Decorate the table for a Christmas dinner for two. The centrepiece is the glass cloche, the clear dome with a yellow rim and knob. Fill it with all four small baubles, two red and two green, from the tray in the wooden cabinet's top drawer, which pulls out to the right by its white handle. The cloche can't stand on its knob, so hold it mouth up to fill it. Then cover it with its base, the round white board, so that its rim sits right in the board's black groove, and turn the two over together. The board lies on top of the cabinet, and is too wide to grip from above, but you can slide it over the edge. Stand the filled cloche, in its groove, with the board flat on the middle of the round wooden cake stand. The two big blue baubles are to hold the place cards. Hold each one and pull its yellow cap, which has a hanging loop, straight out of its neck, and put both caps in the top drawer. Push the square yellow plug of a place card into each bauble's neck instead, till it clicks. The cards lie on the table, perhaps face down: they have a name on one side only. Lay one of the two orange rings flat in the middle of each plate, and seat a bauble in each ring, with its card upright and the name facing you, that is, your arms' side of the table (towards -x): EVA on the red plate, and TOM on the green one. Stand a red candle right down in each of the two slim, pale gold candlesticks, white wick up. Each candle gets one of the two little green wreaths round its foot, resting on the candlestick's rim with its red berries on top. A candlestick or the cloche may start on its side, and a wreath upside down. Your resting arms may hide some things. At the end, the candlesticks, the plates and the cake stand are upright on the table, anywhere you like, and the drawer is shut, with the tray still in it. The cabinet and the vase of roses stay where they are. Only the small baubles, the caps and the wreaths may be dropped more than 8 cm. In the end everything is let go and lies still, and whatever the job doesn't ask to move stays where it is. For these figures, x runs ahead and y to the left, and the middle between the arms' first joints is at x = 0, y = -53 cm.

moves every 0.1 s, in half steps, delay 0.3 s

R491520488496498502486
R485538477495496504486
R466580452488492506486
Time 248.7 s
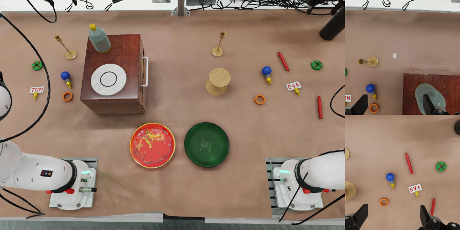C571 R641664407500600492600500491088e638596293 L389659422498599513600502505088e380597294

R450612433484488508500
R435640413482486511500
R427652399482484511500
R426656391483486510500
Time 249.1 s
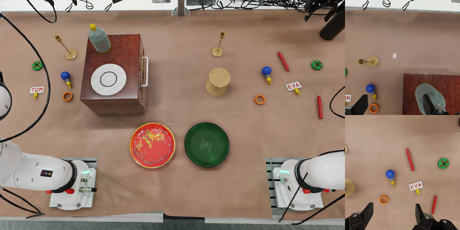C571 R639673403499599486600500493074e638596293 L389659422498599513600502505088e380597294

R427654387484488508500
R428650385486492505500
R429648388488494503500
R429646391490498500500
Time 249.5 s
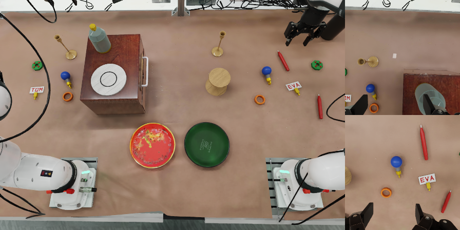C571 R628699389498597474600502500074e636596293 L389659422498599513600502505088e380597294

R430646396492502497500
R441634412494504495500
R452624427496504495500
R470596450
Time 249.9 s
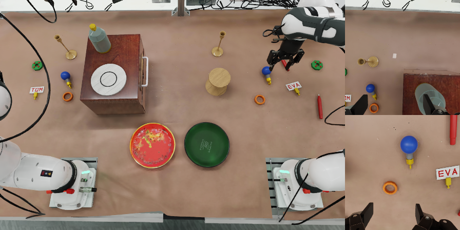C571 R619722373500594467600502504074e634597294 L389659422498599513600502505088e380597294

R484572468
R492540484
R495516494
R491502498
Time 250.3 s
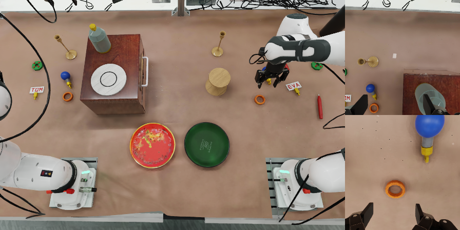C571 R613740363503594465600499505074e631598297 L389659422498599513600502505088e380597294

R492498501
R493498500
R493498500
R493498500
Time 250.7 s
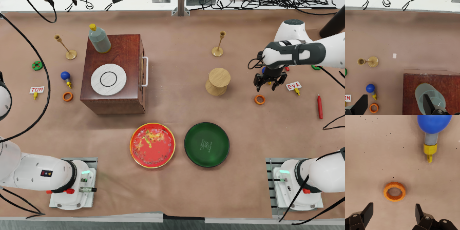C571 R614742362503594465600499504074e631599298 L389659422498599513600502505088e380597294

R495498496
R496498495
R498496496
R498496496
R498494499
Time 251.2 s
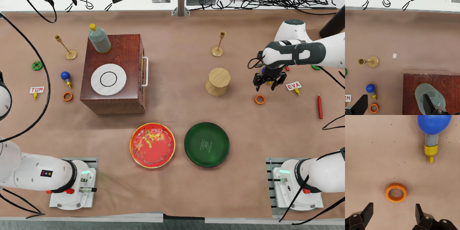C571 R613742363501594465600499502074e631599298 L389659422498599513600502505088e380597294

R498494499
R500494497
R501496498
R501496498
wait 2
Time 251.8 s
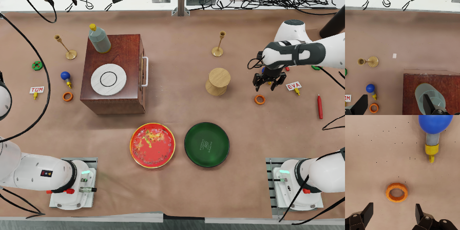C571 R613742362501594466600499502074e631599298 L389659422498599513600502505088e380597294

hold
hold
hold
R501514496500496500500
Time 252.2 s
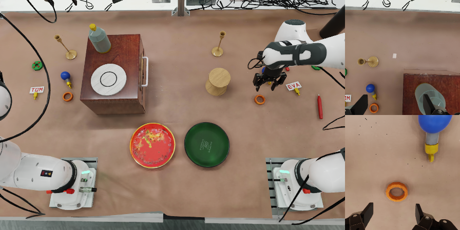C571 R613742362501594466600499502074e631599298 L389659422498599513600502505088e380597294

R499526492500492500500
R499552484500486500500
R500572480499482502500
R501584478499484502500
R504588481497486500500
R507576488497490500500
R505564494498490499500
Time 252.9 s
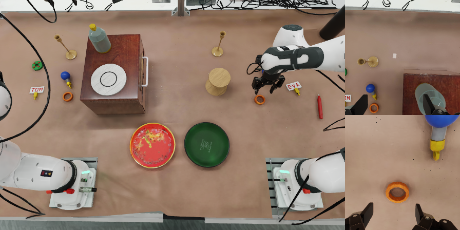C571 R612747358502594467600500506074e630599299 L389659422498599513600502505088e380597294

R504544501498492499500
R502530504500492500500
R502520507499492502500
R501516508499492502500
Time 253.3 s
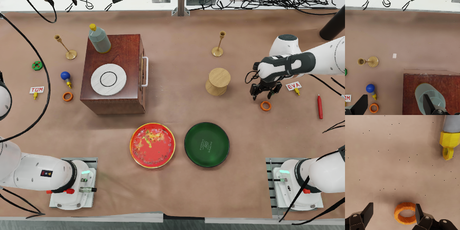C571 R612756356503594466600500507074e629602303 L389659422498599513600502505088e380597294

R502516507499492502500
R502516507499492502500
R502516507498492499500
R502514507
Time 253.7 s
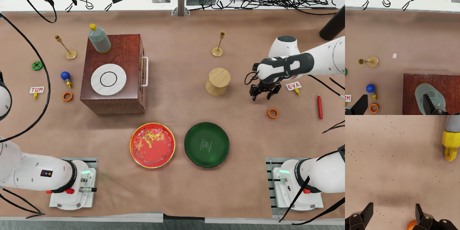C571 R612756356503594466600500507074e629602304 L389659422498599513600502505088e380597294

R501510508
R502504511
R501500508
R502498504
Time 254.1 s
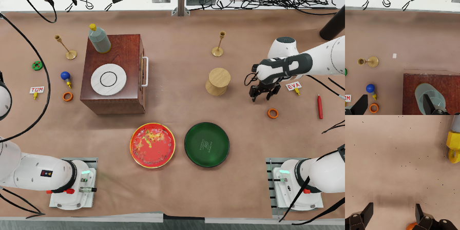C571 R612758355503594466600500510074e628603305 L389659422498599513600502505088e380597294

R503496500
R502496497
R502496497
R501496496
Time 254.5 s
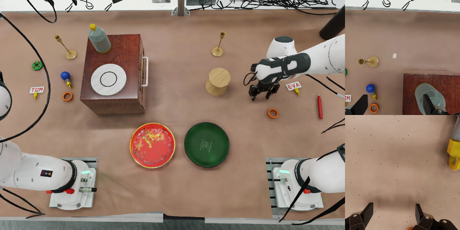C571 R612759357504594466599500511074e628604306 L389659422498599513600502505088e380597294

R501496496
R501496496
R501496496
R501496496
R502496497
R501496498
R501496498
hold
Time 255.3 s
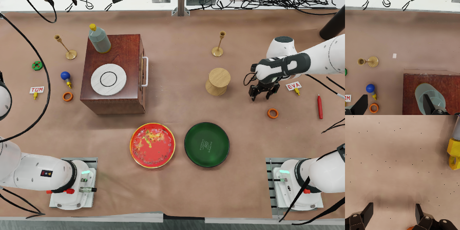C571 R613759357504594466599500511074e628604306 L389659422498599513600502505088e380597294

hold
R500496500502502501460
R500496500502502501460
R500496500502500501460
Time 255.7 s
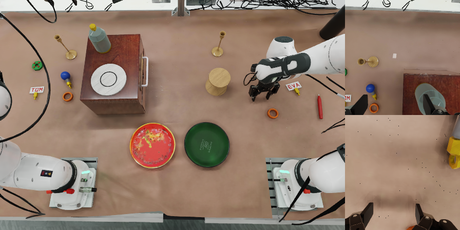C571 R613759356504594465599499511074e628604306 L389659422498599513600502505088e380597294

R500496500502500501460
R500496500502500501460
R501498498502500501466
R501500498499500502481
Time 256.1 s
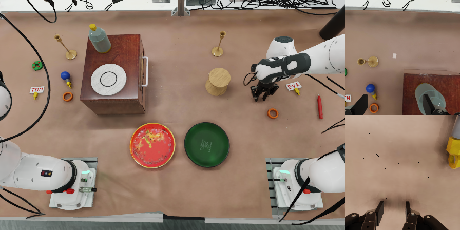C571 R613758357504594466599499511034e628604306 L389659422498599513600502505088e380597294

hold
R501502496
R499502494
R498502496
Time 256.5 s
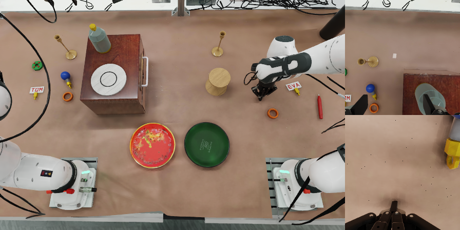C571 R613758357504594466599499510000e628604305 L389659422498599513600502505088e380597294

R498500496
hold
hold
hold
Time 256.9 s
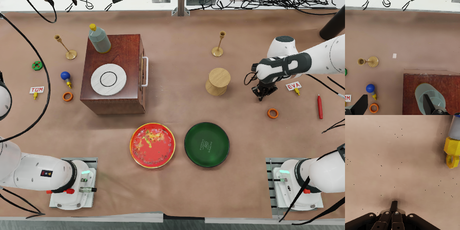C571 R613758357504594466599499510000e628604306 L389659422498599513600502505088e380597294

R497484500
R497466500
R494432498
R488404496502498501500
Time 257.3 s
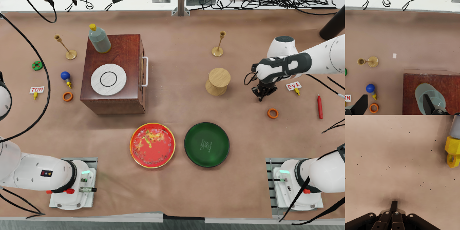C571 R613758356504594465599500511000e629603305 L389659422498599513600502505088e380597294

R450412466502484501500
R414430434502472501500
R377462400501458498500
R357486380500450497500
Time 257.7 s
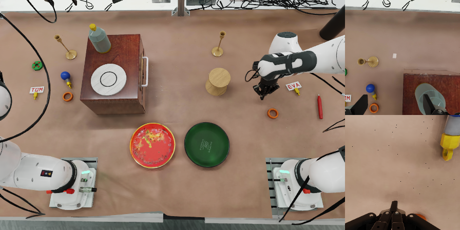C571 R611748356504593464599500512000e629600299 L389659422498599513600502505088e380597294

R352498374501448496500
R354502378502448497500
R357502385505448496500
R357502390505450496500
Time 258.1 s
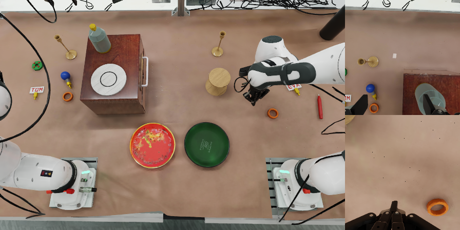C571 R591743339512593465593502536000e625596290 L389659422498599513600502505088e380597294

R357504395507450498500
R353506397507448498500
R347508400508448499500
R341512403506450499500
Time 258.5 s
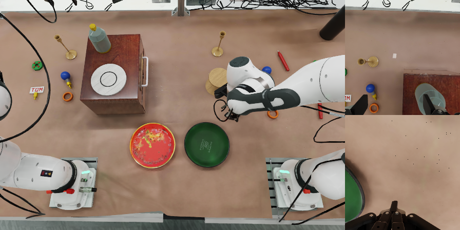C571 R569743319521593469579502561000e619596285 L389659422498599513600502505088e380597294

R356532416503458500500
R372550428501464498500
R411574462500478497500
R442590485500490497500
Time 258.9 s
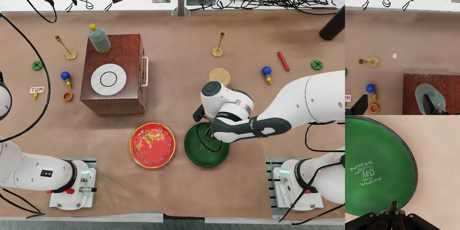C571 R549742302527594480559500581000e612597283 L389659422498599513600502505088e380597294

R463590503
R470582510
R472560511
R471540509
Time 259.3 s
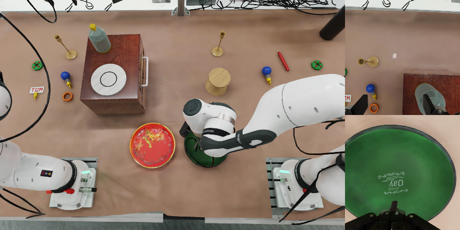C571 R541749295531593482550501587000e604602287 L389659422498599513600502505088e380597294

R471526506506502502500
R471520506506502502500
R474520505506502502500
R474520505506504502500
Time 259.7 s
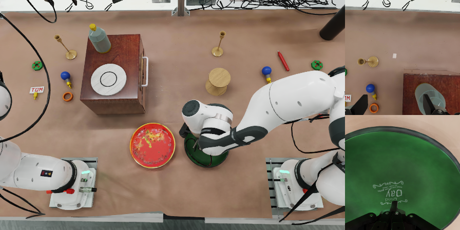C571 R541754296531593480550502587000e601605290 L389659422498599513600502505088e380597294

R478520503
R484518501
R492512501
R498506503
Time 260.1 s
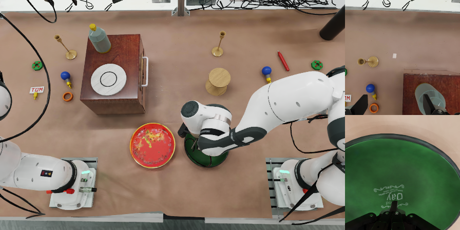C571 R539755296530594482551500586000e600606291 L389659422498599513600502505088e380597294

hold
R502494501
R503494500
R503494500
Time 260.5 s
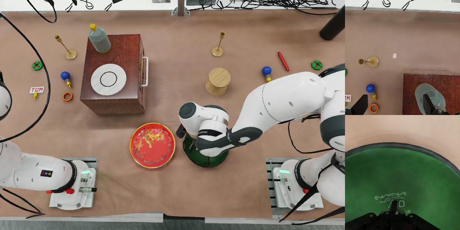C571 R537757297530594482551500586000e598608292 L389659422498599513600502505088e380597294

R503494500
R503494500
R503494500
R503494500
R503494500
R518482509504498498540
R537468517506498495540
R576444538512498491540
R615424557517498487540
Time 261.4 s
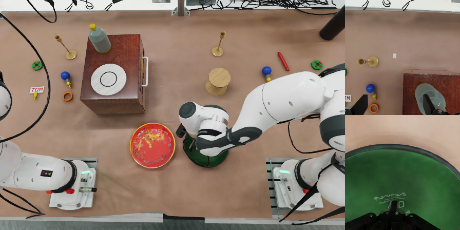C571 R537757297530594482551500586000e599607291 L389659422498599513600502505088e380597294

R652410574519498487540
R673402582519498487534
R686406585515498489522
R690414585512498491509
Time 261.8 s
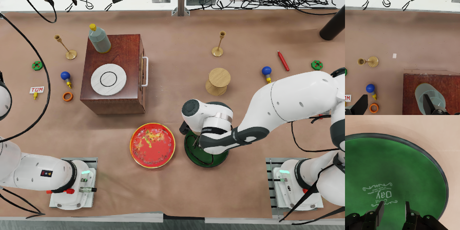C571 R546750304534593489551492586052e605602287 L389659422498599513600502505088e380597294

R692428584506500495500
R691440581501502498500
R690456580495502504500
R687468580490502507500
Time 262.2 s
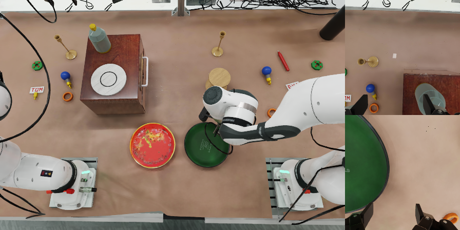C571 R571738319538592495551483584074e619594277 L389659422498599513600502505088e380597294

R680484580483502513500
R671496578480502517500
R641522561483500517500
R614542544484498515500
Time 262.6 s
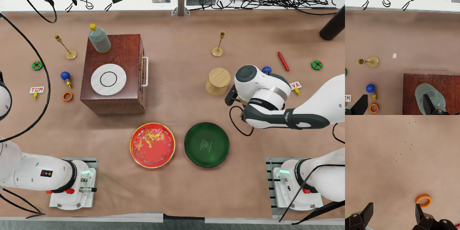C571 R599732332537592490555487583074e630590271 L389659422498599513600502505088e380597294

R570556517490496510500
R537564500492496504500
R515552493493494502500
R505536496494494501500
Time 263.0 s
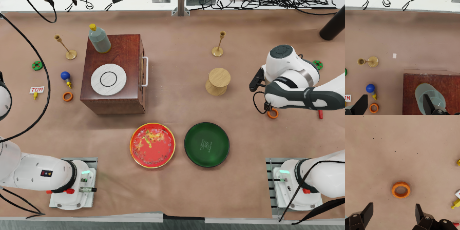C571 R620735341529594482557498582074e634590273 L389659422498599513600502505088e380597294

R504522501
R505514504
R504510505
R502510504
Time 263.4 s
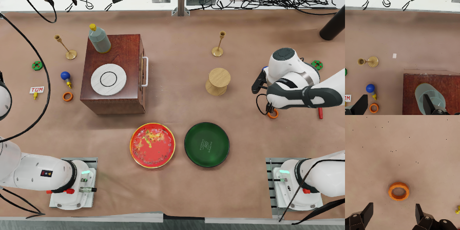C571 R621740340529594481557499582074e633591276 L389659422498599513600502505088e380597294

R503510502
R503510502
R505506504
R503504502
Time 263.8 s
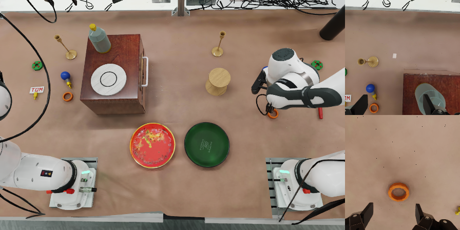C571 R621740340529594481556500583074e633591277 L389659422498599513600502505088e380597294

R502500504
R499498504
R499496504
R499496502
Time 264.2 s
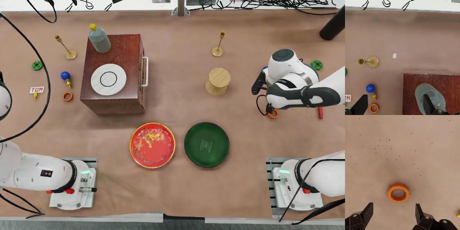C571 R621742340529594480555500583074e633591278 L389659422498599513600502505088e380597294

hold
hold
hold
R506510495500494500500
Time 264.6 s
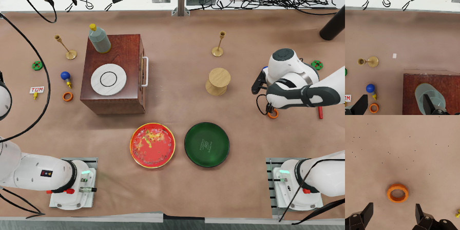C571 R621741341529594481555500583074e633591278 L389659422498599513600502505088e380597294

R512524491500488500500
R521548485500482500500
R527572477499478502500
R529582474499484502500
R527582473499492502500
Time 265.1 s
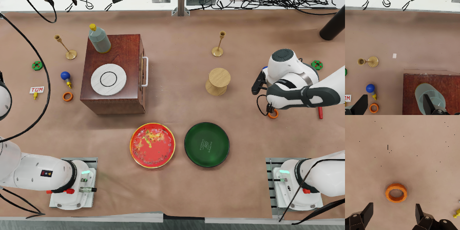C571 R623743341530594483551499586074e632592280 L389659422498599513600502505088e380597294

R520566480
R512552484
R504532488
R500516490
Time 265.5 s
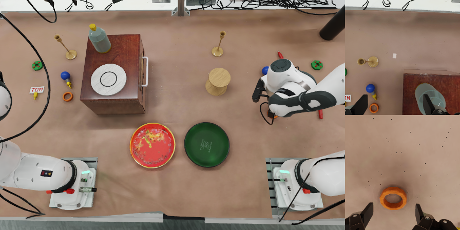C571 R627754339532594484543501590074e631594287 L389659422498599513600502505088e380597294

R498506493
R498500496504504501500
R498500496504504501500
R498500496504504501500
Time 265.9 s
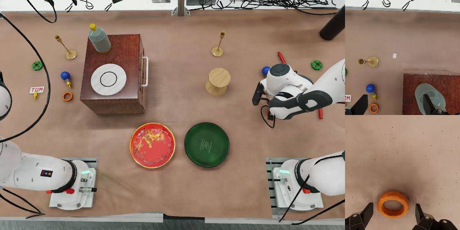C571 R628758337531593483543502590074e630596291 L389659422498599513600502505088e380597294

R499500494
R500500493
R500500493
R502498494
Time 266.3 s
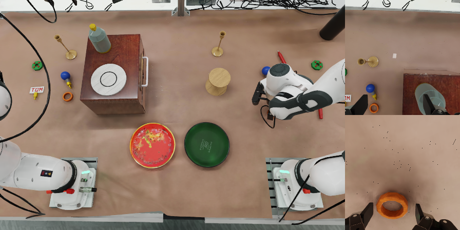C571 R628758338531594484544500590074e630596291 L389659422498599513600502505088e380597294

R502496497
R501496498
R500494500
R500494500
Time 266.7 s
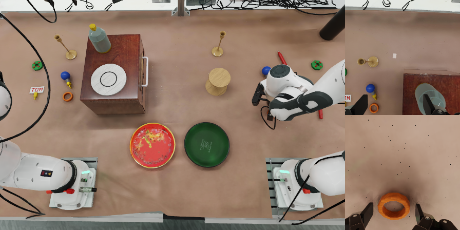C571 R628759337531594484545500590074e630596291 L389659422498599513600502505088e380597294

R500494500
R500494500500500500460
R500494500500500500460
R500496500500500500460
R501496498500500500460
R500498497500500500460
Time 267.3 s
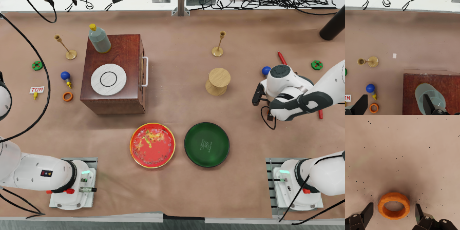C571 R628758337531594485545500590057e630596291 L389659422498599513600502505088e380597294

R501500498500500500460
R500500500500500500460
hold
hold
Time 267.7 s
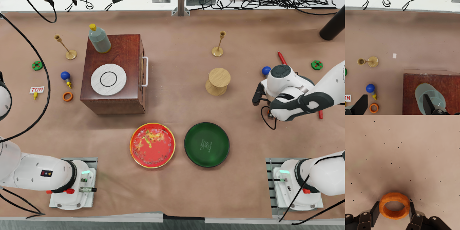C571 R628758337531594485545500590054e630595290 L389659422498599513600502505088e380597294

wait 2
R500482500
R500466500
R495432496
R490404490497496500490
R440410466496482502490
R391428445496468502490
R346458419496454502490
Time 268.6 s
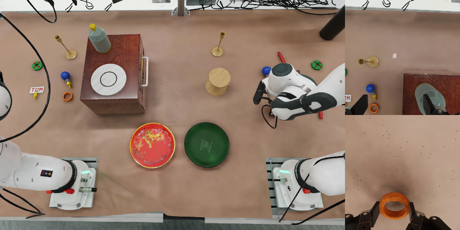C571 R628752338532594486545498589054e631593284 L389659422498599513600502505088e380597294

R319482404494446501490
R313496400493444500490
R313502403493446500490
R314502408494448498490
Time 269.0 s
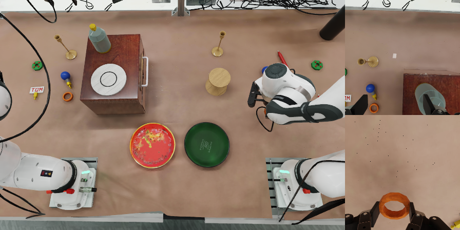C571 R610743331533594494526497597054e632591272 L389659422498599513600502505088e380597294

R310504415494450498490
R302510414492450497490
R299518412489450495490
R299524412488450493490
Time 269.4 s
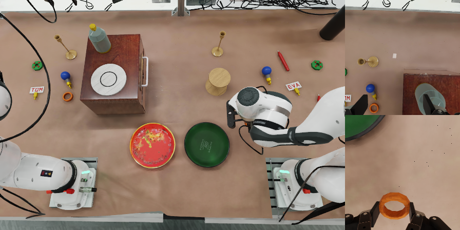C571 R585741318533594506495495600054e626591269 L389659422498599513600502505088e380597294

R301528413490448493490
R322544424490454493490
R344558432490462493490
R394580452492476491490
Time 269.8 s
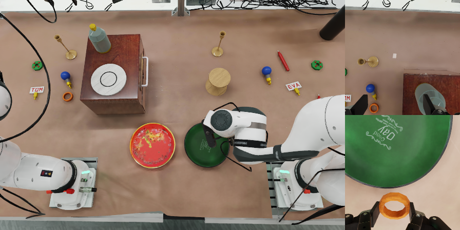C571 R558740306530594515467496594054e618593271 L389659422498599513600502505088e380597294

R434596469493488492490
R464594481493496492490
R475586487494500495490
R475562487494502498490
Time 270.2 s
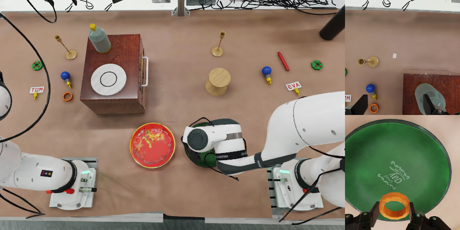C571 R541746300528594519451497587054e607598278 L389659422498599513600502505088e380597294

R473544485
R473530483
R473524483
R476524482
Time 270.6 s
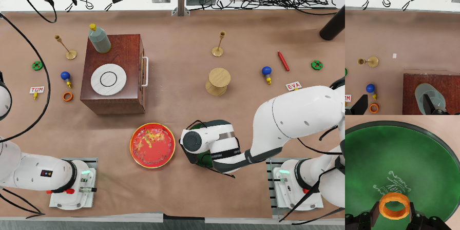C571 R541753300530594517451500587054e601602283 L389659422498599513600502505088e380597294

R477524483
R482524484
R485522489
R492516494
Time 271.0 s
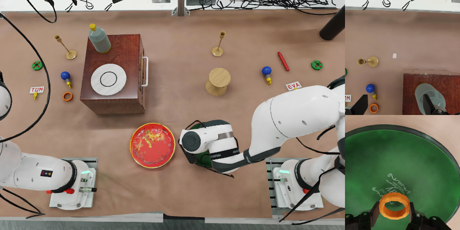C571 R540754299530594518451499587054e599603284 L389659422498599513600502505088e380597294

R497506500
hold
R502494501
R504494501
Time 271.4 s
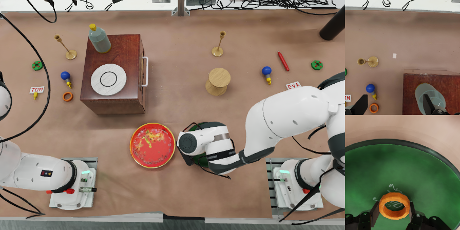C571 R538757298531594516452501588054e597605285 L389659422498599513600502505088e380597294

R504494501
R504494501
R504494501
R504494501
R504494501
R504494501
R504494501500498500521 L500500500500500500486
R504494501500498500521 L500500500500500500486
R504494501500498500521 L500500500500500500486
R504496501500500500515
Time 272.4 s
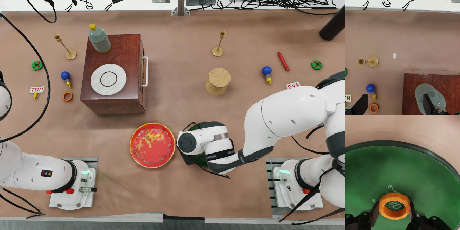C571 R537757298530594516452501588054e597606285 L389659422498599513600502505088e380597294

R506498499
R504498498
hold
hold
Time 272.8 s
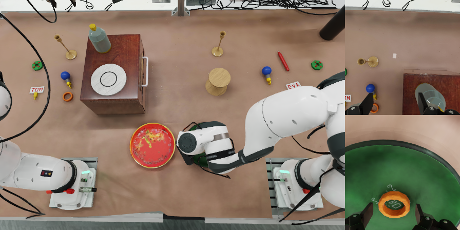C571 R537756298530594516452500588074e597605285 L389659422498599513600502505074e380597294

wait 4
R494482495 L491518488496498502500
R488462493 L479534477493496502500
R485420497501504498500 L458574452485490504500
R488382499503510500500 L438604429478486506500
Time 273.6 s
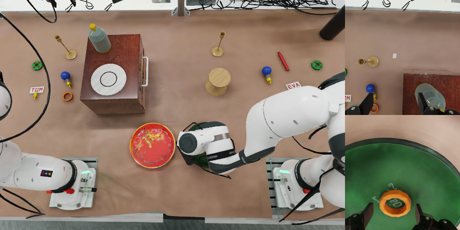C571 R538756298530594516451500587074e598604284 L389659422498599513600502505074e380597294

R522360531507528498500 L422630410474482505500
R555354560511544498500 L413640399471482506500
R586360586512556501500 L411644392472482504500
R604370594510562503500 L410644389473484503500
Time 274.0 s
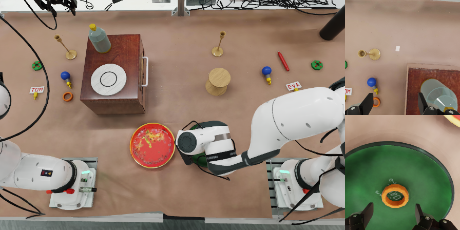C571 R536744298530594517456498590074e604600280 L383673415496600502600503509074e379597295

R612378595510564503500 L412644390476486499500
R611380589508566503500 L415644390475488497500
R602384580506564505500 L417644394478490493500
R593386576504562508500 L419646398478490489500
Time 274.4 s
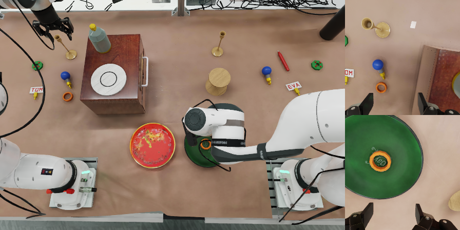C571 R549724314534593515483491598074e618593271 L369696400496599485598506517074e376597295

R578400562502554507500 L422646403481492486500
R565414550500548507500 L429646408483492483500
R542434534498538506500 L446634421487494483500
R523450522498530506500 L464622434491494486500
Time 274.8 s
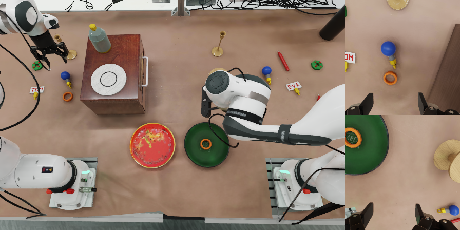C571 R565707329535593509512486598074e629590263 L355717384500596473597506522074e373599297

R504468508496520505500 L488594456495496489500
R492480497495514504500 L504572471500498493500
R487486491493510502500 L511540485
R487488491494508501500 L512520494
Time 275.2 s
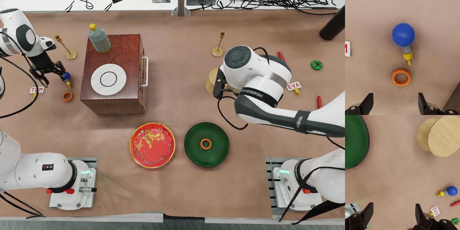C571 R573700335534594506526484595074e633590259 L347736372506594466597502525074e370601302

R486488492494506501500 L511506498
R486488492494506501500 L510502500
R485488494494506501500 L511502498
R488494496 L511502498
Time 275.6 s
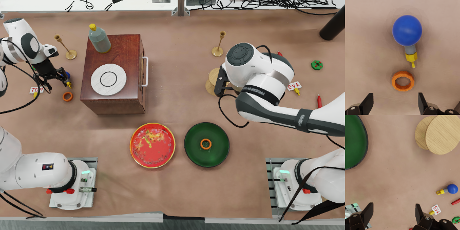C571 R573699335534594505528485595074e634590259 L347741370507594466597502525074e369603304

R491500498 L510502497
R493506500 L505500496
R494510501 L502498497
R494508501 L502496497
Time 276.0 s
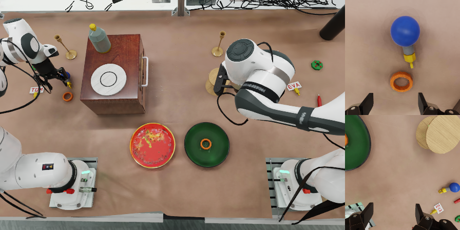C571 R572697334533594503530487594074e634590259 L348742371508594467597500525074e369603304

R496506502 L501496498
R498504503 L501496498
L500496497
L500496497
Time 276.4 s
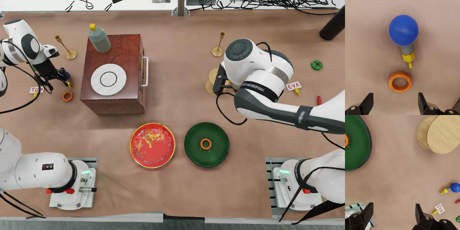C571 R571698334533594502531488594074e633590260 L348742370509594467597500525074e369603304

L498496499
hold
hold
hold
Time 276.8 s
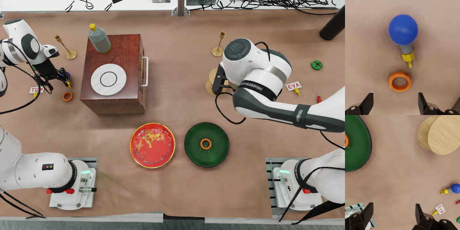C571 R571698334533594501531488594074e633590261 L348742370509594467597500525074e369603304

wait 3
L504514495498504499500
L508526493498506499500
L511550485499508502500
L514572481499508502500
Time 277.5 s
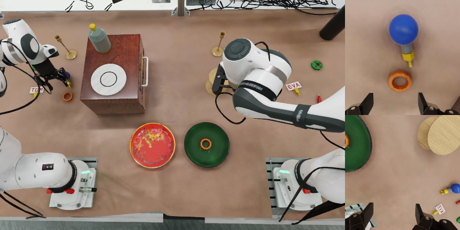C571 R571698334533594501531488594074e633590261 L348741370509594467597500525074e369602304

L511582478497508500500
L508586479497506500500
L503574485
L503560492
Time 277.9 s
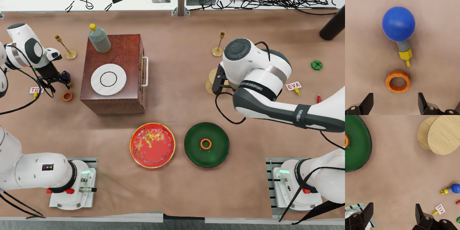C571 R571698334533594501531488594074e633590261 L350748367508594468598499521074e370603305

L503540500
L504524505
L505516506
L504514508
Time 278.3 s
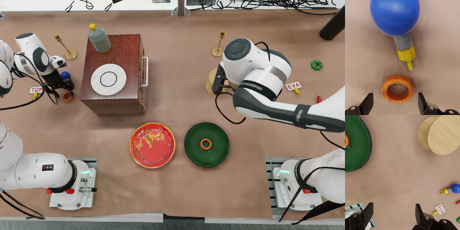C571 R571698334533594501531488594074e633590261 L350756364507594467598500520074e370605308

L504514508
L504514508
L504514508
L502512507
L498508506
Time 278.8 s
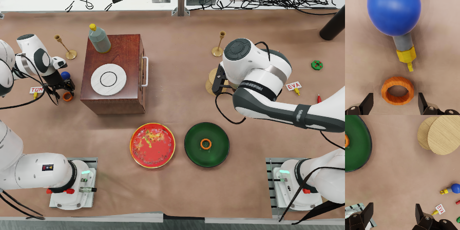C571 R571698334533594501531488594074e633590261 L350756364507594467598500520074e370606309

L495504506
L496500505
L499498502
L501496498
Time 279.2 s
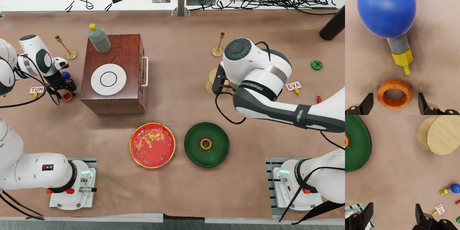C571 R571698334533594502531488594074e633590261 L351758364507594466598500520074e370607310

L502496497
L502496497
L502496497
L501496496
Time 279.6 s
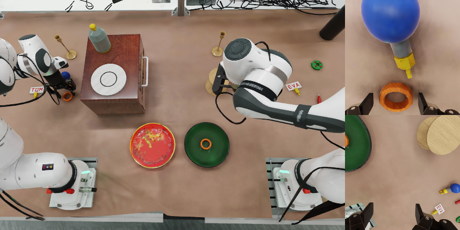C571 R571698334534594502531487594074e633590261 L351758365507594467598500520074e369607311

L501496496
L501496496
L501496496
L501496496500500500460
L500496497500500500460
L501496498500500500460
L501496498500500500460
L500496497500500500460
L501496498500500500460
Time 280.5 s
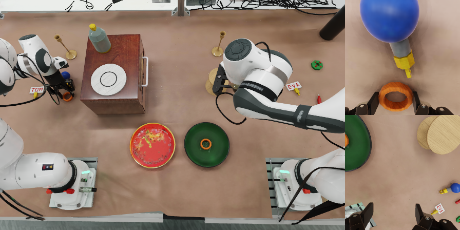C571 R571698334534594502531487594074e633590261 L351758365507594466598500520054e369607311

L500496500500500500460
L500496500
hold
hold
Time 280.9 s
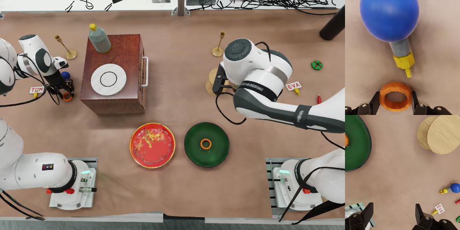C571 R571698334534594502530487594074e633590261 L351758365507594466598500520054e369607311

hold
L498484499
L500468497
L500436497
L500408497
L513374489500504503490
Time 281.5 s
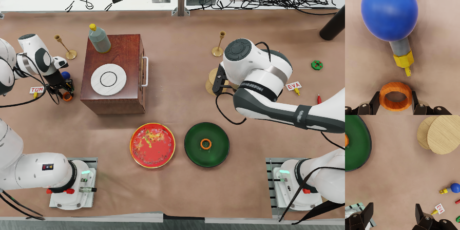C571 R571698334534594502530487594074e633590261 L351757365507594466598499520054e369606309

L524352481500510503490
L546338464499518504490
L561336451500524507490
L577340440500530507490
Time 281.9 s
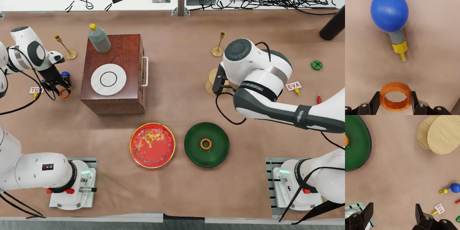C571 R571698334534594502530487594074e633590261 L354741365510593465598497519054e371600299

L583346434500532510490
L588356431500534510490
L589362429502534511490
L595374428502536511490
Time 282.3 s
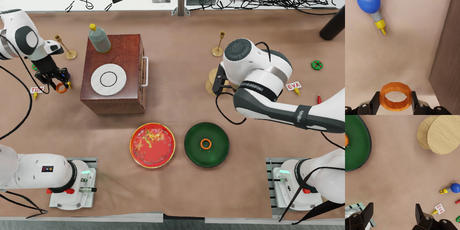C571 R571698334534594502530487594074e633590261 L367715358507593463600495506054e374593281

L601382427502538511490
L612398426503542512490
L623412424505542511490
L635440421504544508490
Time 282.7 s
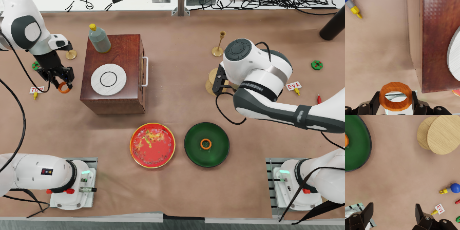C571 R571698334533594502530487594074e633590261 L384693346500592461599494487054e376590262

L646462419504546505490
L652498418504546505490
L653526417505546504490
L648562420503542502490
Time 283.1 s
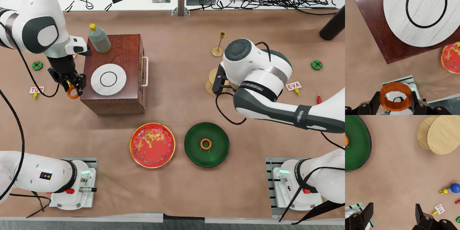C571 R571698334534594502530487594074e633590261 L405681333488592463592497462054e377591250

L643586427504540501490
L635612438506538499490
L633628444504536501490
L630644449503532500490
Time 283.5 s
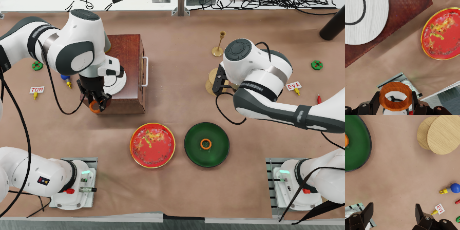C571 R571698334534594502530487594074e633590261 L428686318478592469579498439054e378591248

L628654450501530498490
L623664454501528498490
L619670453500528500490
L608674461500526500490
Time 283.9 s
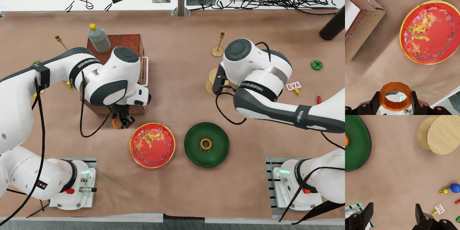C571 R571698334534594502530487594074e633590261 L446704307473594477565500424054e383591253

L602676466502526501490
L585668478502518501490
L572658486500514500490
L556634499500506500490
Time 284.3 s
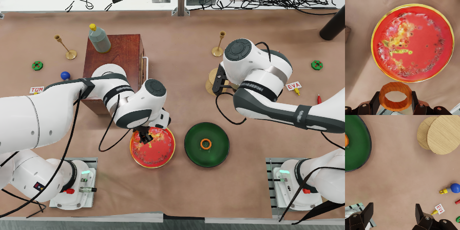C571 R571698334534594502530487594074e633590261 L460727299471594482553500415054e394593268

L542614506
L532588511
L528568513
L526546512
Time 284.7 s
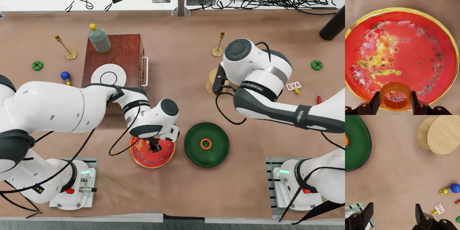C571 R571698334534594502530487594074e633590261 L466747295469593482548499413054e405599283

L526530512505502496490
L525520511505502496490
L522516511507502498490
L522516511507502498490
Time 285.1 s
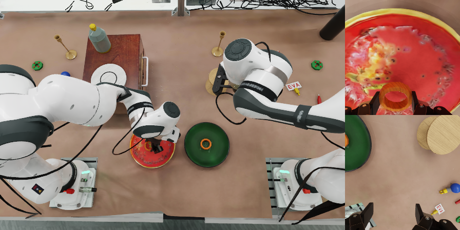C571 R571698334534594502531487594074e633590261 L466754295469593481549498413054e410602289

L522516511507502498490
L518516506
L513514502
L507510500
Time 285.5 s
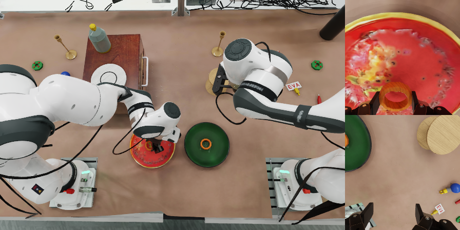C571 R571698334533594502531487594074e633590261 L468754296470594483548500412054e410603289

L503506502
hold
hold
L497496500
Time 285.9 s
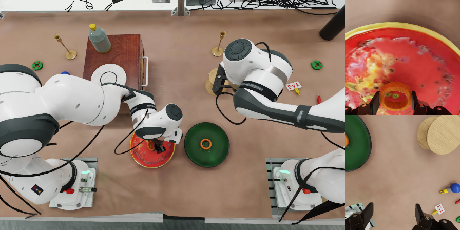C571 R571698334534594502531487594074e633590261 L469756297470594484548500412054e412604291

L498496499
L498496499
L498496499
L498496499
L498496499
L498496499
R500500500500500500460 L497496500500500500521
R500500500500500500460 L497496500500500500521
R500500500500500500460 L497496500500500500521
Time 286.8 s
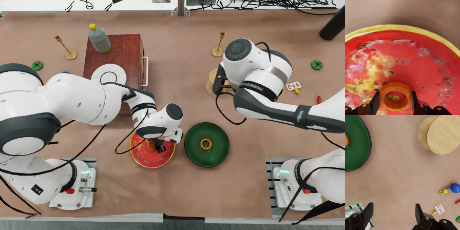C571 R571698334534594502531487594074e633590261 L470756297470594484548500412054e412605291

R500500500500500500473 L497496500500500500515
R500500500500500500489 L497496500
L497496500
L497496500
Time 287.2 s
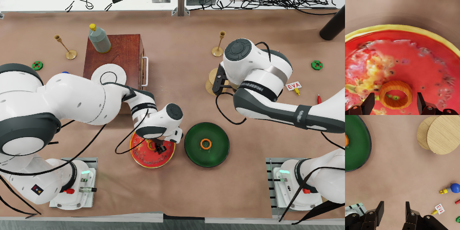C571 R571698334534594502531487594034e633590261 L470756297470594484548500412075e412604291

L497496498
L497498498
L495498496
L495498496
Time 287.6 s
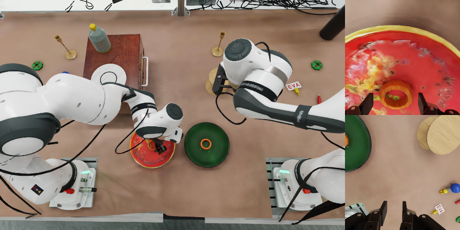C571 R571698334534594502531487594030e633590261 L470756297470594484548500412074e412604291

L495500496
L497498498
R479502512498508509500 L505478504
R459506522495516516500 L512458507
R414512543486536532500 L523414512
R373518561478552546500 L534378515
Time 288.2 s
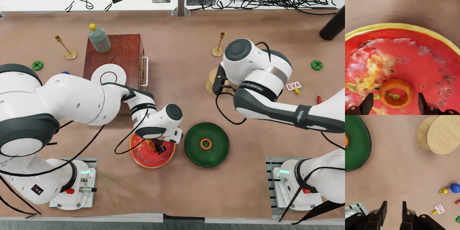C571 R571698335533594502531487594030e633590261 L469756297470594484548500412074e411603290

R336524585471564556500 L532362511
R315532603468570561500 L524360508
R306536608467574562500 L514390501
R301538609465574564500 L510418497494500498500
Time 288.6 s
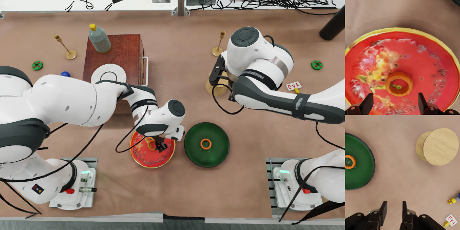C571 R558698341512599494550500587030e630590267 L472742299469594485548502413074e407600285

R300536606465574564500 L509454494492500497500
R302532607465574564500 L510480493491500498500
R303528606465574564500 L512494494490500497500
R303526606467572565500 L513500492490500497500
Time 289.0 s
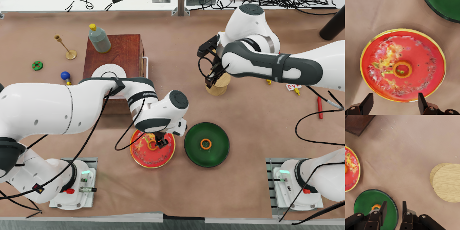C571 R531703356472594483572533561030e622595283 L472727300469594487548504412074e401595277

R306526605468570564500 L513500492490500497500
R309528605470566565500 L513500492490500497500
R328538585476550552500 L514500495491500498500
R346548568482534539500 L511500498
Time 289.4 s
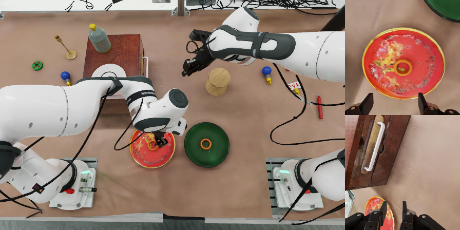C571 R504705371436576489573564525030e614603297 L472726300470594487548503412074e400595275

R377548546488520523500 L510502500
R400542531493510517500 L508506499
R430528521496506512500 L506508499
R452518512498504509500 L503506500
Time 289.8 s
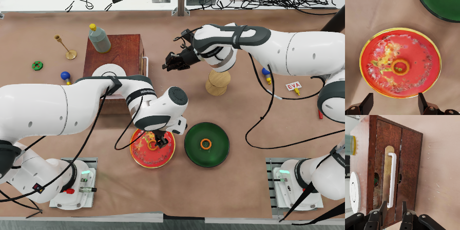C571 R484711380421561498561579503030e606613308 L473726299470594484548500412074e400595276

R465510507498502506500
R472506504
R473506503
R474510501 L496498502
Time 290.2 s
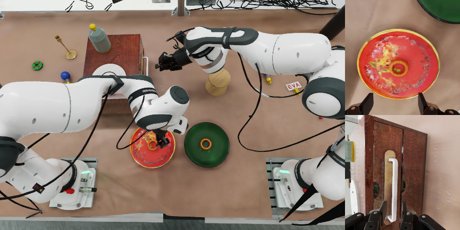C571 R478714382419559499559581501030e603619312 L474727299470594482548499412074e401596277

R477512501 L496498502
R486512502 L496498502
R494508505 L496498502
R499502504 L496498502
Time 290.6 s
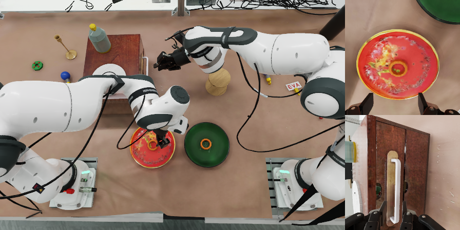C571 R476714382418558499558582500030e602620312 L474727299470594482548499412074e402596278

R502496501 L496498502
R503494500 L496498502
R502496497 L496498502
R504496495 L496498502
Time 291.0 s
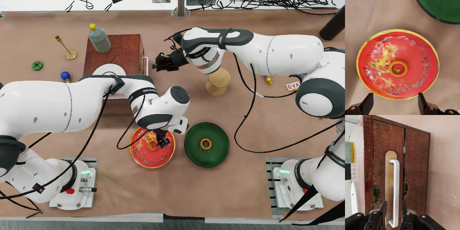C571 R475715383418557499557582500030e600622313 L474727299470594482548499412074e402596278

R504498495 L496498502
R504498495 L496498502
R504498495 L496498502
R504498495 L497498500
R504498495
R504498495
R504498495
R504498495
R504498495
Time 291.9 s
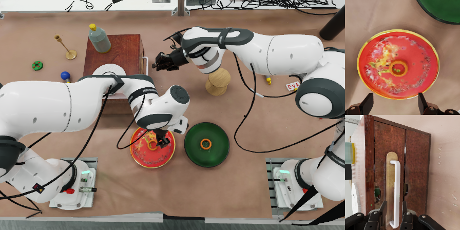C571 R475715383418557499557582500030e600622313 L474726299470594483548499412074e401596277

R505498496
R505498496
R505498496
R504498498
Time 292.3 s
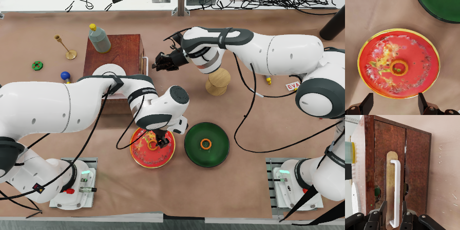C571 R475715383418557499557582500030e600621313 L473726299470594483548499412074e401595277

R504500498
hold
hold
hold
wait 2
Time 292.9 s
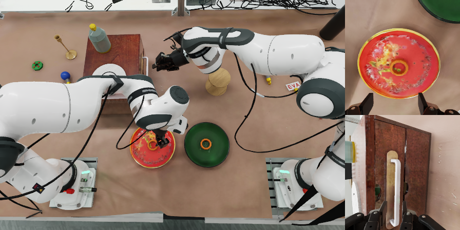C571 R475715382418558499558582500030e600621313 L473726299470594483548499412074e401595277

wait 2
R486508505
R472518507
R451534509
R430548511
R425552514
R429554519
R447544525
R463532530502506497500
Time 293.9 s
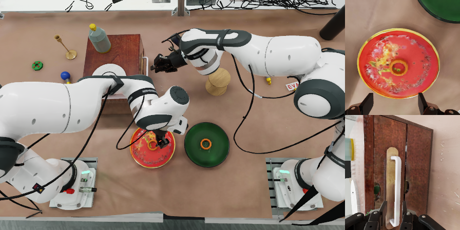C571 R471717380418557497557582501030e598624313 L474726299470594483548499412074e401595277

R476522529502506497500
R480516527502506497500
R481516523502506497500
R482518521502506497500
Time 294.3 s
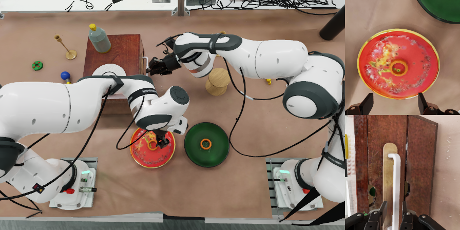C571 R466721381417556496556583500030e595628314 L474726299470594483548499412074e401595277

R483516517
R485512514
R488504509
R495498506
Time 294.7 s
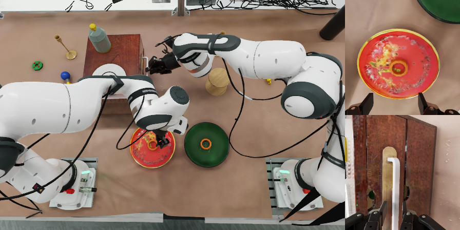C571 R465722382418557498557582500030e594630315 L474726299470594483548499412074e401595277

R500494503
R503494500
R505494496
R504496495
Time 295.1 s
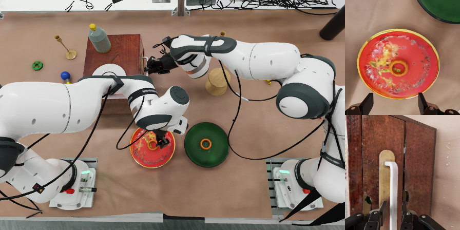C571 R464723384418557500557582500030e593632316 L474726299470594483548499412074e401595277

R504496495
R505498496
R505498496
R505498496
R505498496
R505498496500498500470
R507498498500498500470
R505498496500498500471
R504496495500498500486
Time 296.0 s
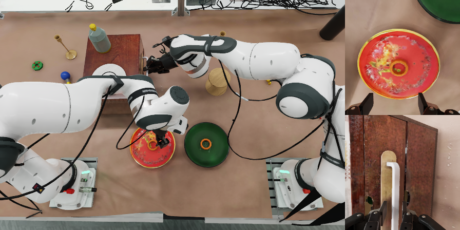C571 R463723384418557500557582500030e593632316 L474726299470594483548500412074e401595277

R504496495500498500487
R504496495500498500487
R504496495500498500487
R504496495
R504496495
R502496497
R501496496
R512496497
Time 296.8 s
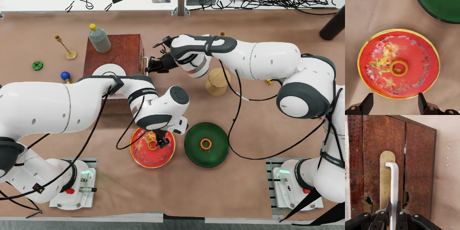C571 R464723384418557500557582500013e593632316 L474726299470594483548500412074e401595277

R525496496
R552496496
R575496496
R604496497
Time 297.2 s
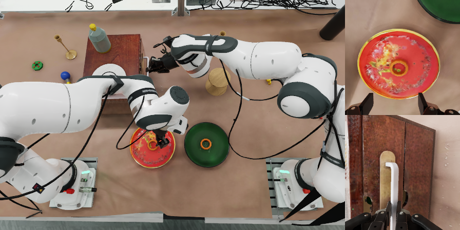C571 R465723384418558500558582500013e594631316 L474726299470594483548500412074e401595277

R622498496
R635498495
R640500496
R631502494
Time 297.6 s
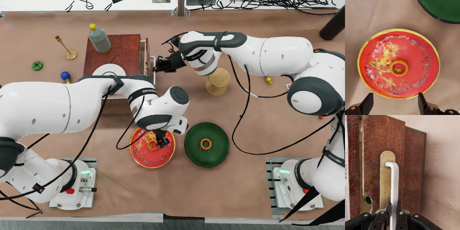C571 R477722384419558499558582501013e601625316 L474726299470594483548500412074e401595277

R621504494
R601504495
R585506493
R562508493
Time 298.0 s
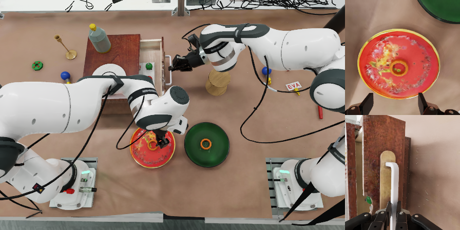C571 R497722385418558498558582501013e611616314 L474726299470594483548500412074e401595277

R545508496
R524506498
R509504502
R499502504
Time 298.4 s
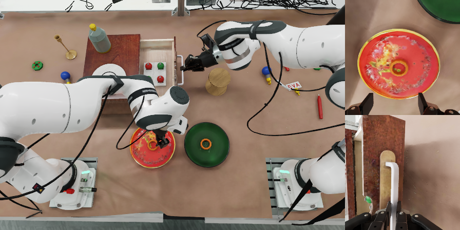C571 R509722384419558498558581500013e616612312 L474726299470594483548500412074e401595277

R497500508
R496500509
R496498509
R495498511
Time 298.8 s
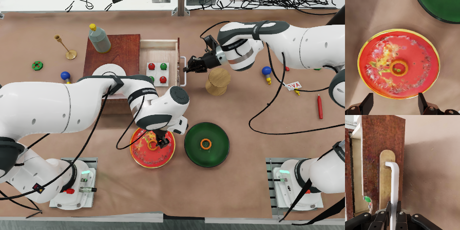C571 R511723383419558498558581499013e617611311 L474726299470594483548500412074e401595277

R495496511
R496496509
R494496508
R494496508
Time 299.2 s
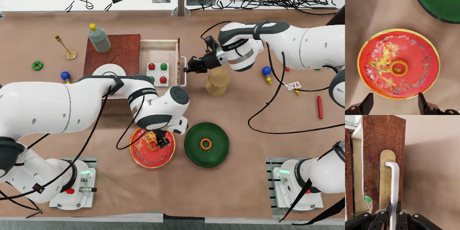C571 R511723383418558498558582500013e617611311 L474727299470594483548499412074e401596277

R494496508
R494496508
R494496508
R494496505
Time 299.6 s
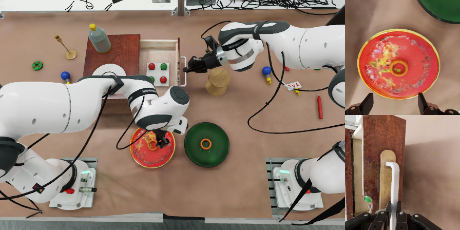C571 R511723383418557498557582500013e617611311 L474727299470594483548499412074e401596277

R494496505
R494496505500502500540
R494496505500502500540
R494496505500502500540
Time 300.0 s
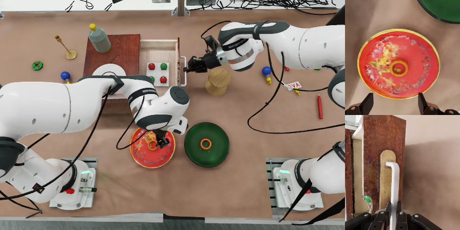C571 R511723383418558499558582501013e617611311 L474727299470594483548499412074e401596277

R497502500498502499540
R504512495497502498536
R507518490497502498522
R509518492495502496509
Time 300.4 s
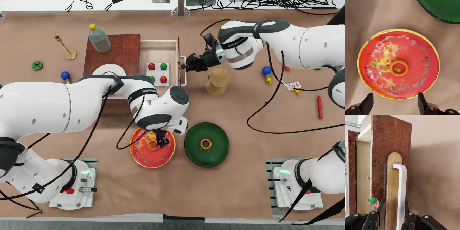C571 R509720385417556500556583502050e617611311 L474727299470594483548499412074e401596277

R509518492
R508516493
R505510496
R501506498
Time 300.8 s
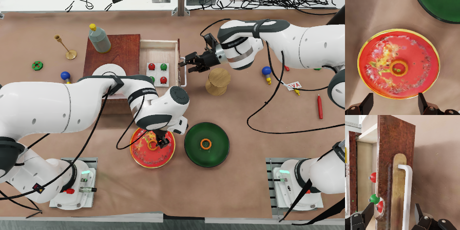C571 R510721384418557499557582501072e617611311 L474727299470594483548499412074e401596277

hold
hold
hold
R517488500
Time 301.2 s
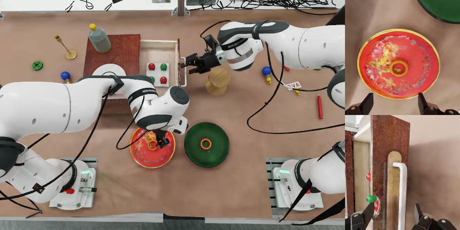C571 R510722384418557499557582500072e617611311 L474727299470594483548499412074e401596277

R534476500
R579456501494506495500
R620436502486510492500
R644446497467528481500
R650460489452542474500
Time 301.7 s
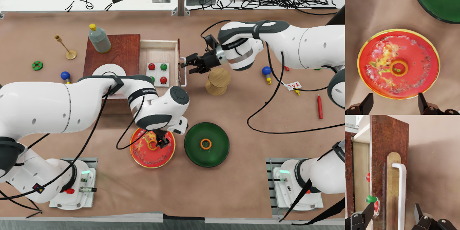C571 R512722385418558500558582498072e618609310 L474727299470594483548499412074e401596277

R643482481444554469500
R632496476440560466500
R631506480442566467500
R629508486446572468500
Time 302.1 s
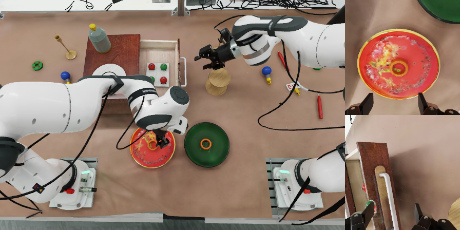C571 R532718389426567503563571469072e623604304 L474727299470594483548499412074e401596277

R630508489453576470500
R629508490454580471500
R629506490460582473500
R629506490462584474500
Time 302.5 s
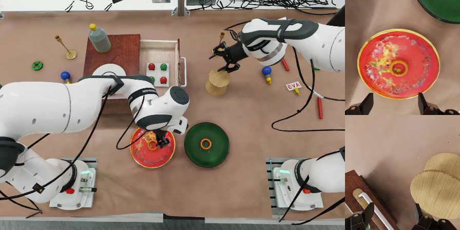C571 R550721389440580506554545429072e625599297 L474727299470594483548500412074e401596277

R629506490467586478500
R628506488469590482500
R628504488472592484500
R628504488473592485500
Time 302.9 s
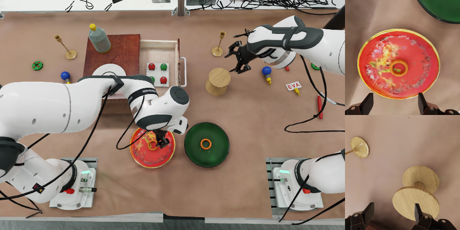C571 R569724391456589511520521404072e627597293 L474727299470594483548500412074e401596277

R627504489479592487500
R624504490483594490500
R623506488485594494500
R623506488486594495500
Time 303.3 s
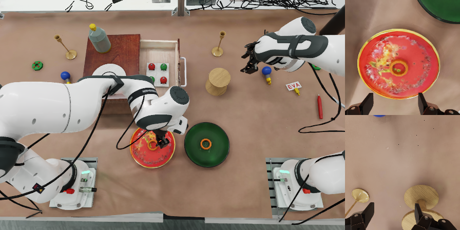C571 R588727393470594516472507404072e629596291 L474727299470594483548500412074e401596277

R623506488490594497500
R623504488493596500500
R615504488496592502500
R608504488498586503500
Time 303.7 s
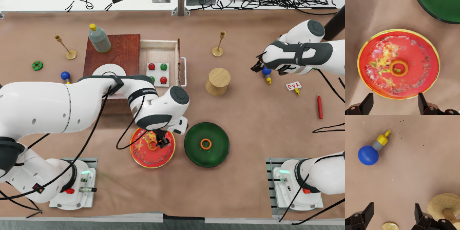C571 R606730394483596521429503430072e631595290 L474727299470594483548500412074e401596277

R584514490498568503500
R565526493499554504500
R537538497499532502500
R519550501500518500500
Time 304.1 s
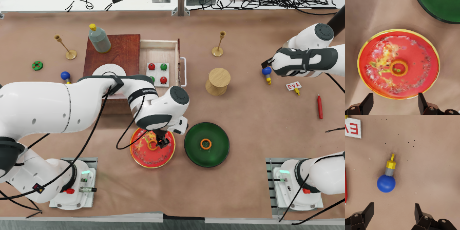C571 R623732395493597525405501470072e633595291 L474727299470594483548500412074e401596277

R508542503498508499500
R503530502e475514524
R503516502e481508513
R502504507
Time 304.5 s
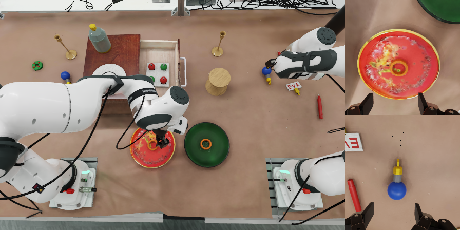C571 R627737395496596526402501482072e632596293 L474727299470594483548500412074e401596277

R502500507
R508500506
R509502504
R506504502
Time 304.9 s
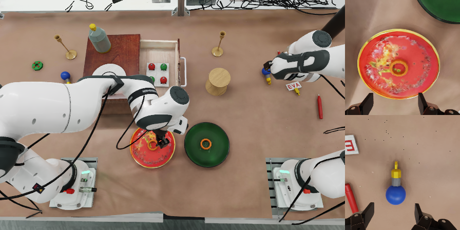C571 R626739395496597526401500484072e630597295 L474727299470594483548500412074e401596277

R500504500
R497504498
R497502498
R498500496
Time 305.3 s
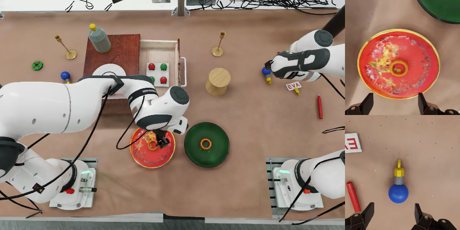C571 R628739396496596526401501483072e630597295 L474727299470594483548500412074e401596277

hold
hold
hold
hold
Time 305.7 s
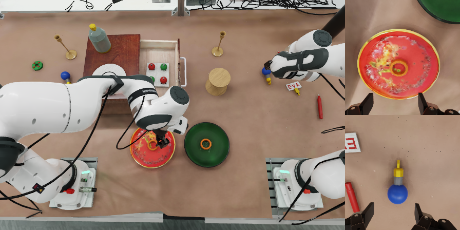C571 R627739395496597525401501483072e630598296 L474727299470594483548500412074e401596277

R499510502
R498524503
R496550509499502502500
R495572516
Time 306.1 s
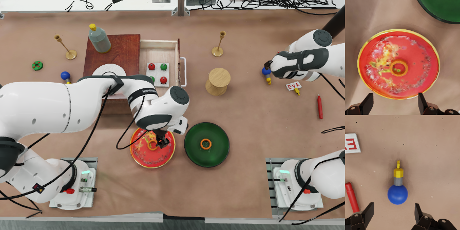C571 R627739395496597525401501483072e629598296 L474727299470594483548500412074e401596277

R499582524e465548574
R505584531e468554578
R507570530505500496500
R504554528505500496500
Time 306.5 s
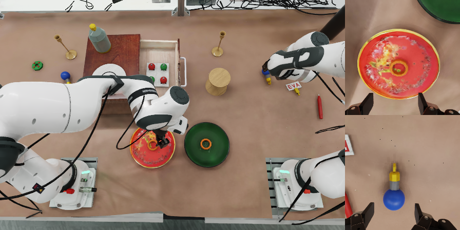C571 R626746395494597523401498483072e627601300 L474727299470594483548500412074e401596277

R502532521505502496500
R505514516
R508502513
R508498509
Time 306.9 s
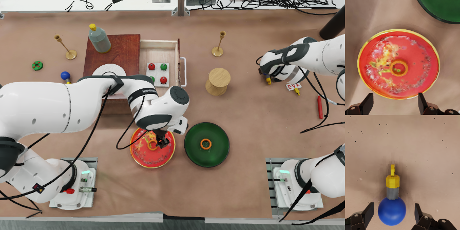C571 R625756397495597523402499483072e624606308 L474727299470594483548500412074e401596277

R508500506
R508500503
R504502501
R502504497
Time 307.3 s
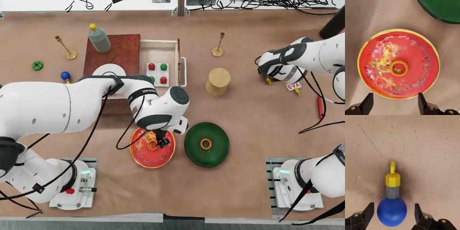C571 R626756399496597524401500483072e624607309 L474727299470594483548500412074e401596277

R501504496
R501502496
R501502496
hold
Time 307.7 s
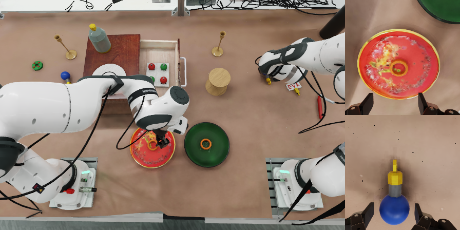C571 R626756400496597525401500484072e624608310 L474727299470594483548500412074e401596277

hold
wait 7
R498498499500500500460 L500500500500500500472
R498498499500500500460 L500500500500500500472
R500498500500500500460 L500500500500500500473
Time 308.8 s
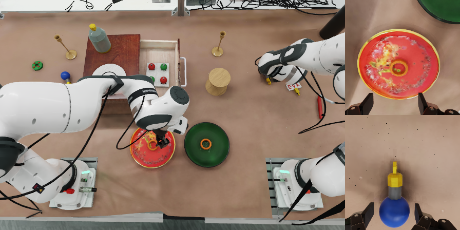C571 R626756399496597525401500484072e624608310 L474727299470594483548500412074e401596277

R500498500500498500460 L500500500500500500487
R500498500500498500460
R500498500500498500460
R500498500500498500460
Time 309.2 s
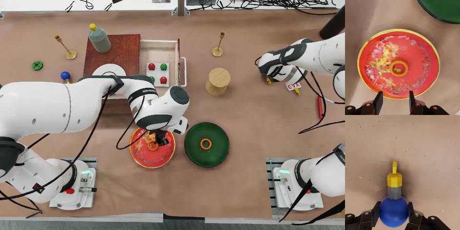C571 R626756399496597525401500484050e624608310 L474727299470594483548500412046e401596277

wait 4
R498480499 L503482510494500495500
R500462500 L504464518485502489500
R495426496 L510426537465502477500
R492396491499494502490 L513392554448502466500
R453376463495472504490 L514364575433502456500
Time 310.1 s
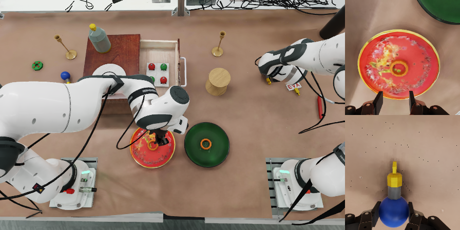C571 R627755400496597526401500484050e624607308 L474726300471594483548499412046e401595278

R417368437492450507490e538424371 L517348585426504448500
R382372411491428508490 L524352585420504444500
R364380395490410507490 L534362582417504441500
R359388389491400506490 L546384583415506440500
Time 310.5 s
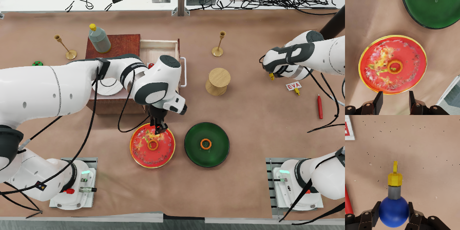C571 R623742400494597525404501472050e626601299 L476710311486588456545466417046e398596282

R362394391493396502490 L553402586413506439500
R364400395496396502490 L557416591412506438500
R361404398497396500490 L556422596410504436500
R360410400498394499490 L553430601412504438500
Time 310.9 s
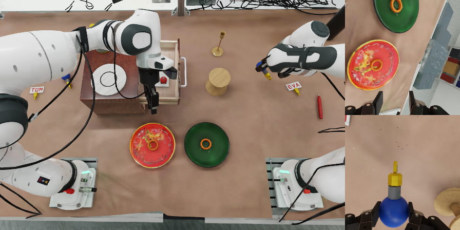C571 R601725386481597514428496431050e632593283 L477690323505566425530427438046e397603297

R361412403500394497490 L547434602416504438500
R360412410501394496490 L545446578430504443500
R360412414502396494490 L540452554442502447500
R358416416503396492490 L533458519463500463500
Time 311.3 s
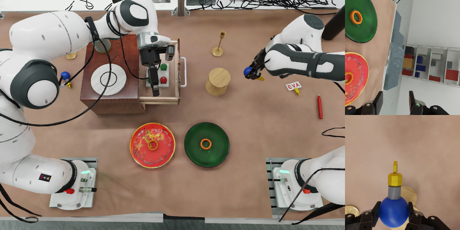C571 R579712370476597502475496403050e637590273 L482682335516525405509403476046e400622320

R357420417504396491490 L525454496480498473500
R356424416504396491490 L516450492491496481500
R354428418504396488490 L509446494496496485500
R349438421506396485490 L506450499498494486500
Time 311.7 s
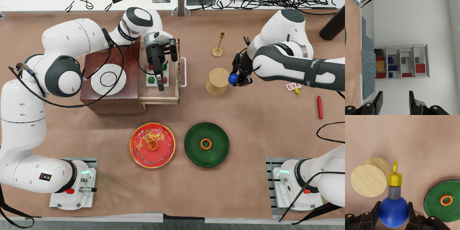C571 R557701355480598492529498404050e636590269 L486683340516499401493400500046e402640332

R343446427507396483490 L504454501497494488500
R335456428509396482490 L504456501497494488500
R330460427507396480490 L504456501497494488500
R329464429508400479490 L500464500498496489500
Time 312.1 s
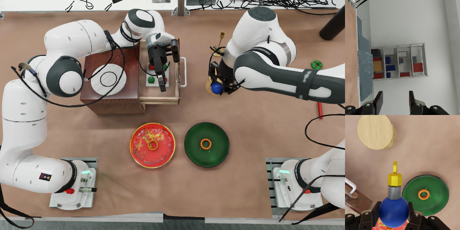C571 R536689338489599488574500433050e631590270 L487681339515499401491400500046e403641332

R328466430509402477490 L497476498500498493500
R344474442508416479490 L496488495
R357480452509426482490 L498498493
R389490473506446485490 L501504496
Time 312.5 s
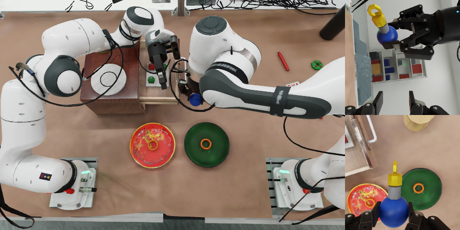C571 R513682323502600491598496480050e617594273 L487676340517497402487401500046e402640332

R415496484505458486490 L501506498
R446500500504476488490 L504504501
R467502508504486491490 L505502504
R482502511503494492490 L504502505
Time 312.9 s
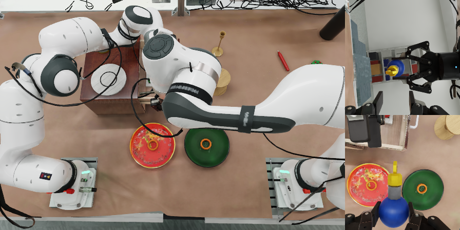C571 R496679314510599496599491512050e603599276 L487676338517497401486401501046e401638332

R490500510502496494490 L504502505
R491500508502496494490 L504502505
R491502508502498494490 L505502504
R490502507504498495490 L503502502
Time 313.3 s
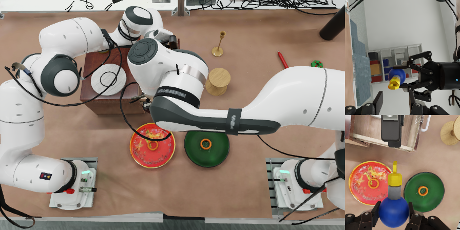C571 R493679314511599497598489517050e598602277 L487676338517497402486401501046e401638332

R488502506
R492500504
R496498502
R502496501
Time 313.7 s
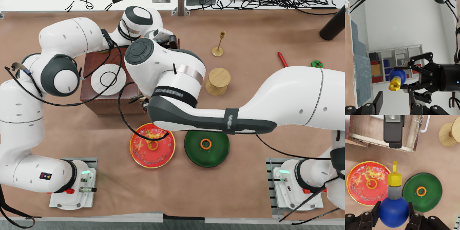C571 R492679314514599498597487518050e597603278 L487676339517497402486401501046e401638332

R504496501
R504498501
R504498498
R504498498
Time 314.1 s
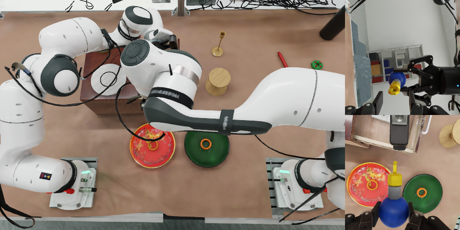C571 R491679315514599498597486518050e595604278 L487676339518497402486401500046e401638332

R504498498
R504498498
R504498498
R504498498
R504498498
R504498498
R504498498
R504498498 L499504487497500500500
R504500498 L500506470494500501500
R504502498 L502506447493500500500
R504502498 L505504426493498500500
R504502498 L503498425
L499492430
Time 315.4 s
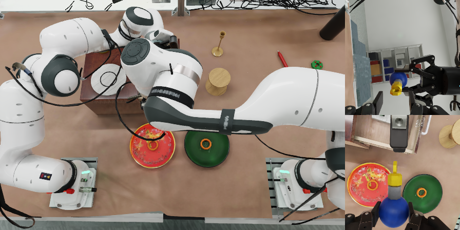C571 R491679315514599499597486518050e595604278 L488677337517496402486401502046e401638331

L492488450
L489486467
L488488479
L488490486
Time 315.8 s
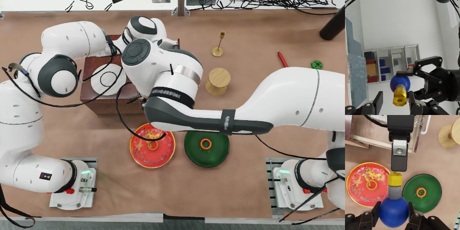C571 R492679315514599498597486518050e596604278 L490678329516492402487401505046e401635330

L488492489
L488494489
L488494489
L489498487
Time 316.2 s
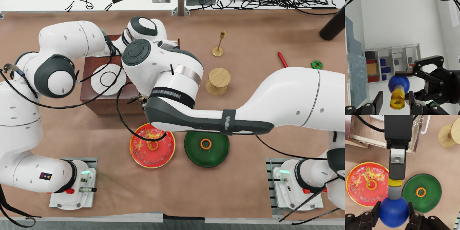C571 R492679315514599498597486518050e596604278 L490677328516493402486401504046e401632329

L495500486
L498504489
L502506494
L503504500
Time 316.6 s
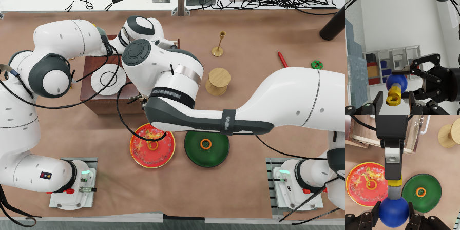C571 R492679315514599498597486518050e596604278 L488676327518494402485401503046e399630328

L502504504
L504502505
L502502504
L503500502
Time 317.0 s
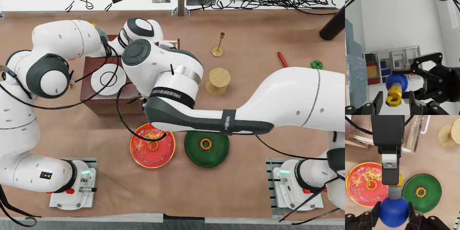C571 R492679315514599498597486518050e596604278 L488676326518494402486401504046e399629327

L503500502
L503500502
L502500504
L501500506
L501500506
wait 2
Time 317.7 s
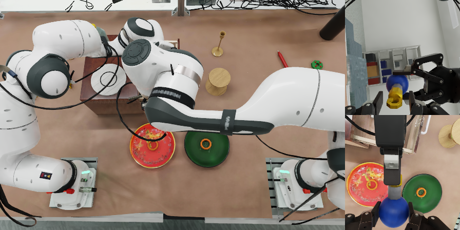C571 R492679315514599499597486518050e596604278 L488676326518494402486401503046e399629327

hold
hold
hold
hold
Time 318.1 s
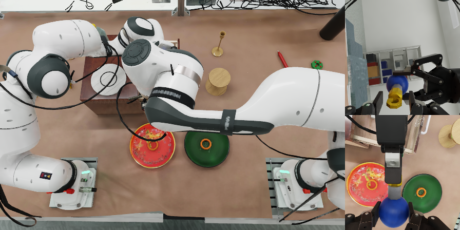C571 R492679315514599499597486518050e596604278 L489676326519494402486401503046e399629327

L498498499500502500460
L498498499500502500460
L498498499500500500460
L498500499500500500469
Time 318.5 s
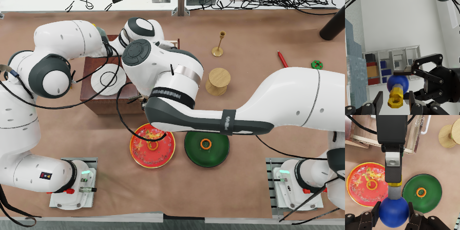C571 R492679315514599499597486518050e596604278 L489677326518493402485401504045e400630327

L498500499500500500477
L498500499500500500477
L498500499500500500477
hold
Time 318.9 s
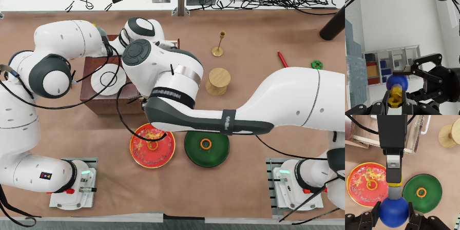C571 R492679315514599499597486518050e596604278 L489676326518493402485401504023e400630328

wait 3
L496502512
L494502525
L490504547
L487506568
R500502493 L484508575
R499502492 L484510573
R501502496 L489510552
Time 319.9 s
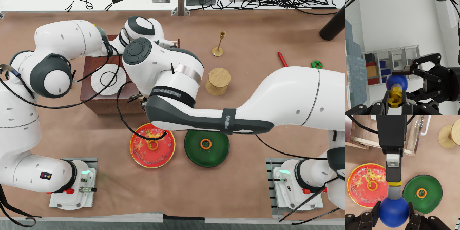C571 R492679316514599499598487517050e596604278 L488676329518493402484401505023e400632329

L494512528
L497510510505504504490
L498508503505504504490
L498506499506504505490
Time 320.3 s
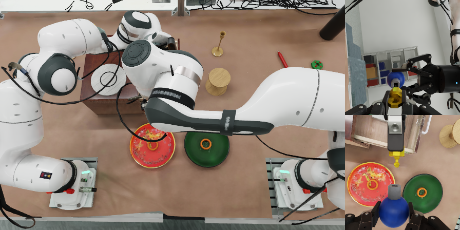C571 R491679314514599499597487518050e596604278 L486676338519491402484402506023e400638332

L498506499506504505490
L500506500505504504490
hold
hold
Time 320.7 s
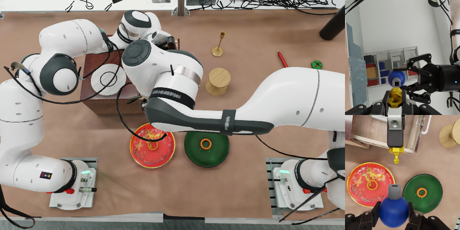C571 R491679315514599499597487518050e596604278 L486677339519492402484401505023e400639332

hold
hold
hold
hold
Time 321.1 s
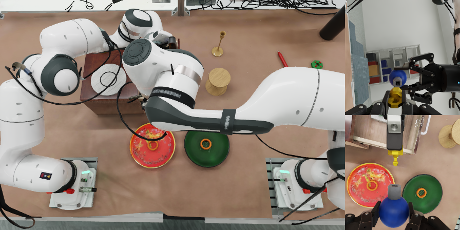C571 R492679315514599499597487518050e596604278 L486677338517494402486401503023e401639332

hold
hold
hold
hold
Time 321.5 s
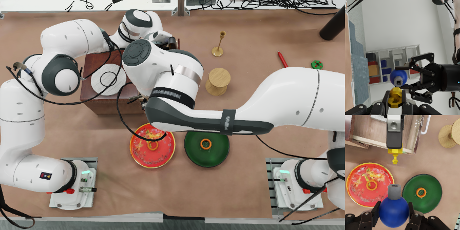C571 R492679315514599499597486518050e596604278 L486678339517494402486401504023e401640333

R514486498 L499494502507496508490
R528474499 L496490505514494515490
R561446498 L493488512531488533490
R591420498 L493488517546480546490
R619400493 L490492520559476561490
R638392492 L484498518567472567490
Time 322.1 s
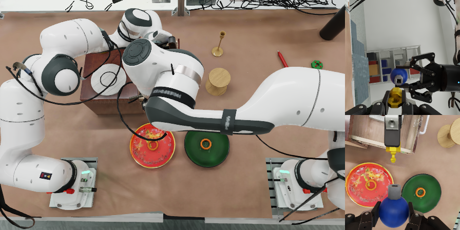C571 R493678315515599499597485517050e598602277 L486677340519497402491400501023e400637331

R632404490 L481512513571472572490
R619420490498496503490 L479526512571470572490
R592448490498496503490 L476542512568470573490
R569468491496496502490 L475554514567470571490
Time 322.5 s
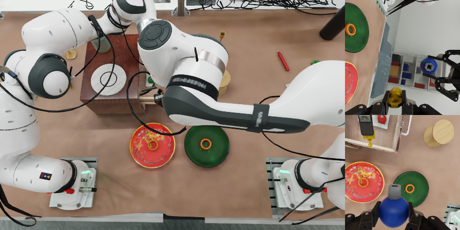C571 R509662316515599500598485516050e609597274 L485677346524533409524407473023e399624323

R543488492496496502490 L474568515567470571490
R525500493496496502490 L473578520565470570490
R515506493496496502490 L472588521566470569490
R511506495496496502490 L469596522566472569490
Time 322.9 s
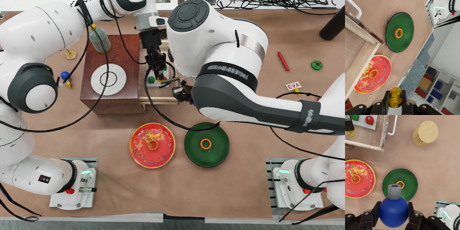C571 R520653315515599500598485516050e619593270 L484683350515570430560438450023e401612311

R509502494496496505490 L470620517556476559490
R508500496496496505490 L472640514549480548490
R508500496498496503490 L474644508530486530490
R504498498 L476638505517492515490
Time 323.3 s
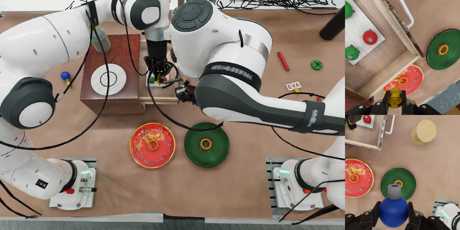C571 R521654315516599499597485516050e620592270 L482697354492591458583482446023e405608303

L480612507506494505490
R496500499 L481586509
R496502499 L484548508
R496502502 L489522505
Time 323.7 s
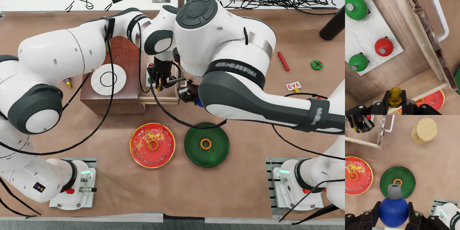C571 R522654314515599498597486518050e621592269 L480717354483593469586499450023e409609302

L490508503
L490502503
L490502503
L490502503
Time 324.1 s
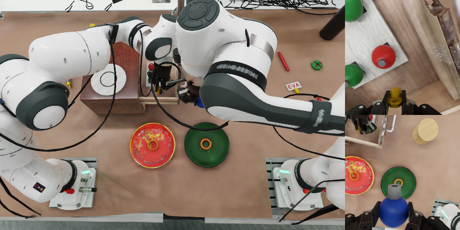C571 R522654314514599498597486518050e622592269 L480723355483593468587499451023e410611304

L490502500
L490502497
L491498496
L492496497
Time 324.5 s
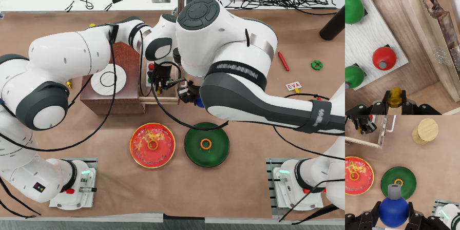C571 R522654314514599498597486518050e622592269 L480723356483594469587499451023e410611304

L496494499
L498496499
hold
hold
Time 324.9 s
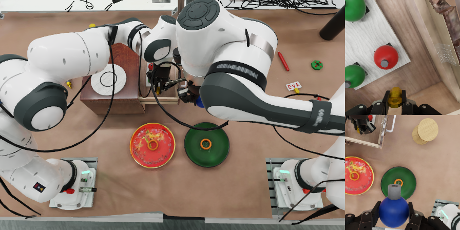C571 R522654314514599498597486518050e622592269 L478723355483594470587500451023e410610303

hold
hold
hold
hold
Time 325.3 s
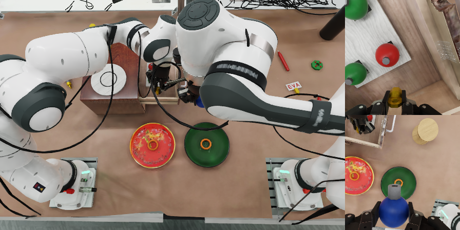C571 R522654314514599498597486518050e622592269 L478723355483594470587500451023e409609303

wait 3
L502502501500500500523
L502502501500500500523
L502502501500500500523
L502502501500500500516
hold
hold
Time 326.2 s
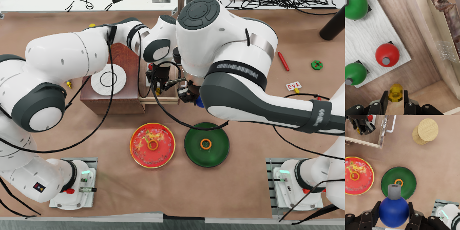C571 R522654314514599498597486518050e622592269 L478723355483594470587500451041e409609303

hold
hold
hold
hold
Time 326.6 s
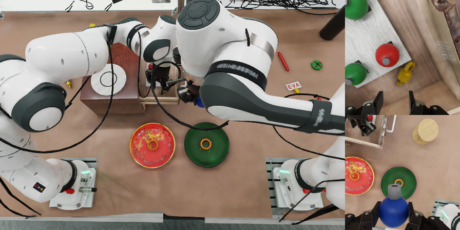C571 R522654314514599498597486518050e622592269 L478723355483594470587500451045e409609303

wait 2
L502478501
L502456501
L500406503
L494362501500498503500
L475336531505480504500
L456326560511462505500
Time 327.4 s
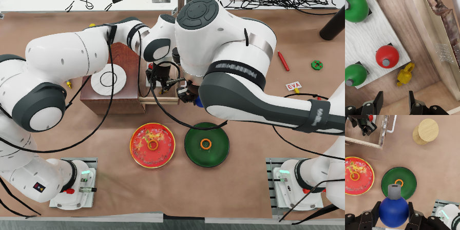C571 R521654314514599498597486518050e621592269 L479720356484594471587500451045e409609302

L430346592515442506500
L411368611518428506500
L396388615518420506500
L392396609515416506500
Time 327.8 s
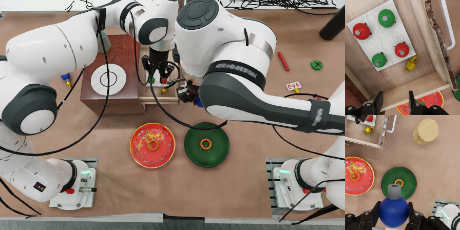C571 R521654314514599498597486518050e621592269 L475697365485595474594505465045e405606300

L389400597514414505500
L388398589513412502500
L382402580512410501500
L375404572511408498500
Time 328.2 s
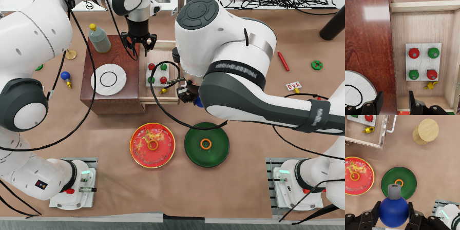C571 R521654314514599498597486518050e621592269 L457683386490598482599512509045e399604300

L367412563510406497500
L361420557508404496500
L357430546505402496500
L356440541504402495500
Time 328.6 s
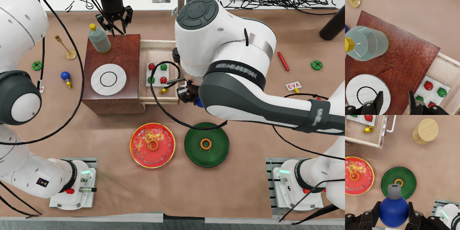C571 R521654314514599498597486518050e621592269 L435670402494599488582512555045e393603301

L355454532504402495500
L354466527503404492500
L353482518503404492500
L351496517503402492500
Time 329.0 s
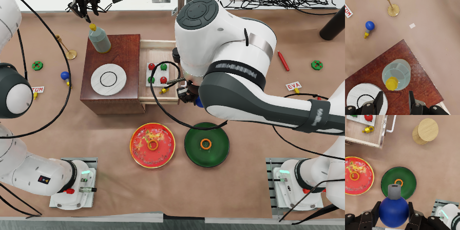C571 R521654314514599498597486518050e621592269 L409663412497600492543508590045e387602302

L350516509502402494500
L349534503500402493500
L353556494499406494500
L356572486498408493500
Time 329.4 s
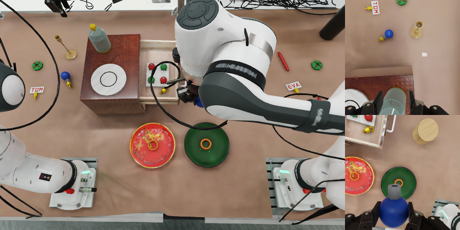C571 R521654314514599498597486518050e621592269 L382662417499600494492506600045e381602303

L364588479496412495500
L372600475496414495500
L380612467495420496500
L387618461494424498500
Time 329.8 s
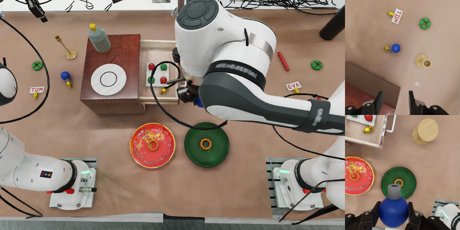C571 R521654314514599498597486518050e621592269 L355672416500600492446506584045e376602303

L397624451493428500500
L403628446493430500500
L410632436492434501500
L413632429492438501500
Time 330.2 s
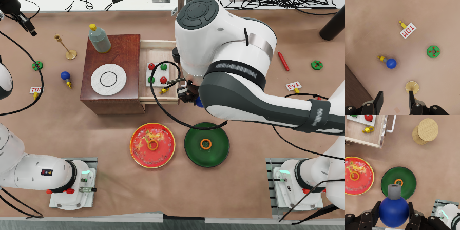C571 R521654314514599498597486518050e621592269 L334690410500599488417506555045e372603305

L419634421490442503500
L426632415490444503500
L433628409489448505500
L440624406491452506500
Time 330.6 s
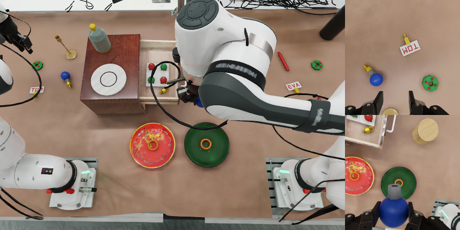C571 R521654314514599498597486518050e621592269 L317712399499598482403504526045e369606309

L458612419494462505500
L473600433496470502500
L490578456500480500500
L502560474502488497500
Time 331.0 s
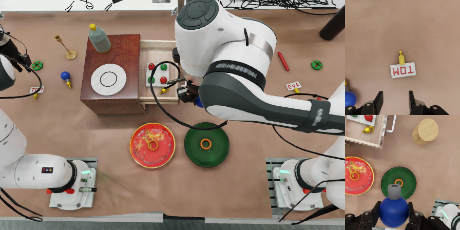C571 R521654314514599498597486518050e621592269 L305732385499597474400500502045e367610314

L505532489505492496500
L507512498505494496500
L508500503505494496500
L508494503505494496500
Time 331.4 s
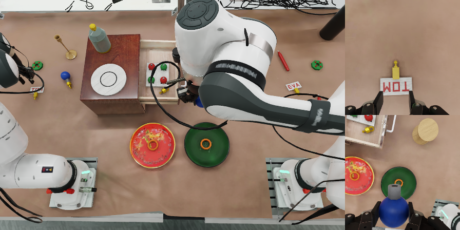C571 R521654314514599498597486518050e621592269 L303744378499596472400498496045e366613317

L508494503505494496500
L508494503505496496500
L507494500504496495500
L506494499
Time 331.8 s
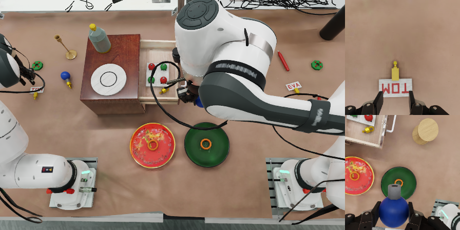C571 R521654314514599498597486518050e621592269 L303744379500596472400498495045e366613317

L504494498
L505496496
L505496496
L506498495
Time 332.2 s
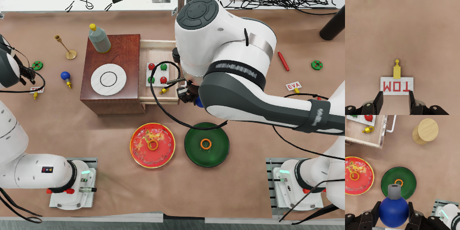C571 R521654314514599498597486518050e621592269 L304744379501597474400499492045e366613317

L505498496
L504496495
L502496497
L502496497
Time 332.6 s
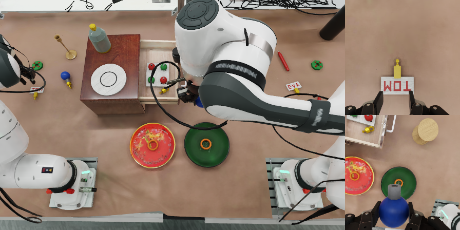C571 R521654314514599498597486518050e621592269 L304744379501597474400500493045e366613317

hold
hold
hold
hold
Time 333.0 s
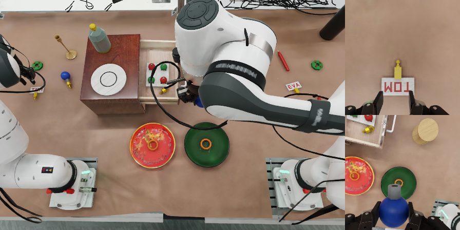C571 R521654314514599498597486518050e621592269 L304744379502597474400500493045e366613317

hold
L500514497500500500540
L499526492500500500540
L498552486500500500540
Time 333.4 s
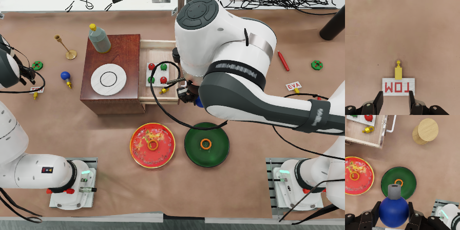C571 R521654314514599498597486518050e621592269 L304743379502597474400500493045e366613317

L496574482502500501530
L493588485502500504518
L491594488502502504507
L489582495
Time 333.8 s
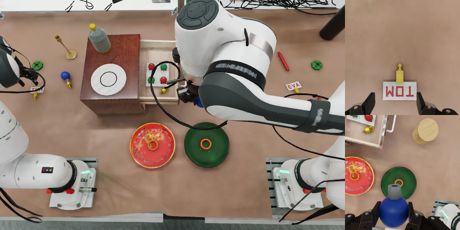C571 R521654314514599498597486518050e621592269 L306747376504596473400502493082e366613317

L487568501
L488548506
L487532511
L489522512
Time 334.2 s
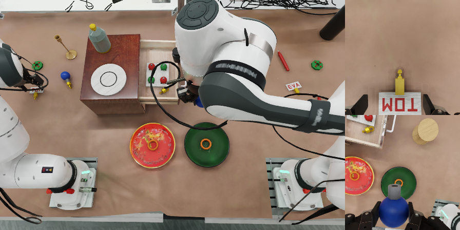C571 R521654314514599498597486518050e621592269 L306757372503596473400501493088e366616320

L488520513
L488518513
L489520512
L490518510
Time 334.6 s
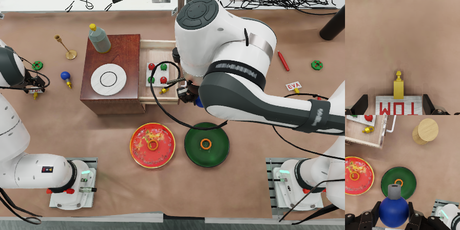C571 R521654314514599498597486518050e621592269 L306758372503596473400501493088e366617321

L491516508
L494510508
L497504508
L498500506
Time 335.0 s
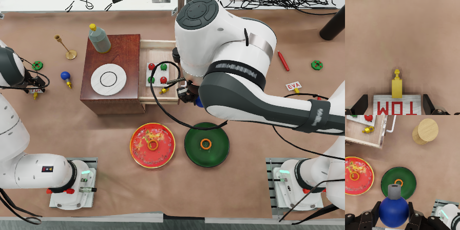C571 R521654314514599498597486518050e621592269 L305760373502597474400500494088e365618321

L500496503
L501496498
L502496497
L502496497
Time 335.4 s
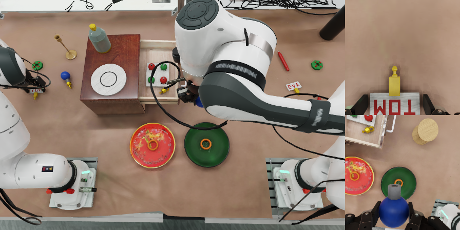C571 R521654314514599498597486518050e621592269 L304761374501597475400500494088e365619323

L502496497
L502496497
L502496497
L502496497
L502496497
L502496497498498499460
L502496497498498499460
L501496498500498500460
L499504494499500502460
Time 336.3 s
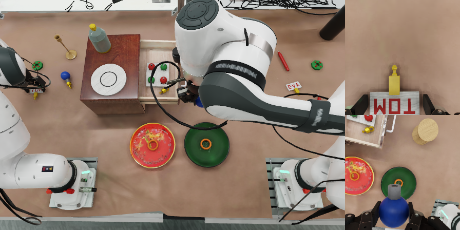C571 R521654314514599498597486518050e621592269 L304761374502597474400500494088e365619322

L499504494499500502460
L501504496499500502460
hold
hold
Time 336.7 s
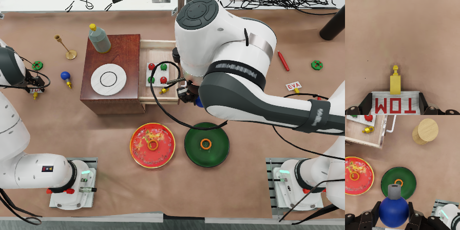C571 R521654314514599498597486518050e621592269 L305760374502597474400501494075e365619322

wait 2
R484508501508508499490 L497484500
R470518503517518497490 L497468500
R435536504536536499490 L503434500
R399556505550550500490 L508400499
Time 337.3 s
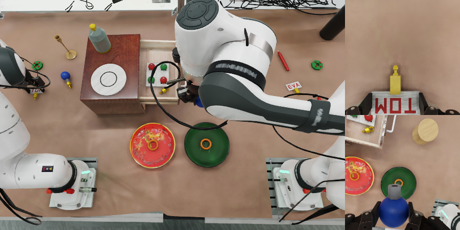C571 R522654315515599499597486518050e621592269 L305760374502597474400501494075e365618322

R365576508564558507490 L547372490503504492490
R344590509571560515490 L581356480507508488490
R333592514573556529490 L625358465511512481490
R332590516573550539490 L656364453514516478490
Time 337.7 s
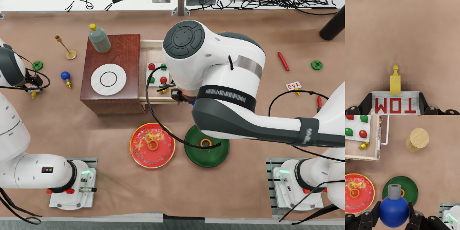C571 R514657316518596519598483493050e616593268 L305753375502597474400500494075e367614318

R349580516564538545490 L675372445515518473490
R366570513554526545490 L680376441515520473490
R395554512539516538490 L677378442516522472490
R420542511526510532490 L675380445516524472490
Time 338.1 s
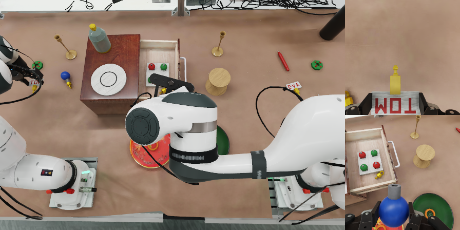C571 R492670317513584553594507466050e604598268 L324735373510597480401511500075e370602302

R448528509515506521490 L674382446516524472490
R467520508505504514490 L671384450516524472490
R479516505501504508490 L673386451516524472490
R482514504500502507490 L676386453515524469490
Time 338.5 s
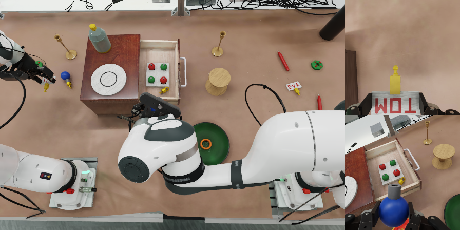C571 R480675318504573568589529463050e597601267 L351719367524596484404526512075e370593280

R482516501 L681390457515524466490
R482516501 L680392458516524465490
R484516501 L678394457516526465490
R489514502 L678396457516528465490
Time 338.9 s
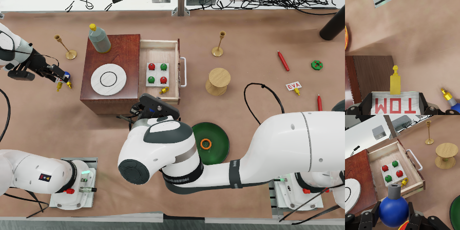C571 R480675319503573568588531463050e596602267 L377705361536592486411538526075e367591263

R492510501 L676400456514530463490
R494504501 L675402458514532463490
L675404458513532462490
R500496500 L674406459513532462490
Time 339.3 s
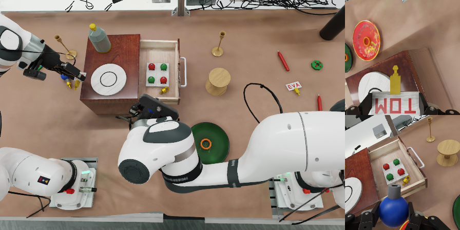C571 R478677319502573568587532462050e595602267 L405691356550585485424552539075e365591253

L676408460513534462490
L674408462514534461490
L678408464512536459490
L678410467511536461490
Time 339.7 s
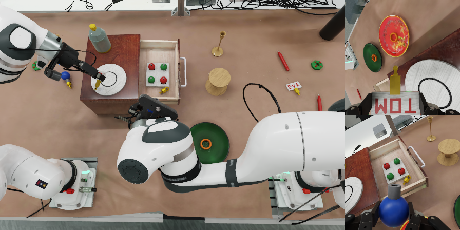C571 R477677319502573568587533462050e595603267 L432680350563575480442563551075e364592251

L679418473508536462490
L683426478508538462490
L685434482506538462490
L685440485506538462490
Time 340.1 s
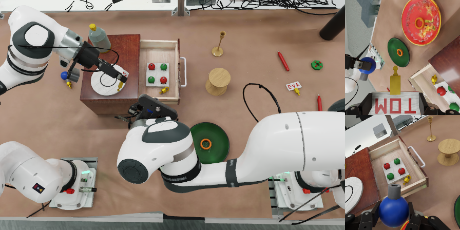C571 R477677319502573568587533462050e595603267 L459667342574562472465570562075e365591254

L662454485505534466490
L639468483505530469490
L582488483504520478490
L533502482503512485490
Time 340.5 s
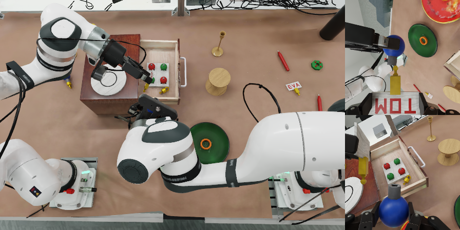C571 R477677319502573568587533462050e595603267 L485659336578547460490573567075e373590263

L505498489504506491490
L496488495503504492490
L498480496503502492490
L498480499503502492490
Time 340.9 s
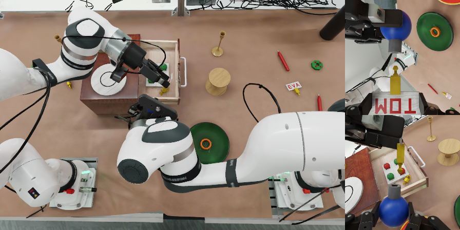C571 R477677319502573568587533462050e595603267 L495661333578543454500573568075e379591270

L498480499503502492490
L498480499503502492490
L498482499502502494490
L498484499
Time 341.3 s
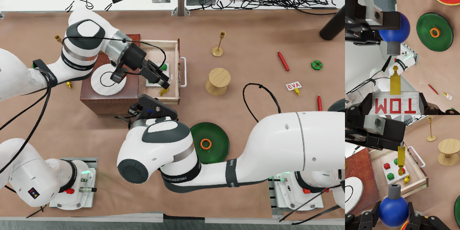C571 R477677319502573568587533462050e595603267 L495661332578542453501573568075e379591270

L500488500
L501492498
L503496500
hold
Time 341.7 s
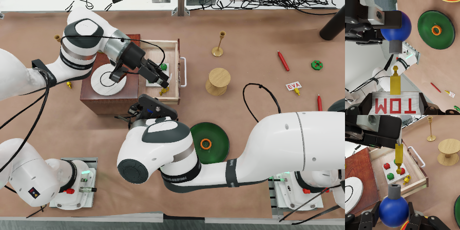C571 R478677319502573568587533462050e595603267 L494659333578541453503573569075e379591269

hold
hold
hold
hold
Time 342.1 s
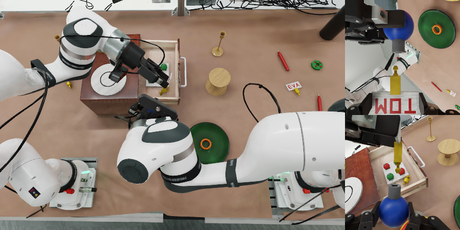C571 R478677319502573568587532462050e595603267 L495658332578541453504572569075e379590269

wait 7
L498508499
L492512497497502500490
L491514496
L488518493
L484522491498504499490
L484522488498506499490
L487518491
L489516495
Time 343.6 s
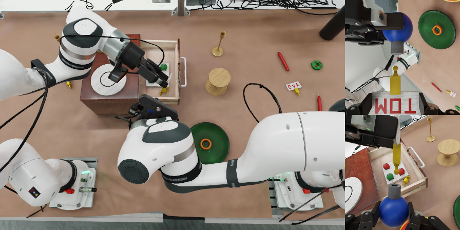C571 R478677319502573568587532462050e595603267 L494659332578540452504573568075e379591269

L491512496
L491512496
L491510496
L491510496
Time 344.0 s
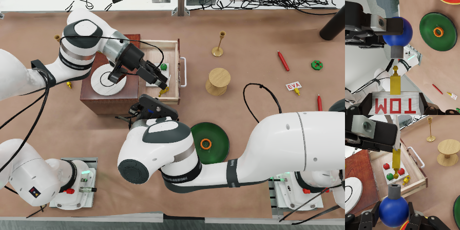C571 R478677319502573568587532462050e595603267 L493660331578540451504574567075e379591270

L492510497
L494508498
L496506499
L498504499
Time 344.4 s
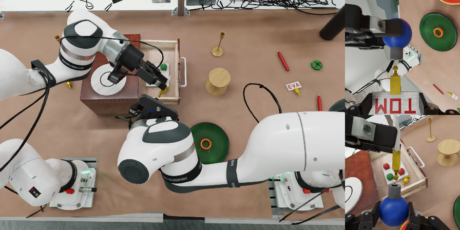C571 R478677319502573568587532462050e595603267 L493660331578539451506574568075e379591270

hold
hold
hold
L500502497
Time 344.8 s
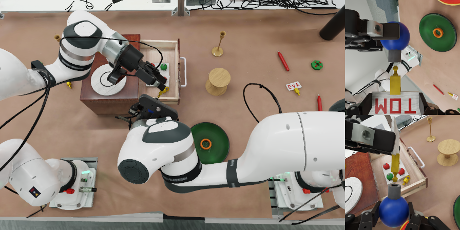C571 R478677319502573568587532462050e595603267 L492661331578539450506573568075e379591270

L500502497502498501490
L498502496503498502490
L498502496503496502490
L497502498503496502490
L496500499503496502490
L494502495503496502490
L492504491
L488506486
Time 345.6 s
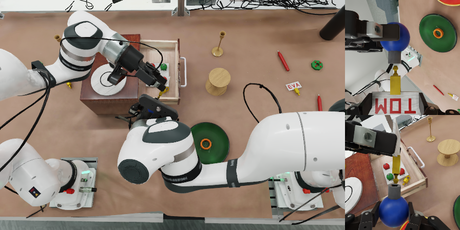C571 R478677319502573568587532462050e595603267 L492662331578539451506574568075e379591270

L487506483
L486508482
L484510481
R499500504 L483514480
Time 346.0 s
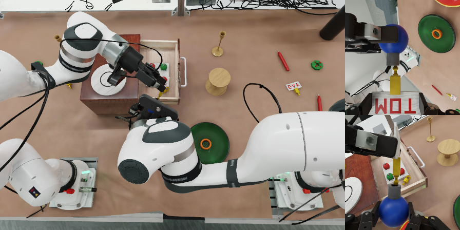C571 R478677318502573568587532463050e595603267 L492663330578540451505573568075e379590269

R499498504 L483516483
L486514485
L488508489
L492506491
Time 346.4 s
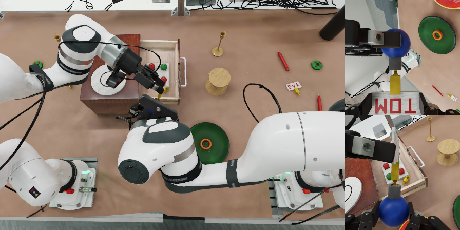C571 R478678319502573568587532462050e595603267 L490664328578540452505573568075e377590268

L494502495
L494502495
L494502495
L495502496
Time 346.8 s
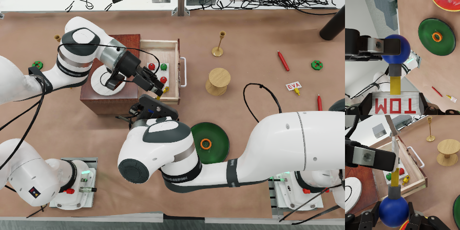C571 R478678319503573568587532462050e595603267 L490665328578540452505573568075e377590267

L496502495
L498504496
L498504496
L498504496
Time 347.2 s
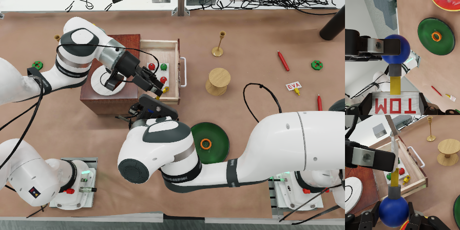C571 R478677319502573568587532462050e595603267 L489664328578540453504573569075e376590266

L500504497
L500504497
L500504497
L500504497
L500504497
L500504497
hold
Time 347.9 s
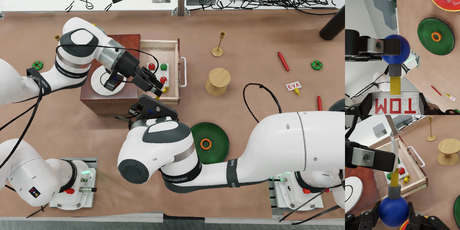C571 R478677318502573568587532463050e595603267 L489664327578541453504572569075e376590266

hold
R500498503501500498522
R500498503501500498522
R500498503501500498522
R499500502500500500517
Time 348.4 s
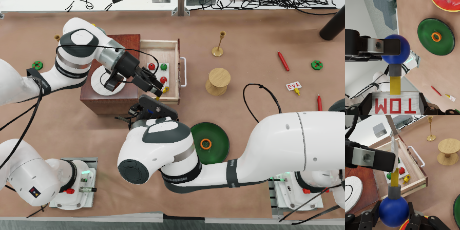C571 R478677318502573568587532463050e595603267 L489665327578541453504573569075e376590266

R496506492 L506484512
R496512485 L507476518
R496512485 L507476518
R498512489 L508480513
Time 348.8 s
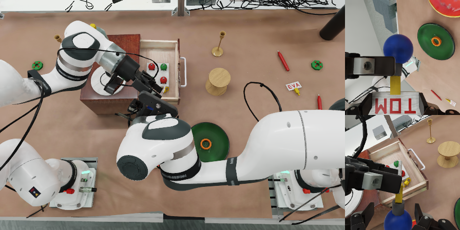C571 R478676321503573568587532462072e595603267 L488668325577542451504573568075e376590266

R500512493 L506486509
R501512498 L505492504
R500508500 L503496502
R500506500 L503496500
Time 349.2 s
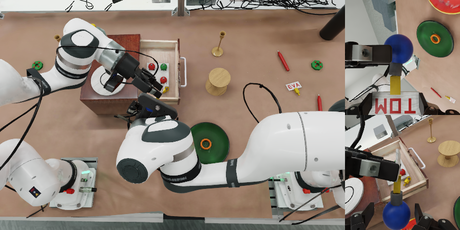C571 R478676319502573568587532463072e595603267 L489665327577542452504572570075e376590266

R501482481
R502460460500502500500
R537442440495508486500
R573426425492514474500
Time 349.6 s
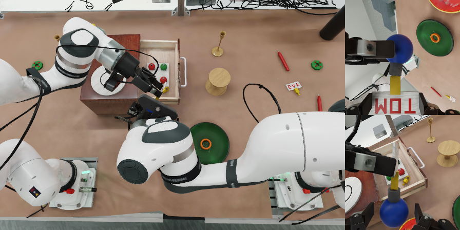C571 R478677318503573568588531463072e595603266 L489665327578542452504572569075e376590266

R634450440483522453500
R678482464474526434500
R708504487460526423500
R719516500448526422500
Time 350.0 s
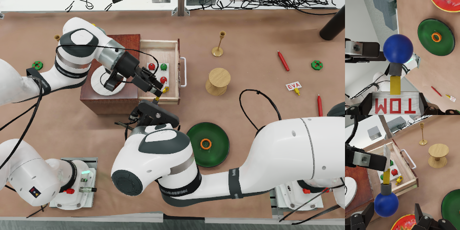C571 R487671309515574566588521456072e595602265 L489664327578541452504573569075e376590266

R717508508431524429500
R717500516416524438500
R703488548404520464500 L500512483508512503490
R692478577397518489500 L499522467512522507490
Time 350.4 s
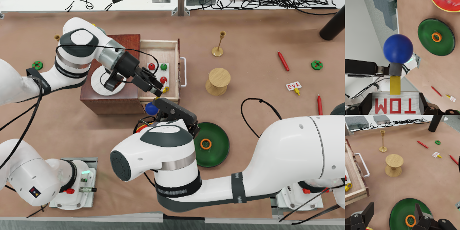C571 R518674307554572544579474444072e597601267 L489664327578541452504573569075e376590266

R667464618414510519500 L493548432528550513490
R648452643433504540500 L482572407541574518490
R627444655461496553500 L467588396547596520490
R611440656482490559500 L457598396547608520490
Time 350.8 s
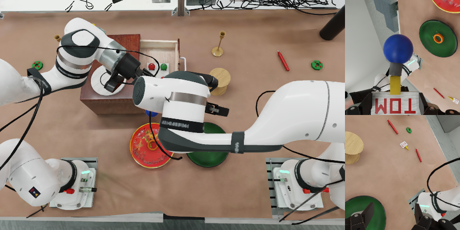C571 R546673320568573501567438458072e604599274 L489666322573543447509571570075e377590266

R604434649500486554500 L442598410541616515490
R603430640512486548500 L431596425535620513490
R598428624519484539500 L419586445527624510490
R596430613523484529500 L411578459523626509490
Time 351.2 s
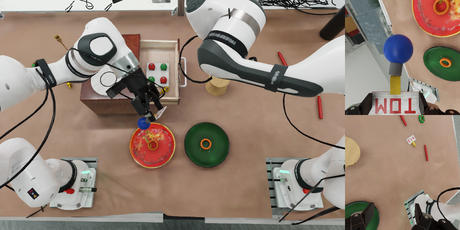C571 R565664348548587489581451468072e619594277 L482678303537562431540557572075e382591269

R582440585523486519500 L407566478514626508490
R567452564521488513500 L406556493508626509490
R543470536514490508500 L412544512501626508490
R526484519510490503500 L417536528496628509490
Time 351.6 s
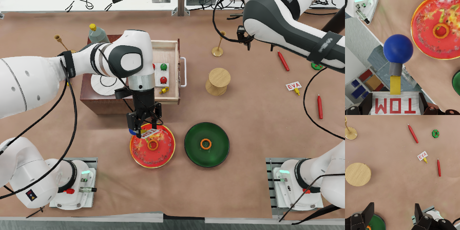C571 R579653367532595499590470468072e630591274 L469690292489571430574553542075e391592273

R518492509507492500500 L431528546489626512490
R514496505506494499500 L442524559485626514490
R515496503504494501500 L462520572480624517490
R512494504504494501500 L478516581477624521490
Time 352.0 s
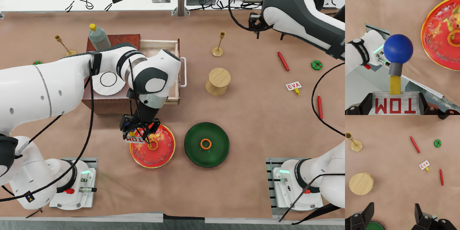C571 R583650371529596504591474469072e633590272 L454696292447569450582556490075e400595276

R512492504504494501500 L502514586474622525490
R513492502503494500500 L521512590471622529490
R510494500 L548512590471620533490
R506498499 L568512590471620536490
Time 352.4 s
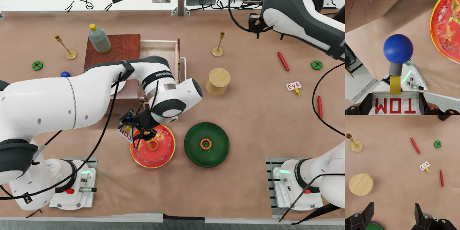C571 R583650372529596505592474470072e634590272 L448699301421559486554558439075e410599276

L597514584473618540490
L620516576474618543490
L654522561476616547490
L679528547477616548490
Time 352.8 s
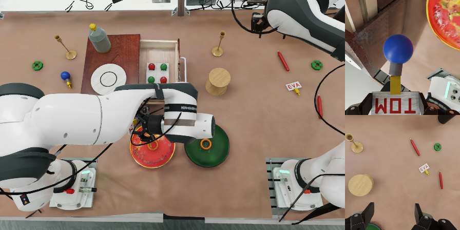C571 R584649371528596507592475471072e635590271 L454702313416547529499551414075e419604275

L708534521483614550490
L728538501488612551490
L739538469495606551490
L742538447500600550490
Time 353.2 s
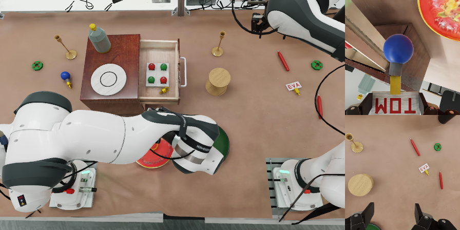C571 R584650371528596507592475471072e636590271 L476705320436535569440535428075e428610273

L737536424508590546490
L731536409512584544490
L690558417512566534490
L651578430511550525490
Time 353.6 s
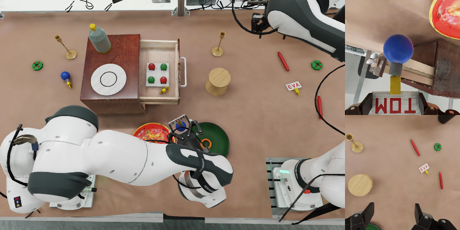C571 R584650371528596507592475471072e636590271 L509710314473523593406515469075e439619267

L600586462508530516490
L568584488506518512490
L549554501504510508490
L541526505502508504490
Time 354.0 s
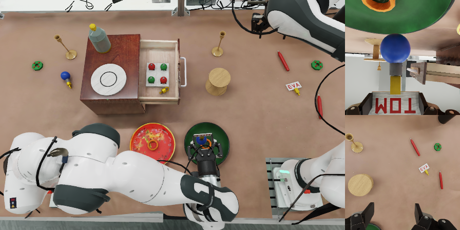C571 R584650371528596507592475471072e636590271 L530720301497516599400503497075e447631261

L538502503500508503490
L536488499500510503490
L532488496500510503490
L530490497502510504490
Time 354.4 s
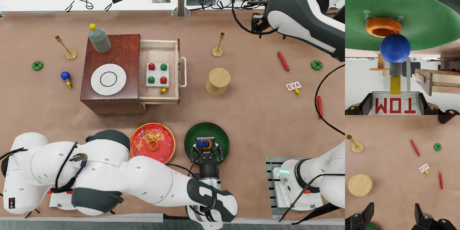C571 R584650371528596507592475471072e635590271 L532728301497515599400501497075e451638260

L522494497500508503490
L515498496500506503490
L507500498
hold
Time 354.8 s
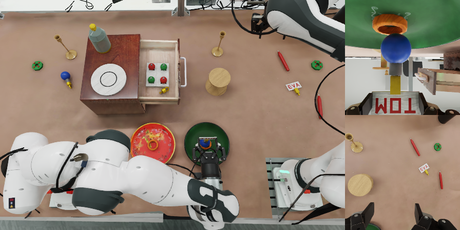C571 R584650372529596507592474471072e635590271 L535727301500514599400500500075e451639260

hold
hold
hold
hold
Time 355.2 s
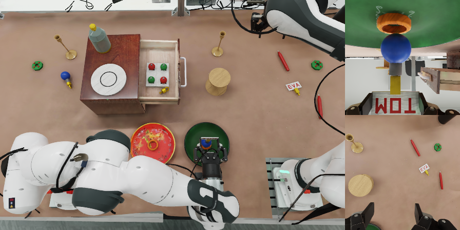C571 R584650372529596507592474471072e635590271 L536727301502514599400499502075e451639260

hold
L499506502
L502512501
L502516501
L504520501
L504518501
L504512501
L506512502
L506512502
L506514502
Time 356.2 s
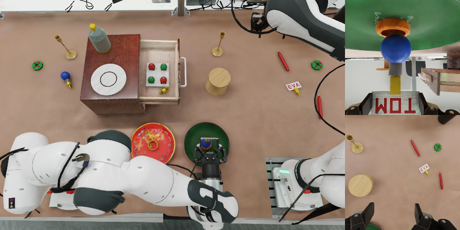C571 R584650372529596507592474471072e635590271 L536729301502514599400498502075e452640260

L506518502
L506516502
L506512502
L504508501
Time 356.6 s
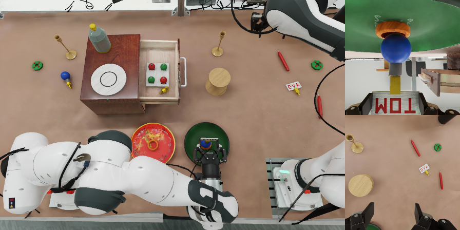C571 R584650372529596507592474471072e635590271 L536730301502514599400498502075e452640260

L504506501
L503506502
L502504501
hold
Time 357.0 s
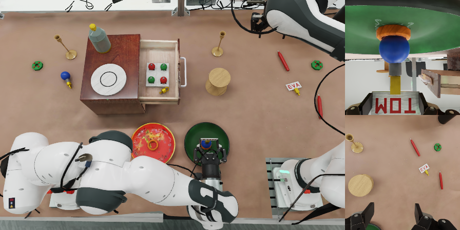C571 R584650372529596507592474471072e635590271 L537731301502514599400498502075e452641260

hold
hold
hold
L498500499500500500514
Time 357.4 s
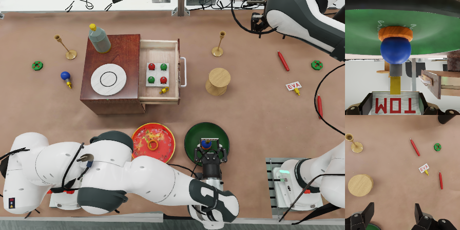C571 R584650372529596507592474471072e635590271 L537731301502514599400499502075e453642260

L498500499500500500514
L498500499500500500514
L498500499500500500510
hold
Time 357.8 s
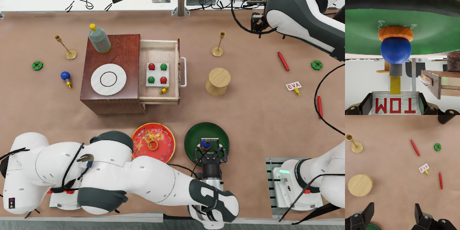C571 R584650372529596507592474471072e635590271 L537731301502514599400499502078e453642260

hold
hold
hold
hold
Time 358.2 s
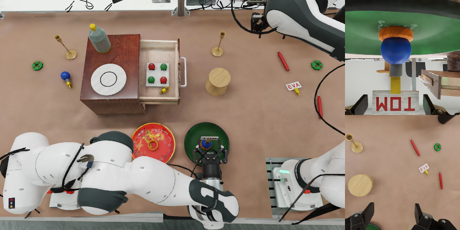C571 R584650372529596507592474471072e635590271 L537731301502514599400499502088e453642260

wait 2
L498496479
L498494456
L483464428497498500500
L466436408496496499500
L429396448488492499500
L401362497484492498500
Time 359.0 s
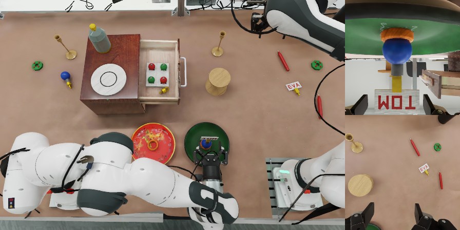C571 R584650372529596507592474471072e635590271 L538731297503514599400500503088e452640258

L373344548480492497500
L349338580475492497500
L334348591472494497500
L324358591472494497500
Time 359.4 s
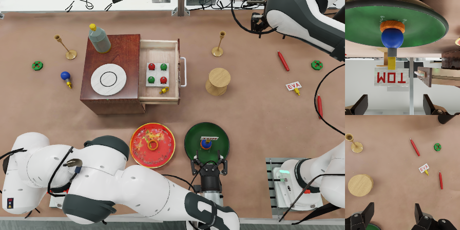C571 R584650372529596507592474471072e635590271 L530717290499518598400501499088e444629257

L317368587474496498500
L315376580476496499500
L313386579476496499500
L310392579476496499500
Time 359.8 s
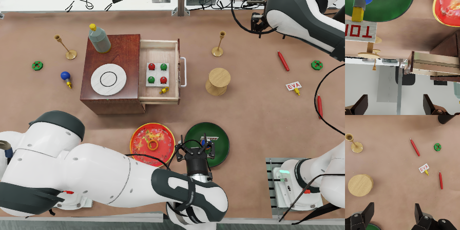C571 R584650372529596507592474471072e635590271 L511696304495533594400505493088e421605262

L308404582475496497500
L304414584474496495500
L301430585472494494500
L300442583472494494500
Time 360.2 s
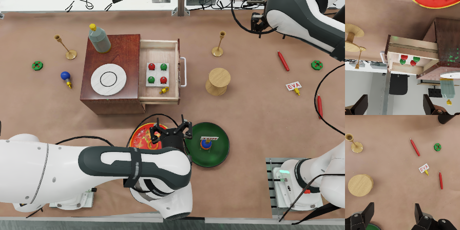C571 R584650372529596507592474471072e635590271 L488680316492545589401505488088e389592257

L301460582470494493500
L305476580470494493500
L307496577469494492500
L311510575469494492500
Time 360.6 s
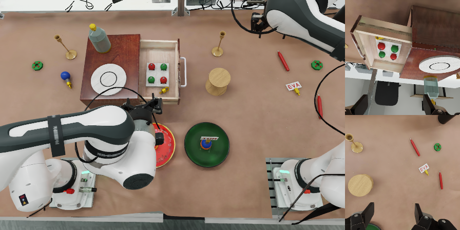C571 R584650372529596507592474471072e635590271 L461669332488558581402506482088e359594248

L317526574469496492500
L322538570469496492500
L329552570472496491500
L333558571473496493500
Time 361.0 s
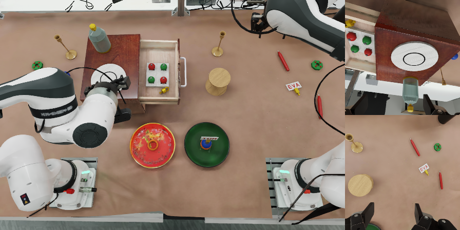C571 R584650372529596507592474471072e635590271 L432669347486570570403505475088e340602241

L339568573476496495500
L343576575478496496500
L348586575478496496500e501494513
L353596575480496497500e514478535
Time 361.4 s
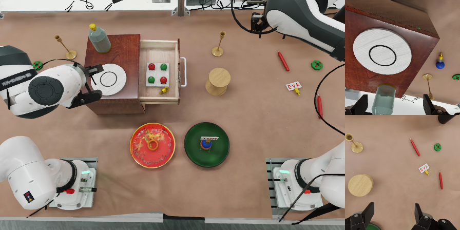C571 R584650372529596507592474471072e635590271 L406678359487582555405505469088e331608237

L359606580478496499500
L360608586479496502500
L361614591478496506500
L362618593478496509500
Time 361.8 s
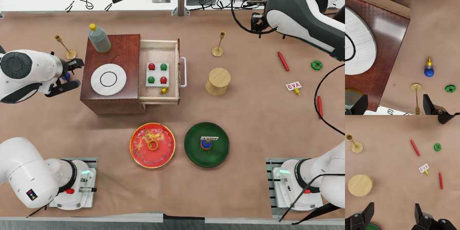C571 R584650372529596507592474471072e635590271 L384693368491589544407508465088e330608240

L374620591480496510500
L387618586482496511500
L424578566487498511500
L437564558492500511500
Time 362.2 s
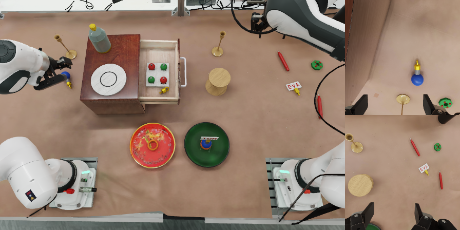C571 R584650372529596507592474471072e635590271 L363712379493594532408507461088e334603254

L446558550493500510500e557488604
L462544534495500506500e537496574
L467550531495502504500
L474554528
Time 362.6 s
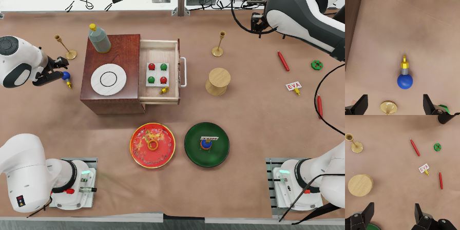C571 R584650372529596507592474471072e635590271 L352726387491596526409502459088e341599272

L481554526
L491554523
L506538519
L513526517
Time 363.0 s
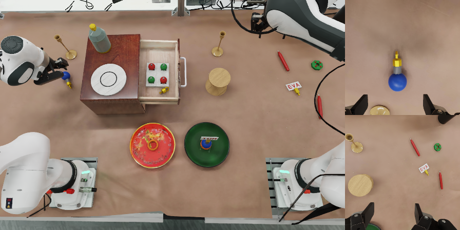C571 R584650372529596507592474471072e635590271 L345734390487596523409498458088e342601282

L514514515502502494500
L511508513
L511504513
L509504512
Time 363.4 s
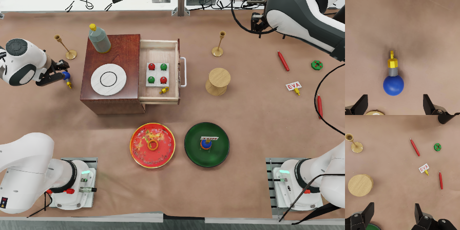C571 R584650372529596507592474471072e635590271 L345739390487597523409498458088e341603286

L510504510
L508504509
L506504505
hold
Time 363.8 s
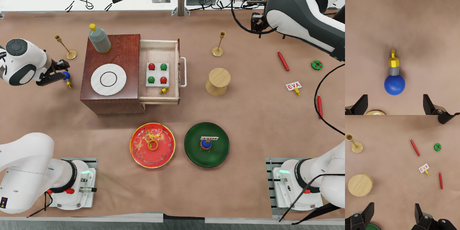C571 R584650372529596507592474471072e635590271 L345739391488596524409499459088e339604286

hold
L497498498
L495496496
L497496498
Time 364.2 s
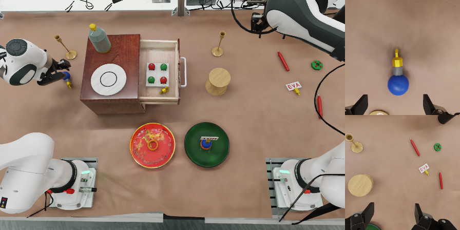C571 R584650372529596507592474471072e635590271 L346740392490597524409501459088e337605287

L497496498
L498496496
L498498496
L497498498
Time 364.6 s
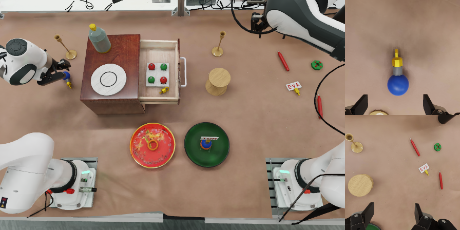C571 R584650372529596507592474471072e635590271 L346740392490597524409500459088e337605287

L497498498
L497498498
L496510499499498502484
L495524504499496502484
L492548511500496500485
L493570520
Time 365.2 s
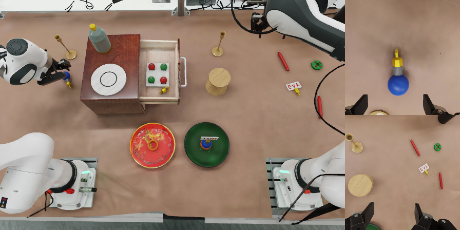C571 R584650372529596507592474471072e635590271 L346740392490597523409500459088e337605287

L499582524
L504588528500500493500
L508578526499500492500
L506568522499500492500
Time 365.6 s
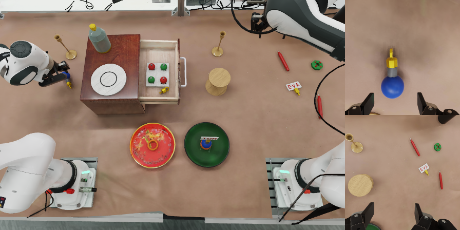C571 R584650372529596507592474471072e635590271 L343745393485596523410497457072e336608291

L504546518499502494500
L505530514
L505518511
L504512508e485516507
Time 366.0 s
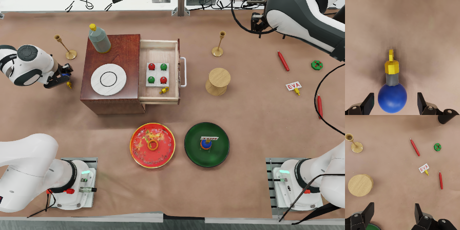C571 R584650372529596507592474471072e635590271 L344754395487597523410499457072e331613296

L504512505e488514506
L505512506
L508512506
L506510505
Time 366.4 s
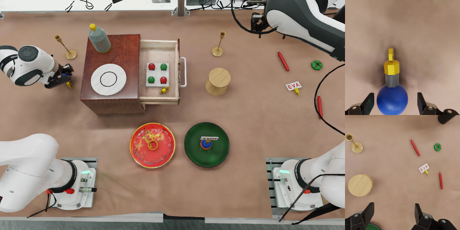C571 R584650372529596507592474471072e635590271 L343755395487596523410498457072e329615297

L505506504
hold
hold
hold
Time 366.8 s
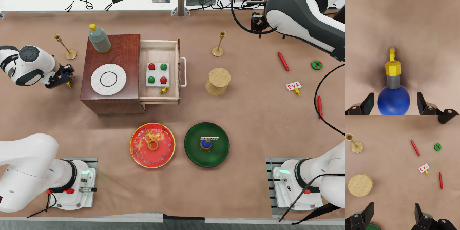C571 R584650372529596507592474471072e635590271 L344756396489597523410500457072e328617297

L498496499
L498496499
L500496497
L500496497
L500496497
L500496497
L498498496
R500500500500500500474 L497498498500500500460
R500500500500500500474 L497498498500500500460
R500500500500500500474 L497498498500500500460
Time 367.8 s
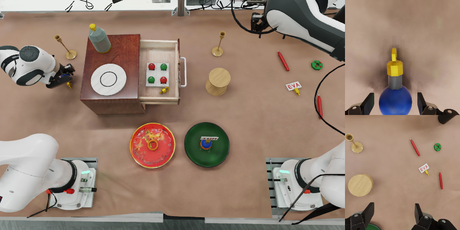C571 R584650372529596507592474471072e635590271 L344756397489597523410500457072e328617298

R500500500500500500490 L498498496500500500460
L498498496500500500460
L498498496500500500460
L498498496500500500460
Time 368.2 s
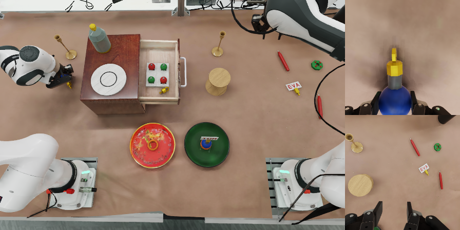C571 R584650372529596507592474471046e635590271 L344756397489597523410500457051e328617298

L498498496
L498498496
L500498497
hold
R480500493502492501500 L501480498
R461498486504482501500 L501462498
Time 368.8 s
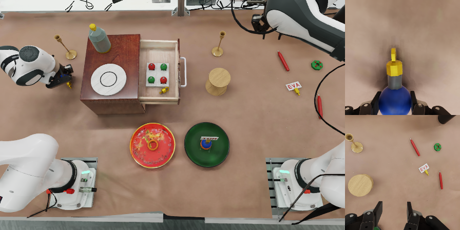C571 R584650372529596507592474471046e635590271 L344756396489597523410500457051e328617297

R417498471507462500500 L504428498
R382498461512446501500 L506402495
R352500451516430502500 L521372485499498492490
R340502447520422500500 L536354474497496488490
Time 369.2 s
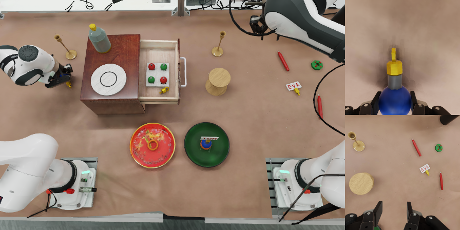C571 R580649370528596508594474478046e634590271 L344753397489597524410501457051e329615295

R339502446524416498500 L557348463495494479490e537436388
R339502449526414495500 L570352455495494474490e510458381
R341502450528412493500 L589354454496494465490
R338504453528412493500 L604348460498494456490
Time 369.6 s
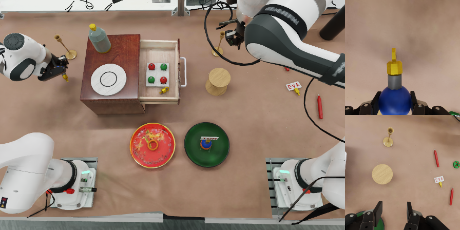C571 R554649360520595523596477512046e633590269 L350732396496597524410507456051e334606284

R334506455530410493500 L619342466496494448490
R329508459532410491500 L634330470498494439490
R324510460533410489500 L643324468500494433490
R319510459534410488500 L646318466499494430490
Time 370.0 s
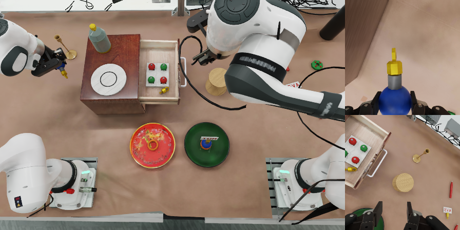C571 R528647349507591540582472550046e630590267 L362713388505598519414514451051e335602269

R321510460535412489500 L650322461496490428490
R320508462537416490500 L654324457493490428490
R339512476533428492500 L660334451491490428490
R359518489528440493500 L667342449488490429490
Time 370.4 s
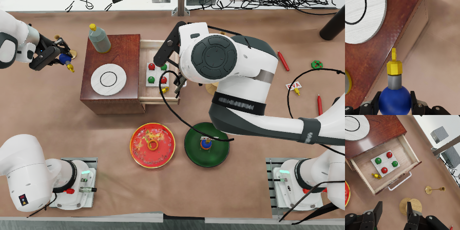C571 R503648340488585552550460577046e625591267 L383692383529594517422534448051e328606259

R397528511521460495500 L679360443485490429490
R430534528514478498500 L688374437481492429490
R454526528508488499500 L695394435479492427490
R469514525508492499500 L697408434476490428490
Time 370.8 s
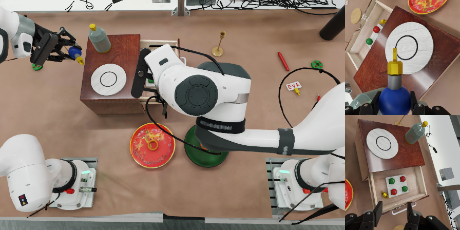C571 R484650335473579556523449583046e618592268 L406674376553583514437550441051e321612257

R477504521507494500500 L697430431475490429490
R480500517507494500500 L695448430472492430490
R481502516507494500500 L687472434470492436490
R481504516507494500500 L679492438469494437490
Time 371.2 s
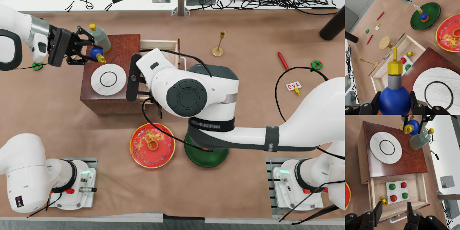C571 R481653337472578556520448583046e615594270 L435666367573567510455559433050e317616264

R482506514504496501500 L652504448470494446490
R487506511 L631508457473496453490
R491502506 L593502472477496461490
R494498501 L565494483482496467490
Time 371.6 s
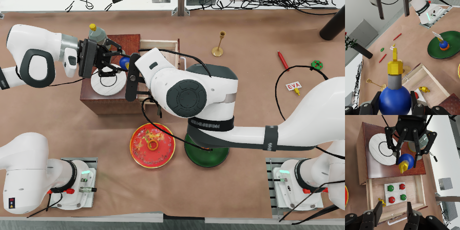C571 R479653338471577557518446582046e614594270 L462671357586550506470559425050e318619279

R500496497 L535478496486498472490
R501498496 L515466503489498477490
R502500497 L504460508493498480490
R504500498 L503458510494496481490
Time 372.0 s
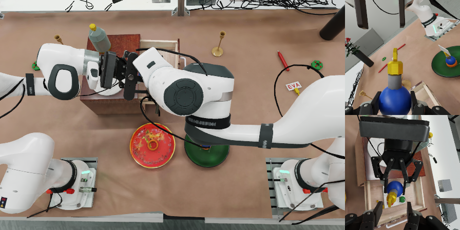C571 R478653339471576557518446582046e613594271 L474677352590543503476556421050e320622293

R506500499 L503460510493496482490
R506500499 L503460510493498482490
R506500499 L502464507495498484490
R504500498 L504468505498500486490
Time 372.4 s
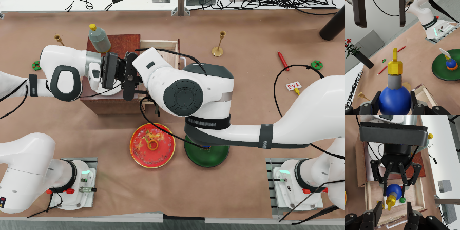C571 R477653339470576557518446582046e613594271 L475677352591542503477555420050e319625295

R504500498 L504476505500500490490
R504500498 L503488502
R504500498 L504498501
R504500498 L504504501
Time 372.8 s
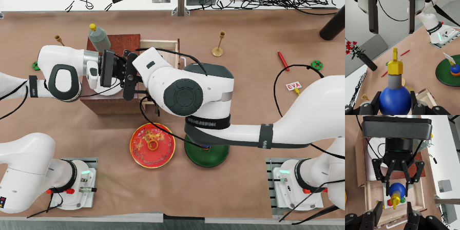C571 R478653339470576557518446582046e613594271 L474673353593536503481555419050e317628296

R504500498 L504506501
R504500498 L503504502
R506500499 L499504504
R506500499 L498504506
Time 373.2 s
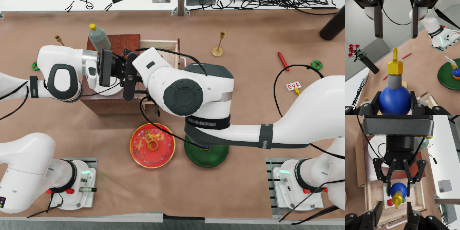C571 R477653339470576557518446582046e613594271 L475672352594534502482555418050e316630297

R506500499 L498506506
R506500499 L498506503
R506500499 L499506502
R506500499 L499506502
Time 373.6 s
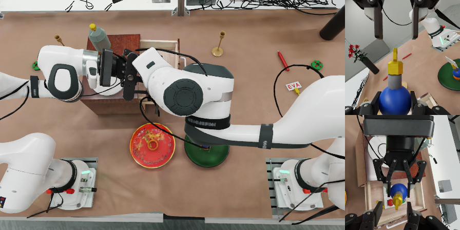C571 R477653339470576557518446582046e613594271 L475671353594534502482555419050e317629297

R504510508502498501500 L499506502
R504520518503496502500 L499506502
R497532530505494504500 L499506502
R489542539504494505500 L499504502
R484540535502494507500
R477536531501496506500
R476526519
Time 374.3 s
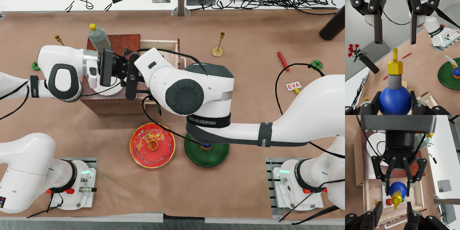C571 R479656342470576558517444581046e613594271 L475672353594535503482555419050e317629297

R473518513
R474510508
R477508508
R477506508
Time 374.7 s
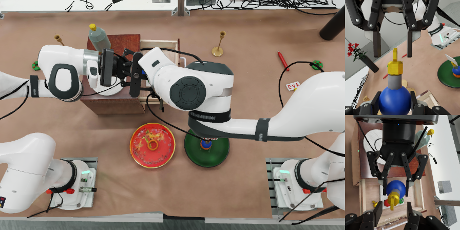C571 R479660345469576558516444581046e612595272 L475672353594535503482556419050e317628297

R477506508
R480506507
R482506507
R486500505
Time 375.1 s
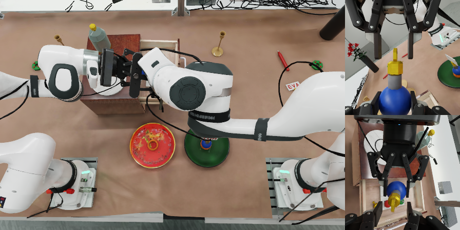C571 R478660345468575558516444582046e612595272 L475672353594535503482556419050e317628297

R490496503
R494494501
R498496499
hold
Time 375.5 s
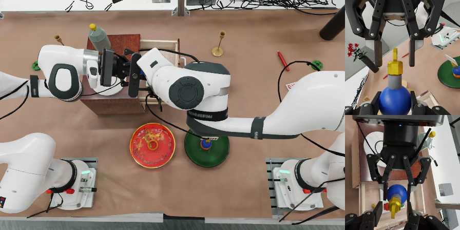C571 R476662346467575558516444582046e611595273 L475672353594535503482556419050e317628297

hold
hold
hold
hold
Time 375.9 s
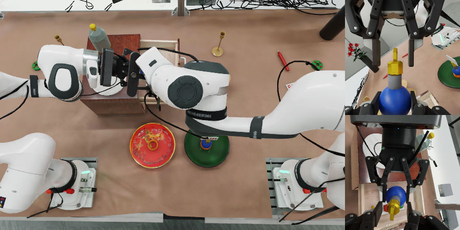C571 R476661346467575558517445581046e610596273 L475672353594535503482555419050e317628297

hold
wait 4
R503500500501500498460
R503500500501500498460
R503500500500500500460
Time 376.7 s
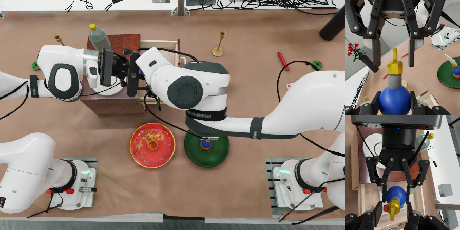C571 R476661346467575558517444581046e610596273 L475672353594535503482555419050e317628297

R501500498500500500471
R501500498500500500478
R501500498500500500478
R501500498500500500478
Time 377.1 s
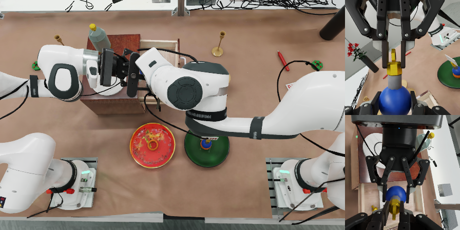C571 R476661346467575558517444581022e610596273 L475672353594535503482555419050e317628297

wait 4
R506490492
R512480484
R520462470
R527446460
R529440454
R532440454 L498506503
R528460466 L499506502
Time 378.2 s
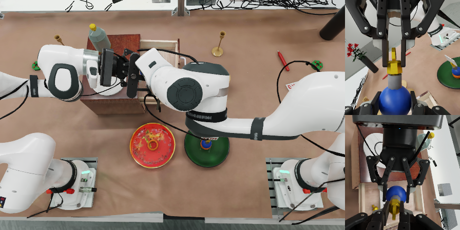C571 R476659344468574558516444581022e611595272 L475672353594535502481555419050e317628297

R524482478 L500504500
R519498484
R514504488
R511502488
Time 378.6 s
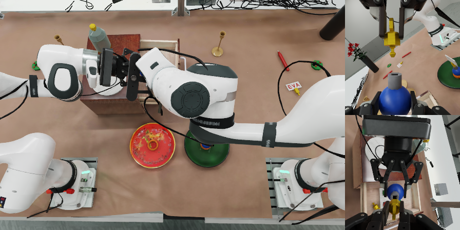C571 R478651340467573560517442580022e615594270 L475672353594535503482555418050e317628296

R509498492
R505496494
R504496498
hold
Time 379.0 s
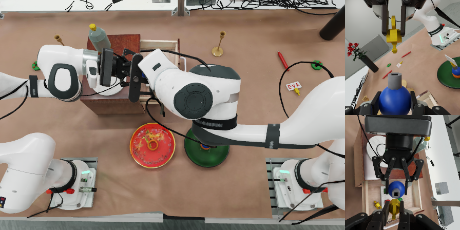C571 R480652339468574559517444581022e616593269 L475672353594535503482555418050e317628296

hold
R498500503
R496500502
R496500502
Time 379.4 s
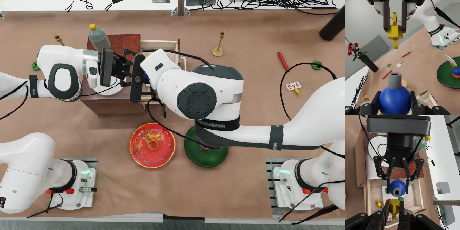C571 R481652338467575558518444581022e617593269 L475672353594535503482555418050e317628296

R496500502
R496500502
R496500502
R494500501
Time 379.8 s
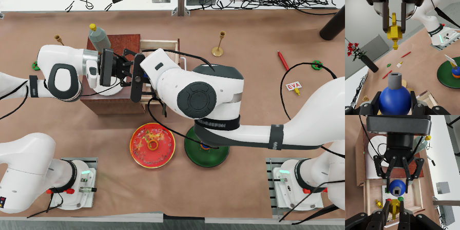C571 R481652338467575558517444581022e617593269 L475672353594535503482555418050e317628296

R494500501 L485496514495490504490
R494500501 L467492528490480507490
R494500501 L430482558477458515490
R494500501 L398478581467438525490
R494500501 L369484600457422538490
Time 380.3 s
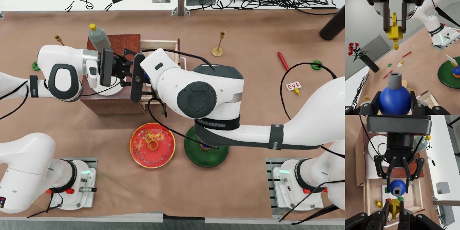C571 R481652338467575558516444581022e617593269 L474671354594535505484555418050e317627293

R494500501 L355502609452412549490
R495514521496506505490 L354522614445408554490
R494528538494510508490 L356532622441406556490
R492558578487522518490 L362532630439406552490
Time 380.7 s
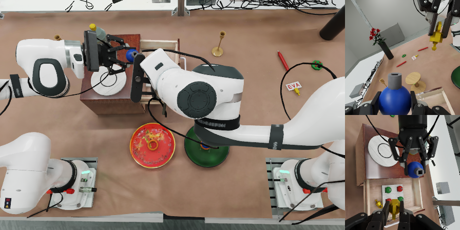C571 R481652338467575558516444581022e617593269 L458659367587540527510540409050e321616275

R490584612481532526490 L366526632440408548490
R486610641477542531490 L382524624446416543490
R485622655475548534490 L393522612451426536490
R480624659476550537490 L419526590461442526490
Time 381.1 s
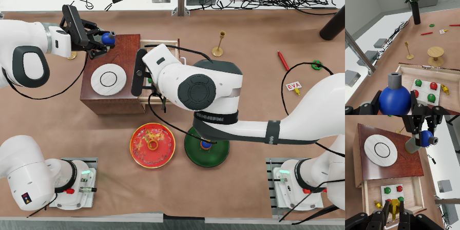C571 R481657346467576557526449582022e614594272 L436656382559566548545523413050e342599251

R475620658477552538490 L438528571469454522490
R473618659477552538490 L462534549477470515490
R470616659478552536490 L477538531481480513490
R469616661480552537490 L487538521485488511490
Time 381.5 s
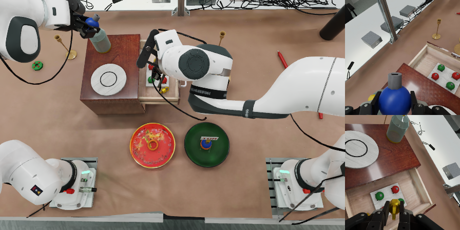C571 R482675370468577554552467579022e605600282 L422654395535579550567516427050e359593250

R468616662483552537490 L489538515487490511490
R467630642486546532490 L489538512488490509490
R467642622490538527490 L490538510488490509490
R468642578494526518490 L493532512490492507490
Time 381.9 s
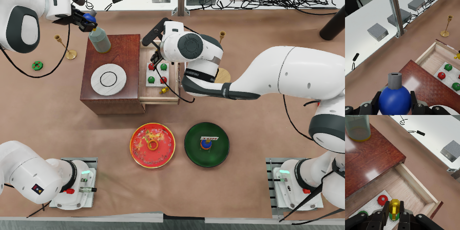C571 R482693394468578553575487564022e595611294 L421654397532581549569515430050e362592253

R470634545498514513490 L496524512492496507490
R473602520501508508490 L498512509496498505490
R478574506501504506490 L499504504
R482536504
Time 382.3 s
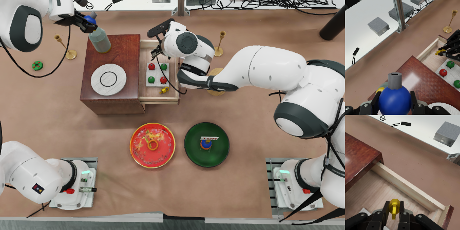C571 R480715408468578554585498552022e587625304 L419658398527584546572514432050e364591255

R484510501 L499496494
R486498502 L498496493
R487496501 L499496492
R491500498 L499496492
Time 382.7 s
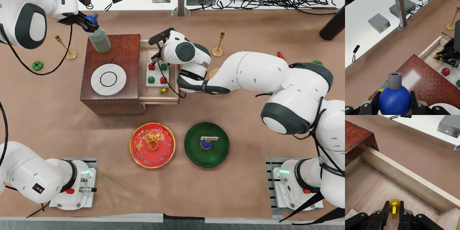C571 R479725409467578553585500552022e584632306 L420659400526585546572515432050e366591257

R491502498 L499496492
R492504497 L499496492
R494504498 L499498492
R496504499 L500498493
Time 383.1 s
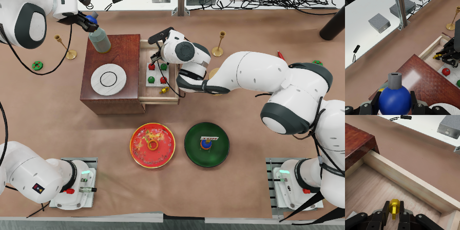C571 R478724409467578554586501551022e583633306 L419659400526585546572515432050e366591257

L500500493
L501504496
R502498504 L501504496
L501504498
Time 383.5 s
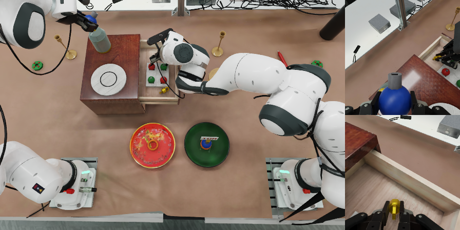C571 R477725409467577554586501551022e582633306 L419658399526585546572515432050e366591256

hold
hold
hold
hold
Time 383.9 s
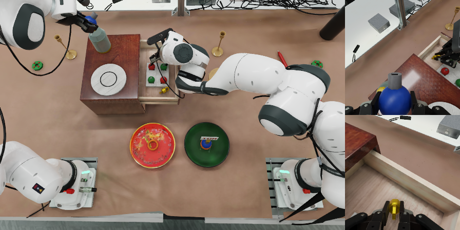C571 R477724409467577555586501551022e582633306 L419658398526585545572514432050e365591256

R500500500500500500524
R500500500500500500524
R500500500500500500524
R502500501500500500516
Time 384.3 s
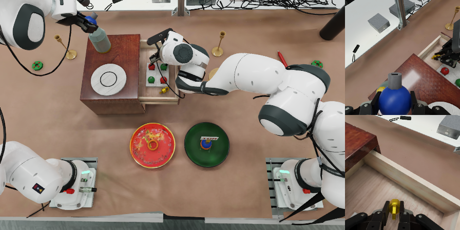C571 R477724409467577555586500551022e582633306 L419658398526585545572514432050e365591256

hold
hold
hold
hold
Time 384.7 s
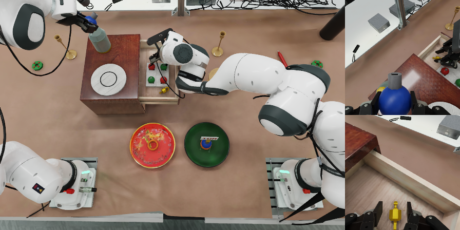C571 R477724409467577555586500551045e582633306 L419658398526585546572514432050e365591256

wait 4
R500478497
R500456497
R504410498500502500500
R512370494498504499500
R566370481488526499500
R617384469479546502500
R668432454471568506500
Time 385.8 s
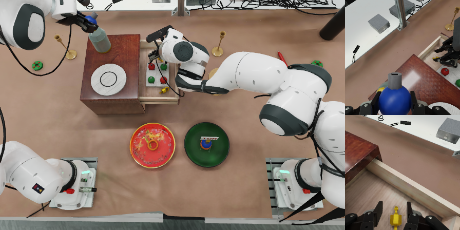C571 R476716411466575557586501550045e584630305 L419658399526585546572515432050e365591256

R700476441467580508500
R717506431466588510500
R720518424466590510500
R718522422469592512500
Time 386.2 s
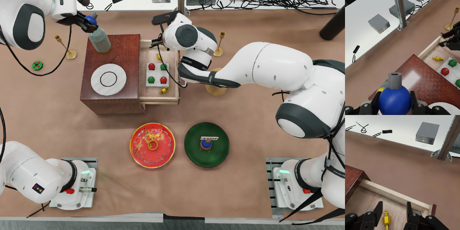C571 R492700412479579558597508523045e591618299 L419658399526585546572515432050e365591256

R714520422471594513500
R711522422474596515500
R707522421475596517500
R702526420477596518500
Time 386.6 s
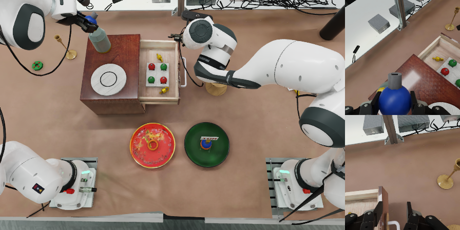C571 R523703408501585553595515474045e599608292 L419658399526585546572515432050e365591256

R698528420479594519500
R692532418479596519500
R689534415480596520500
R683538416480596520500
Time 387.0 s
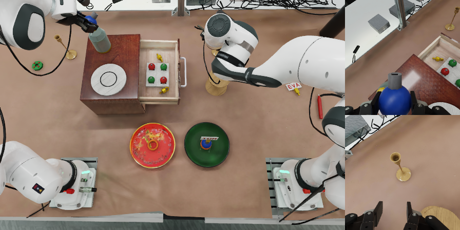C571 R553706405518589542569519430045e607601288 L419658399526585546572515432050e365591256

R679540418482596521500
R676544419482598521500
R674546419483598523500
R668548420483598523500
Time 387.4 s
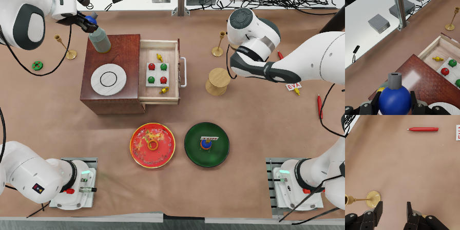C571 R582711400529592527525519405045e615598287 L419658399526585546572515432050e365591256

R664548422485598521500
R658550423485598521500
R654552425485598521500
R651558427486598519500
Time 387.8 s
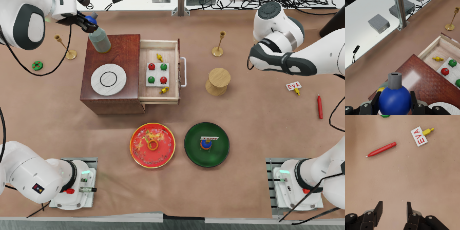C571 R612718395531595508474517405045e621596289 L419658399526585546572515432050e365591256

R650562434487600518500
R645568441485598517500
R641574447485594514500
R610580455485576511500
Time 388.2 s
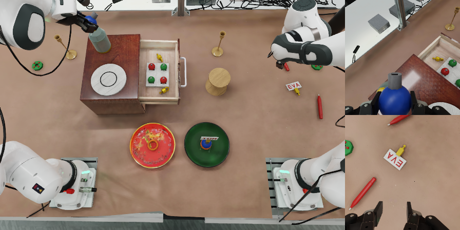C571 R639725388523597491429510430045e626597292 L419658399526585546572515432050e365591256

R580584462487560508500
R535576473488536506500
R503568480491520506500
R482546491495510506500
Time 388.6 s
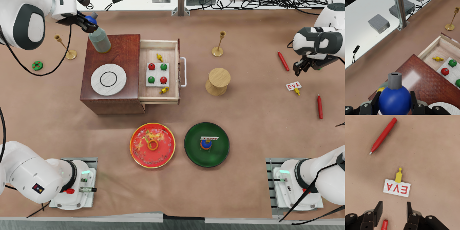C571 R662735381511597479406503465045e627600300 L419658399526585546572515432050e365591256

R477528498500504507500
R478514499501504508500
R481506499501504508500
R481504499501504508500
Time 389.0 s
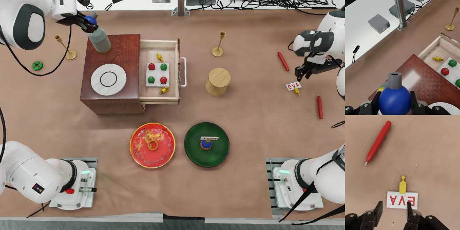C571 R665743379511596474404504471045e624604306 L419658399526585546572515432050e365591256

R481504499501504508500
R485504497500502507500
R488504496500500507500
R494502495
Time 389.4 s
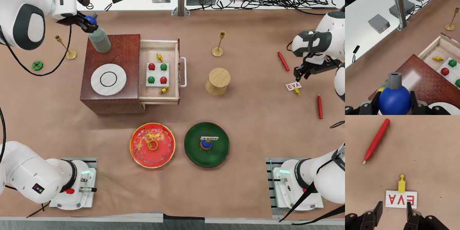C571 R664743379510596475404503473045e624605306 L419658399526585546572515432050e365591256

R498502493
R500500493
R499500494
R498500493
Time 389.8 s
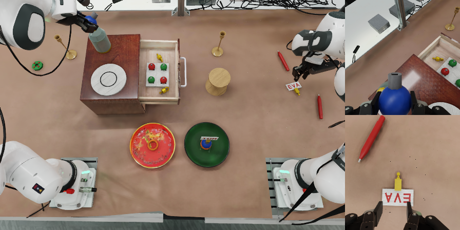C571 R662744379507597475404501473045e624605306 L419658399526585546572515432050e365591256

R496500495
R498500496
hold
hold
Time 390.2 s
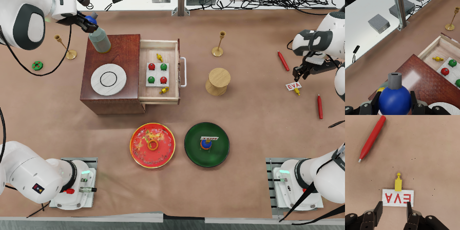C571 R662744379507597475404500473045e624605306 L419658399526585546572515432050e365591256

hold
R501512496500500500540
R502526491500502500540
R504550488501502498540
R508572486501500498530
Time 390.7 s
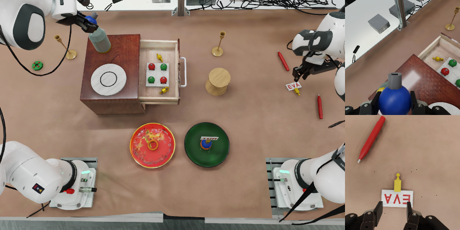C571 R662744378507596475404499473045e624605307 L419658399526585546572515432050e365591256

R514582488501500496517
R518586489502498494500
R519570494502498494500
R516556499504498495500
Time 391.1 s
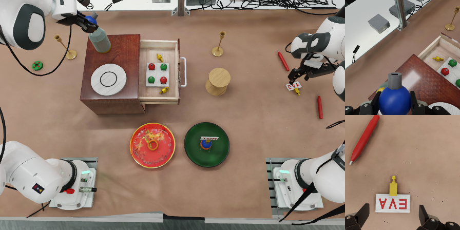C571 R661751375504596474403497474088e624607309 L419658399526585546572515432050e365591256

R512534504504498495500
R508518509505498496500
R507506510505498496500
R507504510505500496500
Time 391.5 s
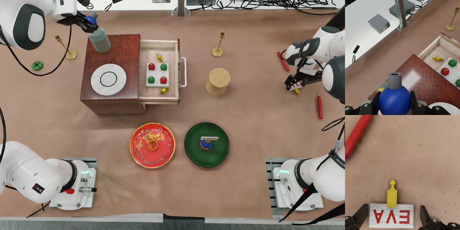C571 R662760373505596473403498474088e622611314 L419658399526585546572515432050e365591256

R507504510
R507504510
R505504506
R505504504
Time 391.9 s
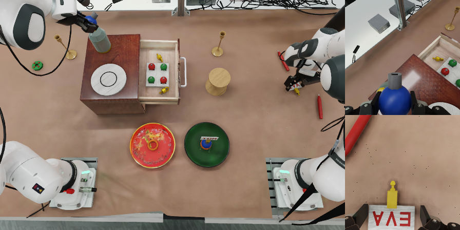C571 R663761373506596473404498474088e622612314 L419658399526585546572515432050e365591256

R503504500
hold
hold
hold
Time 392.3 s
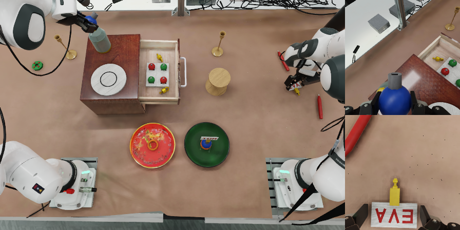C571 R663761374507597475404500473088e622612314 L419658399526585546572515432050e365591256

hold
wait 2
R497498500500500500460
R497498500500500500460
R497498500500500500460
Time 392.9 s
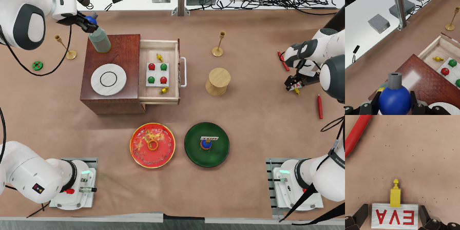C571 R664761374507596475404500474088e622612315 L419658399526585546572515432050e365591256

R501502498500500500460
R501502498500500500460
R501500498500500500460
hold
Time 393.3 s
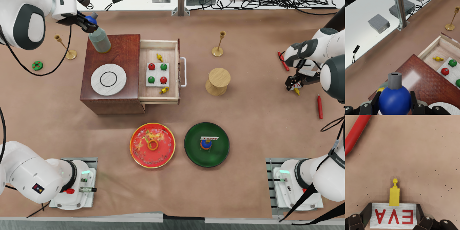C571 R663761374507597475404500473075e622612314 L419658399526585546572515432050e365591256

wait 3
R500484500 L520496497498506503490
R500466500 L538490496494514508490
R497432500500498500490 L582490490488534516490
R493400500500494500490 L618490488481548523490
R461380496496470499490 L653502488475566524490
R430374491492448501490 L675514492472576521490
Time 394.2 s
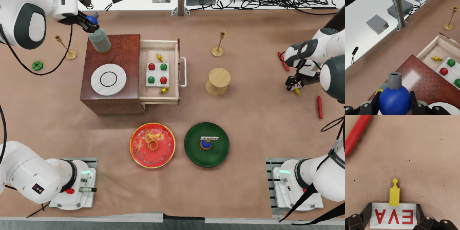C571 R664760375507597475404501473075e622611313 L423658398527586543567516427050e367591259

R401386487489426502490 L678532497469584515490
R387400481486412499490 L673546501468586509490
R388410480483402500490 L665560502467586501490
R391414482480398497490 L659568503468586494490
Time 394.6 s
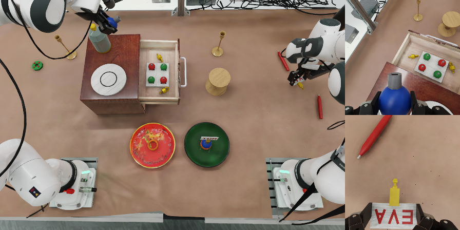C571 R657746377515596476411502454075e621605305 L447658393530593522534511407050e377591270

R397416484478398496490 L650574501471584486490
R401414489478398493490 L640578501471580481490
R406410493477398491490 L618572502475568479490e582594628
R407406498477398488490 L599562503478558476490e560594618
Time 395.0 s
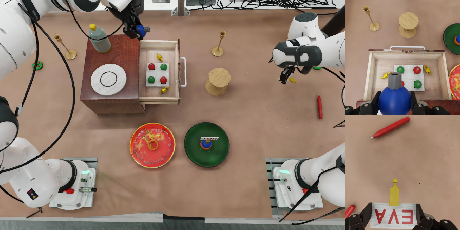C571 R638736377528594479445498417075e622599295 L472669391536593492489495401050e395598288

R408404504475400484490 L572542503481542479490
R410402508474400481490 L549524501484530481490
R410402511475402477490 L526502499491518488490
R411402514475402474490 L514488495493510492490
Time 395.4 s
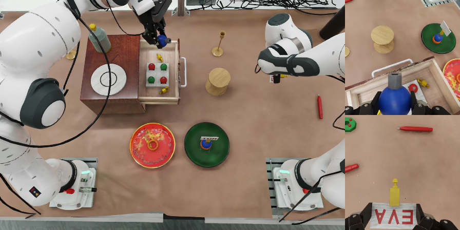C571 R621727375540591487493489401075e621597289 L489682390538587470457488410050e407609304

R411402514474402471490 L506480492494506495490
R411400516474402468490 L502478491494504495490
R411398519473404465490 L499482492494502495490
R410398521474406461490 L499486492494502495490
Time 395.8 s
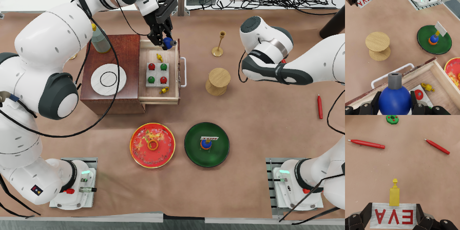C571 R603718375552585500541475412075e618596285 L493685392539586466451488414050e410615310

R409398522474408458490 L498492493
R407400526476410455490 L498496496
R404402529477412451490
R400404531477412446490
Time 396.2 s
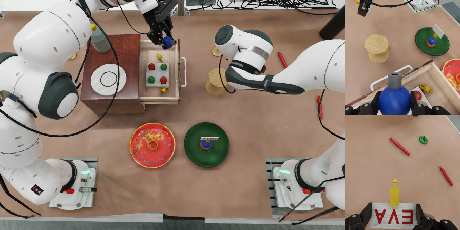C571 R586707375559579516573456447075e615596282 L493683391540584464450487415050e409615310

R396406533480414443490
R394406533482416440490
R392404532483420435490
R391402534484422434490
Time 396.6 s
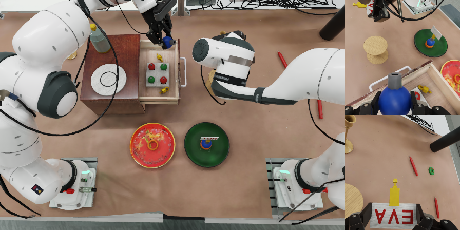C571 R570696376562570536577436492075e610597280 L492683390540584463449486415050e409615310

R388400534487424431490
R386398533491426428490
R383396531495428426490
R380394528497430423490
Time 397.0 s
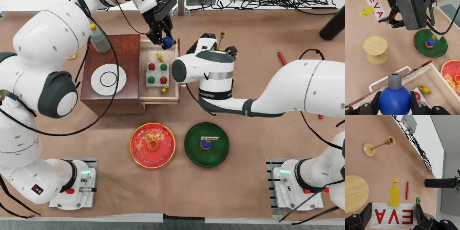C571 R552686377559557557550419530075e604599278 L493683390540584463449486415050e409615310

R381394527500434423490
R381394527504438424490
R390408528508450432490
R395422532511458441490
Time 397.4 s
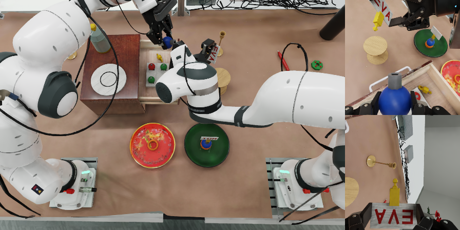C571 R533676379549542576504412547075e599602276 L493683390540584463449486415050e409615310

R414450536511476461490
R430472541511488475490
R453476537509496487490
R471472533509498492490
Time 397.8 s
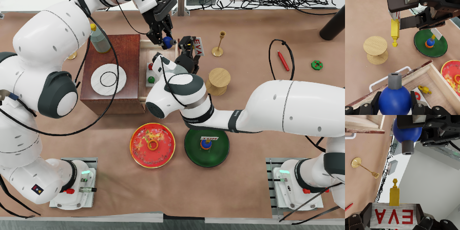C571 R518668380538529588466416543075e594605275 L493683390540584463449486415050e409615310

R483464530509498494490
R493460527509500494490
R495458526510500497490
R495458526510500497490
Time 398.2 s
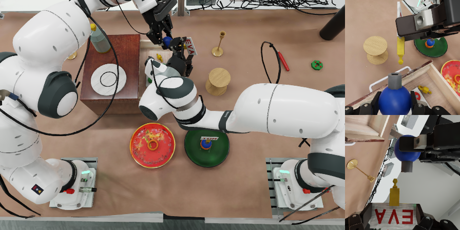C571 R513671381538528588462417542075e590608276 L493683390540584463449486415050e409615310

R499466522507500498490
R499480514505502496490
R501492506
hold
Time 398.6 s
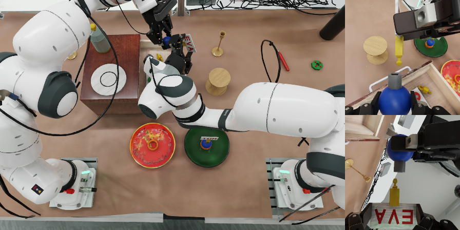C571 R513666384537525589461417539075e589608276 L493683390540584463449486415050e409615310

R500502497
R499500494
R499498494
R499498494
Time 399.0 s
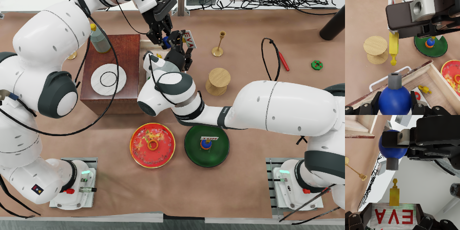C571 R513666385538523589460417539075e589609277 L492683391540584463449486415050e409615310

R501498496
hold
hold
hold
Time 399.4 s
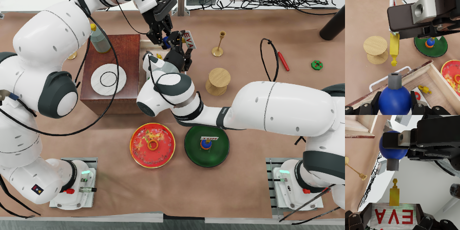C571 R512666385538523589460417538075e588609277 L493683390540584463449486415050e409615310

R500504500499496502490
R499508502499494504490
R496514502499492504490
R495520504498490506490
R496520505498492506490
R500518503498494506490
R502514504498494506490
R502512504498494506490
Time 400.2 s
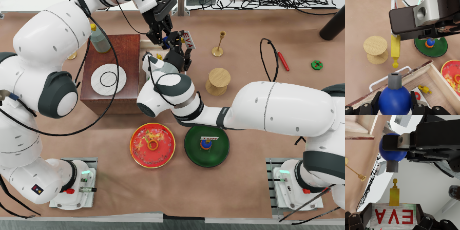C571 R511666385537523590459417538075e588609277 L493683390540584463449486415050e409615310

R502512504498494506490
R505512504498496506490
R508508503498496506490
R509502502
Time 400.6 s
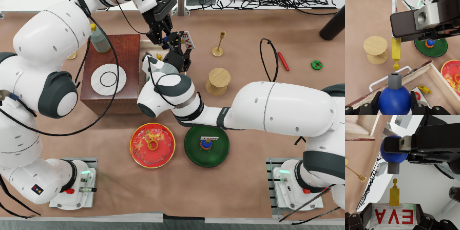C571 R511667385536523590459417537075e588609277 L493683390540584463449486415050e409615310

R507498500
R506496499
R502496497
hold
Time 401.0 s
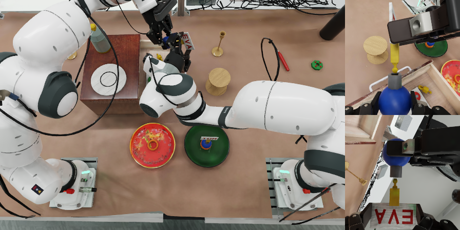C571 R511668386534525591461416537075e589608277 L493683390540584463449486415050e409615310

hold
hold
hold
hold
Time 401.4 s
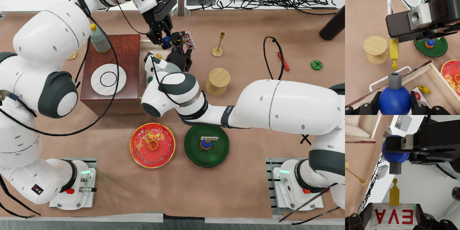C571 R512668385534525591461416538075e590607277 L493683390540584463449486415050e409615310

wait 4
R494502501
R494502501503500500490
R493504502
R495504504504500501490
R495506504
R498504503
R494506505
R491508506
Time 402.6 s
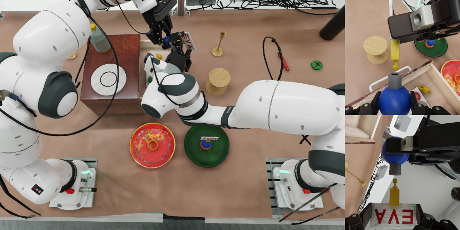C571 R511668385533524591461415536075e590608277 L493683390540584463449486415050e409615310

R486510509
R482510511
R478510513
R475508514
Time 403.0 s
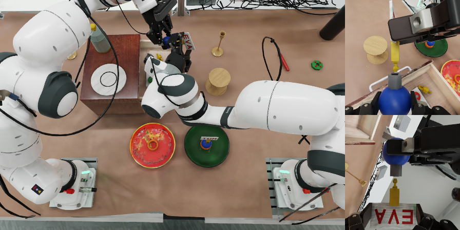C571 R511669385533524591461415536075e590608277 L493683390540584463450486415050e409615310

R474510515
R474514515
R475512514 L503498500
R479510512 L503496500
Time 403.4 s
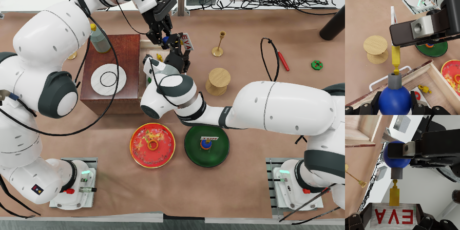C571 R510669386533524591461415536075e588609277 L492683391540584463450486415050e409615310

R483508510 L503496500
R484506508 L503496500
R487506508 L503496500
R487506508 L503496500
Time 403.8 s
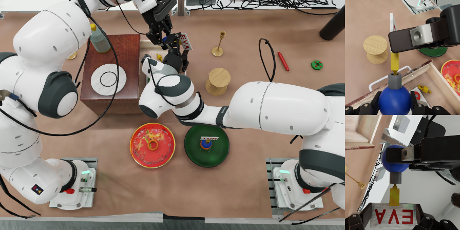C571 R509670387533523592461415535075e587611278 L492683390540584463450486415050e409615310

R487506508 L503496500
R491504506
R496504502
L502498497
L504498495
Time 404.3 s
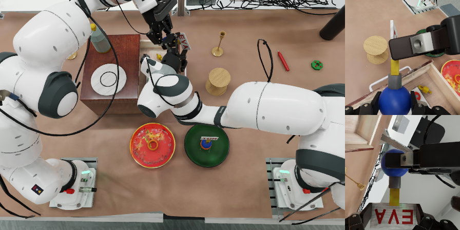C571 R507671388533522592461415535075e586612278 L492683391540584463450486415050e409615310

L504498495
L504498495
L504498495
L504498495
L504498495
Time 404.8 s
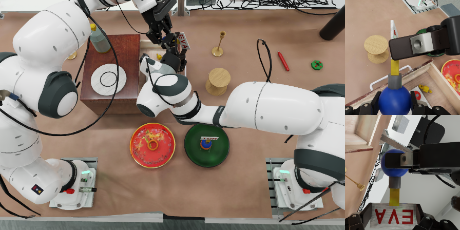C571 R507671388533523592461415535075e585612278 L492683391540584463450486415050e409615310

L504498495
L504498495
L504498495500500500522
L504498495500500500522
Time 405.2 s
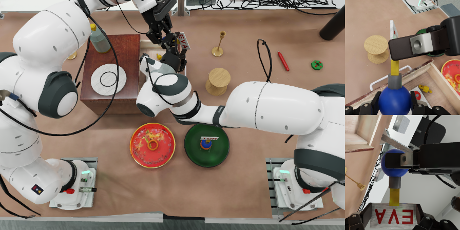C571 R507671388533523591461415536075e585612278 L492683391540584463450486415050e409615310

L504498495500500500522
L501500498500500500517
R507496500 L488506509
R510490503 L478512516
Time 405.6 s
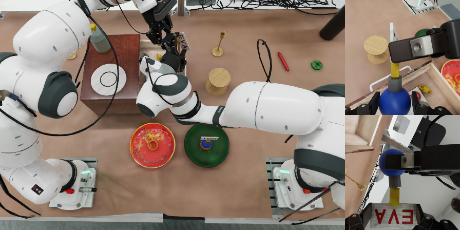C571 R506672388532524592461415536075e585612278 L494682389540584463449487415067e409615310

R510488503 L478512516
R512490501 L483512513
R510492500 L491512506
R510494497 L497510500
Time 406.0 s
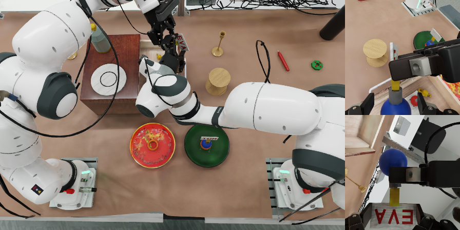C571 R506672388532524592461415536075e585613278 L494681390540584463449487415072e409615310

R508494496 L501506498
R508494496 L503504500
R505494496 L496484509
R504496495 L485468517
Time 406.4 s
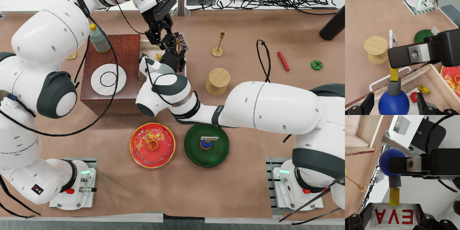C571 R506672388533524591461415536075e585613279 L492682390540584463450486414072e409615310

R504498495 L465428531
R504500495 L442396542
R504500495 L409372540
R502502497 L386366533
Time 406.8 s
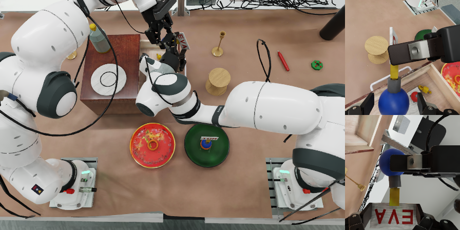C571 R507671388533523591461415536075e585612279 L491680392541584464450487414072e408615311

R488494479496496492490 L373374521
R473486463493492485490 L370380508
R442482420487484471490 L384396499
R419482388482478460490 L398408494
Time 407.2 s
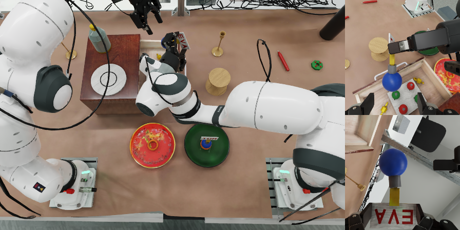C571 R507671388533523591461415536075e585612278 L476661397541584464450487414072e403614313

R401496358481472451490 L424430492
R393510342480470446490 L444448491
R399532337484468444490 L469468492
R405550338485470442490 L483480493
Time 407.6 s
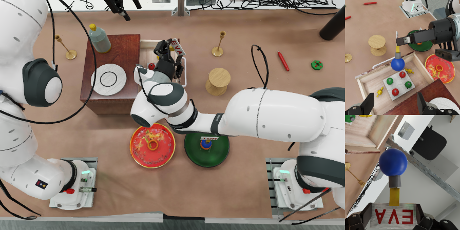C571 R497669373528525593442427537075e585612273 L460647398541584464451487414072e397613314

R415576346490470443490 L492488494
R423596352494472444490 L495492494
R431614357497472446490 L495494494
R437624362501472448490 L494494495
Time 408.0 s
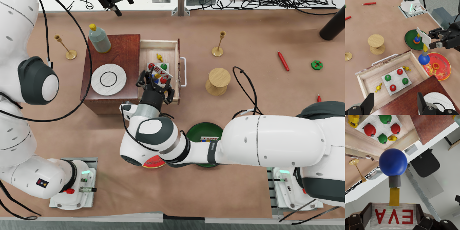C571 R484673345518527595418451529075e582613265 L457644398541584464451487414072e395612314

R444632367504474451490 L495494496
R450636372506474452490 L496496499
R455642382509476457490e438594462
R456646391510476463490e438602462
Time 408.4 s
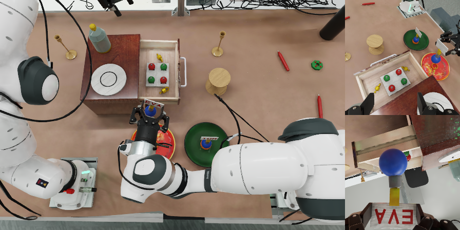C571 R477690321510525596404476516075e576619258 L456643397540584463450487414072e395613314

R461640429509482474490
R463636463507488483490
R468606494509494492490
R467584508507496498490
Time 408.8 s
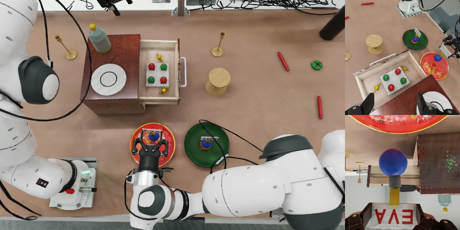C571 R475712301502523597400496503075e570629251 L455643397540584463450486415072e395613315

R469550512507498500490
R469526512505498504490
R472512511505498504490
R476506512505498504490
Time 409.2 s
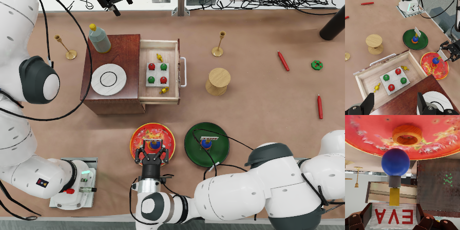C571 R474726299502522598400502501075e566637249 L456643397540584463450487415072e395613315

R478508513505498504490
R481510513505498504490
R482512511
R488512509
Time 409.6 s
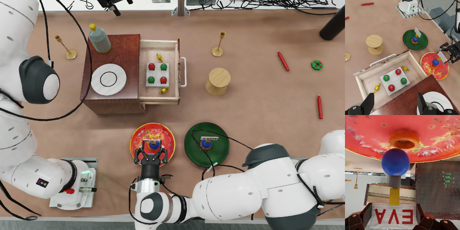C571 R473726299501522598400501501075e565640249 L456643397540584463450487415072e395613315

R492508504
R497502500
hold
R502496497
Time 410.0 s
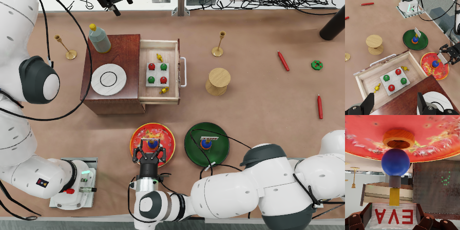C571 R471728301501520598400501500075e564642250 L456643397540584463450487415072e395613315

R502496497
R504498498
R504498498
R504498498
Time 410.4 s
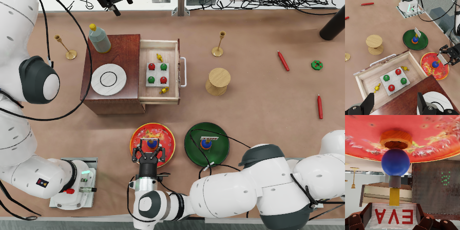C571 R470728301501520598400500501075e563643250 L456643397540584463450487415072e395613315

R504498498
R503498500
R503498500
R504498501
R504498501
R503500500
R503504500496500499490
R502508501493500500490
R500510500490500500490
R502510501492500501490
R502510501493500500490
R500514500493500500490
R500518500493500500490
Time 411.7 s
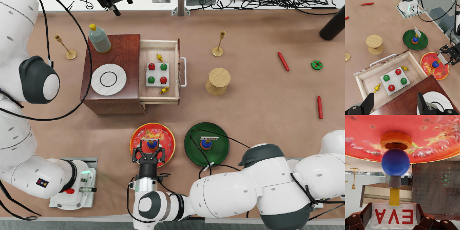C571 R470728300501521598400499501075e563643250 L456643397540584463450487415072e395613315

R501522498493500500490
R500526500493500500490
R500524500493500500490
R500524500493500500490
R500522500493500500490
R498522499493500500490
R498522499494500501490
R500520500
R502516501
R503510500
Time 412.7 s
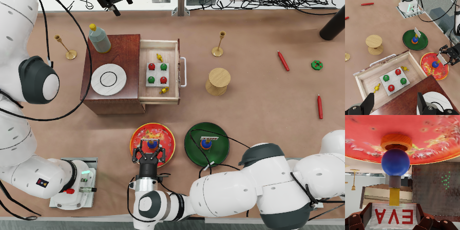C571 R470729300500522598400499500075e563643250 L456643397540584463450486415072e395613315

R500506500
hold
hold
hold
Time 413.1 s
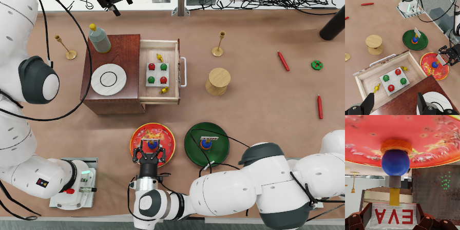C571 R470731300501523597400499501075e563643251 L456643397540584463450486415072e395613315

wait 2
R497500500500500500514 L502500501500500500488
R497500500500500500513 L502500501500500500488
R497500500500500500513 L502500501500500500488
R497500500500500500510
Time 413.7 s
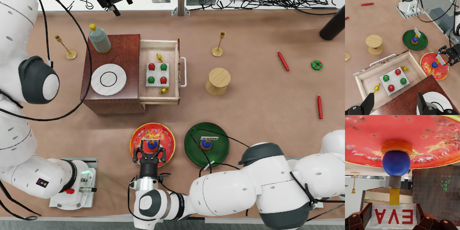C571 R471731300501524597400499501075e563643251 L456643397540584463450486415072e395613315

hold
hold
hold
hold
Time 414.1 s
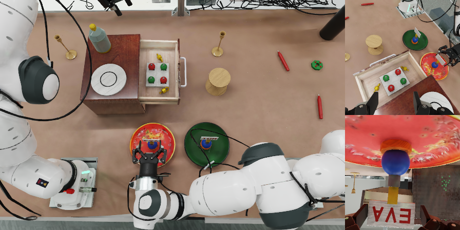C571 R470731300501524597400499501088e563643251 L456643397540584463450486415060e395613315

hold
hold
hold
R499492477 L485502497504500505500
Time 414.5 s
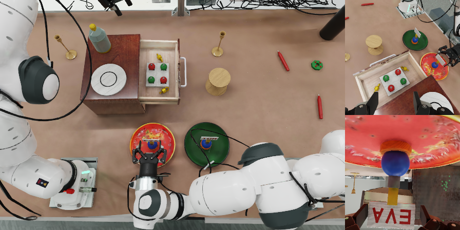C571 R470731300501524597400499501088e563643250 L456643397540584463450486415060e395613314

R499488457 L471504489507500508500
R500466426 L436518475514500515500
R502444402502500497500 L404532462521502523500
R506416420504500495500 L373556444529506529500
R509394447504502495500 L354576425531508533500
R511400481 L346604412531510533500
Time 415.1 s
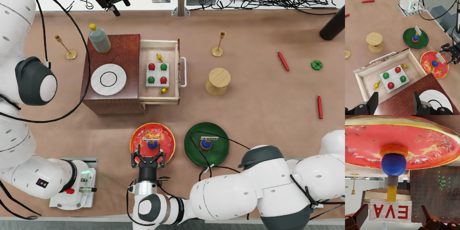C571 R469729292500525597400498500088e564643248 L451644397537587467452487413060e393608309

R514410501 L345624403531512533500
R517438507 L354644405530512530500
R520462507 L363654409530514530500
R522480507 L374656418528514526500
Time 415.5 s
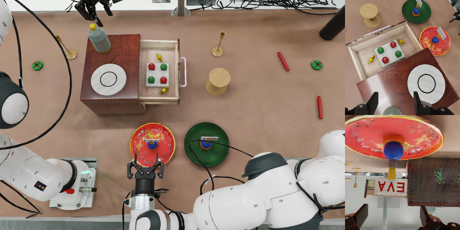C571 R467717285499523597400498500088e565640244 L430655391521596480454492412060e386597290

R524486508 L384652425528514526500
R521488505 L411636442525514521500
R515488503 L432620457520512517500
R509490502 L457588474513508512500
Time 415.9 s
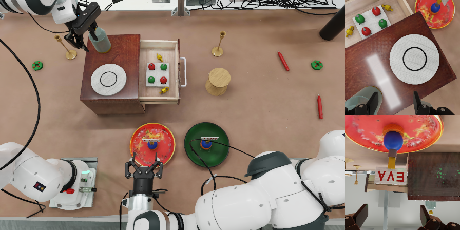C571 R468714285501523597400499501088e566638244 L411679381507599492453496412060e377591273

R503492500 L474564488510508510500
L483532500508506509500
L488510506508506506500
R494504501 L487498511507506508500
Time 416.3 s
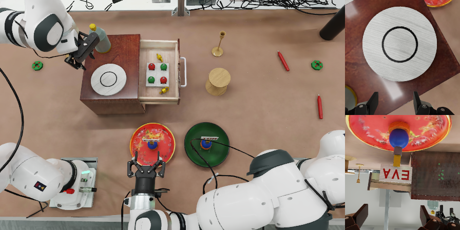C571 R470712286501523597400500501088e567636245 L404696375503600496451498413060e373590266

R494504501 L487494511507506508500
R494504501 L487494511507506508500
R494504501 L487494511507506508500
R494504501 L491494508506504505500
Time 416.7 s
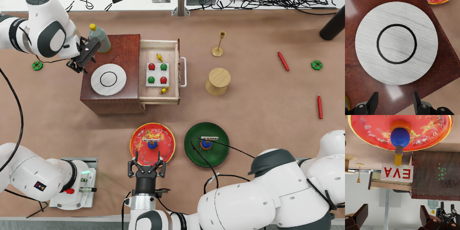C571 R471712285501523597400500501088e568635245 L404698374503600497451499413060e373590266

R494504501 L495494504505504504500
R494504501 L497496500
R494504501 L500496497
R494504501 L502498494
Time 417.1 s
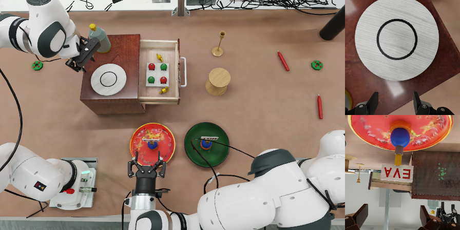C571 R471712285501523597400500501088e568635245 L403698376500600500449499414060e373590266

R494504501 L504500495
R494502501 L502500497
R493500500
R493498500
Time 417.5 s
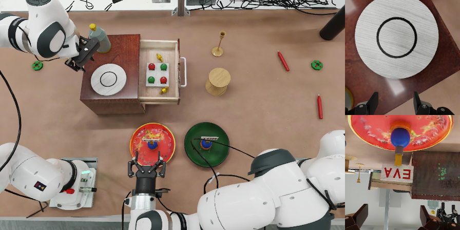C571 R471712286501523597400501501088e568635245 L402697376499600500448500414060e373590266

R493498500
R494500501
R496500499
hold
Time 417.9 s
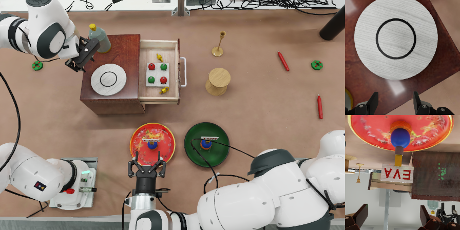C571 R471712286501523597400501501088e567635245 L402697376499600500448500414060e372590265

hold
hold
hold
hold
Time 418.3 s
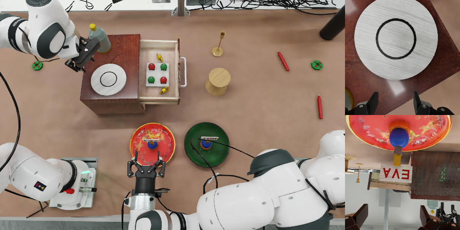C571 R470712286501523597400500501088e567635245 L403697376499600500448500414060e372590265

L500514500
L499526502
L499538502
L499546502
L496552505
L497554508
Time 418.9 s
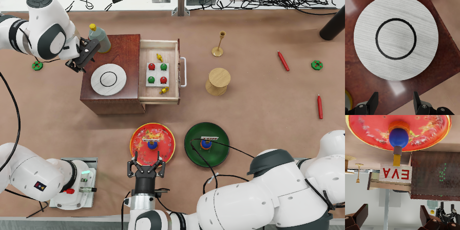C571 R470712286501523597400500501088e567636245 L403699375500600501448501415060e372590266

L496542509
L496530509
L497518510
L497512510
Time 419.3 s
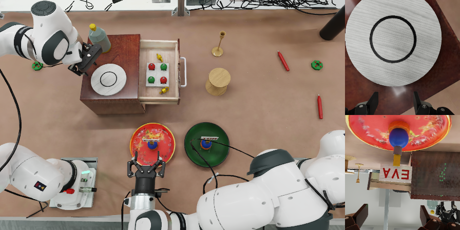C571 R470712286501523597400500501088e567636245 L403705375500600501448501415060e373590267

L508510503
L520510497
L529510491
L538508486
L541508481
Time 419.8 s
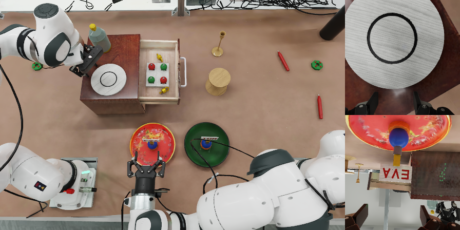C571 R470712286501523597400500501088e567636245 L403706374500600501448501414060e374590267

L544506478
L545506473
L544506470
L544506468
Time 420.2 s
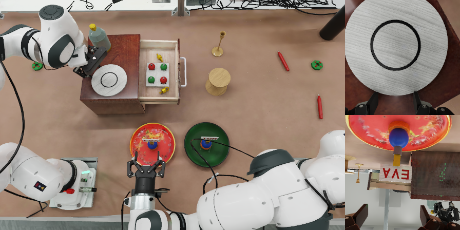C571 R470712286501523597400500501088e567636245 L408706373499600501448501414060e374590267

L543506465
L543502465
L544498468
L544496468
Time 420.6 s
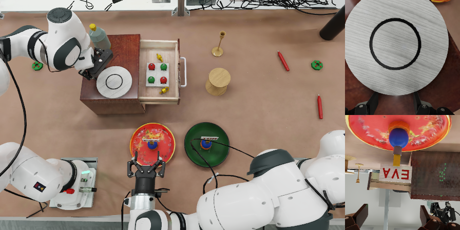C571 R470712286501523597400500501088e567636245 L413707370498600501448500414060e375590267

L543496465
L531496471
L530496470
L527496470
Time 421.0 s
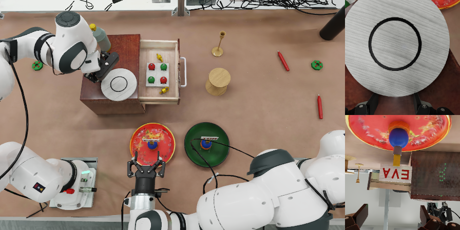C571 R470712286501523597400500501088e567636245 L419707367498600501448500414060e376590267

L529496471
L523496475
L523496475
L521496475
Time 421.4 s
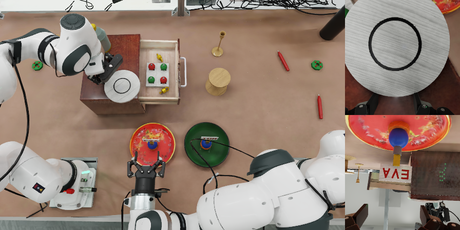C571 R470712285501523597400500501088e567636245 L422707365498600501448500415060e376590266

L525496473
L526494472496498495500
L522494474496498495500
L518494476496498495500
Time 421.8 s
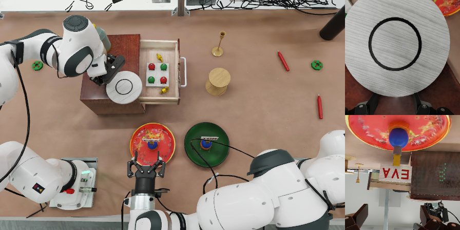C571 R470712286501523597400500501088e567636245 L424707364498600502448500415060e376590266

L513494479496498495500
L511496481496500495500
L511496481496500495500
L511496481496500495500
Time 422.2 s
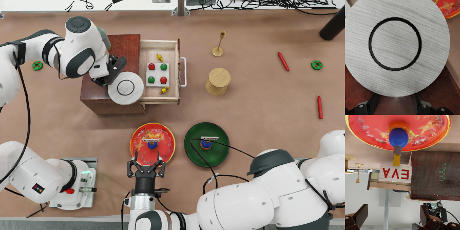C571 R470712286501523597400500501088e567636245 L426707363498600502448500414060e376590266

L510496483496500495500
L508496486
L502496491
L499498494
hold
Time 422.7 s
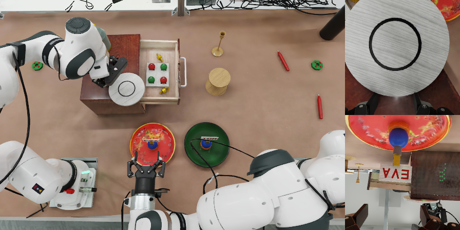C571 R470712286501523597400500501088e567636245 L427707362499600501449501414060e376590265

hold
hold
hold
hold
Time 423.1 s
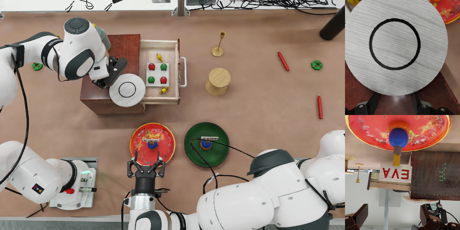C571 R470712286501523597400500501088e567636245 L427707361500600501449500414060e375590264

L499500504
L500500503
L502500504
L502500504
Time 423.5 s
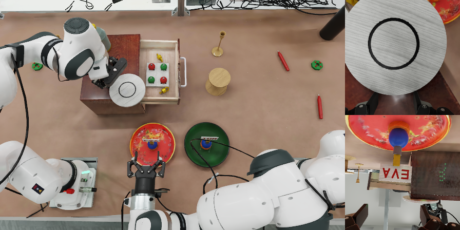C571 R470712286501523597400500501088e567636245 L427707361500600500448500414060e375590264

L502500504500498500528
L502500504500498500528
L502500504500498500528
L502500504500500500516
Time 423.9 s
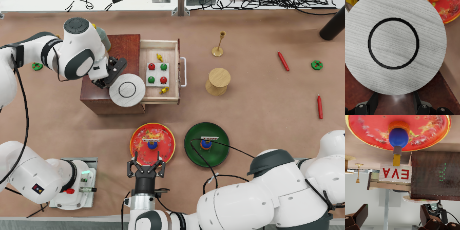C571 R470712286501523597400500501088e567636245 L427707361500600500448500414060e375590264

L502500504
hold
hold
hold
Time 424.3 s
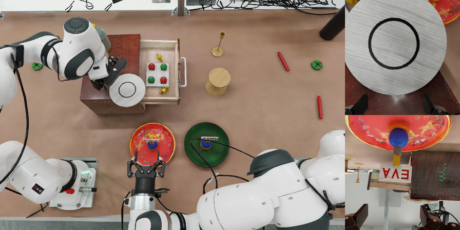C571 R470712286501523597400500501088e567636245 L427707361500600500448500414088e375590264

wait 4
L494482505
L490462507
L478416516498498499500
L472378521498498493500
L462342534494498478500
L454322546489496465500
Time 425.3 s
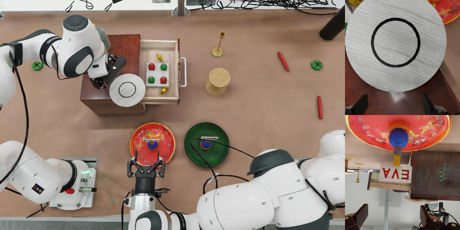C571 R470712286501523597400500501088e567636245 L427703362500600499449499414088e374590264

L442320559483492453500
L434328573480490446500
L428350591476490435500
L428374608471488429500
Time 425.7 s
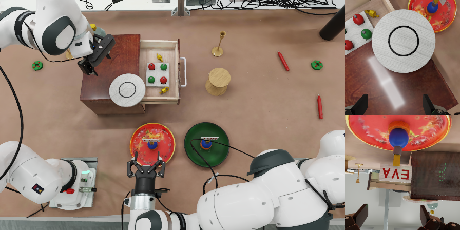C571 R470712286501523597400500501088e567636245 L422679368515599492451501413088e371590263

L422430629466488425500
L421478645463488426500
L420552652463488428500
L419606651464490431500
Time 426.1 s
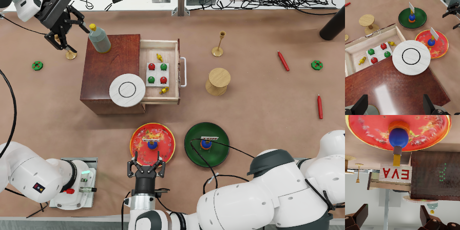C571 R470712286501523597400500501088e567636245 L412654378556581481459507409088e371592274

L424654638466492438500
L424674620467494444500
L433676597471496449500
L441666581474496454500
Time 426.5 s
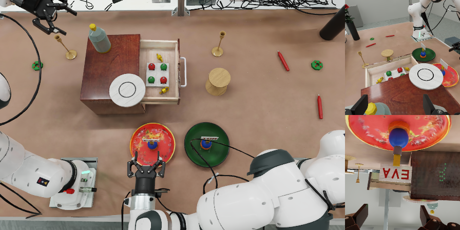C571 R470712286501523597400500501088e567636245 L402661398585546475468507405088e375604304

L468634554480498466500
L490608535487500478500
L513562512491500488500
L529524501
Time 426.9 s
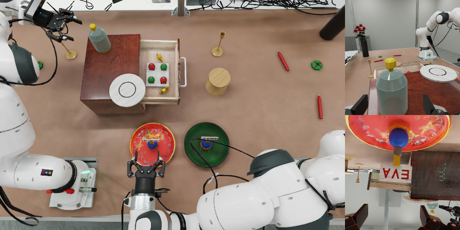C571 R470712286501523597400500501088e567636245 L394688411595518474473502404088e370626329

L520500497
L505492496
L494494498498494503500
L487496501498494503500
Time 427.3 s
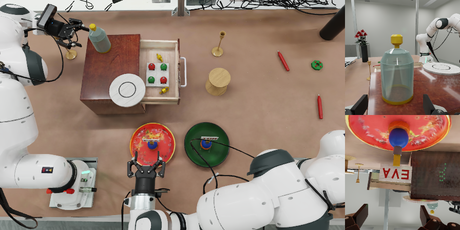C571 R470712286501523597400500501088e567636245 L399696412595512471470501404088e368637335

L486498499498492503500
L486498499496492502500
L487500498496494502500
L491498496496494502500
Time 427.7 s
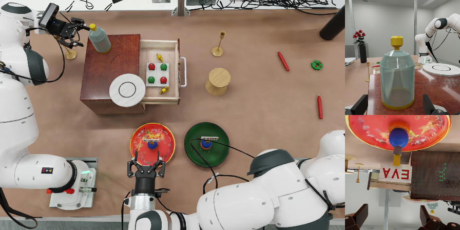C571 R470712286501523597400500501088e567636245 L400696412595512470470502405088e369636334

L495500496
L501500496
L504500495
L505502496
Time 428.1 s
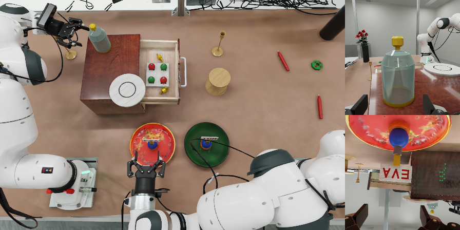C571 R470712286501523597400500501088e567636245 L397696413596512474473501404088e368635334

L505504496
L504504498
hold
hold
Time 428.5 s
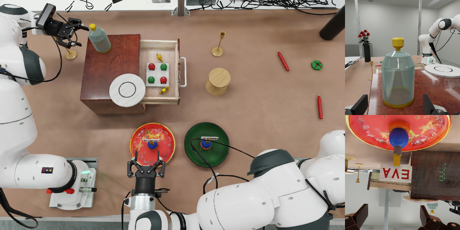C571 R470712286501523597400500501088e567636245 L398695412596512474474500403088e368634333

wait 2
L512502497
L528504493
L556506484
L579508476
L587508472
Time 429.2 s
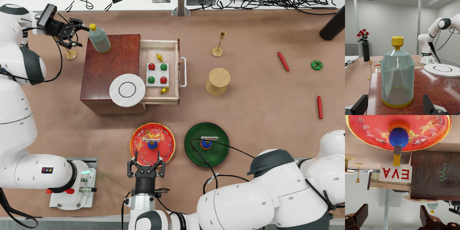C571 R470712286501523597400500501088e567636245 L399696412596513473473499404088e370633333

L587508470
L565504473
L545502479505498496500
L521500485505498496500
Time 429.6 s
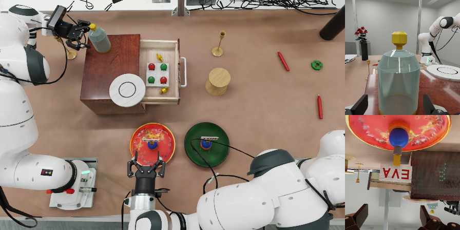C571 R470712286501523597400500501088e567636245 L412697409595513472472498404088e374630331

L505498494505498496500
L497498498505498496500
L496500499505498496500
L496500499505498496500
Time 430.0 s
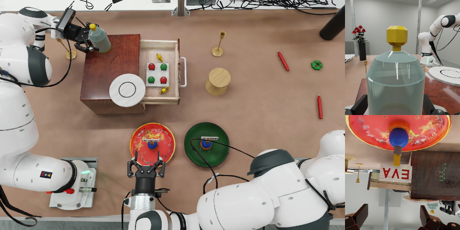C571 R470712286501523597400500501088e567636245 L418698407595513472472498404088e378627329

L494500501505498496500
L494498501
L496496502
L498496503
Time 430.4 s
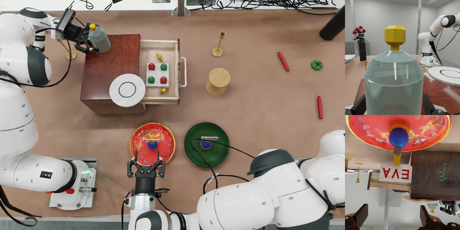C571 R470712286501523597400500501088e567636245 L418698406595513472472499404088e378627329

L500496503
L500498503
hold
hold
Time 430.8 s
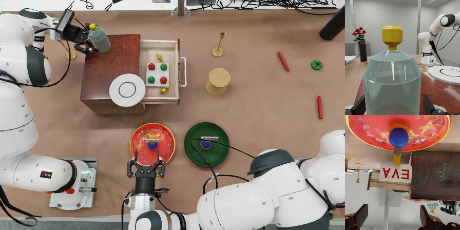C571 R470712286501523597400500501088e567636245 L417698406595513473473500404088e378626329

hold
L502500504498500499460
L502500504498500499460
L502498504498500499460
L500500503498500499460
L500500503498500499460
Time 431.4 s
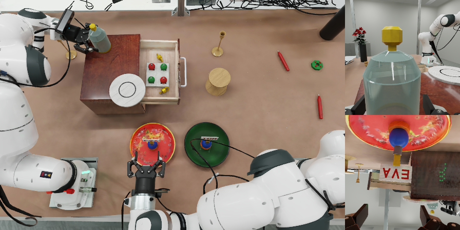C571 R470712286501523597400500501088e567636245 L417698406595513473473500404077e378626329

L500500503498500499460
hold
hold
hold
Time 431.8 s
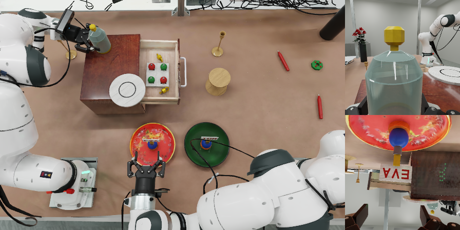C571 R470712286501523597400500501088e567635245 L417698406595513473473500404077e378626329

hold
R518496513498508506500 L500482503
R537490527497516510500 L499466502
R577478554496534519500 L501430498
R609466578495548526500 L502398494
R638454596494560532500 L517366470492510507490
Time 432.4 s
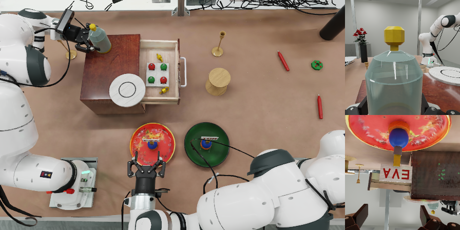C571 R471713286502524597400497503088e568634246 L417697407596512474473500404077e378626329

R652448607494564535500 L531346448486516512490
R663446610493568537500 L558362401472530524490
R667444608494568538500 L579390359464542536490
R669446604493570540500 L585418327460550545490
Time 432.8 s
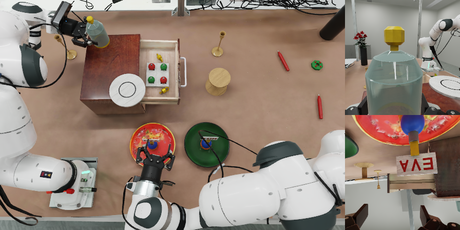C571 R488709299525530592407482531088e571627252 L419682407595511471472496404077e378621325

R669446602493570540500 L584436311456554550490
R667450600493568540500 L566446298457556555490
R663452600493568540500 L549448295459558559490
R658456599492566541500 L523448293464560566490
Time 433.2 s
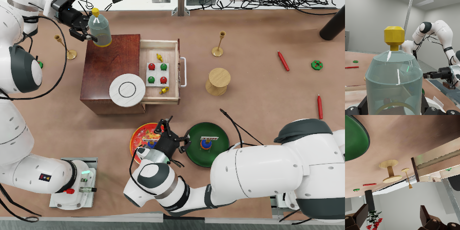C571 R512701316550541576430467564088e580615262 L432667387583518447453471416077e383612316

R655458597494566542500 L506446293466562570490
R652458597492566544500 L484446299475564574490
R651458596492566544500 L466448306480566577490
R647458593492566544500 L447452322489568579490
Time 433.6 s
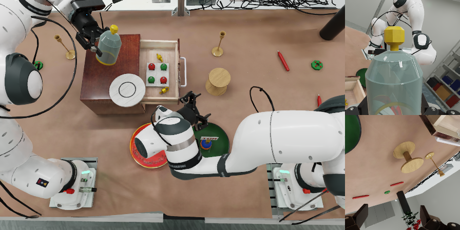C571 R537694333565555553467459585088e595604270 L440659357555525420445439443077e389605307

R643458593494566542500 L434454337495570578490
R629462585496562539500 L419460361505570578490
R616464578496556536500 L410462379510572577490
R590472564497546530500 L404466405519572576490
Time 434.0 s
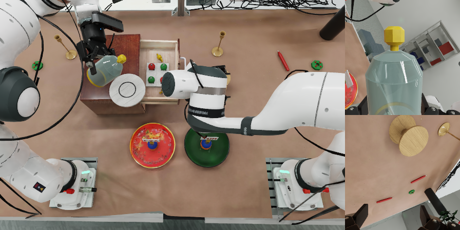C571 R561687349566571525509460591088e610596275 L437651331512529405457415469077e393601298

R569476551498538526500 L401468422524574572490
R541482535500524517500 L403472446532574568490
R521486523500516510500 L403474463537576564490
R503490512501506506500 L411480486543578559490
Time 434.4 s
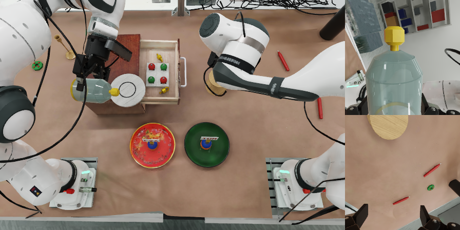C571 R580683361557582505541466585088e621593277 L426647315465530411482405475077e396598289

R492492507 L417482501547580554490
R488492506 L432490522553582546490
R488492506 L444498536556584539490
R488492506 L462506552559586531490
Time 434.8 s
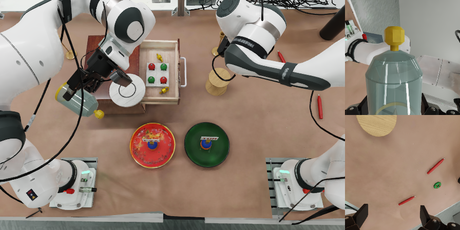C571 R584682363553584501548469582088e624593277 L415645312425526439500408461077e397595280

R491492506 L476508559561586528490
R492492504 L497514565563588519490
R495492504 L515516568564590515490
R498494503 L539522568564592507490
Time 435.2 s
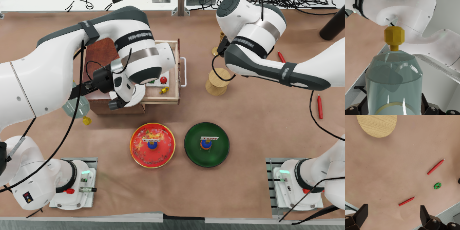C571 R583682363553585501548469582088e624593277 L412647317404521482494422438077e395593272

L559524565562594503490
L580528556560596497490
L598532549558598493490
L617536534555598486490
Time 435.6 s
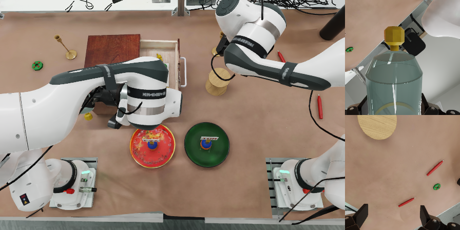C571 R582681364552585502548468582088e624593277 L418654326406514530468443425077e392592265

L630540519553600482490
L646546498548600478490
L656554481545600476490
L660562458539598474490
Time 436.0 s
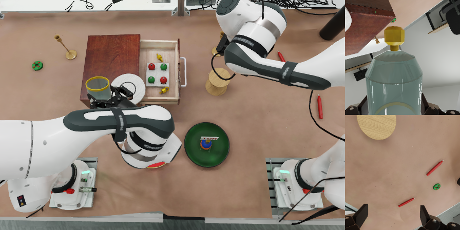C571 R582681364552585502548468582088e624593277 L434663331430506572431466436077e391591261

L663572444536594474490
L644576439528582479490
L627576439523570482490
L599562453517552487490
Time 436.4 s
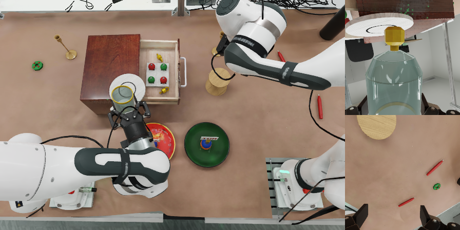C571 R582681364553585502548468582088e624593277 L455674326471497596405489471077e394592258

L579546464513540489490
L555520479509526494490
L542496486510518497490e522508511
L534480490508512499490e508504509
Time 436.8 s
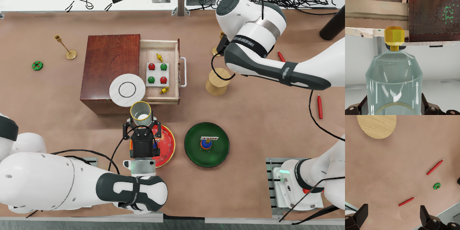C571 R582681363553585502548468582088e624593277 L468687318498491600400499498077e404595259

L531474495508510499490
L530476500508510499490
L529476501508508499490
L523482499507506500490
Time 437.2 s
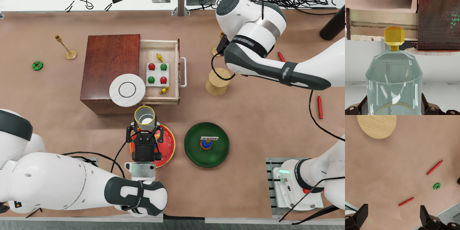C571 R582681363553585502548468582088e624593277 L470690316501491600400500501077e408596260

L514490498504504501490
L508496499
L504500498
hold
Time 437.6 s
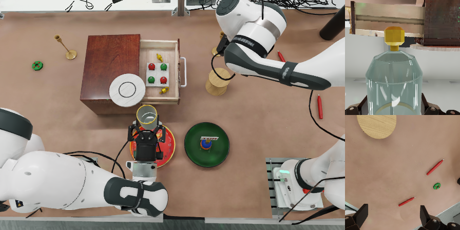C571 R582681363553585502548468582088e624593277 L473687316504487599400501505077e408596260

hold
hold
hold
hold
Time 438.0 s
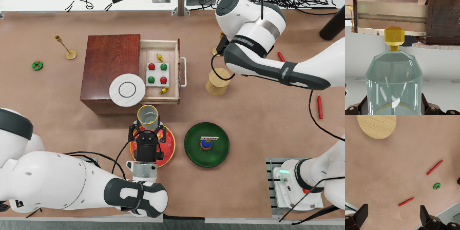C571 R582681364553585502548468582088e623593277 L473687316505487599400500505077e408596260

hold
hold
hold
hold
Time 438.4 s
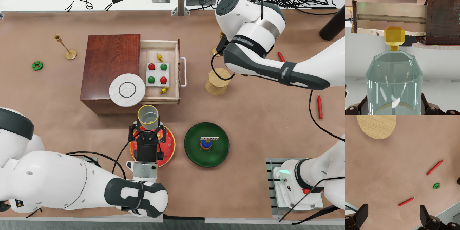C571 R582681364553585502548468582088e623593278 L474687316505487599400500505077e408596260

R477506501500502503464
R455510504500506507464
R407520508502512514464
R368530514506518519481
R332538523509524524500
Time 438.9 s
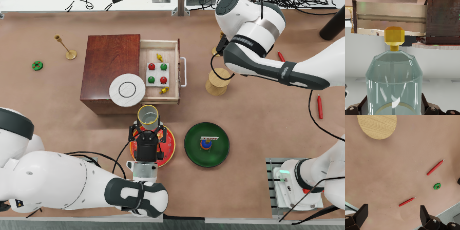C571 R580681363552586501549470582071e622593278 L474687316505487599400500505077e408596260

R311544527511526528500
R300546532511528528500
R297546532511530528500
R297544532513530529500
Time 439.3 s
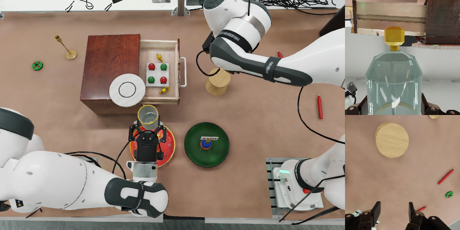C571 R560686363541591497559476577052e613597283 L474687316505487599400500505077e408596260

R296542534513530529500
R297540532513530529500
R297536532512530531500
R301536535512530531500
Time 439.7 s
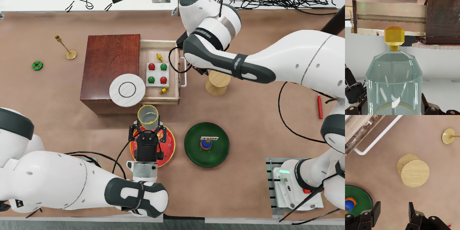C571 R530693366525597495572484568052e599606289 L474687316505487599400500505077e408596260

R304534534512530531500
R334542534511526525500
R360550531510522520500
R410552528509516514500
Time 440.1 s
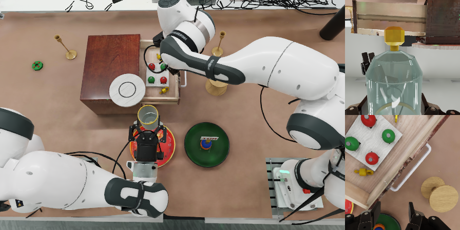C571 R502699367510599496582495557052e588618295 L474687316505487599400500505077e408596260

R445550524507512510500e480542520
R471530519505510506500
R484506515505508506500
R490490517506508505500
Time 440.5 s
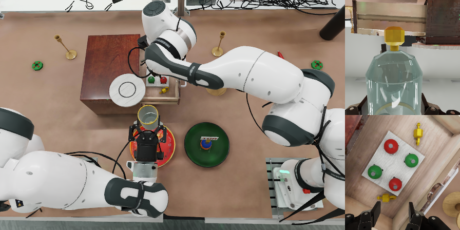C571 R486709369503600498585499552052e580629299 L474687316505487599400500505077e408596260

R491486516508508503500
R493488512508506503500
R495490511508506503500
R497492510507504500500
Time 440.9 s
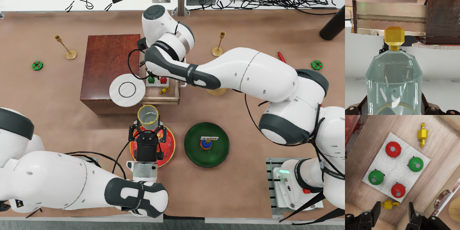C571 R485711370501600496586501551052e580631300 L474687316505487599400500505077e408596260

R502494507506502499500
R505494504
R504494501
R506496499
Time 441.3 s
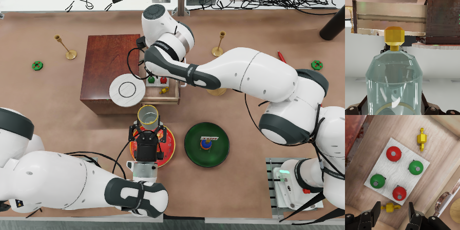C571 R484710371500600499587501549052e580631300 L474687316505487599400500505077e408596260

R504498498
R505500496
R505502496
R505502496
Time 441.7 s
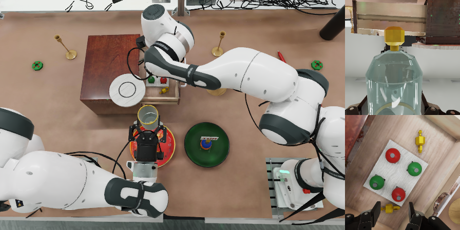C571 R484709372500600500587500549052e580631300 L474687316505487599400500505077e408596260

R504502495
hold
hold
hold
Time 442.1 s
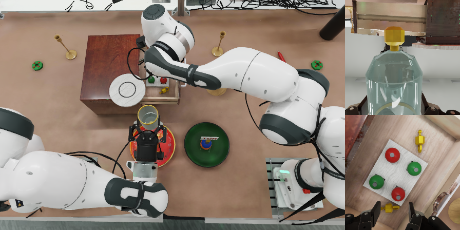C571 R484709372500600500587500549052e580631300 L474687316505487599400500505077e408596260

hold
hold
hold
R500512503
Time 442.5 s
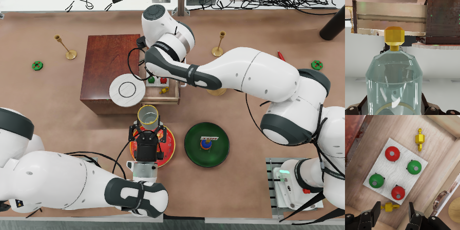C571 R484709371500600500587500549052e580630300 L474687316505487599400500505077e408596260

R501526506
R501550506
R502570507
R501580506
R498582506
R495568506
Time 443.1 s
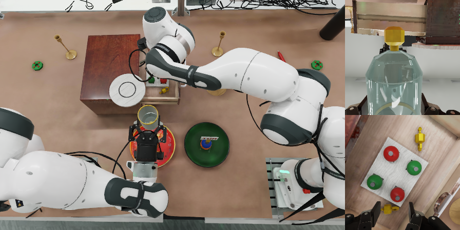C571 R485714371500600500587500548052e580630300 L474687316505487599400500505077e408596260

R492554507
R491534508
R491520508
R491512508
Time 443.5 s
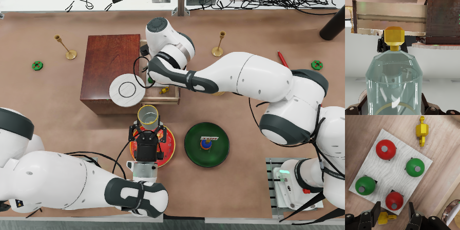C571 R486724371501600500588500548052e580631300 L474687316505487599400500505077e408596260

R491510508
R491510508
R491510508
R491510508
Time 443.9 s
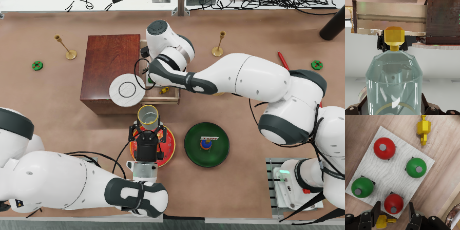C571 R486725371501600500588500548052e579632300 L474687316505487599400500505077e408596260

R491508508
R491504508
R492500507
R495498506
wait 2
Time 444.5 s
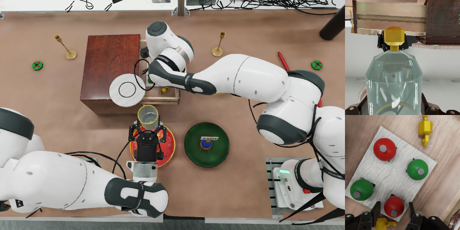C571 R485727372500600500587500549052e579633301 L474687316505487599400500505077e408596260

R502498497
R504500495
R505500494
R505500494
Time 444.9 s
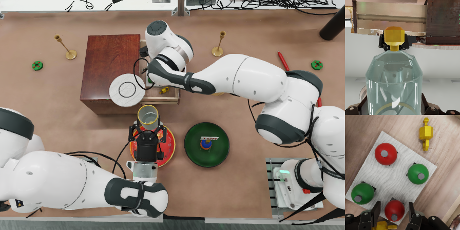C571 R484726373500600501587500549052e578634301 L474687316505487599400500505077e408596260

R504500495
R502498494
R501498496
R500498497
hold
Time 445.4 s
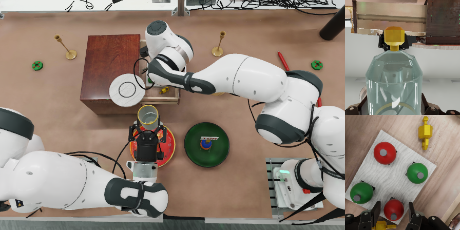C571 R485727373500600500587500549052e578634301 L474687316505487599400500505077e408596260

hold
R500498497500502500460
R500498497500500500460
R501498498500500500460
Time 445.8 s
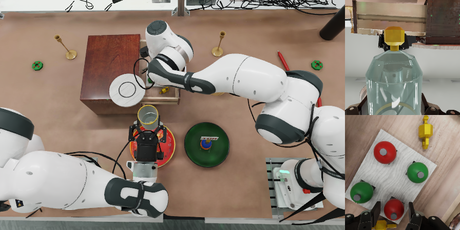C571 R485727372500600500587500549052e578634301 L474687316505487599400500505077e408596260

R501498498500500500464
R501498498500500500465
R501498498500500500465
R501498498500500500465
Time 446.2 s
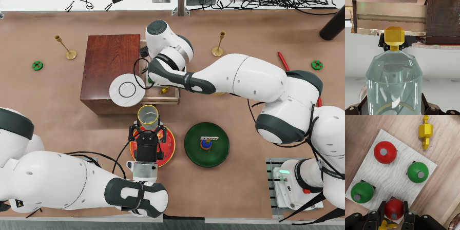C571 R485727372500600500587500549035e578634301 L474687316505487599400500505077e408596260

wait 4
R501480498
R501462498
R500428497
R500402497
R495372474500490500490
R490354453500482500490
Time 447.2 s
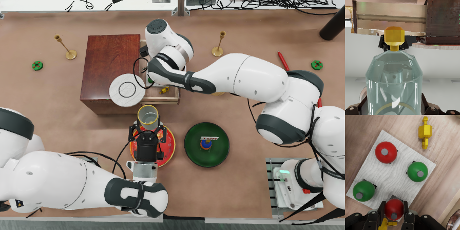C571 R485723372500600499587500549035e579633300 L474687316505487599400500505077e408596260

R484350417501466498490
R479352390503454500490
R478362372503446500490
R479372363504442498490
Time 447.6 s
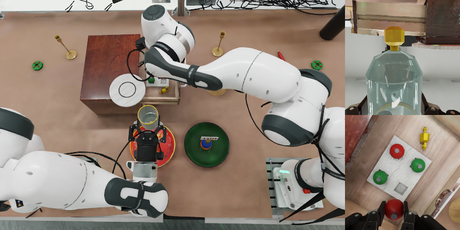C571 R483702366500600498583501556035e581627297 L474687316505487599400500505077e408596260

R484390357505436496490
R483402354508434496490
R481424350510430497490
R480438349510430497490
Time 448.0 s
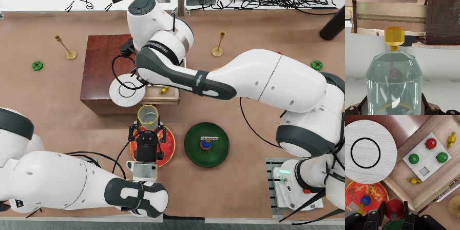C571 R477680343498600496563504578035e583619289 L474687316505487599400500505077e408596260

R485484375510440497490
R491524404508452496490
R503554455508470496490
R505566494508484499490
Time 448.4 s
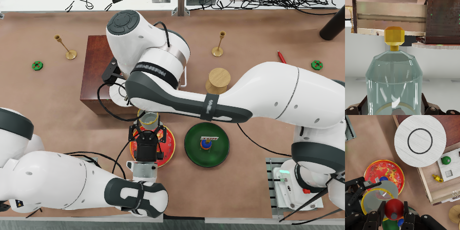C571 R472668317499600496531504595035e585614281 L474686316505487599400500505077e408596260

R505548516509494502490
R506528522509496502490
R507508520509498502490
R506498522509498504490
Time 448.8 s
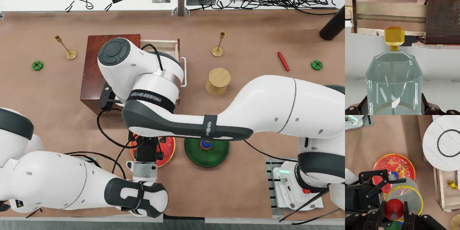C571 R472676308502600496520504598035e585612278 L474686316505487599400500505077e408596260

R505498521509500504490
R505500521509500504490
R505502514506500502490
R502502507
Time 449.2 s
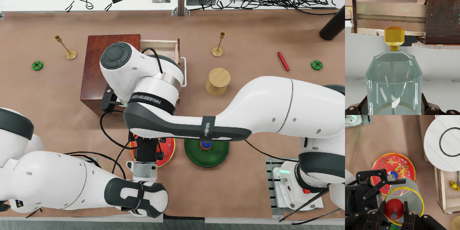C571 R472677309501600497519503598035e586612278 L474686316505487599400500505077e408596260

hold
hold
hold
hold
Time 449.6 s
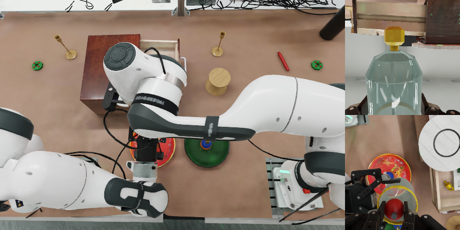C571 R473677311500600500519500598035e587610278 L474686316505487599400500505077e408596260

hold
R497500500500500500518
R497500500500500500518
R497500500500500500518
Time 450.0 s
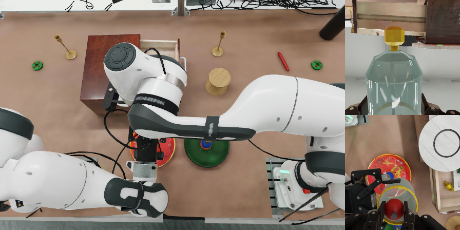C571 R473677311500600500519500598035e587610278 L474686316505487599400500505077e408596260

R497500500500500500513
hold
hold
hold
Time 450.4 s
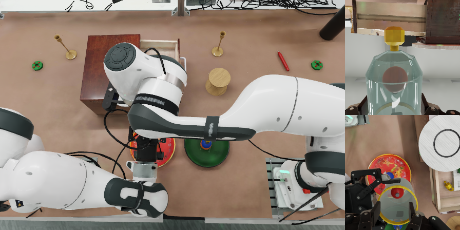C571 R473677311500600500519500598052e587610278 L473687316505487599400500505077e408596260

hold
hold
hold
hold
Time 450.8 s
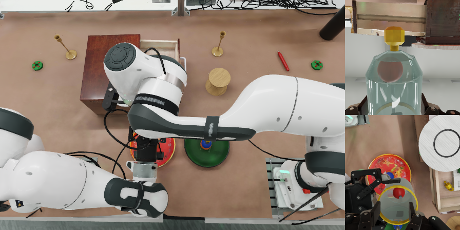C571 R473677311500600500519500598052e587610278 L473687316505487599400500505077e408596260

R499480502
R498458503
R501454543503506500500
R505458581503512500500
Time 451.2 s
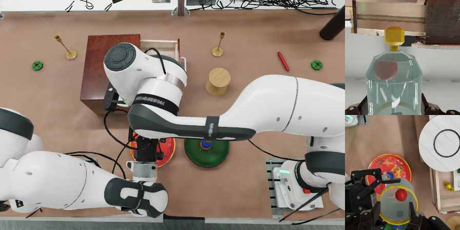C571 R473677311500600500519500598052e587610278 L473687316505487599400500505077e408596260

R512494628504518501500
R514528659506522502500
R519560673506522505500
R518574675507520508500
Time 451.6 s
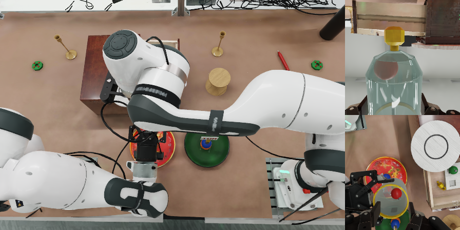C571 R473669320497600502523499597052e587611280 L473687316505487599400500505077e408596260

R524582667507518510500
R533586658506516512500
R540590648504516515500
R547594642501516518500
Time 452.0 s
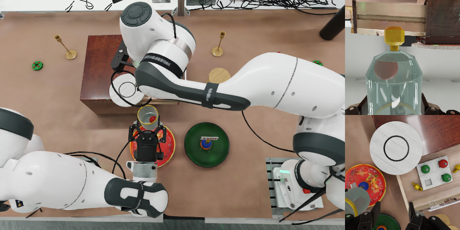C571 R477677348495600507536496593052e587614288 L473687316505487599400500505077e408596260

R550594631499516522500
R552594625498516523500
R539594596497512520500
R525592571497508518500
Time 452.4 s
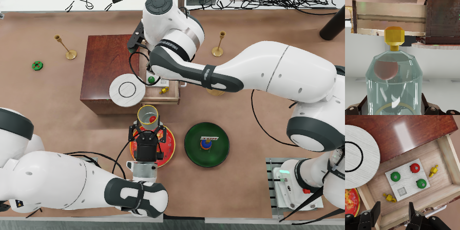C571 R483691373487598512546495589052e589616295 L473687316505487599400500505077e408596260

R507580535496504512500
R492568511497500508500
R488542496496498505500
R489522492496498505500
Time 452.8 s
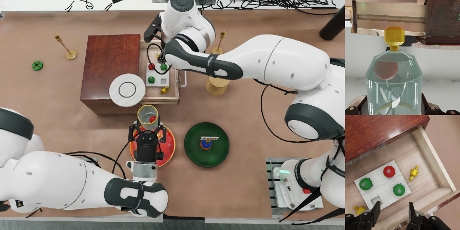C571 R489704388480597514552498585052e591618300 L473687316505487599400500505077e408596260

R493508492496498505500
R495502494
R495502494
R496504492
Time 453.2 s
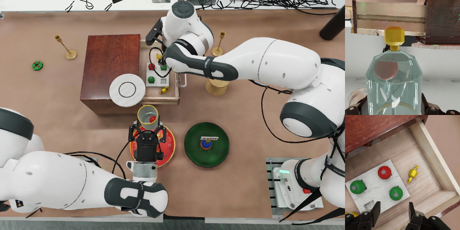C571 R488709389480597514552498585052e590620302 L473687316505487599400500505077e408596260

R499504494
R501504498
R503504500
hold
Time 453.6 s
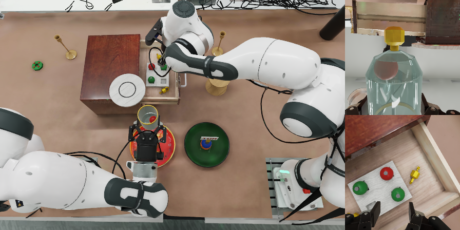C571 R487709388478597513551500586052e590620302 L473687316505487599400500505077e408596260

hold
hold
hold
hold
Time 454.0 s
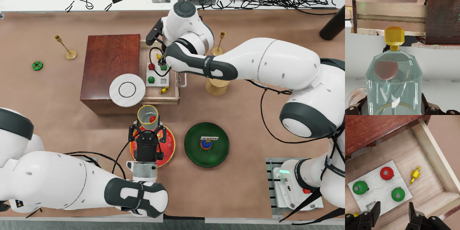C571 R488709388478597513551500586052e590620301 L473687316505487599400500505077e408596260

hold
R499510502
R496524505
R492548511
R485568517
R481578519
R479578519
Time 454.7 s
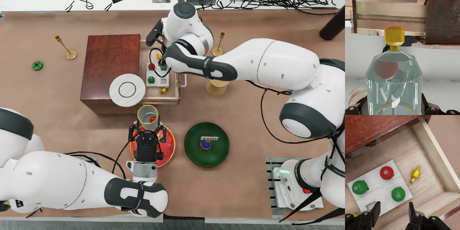C571 R488711388478597513551500586052e589621302 L473687316505487599400500505077e408596260

R479562519
R477544518
R478522516
R481508513
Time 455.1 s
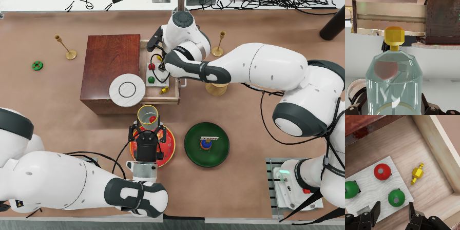C571 R487723389479597513552500586052e587625303 L473687316505487599400500505077e408596260

R483500513
R485498511
R486500509
R488502509
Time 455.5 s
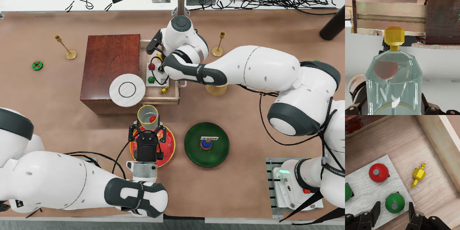C571 R486726390479597513552500586052e585628304 L473687316505487599400500505077e408596260

R490502507
R494504505
R496502502
hold
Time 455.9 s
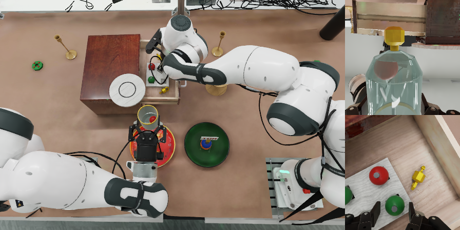C571 R485725390478597514551500586052e585629305 L473687316505487599400500505077e408596260

hold
R505498496
R505498496
R502498497
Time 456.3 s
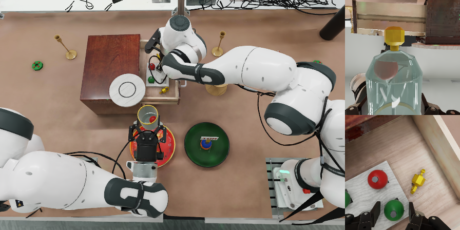C571 R484726391478597513551500586052e584630305 L473687316505487599400500505077e408596260

R502498497
R502498497
hold
hold
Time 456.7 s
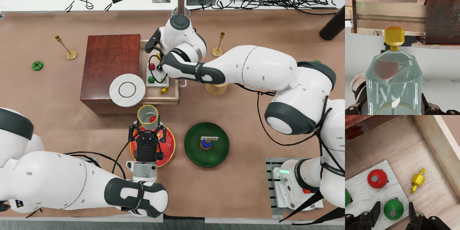C571 R484726391478597513551500586052e585630306 L473687316505487599400500505077e408596260

R501498498500500500460
R501498498500500500460
R501498498500500500460
R501498498500500500464
R503498500500500500465
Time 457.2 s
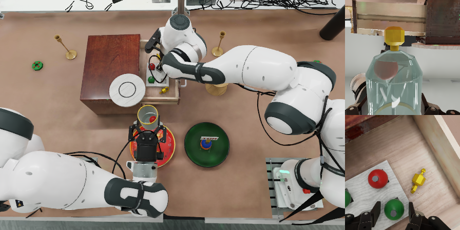C571 R484726391478597513551501586036e585630306 L473687316505487599400500505077e408596260

R503498500500500500465
R503498500500500500465
R502498497
R504498498
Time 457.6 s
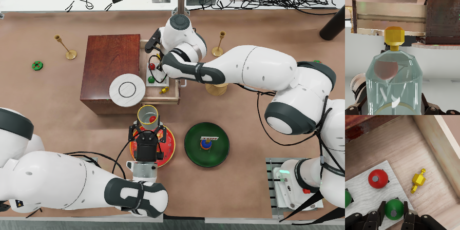C571 R484726391478597513551501586035e585630306 L473687316505487599400500505077e408596260

R504498498
R502498497
R502480497
R502464497
R504430495
R502404494
R498376469498492496490
R491360444498486493490
R484358404498476489490
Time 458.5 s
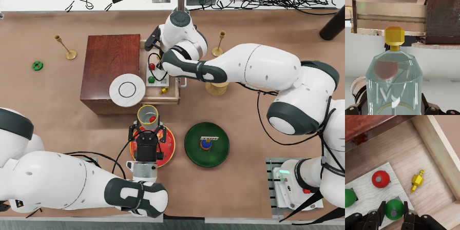C571 R484718390477597512551501586034e586626304 L473687316505487599400500505077e408596260

R477366376499468487490
R474378357502462484490
R476390351503460482490
R477402349504458481490
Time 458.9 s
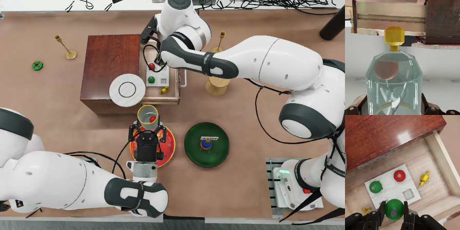C571 R483696378479597506542504591034e590619299 L474687316505487599400500505077e408596260

R479410350506458482490
R477422349507458480490
R474432347507458480490
R472446345510458480490
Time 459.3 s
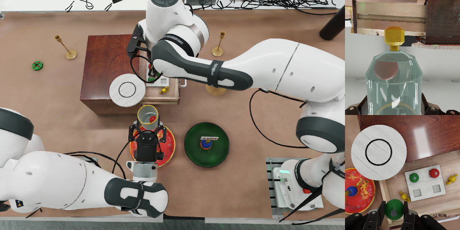C571 R478679350485599499520504598034e591612290 L474687316505487599400500505077e408596260

R468458347509458482490
R472496380509464484490
R474528411509472487490
R480554466510484493490
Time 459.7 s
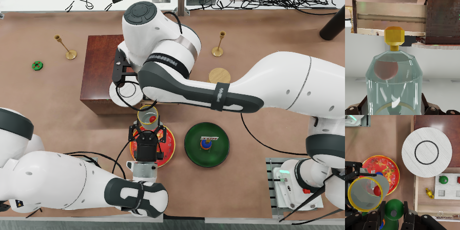C571 R475668322495600496496504600034e590610283 L474687316505487599400500505077e408596260

R487568501509494494490
R489558522510500497490
R486540529510502500490
R484524528510502503490
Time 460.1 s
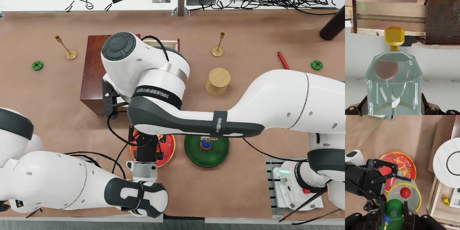C571 R474671307500600495484505599034e588610279 L474687316505487599400500505077e408596260

R481514529510502503490
R483514527510502503490
R484514528510502503490
R485514521508502503490
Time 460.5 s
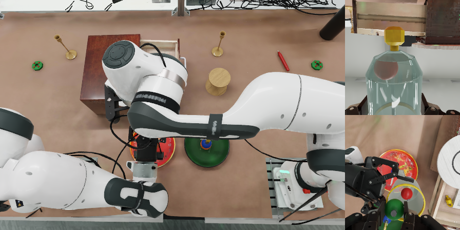C571 R474675307502600495484505599034e588610279 L474687316505487599400500505077e408596260

R489512515
R492508507
R496502502
hold
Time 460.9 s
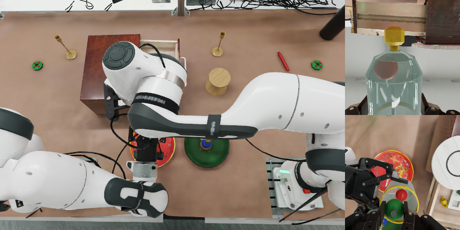C571 R473676311500600499483501599034e587610279 L474687316505487599400500505077e408596260

R500496497
R500496497
R500496497
R500496497
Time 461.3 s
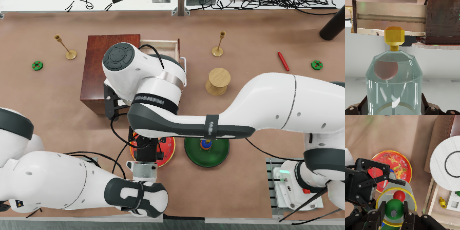C571 R472677311500600500484500599034e587611279 L474687316505487599400500505077e408596260

R500496497
R500496500
R500496500
R502496501
hold
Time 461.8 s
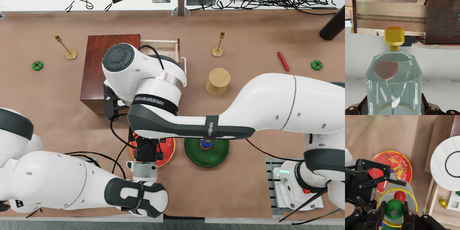C571 R472677311500600500484500599034e587611279 L474687316505487599400500505077e408596260

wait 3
R501498498498500499518
R501498498498500499518
R503500500498500499518
R503500500500500497513
R504502498
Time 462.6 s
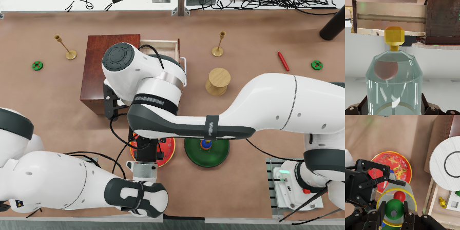C571 R472676311500600500484500599039e587611279 L474687316505487599400500505077e408596260

R504502498
hold
hold
hold
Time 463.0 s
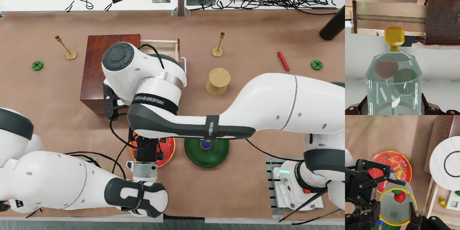C571 R472676311500600500484500599052e587611279 L474687316505487599400500505077e408596260

hold
R496502502
R496480502
R495460504
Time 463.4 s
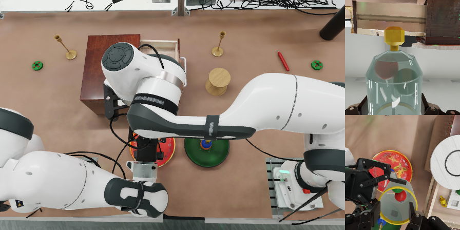C571 R473676311501600500484501599052e587611279 L474687316505487599400500505077e408596260

R498450543500504507500
R498448583499506512500
R503484631498510516500
R508518662495510521500
R503558671492510524500
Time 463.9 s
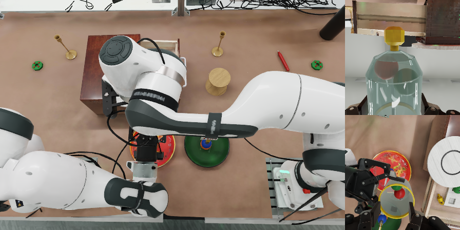C571 R472669315499600501486499599052e587611281 L474687316505487599400500505077e408596260

R498586668491508526500
R499610653491508526500
R500622639493508527500
R499626623494506525500
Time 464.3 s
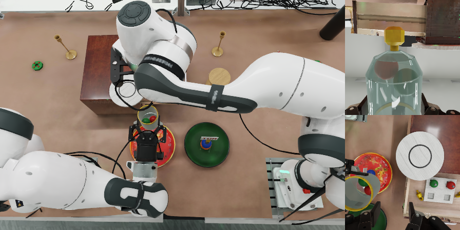C571 R475673341491600502495497600052e588613287 L474687316505487599400500505077e408596260

R500626614492506524500
R497616585493504520500
R491608563494502518500
R484584533497500515500
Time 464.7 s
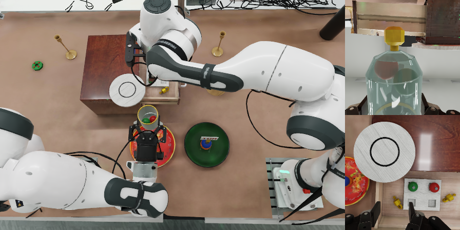C571 R476692363482598502500498600052e588619296 L474687316505487599400500505077e408596260

R480564510496498512500
R484534498497498510500
R488510493496498509500
R489498495496498509500
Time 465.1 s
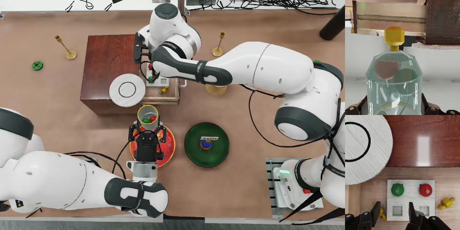C571 R475708372479598502503499600052e586624301 L474687316505487599400500505077e408596260

R492494494496498509500
R492494497496498509500
R492494497496498509500
R495494496497498508500
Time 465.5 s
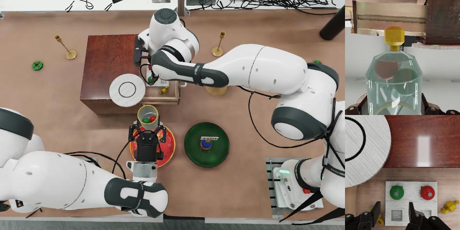C571 R475710372479598502502499600052e585626302 L474687316505487599400500505077e408596260

R501496498498498506500
R506500499
R507500498
R508500496
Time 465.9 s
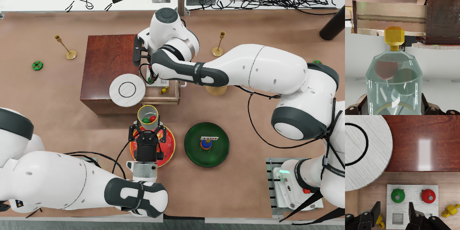C571 R473709372475597500502500600052e585626302 L474687316505487599400500505077e408596260

R506496495
R505494494
R504496495
hold
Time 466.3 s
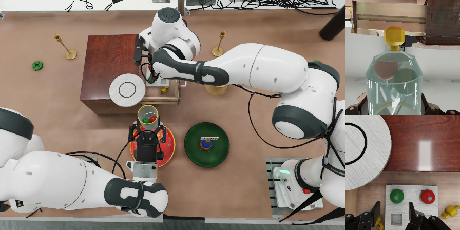C571 R473710372474597500501501600052e586625302 L474687316505487599400500505077e408596260

hold
hold
hold
hold
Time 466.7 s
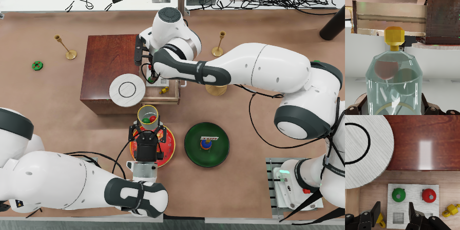C571 R474709371474597500501501600052e586624302 L474687316505487599400500505077e408596260

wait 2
R496512505
R492524507
R486548509
R480568510
R475578511
R471580509
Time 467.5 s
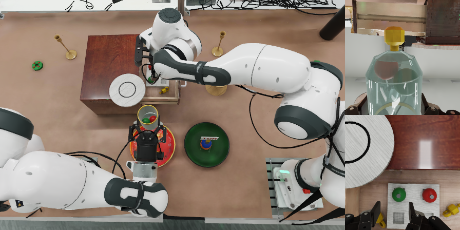C571 R474711371475597500501501600052e586625302 L474687316505487599400500505077e408596260

R471564506
R471548506
R474526508
R476512509
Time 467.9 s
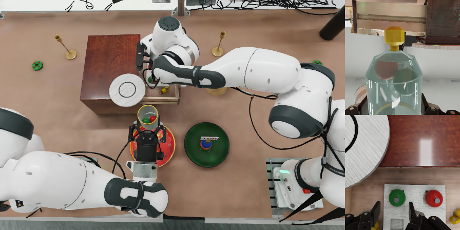C571 R473721371475597499502501600052e584628303 L474687316505487599400500505077e408596260

R477506508
R478504506
R480506507
R481508506
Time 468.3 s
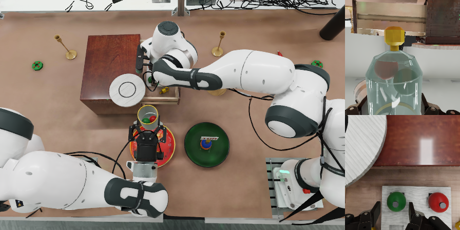C571 R472724371475597499502501600052e583631304 L474687316505487599400500505077e408596260

R481508506
R485504507
R491498506
R499494504
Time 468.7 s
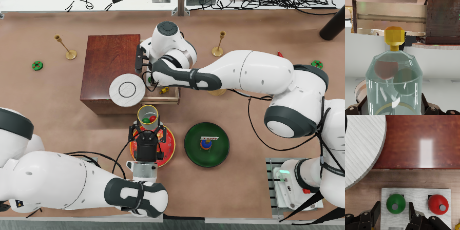C571 R471725372474597499502501600052e582632304 L474687316505487599400500505077e408596260

R503494502
R507496500
R508498499
R508500499
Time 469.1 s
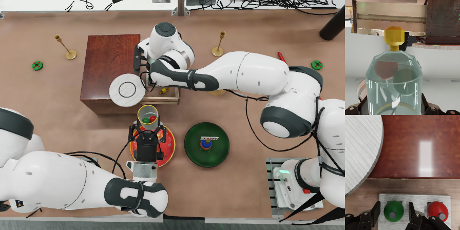C571 R469725372473596500501501600052e581634305 L474687316505487599400500505077e408596260

R507500498
R504500498
R504498498
R504498498
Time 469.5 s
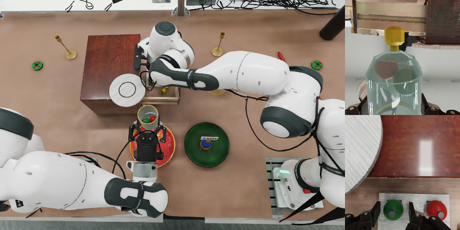C571 R469725373474597500501501600052e581634305 L474687316505487599400500505077e408596260

R504498498
R504498498
R504498498
R504498498
R504498498
R504498498
R504498498500500500460
R504498498500500500460
R504498498500500500460
R504500498500500500464
R503500500500500500465
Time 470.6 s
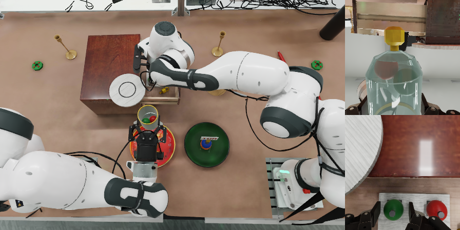C571 R469725372474597500501501600036e581634305 L474687316505487599400500505077e408596260

R502500501500500500465
R500500500500500500465
hold
hold
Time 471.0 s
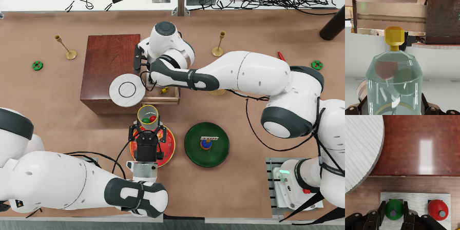C571 R470725372474597500501501600035e581633304 L474687316505487599400500505077e408596260

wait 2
R499484502
R499468502
R500434500
R501406498
R501370486500500497490
R499348477
R498334452500498493490
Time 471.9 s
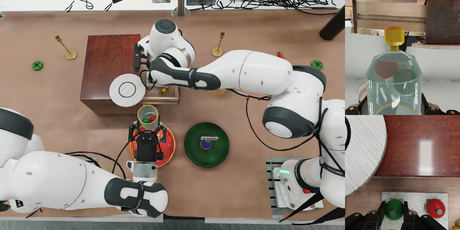C571 R470719372474597500501501600035e583630303 L474687316505487599400500505077e408596260

R496330428503498490490
R494336406502496487490
R493342395503496485490
R495356385505494484490
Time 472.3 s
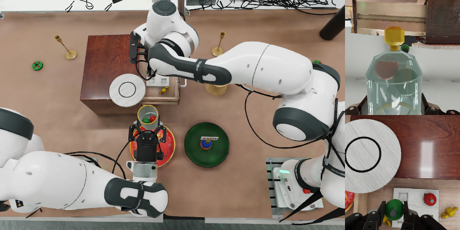C571 R471695365477597498498501600035e586623299 L474687316505487599400500505077e408596260

R494366379505494484490
R495394362504492481490
R495418348504492481490
R493472341504490481490
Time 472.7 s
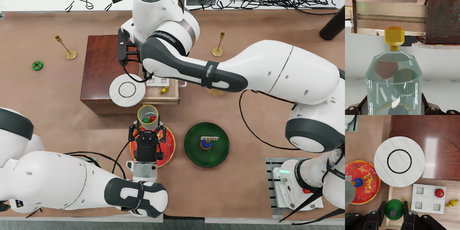C571 R472670346485599498493501600035e586617291 L474686316505487599400500505077e408596260

R493514341504490481490
R496558380505494484490
R503588418502496487490
R506586465503500492490
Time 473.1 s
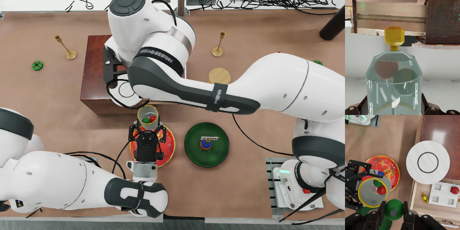C571 R472661321495600498486501599035e585614283 L474686316505487599400500505077e408596260

R503574492
R502542504
R499516504502504504490
R496500505502504504490
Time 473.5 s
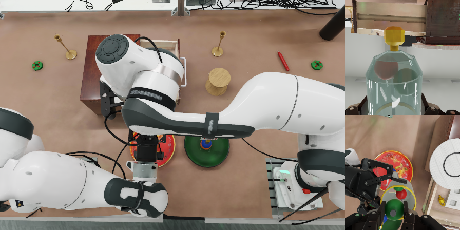C571 R472674310502600498482502598035e585613279 L474686316505487599400500505077e408596260

R494492505504504505490
R491494506504504505490
R488498506502504504490
R491500506
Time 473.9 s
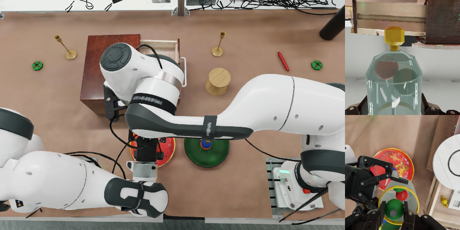C571 R473676310503600499482502598035e586612279 L474686316505487599400500505077e408596260

R493502502
R494502501
R496502499
hold
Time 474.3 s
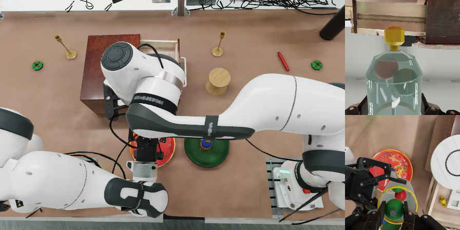C571 R473676311501600500484501599035e586611279 L474686316505487599400500505077e408596260

hold
hold
hold
hold
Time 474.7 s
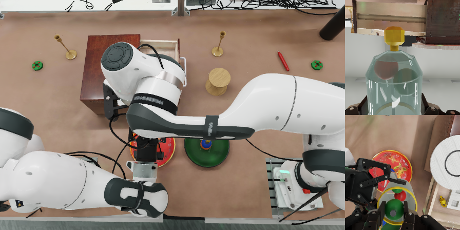C571 R472676311501600500484501599035e587611279 L474686316505487599400500505077e408596260

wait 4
R497502500500500500518
R497502500500500500518
R497502500500500500518
R497500500500500500513
hold
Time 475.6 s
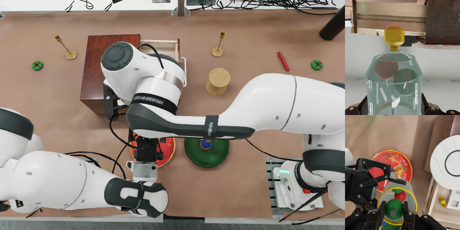C571 R472676311501600500484501599039e587611279 L474686316505487599400500505077e408596260

hold
hold
hold
hold
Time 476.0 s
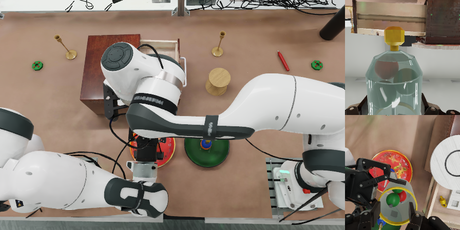C571 R472676311501600500484501599052e586611279 L474686316505487599400500505077e408596260

hold
hold
R499478502
R499458502
R503446540502516504500
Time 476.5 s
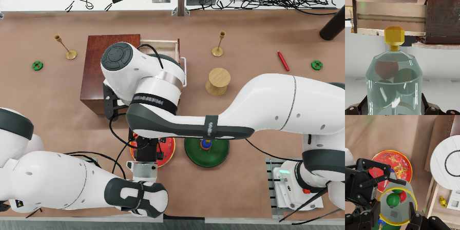C571 R472676311501600500484501599052e586611279 L474686316505487599400500505077e408596260

R506442576502530507500
R511472627503546510500
R514502659503558510500
R510536672503564512500
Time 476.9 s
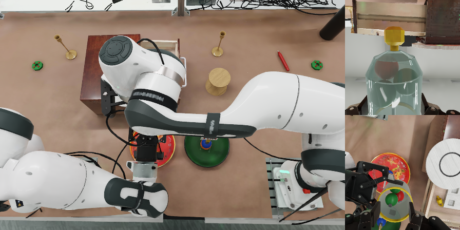C571 R471669315497600501490499600052e586612280 L474686316505487599400500505077e408596260

R500558672503564517500
R496576661501562518500
R497584652500562520500
R499594643499560519500
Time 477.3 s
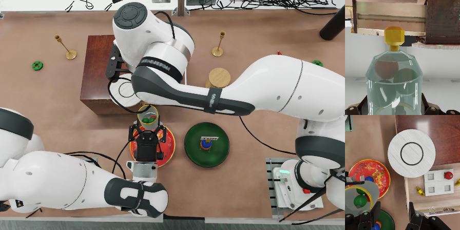C571 R474671342493599508522494597052e586615286 L474686316505487599400500505077e408596260

R501600637499558519500
R501606627499554519500
R499606623499550519500
R494600595498538516500
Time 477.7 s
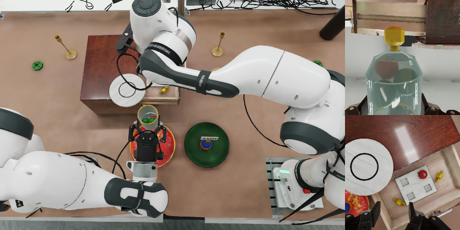C571 R474685367488598514551494586052e584621294 L474686316505487599400500505077e408596260

R489592572498528513500
R484572543497518510500
R481552523497510508500
R484524508498506506500
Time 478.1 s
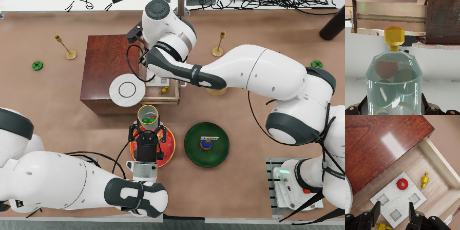C571 R475703384485597518569497573052e581629300 L474686316505487599400500505077e408596260

R488504503498504506500
R492492501498502506500
R494490501
R496490499
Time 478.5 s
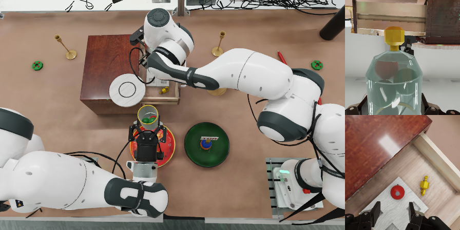C571 R473711387484597519571498570052e580634302 L474686316505487599400500505077e408596260

R498492499
R500494500
R501496498
R501496496
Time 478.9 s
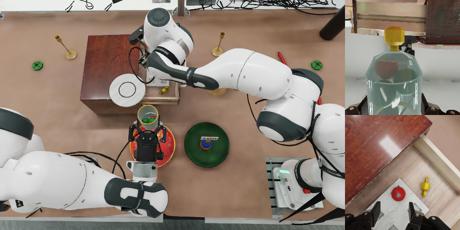C571 R472710387482597518572500569052e579634302 L474686316505487599400500505077e408596260

R501498496
R501498496
R504498498
R504498498
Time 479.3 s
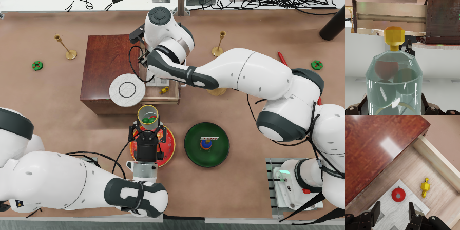C571 R472710387482597518572501569052e579634302 L474686316505487599400500505077e408596260

R506500499
R504500498
R504500498
R503510502
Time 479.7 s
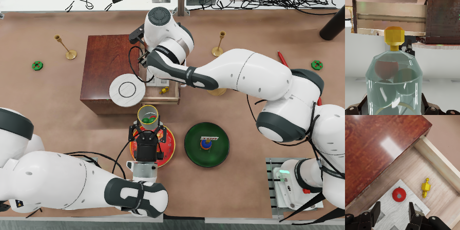C571 R472710387482597518572500570052e579634302 L474686316505487599400500505077e408596260

R501522508
R498546513
R492568521
R487580525
R483584527
R481568526
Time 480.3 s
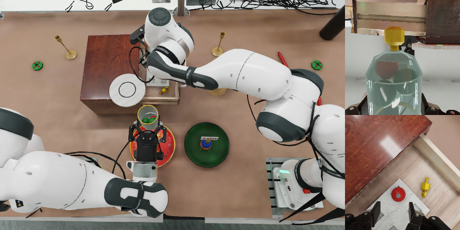C571 R472712388482597518572500570052e579636303 L474686316505487599400500505077e408596260

R481550523
R480530520
R483514517
R485508514
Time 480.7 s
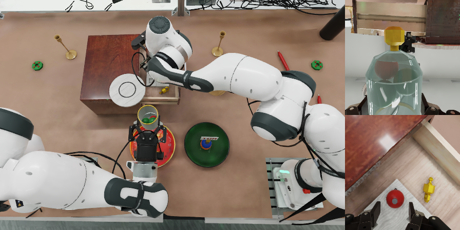C571 R472723389483597518572500570052e577640304 L474686316505487599400500505077e408596260

R488506513
R489508512
R491510513
R490508510
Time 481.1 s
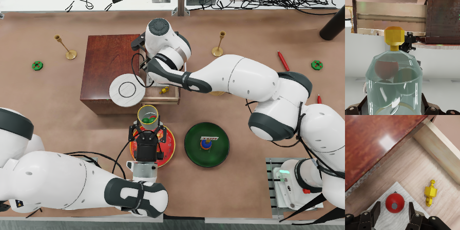C571 R471724390483597518572500570052e577642305 L474686316505487599400500505077e408596260

R491504508
R493500502
R496496499
R498494496
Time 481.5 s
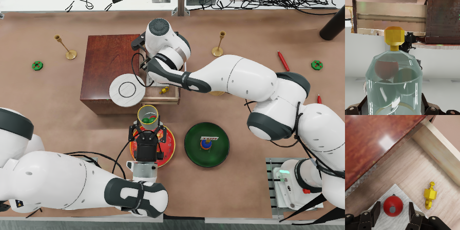C571 R471726391482597519572500569052e576644305 L474686316505487599400500505077e408596260

R502494494
R504498495
R505500496
R505500496
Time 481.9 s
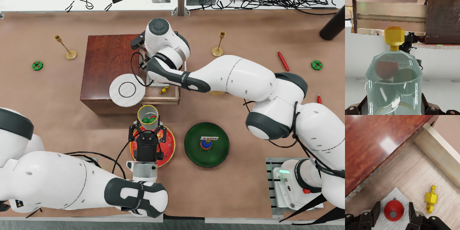C571 R469725392481596519572501570052e576646306 L474686316505487599400500505077e408596260

R504500498
R504500498
R504500498
hold
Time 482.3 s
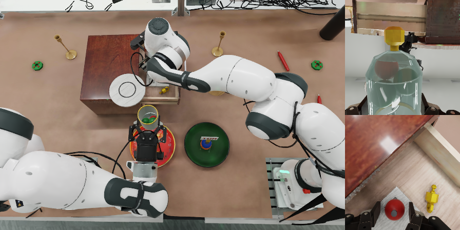C571 R470725391482597518572501570052e576646306 L474686316505487599400500505077e408596260

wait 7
R503496500
R502496501
R502496501
hold
hold
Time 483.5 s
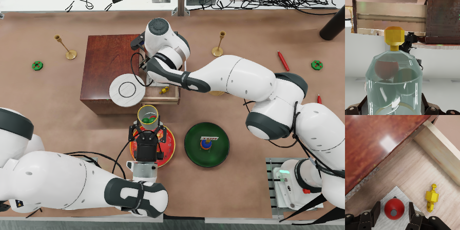C571 R470725391482597518572501570052e576646306 L474686316505487599400500505077e408596260

hold
hold
hold
R499500502501500498460
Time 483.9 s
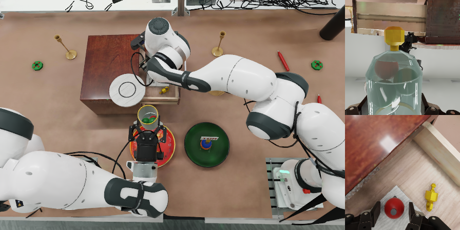C571 R470725391482597518572501570052e576645306 L474686316505487599400500505077e408596260

R499500502501500498460
R499500502501500498460
R499500502501500498464
R499500502501500498465
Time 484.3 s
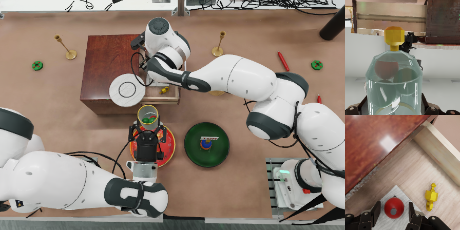C571 R470725391482597518572501570036e576645306 L474686316505487599400500505077e408596260

R499500502501500498465
R499500502501500498465
hold
hold
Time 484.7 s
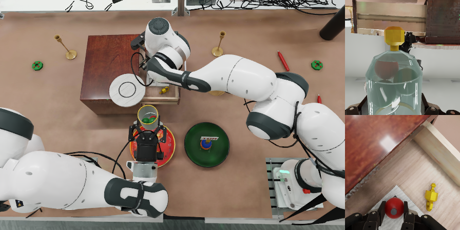C571 R470725391482597518572501570034e576645306 L474686316505487599400500505077e408596260

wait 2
R498484503
R498466503
R497434500
R498406499
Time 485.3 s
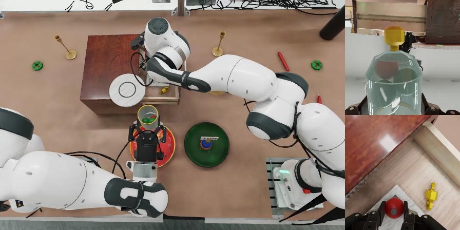C571 R470724391483597518572500570034e576645306 L474687316505487599400500505077e408596260

R503376470498490499490
R504356441498482496490
R506354398496468492490
R509358363494456488490
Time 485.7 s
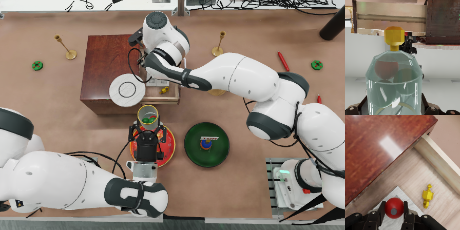C571 R470714391483597518571499570034e577642305 L474687316505487599400500505077e408596260

R512374338492448487490
R519388325492444484490
R524402319492442484490
R526412313493440482490
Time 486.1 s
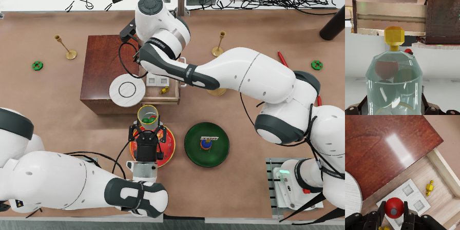C571 R468691375484598514556497583034e579632299 L474687316505487599400500505077e408596260

R525424310493436482490
R526434306491434481490
R525450307493434482490
R523462311493434482490
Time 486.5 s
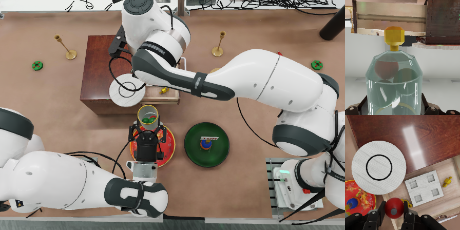C571 R469675348490599507529496596034e582621290 L474687316505487599400500505077e408596260

R521500344495444486490
R520534375495456489490
R518556429498472493490
R518564466498484496490
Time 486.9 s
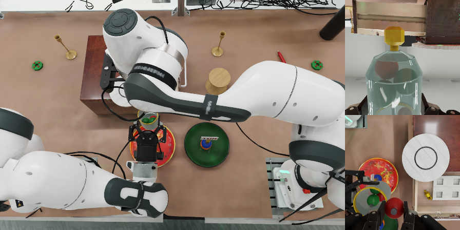C571 R470667320497600501497499600034e584615282 L474687316505487599400500505077e408596260

R513546489500490500490
R510524497500494503490
R508508496499496504490
R505498496501496506490
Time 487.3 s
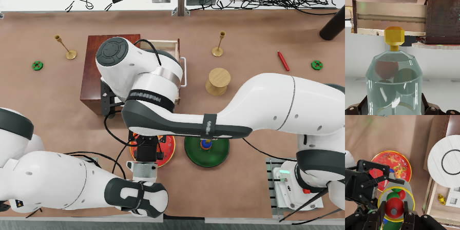C571 R472675311503600500486501599034e584613279 L474687316505487599400500505077e408596260

R505496496501496506490
R505498496501496506490
R508504496
R509510494
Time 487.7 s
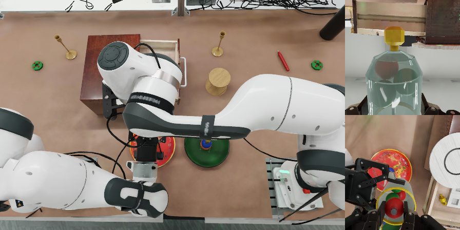C571 R472676311502600500486500599034e585613279 L474687316505487599400500505077e408596260

R509514494
R504514495
R501510498
R497504500
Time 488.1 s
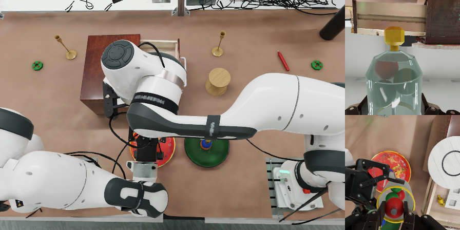C571 R473675311500600500484500599034e587611278 L474687316505487599400500505077e408596260

R496498502
R496496502
R496496502
R496496502499500502518
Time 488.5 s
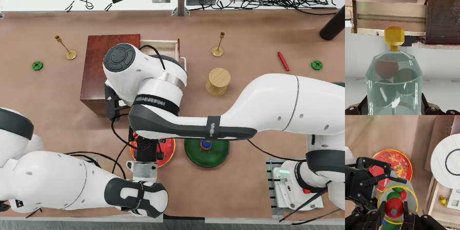C571 R473676311501600500484500599034e588610278 L474687316505487599400500505077e408596260

R496496502499500502518
R496496502500500500518
R496498499500500500513
hold
hold
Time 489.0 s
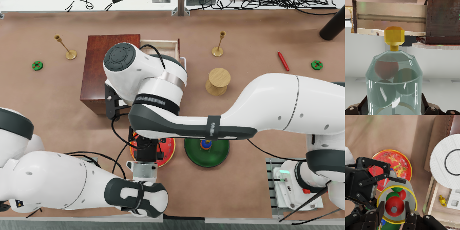C571 R473676311500600500484500599052e588610279 L474687316505487599400500505077e408596260

hold
hold
hold
hold
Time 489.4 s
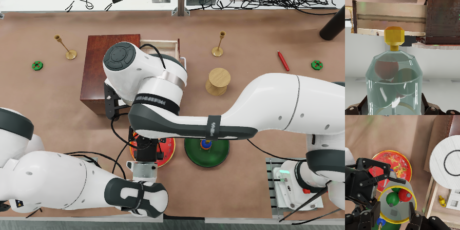C571 R473676311500600500484500599052e588610279 L474687316505487599400500505077e408596260

hold
R500480500
R502458501
R526458539492496504500
R550470574484494508500
R581510612478494513500 L492490487
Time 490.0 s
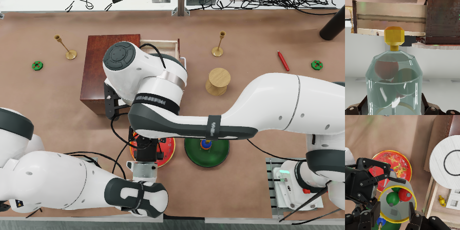C571 R473674311500600500484500599052e588610279 L474687316505487599400500505077e408596260

R604540631471496519500 L485478474
R616568633475500524500 L462466437
R622584624480504527500 L442454407
R620596610485508527500 L423458382
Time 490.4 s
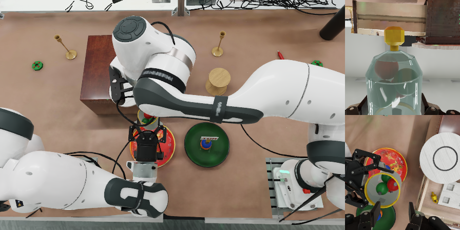C571 R480672327496600493480506598052e592609284 L473686315505487599400500505077e407596259

R617600601490512527500 L412464370
R612606595495516526500 L414484387
R609610595499518524500 L422502410
R604616594503520522500 L440514443
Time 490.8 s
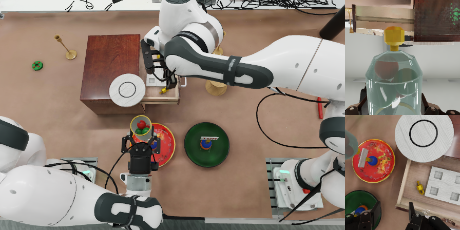C571 R495686350484598485480511597052e601605290 L465684300503488599400499503077e404595255

R602618595506524522500 L455522467
R596620593510526517500 L472518487
R588626592512526514500 L484514495
R557622571510522510500 L488510499
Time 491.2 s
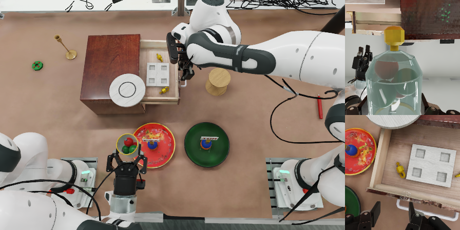C571 R510705368473596489486508599052e606604294 L455685287506487599400498506077e401595250

R528620553508518509500 L490506497
R499594529504512508500 L491504498
R482572514502510507500 L491504498
R484538505501508506500 L494504498
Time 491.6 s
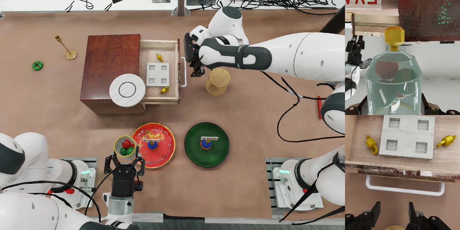C571 R520723381469595497495502600052e606607299 L454686287506487599400498506077e402595250

R488512506501506506500 L497502498
R492498507501506506500 L498502496
R497494508501506506500
R498496506501506506500
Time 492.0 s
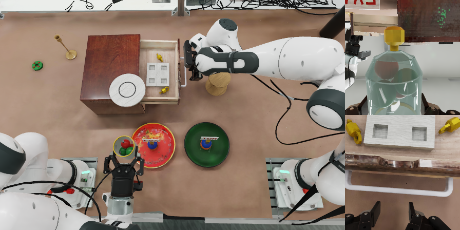C571 R519733382468595498496501600052e603611302 L453686287505487599400500505077e402595250

R499498504499506504500
R502500504499506504500
R503502502
R506502502
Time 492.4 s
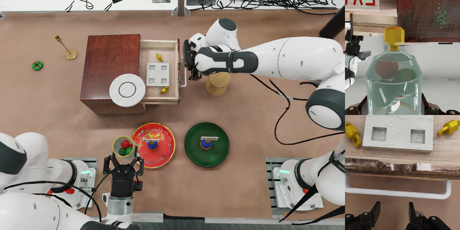C571 R518732382467594499498501600052e603611303 L453687286505487599400500505077e402595250

R507504500
R507504498
R505504496
R502502497
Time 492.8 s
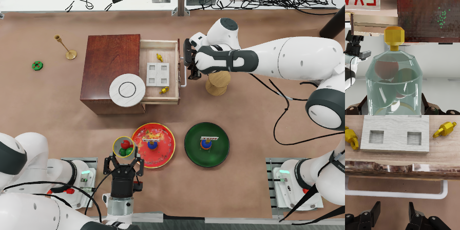C571 R518732383466594499500501600052e603611303 L453687286505487599400500505077e403595250

hold
hold
hold
R488496499500500500514
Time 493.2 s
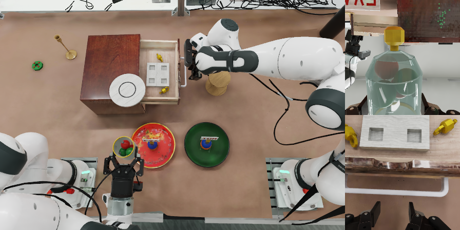C571 R518732383466594499500501600052e603611303 L453687286505487599400500505077e403595250

R477496498500500500514
R464496498500500500514
R454494501
R442494507
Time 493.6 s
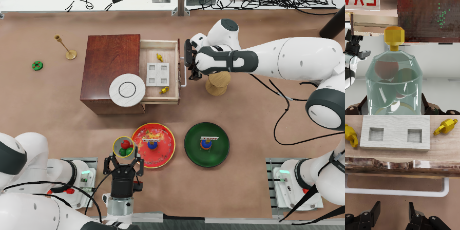C571 R518732382466594499499501600065e602611303 L453687286505487599400500505077e403595250

R435498511
R419500512
R405498512
R393498511
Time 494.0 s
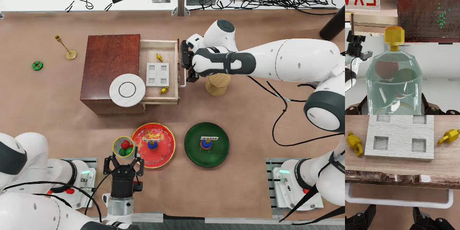C571 R512731381465594499498500600066e600612302 L453687286505487599400500505077e403595250

R386498510
R385496512
R385496512
R386496513
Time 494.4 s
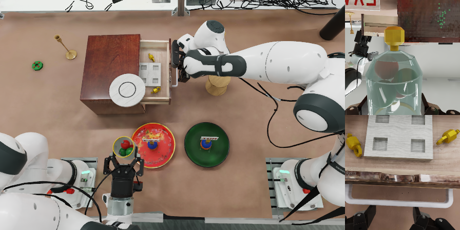C571 R500731381464593499499500600066e595617303 L453687286505487599400500505077e403595250

R386496513499502494500
R392496515500502493500
R397496516502502494500
R410498518502502494500
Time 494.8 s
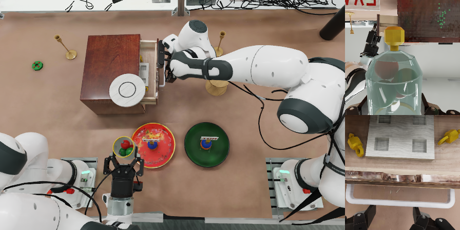C571 R484730380464593499499501600066e588625305 L453687286505487599400500505077e403595250

R423498518
R439498519501504496500
R451498519501504496500
R469500519502504494500
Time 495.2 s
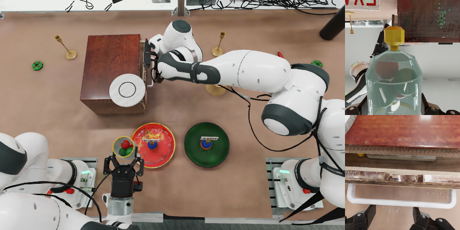C571 R471729380464593498498501600066e582634306 L453687286505487599400500505077e403595250

R483500520502504494500
R487498518504504495500
R489494515504504495500
R491494513502506497500
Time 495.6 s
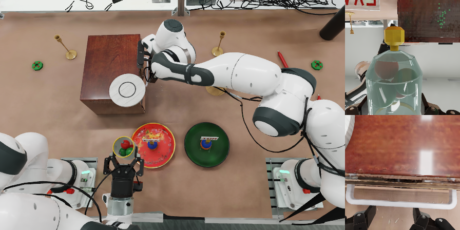C571 R467730380464593497497502600066e579641307 L453687286505487599400500505077e403595250

R492494511502506497500
R490494510
R491492508
R491490508
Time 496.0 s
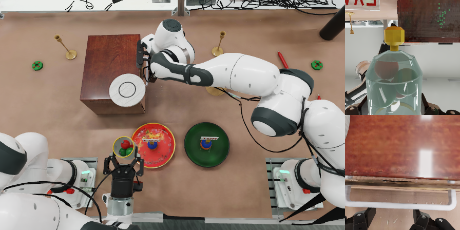C571 R466730381465594498498501600066e579642307 L453687286505487599400500505077e403595250

R492488507
R491488506
R491488506
R491488506
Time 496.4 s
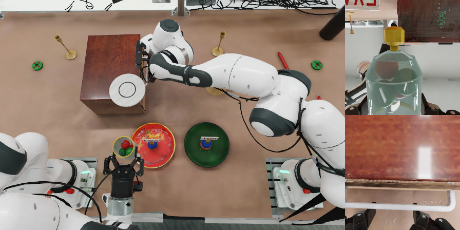C571 R466731382467595499499501600066e578644308 L453687286505487599400500505077e403595250

R491488506
R491488506
R491488506
R491488506
R491488506
R491488506
R491488506
R491488506
R491488506
R491488506
R508482506
R525478506
R556466499492512504500
R588454492481524506500
R590456472462546507500
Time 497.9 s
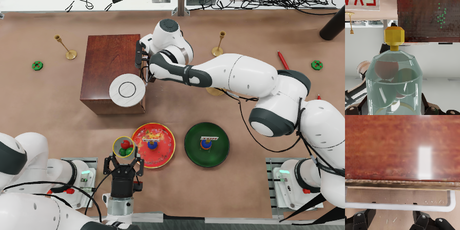C571 R466731382467595499499501600066e579643308 L453687286505487599400500505077e403595250

R582462453447562508500
R565472439438570507500
R555480429432572505500
R548482428430574501500
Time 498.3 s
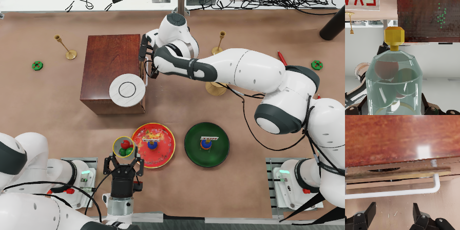C571 R472726384464593495519512597066e582638308 L453687286505487599400500505077e403595250

R544480430428574499500
R541474434427574498500
R540470435427574498500
R542466436425572497500
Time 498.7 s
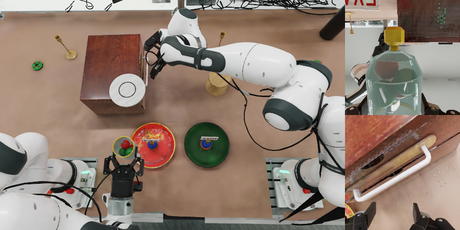C571 R475724377458589481553541574066e586632309 L453687286505487599400500505077e403595250

R541464438425570494500
R541462438423570493500
R537460440422568492500
R535460442421568489500
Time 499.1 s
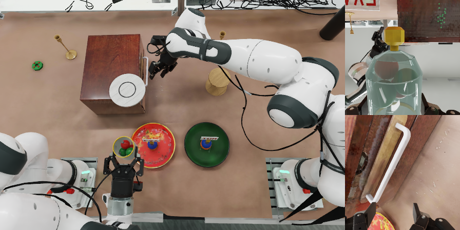C571 R476721371450580469575559530066e588630310 L453687286505487599400500505077e403595250

R534460443419566488500
R535458446419564488500
R535458449418564487500
R536456452416562486500
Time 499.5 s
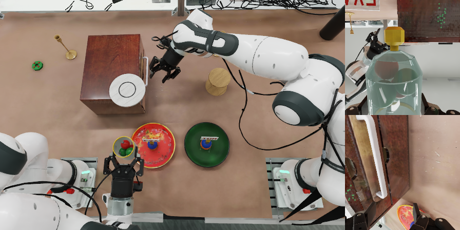C571 R476717366441570459580556479066e591627311 L453687286505487599400500505077e403595250

R536456454416560486500
R536456457413558486500
R535458459413558486500
R537458463412556485500
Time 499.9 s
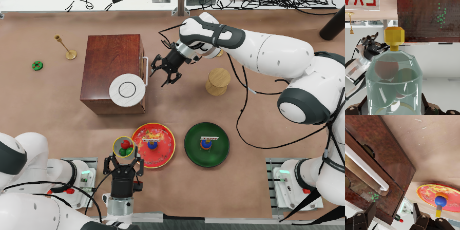C571 R476712362432557453570531436066e594625311 L453687286505487599400500505077e403595250

R536460464412554485500
R538460468410550484500
R539462471410550484500
R541464475407548484500
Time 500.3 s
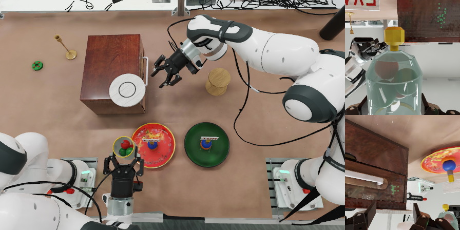C571 R476708360423542451550492414066e597623311 L453687286505487599400500505077e403595250

R541466478407546484500
R543468479406544486500
R543470482405544487500
R545474486405542487500
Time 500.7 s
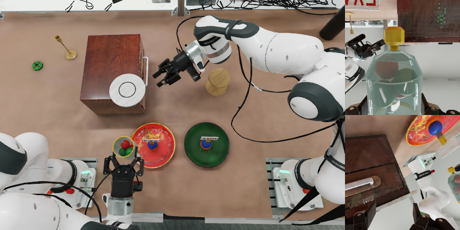C571 R476703359416527454527448419066e599621311 L453687286505487599400500505077e403595250

R548476488405540487500e550458490
R550480492406536490500e549460491
R551484495407536491500
R537492490419530492500
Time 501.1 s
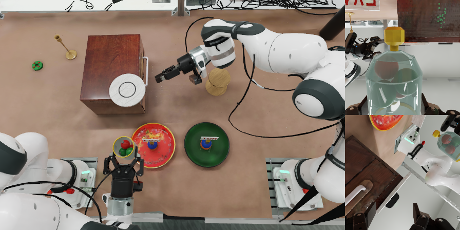C571 R477700359409513461509414450066e602620312 L453687286505487599400500505077e403595250

R520498483432526492500
R502498474456518495500
R489500472475514497500
R498504479488512496500
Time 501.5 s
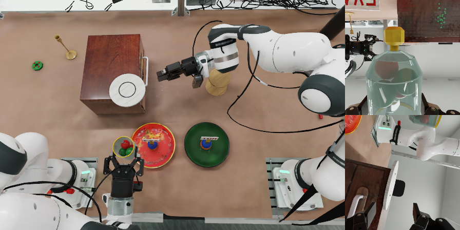C571 R478699361405501470502401490066e604619313 L453687286505487599400500505077e403595250

R508512486493510492500
R516518492496510492500
R518518496498510493500
R519518494498510493500
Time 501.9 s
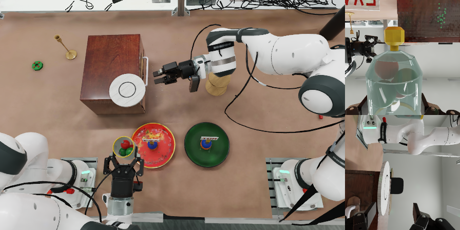C571 R475696358404497471503400499066e604619313 L453687286505487599400500505077e403595250

R519516494498510493500
R520516490498508493500
R519512484499506494500
R517508483
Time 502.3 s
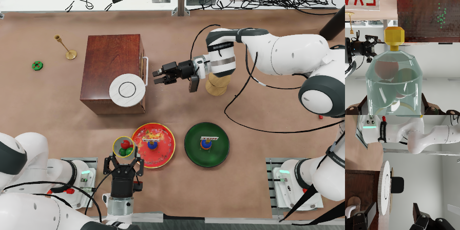C571 R475697359404498473502400500066e604619313 L453687286505487599400500505077e403595250

R515506483
R510506490
R505504494
R500504500
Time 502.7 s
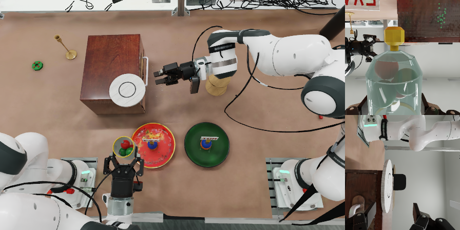C571 R477698358403500476500400501066e605617312 L453687286505487599400500505077e403595250

R498502503
R496502505
R496500505
R496500505
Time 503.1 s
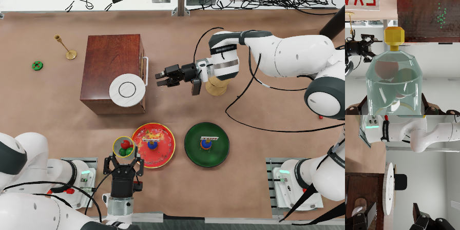C571 R477698357403501476499400501066e605616311 L453687286505487599400500505077e403595250

R496500505
R496500505
R496500505
R496500505
R496500505
R489514505499500502470
R482526501499500502470
R461544496499500502470
R440556491499500502486
R425548487
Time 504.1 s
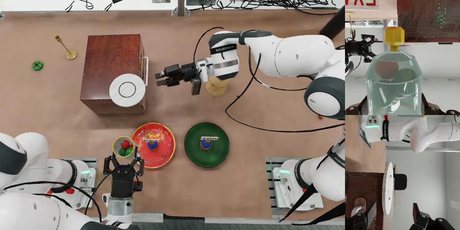C571 R477699357403500476500400500050e604617311 L453687286505487599400500505077e403595250

R416536486
R427520488
R439512492
R462508497
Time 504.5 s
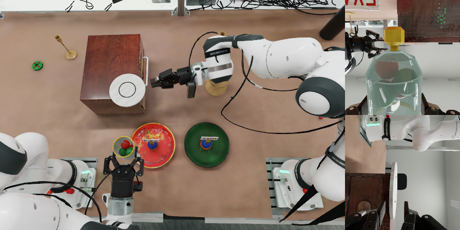C571 R470704355403499476500400501036e601621313 L453687286505487599400500505077e403595250

R477508501
R488508503
R492508501
R492508501
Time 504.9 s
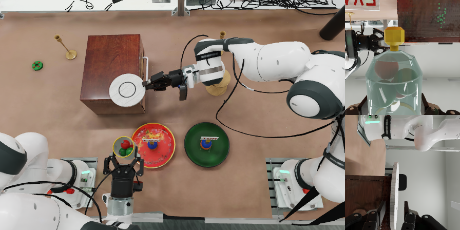C571 R463705354403499476501400501036e598625314 L453687286505487599400500505077e403595250

R493508500
R493508500
R493506500
R496504499
hold
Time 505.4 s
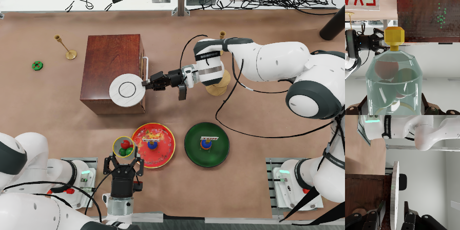C571 R463705354403499476501400500036e597625314 L453687286505487599400500505077e403595250

hold
hold
hold
R502498501500500500464
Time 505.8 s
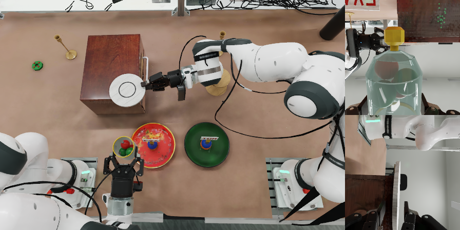C571 R462706354403499476501400501036e597626314 L453687286505487599400500505077e403595250

R503500500501500498464
R501500498501500498464
R501498498500498500481
R501498498500498500491
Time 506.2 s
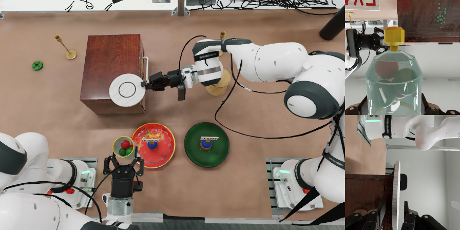C571 R462706355403499476500400501019e597626314 L453687286505487599400500505077e403595250

R502498497500498500491
R502498497500498500491
hold
hold
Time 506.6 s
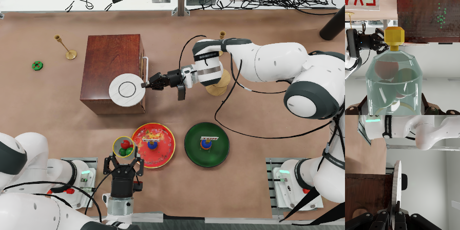C571 R462706355403500476500400501009e597626314 L453687286505487599400500505077e402595250

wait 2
R508482499 L518490513497504500490
R514466501 L537478524496506502490
R529434501503500502491 L578454550492514501490
R542406501509500504491 L607430571488520503490
R559392491530502520491 L628406589484526501490
R576392481547504534491 L635388597484530501490
R586402474566508549491 L637380598484534501490
R591414475575514557491 L636382595483536503490
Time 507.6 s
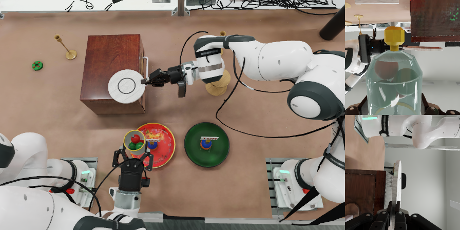C571 R463697357403498477503400497009e599622312 L469682295514493599401498513077e393593251

R589418476578516562491 L635390590485536504490
R587416477581518565491 L639398587483536503490
R584412480581518565491 L630410576486532502490
R580410482583520566491 L623422566486528502490
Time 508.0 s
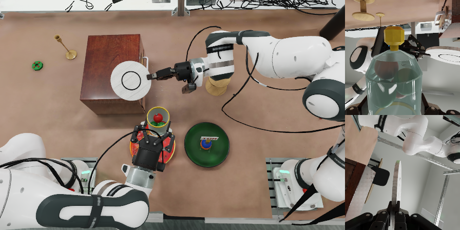C571 R473684354405482474527411462009e605616310 L490666311531502595405498531077e377591251

R579408481583520566491 L600442549490522500490
R579410476584518564491 L584456534493518500490
R580414472585516563491 L561476515496512499490
R579416474585516563491 L546490504497508500490
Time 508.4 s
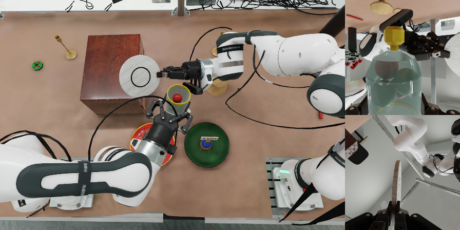C571 R484672352413462470547447429009e608615312 L506654323544509589410499544077e373591253

R577416477585516563491 L537498500
R574414477587514564491 L533500499
R573414479587514564491 L533500499
R573416479587514564491 L532498501
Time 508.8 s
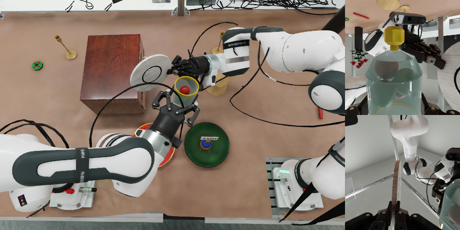C571 R495660348424452457550497414009e610615313 L509651325547510588412500547077e373590254

R573416479586514566491 L529498501
R573418479587514567491 L520500503
R573418479587514567491 L510502503
R574420480587514567491
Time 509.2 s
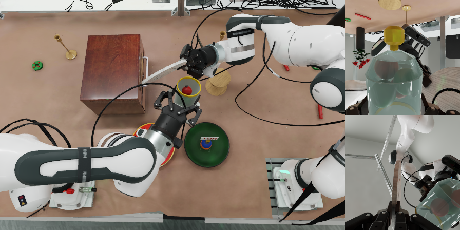C571 R504649345436452440538548421009e612615313 L512651324548510587413500549077e375590254

R573422479586514566491
R573426479584512564491 L494498498
R555474476566510551491 L494496498
R537520473549508538491 L494496498
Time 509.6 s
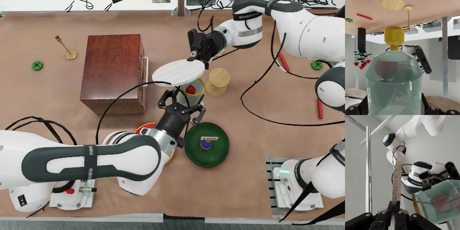C571 R514638342446463425512585449009e614612312 L514651325549511587413500549077e377590255

R521550475528504526491 L494496498
R508562479513502517491 L494496498
R502546487506502512491 L494496498
R500532493503502510491 L494496498
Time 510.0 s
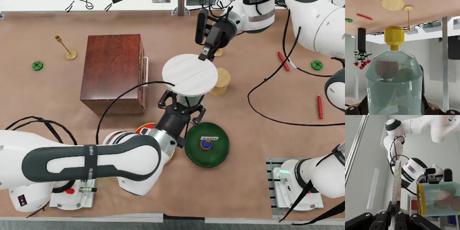C571 R520635339449476417493597476009e617609309 L514651325549511587413500549077e377590255

R500518497503502510491 L494496498
R500510497504502508491 L494496498
R502508497504502508491 L494498498
R502508497504502508491 L494498498
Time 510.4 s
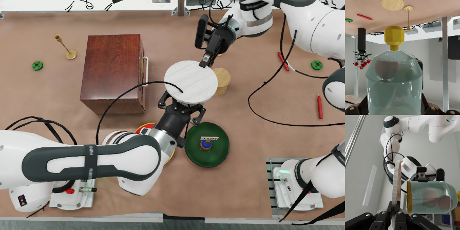C571 R520640337450475417491597477009e616610310 L514651325549511587413500549077e377590255

R502506497502502507491 L496500499
R501506498 L496502499
R501504498
hold
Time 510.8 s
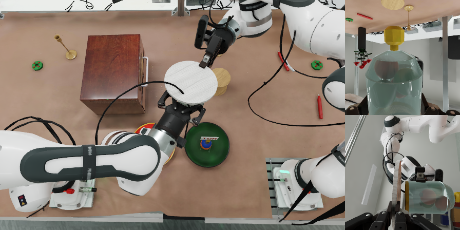C571 R520641337450476417489597478009e616610310 L514651325549510587413500549077e376590255

hold
hold
R502498504
hold
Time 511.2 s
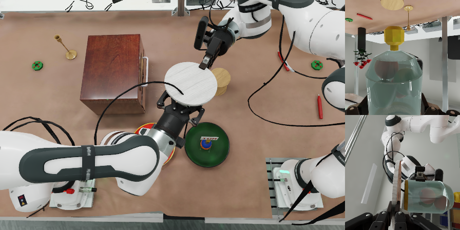C571 R520641336450475417487597478009e616610310 L513651325549510587413500549077e376590255

hold
hold
hold
hold
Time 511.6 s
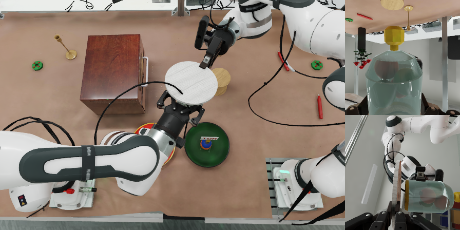C571 R521641337450475417487597478009e616610310 L513651325549510587413500549077e376590255

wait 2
R501504498502500497491
R503508500506500495491
R506510499508500493491
R509508502509500494491
R509502502508500496491
R506496502507500498491
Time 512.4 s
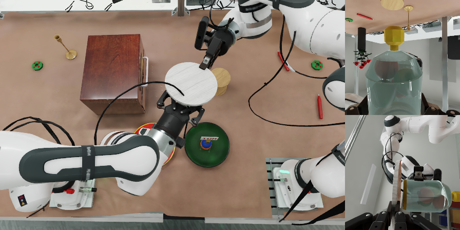C571 R521643337450477417489597479009e616610310 L513651325549510587413500549077e376590255

R504500498507500498491
R502506497
R502506497
R501510496
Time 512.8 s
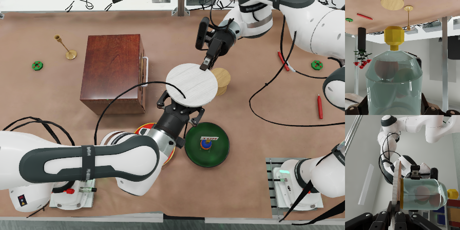C571 R521644337450478416490598480009e617610310 L513651325549510587413500549077e376590255

R499516494
R499514494
R498514496
R498512496
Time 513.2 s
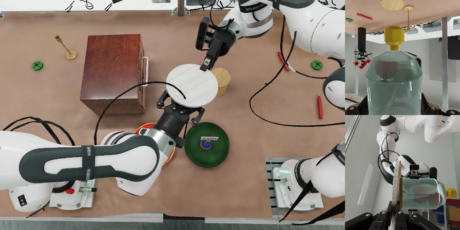C571 R522644337450479416491598481009e617610310 L513651325549510587413500549077e376590255

R498512496
R498512496
R498512496
R498512496
R500510497
R500508497
R500506497
hold
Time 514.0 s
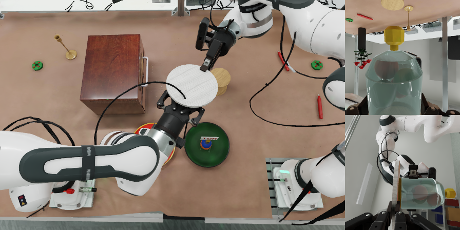C571 R521645337450480416491598482009e617610310 L513651325549510587413500549077e376590255

hold
hold
hold
R500500500497500498491 L502498501498498496490
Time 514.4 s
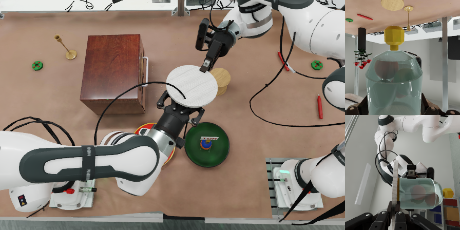C571 R521646336450481416491598483009e616610310 L513651325549510587413500549077e376590255

R497500500496500495491 L502498501496498495490
R496500502493500490491 L500500503494498491490
R495500504491500486491 L499500502492496487490
R491498506488498479491 L498500503489496482490
R490498507486498475491 L498498503487494478490
R488498506483498473491 L496498505486494475490
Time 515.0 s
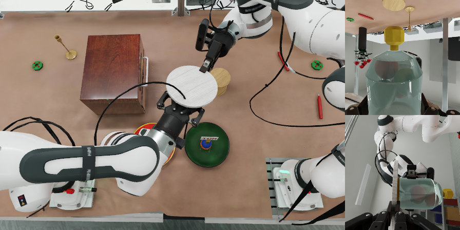C571 R521647336449481416493598482009e616610310 L513652324549511586413504549077e376590255

R487498508483498473491 L495498504485494474490
R487498508483498473491 L494496505485494474490
R486498509481498471491 L494496505485492474490
R486498509481498471491 L492496507485492474490
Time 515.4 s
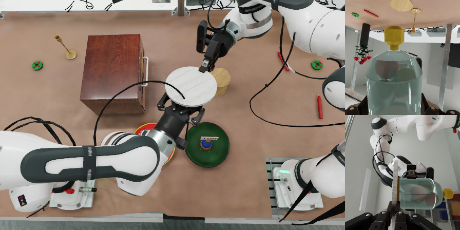C571 R521647337449482416505597476009e616610310 L514652324550511586414517548077e376590255

R486498509481498471491 L492496507485492474490
R485498511480498473491 L491496506485492474490
R483498510480498473491 L490494507485490474490
R483498510480498473491 L490494507485490474490
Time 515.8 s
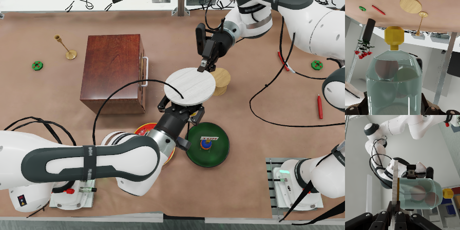C571 R520647337448482417518593469009e616610310 L514653324550511586416531545077e376590255

R483498510480498473491 L490496507485490474490
R483500510480498473491 L490496507485490474490
R483500510480498473491 L488496506485490474490
R481500509480498473491 L488496506485490474490
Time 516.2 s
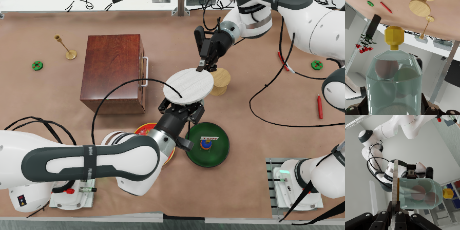C571 R519648338447483417530588463009e616610310 L514653324550512586420545541077e376590256

R481500509480496473491 L487496508485490474490
R482500511480498473491 L487496508485488474490
R482500511480498473491 L487496508485488474490
R482502511480496473491 L487496508485488474490
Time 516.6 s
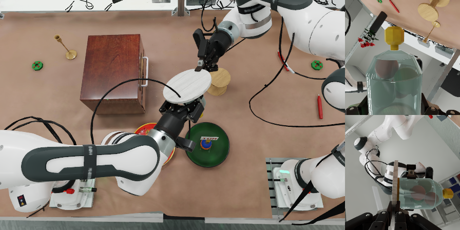C571 R518649338446484417542580457009e616610310 L514653324551512585426557536077e376590256

R482502511480496473491 L486496509483488475490
R482504511480498473491 L486498509483488475490
R483504510480496473491 L487498511483488475490
R485504511480496473491 L487496511485488474490
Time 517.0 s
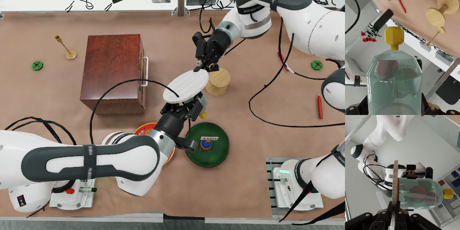C571 R517649338445485418552571452009e615610310 L514653324551512585434569530077e376590256

R486504509480496473491 L487496511485490474490
R486504509481496476491 L487496511485490477490
R486504509484496478491 L487496511485490479490
R487504508486498482491 L486498509489490485490
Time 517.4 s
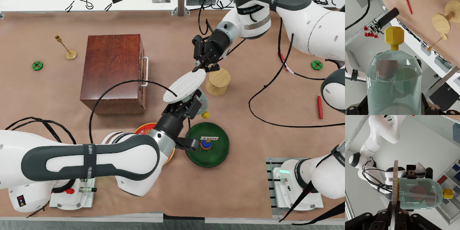C571 R516650339445486418561560448009e615610309 L514654324551512585443579523077e376590256

R487504508488498486491 L486498509491490486490
R488502506490498490491 L486496509494492491490
R490502507492498494491 L486496509495492494490
R491500506492498497491 L486496509495492496490
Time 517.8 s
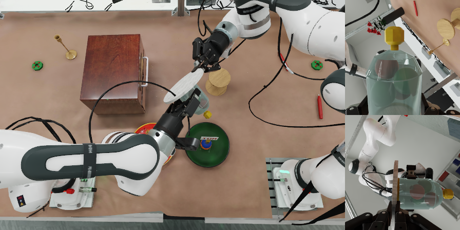C571 R516651339444487418567552446009e615610309 L513654324551512585449584518077e376590256

R491500506492498497491 L486496509497492498490
R491500506492498497491 L488496509497492498490
R494498505494498498491 L488494509500494497490
R495498506 L491494508
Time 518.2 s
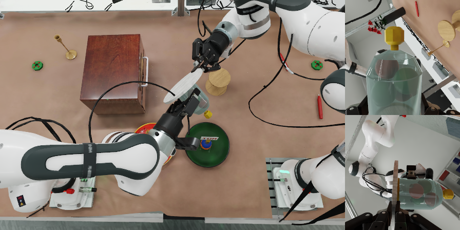C571 R515651339444487418568549445009e615610309 L513654324550513586451586516077e376590256

R496498505 L493494510
R498498503 L495496506
L498496503
L499496502
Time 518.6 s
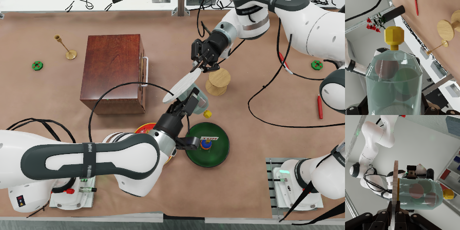C571 R514652340443486419568548444009e614611310 L512654325548513587451586514077e376590256

R502498497 L498496499
R504498495
R504498495
R504498495
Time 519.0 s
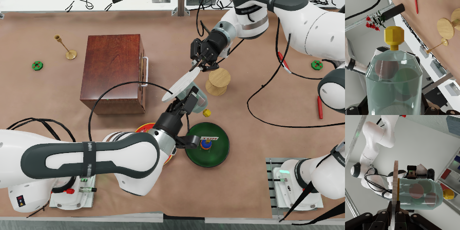C571 R514651340443486419568547444009e614611310 L512654325548513587451586513077e376590256

R504498495
R502498497
R502498497
R502498497
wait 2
R503500500498500499491 L498500503500500500490
R503502500498500496491 L498500503498500496490
R500502500494498491491 L498500503496498492490
R500504500492498487491 L498500503492498487490
R500506500489498482491 L498502503489498482490
R500510500487496478491 L498504503487496478490
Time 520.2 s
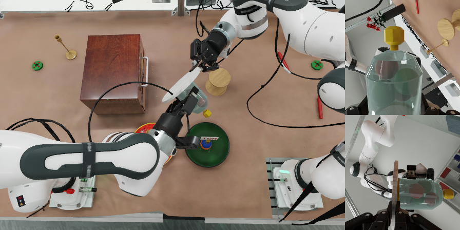C571 R514651340444485418569546444009e614611311 L512653325548513587452587513077e376590256

R500512500486496475491 L496506505485496477490
R500512500486496475491 L496506505485496477490
R501514498487496473491 L495508504483496475490
R501514498487496473491 L494510505483496475490
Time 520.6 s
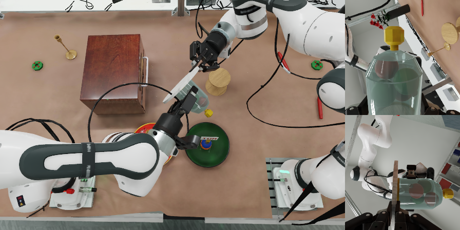C571 R514652340444485418574536443009e614612311 L512653325548513587461592508077e376590256

R501514498489496472491 L494510505483496475490
R502516497489496472491 L494512505482496477490
R502516497489496472491 L494514505482496477490
R502518497489496472491 L494516505481496476490
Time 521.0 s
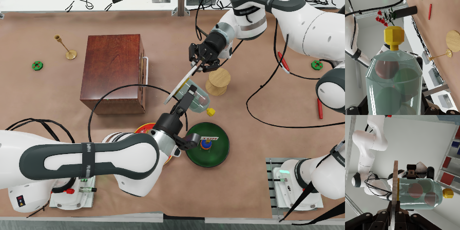C571 R514653340444485418579522442009e614612311 L512653325549512587474596501077e376590256

R504518495490496470491 L494518505481496476490
R504518495490496470491 L494518505481496476490
R505518494491496471491 L493520502479496477490
R506520492491496471491 L493522502479496477490
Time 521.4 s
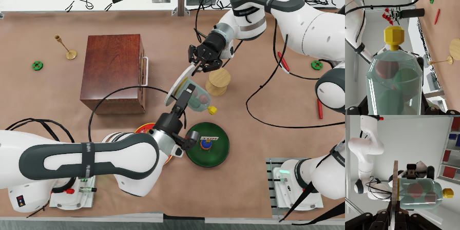C571 R513654340444485418582507443009e613612311 L512652325549511587487599495077e376590256

R506520492491496471491 L494524501479496477490
R506522492493494470491 L494524501478496476490
R507522490491494468491 L496526499478496476490
R507520490491494468491 L496526499477496478490
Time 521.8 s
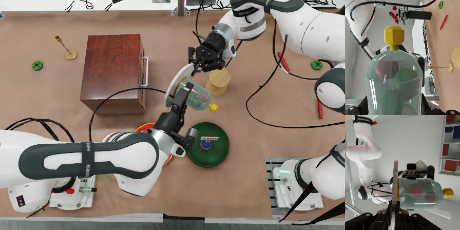C571 R513654340444486419583493444009e613612311 L512652325549511587499599488077e376590256

R510520490493494470491 L497528500477498478490
R510520490493494470491 L497528500477498478490
R510520490493494470491 L498528499477498478490
R510520490493494470491 L498528499477496478490
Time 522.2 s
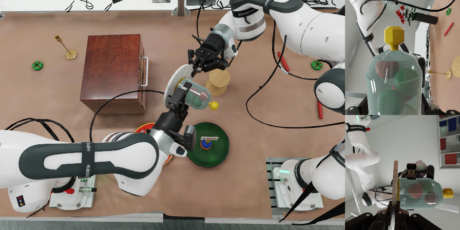C571 R513656340444486418582478447009e613613311 L512652325549511587513597481077e376590256

R510520490493494470491 L498528499477496478490
R510520490493494470491 L498530499477496478490
R510520490493494472491 L498530499477498481490
R510518490495496474491 L498532499479498482490
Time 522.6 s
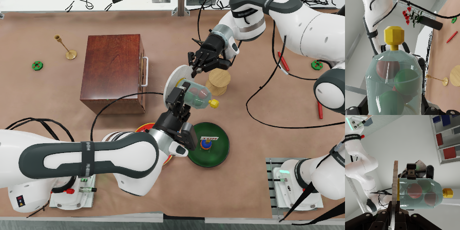C571 R513657340444488418580464452009e613613311 L512652325549510586525593474077e376590256

R510518490498496479491 L498530499482498487490
R510516490499496482491 L498530499483498490490
R510514490502498487491 L498530499486500495490
R509512492504498491491 L498530499487500498490
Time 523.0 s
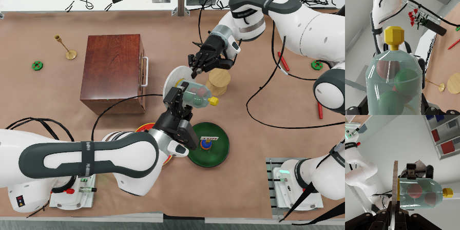C571 R513658339445488418576453456009e613613311 L512652325549510586535588469077e376590256

R509512492505498494491 L498530499489500502490
R509512492505498494491 L498530499489500502490
R508508493504500495491 L497526500492500501490
R506502495 L497522500493498502490
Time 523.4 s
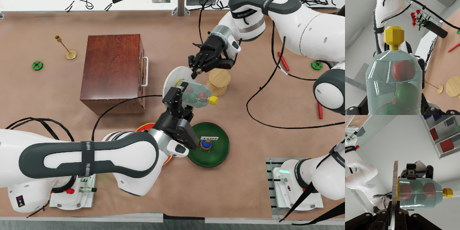C571 R514659339445489417575450457009e612613311 L513653325550511586538587467077e375590256

R506496495 L497516500
R506492495 L500514500
R508490496 L500512500
R507490498 L500510500
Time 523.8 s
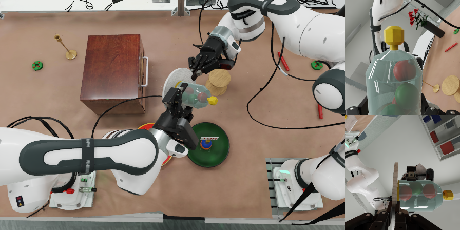C571 R514661339445492417574448456009e612613311 L512655325550514586538585464077e375590257

R507490498 L500510500
R507490498 L500510500
R507488498 L502510501
R507488498 L500510503
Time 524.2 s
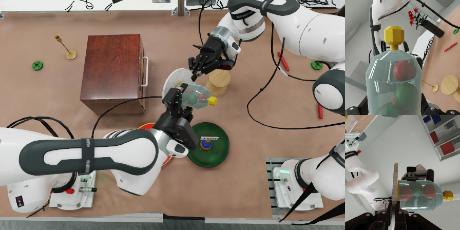C571 R514661338445492417574448456009e612612311 L512655325550514586538585464077e375590257

R506488499 L500510503
R506490499 L500510503
R506490499 L500510503
R506490499 L500510503
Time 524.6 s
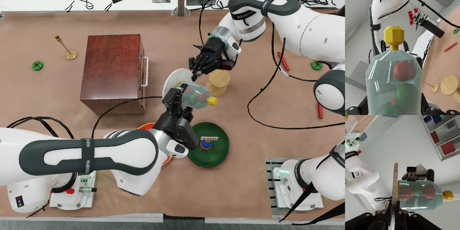C571 R514661338445493417573448456009e612612311 L512655324550514586538585464077e375590257

R506490499498498499491 L500510503498500499490
R507490498 L502510501497498498490
R507492498495498494491 L502510501493498492490
R508492496491496488491 L502510501491498488490
R510494497489496482491 L502512501489496482490
R510496497485496479491 L503512500485496479490
R511496495485496477491 L503512500485496477490
R511496495483496475491 L504512501483496475490
R511496495483496475491 L506512499483496475490
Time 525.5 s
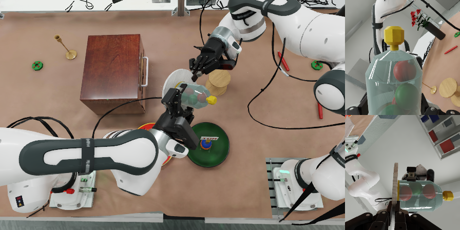C571 R514662338445493417569441459009e612612310 L512655324550514586545580461077e375590257

R511496495483496475491 L506512499483496475490
R511496495483496475491 L507512498483496475490
R511494495482496477491 L507512498485496477490
R511494495484494478491 L507512498485498477490
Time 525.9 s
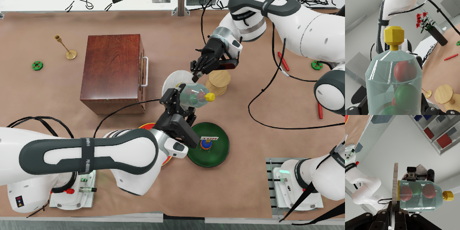C571 R515663337446494416561429465009e612612310 L512655324550514585555571456077e375590257

R511494495484494478491 L508512496483498475490
R512494494482494477491 L510512497483498475490
R512494494482494477491 L511512495485498474490
R512492494482494477491 L511510495486498475490
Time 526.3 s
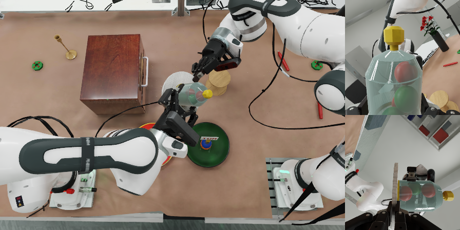C571 R516663337446495416552420471009e612612310 L512655324550514585565560452077e375590257

R512492494482494477491 L512510494486498475490
R511490495482494477491 L512510494486498475490
R509490494482496477491 L513510492486498475490
R509490494482496477491 L515510493486498475490
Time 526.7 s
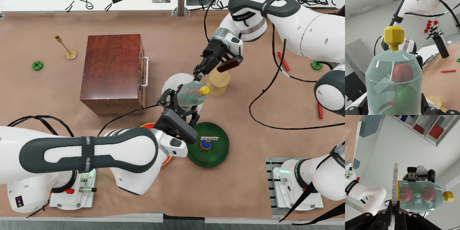C571 R517664336447496415542412479009e612612310 L512656324550514585573547450077e375590257

R509490494482496477491 L516510492486500475490
R509488494481496479491 L516510492486500475490
R509488494483496480491 L516508492486500475490
R508488496483496480491 L519508491486500475490
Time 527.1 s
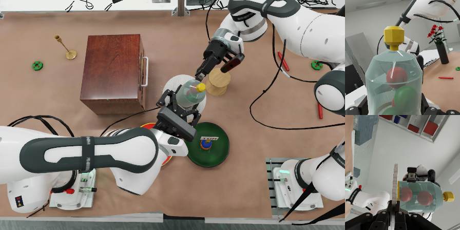C571 R518665336448496415530406486009e612612310 L512656324550514586579533449077e375590257

R508488496484496478491 L519506491486500475490
R508490496482496477491 L520506490486502475490
R507490498482496477491 L521506488486502475490
R507490498484496481491 L524504488488502476490
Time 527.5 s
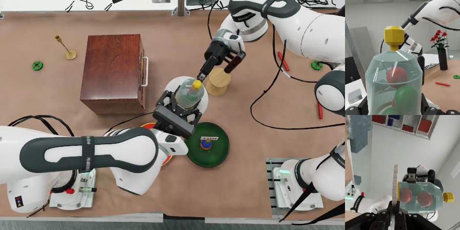C571 R519665335449496414518402494009e612611310 L512656325549514586584519449077e375590257

R504490498485496484491 L524502488488502479490
R503490500488498486491 L524502488492504484490
R502490501490498490491 L524502488493504485490
R499490502494498495491 L524502488497506490490
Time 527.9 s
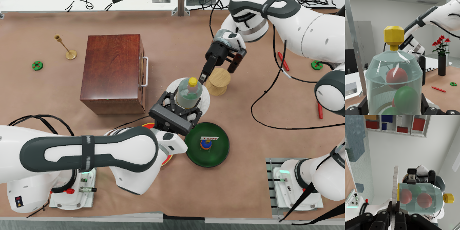C571 R521665334450496413506400501009e612611310 L512656325549515586586506450077e375590258

R498488503 L524500488499506494490
R495488504 L525500486501506496490
R495488504 L525500486500506497490
R495490504 L524502488500506497490
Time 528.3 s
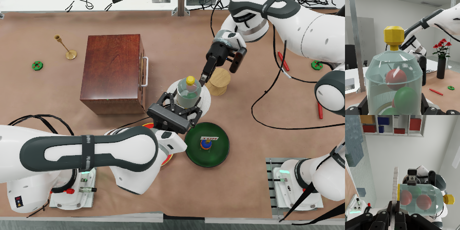C571 R521665334451496413502400504009e612611309 L512656325549515586587500450077e375590258

R492490507 L523504489501506498490
R491492508 L520504490
R490494510 L516504492
R487494508 L513506492
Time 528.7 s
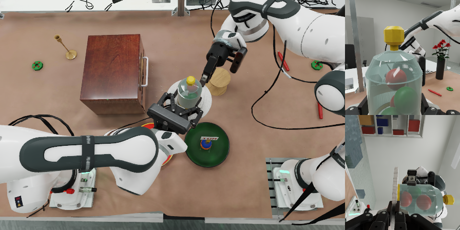C571 R522665333452495412501400505009e612611309 L513656324550514585586499450077e376590258

R487494508 L512506491
R485494507 L512506491
R485494507 L510504490
R485494507 L510506490
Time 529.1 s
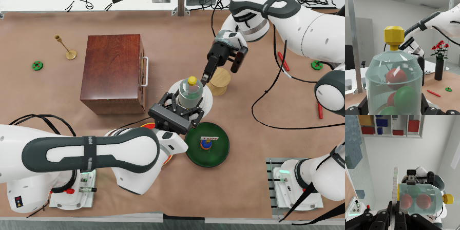C571 R522665333452495412501400505009e612611310 L514656324551513585586499449077e376590258

R485494507 L510506490
R485494507 L509506492
R485496507 L509506492
R485496507 L509506492
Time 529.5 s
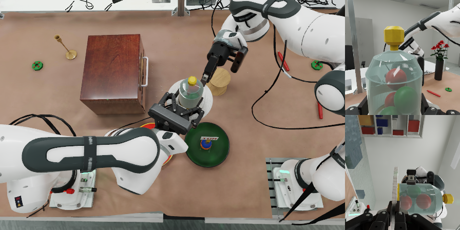C571 R522665333452495412501400505009e612611310 L514655324551513585586499449077e376590258

R485496507 L509506492
R485496507 L509506492499502502514
R485496507 L509506492499502502512
R485496507 L509506492499502502512
R485496507 L509506492499502502508
R491500508 L502504497
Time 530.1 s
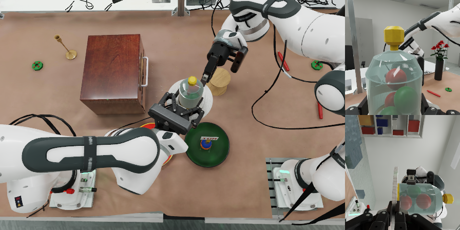C571 R522664333452495412501400505009e612611309 L514655324551513585586499449079e376590258

R492502507 L501504496
R492502507 L501502496
R492502507 L501502496
R492502507
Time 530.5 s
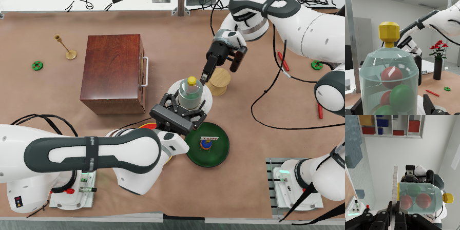C571 R522664333452495412502400505009e612611309 L515656323551514585586499448088e377590258

R495500506
R496500505
R498500503 L492500487
L485496477
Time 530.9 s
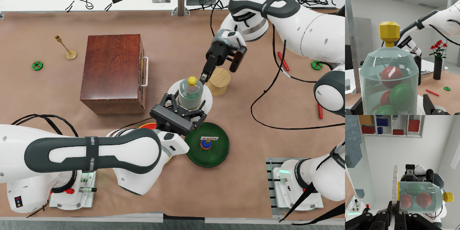C571 R521664334452495413502400505009e612611310 L515656323551514585586499448088e377590258

L472494454
L455490437
L441486432
R506500505 L429480431
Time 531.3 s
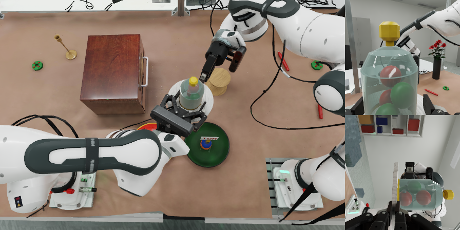C571 R520664334451494413502400505009e612612310 L516656321552514584585499447088e377590258

R510500507 L426476448
R513504502 L424474469506494499500
R515504493 L428476497504490501500
R511504488 L434482516503488500500
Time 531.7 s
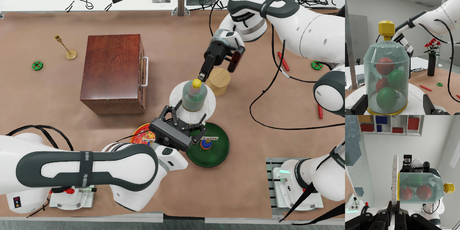C571 R519663335450494414503400505009e612612310 L515657309555516582583498444088e374590256

R511504485 L441484523503488500500
R511502485 L445486524504488501500
R509502487 L448488524503488502500
R508504489 L448488524503488502500
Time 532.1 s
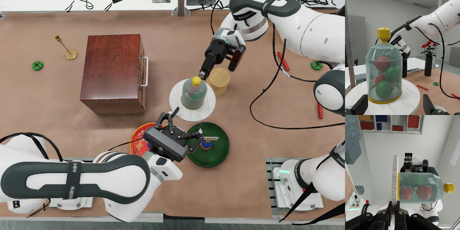C571 R519664336449494414502400506009e612612310 L513655305556515582583498444088e370591255

R507504490 L454484518503490500500
R505504494 L466482512501494498500
R502502497 L479482505
L490488503
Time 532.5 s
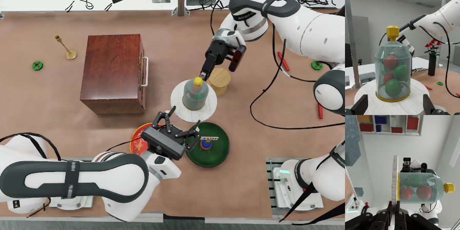C571 R520664335451494413502400506009e612612310 L509656307552515584585499447088e368591255

L499496502
L506504502
L509506502
L509506502
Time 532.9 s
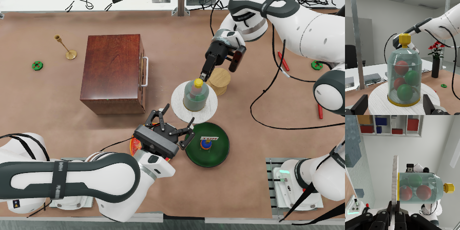C571 R520664334451494413502400506009e612612310 L505653308551514585586499448088e364591254

L509506502
L510506500
L510506500
L510506500
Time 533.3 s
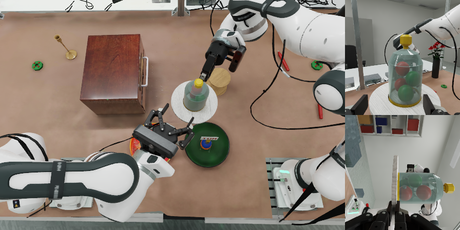C571 R521664334451494413502400506009e612612310 L505653308551514585586499448088e364592254

L510506500
L510504500
L508502499
L507500500
L504498501
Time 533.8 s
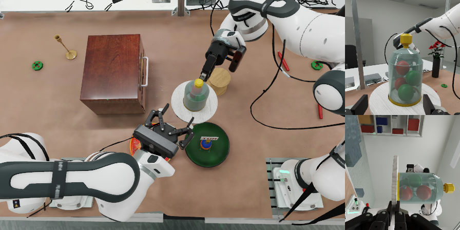C571 R521664334451494413502400505009e612612310 L505654308551514585586499448088e364591254

hold
hold
hold
hold
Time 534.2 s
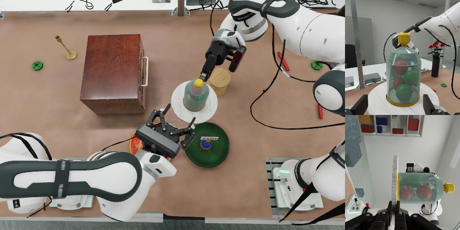C571 R521664334451494413502400505009e612612310 L506654308551515585586499448088e365591254

L506506512501500506500
L513510527501500513500
L530520554501500523500
L543526576500500530500
L552528585501500523500
L557528584499500514500
L551522565502502507500
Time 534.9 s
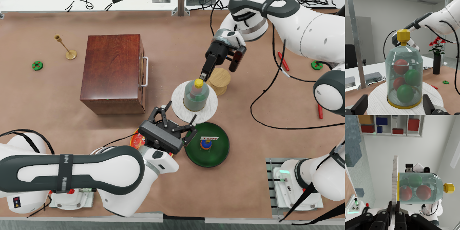C571 R521664334451494413502400505009e612612310 L508655314550519585585506448088e369591255

R497498490 L538518560504500505500
R495496489 L522512548505500504500
R497496488 L508504536506500502500
R497496490 L501498526507500500500
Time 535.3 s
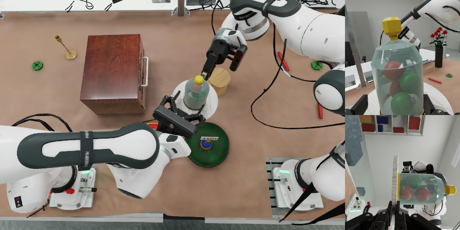C571 R521664336450495413502400505009e612612310 L516659322549524584585509448088e377590258

R499496494 L497496518507500500500
L494498515507500500500
L494498515507500500500
L492500514
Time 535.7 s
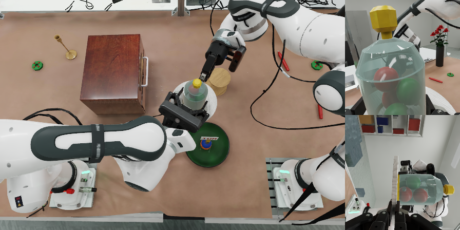C571 R520664334451495413502400505009e612612310 L517660325549524584585510448088e380590260

L491500513
L490502510
L490502510
L488502509
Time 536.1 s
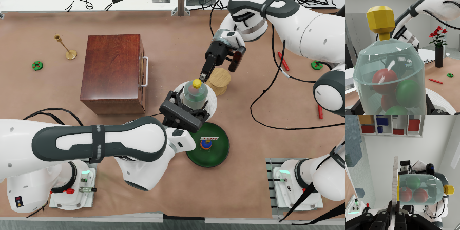C571 R520664334451495413502400505009e612612310 L518659325550522584584512447088e380590260

L488502509
L490500507
L491500506
L492500507
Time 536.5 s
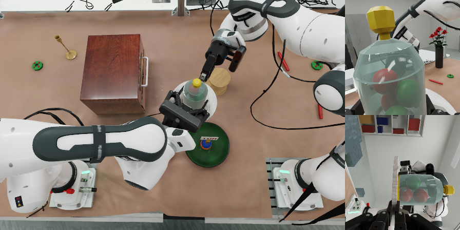C571 R520664334451495413502400505009e612612310 L518660326550522584584511447088e381590260

L492500507
R502498497 L492500507
R502498497 L492500507
R501498496 L492500507
R501498496 L494500505
R501498496 L494500505
R501498496 L494500505
R501498496 L494500505
R501498496 L494500505
R501498496 L494500505500498500460
R501498496 L494500505500498500460
R501498496 L494500505500498500460
R502496494 L494500505500498500460
R500496493 L495500504500498500460
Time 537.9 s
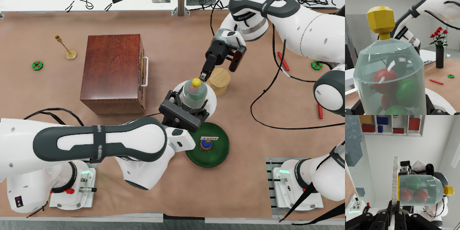C571 R521664335451495413502400505009e612612310 L517660326549522584584511448079e381590260

R500496493 L495500504500498500460
R500496493 L495500504
R499496494 L495498504
R499496494 L495498504
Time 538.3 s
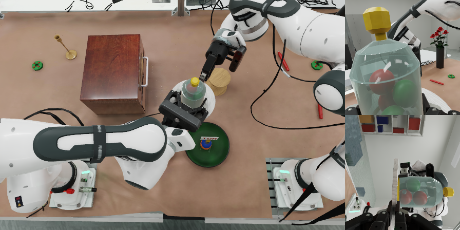C571 R521665335450495413502400505009e612612310 L517660326549521584585511448079e381590260

R499496494 L495498504
R499496494 L495498504
R499496494 L495498504
R499496494 L495498504
R499496494 L495498504
R499496494 L495498504
R499496494 L495498504
R499496494 L495498504
R499496494 L495498504
R499496494 L495498504
R499496494 L495498504
R499496494 L495498504
R499496494 L495498504
R499496494 L495498504
R499496494 L495502504
R499496494 L495504504
R499496494 L496506502
R499496494 L498506503
R499496494 L500506500
R499496494 L503506500
R499496494 L504506498
R499496494 L507506498
R499496494 L510506497
R499496494 L512506494
R499496494 L515506493
R499494494 L516506492
R499494494 L519506491
R499494494 L522506491
R499494494 L519506491
R501494496 L515506493
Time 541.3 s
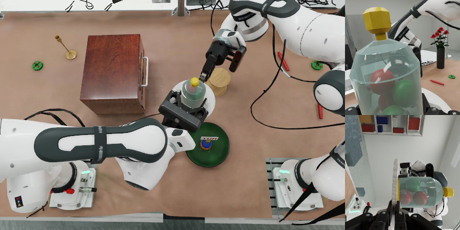C571 R521665335450495413502400505009e612612310 L517660326549521585585511448079e381590260

R499494494 L515506493
R499494494 L515506493
R499494494 L515506493
R501494496 L515506493
R501494496 L515506493
R499494494 L515506493
R499494494 L515506493
R499494494 L515506493
R499494494 L515506493
R499494494 L515506493
R499494494 L515506493
R499494494 L515506493
R501494496 L515506493
R499494494 L515506493499500502514
R499494494 L515506493499500502509
R499494494 L515506493499500502509
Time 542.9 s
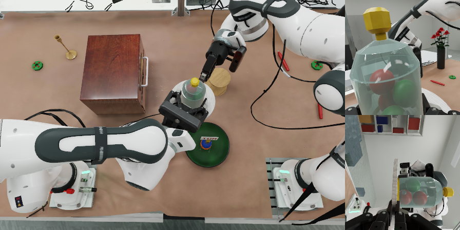C571 R521665335450495413502400505009e612612310 L517660326549521585585511449079e381590260

R500494497 L516506492497502500507
R498496499 L518508489
R497496500 L518508489
R497496500 L518508489
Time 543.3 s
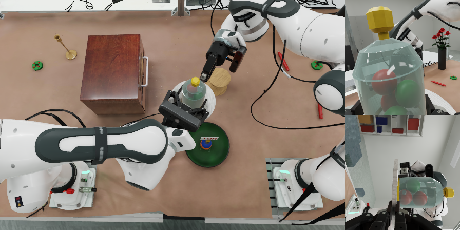C571 R521665334451494413502400506009e612612310 L517660327548520585586511449088e381590260

R497496500 L518508489
R497496500 L518508489
R497496500 L518508489
R497496500 L518510489
R497496500 L511506478
R497496500 L505504466
R497496500 L491498444
R497496500 L478492422
R498500503 L468490409496502502500
R500504510 L460490399495504504500
R503506517 L462490403495506504500
R503510520500506497491 L465490412496508505500
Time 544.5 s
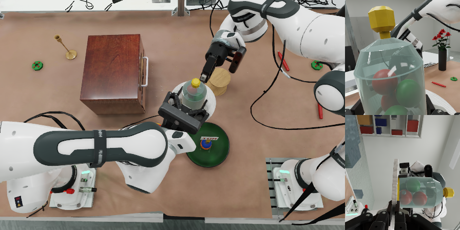C571 R520663332453493412503400506009e612611310 L516658324547519586586511451088e380590259

R503510517 L475490432496508505500
R499508512 L483488445498506503500
R495506506 L490486456496506502500
R493506502 L495486456496506502500
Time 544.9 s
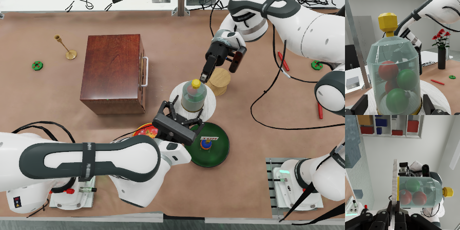C571 R521663333452494413503400505009e612611309 L512658316547520586586511451088e376590257

R492506501 L496486458496506502500
R492504501 L496484458498506503500
R490504503 L498484462499506502500
R490502503 L497488473
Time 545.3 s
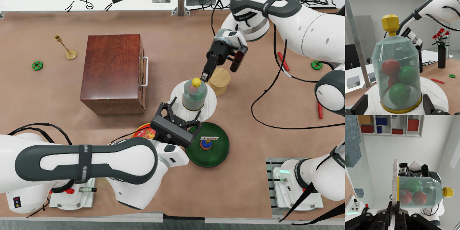C571 R522664334451494413502400506009e613611310 L511659315546521586586511451088e374590256

R492502504 L497494488
R493502502 L497502498
R494502501 L502506501
R497502500 L503506502
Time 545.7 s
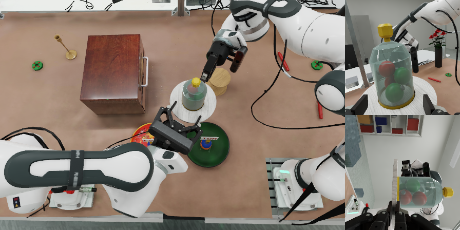C571 R521664334451494413502400506009e612611310 L511656310548521585585512449088e371590256

L506504502
L506504502
L505502504
L505502504
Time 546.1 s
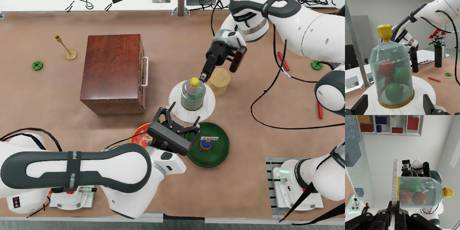C571 R521664334450494413502400506009e612611310 L510657310549522585585512448088e370591255

L505502504
L505502504
L505502504
L505502504
L506502502
L506502502
L504502501
L504502501
L504502501
L504500501
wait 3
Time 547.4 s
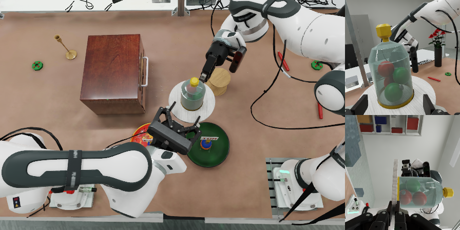C571 R521664334450494413502400506009e612611310 L510657311548522585585512449088e371590256

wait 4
R513516512500506500491 L488494479
R526530522500512500491 L475488459
R548552540502524501491 L436458445
R565572553502534501491 L397424441503498500500
R577584557502542501491 L352388458
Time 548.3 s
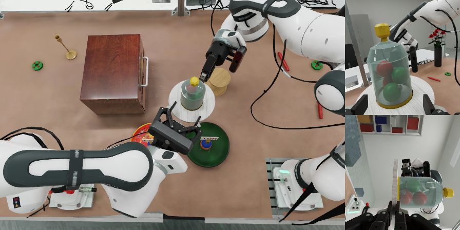C571 R521665335450494414501400506009e613611310 L511657310548523584585511448088e369591255

R583584556500546503491 L322366476505498496500
R581580552500550503491 L320372492505500496500
R578578550500552503491 L328390500504500495500
R576576546503552502491 L360426504e332596498
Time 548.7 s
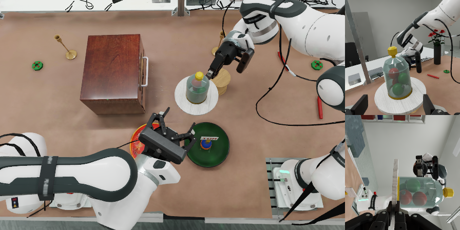C571 R531676346436495424501400505009e616612312 L500646302548525584585512449088e355594254

R577572544503552502491 L392456502e377582502
R578570542504552501491 L430486501
R578570542504554501491 L456502500
R579572541504554501491 L473512500
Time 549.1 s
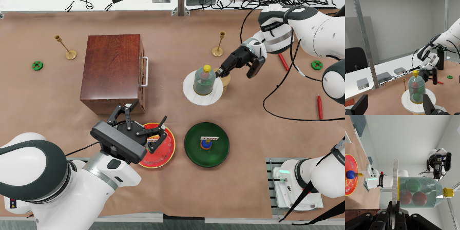C571 R542690357418494443503400505009e621612314 L481629302549522584585511448088e332604252

R579572541504554501491 L480514500
R579574541503552500491 L481510499
R580576544503552500491 L481508499
R580580544504550501491 L481506499
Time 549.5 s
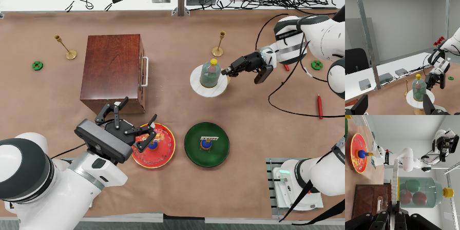C571 R553701367406495467504400504009e626612315 L478628303549522584585511448088e326608252

R580582544504550501491 L484502498
R570586534504542501491 L487498501
R559590524504536498491 L492496501
R536580504504522498491 L494498501
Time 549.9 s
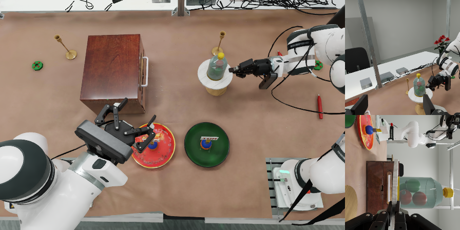C571 R565713377400495494505400503009e629615319 L477630302548523585585511449088e326609252

R519566491504510498491
R505540484
R498516486
R497498488507498500491 L504500501
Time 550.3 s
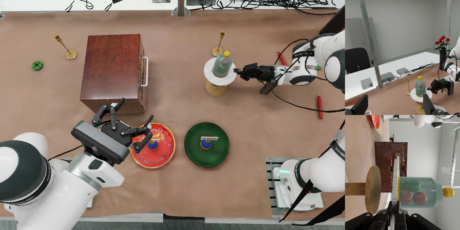C571 R572726382401495510505400503009e631620324 L475629302548522585585511449088e324610253

R498492489506498502491 L504500501
R498492486 L504500501
R501492486 L504500501
R501492486 L504500501
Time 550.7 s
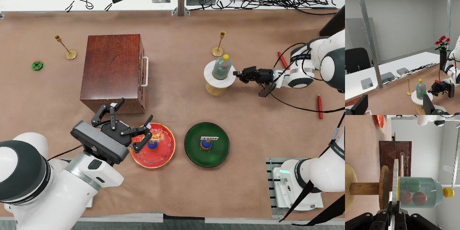C571 R572729382401496510504400502009e630623326 L475629302548522585585511449088e324610253

R502494487 L504500501
R504494488 L504500501
R504494488 L504500501
R504494491 L504500501
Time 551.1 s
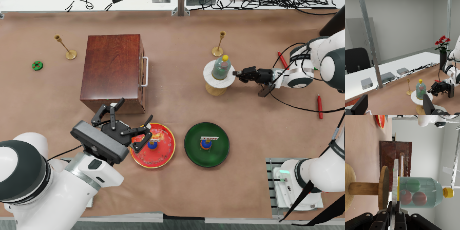C571 R571729381401495509505400500009e630623326 L475629302548522585585511449088e324610253

R502496491 L506500499
R500496493 L506500499
R498496496 L506500499
R498494499 L506500499
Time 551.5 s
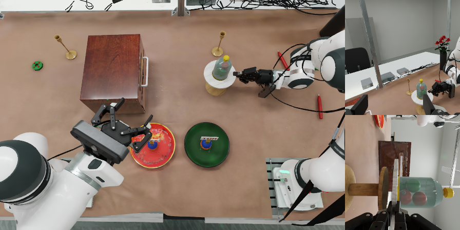C571 R572729380401494510506400500009e631623326 L475630303548522585585511449088e324610253

R500494500 L506500499
L506500499
L504500498
L503498500
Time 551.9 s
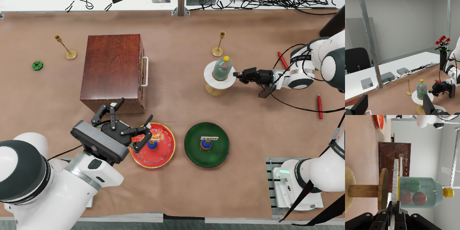C571 R572728380401494509506400500009e631622326 L475630303548522585585511449088e324610253

hold
R500504500
R500504500
hold
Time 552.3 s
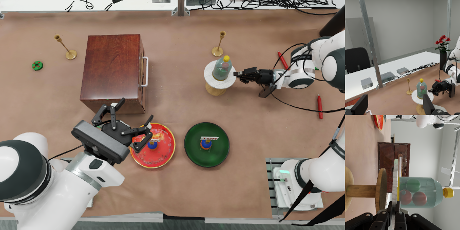C571 R572728380401494509506400500009e631622325 L476630302548522585585511449088e324610253

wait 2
R502508501
R503514502
R504518501501500498491
R506524499
R506528499
R504532501
R502536501
R502540501
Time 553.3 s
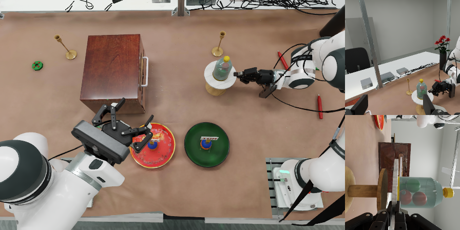C571 R572728379401495509505400500009e631622326 L476629302548522585585511449088e325609253

R499536502
R499530504
R500524507
R498520509
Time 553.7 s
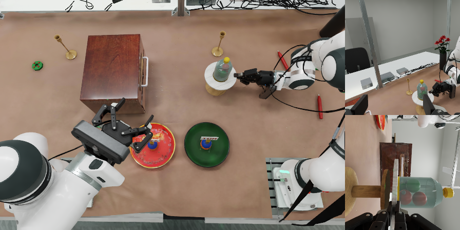C571 R573730379401495509505400501009e631623326 L476629302548522585585511449088e325609253

R498520509
R498518509
R498516506
R498508506
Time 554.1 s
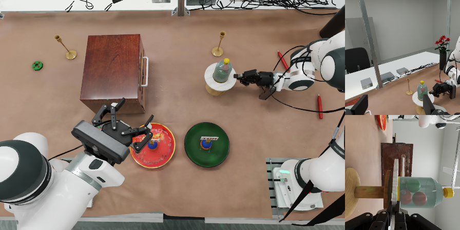C571 R573731379401496509504400500009e631624327 L476629302548522585585511449088e325609253

hold
hold
hold
hold
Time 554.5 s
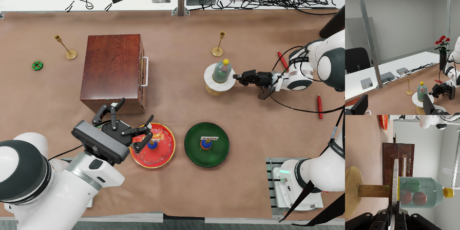C571 R573733379400495509505400500009e631626328 L476629302548522585585511449088e325609253

hold
R501500498501502498525
R501500498501502498525
R501500498501502498525
R501502498498502499515
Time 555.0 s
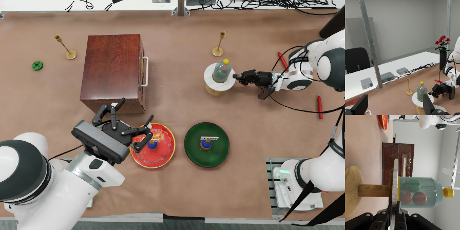C571 R573733380400495508505400499009e631626328 L476629302548522585585511449088e325609253

hold
hold
hold
hold
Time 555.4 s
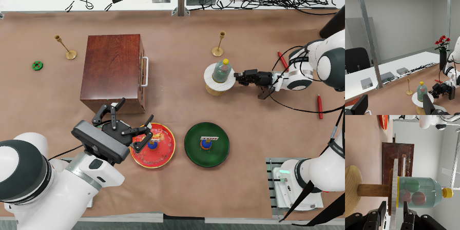C571 R573733380401494509505400499034e631626328 L476629302548522585585511449088e325609253

hold
hold
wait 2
R522500501
R546502499
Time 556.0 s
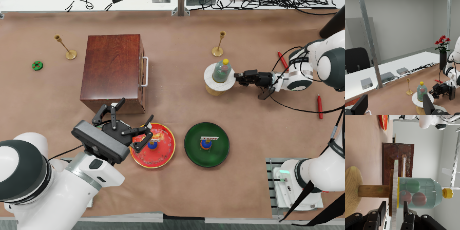C571 R573733379401494509505400499034e631626328 L476629302548522585585511449088e325609253

R591502508496488492500
R631502512492474487500
R644498537484450471500
R644496564479432457500
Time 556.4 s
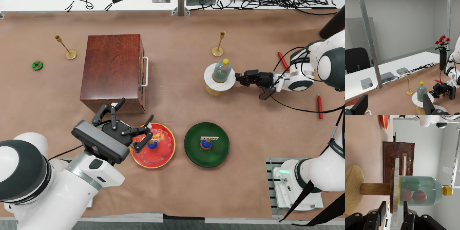C571 R577734380401496510504400500034e633626329 L476629302548522585585511449088e325609253

R634502581477424441500
R624514588479420427500
R619528585482426417500
R621538582485432409500
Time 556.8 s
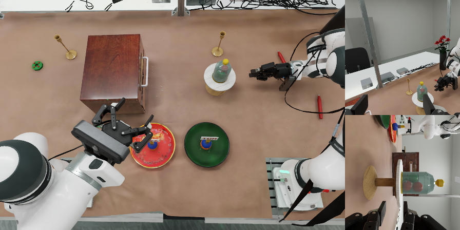C571 R600731387402514487485401506034e638627329 L476629302548522585585511449088e325609253

R624542578492442402500
R628540579499448397500
R628534582507458393500
R631528589513466391500
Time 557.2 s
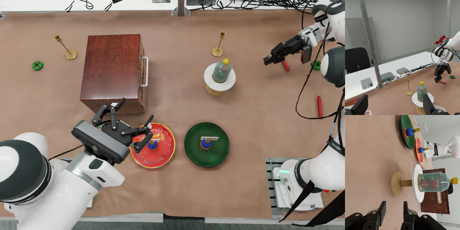C571 R618730400423549460446416501034e637632333 L476629302548522585585511449088e325609253

R628524589524474393500
R626520588530480395500
R611528572530484408500
R595536553527488423500
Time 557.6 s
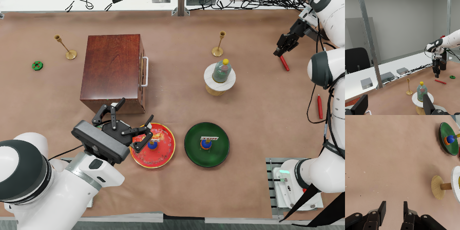C571 R636732412463582455413453485034e630637334 L476629302548522585585511449088e325609253

R567548520516492447500
R547554497508494466500
R533538489501496478500
R526520492497496483500
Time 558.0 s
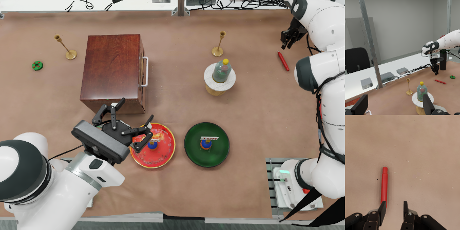C571 R649737422498595469403491476034e620637332 L476629302548522585585511449088e325609253

R521504498498494486500
R515496503498494486500
R514496505499494487500
R512498504499492487500
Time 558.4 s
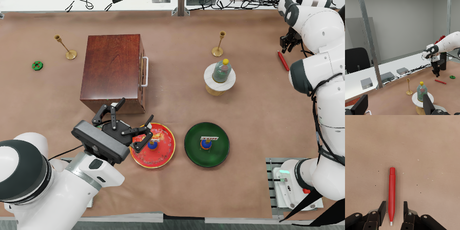C571 R651742420501595470403494477034e617637332 L476629302548522585585511449088e325609253

R509498504498494489500
R505500504499496492500
R505502504499498494500
R505504504
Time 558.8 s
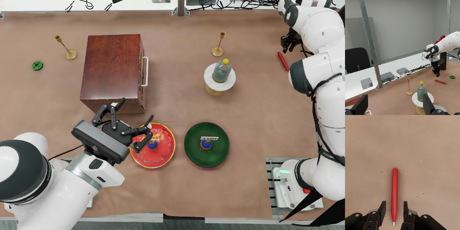C571 R653741421505595470403497475034e616637332 L476629302548522585585511449088e325609253

R505502504
R502500504
R499498504
R499498504
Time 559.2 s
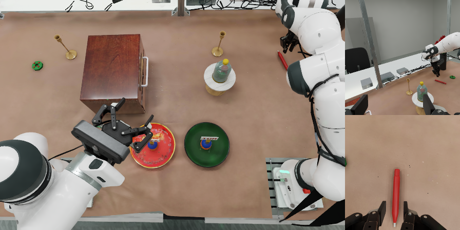C571 R653742421508595470403500474034e615638331 L476629302548522585585511449088e325609253

hold
hold
hold
hold
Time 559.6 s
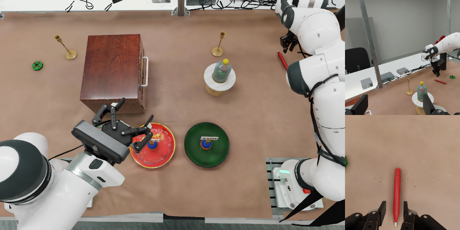C571 R653741421508595470403500474034e615638332 L476629302548522585585511449088e325610253

hold
hold
R497500498
R495500496
R495500496
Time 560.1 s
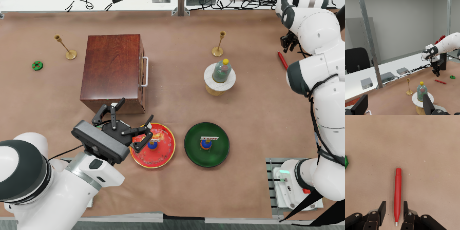C571 R654741421508595470403500474034e615638332 L476629302548522585585511449088e324610253

R496512492499500502508
R498524489499500502508
R501548481499500502508
R506570475
R509578474
R508580476
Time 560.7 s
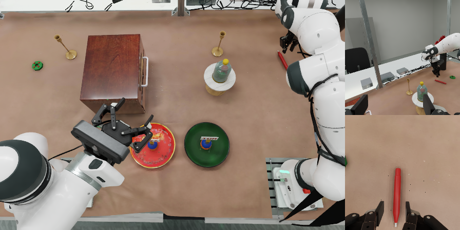C571 R653744420508595469403500474042e615639332 L476629302548522585585511449088e324610253

R504564481
R499548484506500505500
R497528490506500505500
R494514495505500506500
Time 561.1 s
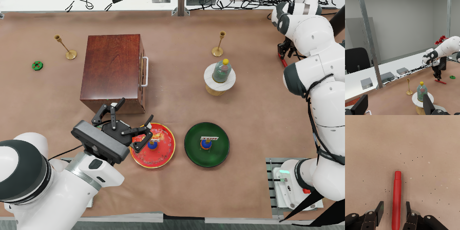C571 R655755417510594467403501474042e615642333 L476629302548522585585511449088e324610253

R492506497507500508500
R493504500507500508500
R494504498505500506500
R494504498505500506500
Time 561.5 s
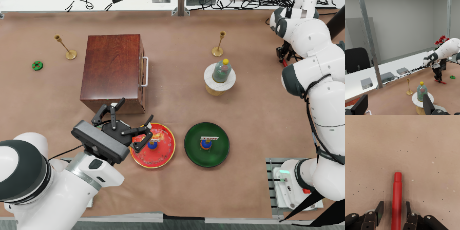C571 R656758416510594467403502475042e614644333 L476629302548522585585511449088e324610253

R495502496506498505500
R498500496
R498496493
R493490492
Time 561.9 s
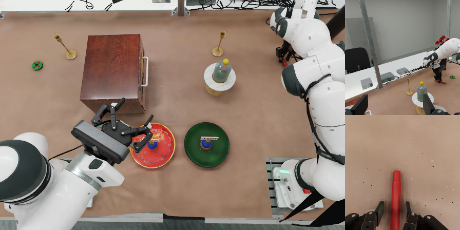C571 R655759416508595469403500475042e614643333 L476629302548522585585511449088e324610253

R492492494
R494492498
R498496499
hold
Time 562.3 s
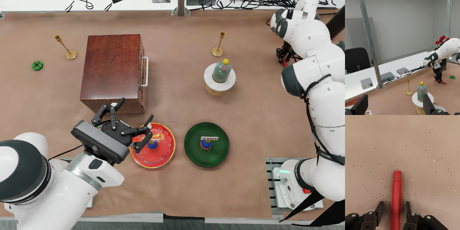C571 R655759416508595470403500474042e613643333 L476629302548522585585511449088e324610253

hold
hold
hold
hold
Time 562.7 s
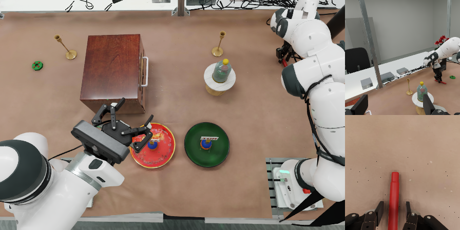C571 R655758415508595470403500474042e613642332 L476629302548522585585511449088e324610253

R500502503498500499460
R500502503498500499460
R500500503498500499460
R500500503498500499475
R500502503498500499484
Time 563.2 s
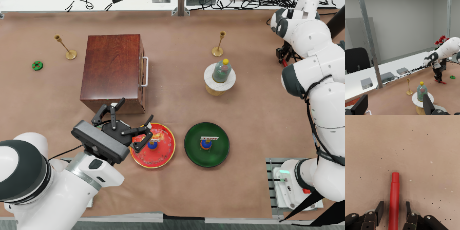C571 R655758415508595470403500474025e613641332 L476629302548522585585511449088e324610253

R500500503498500499484
R500500503498500499484
hold
hold
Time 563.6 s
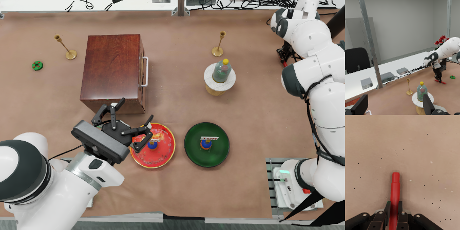C571 R655758415508595470403500474017e613641332 L476629302548522585585511449088e324610253

hold
hold
R503486500
R504470501
R503436502500500500490
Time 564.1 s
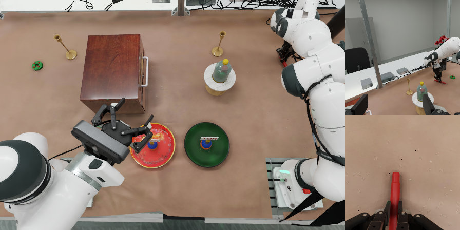C571 R654758416508595470403500474017e613641332 L476629302548522585585511449088e324610253

R499408502502500501490
R458386506517490515490
R417374508530480530490
R367374509544468545490
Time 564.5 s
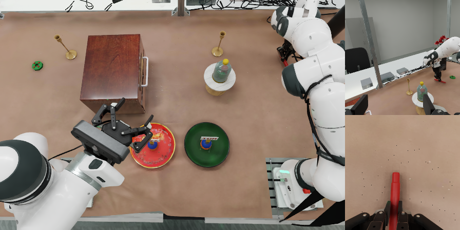C571 R655753417508595470403500474017e613639331 L476629302548522585585511449088e324610253

R335384505556464559490
R318394498560460567490
R314400493562458568490
R317402492562458568490
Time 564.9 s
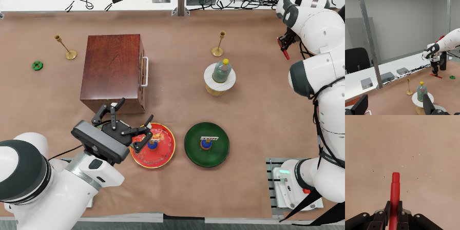C571 R641735425496599488409491460017e614627324 L476629302548522585585511449088e324610253

R322400496563460566490
R327398499564460565490
R335396505565460563490
R341396507564462562490
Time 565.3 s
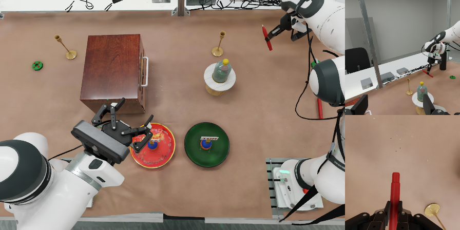C571 R612721429461591513427478436017e617612313 L476629302548522585585511449088e324610253

R346396511565462560490
R347398509561462559490
R350398511559462558490
R379440516549470548490
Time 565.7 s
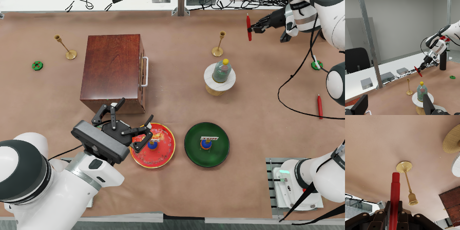C571 R585706433430566527450482415017e621608309 L476629302548522585585511449088e324610253

R409488520538478536490
R450536518522490521490
R475560517512496511490
R491548513506500505490
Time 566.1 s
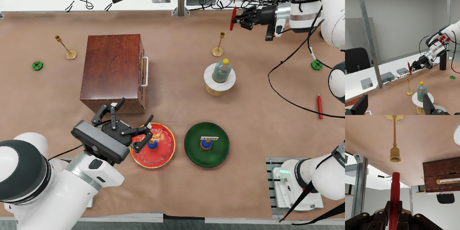C571 R565693434410536526471496404017e622610312 L476629302548522585585511449088e324610253

R496524509
R497504508
R496496505
R498496503
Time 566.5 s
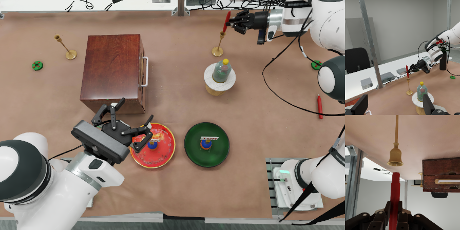C571 R562701435409532524474499404017e621614317 L476629302548522585585511449088e324610253

hold
hold
R501504498
R502506497
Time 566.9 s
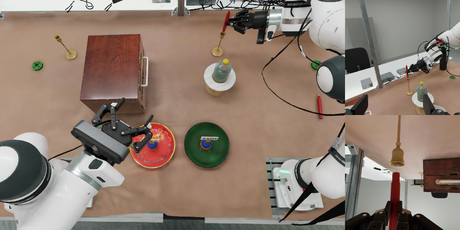C571 R561700436408531525474500404017e621615317 L476629302548522585585511449088e324610253

R502506497
R501506496
R501504496
hold
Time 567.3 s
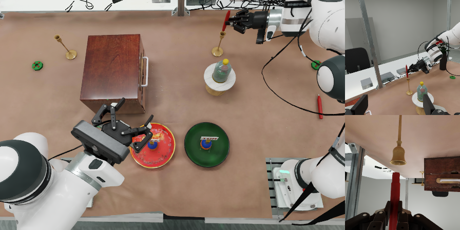C571 R562700436408530526473500404017e621615317 L476629302548522585585511449088e324610253

hold
hold
hold
hold
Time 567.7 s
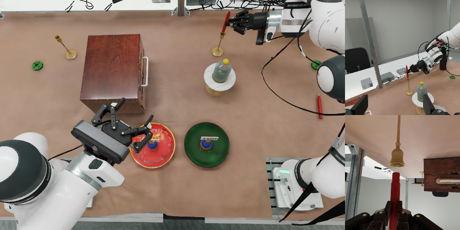C571 R562701435408530526473500404017e621615317 L476629302548522585585511449088e324610253

R500504500
R500508500
R500514497
R500518497
R500516500
R500512500
R500512503
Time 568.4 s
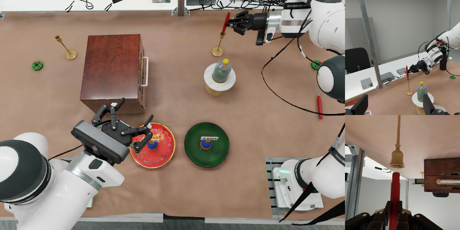C571 R562702435408530526473500404017e621615317 L476629302548522585585511449088e324610253

R499514504
R499518504
R499520504
R499518504
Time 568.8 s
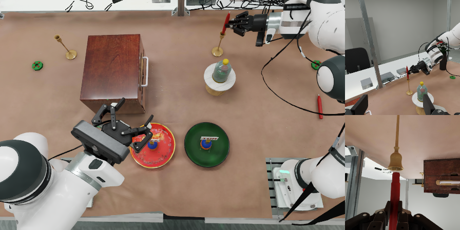C571 R562703435408530526472500404017e621615317 L476629302548522585585511449088e324610253

R499514504
R501510506
R501506506
R501504506
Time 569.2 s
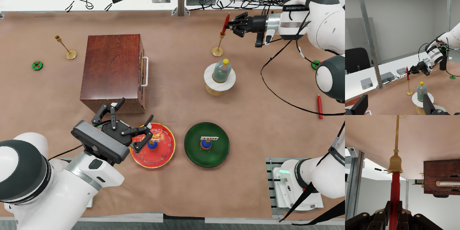C571 R562704435408531526472500404017e621616318 L476629302548522585585511449088e324610253

R501502506
R498500506
R498500506
R496500505
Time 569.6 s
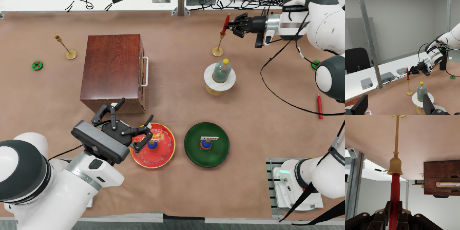C571 R562705435409531526472500404017e621616318 L476629302548522585585511449088e324610253

R498500503
hold
hold
hold
hold
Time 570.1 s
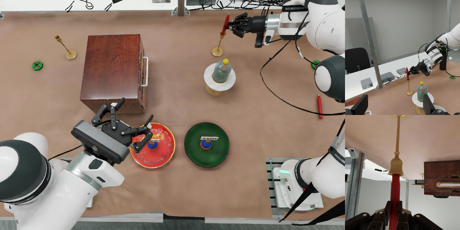C571 R562705435409531526472500404016e621616319 L476629302548522585585511449088e324610253

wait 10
R500500500
R500504500
R500506500
R500510500
R500512500
R500512500
R500512500
R500508500
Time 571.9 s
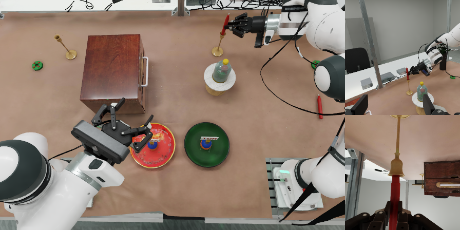C571 R562706435408531526472500404016e621617319 L476629302548522585585511449088e324610253

R500506500
R500502503
R500502503
hold
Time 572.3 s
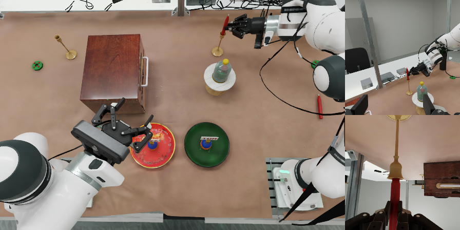C571 R562708435408531526472499404016e620617319 L476629302548522585585511449088e324610253

R499508502
R499512502
R499516502
R499518502
R500512503
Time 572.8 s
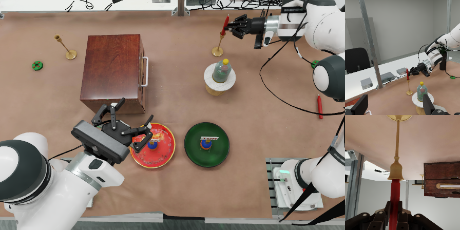C571 R562708435408530526472500404016e620618320 L476629302548522585585511449088e324610253

R500506503
hold
hold
hold
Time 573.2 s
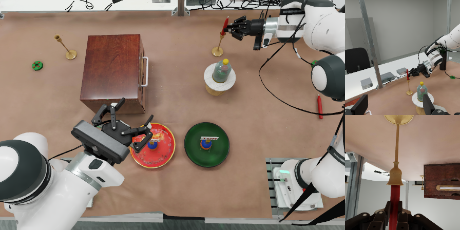C571 R562711435408530526472500404016e620619320 L476629302548522585585511449088e324610253

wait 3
R500502500498500499540
R500502500498500499540
R500502500498500499540
R501502498498500499540
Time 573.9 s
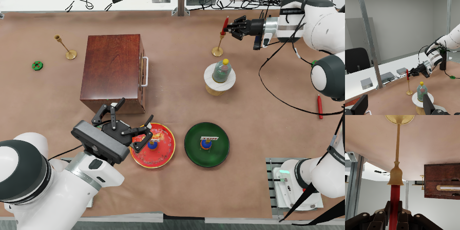C571 R562710435408530526473500404016e620619321 L476629302548522585585511449088e324610253

R501502498498500499539
R501502498498500499525
R501502498498500499512
hold
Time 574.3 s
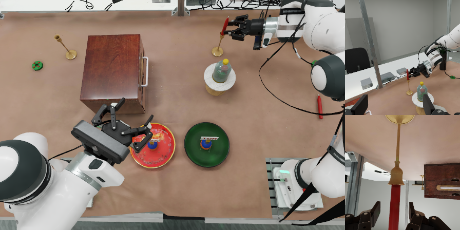C571 R562710435408530526473500404066e620619321 L476629302548522585585511449088e324610253

hold
hold
hold
hold
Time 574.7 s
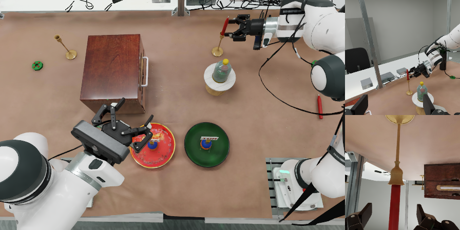C571 R562710435408530526473500404078e620619321 L476629302548522585585511449088e324610253

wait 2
R520496493
R542488486
R588486478497502498500
R628480468494504498500
R658504465490510497500
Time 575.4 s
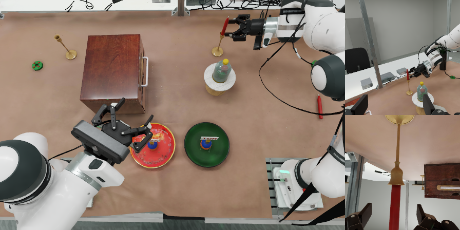C571 R563710436409531526472500404078e621619321 L476629302548522585585511449088e324610253

R671528467487514498500
R670550464484518495500
R664562462482518497500
R661566460482520494500
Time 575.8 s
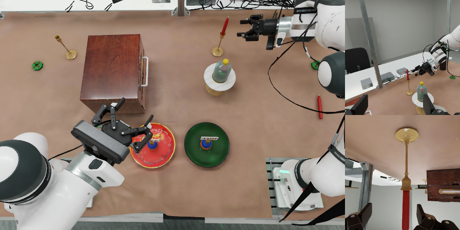C571 R585714436412536530467497406078e626618321 L476629302548522585585511449088e324610253

R661568460482520494500
R663566454483520493500
R666562450486518492500
R667554444486518492500
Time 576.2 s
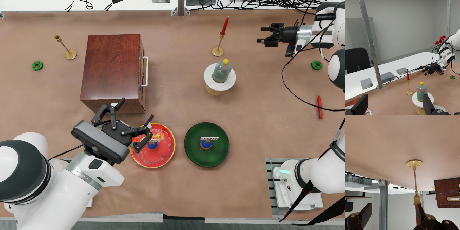C571 R613724432417542537455491411078e634618322 L476629302548522585585511449088e324610253

R667548442487518491500
R666540436490520490500
R666536433490520490500e553494492
R666528426491520488500e552490486
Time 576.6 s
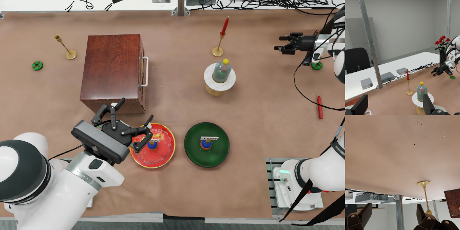C571 R641735427425551543444487418078e640619324 L476629302548522585585511449088e324610253

R668524423493520485500
R671516420494520481500
R668510417497518478500
R659502416496516475500
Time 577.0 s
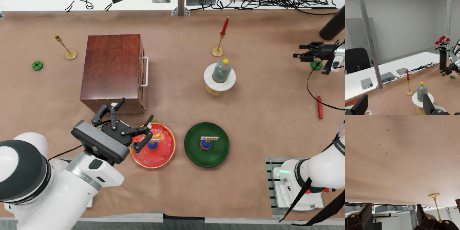C571 R669740417434557548434486426078e648620324 L476629302548522585585511449088e324610253

R654494415499516474500
R625498428501512476500
R599504443502510477500
R543516472503504482500
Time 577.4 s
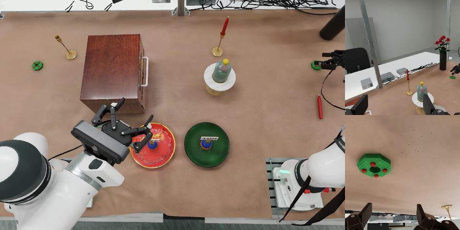C571 R696742406447566553424491435078e654619322 L476629302548522585585511449088e324610253

R502526497501500488500
R484522505502498494500
R484518505504498495500
R492510501504498495500
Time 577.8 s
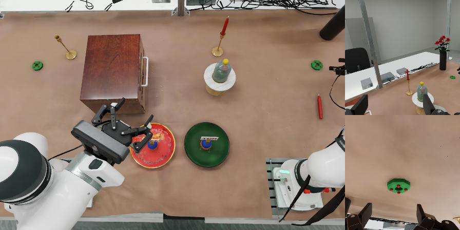C571 R709743401455570555421497439078e657619321 L476629302548522585585511449088e324610253

R499504502505500494500
R499502502505500494500
R499500502506500495500
R496500502505500496500
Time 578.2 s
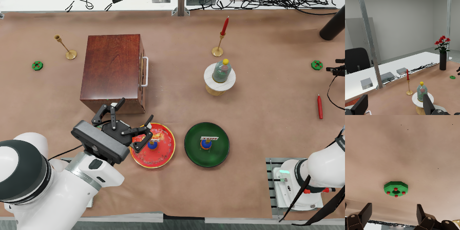C571 R707745401455571554421496439078e656619322 L476629302548522585585511449088e324610253

R496500499
R498500496
hold
hold
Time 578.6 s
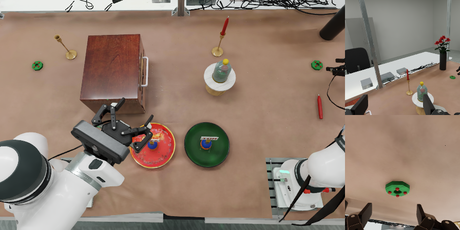C571 R707745402456571555421499438078e656619322 L476629302548522585585511449088e324610253

hold
hold
R497496500
R497496500
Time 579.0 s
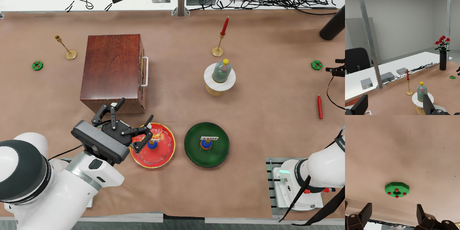C571 R707745401456571555421500438078e655619322 L476629302548522585585511449088e324610253

R497496500
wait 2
R492506507
R488518513500502500500
R477538528
R470558537497504500500
R468570541
R471574543
R483564540
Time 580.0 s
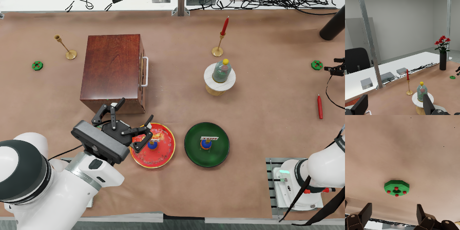C571 R704747404457570557420500440078e654620323 L476629302548522585585511449088e324610253

R493554537
R504538528
R509526522
R513518517
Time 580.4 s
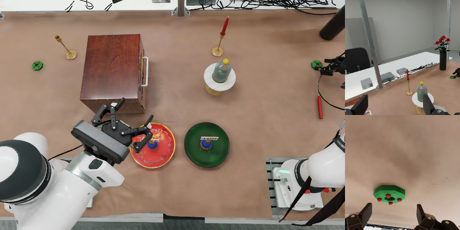C571 R698754408457570556420498440078e653624326 L476629302548522585585511449088e324610253

R511516515
R509514512
R507514508
R505510504
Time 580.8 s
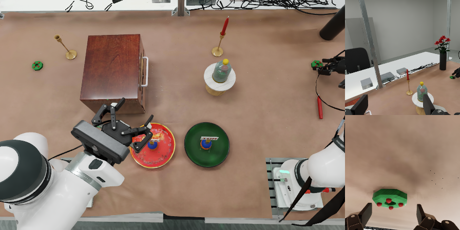C571 R699756410457571556420499440078e653626328 L476629302548522585585511449088e324610253

R504504501
hold
R500494500
R497494500
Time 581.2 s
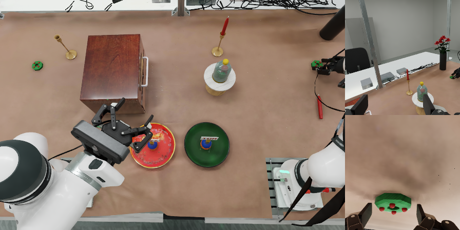C571 R699759411457571555420499440078e653628329 L476629302548522585585511449088e324610253

R496494499
R496494499
R496494499
R496494499
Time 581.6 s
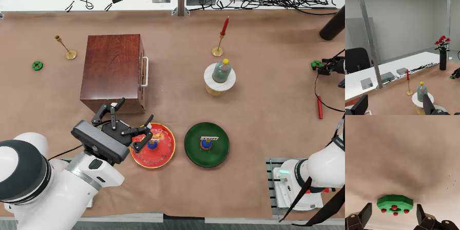C571 R700759411457571556420499440078e654628329 L476629302548522585585511449088e324610253

R496494499
R496494499
R497494498502500501460
R497494498502500501460
R497494498502500501460
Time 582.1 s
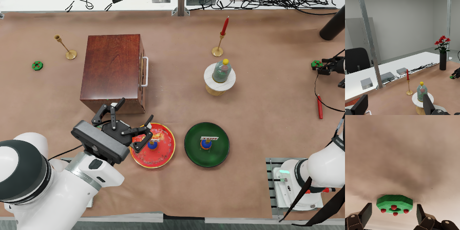C571 R700759411457571556420499440078e654628329 L476629302548522585585511449088e324610253

R497494498502500501460
R497496498502500501460
R497496498500500500460
R497498498500500500460
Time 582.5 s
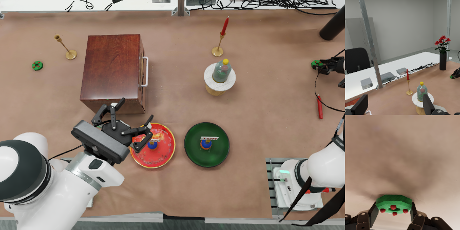C571 R700758411457571556420499440058e654628329 L476629302548522585585511449088e324610253

R498498496
R496500495
R498500496
hold
R498482499
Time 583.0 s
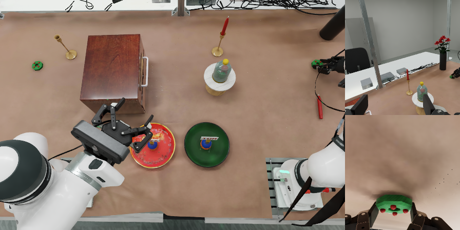C571 R700758411457571556420499440058e654628329 L476629302548522585585511449088e324610253

R498464499
R494432501
R490406497498496499490
R446392500497486500490
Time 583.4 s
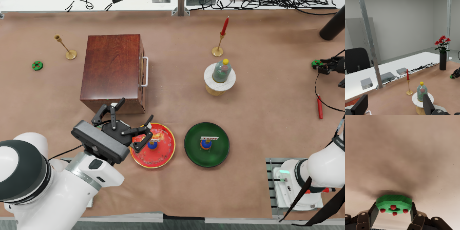C571 R700756411457570557420499441058e653626327 L476629302548522585585511449088e324610253

R402390505498478503490
R357398512496470505490
R332408513496464505490
R323416514495462504490
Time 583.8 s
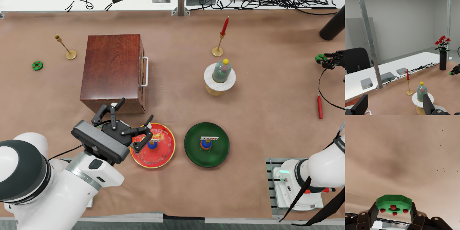C571 R695742414455569557422500438058e650619322 L476629302548522585585511449088e324610253

R323420514495462504490
R328420515496462502490
R331420517496462502490
R333418518496462499490
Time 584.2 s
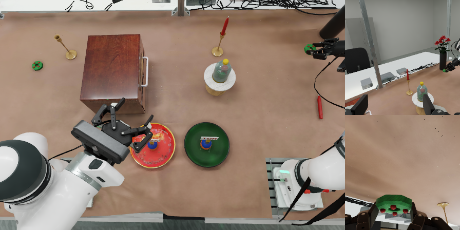C571 R668727418443567548434498425058e643610314 L476629302548522585585511449088e324610253

R336418521497462498490
R337416526496464495490
R337418532496464495490
R338420535496464492490
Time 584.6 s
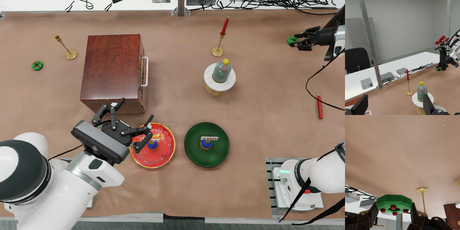C571 R639715421433565536450496413058e637605309 L476629302548522585585511449088e324610253

R338422538496464492490e474508508
R342424540495466489490e471514516
R340424542498466489490
R344424544499468487490
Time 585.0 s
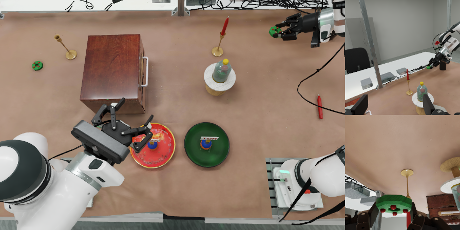C571 R612701425427564524466497406058e633603305 L476629302548522585585511449088e324610253

R342430545499468487490
R344438549499470484490
R345450555497470483490
R373496555499476482490
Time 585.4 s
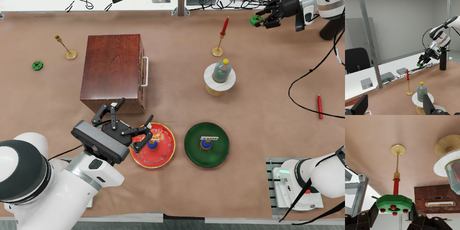C571 R585685428425565513482498402058e628604305 L476629302548522585585511449088e324610253

R399536553500480483490
R445574544499488484490
R477590535497492488490
R499572529497496488490
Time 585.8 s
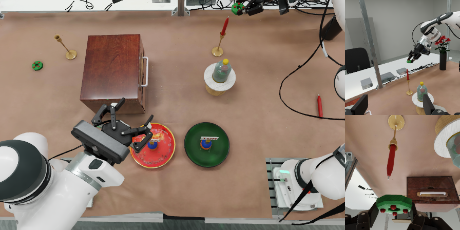C571 R562675431426567504495500400058e623607309 L476629302548522585585511449088e324610253

R504548525500496490490
R504528525502496491490
R505520524503496492490
R505520524502498494490
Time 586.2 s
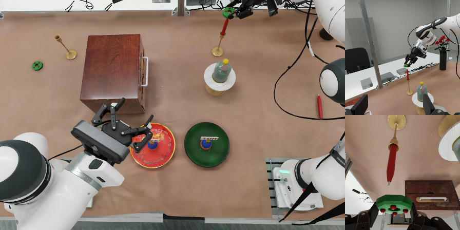C571 R559684432427569501497498400058e620612314 L476629302548522585585511449088e324610253

R506524522500498493490
R505522521500498493490
R503516520502498494490
R501506513
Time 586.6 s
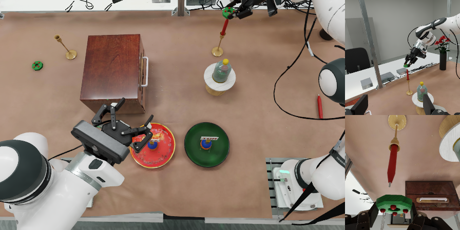C571 R559684433428569501497498400058e620613315 L476629302548522585585511449088e324610253

R499496504
R500492500
R501492496
R502494494
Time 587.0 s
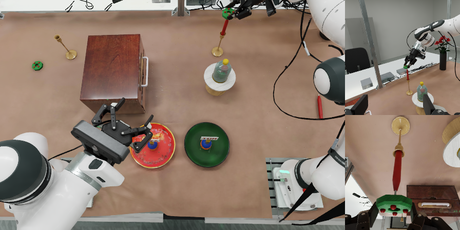C571 R560687436430571501498500400058e619615317 L476629302548522585585511449088e324610253

R500498493
R500498493
R499498494
R499498494
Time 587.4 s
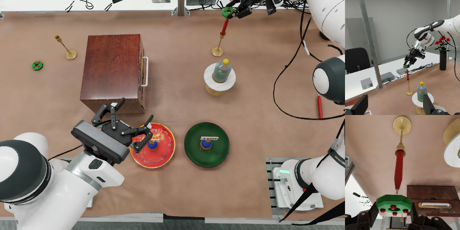C571 R560686436430571501498500400058e619615317 L476629302548522585585511449088e324610253

R499498494
R499498494
R501512496
R502526497500500503490
R502538497
R501548498
R498552503505500504490
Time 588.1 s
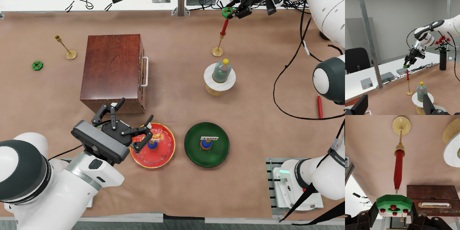C571 R560687436430571501498499400058e619615317 L476629302548522585585511449088e324610253

R496554509506500505490
R492554514508500506490
R493554517508500506490
R491554518508502506490
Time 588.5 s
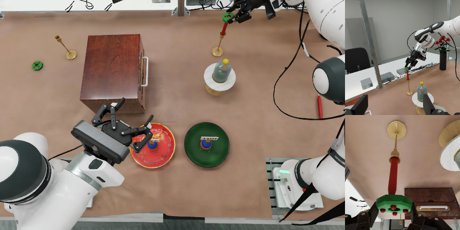C571 R561693434430572499498496400058e618616317 L476629302548522585585511449088e324610253

R490552520508502506490
R490552520508502506490
R490552520510502507490
R490550520510502507490
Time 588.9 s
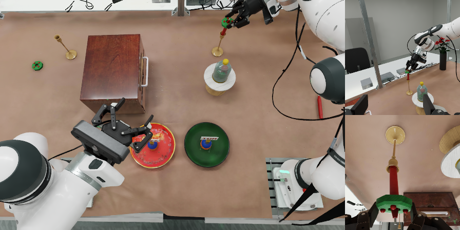C571 R561701433431572498499496400058e618618319 L476629302548522585585511449088e324610253

R493546520508502506490
R493538520508502506490
R493526520507502508490
R493524520508504506490
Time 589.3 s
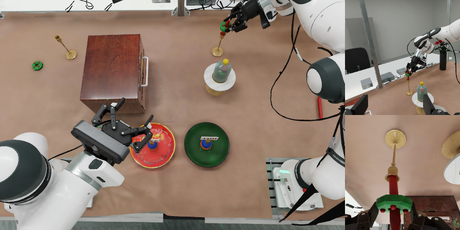C571 R561707433431572498499497400058e617619320 L476629302548522585585511449088e324610253

R493524520508504506490
R491528518508502506490
R491530518508502506490
R494530518508502506490
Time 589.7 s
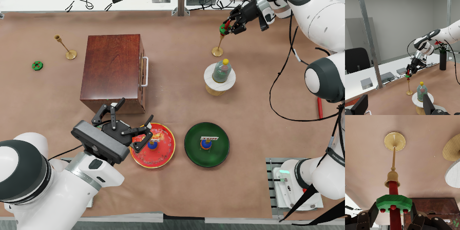C571 R561710433431572498499496400058e617621321 L476629302548522585585511449088e324610253

R493524520508502506490
R494518518510502507490
R494514518508502506490
R494514518508504506490
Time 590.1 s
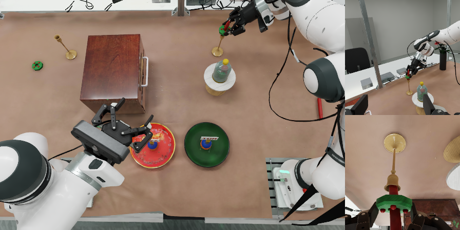C571 R560712433431572498499496400058e616621321 L476629302548522585585511449088e324610253

R494512518508504506490
R494512518508504506490
R495512514506502505490
R497508510
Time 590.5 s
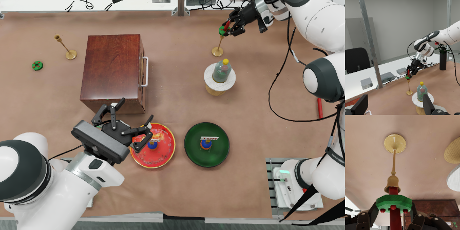C571 R560713434430572499499497400058e616622322 L476629302548522585585511449088e324610253

R498502506
R498496503
R499494502
R499494502
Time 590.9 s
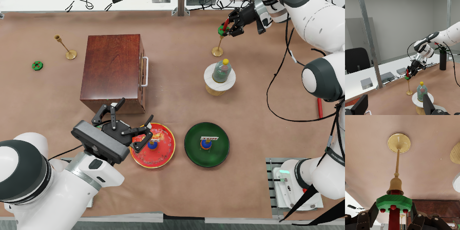C571 R560715435429570501498500400058e616622322 L476629302548522585585511449088e324610253

R499494502
R499494502
R499494502
R499496502
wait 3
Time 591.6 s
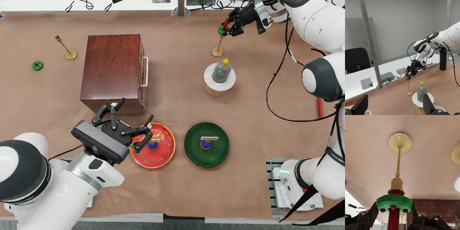C571 R560714436429570502498500400058e616623322 L476629302548522585585511449088e324610253

hold
R500500497500500500524
R500500497500500500524
R500500497500500500524
R500500497500500500519
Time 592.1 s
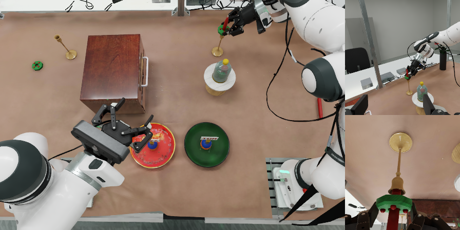C571 R560714436429570502498500400058e616623322 L476629302548522585585511449088e324610253

R500500497500500500505
hold
hold
hold
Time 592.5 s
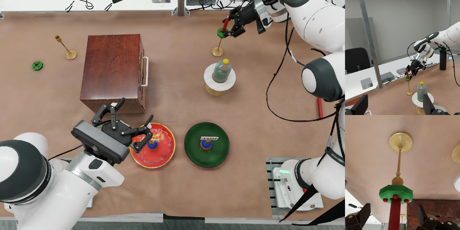C571 R560714436429570502498500400082e616622322 L476629302548522585585511449088e324610253

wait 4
R517484497
R532468496
R571442485497504498500
R606422471494510495500
R638434427484524491500
R655454388476538485500
R657480355470548480500
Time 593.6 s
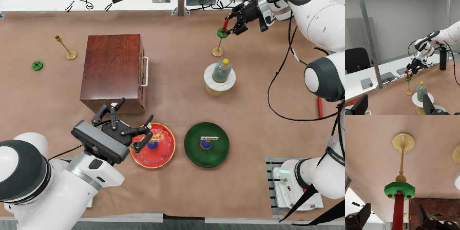C571 R566708437429570505495502400082e619618319 L476629302548522585585511449088e324610253

R652496341469556477500
R645506333469558477500
R641510335469558477500
R643514339471558479500
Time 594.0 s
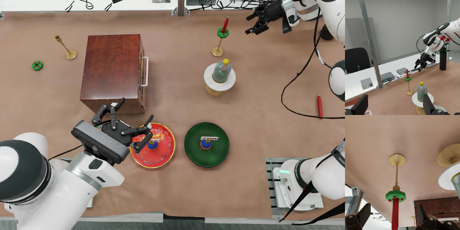C571 R590703425436576512473493404082e626605306 L476629302548522585585511449088e324610253

R644514348473558480500
R643516352474558481500
R641518355474558481500
R640520360476558482500
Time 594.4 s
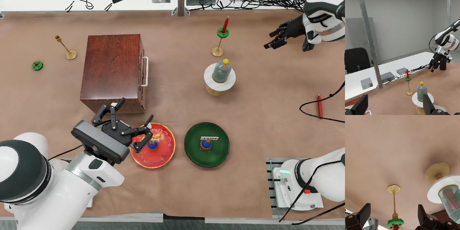C571 R613706404451586517444484419082e636594287 L476629302548522585585511449088e324610253

R643522367479558482500
R645526371480558480500
R644528375480560480500
R642534378480560480500
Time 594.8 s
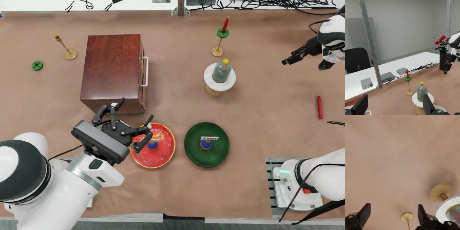C571 R635712384466593516421482441082e646590271 L476629302548522585585511449088e324610253

R642538381481560479500
R644544382479558477500
R643548384479558477500
R639550389479556477500
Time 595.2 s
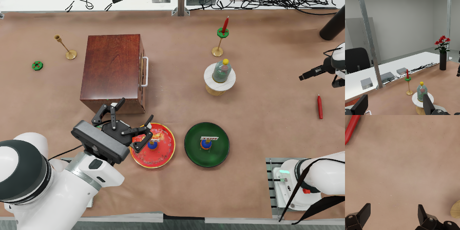C571 R657719364480597512406484469082e649590259 L476629302548522585585511449088e324610253

R637552392482554477500e472496514
R613562414484544481500e478496543
R594572433486536482500
R563576462488522486500
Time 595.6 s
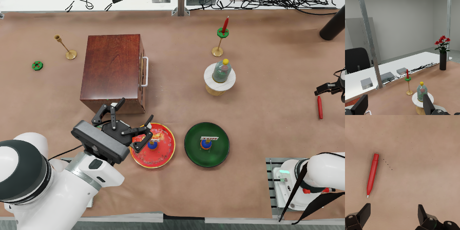C571 R677728347492600505400492498082e647590256 L476629302548522585585511449088e324610253

R541574485490514490500
R526552499493508492500
R521532505494504495500
R517514507495504496500
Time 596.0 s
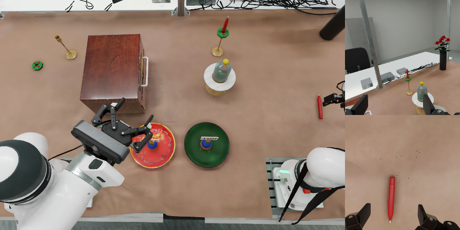C571 R686737337497600502401497511082e646590261 L476629302548522585585511449088e324610253

R516502512498504496500
R517498515
R517498515
R515500511
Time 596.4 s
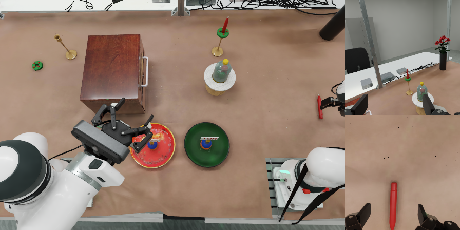C571 R687741336498600500401498512082e647590266 L476629302548522585585511449088e324610253

R512504507
R509506502
R506506499
R504502498
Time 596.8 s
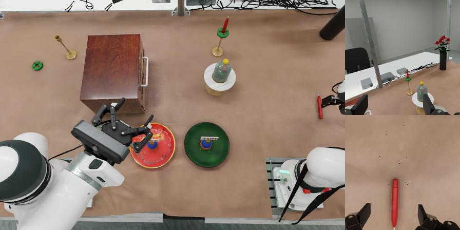C571 R688740338499600501401499514082e647590267 L476629302548522585585511449088e324610253

R501500498
hold
hold
hold
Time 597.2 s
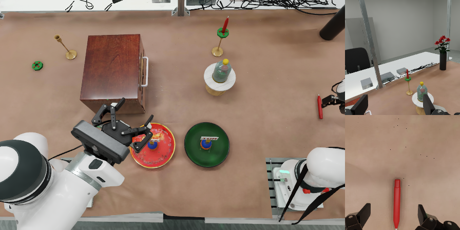C571 R689741338500600499401500514082e648590269 L476629302548522585585511449088e324610253

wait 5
R498510499500500500460
R498524499500500500460
R497552498500500500461
R496578495499500502477
R494592495499500502493
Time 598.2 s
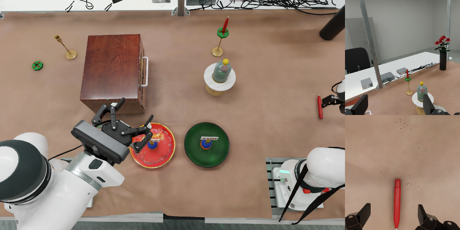C571 R689741338500600500401500513065e648590271 L476629302548522585585511449088e324610253

R495596496
R497582498
R498564499
R502540504
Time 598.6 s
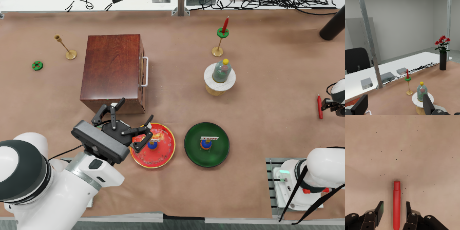C571 R689750338500600501401500515042e649592279 L476629302548522585585511449088e324610253

R505522506
R506510505
R506506502
R506506499
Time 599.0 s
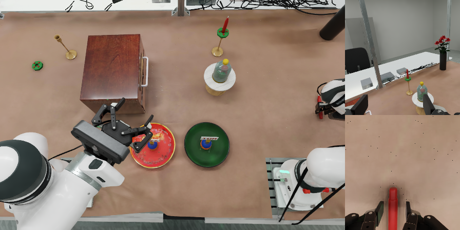C571 R688758338501600499401501514042e651595289 L476629302548522585585511449088e324610253

R504506498
R503506500
R503506500
R503506500
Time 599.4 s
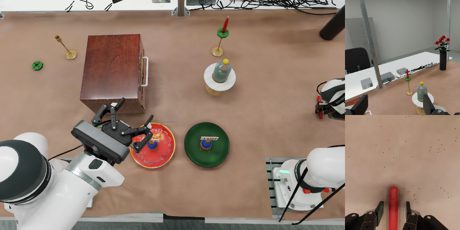C571 R688758338500600500401500514042e651596290 L476629302548522585585511449088e324610253

R503504500
hold
hold
hold
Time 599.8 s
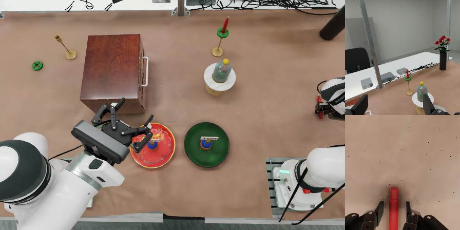C571 R689758338500600500401500513042e651596290 L476629302548522585585511449088e324610253

hold
hold
R499498502500500500460 L501500498500502500460
R499498502500500500460 L501500498500502500460
R499498502500500500460 L501500498500502500460
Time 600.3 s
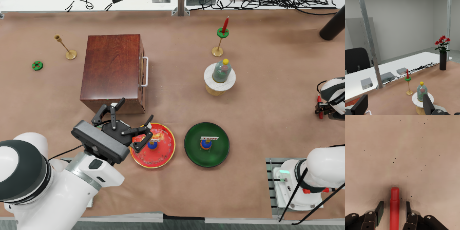C571 R689759338500600500401500514042e651596291 L476629302548522585585511449088e324610253

R498498499500500500475 L501500498500502500470
R498498499500500500483 L501500498500502500485
R498498499500500500483 L501500498500502500495
R498498499500500500483
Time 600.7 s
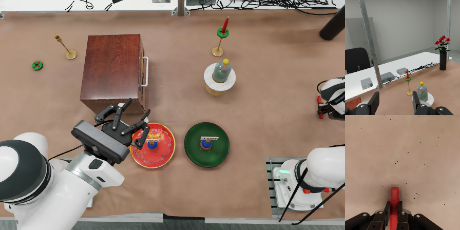C571 R689759338500600500401500514017e651596291 L476629302548522585585511449047e324610253

hold
hold
hold
hold
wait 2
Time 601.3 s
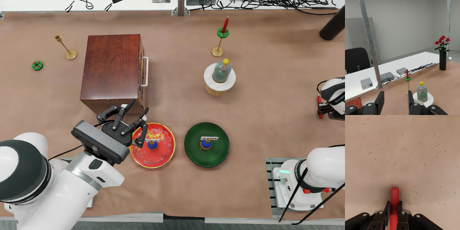C571 R689759338500600500401500514017e651596291 L476629302548522585585511449042e324610253

R498484499 L512512501498504509500
R498468499 L523522499497506520500
R496436502 L548548498492512541500
R489408505 L574568495486516559500
R459384532506490505490 L599586493479518576500
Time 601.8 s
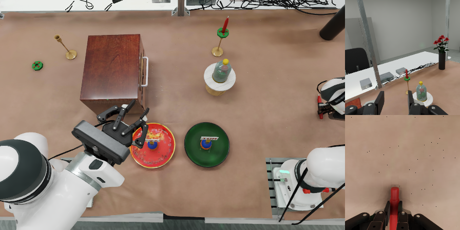C571 R690758338501600499401501513017e651595289 L476630302549523584584514447042e326608254

R433372560511480505490 L619598493477520585500
R397378586515466506490 L626600494478520591500
R375390602516456505490 L626602494481518590500
R359402605516448502490 L612592500483514577500
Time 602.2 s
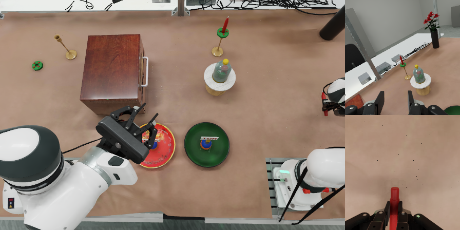C571 R688746342501600501400501508017e649592278 L485640301547545576569536437042e337602258

R354410601516444502490 L597584507488512563500
R350412593516444502490 L567564517493506540500
R347410583516444502490e475498459 L539548521496500522500
R339408573515444503490e476498458 L514526515497498510500
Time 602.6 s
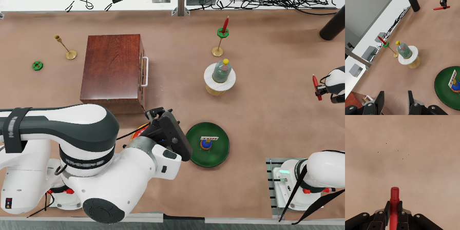C571 R669731359499599511401501484017e645590266 L502655301531568567542553426042e361592262

R335406562516444502490 L501508506496498505500
R333406548516444502490 L496496499
R327406536516444502490 L497494498
R323408521514442501490 L495496496
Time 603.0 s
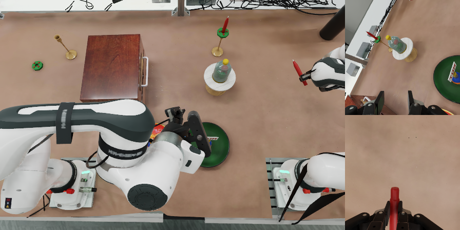C571 R646720372496598519410505456017e642589261 L507662305525571566536556426042e373590263

R320408512514442501490 L495498496
R318410498516442499490 L494498498
R319412486516442499490 L493498500
R320416472516442499490 L494498501
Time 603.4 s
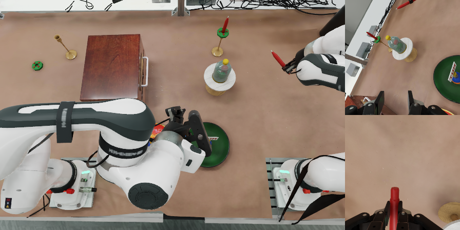C571 R620707378491596527427512433017e640589256 L507661304525571565536556425042e373590263

R322418461516442499490 L494498501
R326422446517442497490 L494498501
R329424436517444497490 L496498499
R332428421518444496490
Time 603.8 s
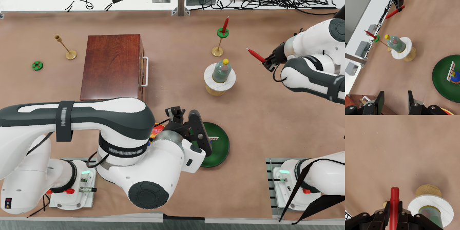C571 R592696376484593533450521416017e641590252 L507661304525572565536555425042e373590263

R336430412518444496490
R343436399521442495490
R351438393522442494490e511508458
R358444383524444495490e512510457
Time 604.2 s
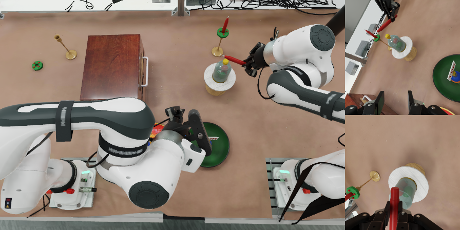C571 R565686366477590536476531408017e642590247 L507661304524572565537555425042e373590263

R362448376524444495490
R374454368525446496490
R382460364524446495490
R405468376522454497490
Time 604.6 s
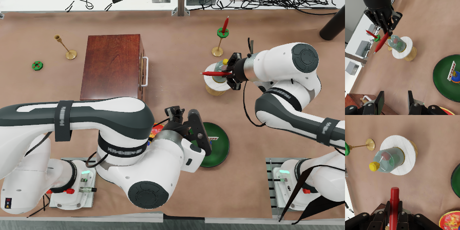C571 R542679349469587538505542409017e643591243 L507661304525572565537555425042e373590263

R426476388521460495490
R450482419517470497490
R468488439515476496490
R486490468511484498490
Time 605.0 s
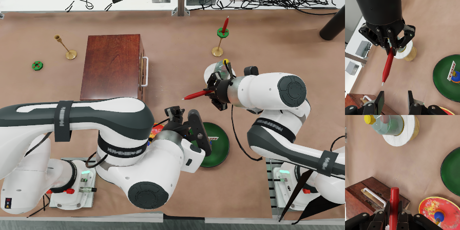C571 R525675328461584538528550418017e645593239 L507661304525572565537555425042e373590263

R498492486508490499490
R504492495507496500490
R506494499506496499490
R506494499
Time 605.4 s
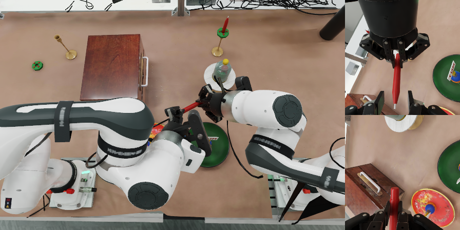C571 R520674321459583538536553423017e646593237 L507661304525572565536555425042e373590263

R507494498
R507494498
R505494496
R504496498
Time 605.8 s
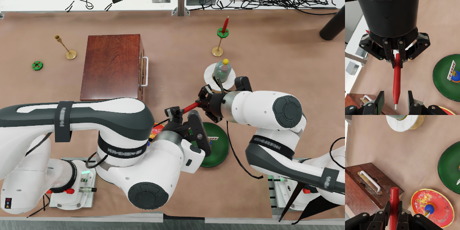C571 R520674321459583539537554424017e646593237 L507661304524572565536555425042e373590263

hold
hold
hold
hold
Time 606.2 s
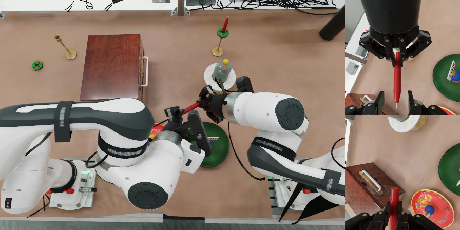C571 R521673321459582540537555425017e647593236 L506661304524572565536555425042e373590263

hold
hold
hold
L505514514
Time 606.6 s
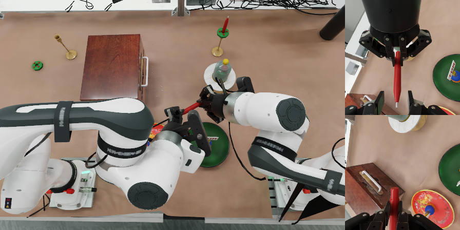C571 R521673321458582540537555425017e647594236 L506661304524572565536555425042e373590263

L508526526
L515546543
L526560559501500496500
L532558558
L535552553
L533534536506500499500
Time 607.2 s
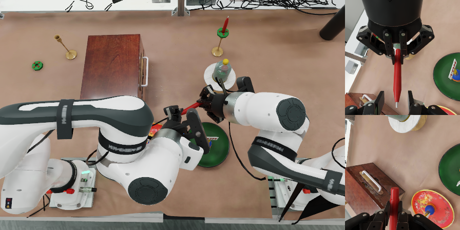C571 R521673321458582540537555425017e647594236 L506665307524573564537554424042e374590263

L531520523507500498500
L528508516507502498500
L527502515507502498500
L527500515507502498500
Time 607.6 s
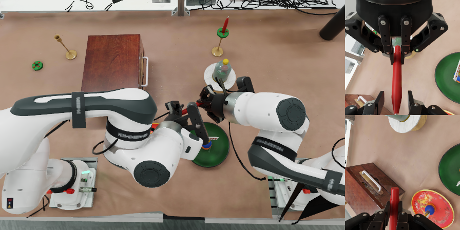C571 R521673321458582540537555425017e647594236 L507672312523574563537553424042e376590263

L525500516507502498500
L524502515507500498500
L519502511
L514502505
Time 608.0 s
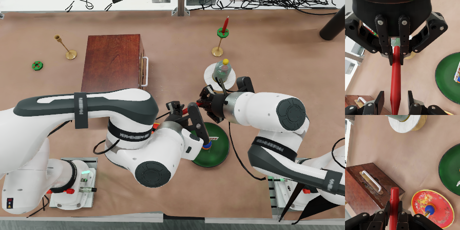C571 R521673321458582540537555425017e647594236 L508671313525573564537554424042e377590263

L509500502
hold
L498496499
L495496496
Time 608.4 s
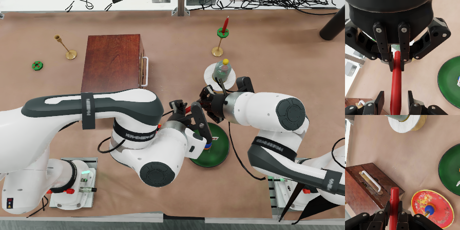C571 R521674321459582539537555425017e647593236 L510672314525571566537556426042e380590264

R497496500 L494498498
R497496500 L494498498
R497496500 L494498498
L494498498
L494498498
L494498498
L494498498
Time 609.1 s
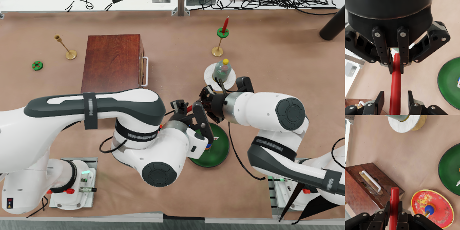C571 R521673321458582539537555425017e647593236 L511672314525571566537556426042e381590264

L493498500
L493498500
L493498500500500500460
L493500500499500502460
L494502498499500502460
L496502499499500502473
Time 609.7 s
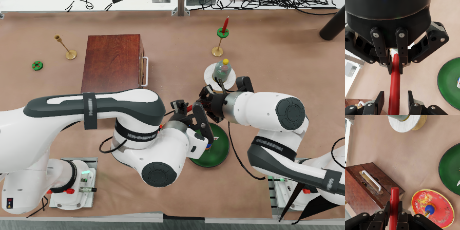C571 R521673321458582539537555425017e647593237 L511672314525571566538555426042e380590264

L497502498499500502483
L497502498499500502483
L498502499499500502483
hold
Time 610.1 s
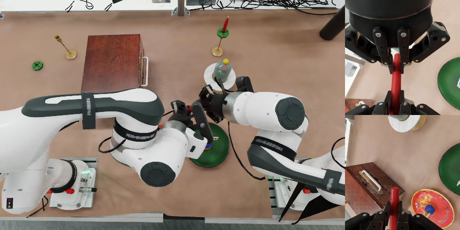C571 R521673321458582539537555425017e647593237 L510671314525571566538555426017e380590264

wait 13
R503500500500502500522
R503500500500502500522
R503502500500502500522
R503502500500502500514
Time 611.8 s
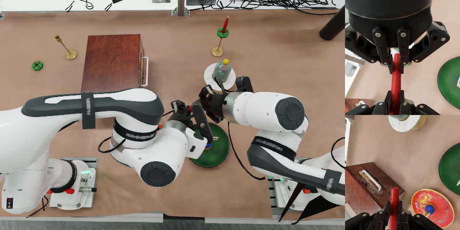C571 R521673321458582539537555425017e647593237 L510671314525571565537555425017e380590264

L507496500
L507496500
L507496500
L507496500
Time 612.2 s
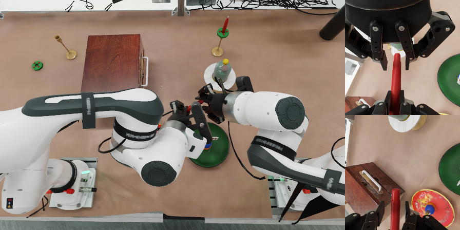C571 R521673321458582539537555425039e647593237 L509672314523572565537555425017e380590264

L507496500
L507496500
L506496502
L503496502
R510484493 L502496504
R519466487 L502496504
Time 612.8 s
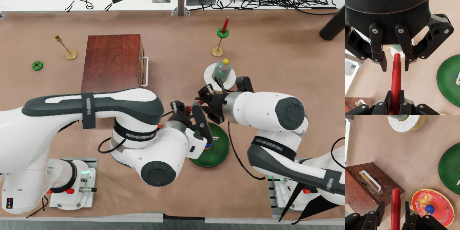C571 R521673321458582539537555425039e647593237 L510672314524572565537555425017e380590264

R540430472 L502496504
R560394459 L502498504
R592368459 L502498504
R617358459501496506500
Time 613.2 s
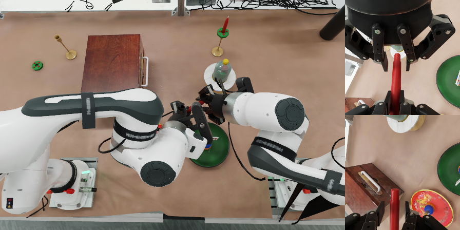C571 R522672320460583540537554424039e650595234 L510672313524572565537555425017e380590264

R631364467500494507500 L481496516502500504490
R633374471498492506500 L463492530503500510490
R615398475498490506500 L420486558502500521490
R595416476496490505500 L380484583502500531490
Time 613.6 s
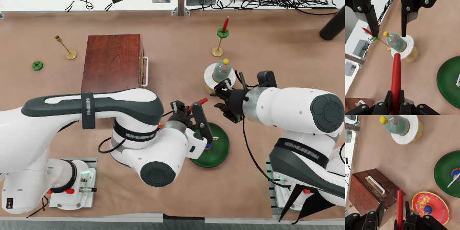C571 R537654318462582542535555424039e663602226 L510672314525572565537555425017e379590264

R565438479496488505500e547548473 L345484599499502539490
R544452480498488503500e531532481 L326486605496502542490
R520470483498488503500 L317492604494502542490
R505480486498490503500 L316496598492502544490
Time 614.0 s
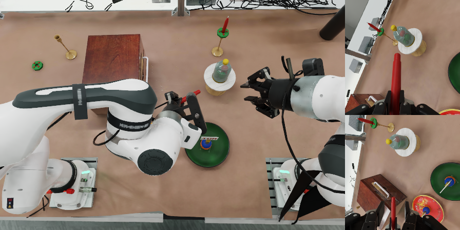C571 R555640316462582543534555424039e675611218 L499669326516572568532561428017e374590264

R498488489498490503500 L320500596490502544490
R497490490498490503500 L325502597490504544490e439512482
R497490490498490503500 L328504599488504543490e453510480
R497490490498490503500 L328506602488504543490
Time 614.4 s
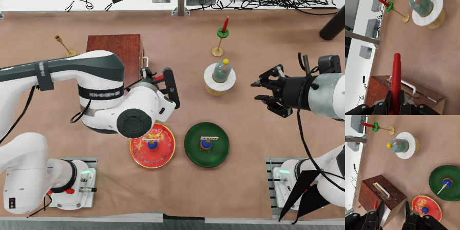C571 R558637316461582543534556424039e677614217 L472667345500575566519565426017e362592265

R497490490498490503500 L328508602485504544490
R499490492498494503500 L332510600484504545490
R499494494 L335512600482504544490
R499498494 L337510601481504543490
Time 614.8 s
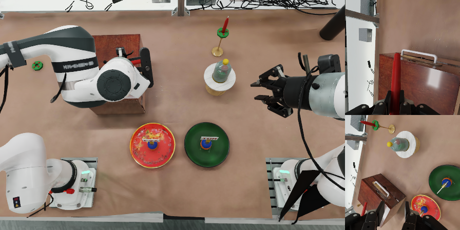C571 R557637315460582541536556425039e678614216 L447667363484577562506563423017e356593263

L339510605479504542490
L341510609476504542490
L344514614476502542490e567484527
L348518619475502544490e590482539
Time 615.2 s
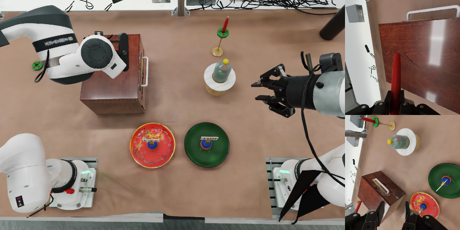C571 R557636314458581540536555425039e678614216 L421669379470577556493557418017e354593264

L353524625475502544490
L354528631472502544490
L354532634471502543490
L353532635469502542490
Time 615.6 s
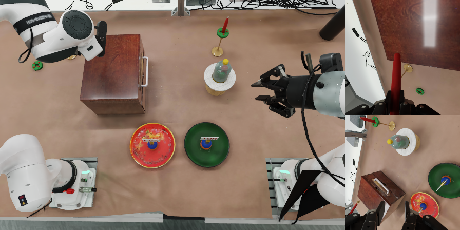C571 R557636314458582540536555425039e678614216 L395671394457577547483544412017e359593267

L354536634466500540490
L356538632464500538490
L358542632464500538490
L362546634464500536490
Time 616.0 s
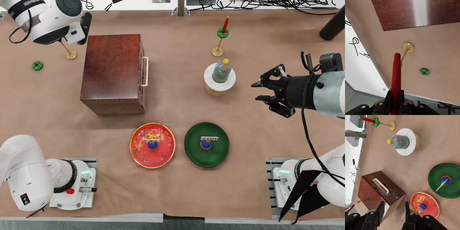C571 R557636314458582540536555425039e678614216 L370676411444574537475528407017e374593278

L393568612470500530490
L422588592475500524490
L466592560482500514490e550572601
L494586535488500506490e529554569
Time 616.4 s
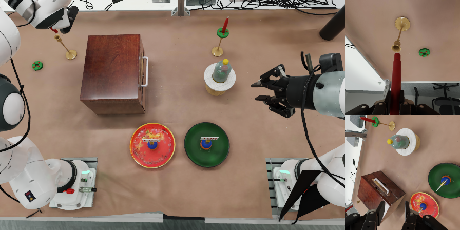C571 R557636314458582540537555425039e678614216 L347680427433570526472509404017e391599294

L507556520493500500490
L509530512
L507514508
L505510506
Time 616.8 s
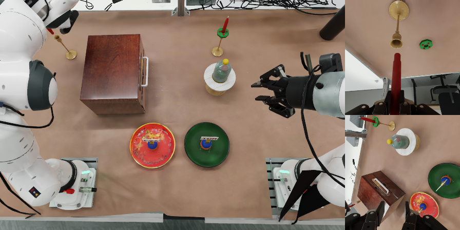C571 R557636314458582540537555425039e678614216 L342692434428565522471500404017e398607306

L505512504
L502512501
L499510502
L499508502
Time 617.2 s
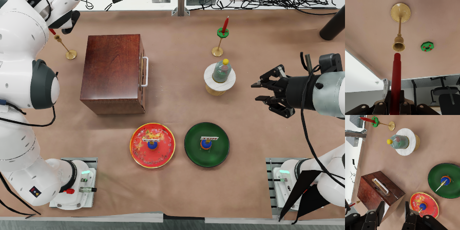C571 R557636314458582540537555425039e678614216 L343693435429567522472502404017e398608307

hold
hold
hold
L500496497
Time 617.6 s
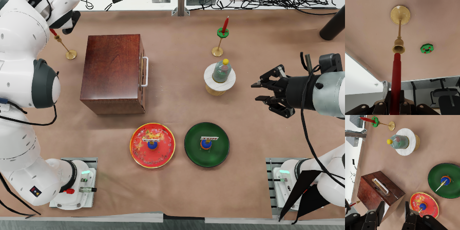C571 R557636314458582540537555425039e678614216 L343694435429567521472501404017e399609308

L500496497
L500498497
L498498496
L498498496
L498498496
L501498496
L501498496
L501498496
L501502496
L501506496
L501510496
L499514494
L499518494
L499520494
L500518497
L500516500
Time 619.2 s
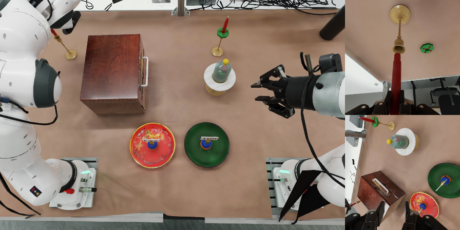C571 R557636314458582540536555425039e678614216 L343695435429567521472500404017e399609309

L500518500
L502520501
L502524501
L502526504
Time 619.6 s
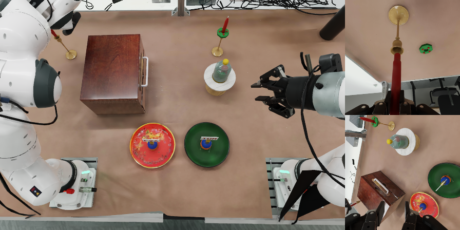C571 R557636314458582540536555425039e678614216 L342695434429567520472499404017e399609309

L502524504
L504520505
L504518505
L504516505
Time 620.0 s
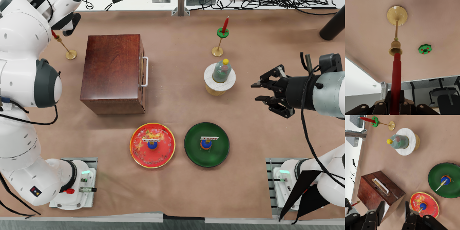C571 R557636314458582540536555425039e678614216 L342697434428567519473498404017e399609309

L504516505
L502514504
L500510503
L499504504
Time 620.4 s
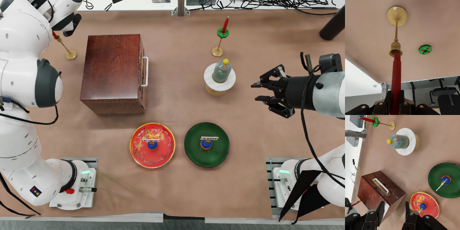C571 R557636314458582540536555425039e678614216 L343698434429567520472499404017e399610309

hold
L499496502
L499496502
L499496502
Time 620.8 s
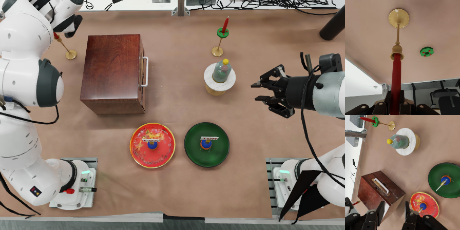C571 R557636314458582540536555425039e678614216 L343699434429567521472500404017e400610310

L499496502
L499496502
L499496502
L499496502
L499496502
L499496502
hold
L500498500
L500500500
L500504500
L500506500
L500510500
L500512500
L500516500
L500518500
L500516500
L500514500
L501512498
L501510498
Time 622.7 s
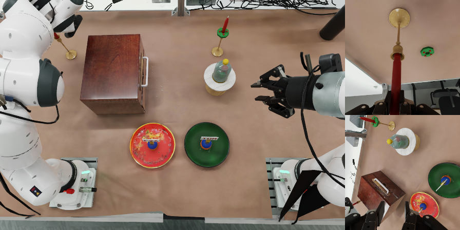C571 R557636314458582540536555425039e678614216 L343700434429567521472500404017e400610310

L501508498
L501506498
hold
hold
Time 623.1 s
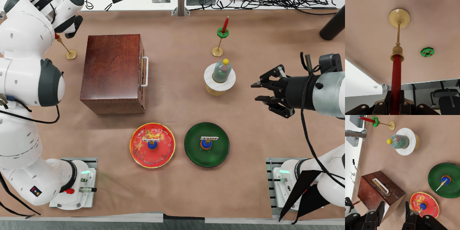C571 R557636314458582540536555425039e678614216 L343701434429567521472500404017e400611310

hold
hold
hold
L498504499
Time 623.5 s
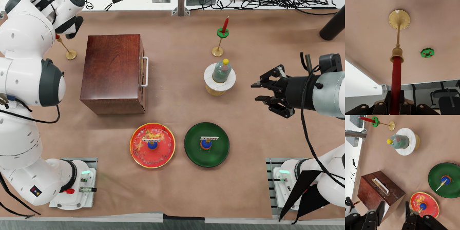C571 R557636314458582540536555425039e678614216 L343702434429567521472500404017e400611311

L498510499
L498514499
L500516500
L499512502
L499508502
L499504502
hold
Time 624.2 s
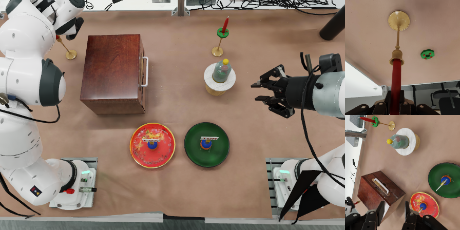C571 R557636314458582540536555425039e678614216 L343703434429567521472500404017e400611311

hold
L499502502499500502540
L499502502499500502540
L499502502499500502540
L499502502499500502540
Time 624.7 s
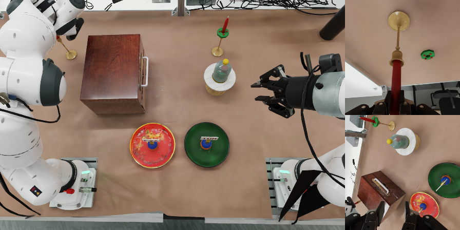C571 R557636314458582540536555425039e678614216 L343704434429567521472500404017e400612311

L500498503499498502540
L500496503500498500529
L500494503500498500516
L499494502500498500505
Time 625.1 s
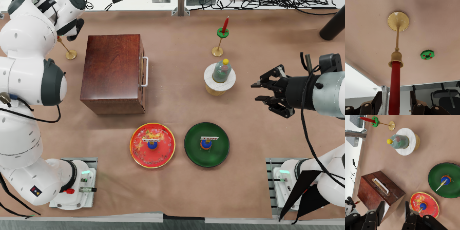C571 R557636314458582540536555425039e678614216 L343705434429567521472500404062e401612311

hold
hold
hold
hold
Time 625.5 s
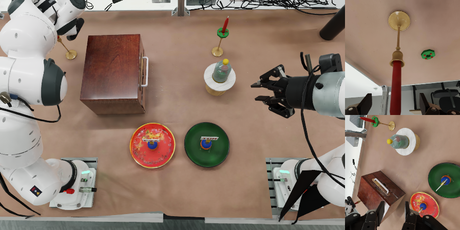C571 R557636314458582540536555425039e678614216 L342704435429567521472500404078e401612312

hold
hold
hold
L516488495
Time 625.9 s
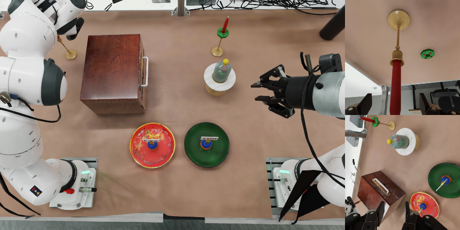C571 R557636314458582540536555425039e678614216 L342704434428567520472500404078e401612311

L532474491
L551436481498502499500
L567404470
L533366455493510492500
L490342443489518487500
L425354427486530482500
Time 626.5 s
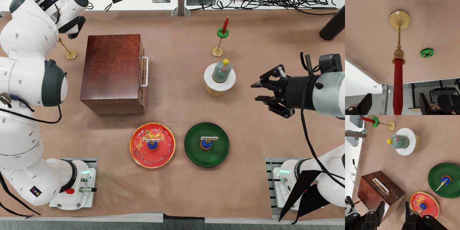C571 R557636314458582540536555425039e678614216 L347699434427566520473499404078e400610309

L381380412482538477500
L367470400483542473500
L378550403487544471500
L407622414493540475500
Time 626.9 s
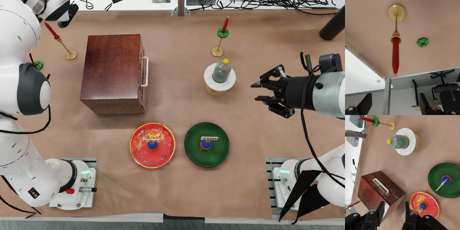C571 R557636314458582540536555425039e678614216 L341675430431569521466495406078e392602299

L433664426494536481500
L457682441497530488500
L466684452497528490500
L463682466499524494500
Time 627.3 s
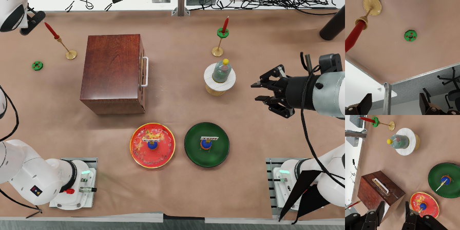C571 R557636314458582540536555425039e678614216 L319684418444578528451496413078e379595290

L459684472500520497500
L459680478501518498500e527574629
L464678481501516498500e531594640
L472658494501512498500
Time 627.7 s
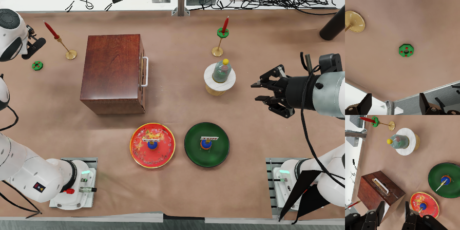C571 R557636314458582540536555425039e678614216 L313710411452581534442499419078e379599298

L478636506501508498500
L483596520503506500500
L487566528
L494532525
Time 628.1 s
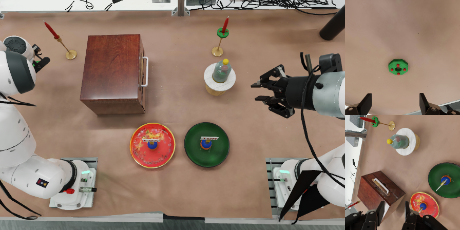C571 R557636314458582540536555425039e678614216 L306735407454581536437499422078e382611315

L501510518
L507496510505502496500
L509492504505502496500
L512492501504500495500
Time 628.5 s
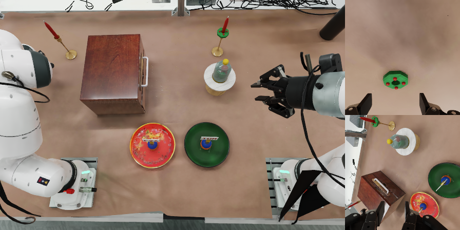C571 R557636314458582540536555425039e678614216 L303744410453581536436497423078e383620324

L511494498504500495500
L510494497504500495500
L510494497
L506496495
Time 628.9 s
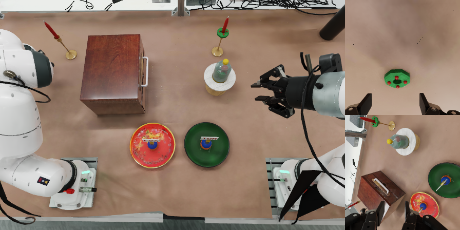C571 R557636314458582540536555425039e678614216 L303744411453580537436498423078e383621325

L505496494
L504498491
L505498494
L505498494
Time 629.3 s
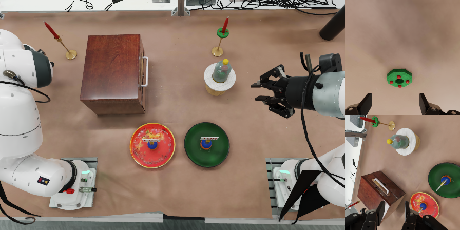C571 R557636314458582540536555425039e678614216 L303744412454580538436499423078e383621325

L502498497
hold
hold
hold
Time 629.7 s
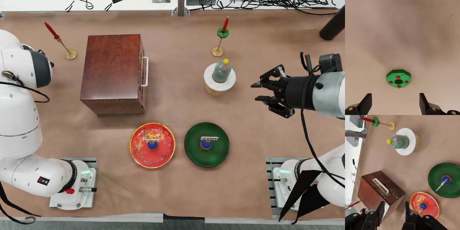C571 R557636314458582540536555425039e678614216 L304743411455581538436500423078e383620324

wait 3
L492510504
L484522508499498502500
L471544519499496502500
L457562528499494502500
L450574538
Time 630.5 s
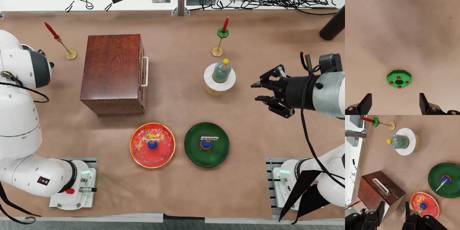C571 R557636314458582540536555425039e678614216 L304744411455581538436501423078e382621325

L446578543
L453570540498500506500
L463560537498502506500
L477542531
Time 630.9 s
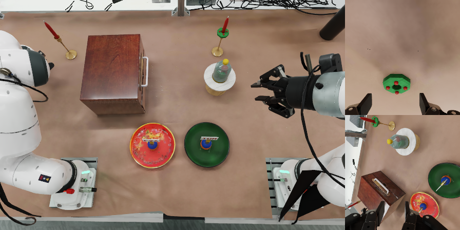C571 R557636314458582540536555425039e678614216 L300750412456582536439502421078e378624328

L485528524
L489518519
L491516516
L491516513
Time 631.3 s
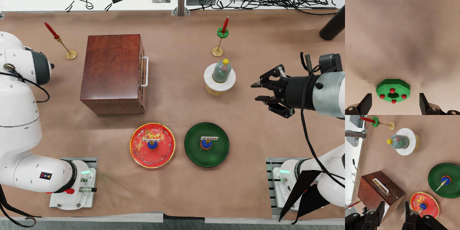C571 R557636314458582540536555425039e678614216 L297756415455582535439500421078e376630331

L492516511
L490516510
L491514508
L495508506
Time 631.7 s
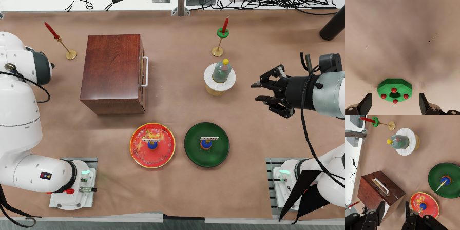C571 R557636314458582540536555425039e678614216 L296756416454582536438500421078e376631332

L498502503
hold
L501494498
L501494498
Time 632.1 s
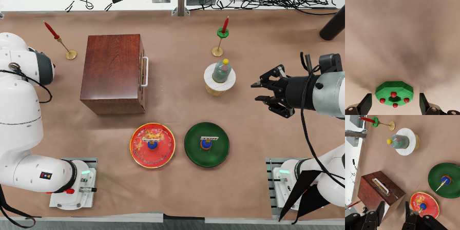C571 R557636314458582540536555425039e678614216 L295758417454581535438499422078e376633333

L502494497
L502496497
L502496497
L502498497
L504498495
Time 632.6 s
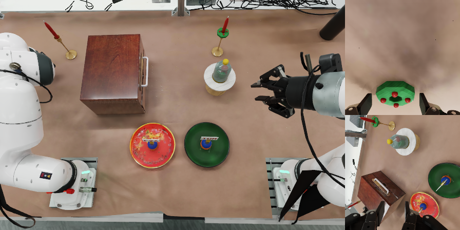C571 R557636314458582540536555425039e678614216 L295758417454581536438499421078e376634334

L504498495
L504498495500500500460
L504498495500500500460
L504498495500500500460
L504500495500500500460
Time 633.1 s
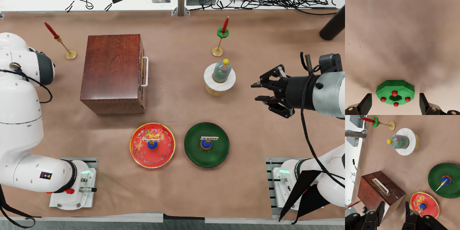C571 R557636314458582540536555425039e678614216 L295758417454581536438500421078e376634334

L502500497500500500460
L501500498500500500460
L500500500500500500460
hold
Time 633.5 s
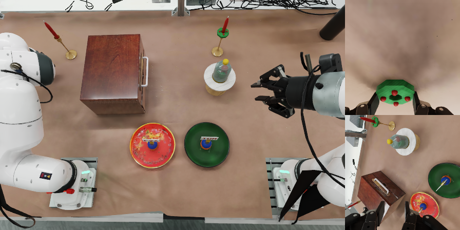C571 R557636314458582540536555425039e678614216 L295758417454581536438500421058e376634333

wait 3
L500482500
L500464500
L500430500
L502398497
L514360498495498496490
L531334498492498491490
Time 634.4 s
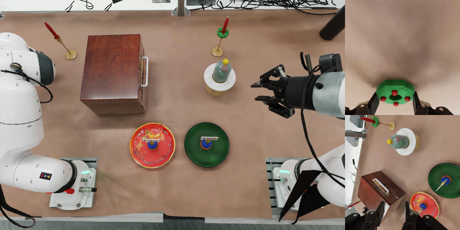C571 R557636314458582540536555425039e678614216 L296755418454580537438501421058e375630331

L551308505489496487490
L563288509491498486490
L572284511492496487490
L579296511492496487490
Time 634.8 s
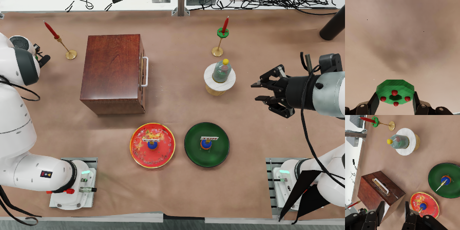C571 R557636314458582540536555425039e678614216 L298737420454582534442501418058e372617320

L588314515494498488490
L591322525494498491490
L596330538
L604334547497498500490
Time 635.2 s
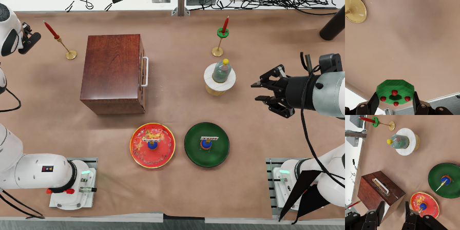C571 R557636314458582540536555425039e678614216 L310706423459586530445503416058e369602302

L625366560501498513490
L637396566503494520490
L611466559505494524490
L576522548505494524490
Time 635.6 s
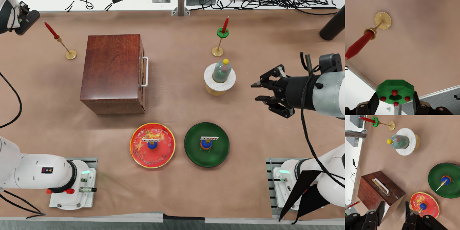C571 R557636314458582540536555425039e678614216 L326682428460587529446504416058e373597294

L524550538503496520490
L491558528501496513490
L478532523501498508490
L476504522504500508490
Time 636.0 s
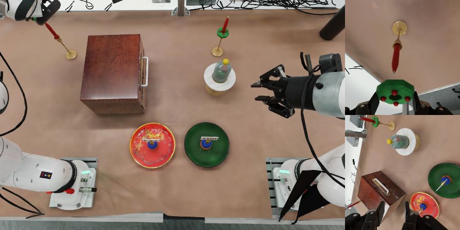C571 R557636314458582540536555425039e678614216 L345682433453583530448501415058e378598296

L477484521506500509490
L480476520506500509490
L483476520505500506490
L484476518505500506490e489502505
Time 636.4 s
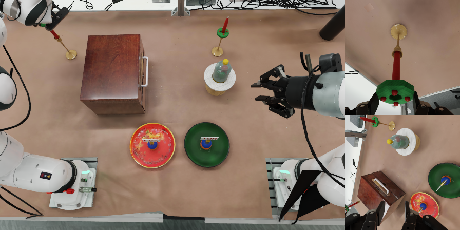C571 R557636314458582540536555425039e678614216 L344689433452583528449499414058e379600300

L487480518504500505490
L491486513
L497494508
hold
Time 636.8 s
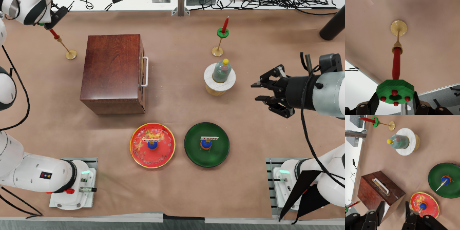C571 R557636314458582540536555425039e678614216 L342687435450581530449500414058e378600300

L503504500
L503504500
hold
hold
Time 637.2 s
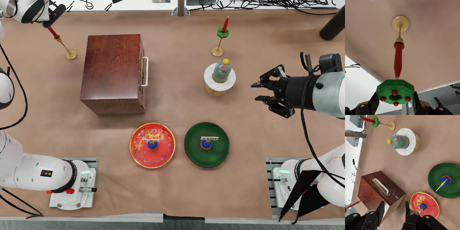C571 R557636314458582540536555425039e678614216 L342685436450581530448500414058e377600300

hold
hold
hold
hold
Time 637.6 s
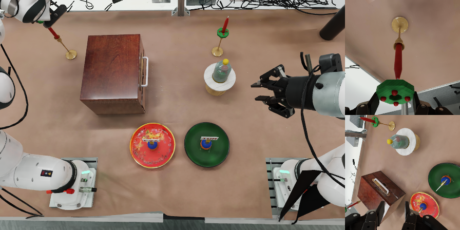C571 R557636314458582540536555425039e678614216 L342686436449581530449499414058e377600301

hold
L496514499503500500490
L492528501506500502490
L493540500
L497552500
L501556498
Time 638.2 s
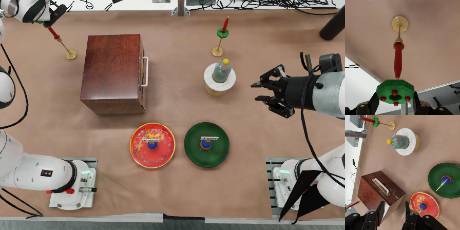C571 R557636314458582540536555425039e678614216 L341686436448580530450499414058e377601301

L501554498
L501550498
L500548497
L500548497
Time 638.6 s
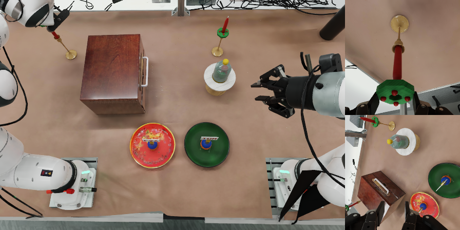C571 R557636314458582540536555425039e678614216 L341694436447579530450500413058e377602304

L500550497
L501550496
L502550497
L502548497
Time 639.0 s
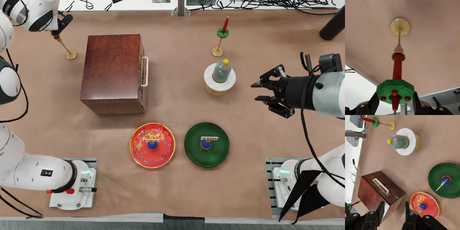C571 R557636314458582540536555425039e678614216 L341701436447579530450500413058e377604306

L502542497
L502534497
L501522496
L501518496
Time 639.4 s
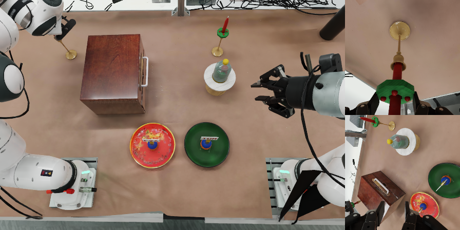C571 R557636314458582540536555425039e678614216 L341708437447579530450500413058e378605309

L501516496
L501518496
L502522494
L502522494
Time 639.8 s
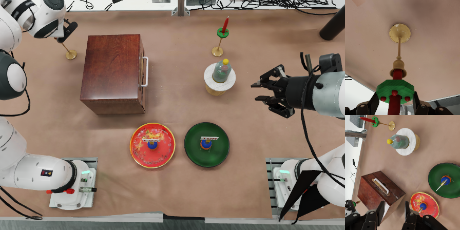C571 R557636314458582540536555425039e678614216 L341711437447580530450500413058e378607310

L504516495
L504512495
L504512495
L504512495
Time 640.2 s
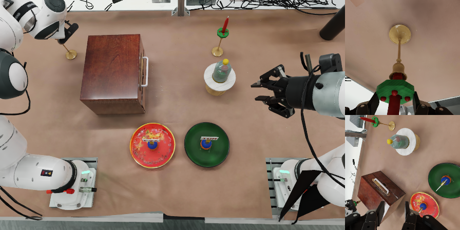C571 R557636314458582540536555425039e678614216 L341713437447579530450500413058e378607311

L504512495
L504512495
L503512492
L504512491
L503512490
L504512488
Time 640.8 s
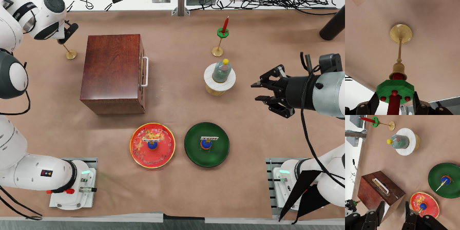C571 R557636314458582540536555425039e678614216 L341713438448579532449501414058e378607311

L504510491
L502502497
L499490502
L498486506
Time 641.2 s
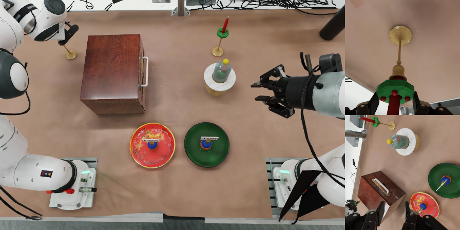C571 R557636314458582540536555425039e678614216 L342715436449580531449501414058e378607311

L498486506
L499486504
L499488504
L499492502
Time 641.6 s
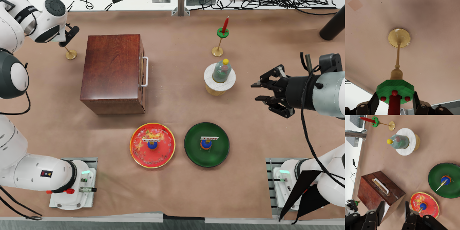C571 R557636314458582540536555425039e678614216 L342716436449580531449501414058e378607311

L500494497
L498496496
L499498494
L499498494
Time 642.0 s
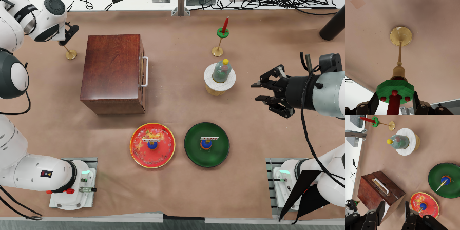C571 R557636314458582540536555425039e678614216 L342714437449580532449502414058e378607311

L499498494497500500525
L499498494497500500525
L499498494497500500525
L501500496498500499520
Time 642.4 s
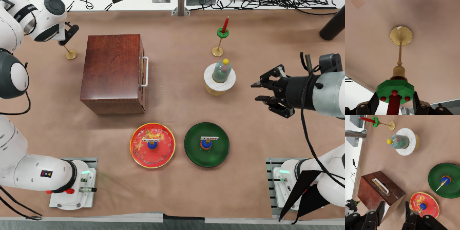C571 R557636314458582540536555425039e678614216 L341714437449580532449502414058e378607311

L502502497498500499508
L502504497
L502506497
L504506498
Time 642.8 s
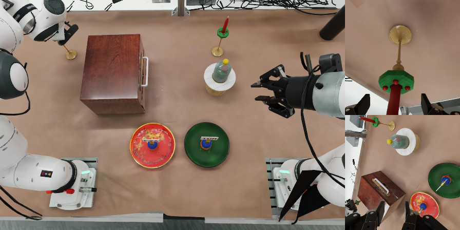C571 R557636314458582540536555425039e678614216 L341713437448579532449501414082e378607311

L504504498
L504504498
L504504498
L503504500
R514504518498496496500 L513484492
R530510534498492493500 L525464486
R562522568496482485500 L540418465505492496500
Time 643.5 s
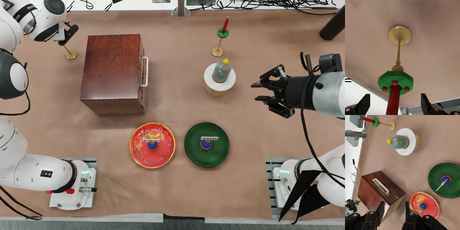C571 R557636314458582540536555425039e678614217 L341714436448580531449501414082e378607310

R586532593497476478500 L554378447509484492500
R606540615494470471500 L542350426521458481500
R614544626493466470500 L525338412531436471500
R616542633494464468500 L507348403539420464500
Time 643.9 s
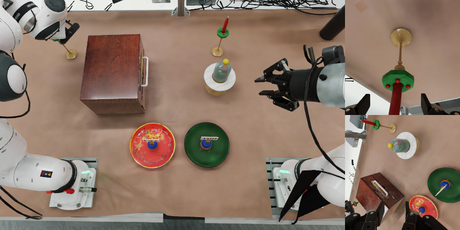C571 R565638323460584538543553427039e678613219 L346707434449580531451502413082e379603305

R615536637492462467500e458436574 L499366403541414461500
R615534637493462465500e446434580 L497390403541412458500
R616530640493464465500 L499406407541410458500
R617530641494466464500 L499426410538410458500
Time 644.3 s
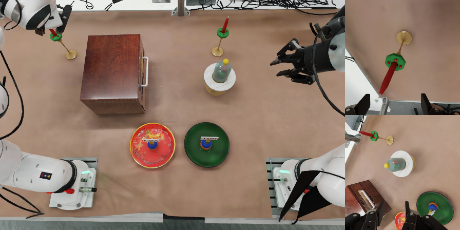C571 R584646343467590529561544435039e677607228 L349682421452584526487522403082e378595289

R619528639493466465500 L498440412535410459500
R604522621494470468500 L497460423532418464500
R591516606495472474500 L493474432528426469500
R564508579497478478500 L490488450522442477500
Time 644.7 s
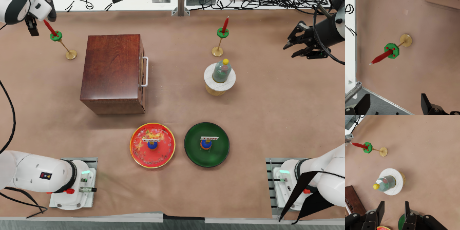C571 R602653363477595522578532446039e671599240 L350669407461590521536536414082e375591275

R547500557497482483500 L488496462516456482500
R526492532498488489500 L488498479511472488500
R515488513498492493500 L489498492509482494500
R507484500498494496500 L489496502507488498500
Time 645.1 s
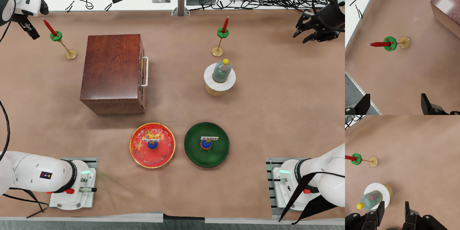C571 R614657378485597518586521454039e665594251 L351667397468593519565536433082e373590266

R505484496500494497500 L489494505506490499500
R506486495 L490494507507492500500
R506486495 L490492507507492500500
R504488495 L490492507504494501500
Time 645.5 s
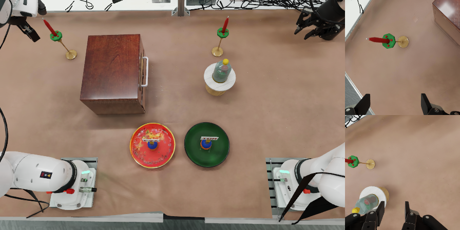C571 R615657380487598517588519456039e662593254 L351667396469593519569535436082e373590264

R502492497 L490494507
R501496496 L492494507
L494494508
L498496506
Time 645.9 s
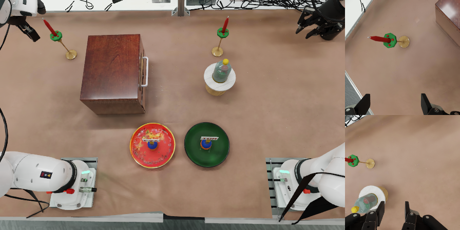C571 R616656380488598517589518458039e662593254 L350667395469593519571535439082e373590264

L498496506
L498498503
hold
hold
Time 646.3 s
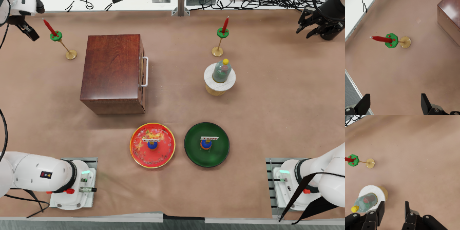C571 R616656380488598517589518458039e662593254 L350667396469593520571536440082e373590264

hold
L495512506495504494480
L492526511488508486480
L488550526480518466480
L489574542475524447494
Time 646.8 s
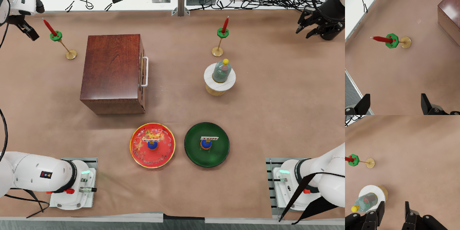C571 R615656380488598517589518458039e662593254 L349666396469593520571536440082e373590265

L482586569479532430500
L475590588488536422500
L463578607506538420500
L454564617521536421500
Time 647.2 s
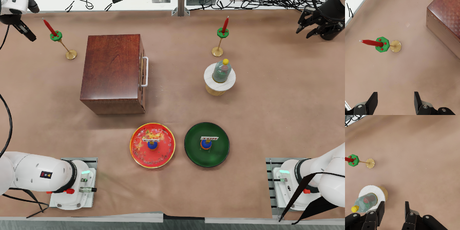C571 R616656380488598517589518458039e662593254 L348674398493599514570515430062e372592273

L440542622536530427500
L430522619547524433500
L441516608547518446500
L458516598545512459500
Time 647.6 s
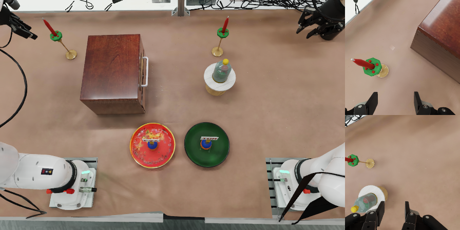C571 R616656380488598517589518458039e662593254 L341684412537591519559493419062e368597292

L493520577530508473500
L522524558519506484500
L530512540510506490500
L524500528508504493500
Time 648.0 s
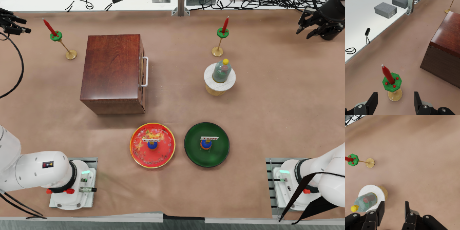C571 R616656379488598517589518458039e663593253 L331688424557575534553498415062e361605305

L511494523509502494500
L504494518508500493500
L504498515508500493500
L504498515506500495500
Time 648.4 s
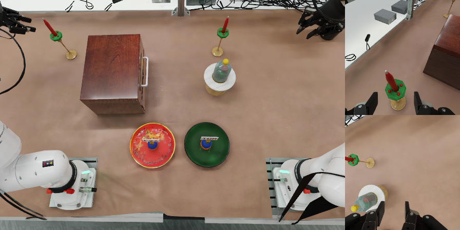C571 R616656379488598517589518458039e663593253 L335690427559573534551499414062e360607308

L502502511505502496500
L498504509
L498502506
hold
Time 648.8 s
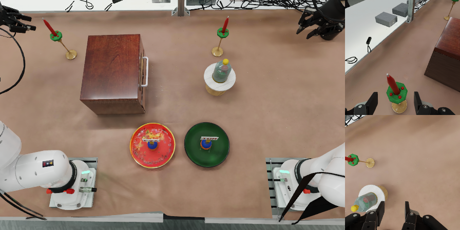C571 R616656379488598517589518458039e663593253 L335690429560572536551500414062e360607308

hold
L501496498
L502498497
L502498497
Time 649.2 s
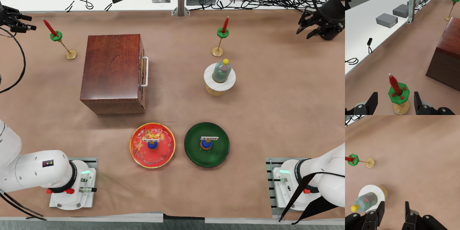C571 R616656379488598517589518458039e663593253 L335690430560571536551501414062e359608309

hold
hold
L510510503
L517520507
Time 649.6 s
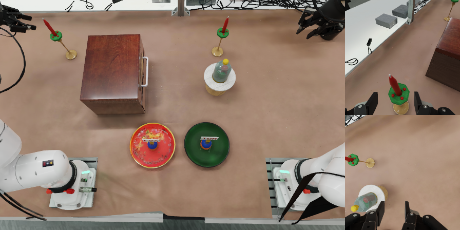C571 R616656379488598517589518458039e663593253 L335690429561571536550500414062e359608310

L533538516
L544554525
L546562529
L546564529
L536552522
L528538516
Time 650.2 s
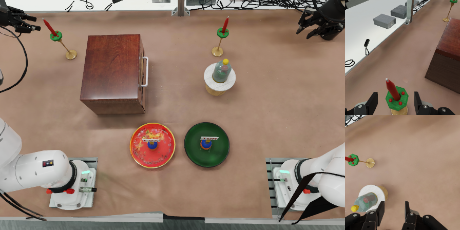C571 R616656379488598517589519458039e663593253 L340695432562570535549499413062e360610312

L514522508
L506512502
L503506500
L501504498
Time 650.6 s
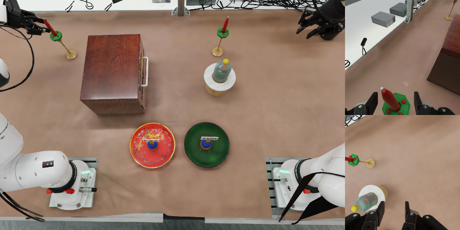C571 R616656379488598517589519458039e663593253 L345702435562570534549499413062e361612314

L501504498
L501504498
L504504498
L505500496
L505496494
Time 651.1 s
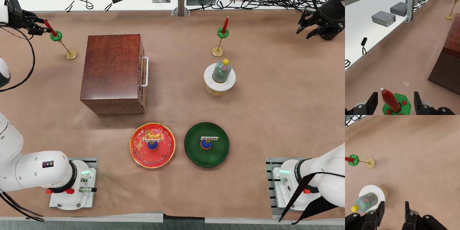C571 R616656379488598517589519458039e663593253 L345702436562571535550499413062e361612315

L502494494
L500492493
L499494494
L500496497
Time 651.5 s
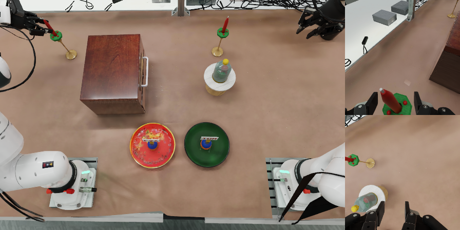C571 R616656379488598517589519458039e663593253 L346703436561571535550500414062e362612314

hold
hold
L499504502
L499504502
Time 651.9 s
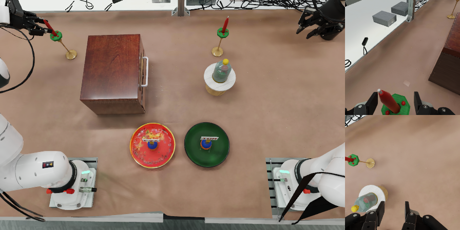C571 R616656379488598517589519458039e663593253 L346702435561571536551500414062e362611314

L499502502500500500460
L499502502500500500460
L499502502500500500460
L499502502500500500460
L499502502500500500468
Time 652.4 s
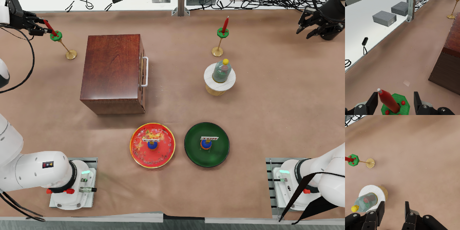C571 R616656379488598517589519458039e663593253 L346702435561571536551500414046e362611313

L500502503500500500479
L500502503500500500483
L500502503500500500483
L499502502500500500483
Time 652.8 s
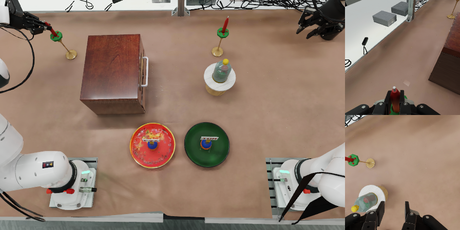C571 R616656379488598517589519458039e663593253 L346702435561571536551500414017e362611313

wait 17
L499502502500500500533
L499502502500500500533
L499502502500500500533
L500500503500500500524
L500494503500500500512
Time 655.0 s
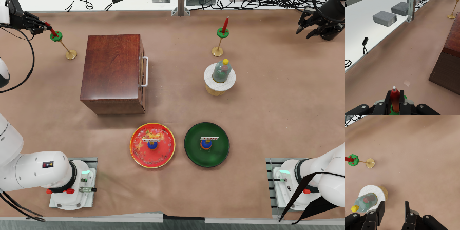C571 R616656379488598517589519458039e663593253 L346702435561571536551500414025e362611314

L500490503
L502490501
L501492498
L502496497
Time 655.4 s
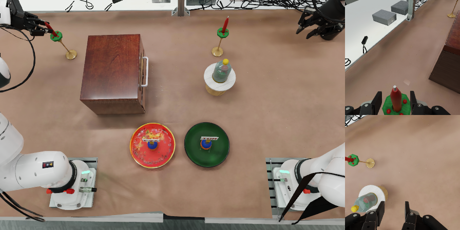C571 R616656379488598517589519458039e663593253 L345703435561571536550500414050e362611314

L504496495
L504498495
L504498495
L489482487
L477468481
L460428470491496498500
L447394461481492499500
L463372463456480505500
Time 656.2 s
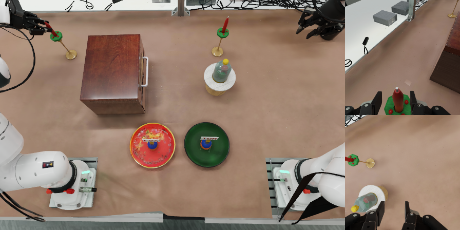C571 R616656379488598517589519458039e663593253 L344702435560571536551501414050e361611314

L484368471437470511500
L502380477429460519500
L507400480430454528500
L501428478439456532500
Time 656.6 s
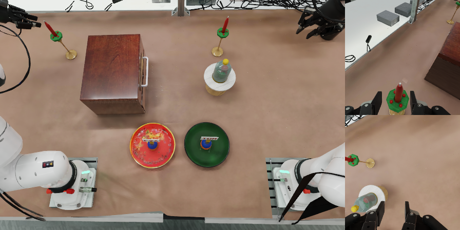C571 R616656379488598517589519458039e663593253 L339685431559575530558486420050e361609311

L491444476449458532500
L481464479463466527500
L474478481472474521500
L474494488481484516500
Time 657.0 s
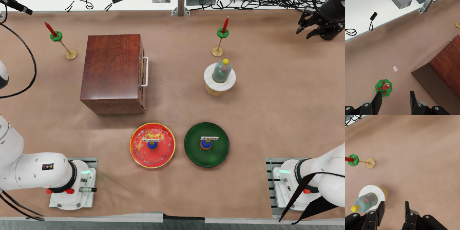C571 R616656379488598517589519458039e663593253 L342669428544588515576471442050e364608311

L476506492488492513500
L478512496492496511500
L481514496493498510500
L482510497493498510500
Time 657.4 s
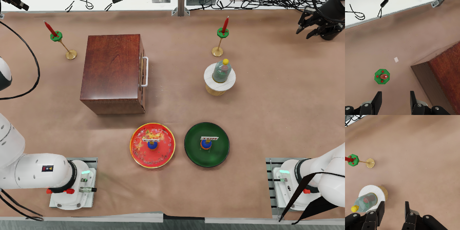C571 R616656379488598517589519458039e663593253 L342665426538592511584471453050e366608311

L482508497494498508500
L487506498495500506500
L491504498
L496502499
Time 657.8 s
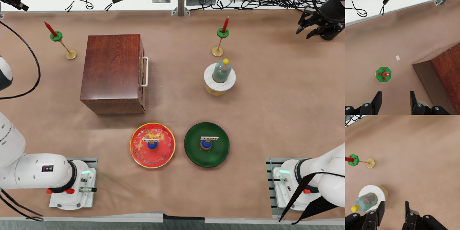C571 R616656379488598517589519458039e663593253 L340666426536593509585472455050e366609312

hold
hold
hold
hold
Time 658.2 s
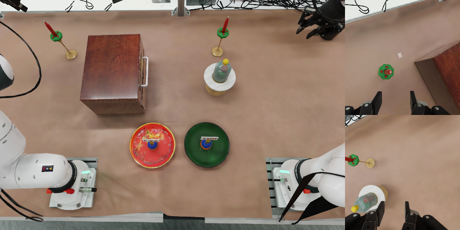C571 R616656379488598517589519458039e663593253 L339667426534594508585473455050e366610313

hold
hold
hold
hold
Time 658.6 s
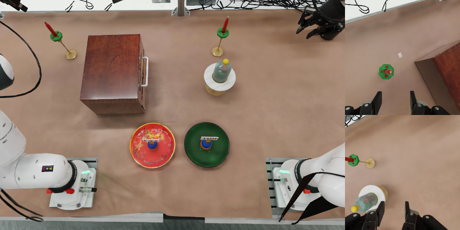C571 R616656379488598517589519458039e663593253 L339667426534594508585473455050e366610313

hold
hold
hold
hold
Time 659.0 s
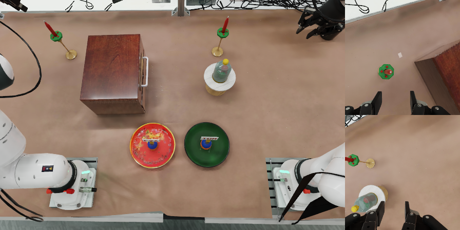C571 R616656379488598517589519458039e663593253 L339667426534594508585473455050e366610313

hold
hold
hold
hold
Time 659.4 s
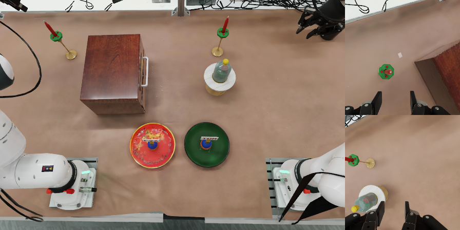C571 R616656379488598517589519458039e663593253 L339667426534594508585473455050e366610313

done
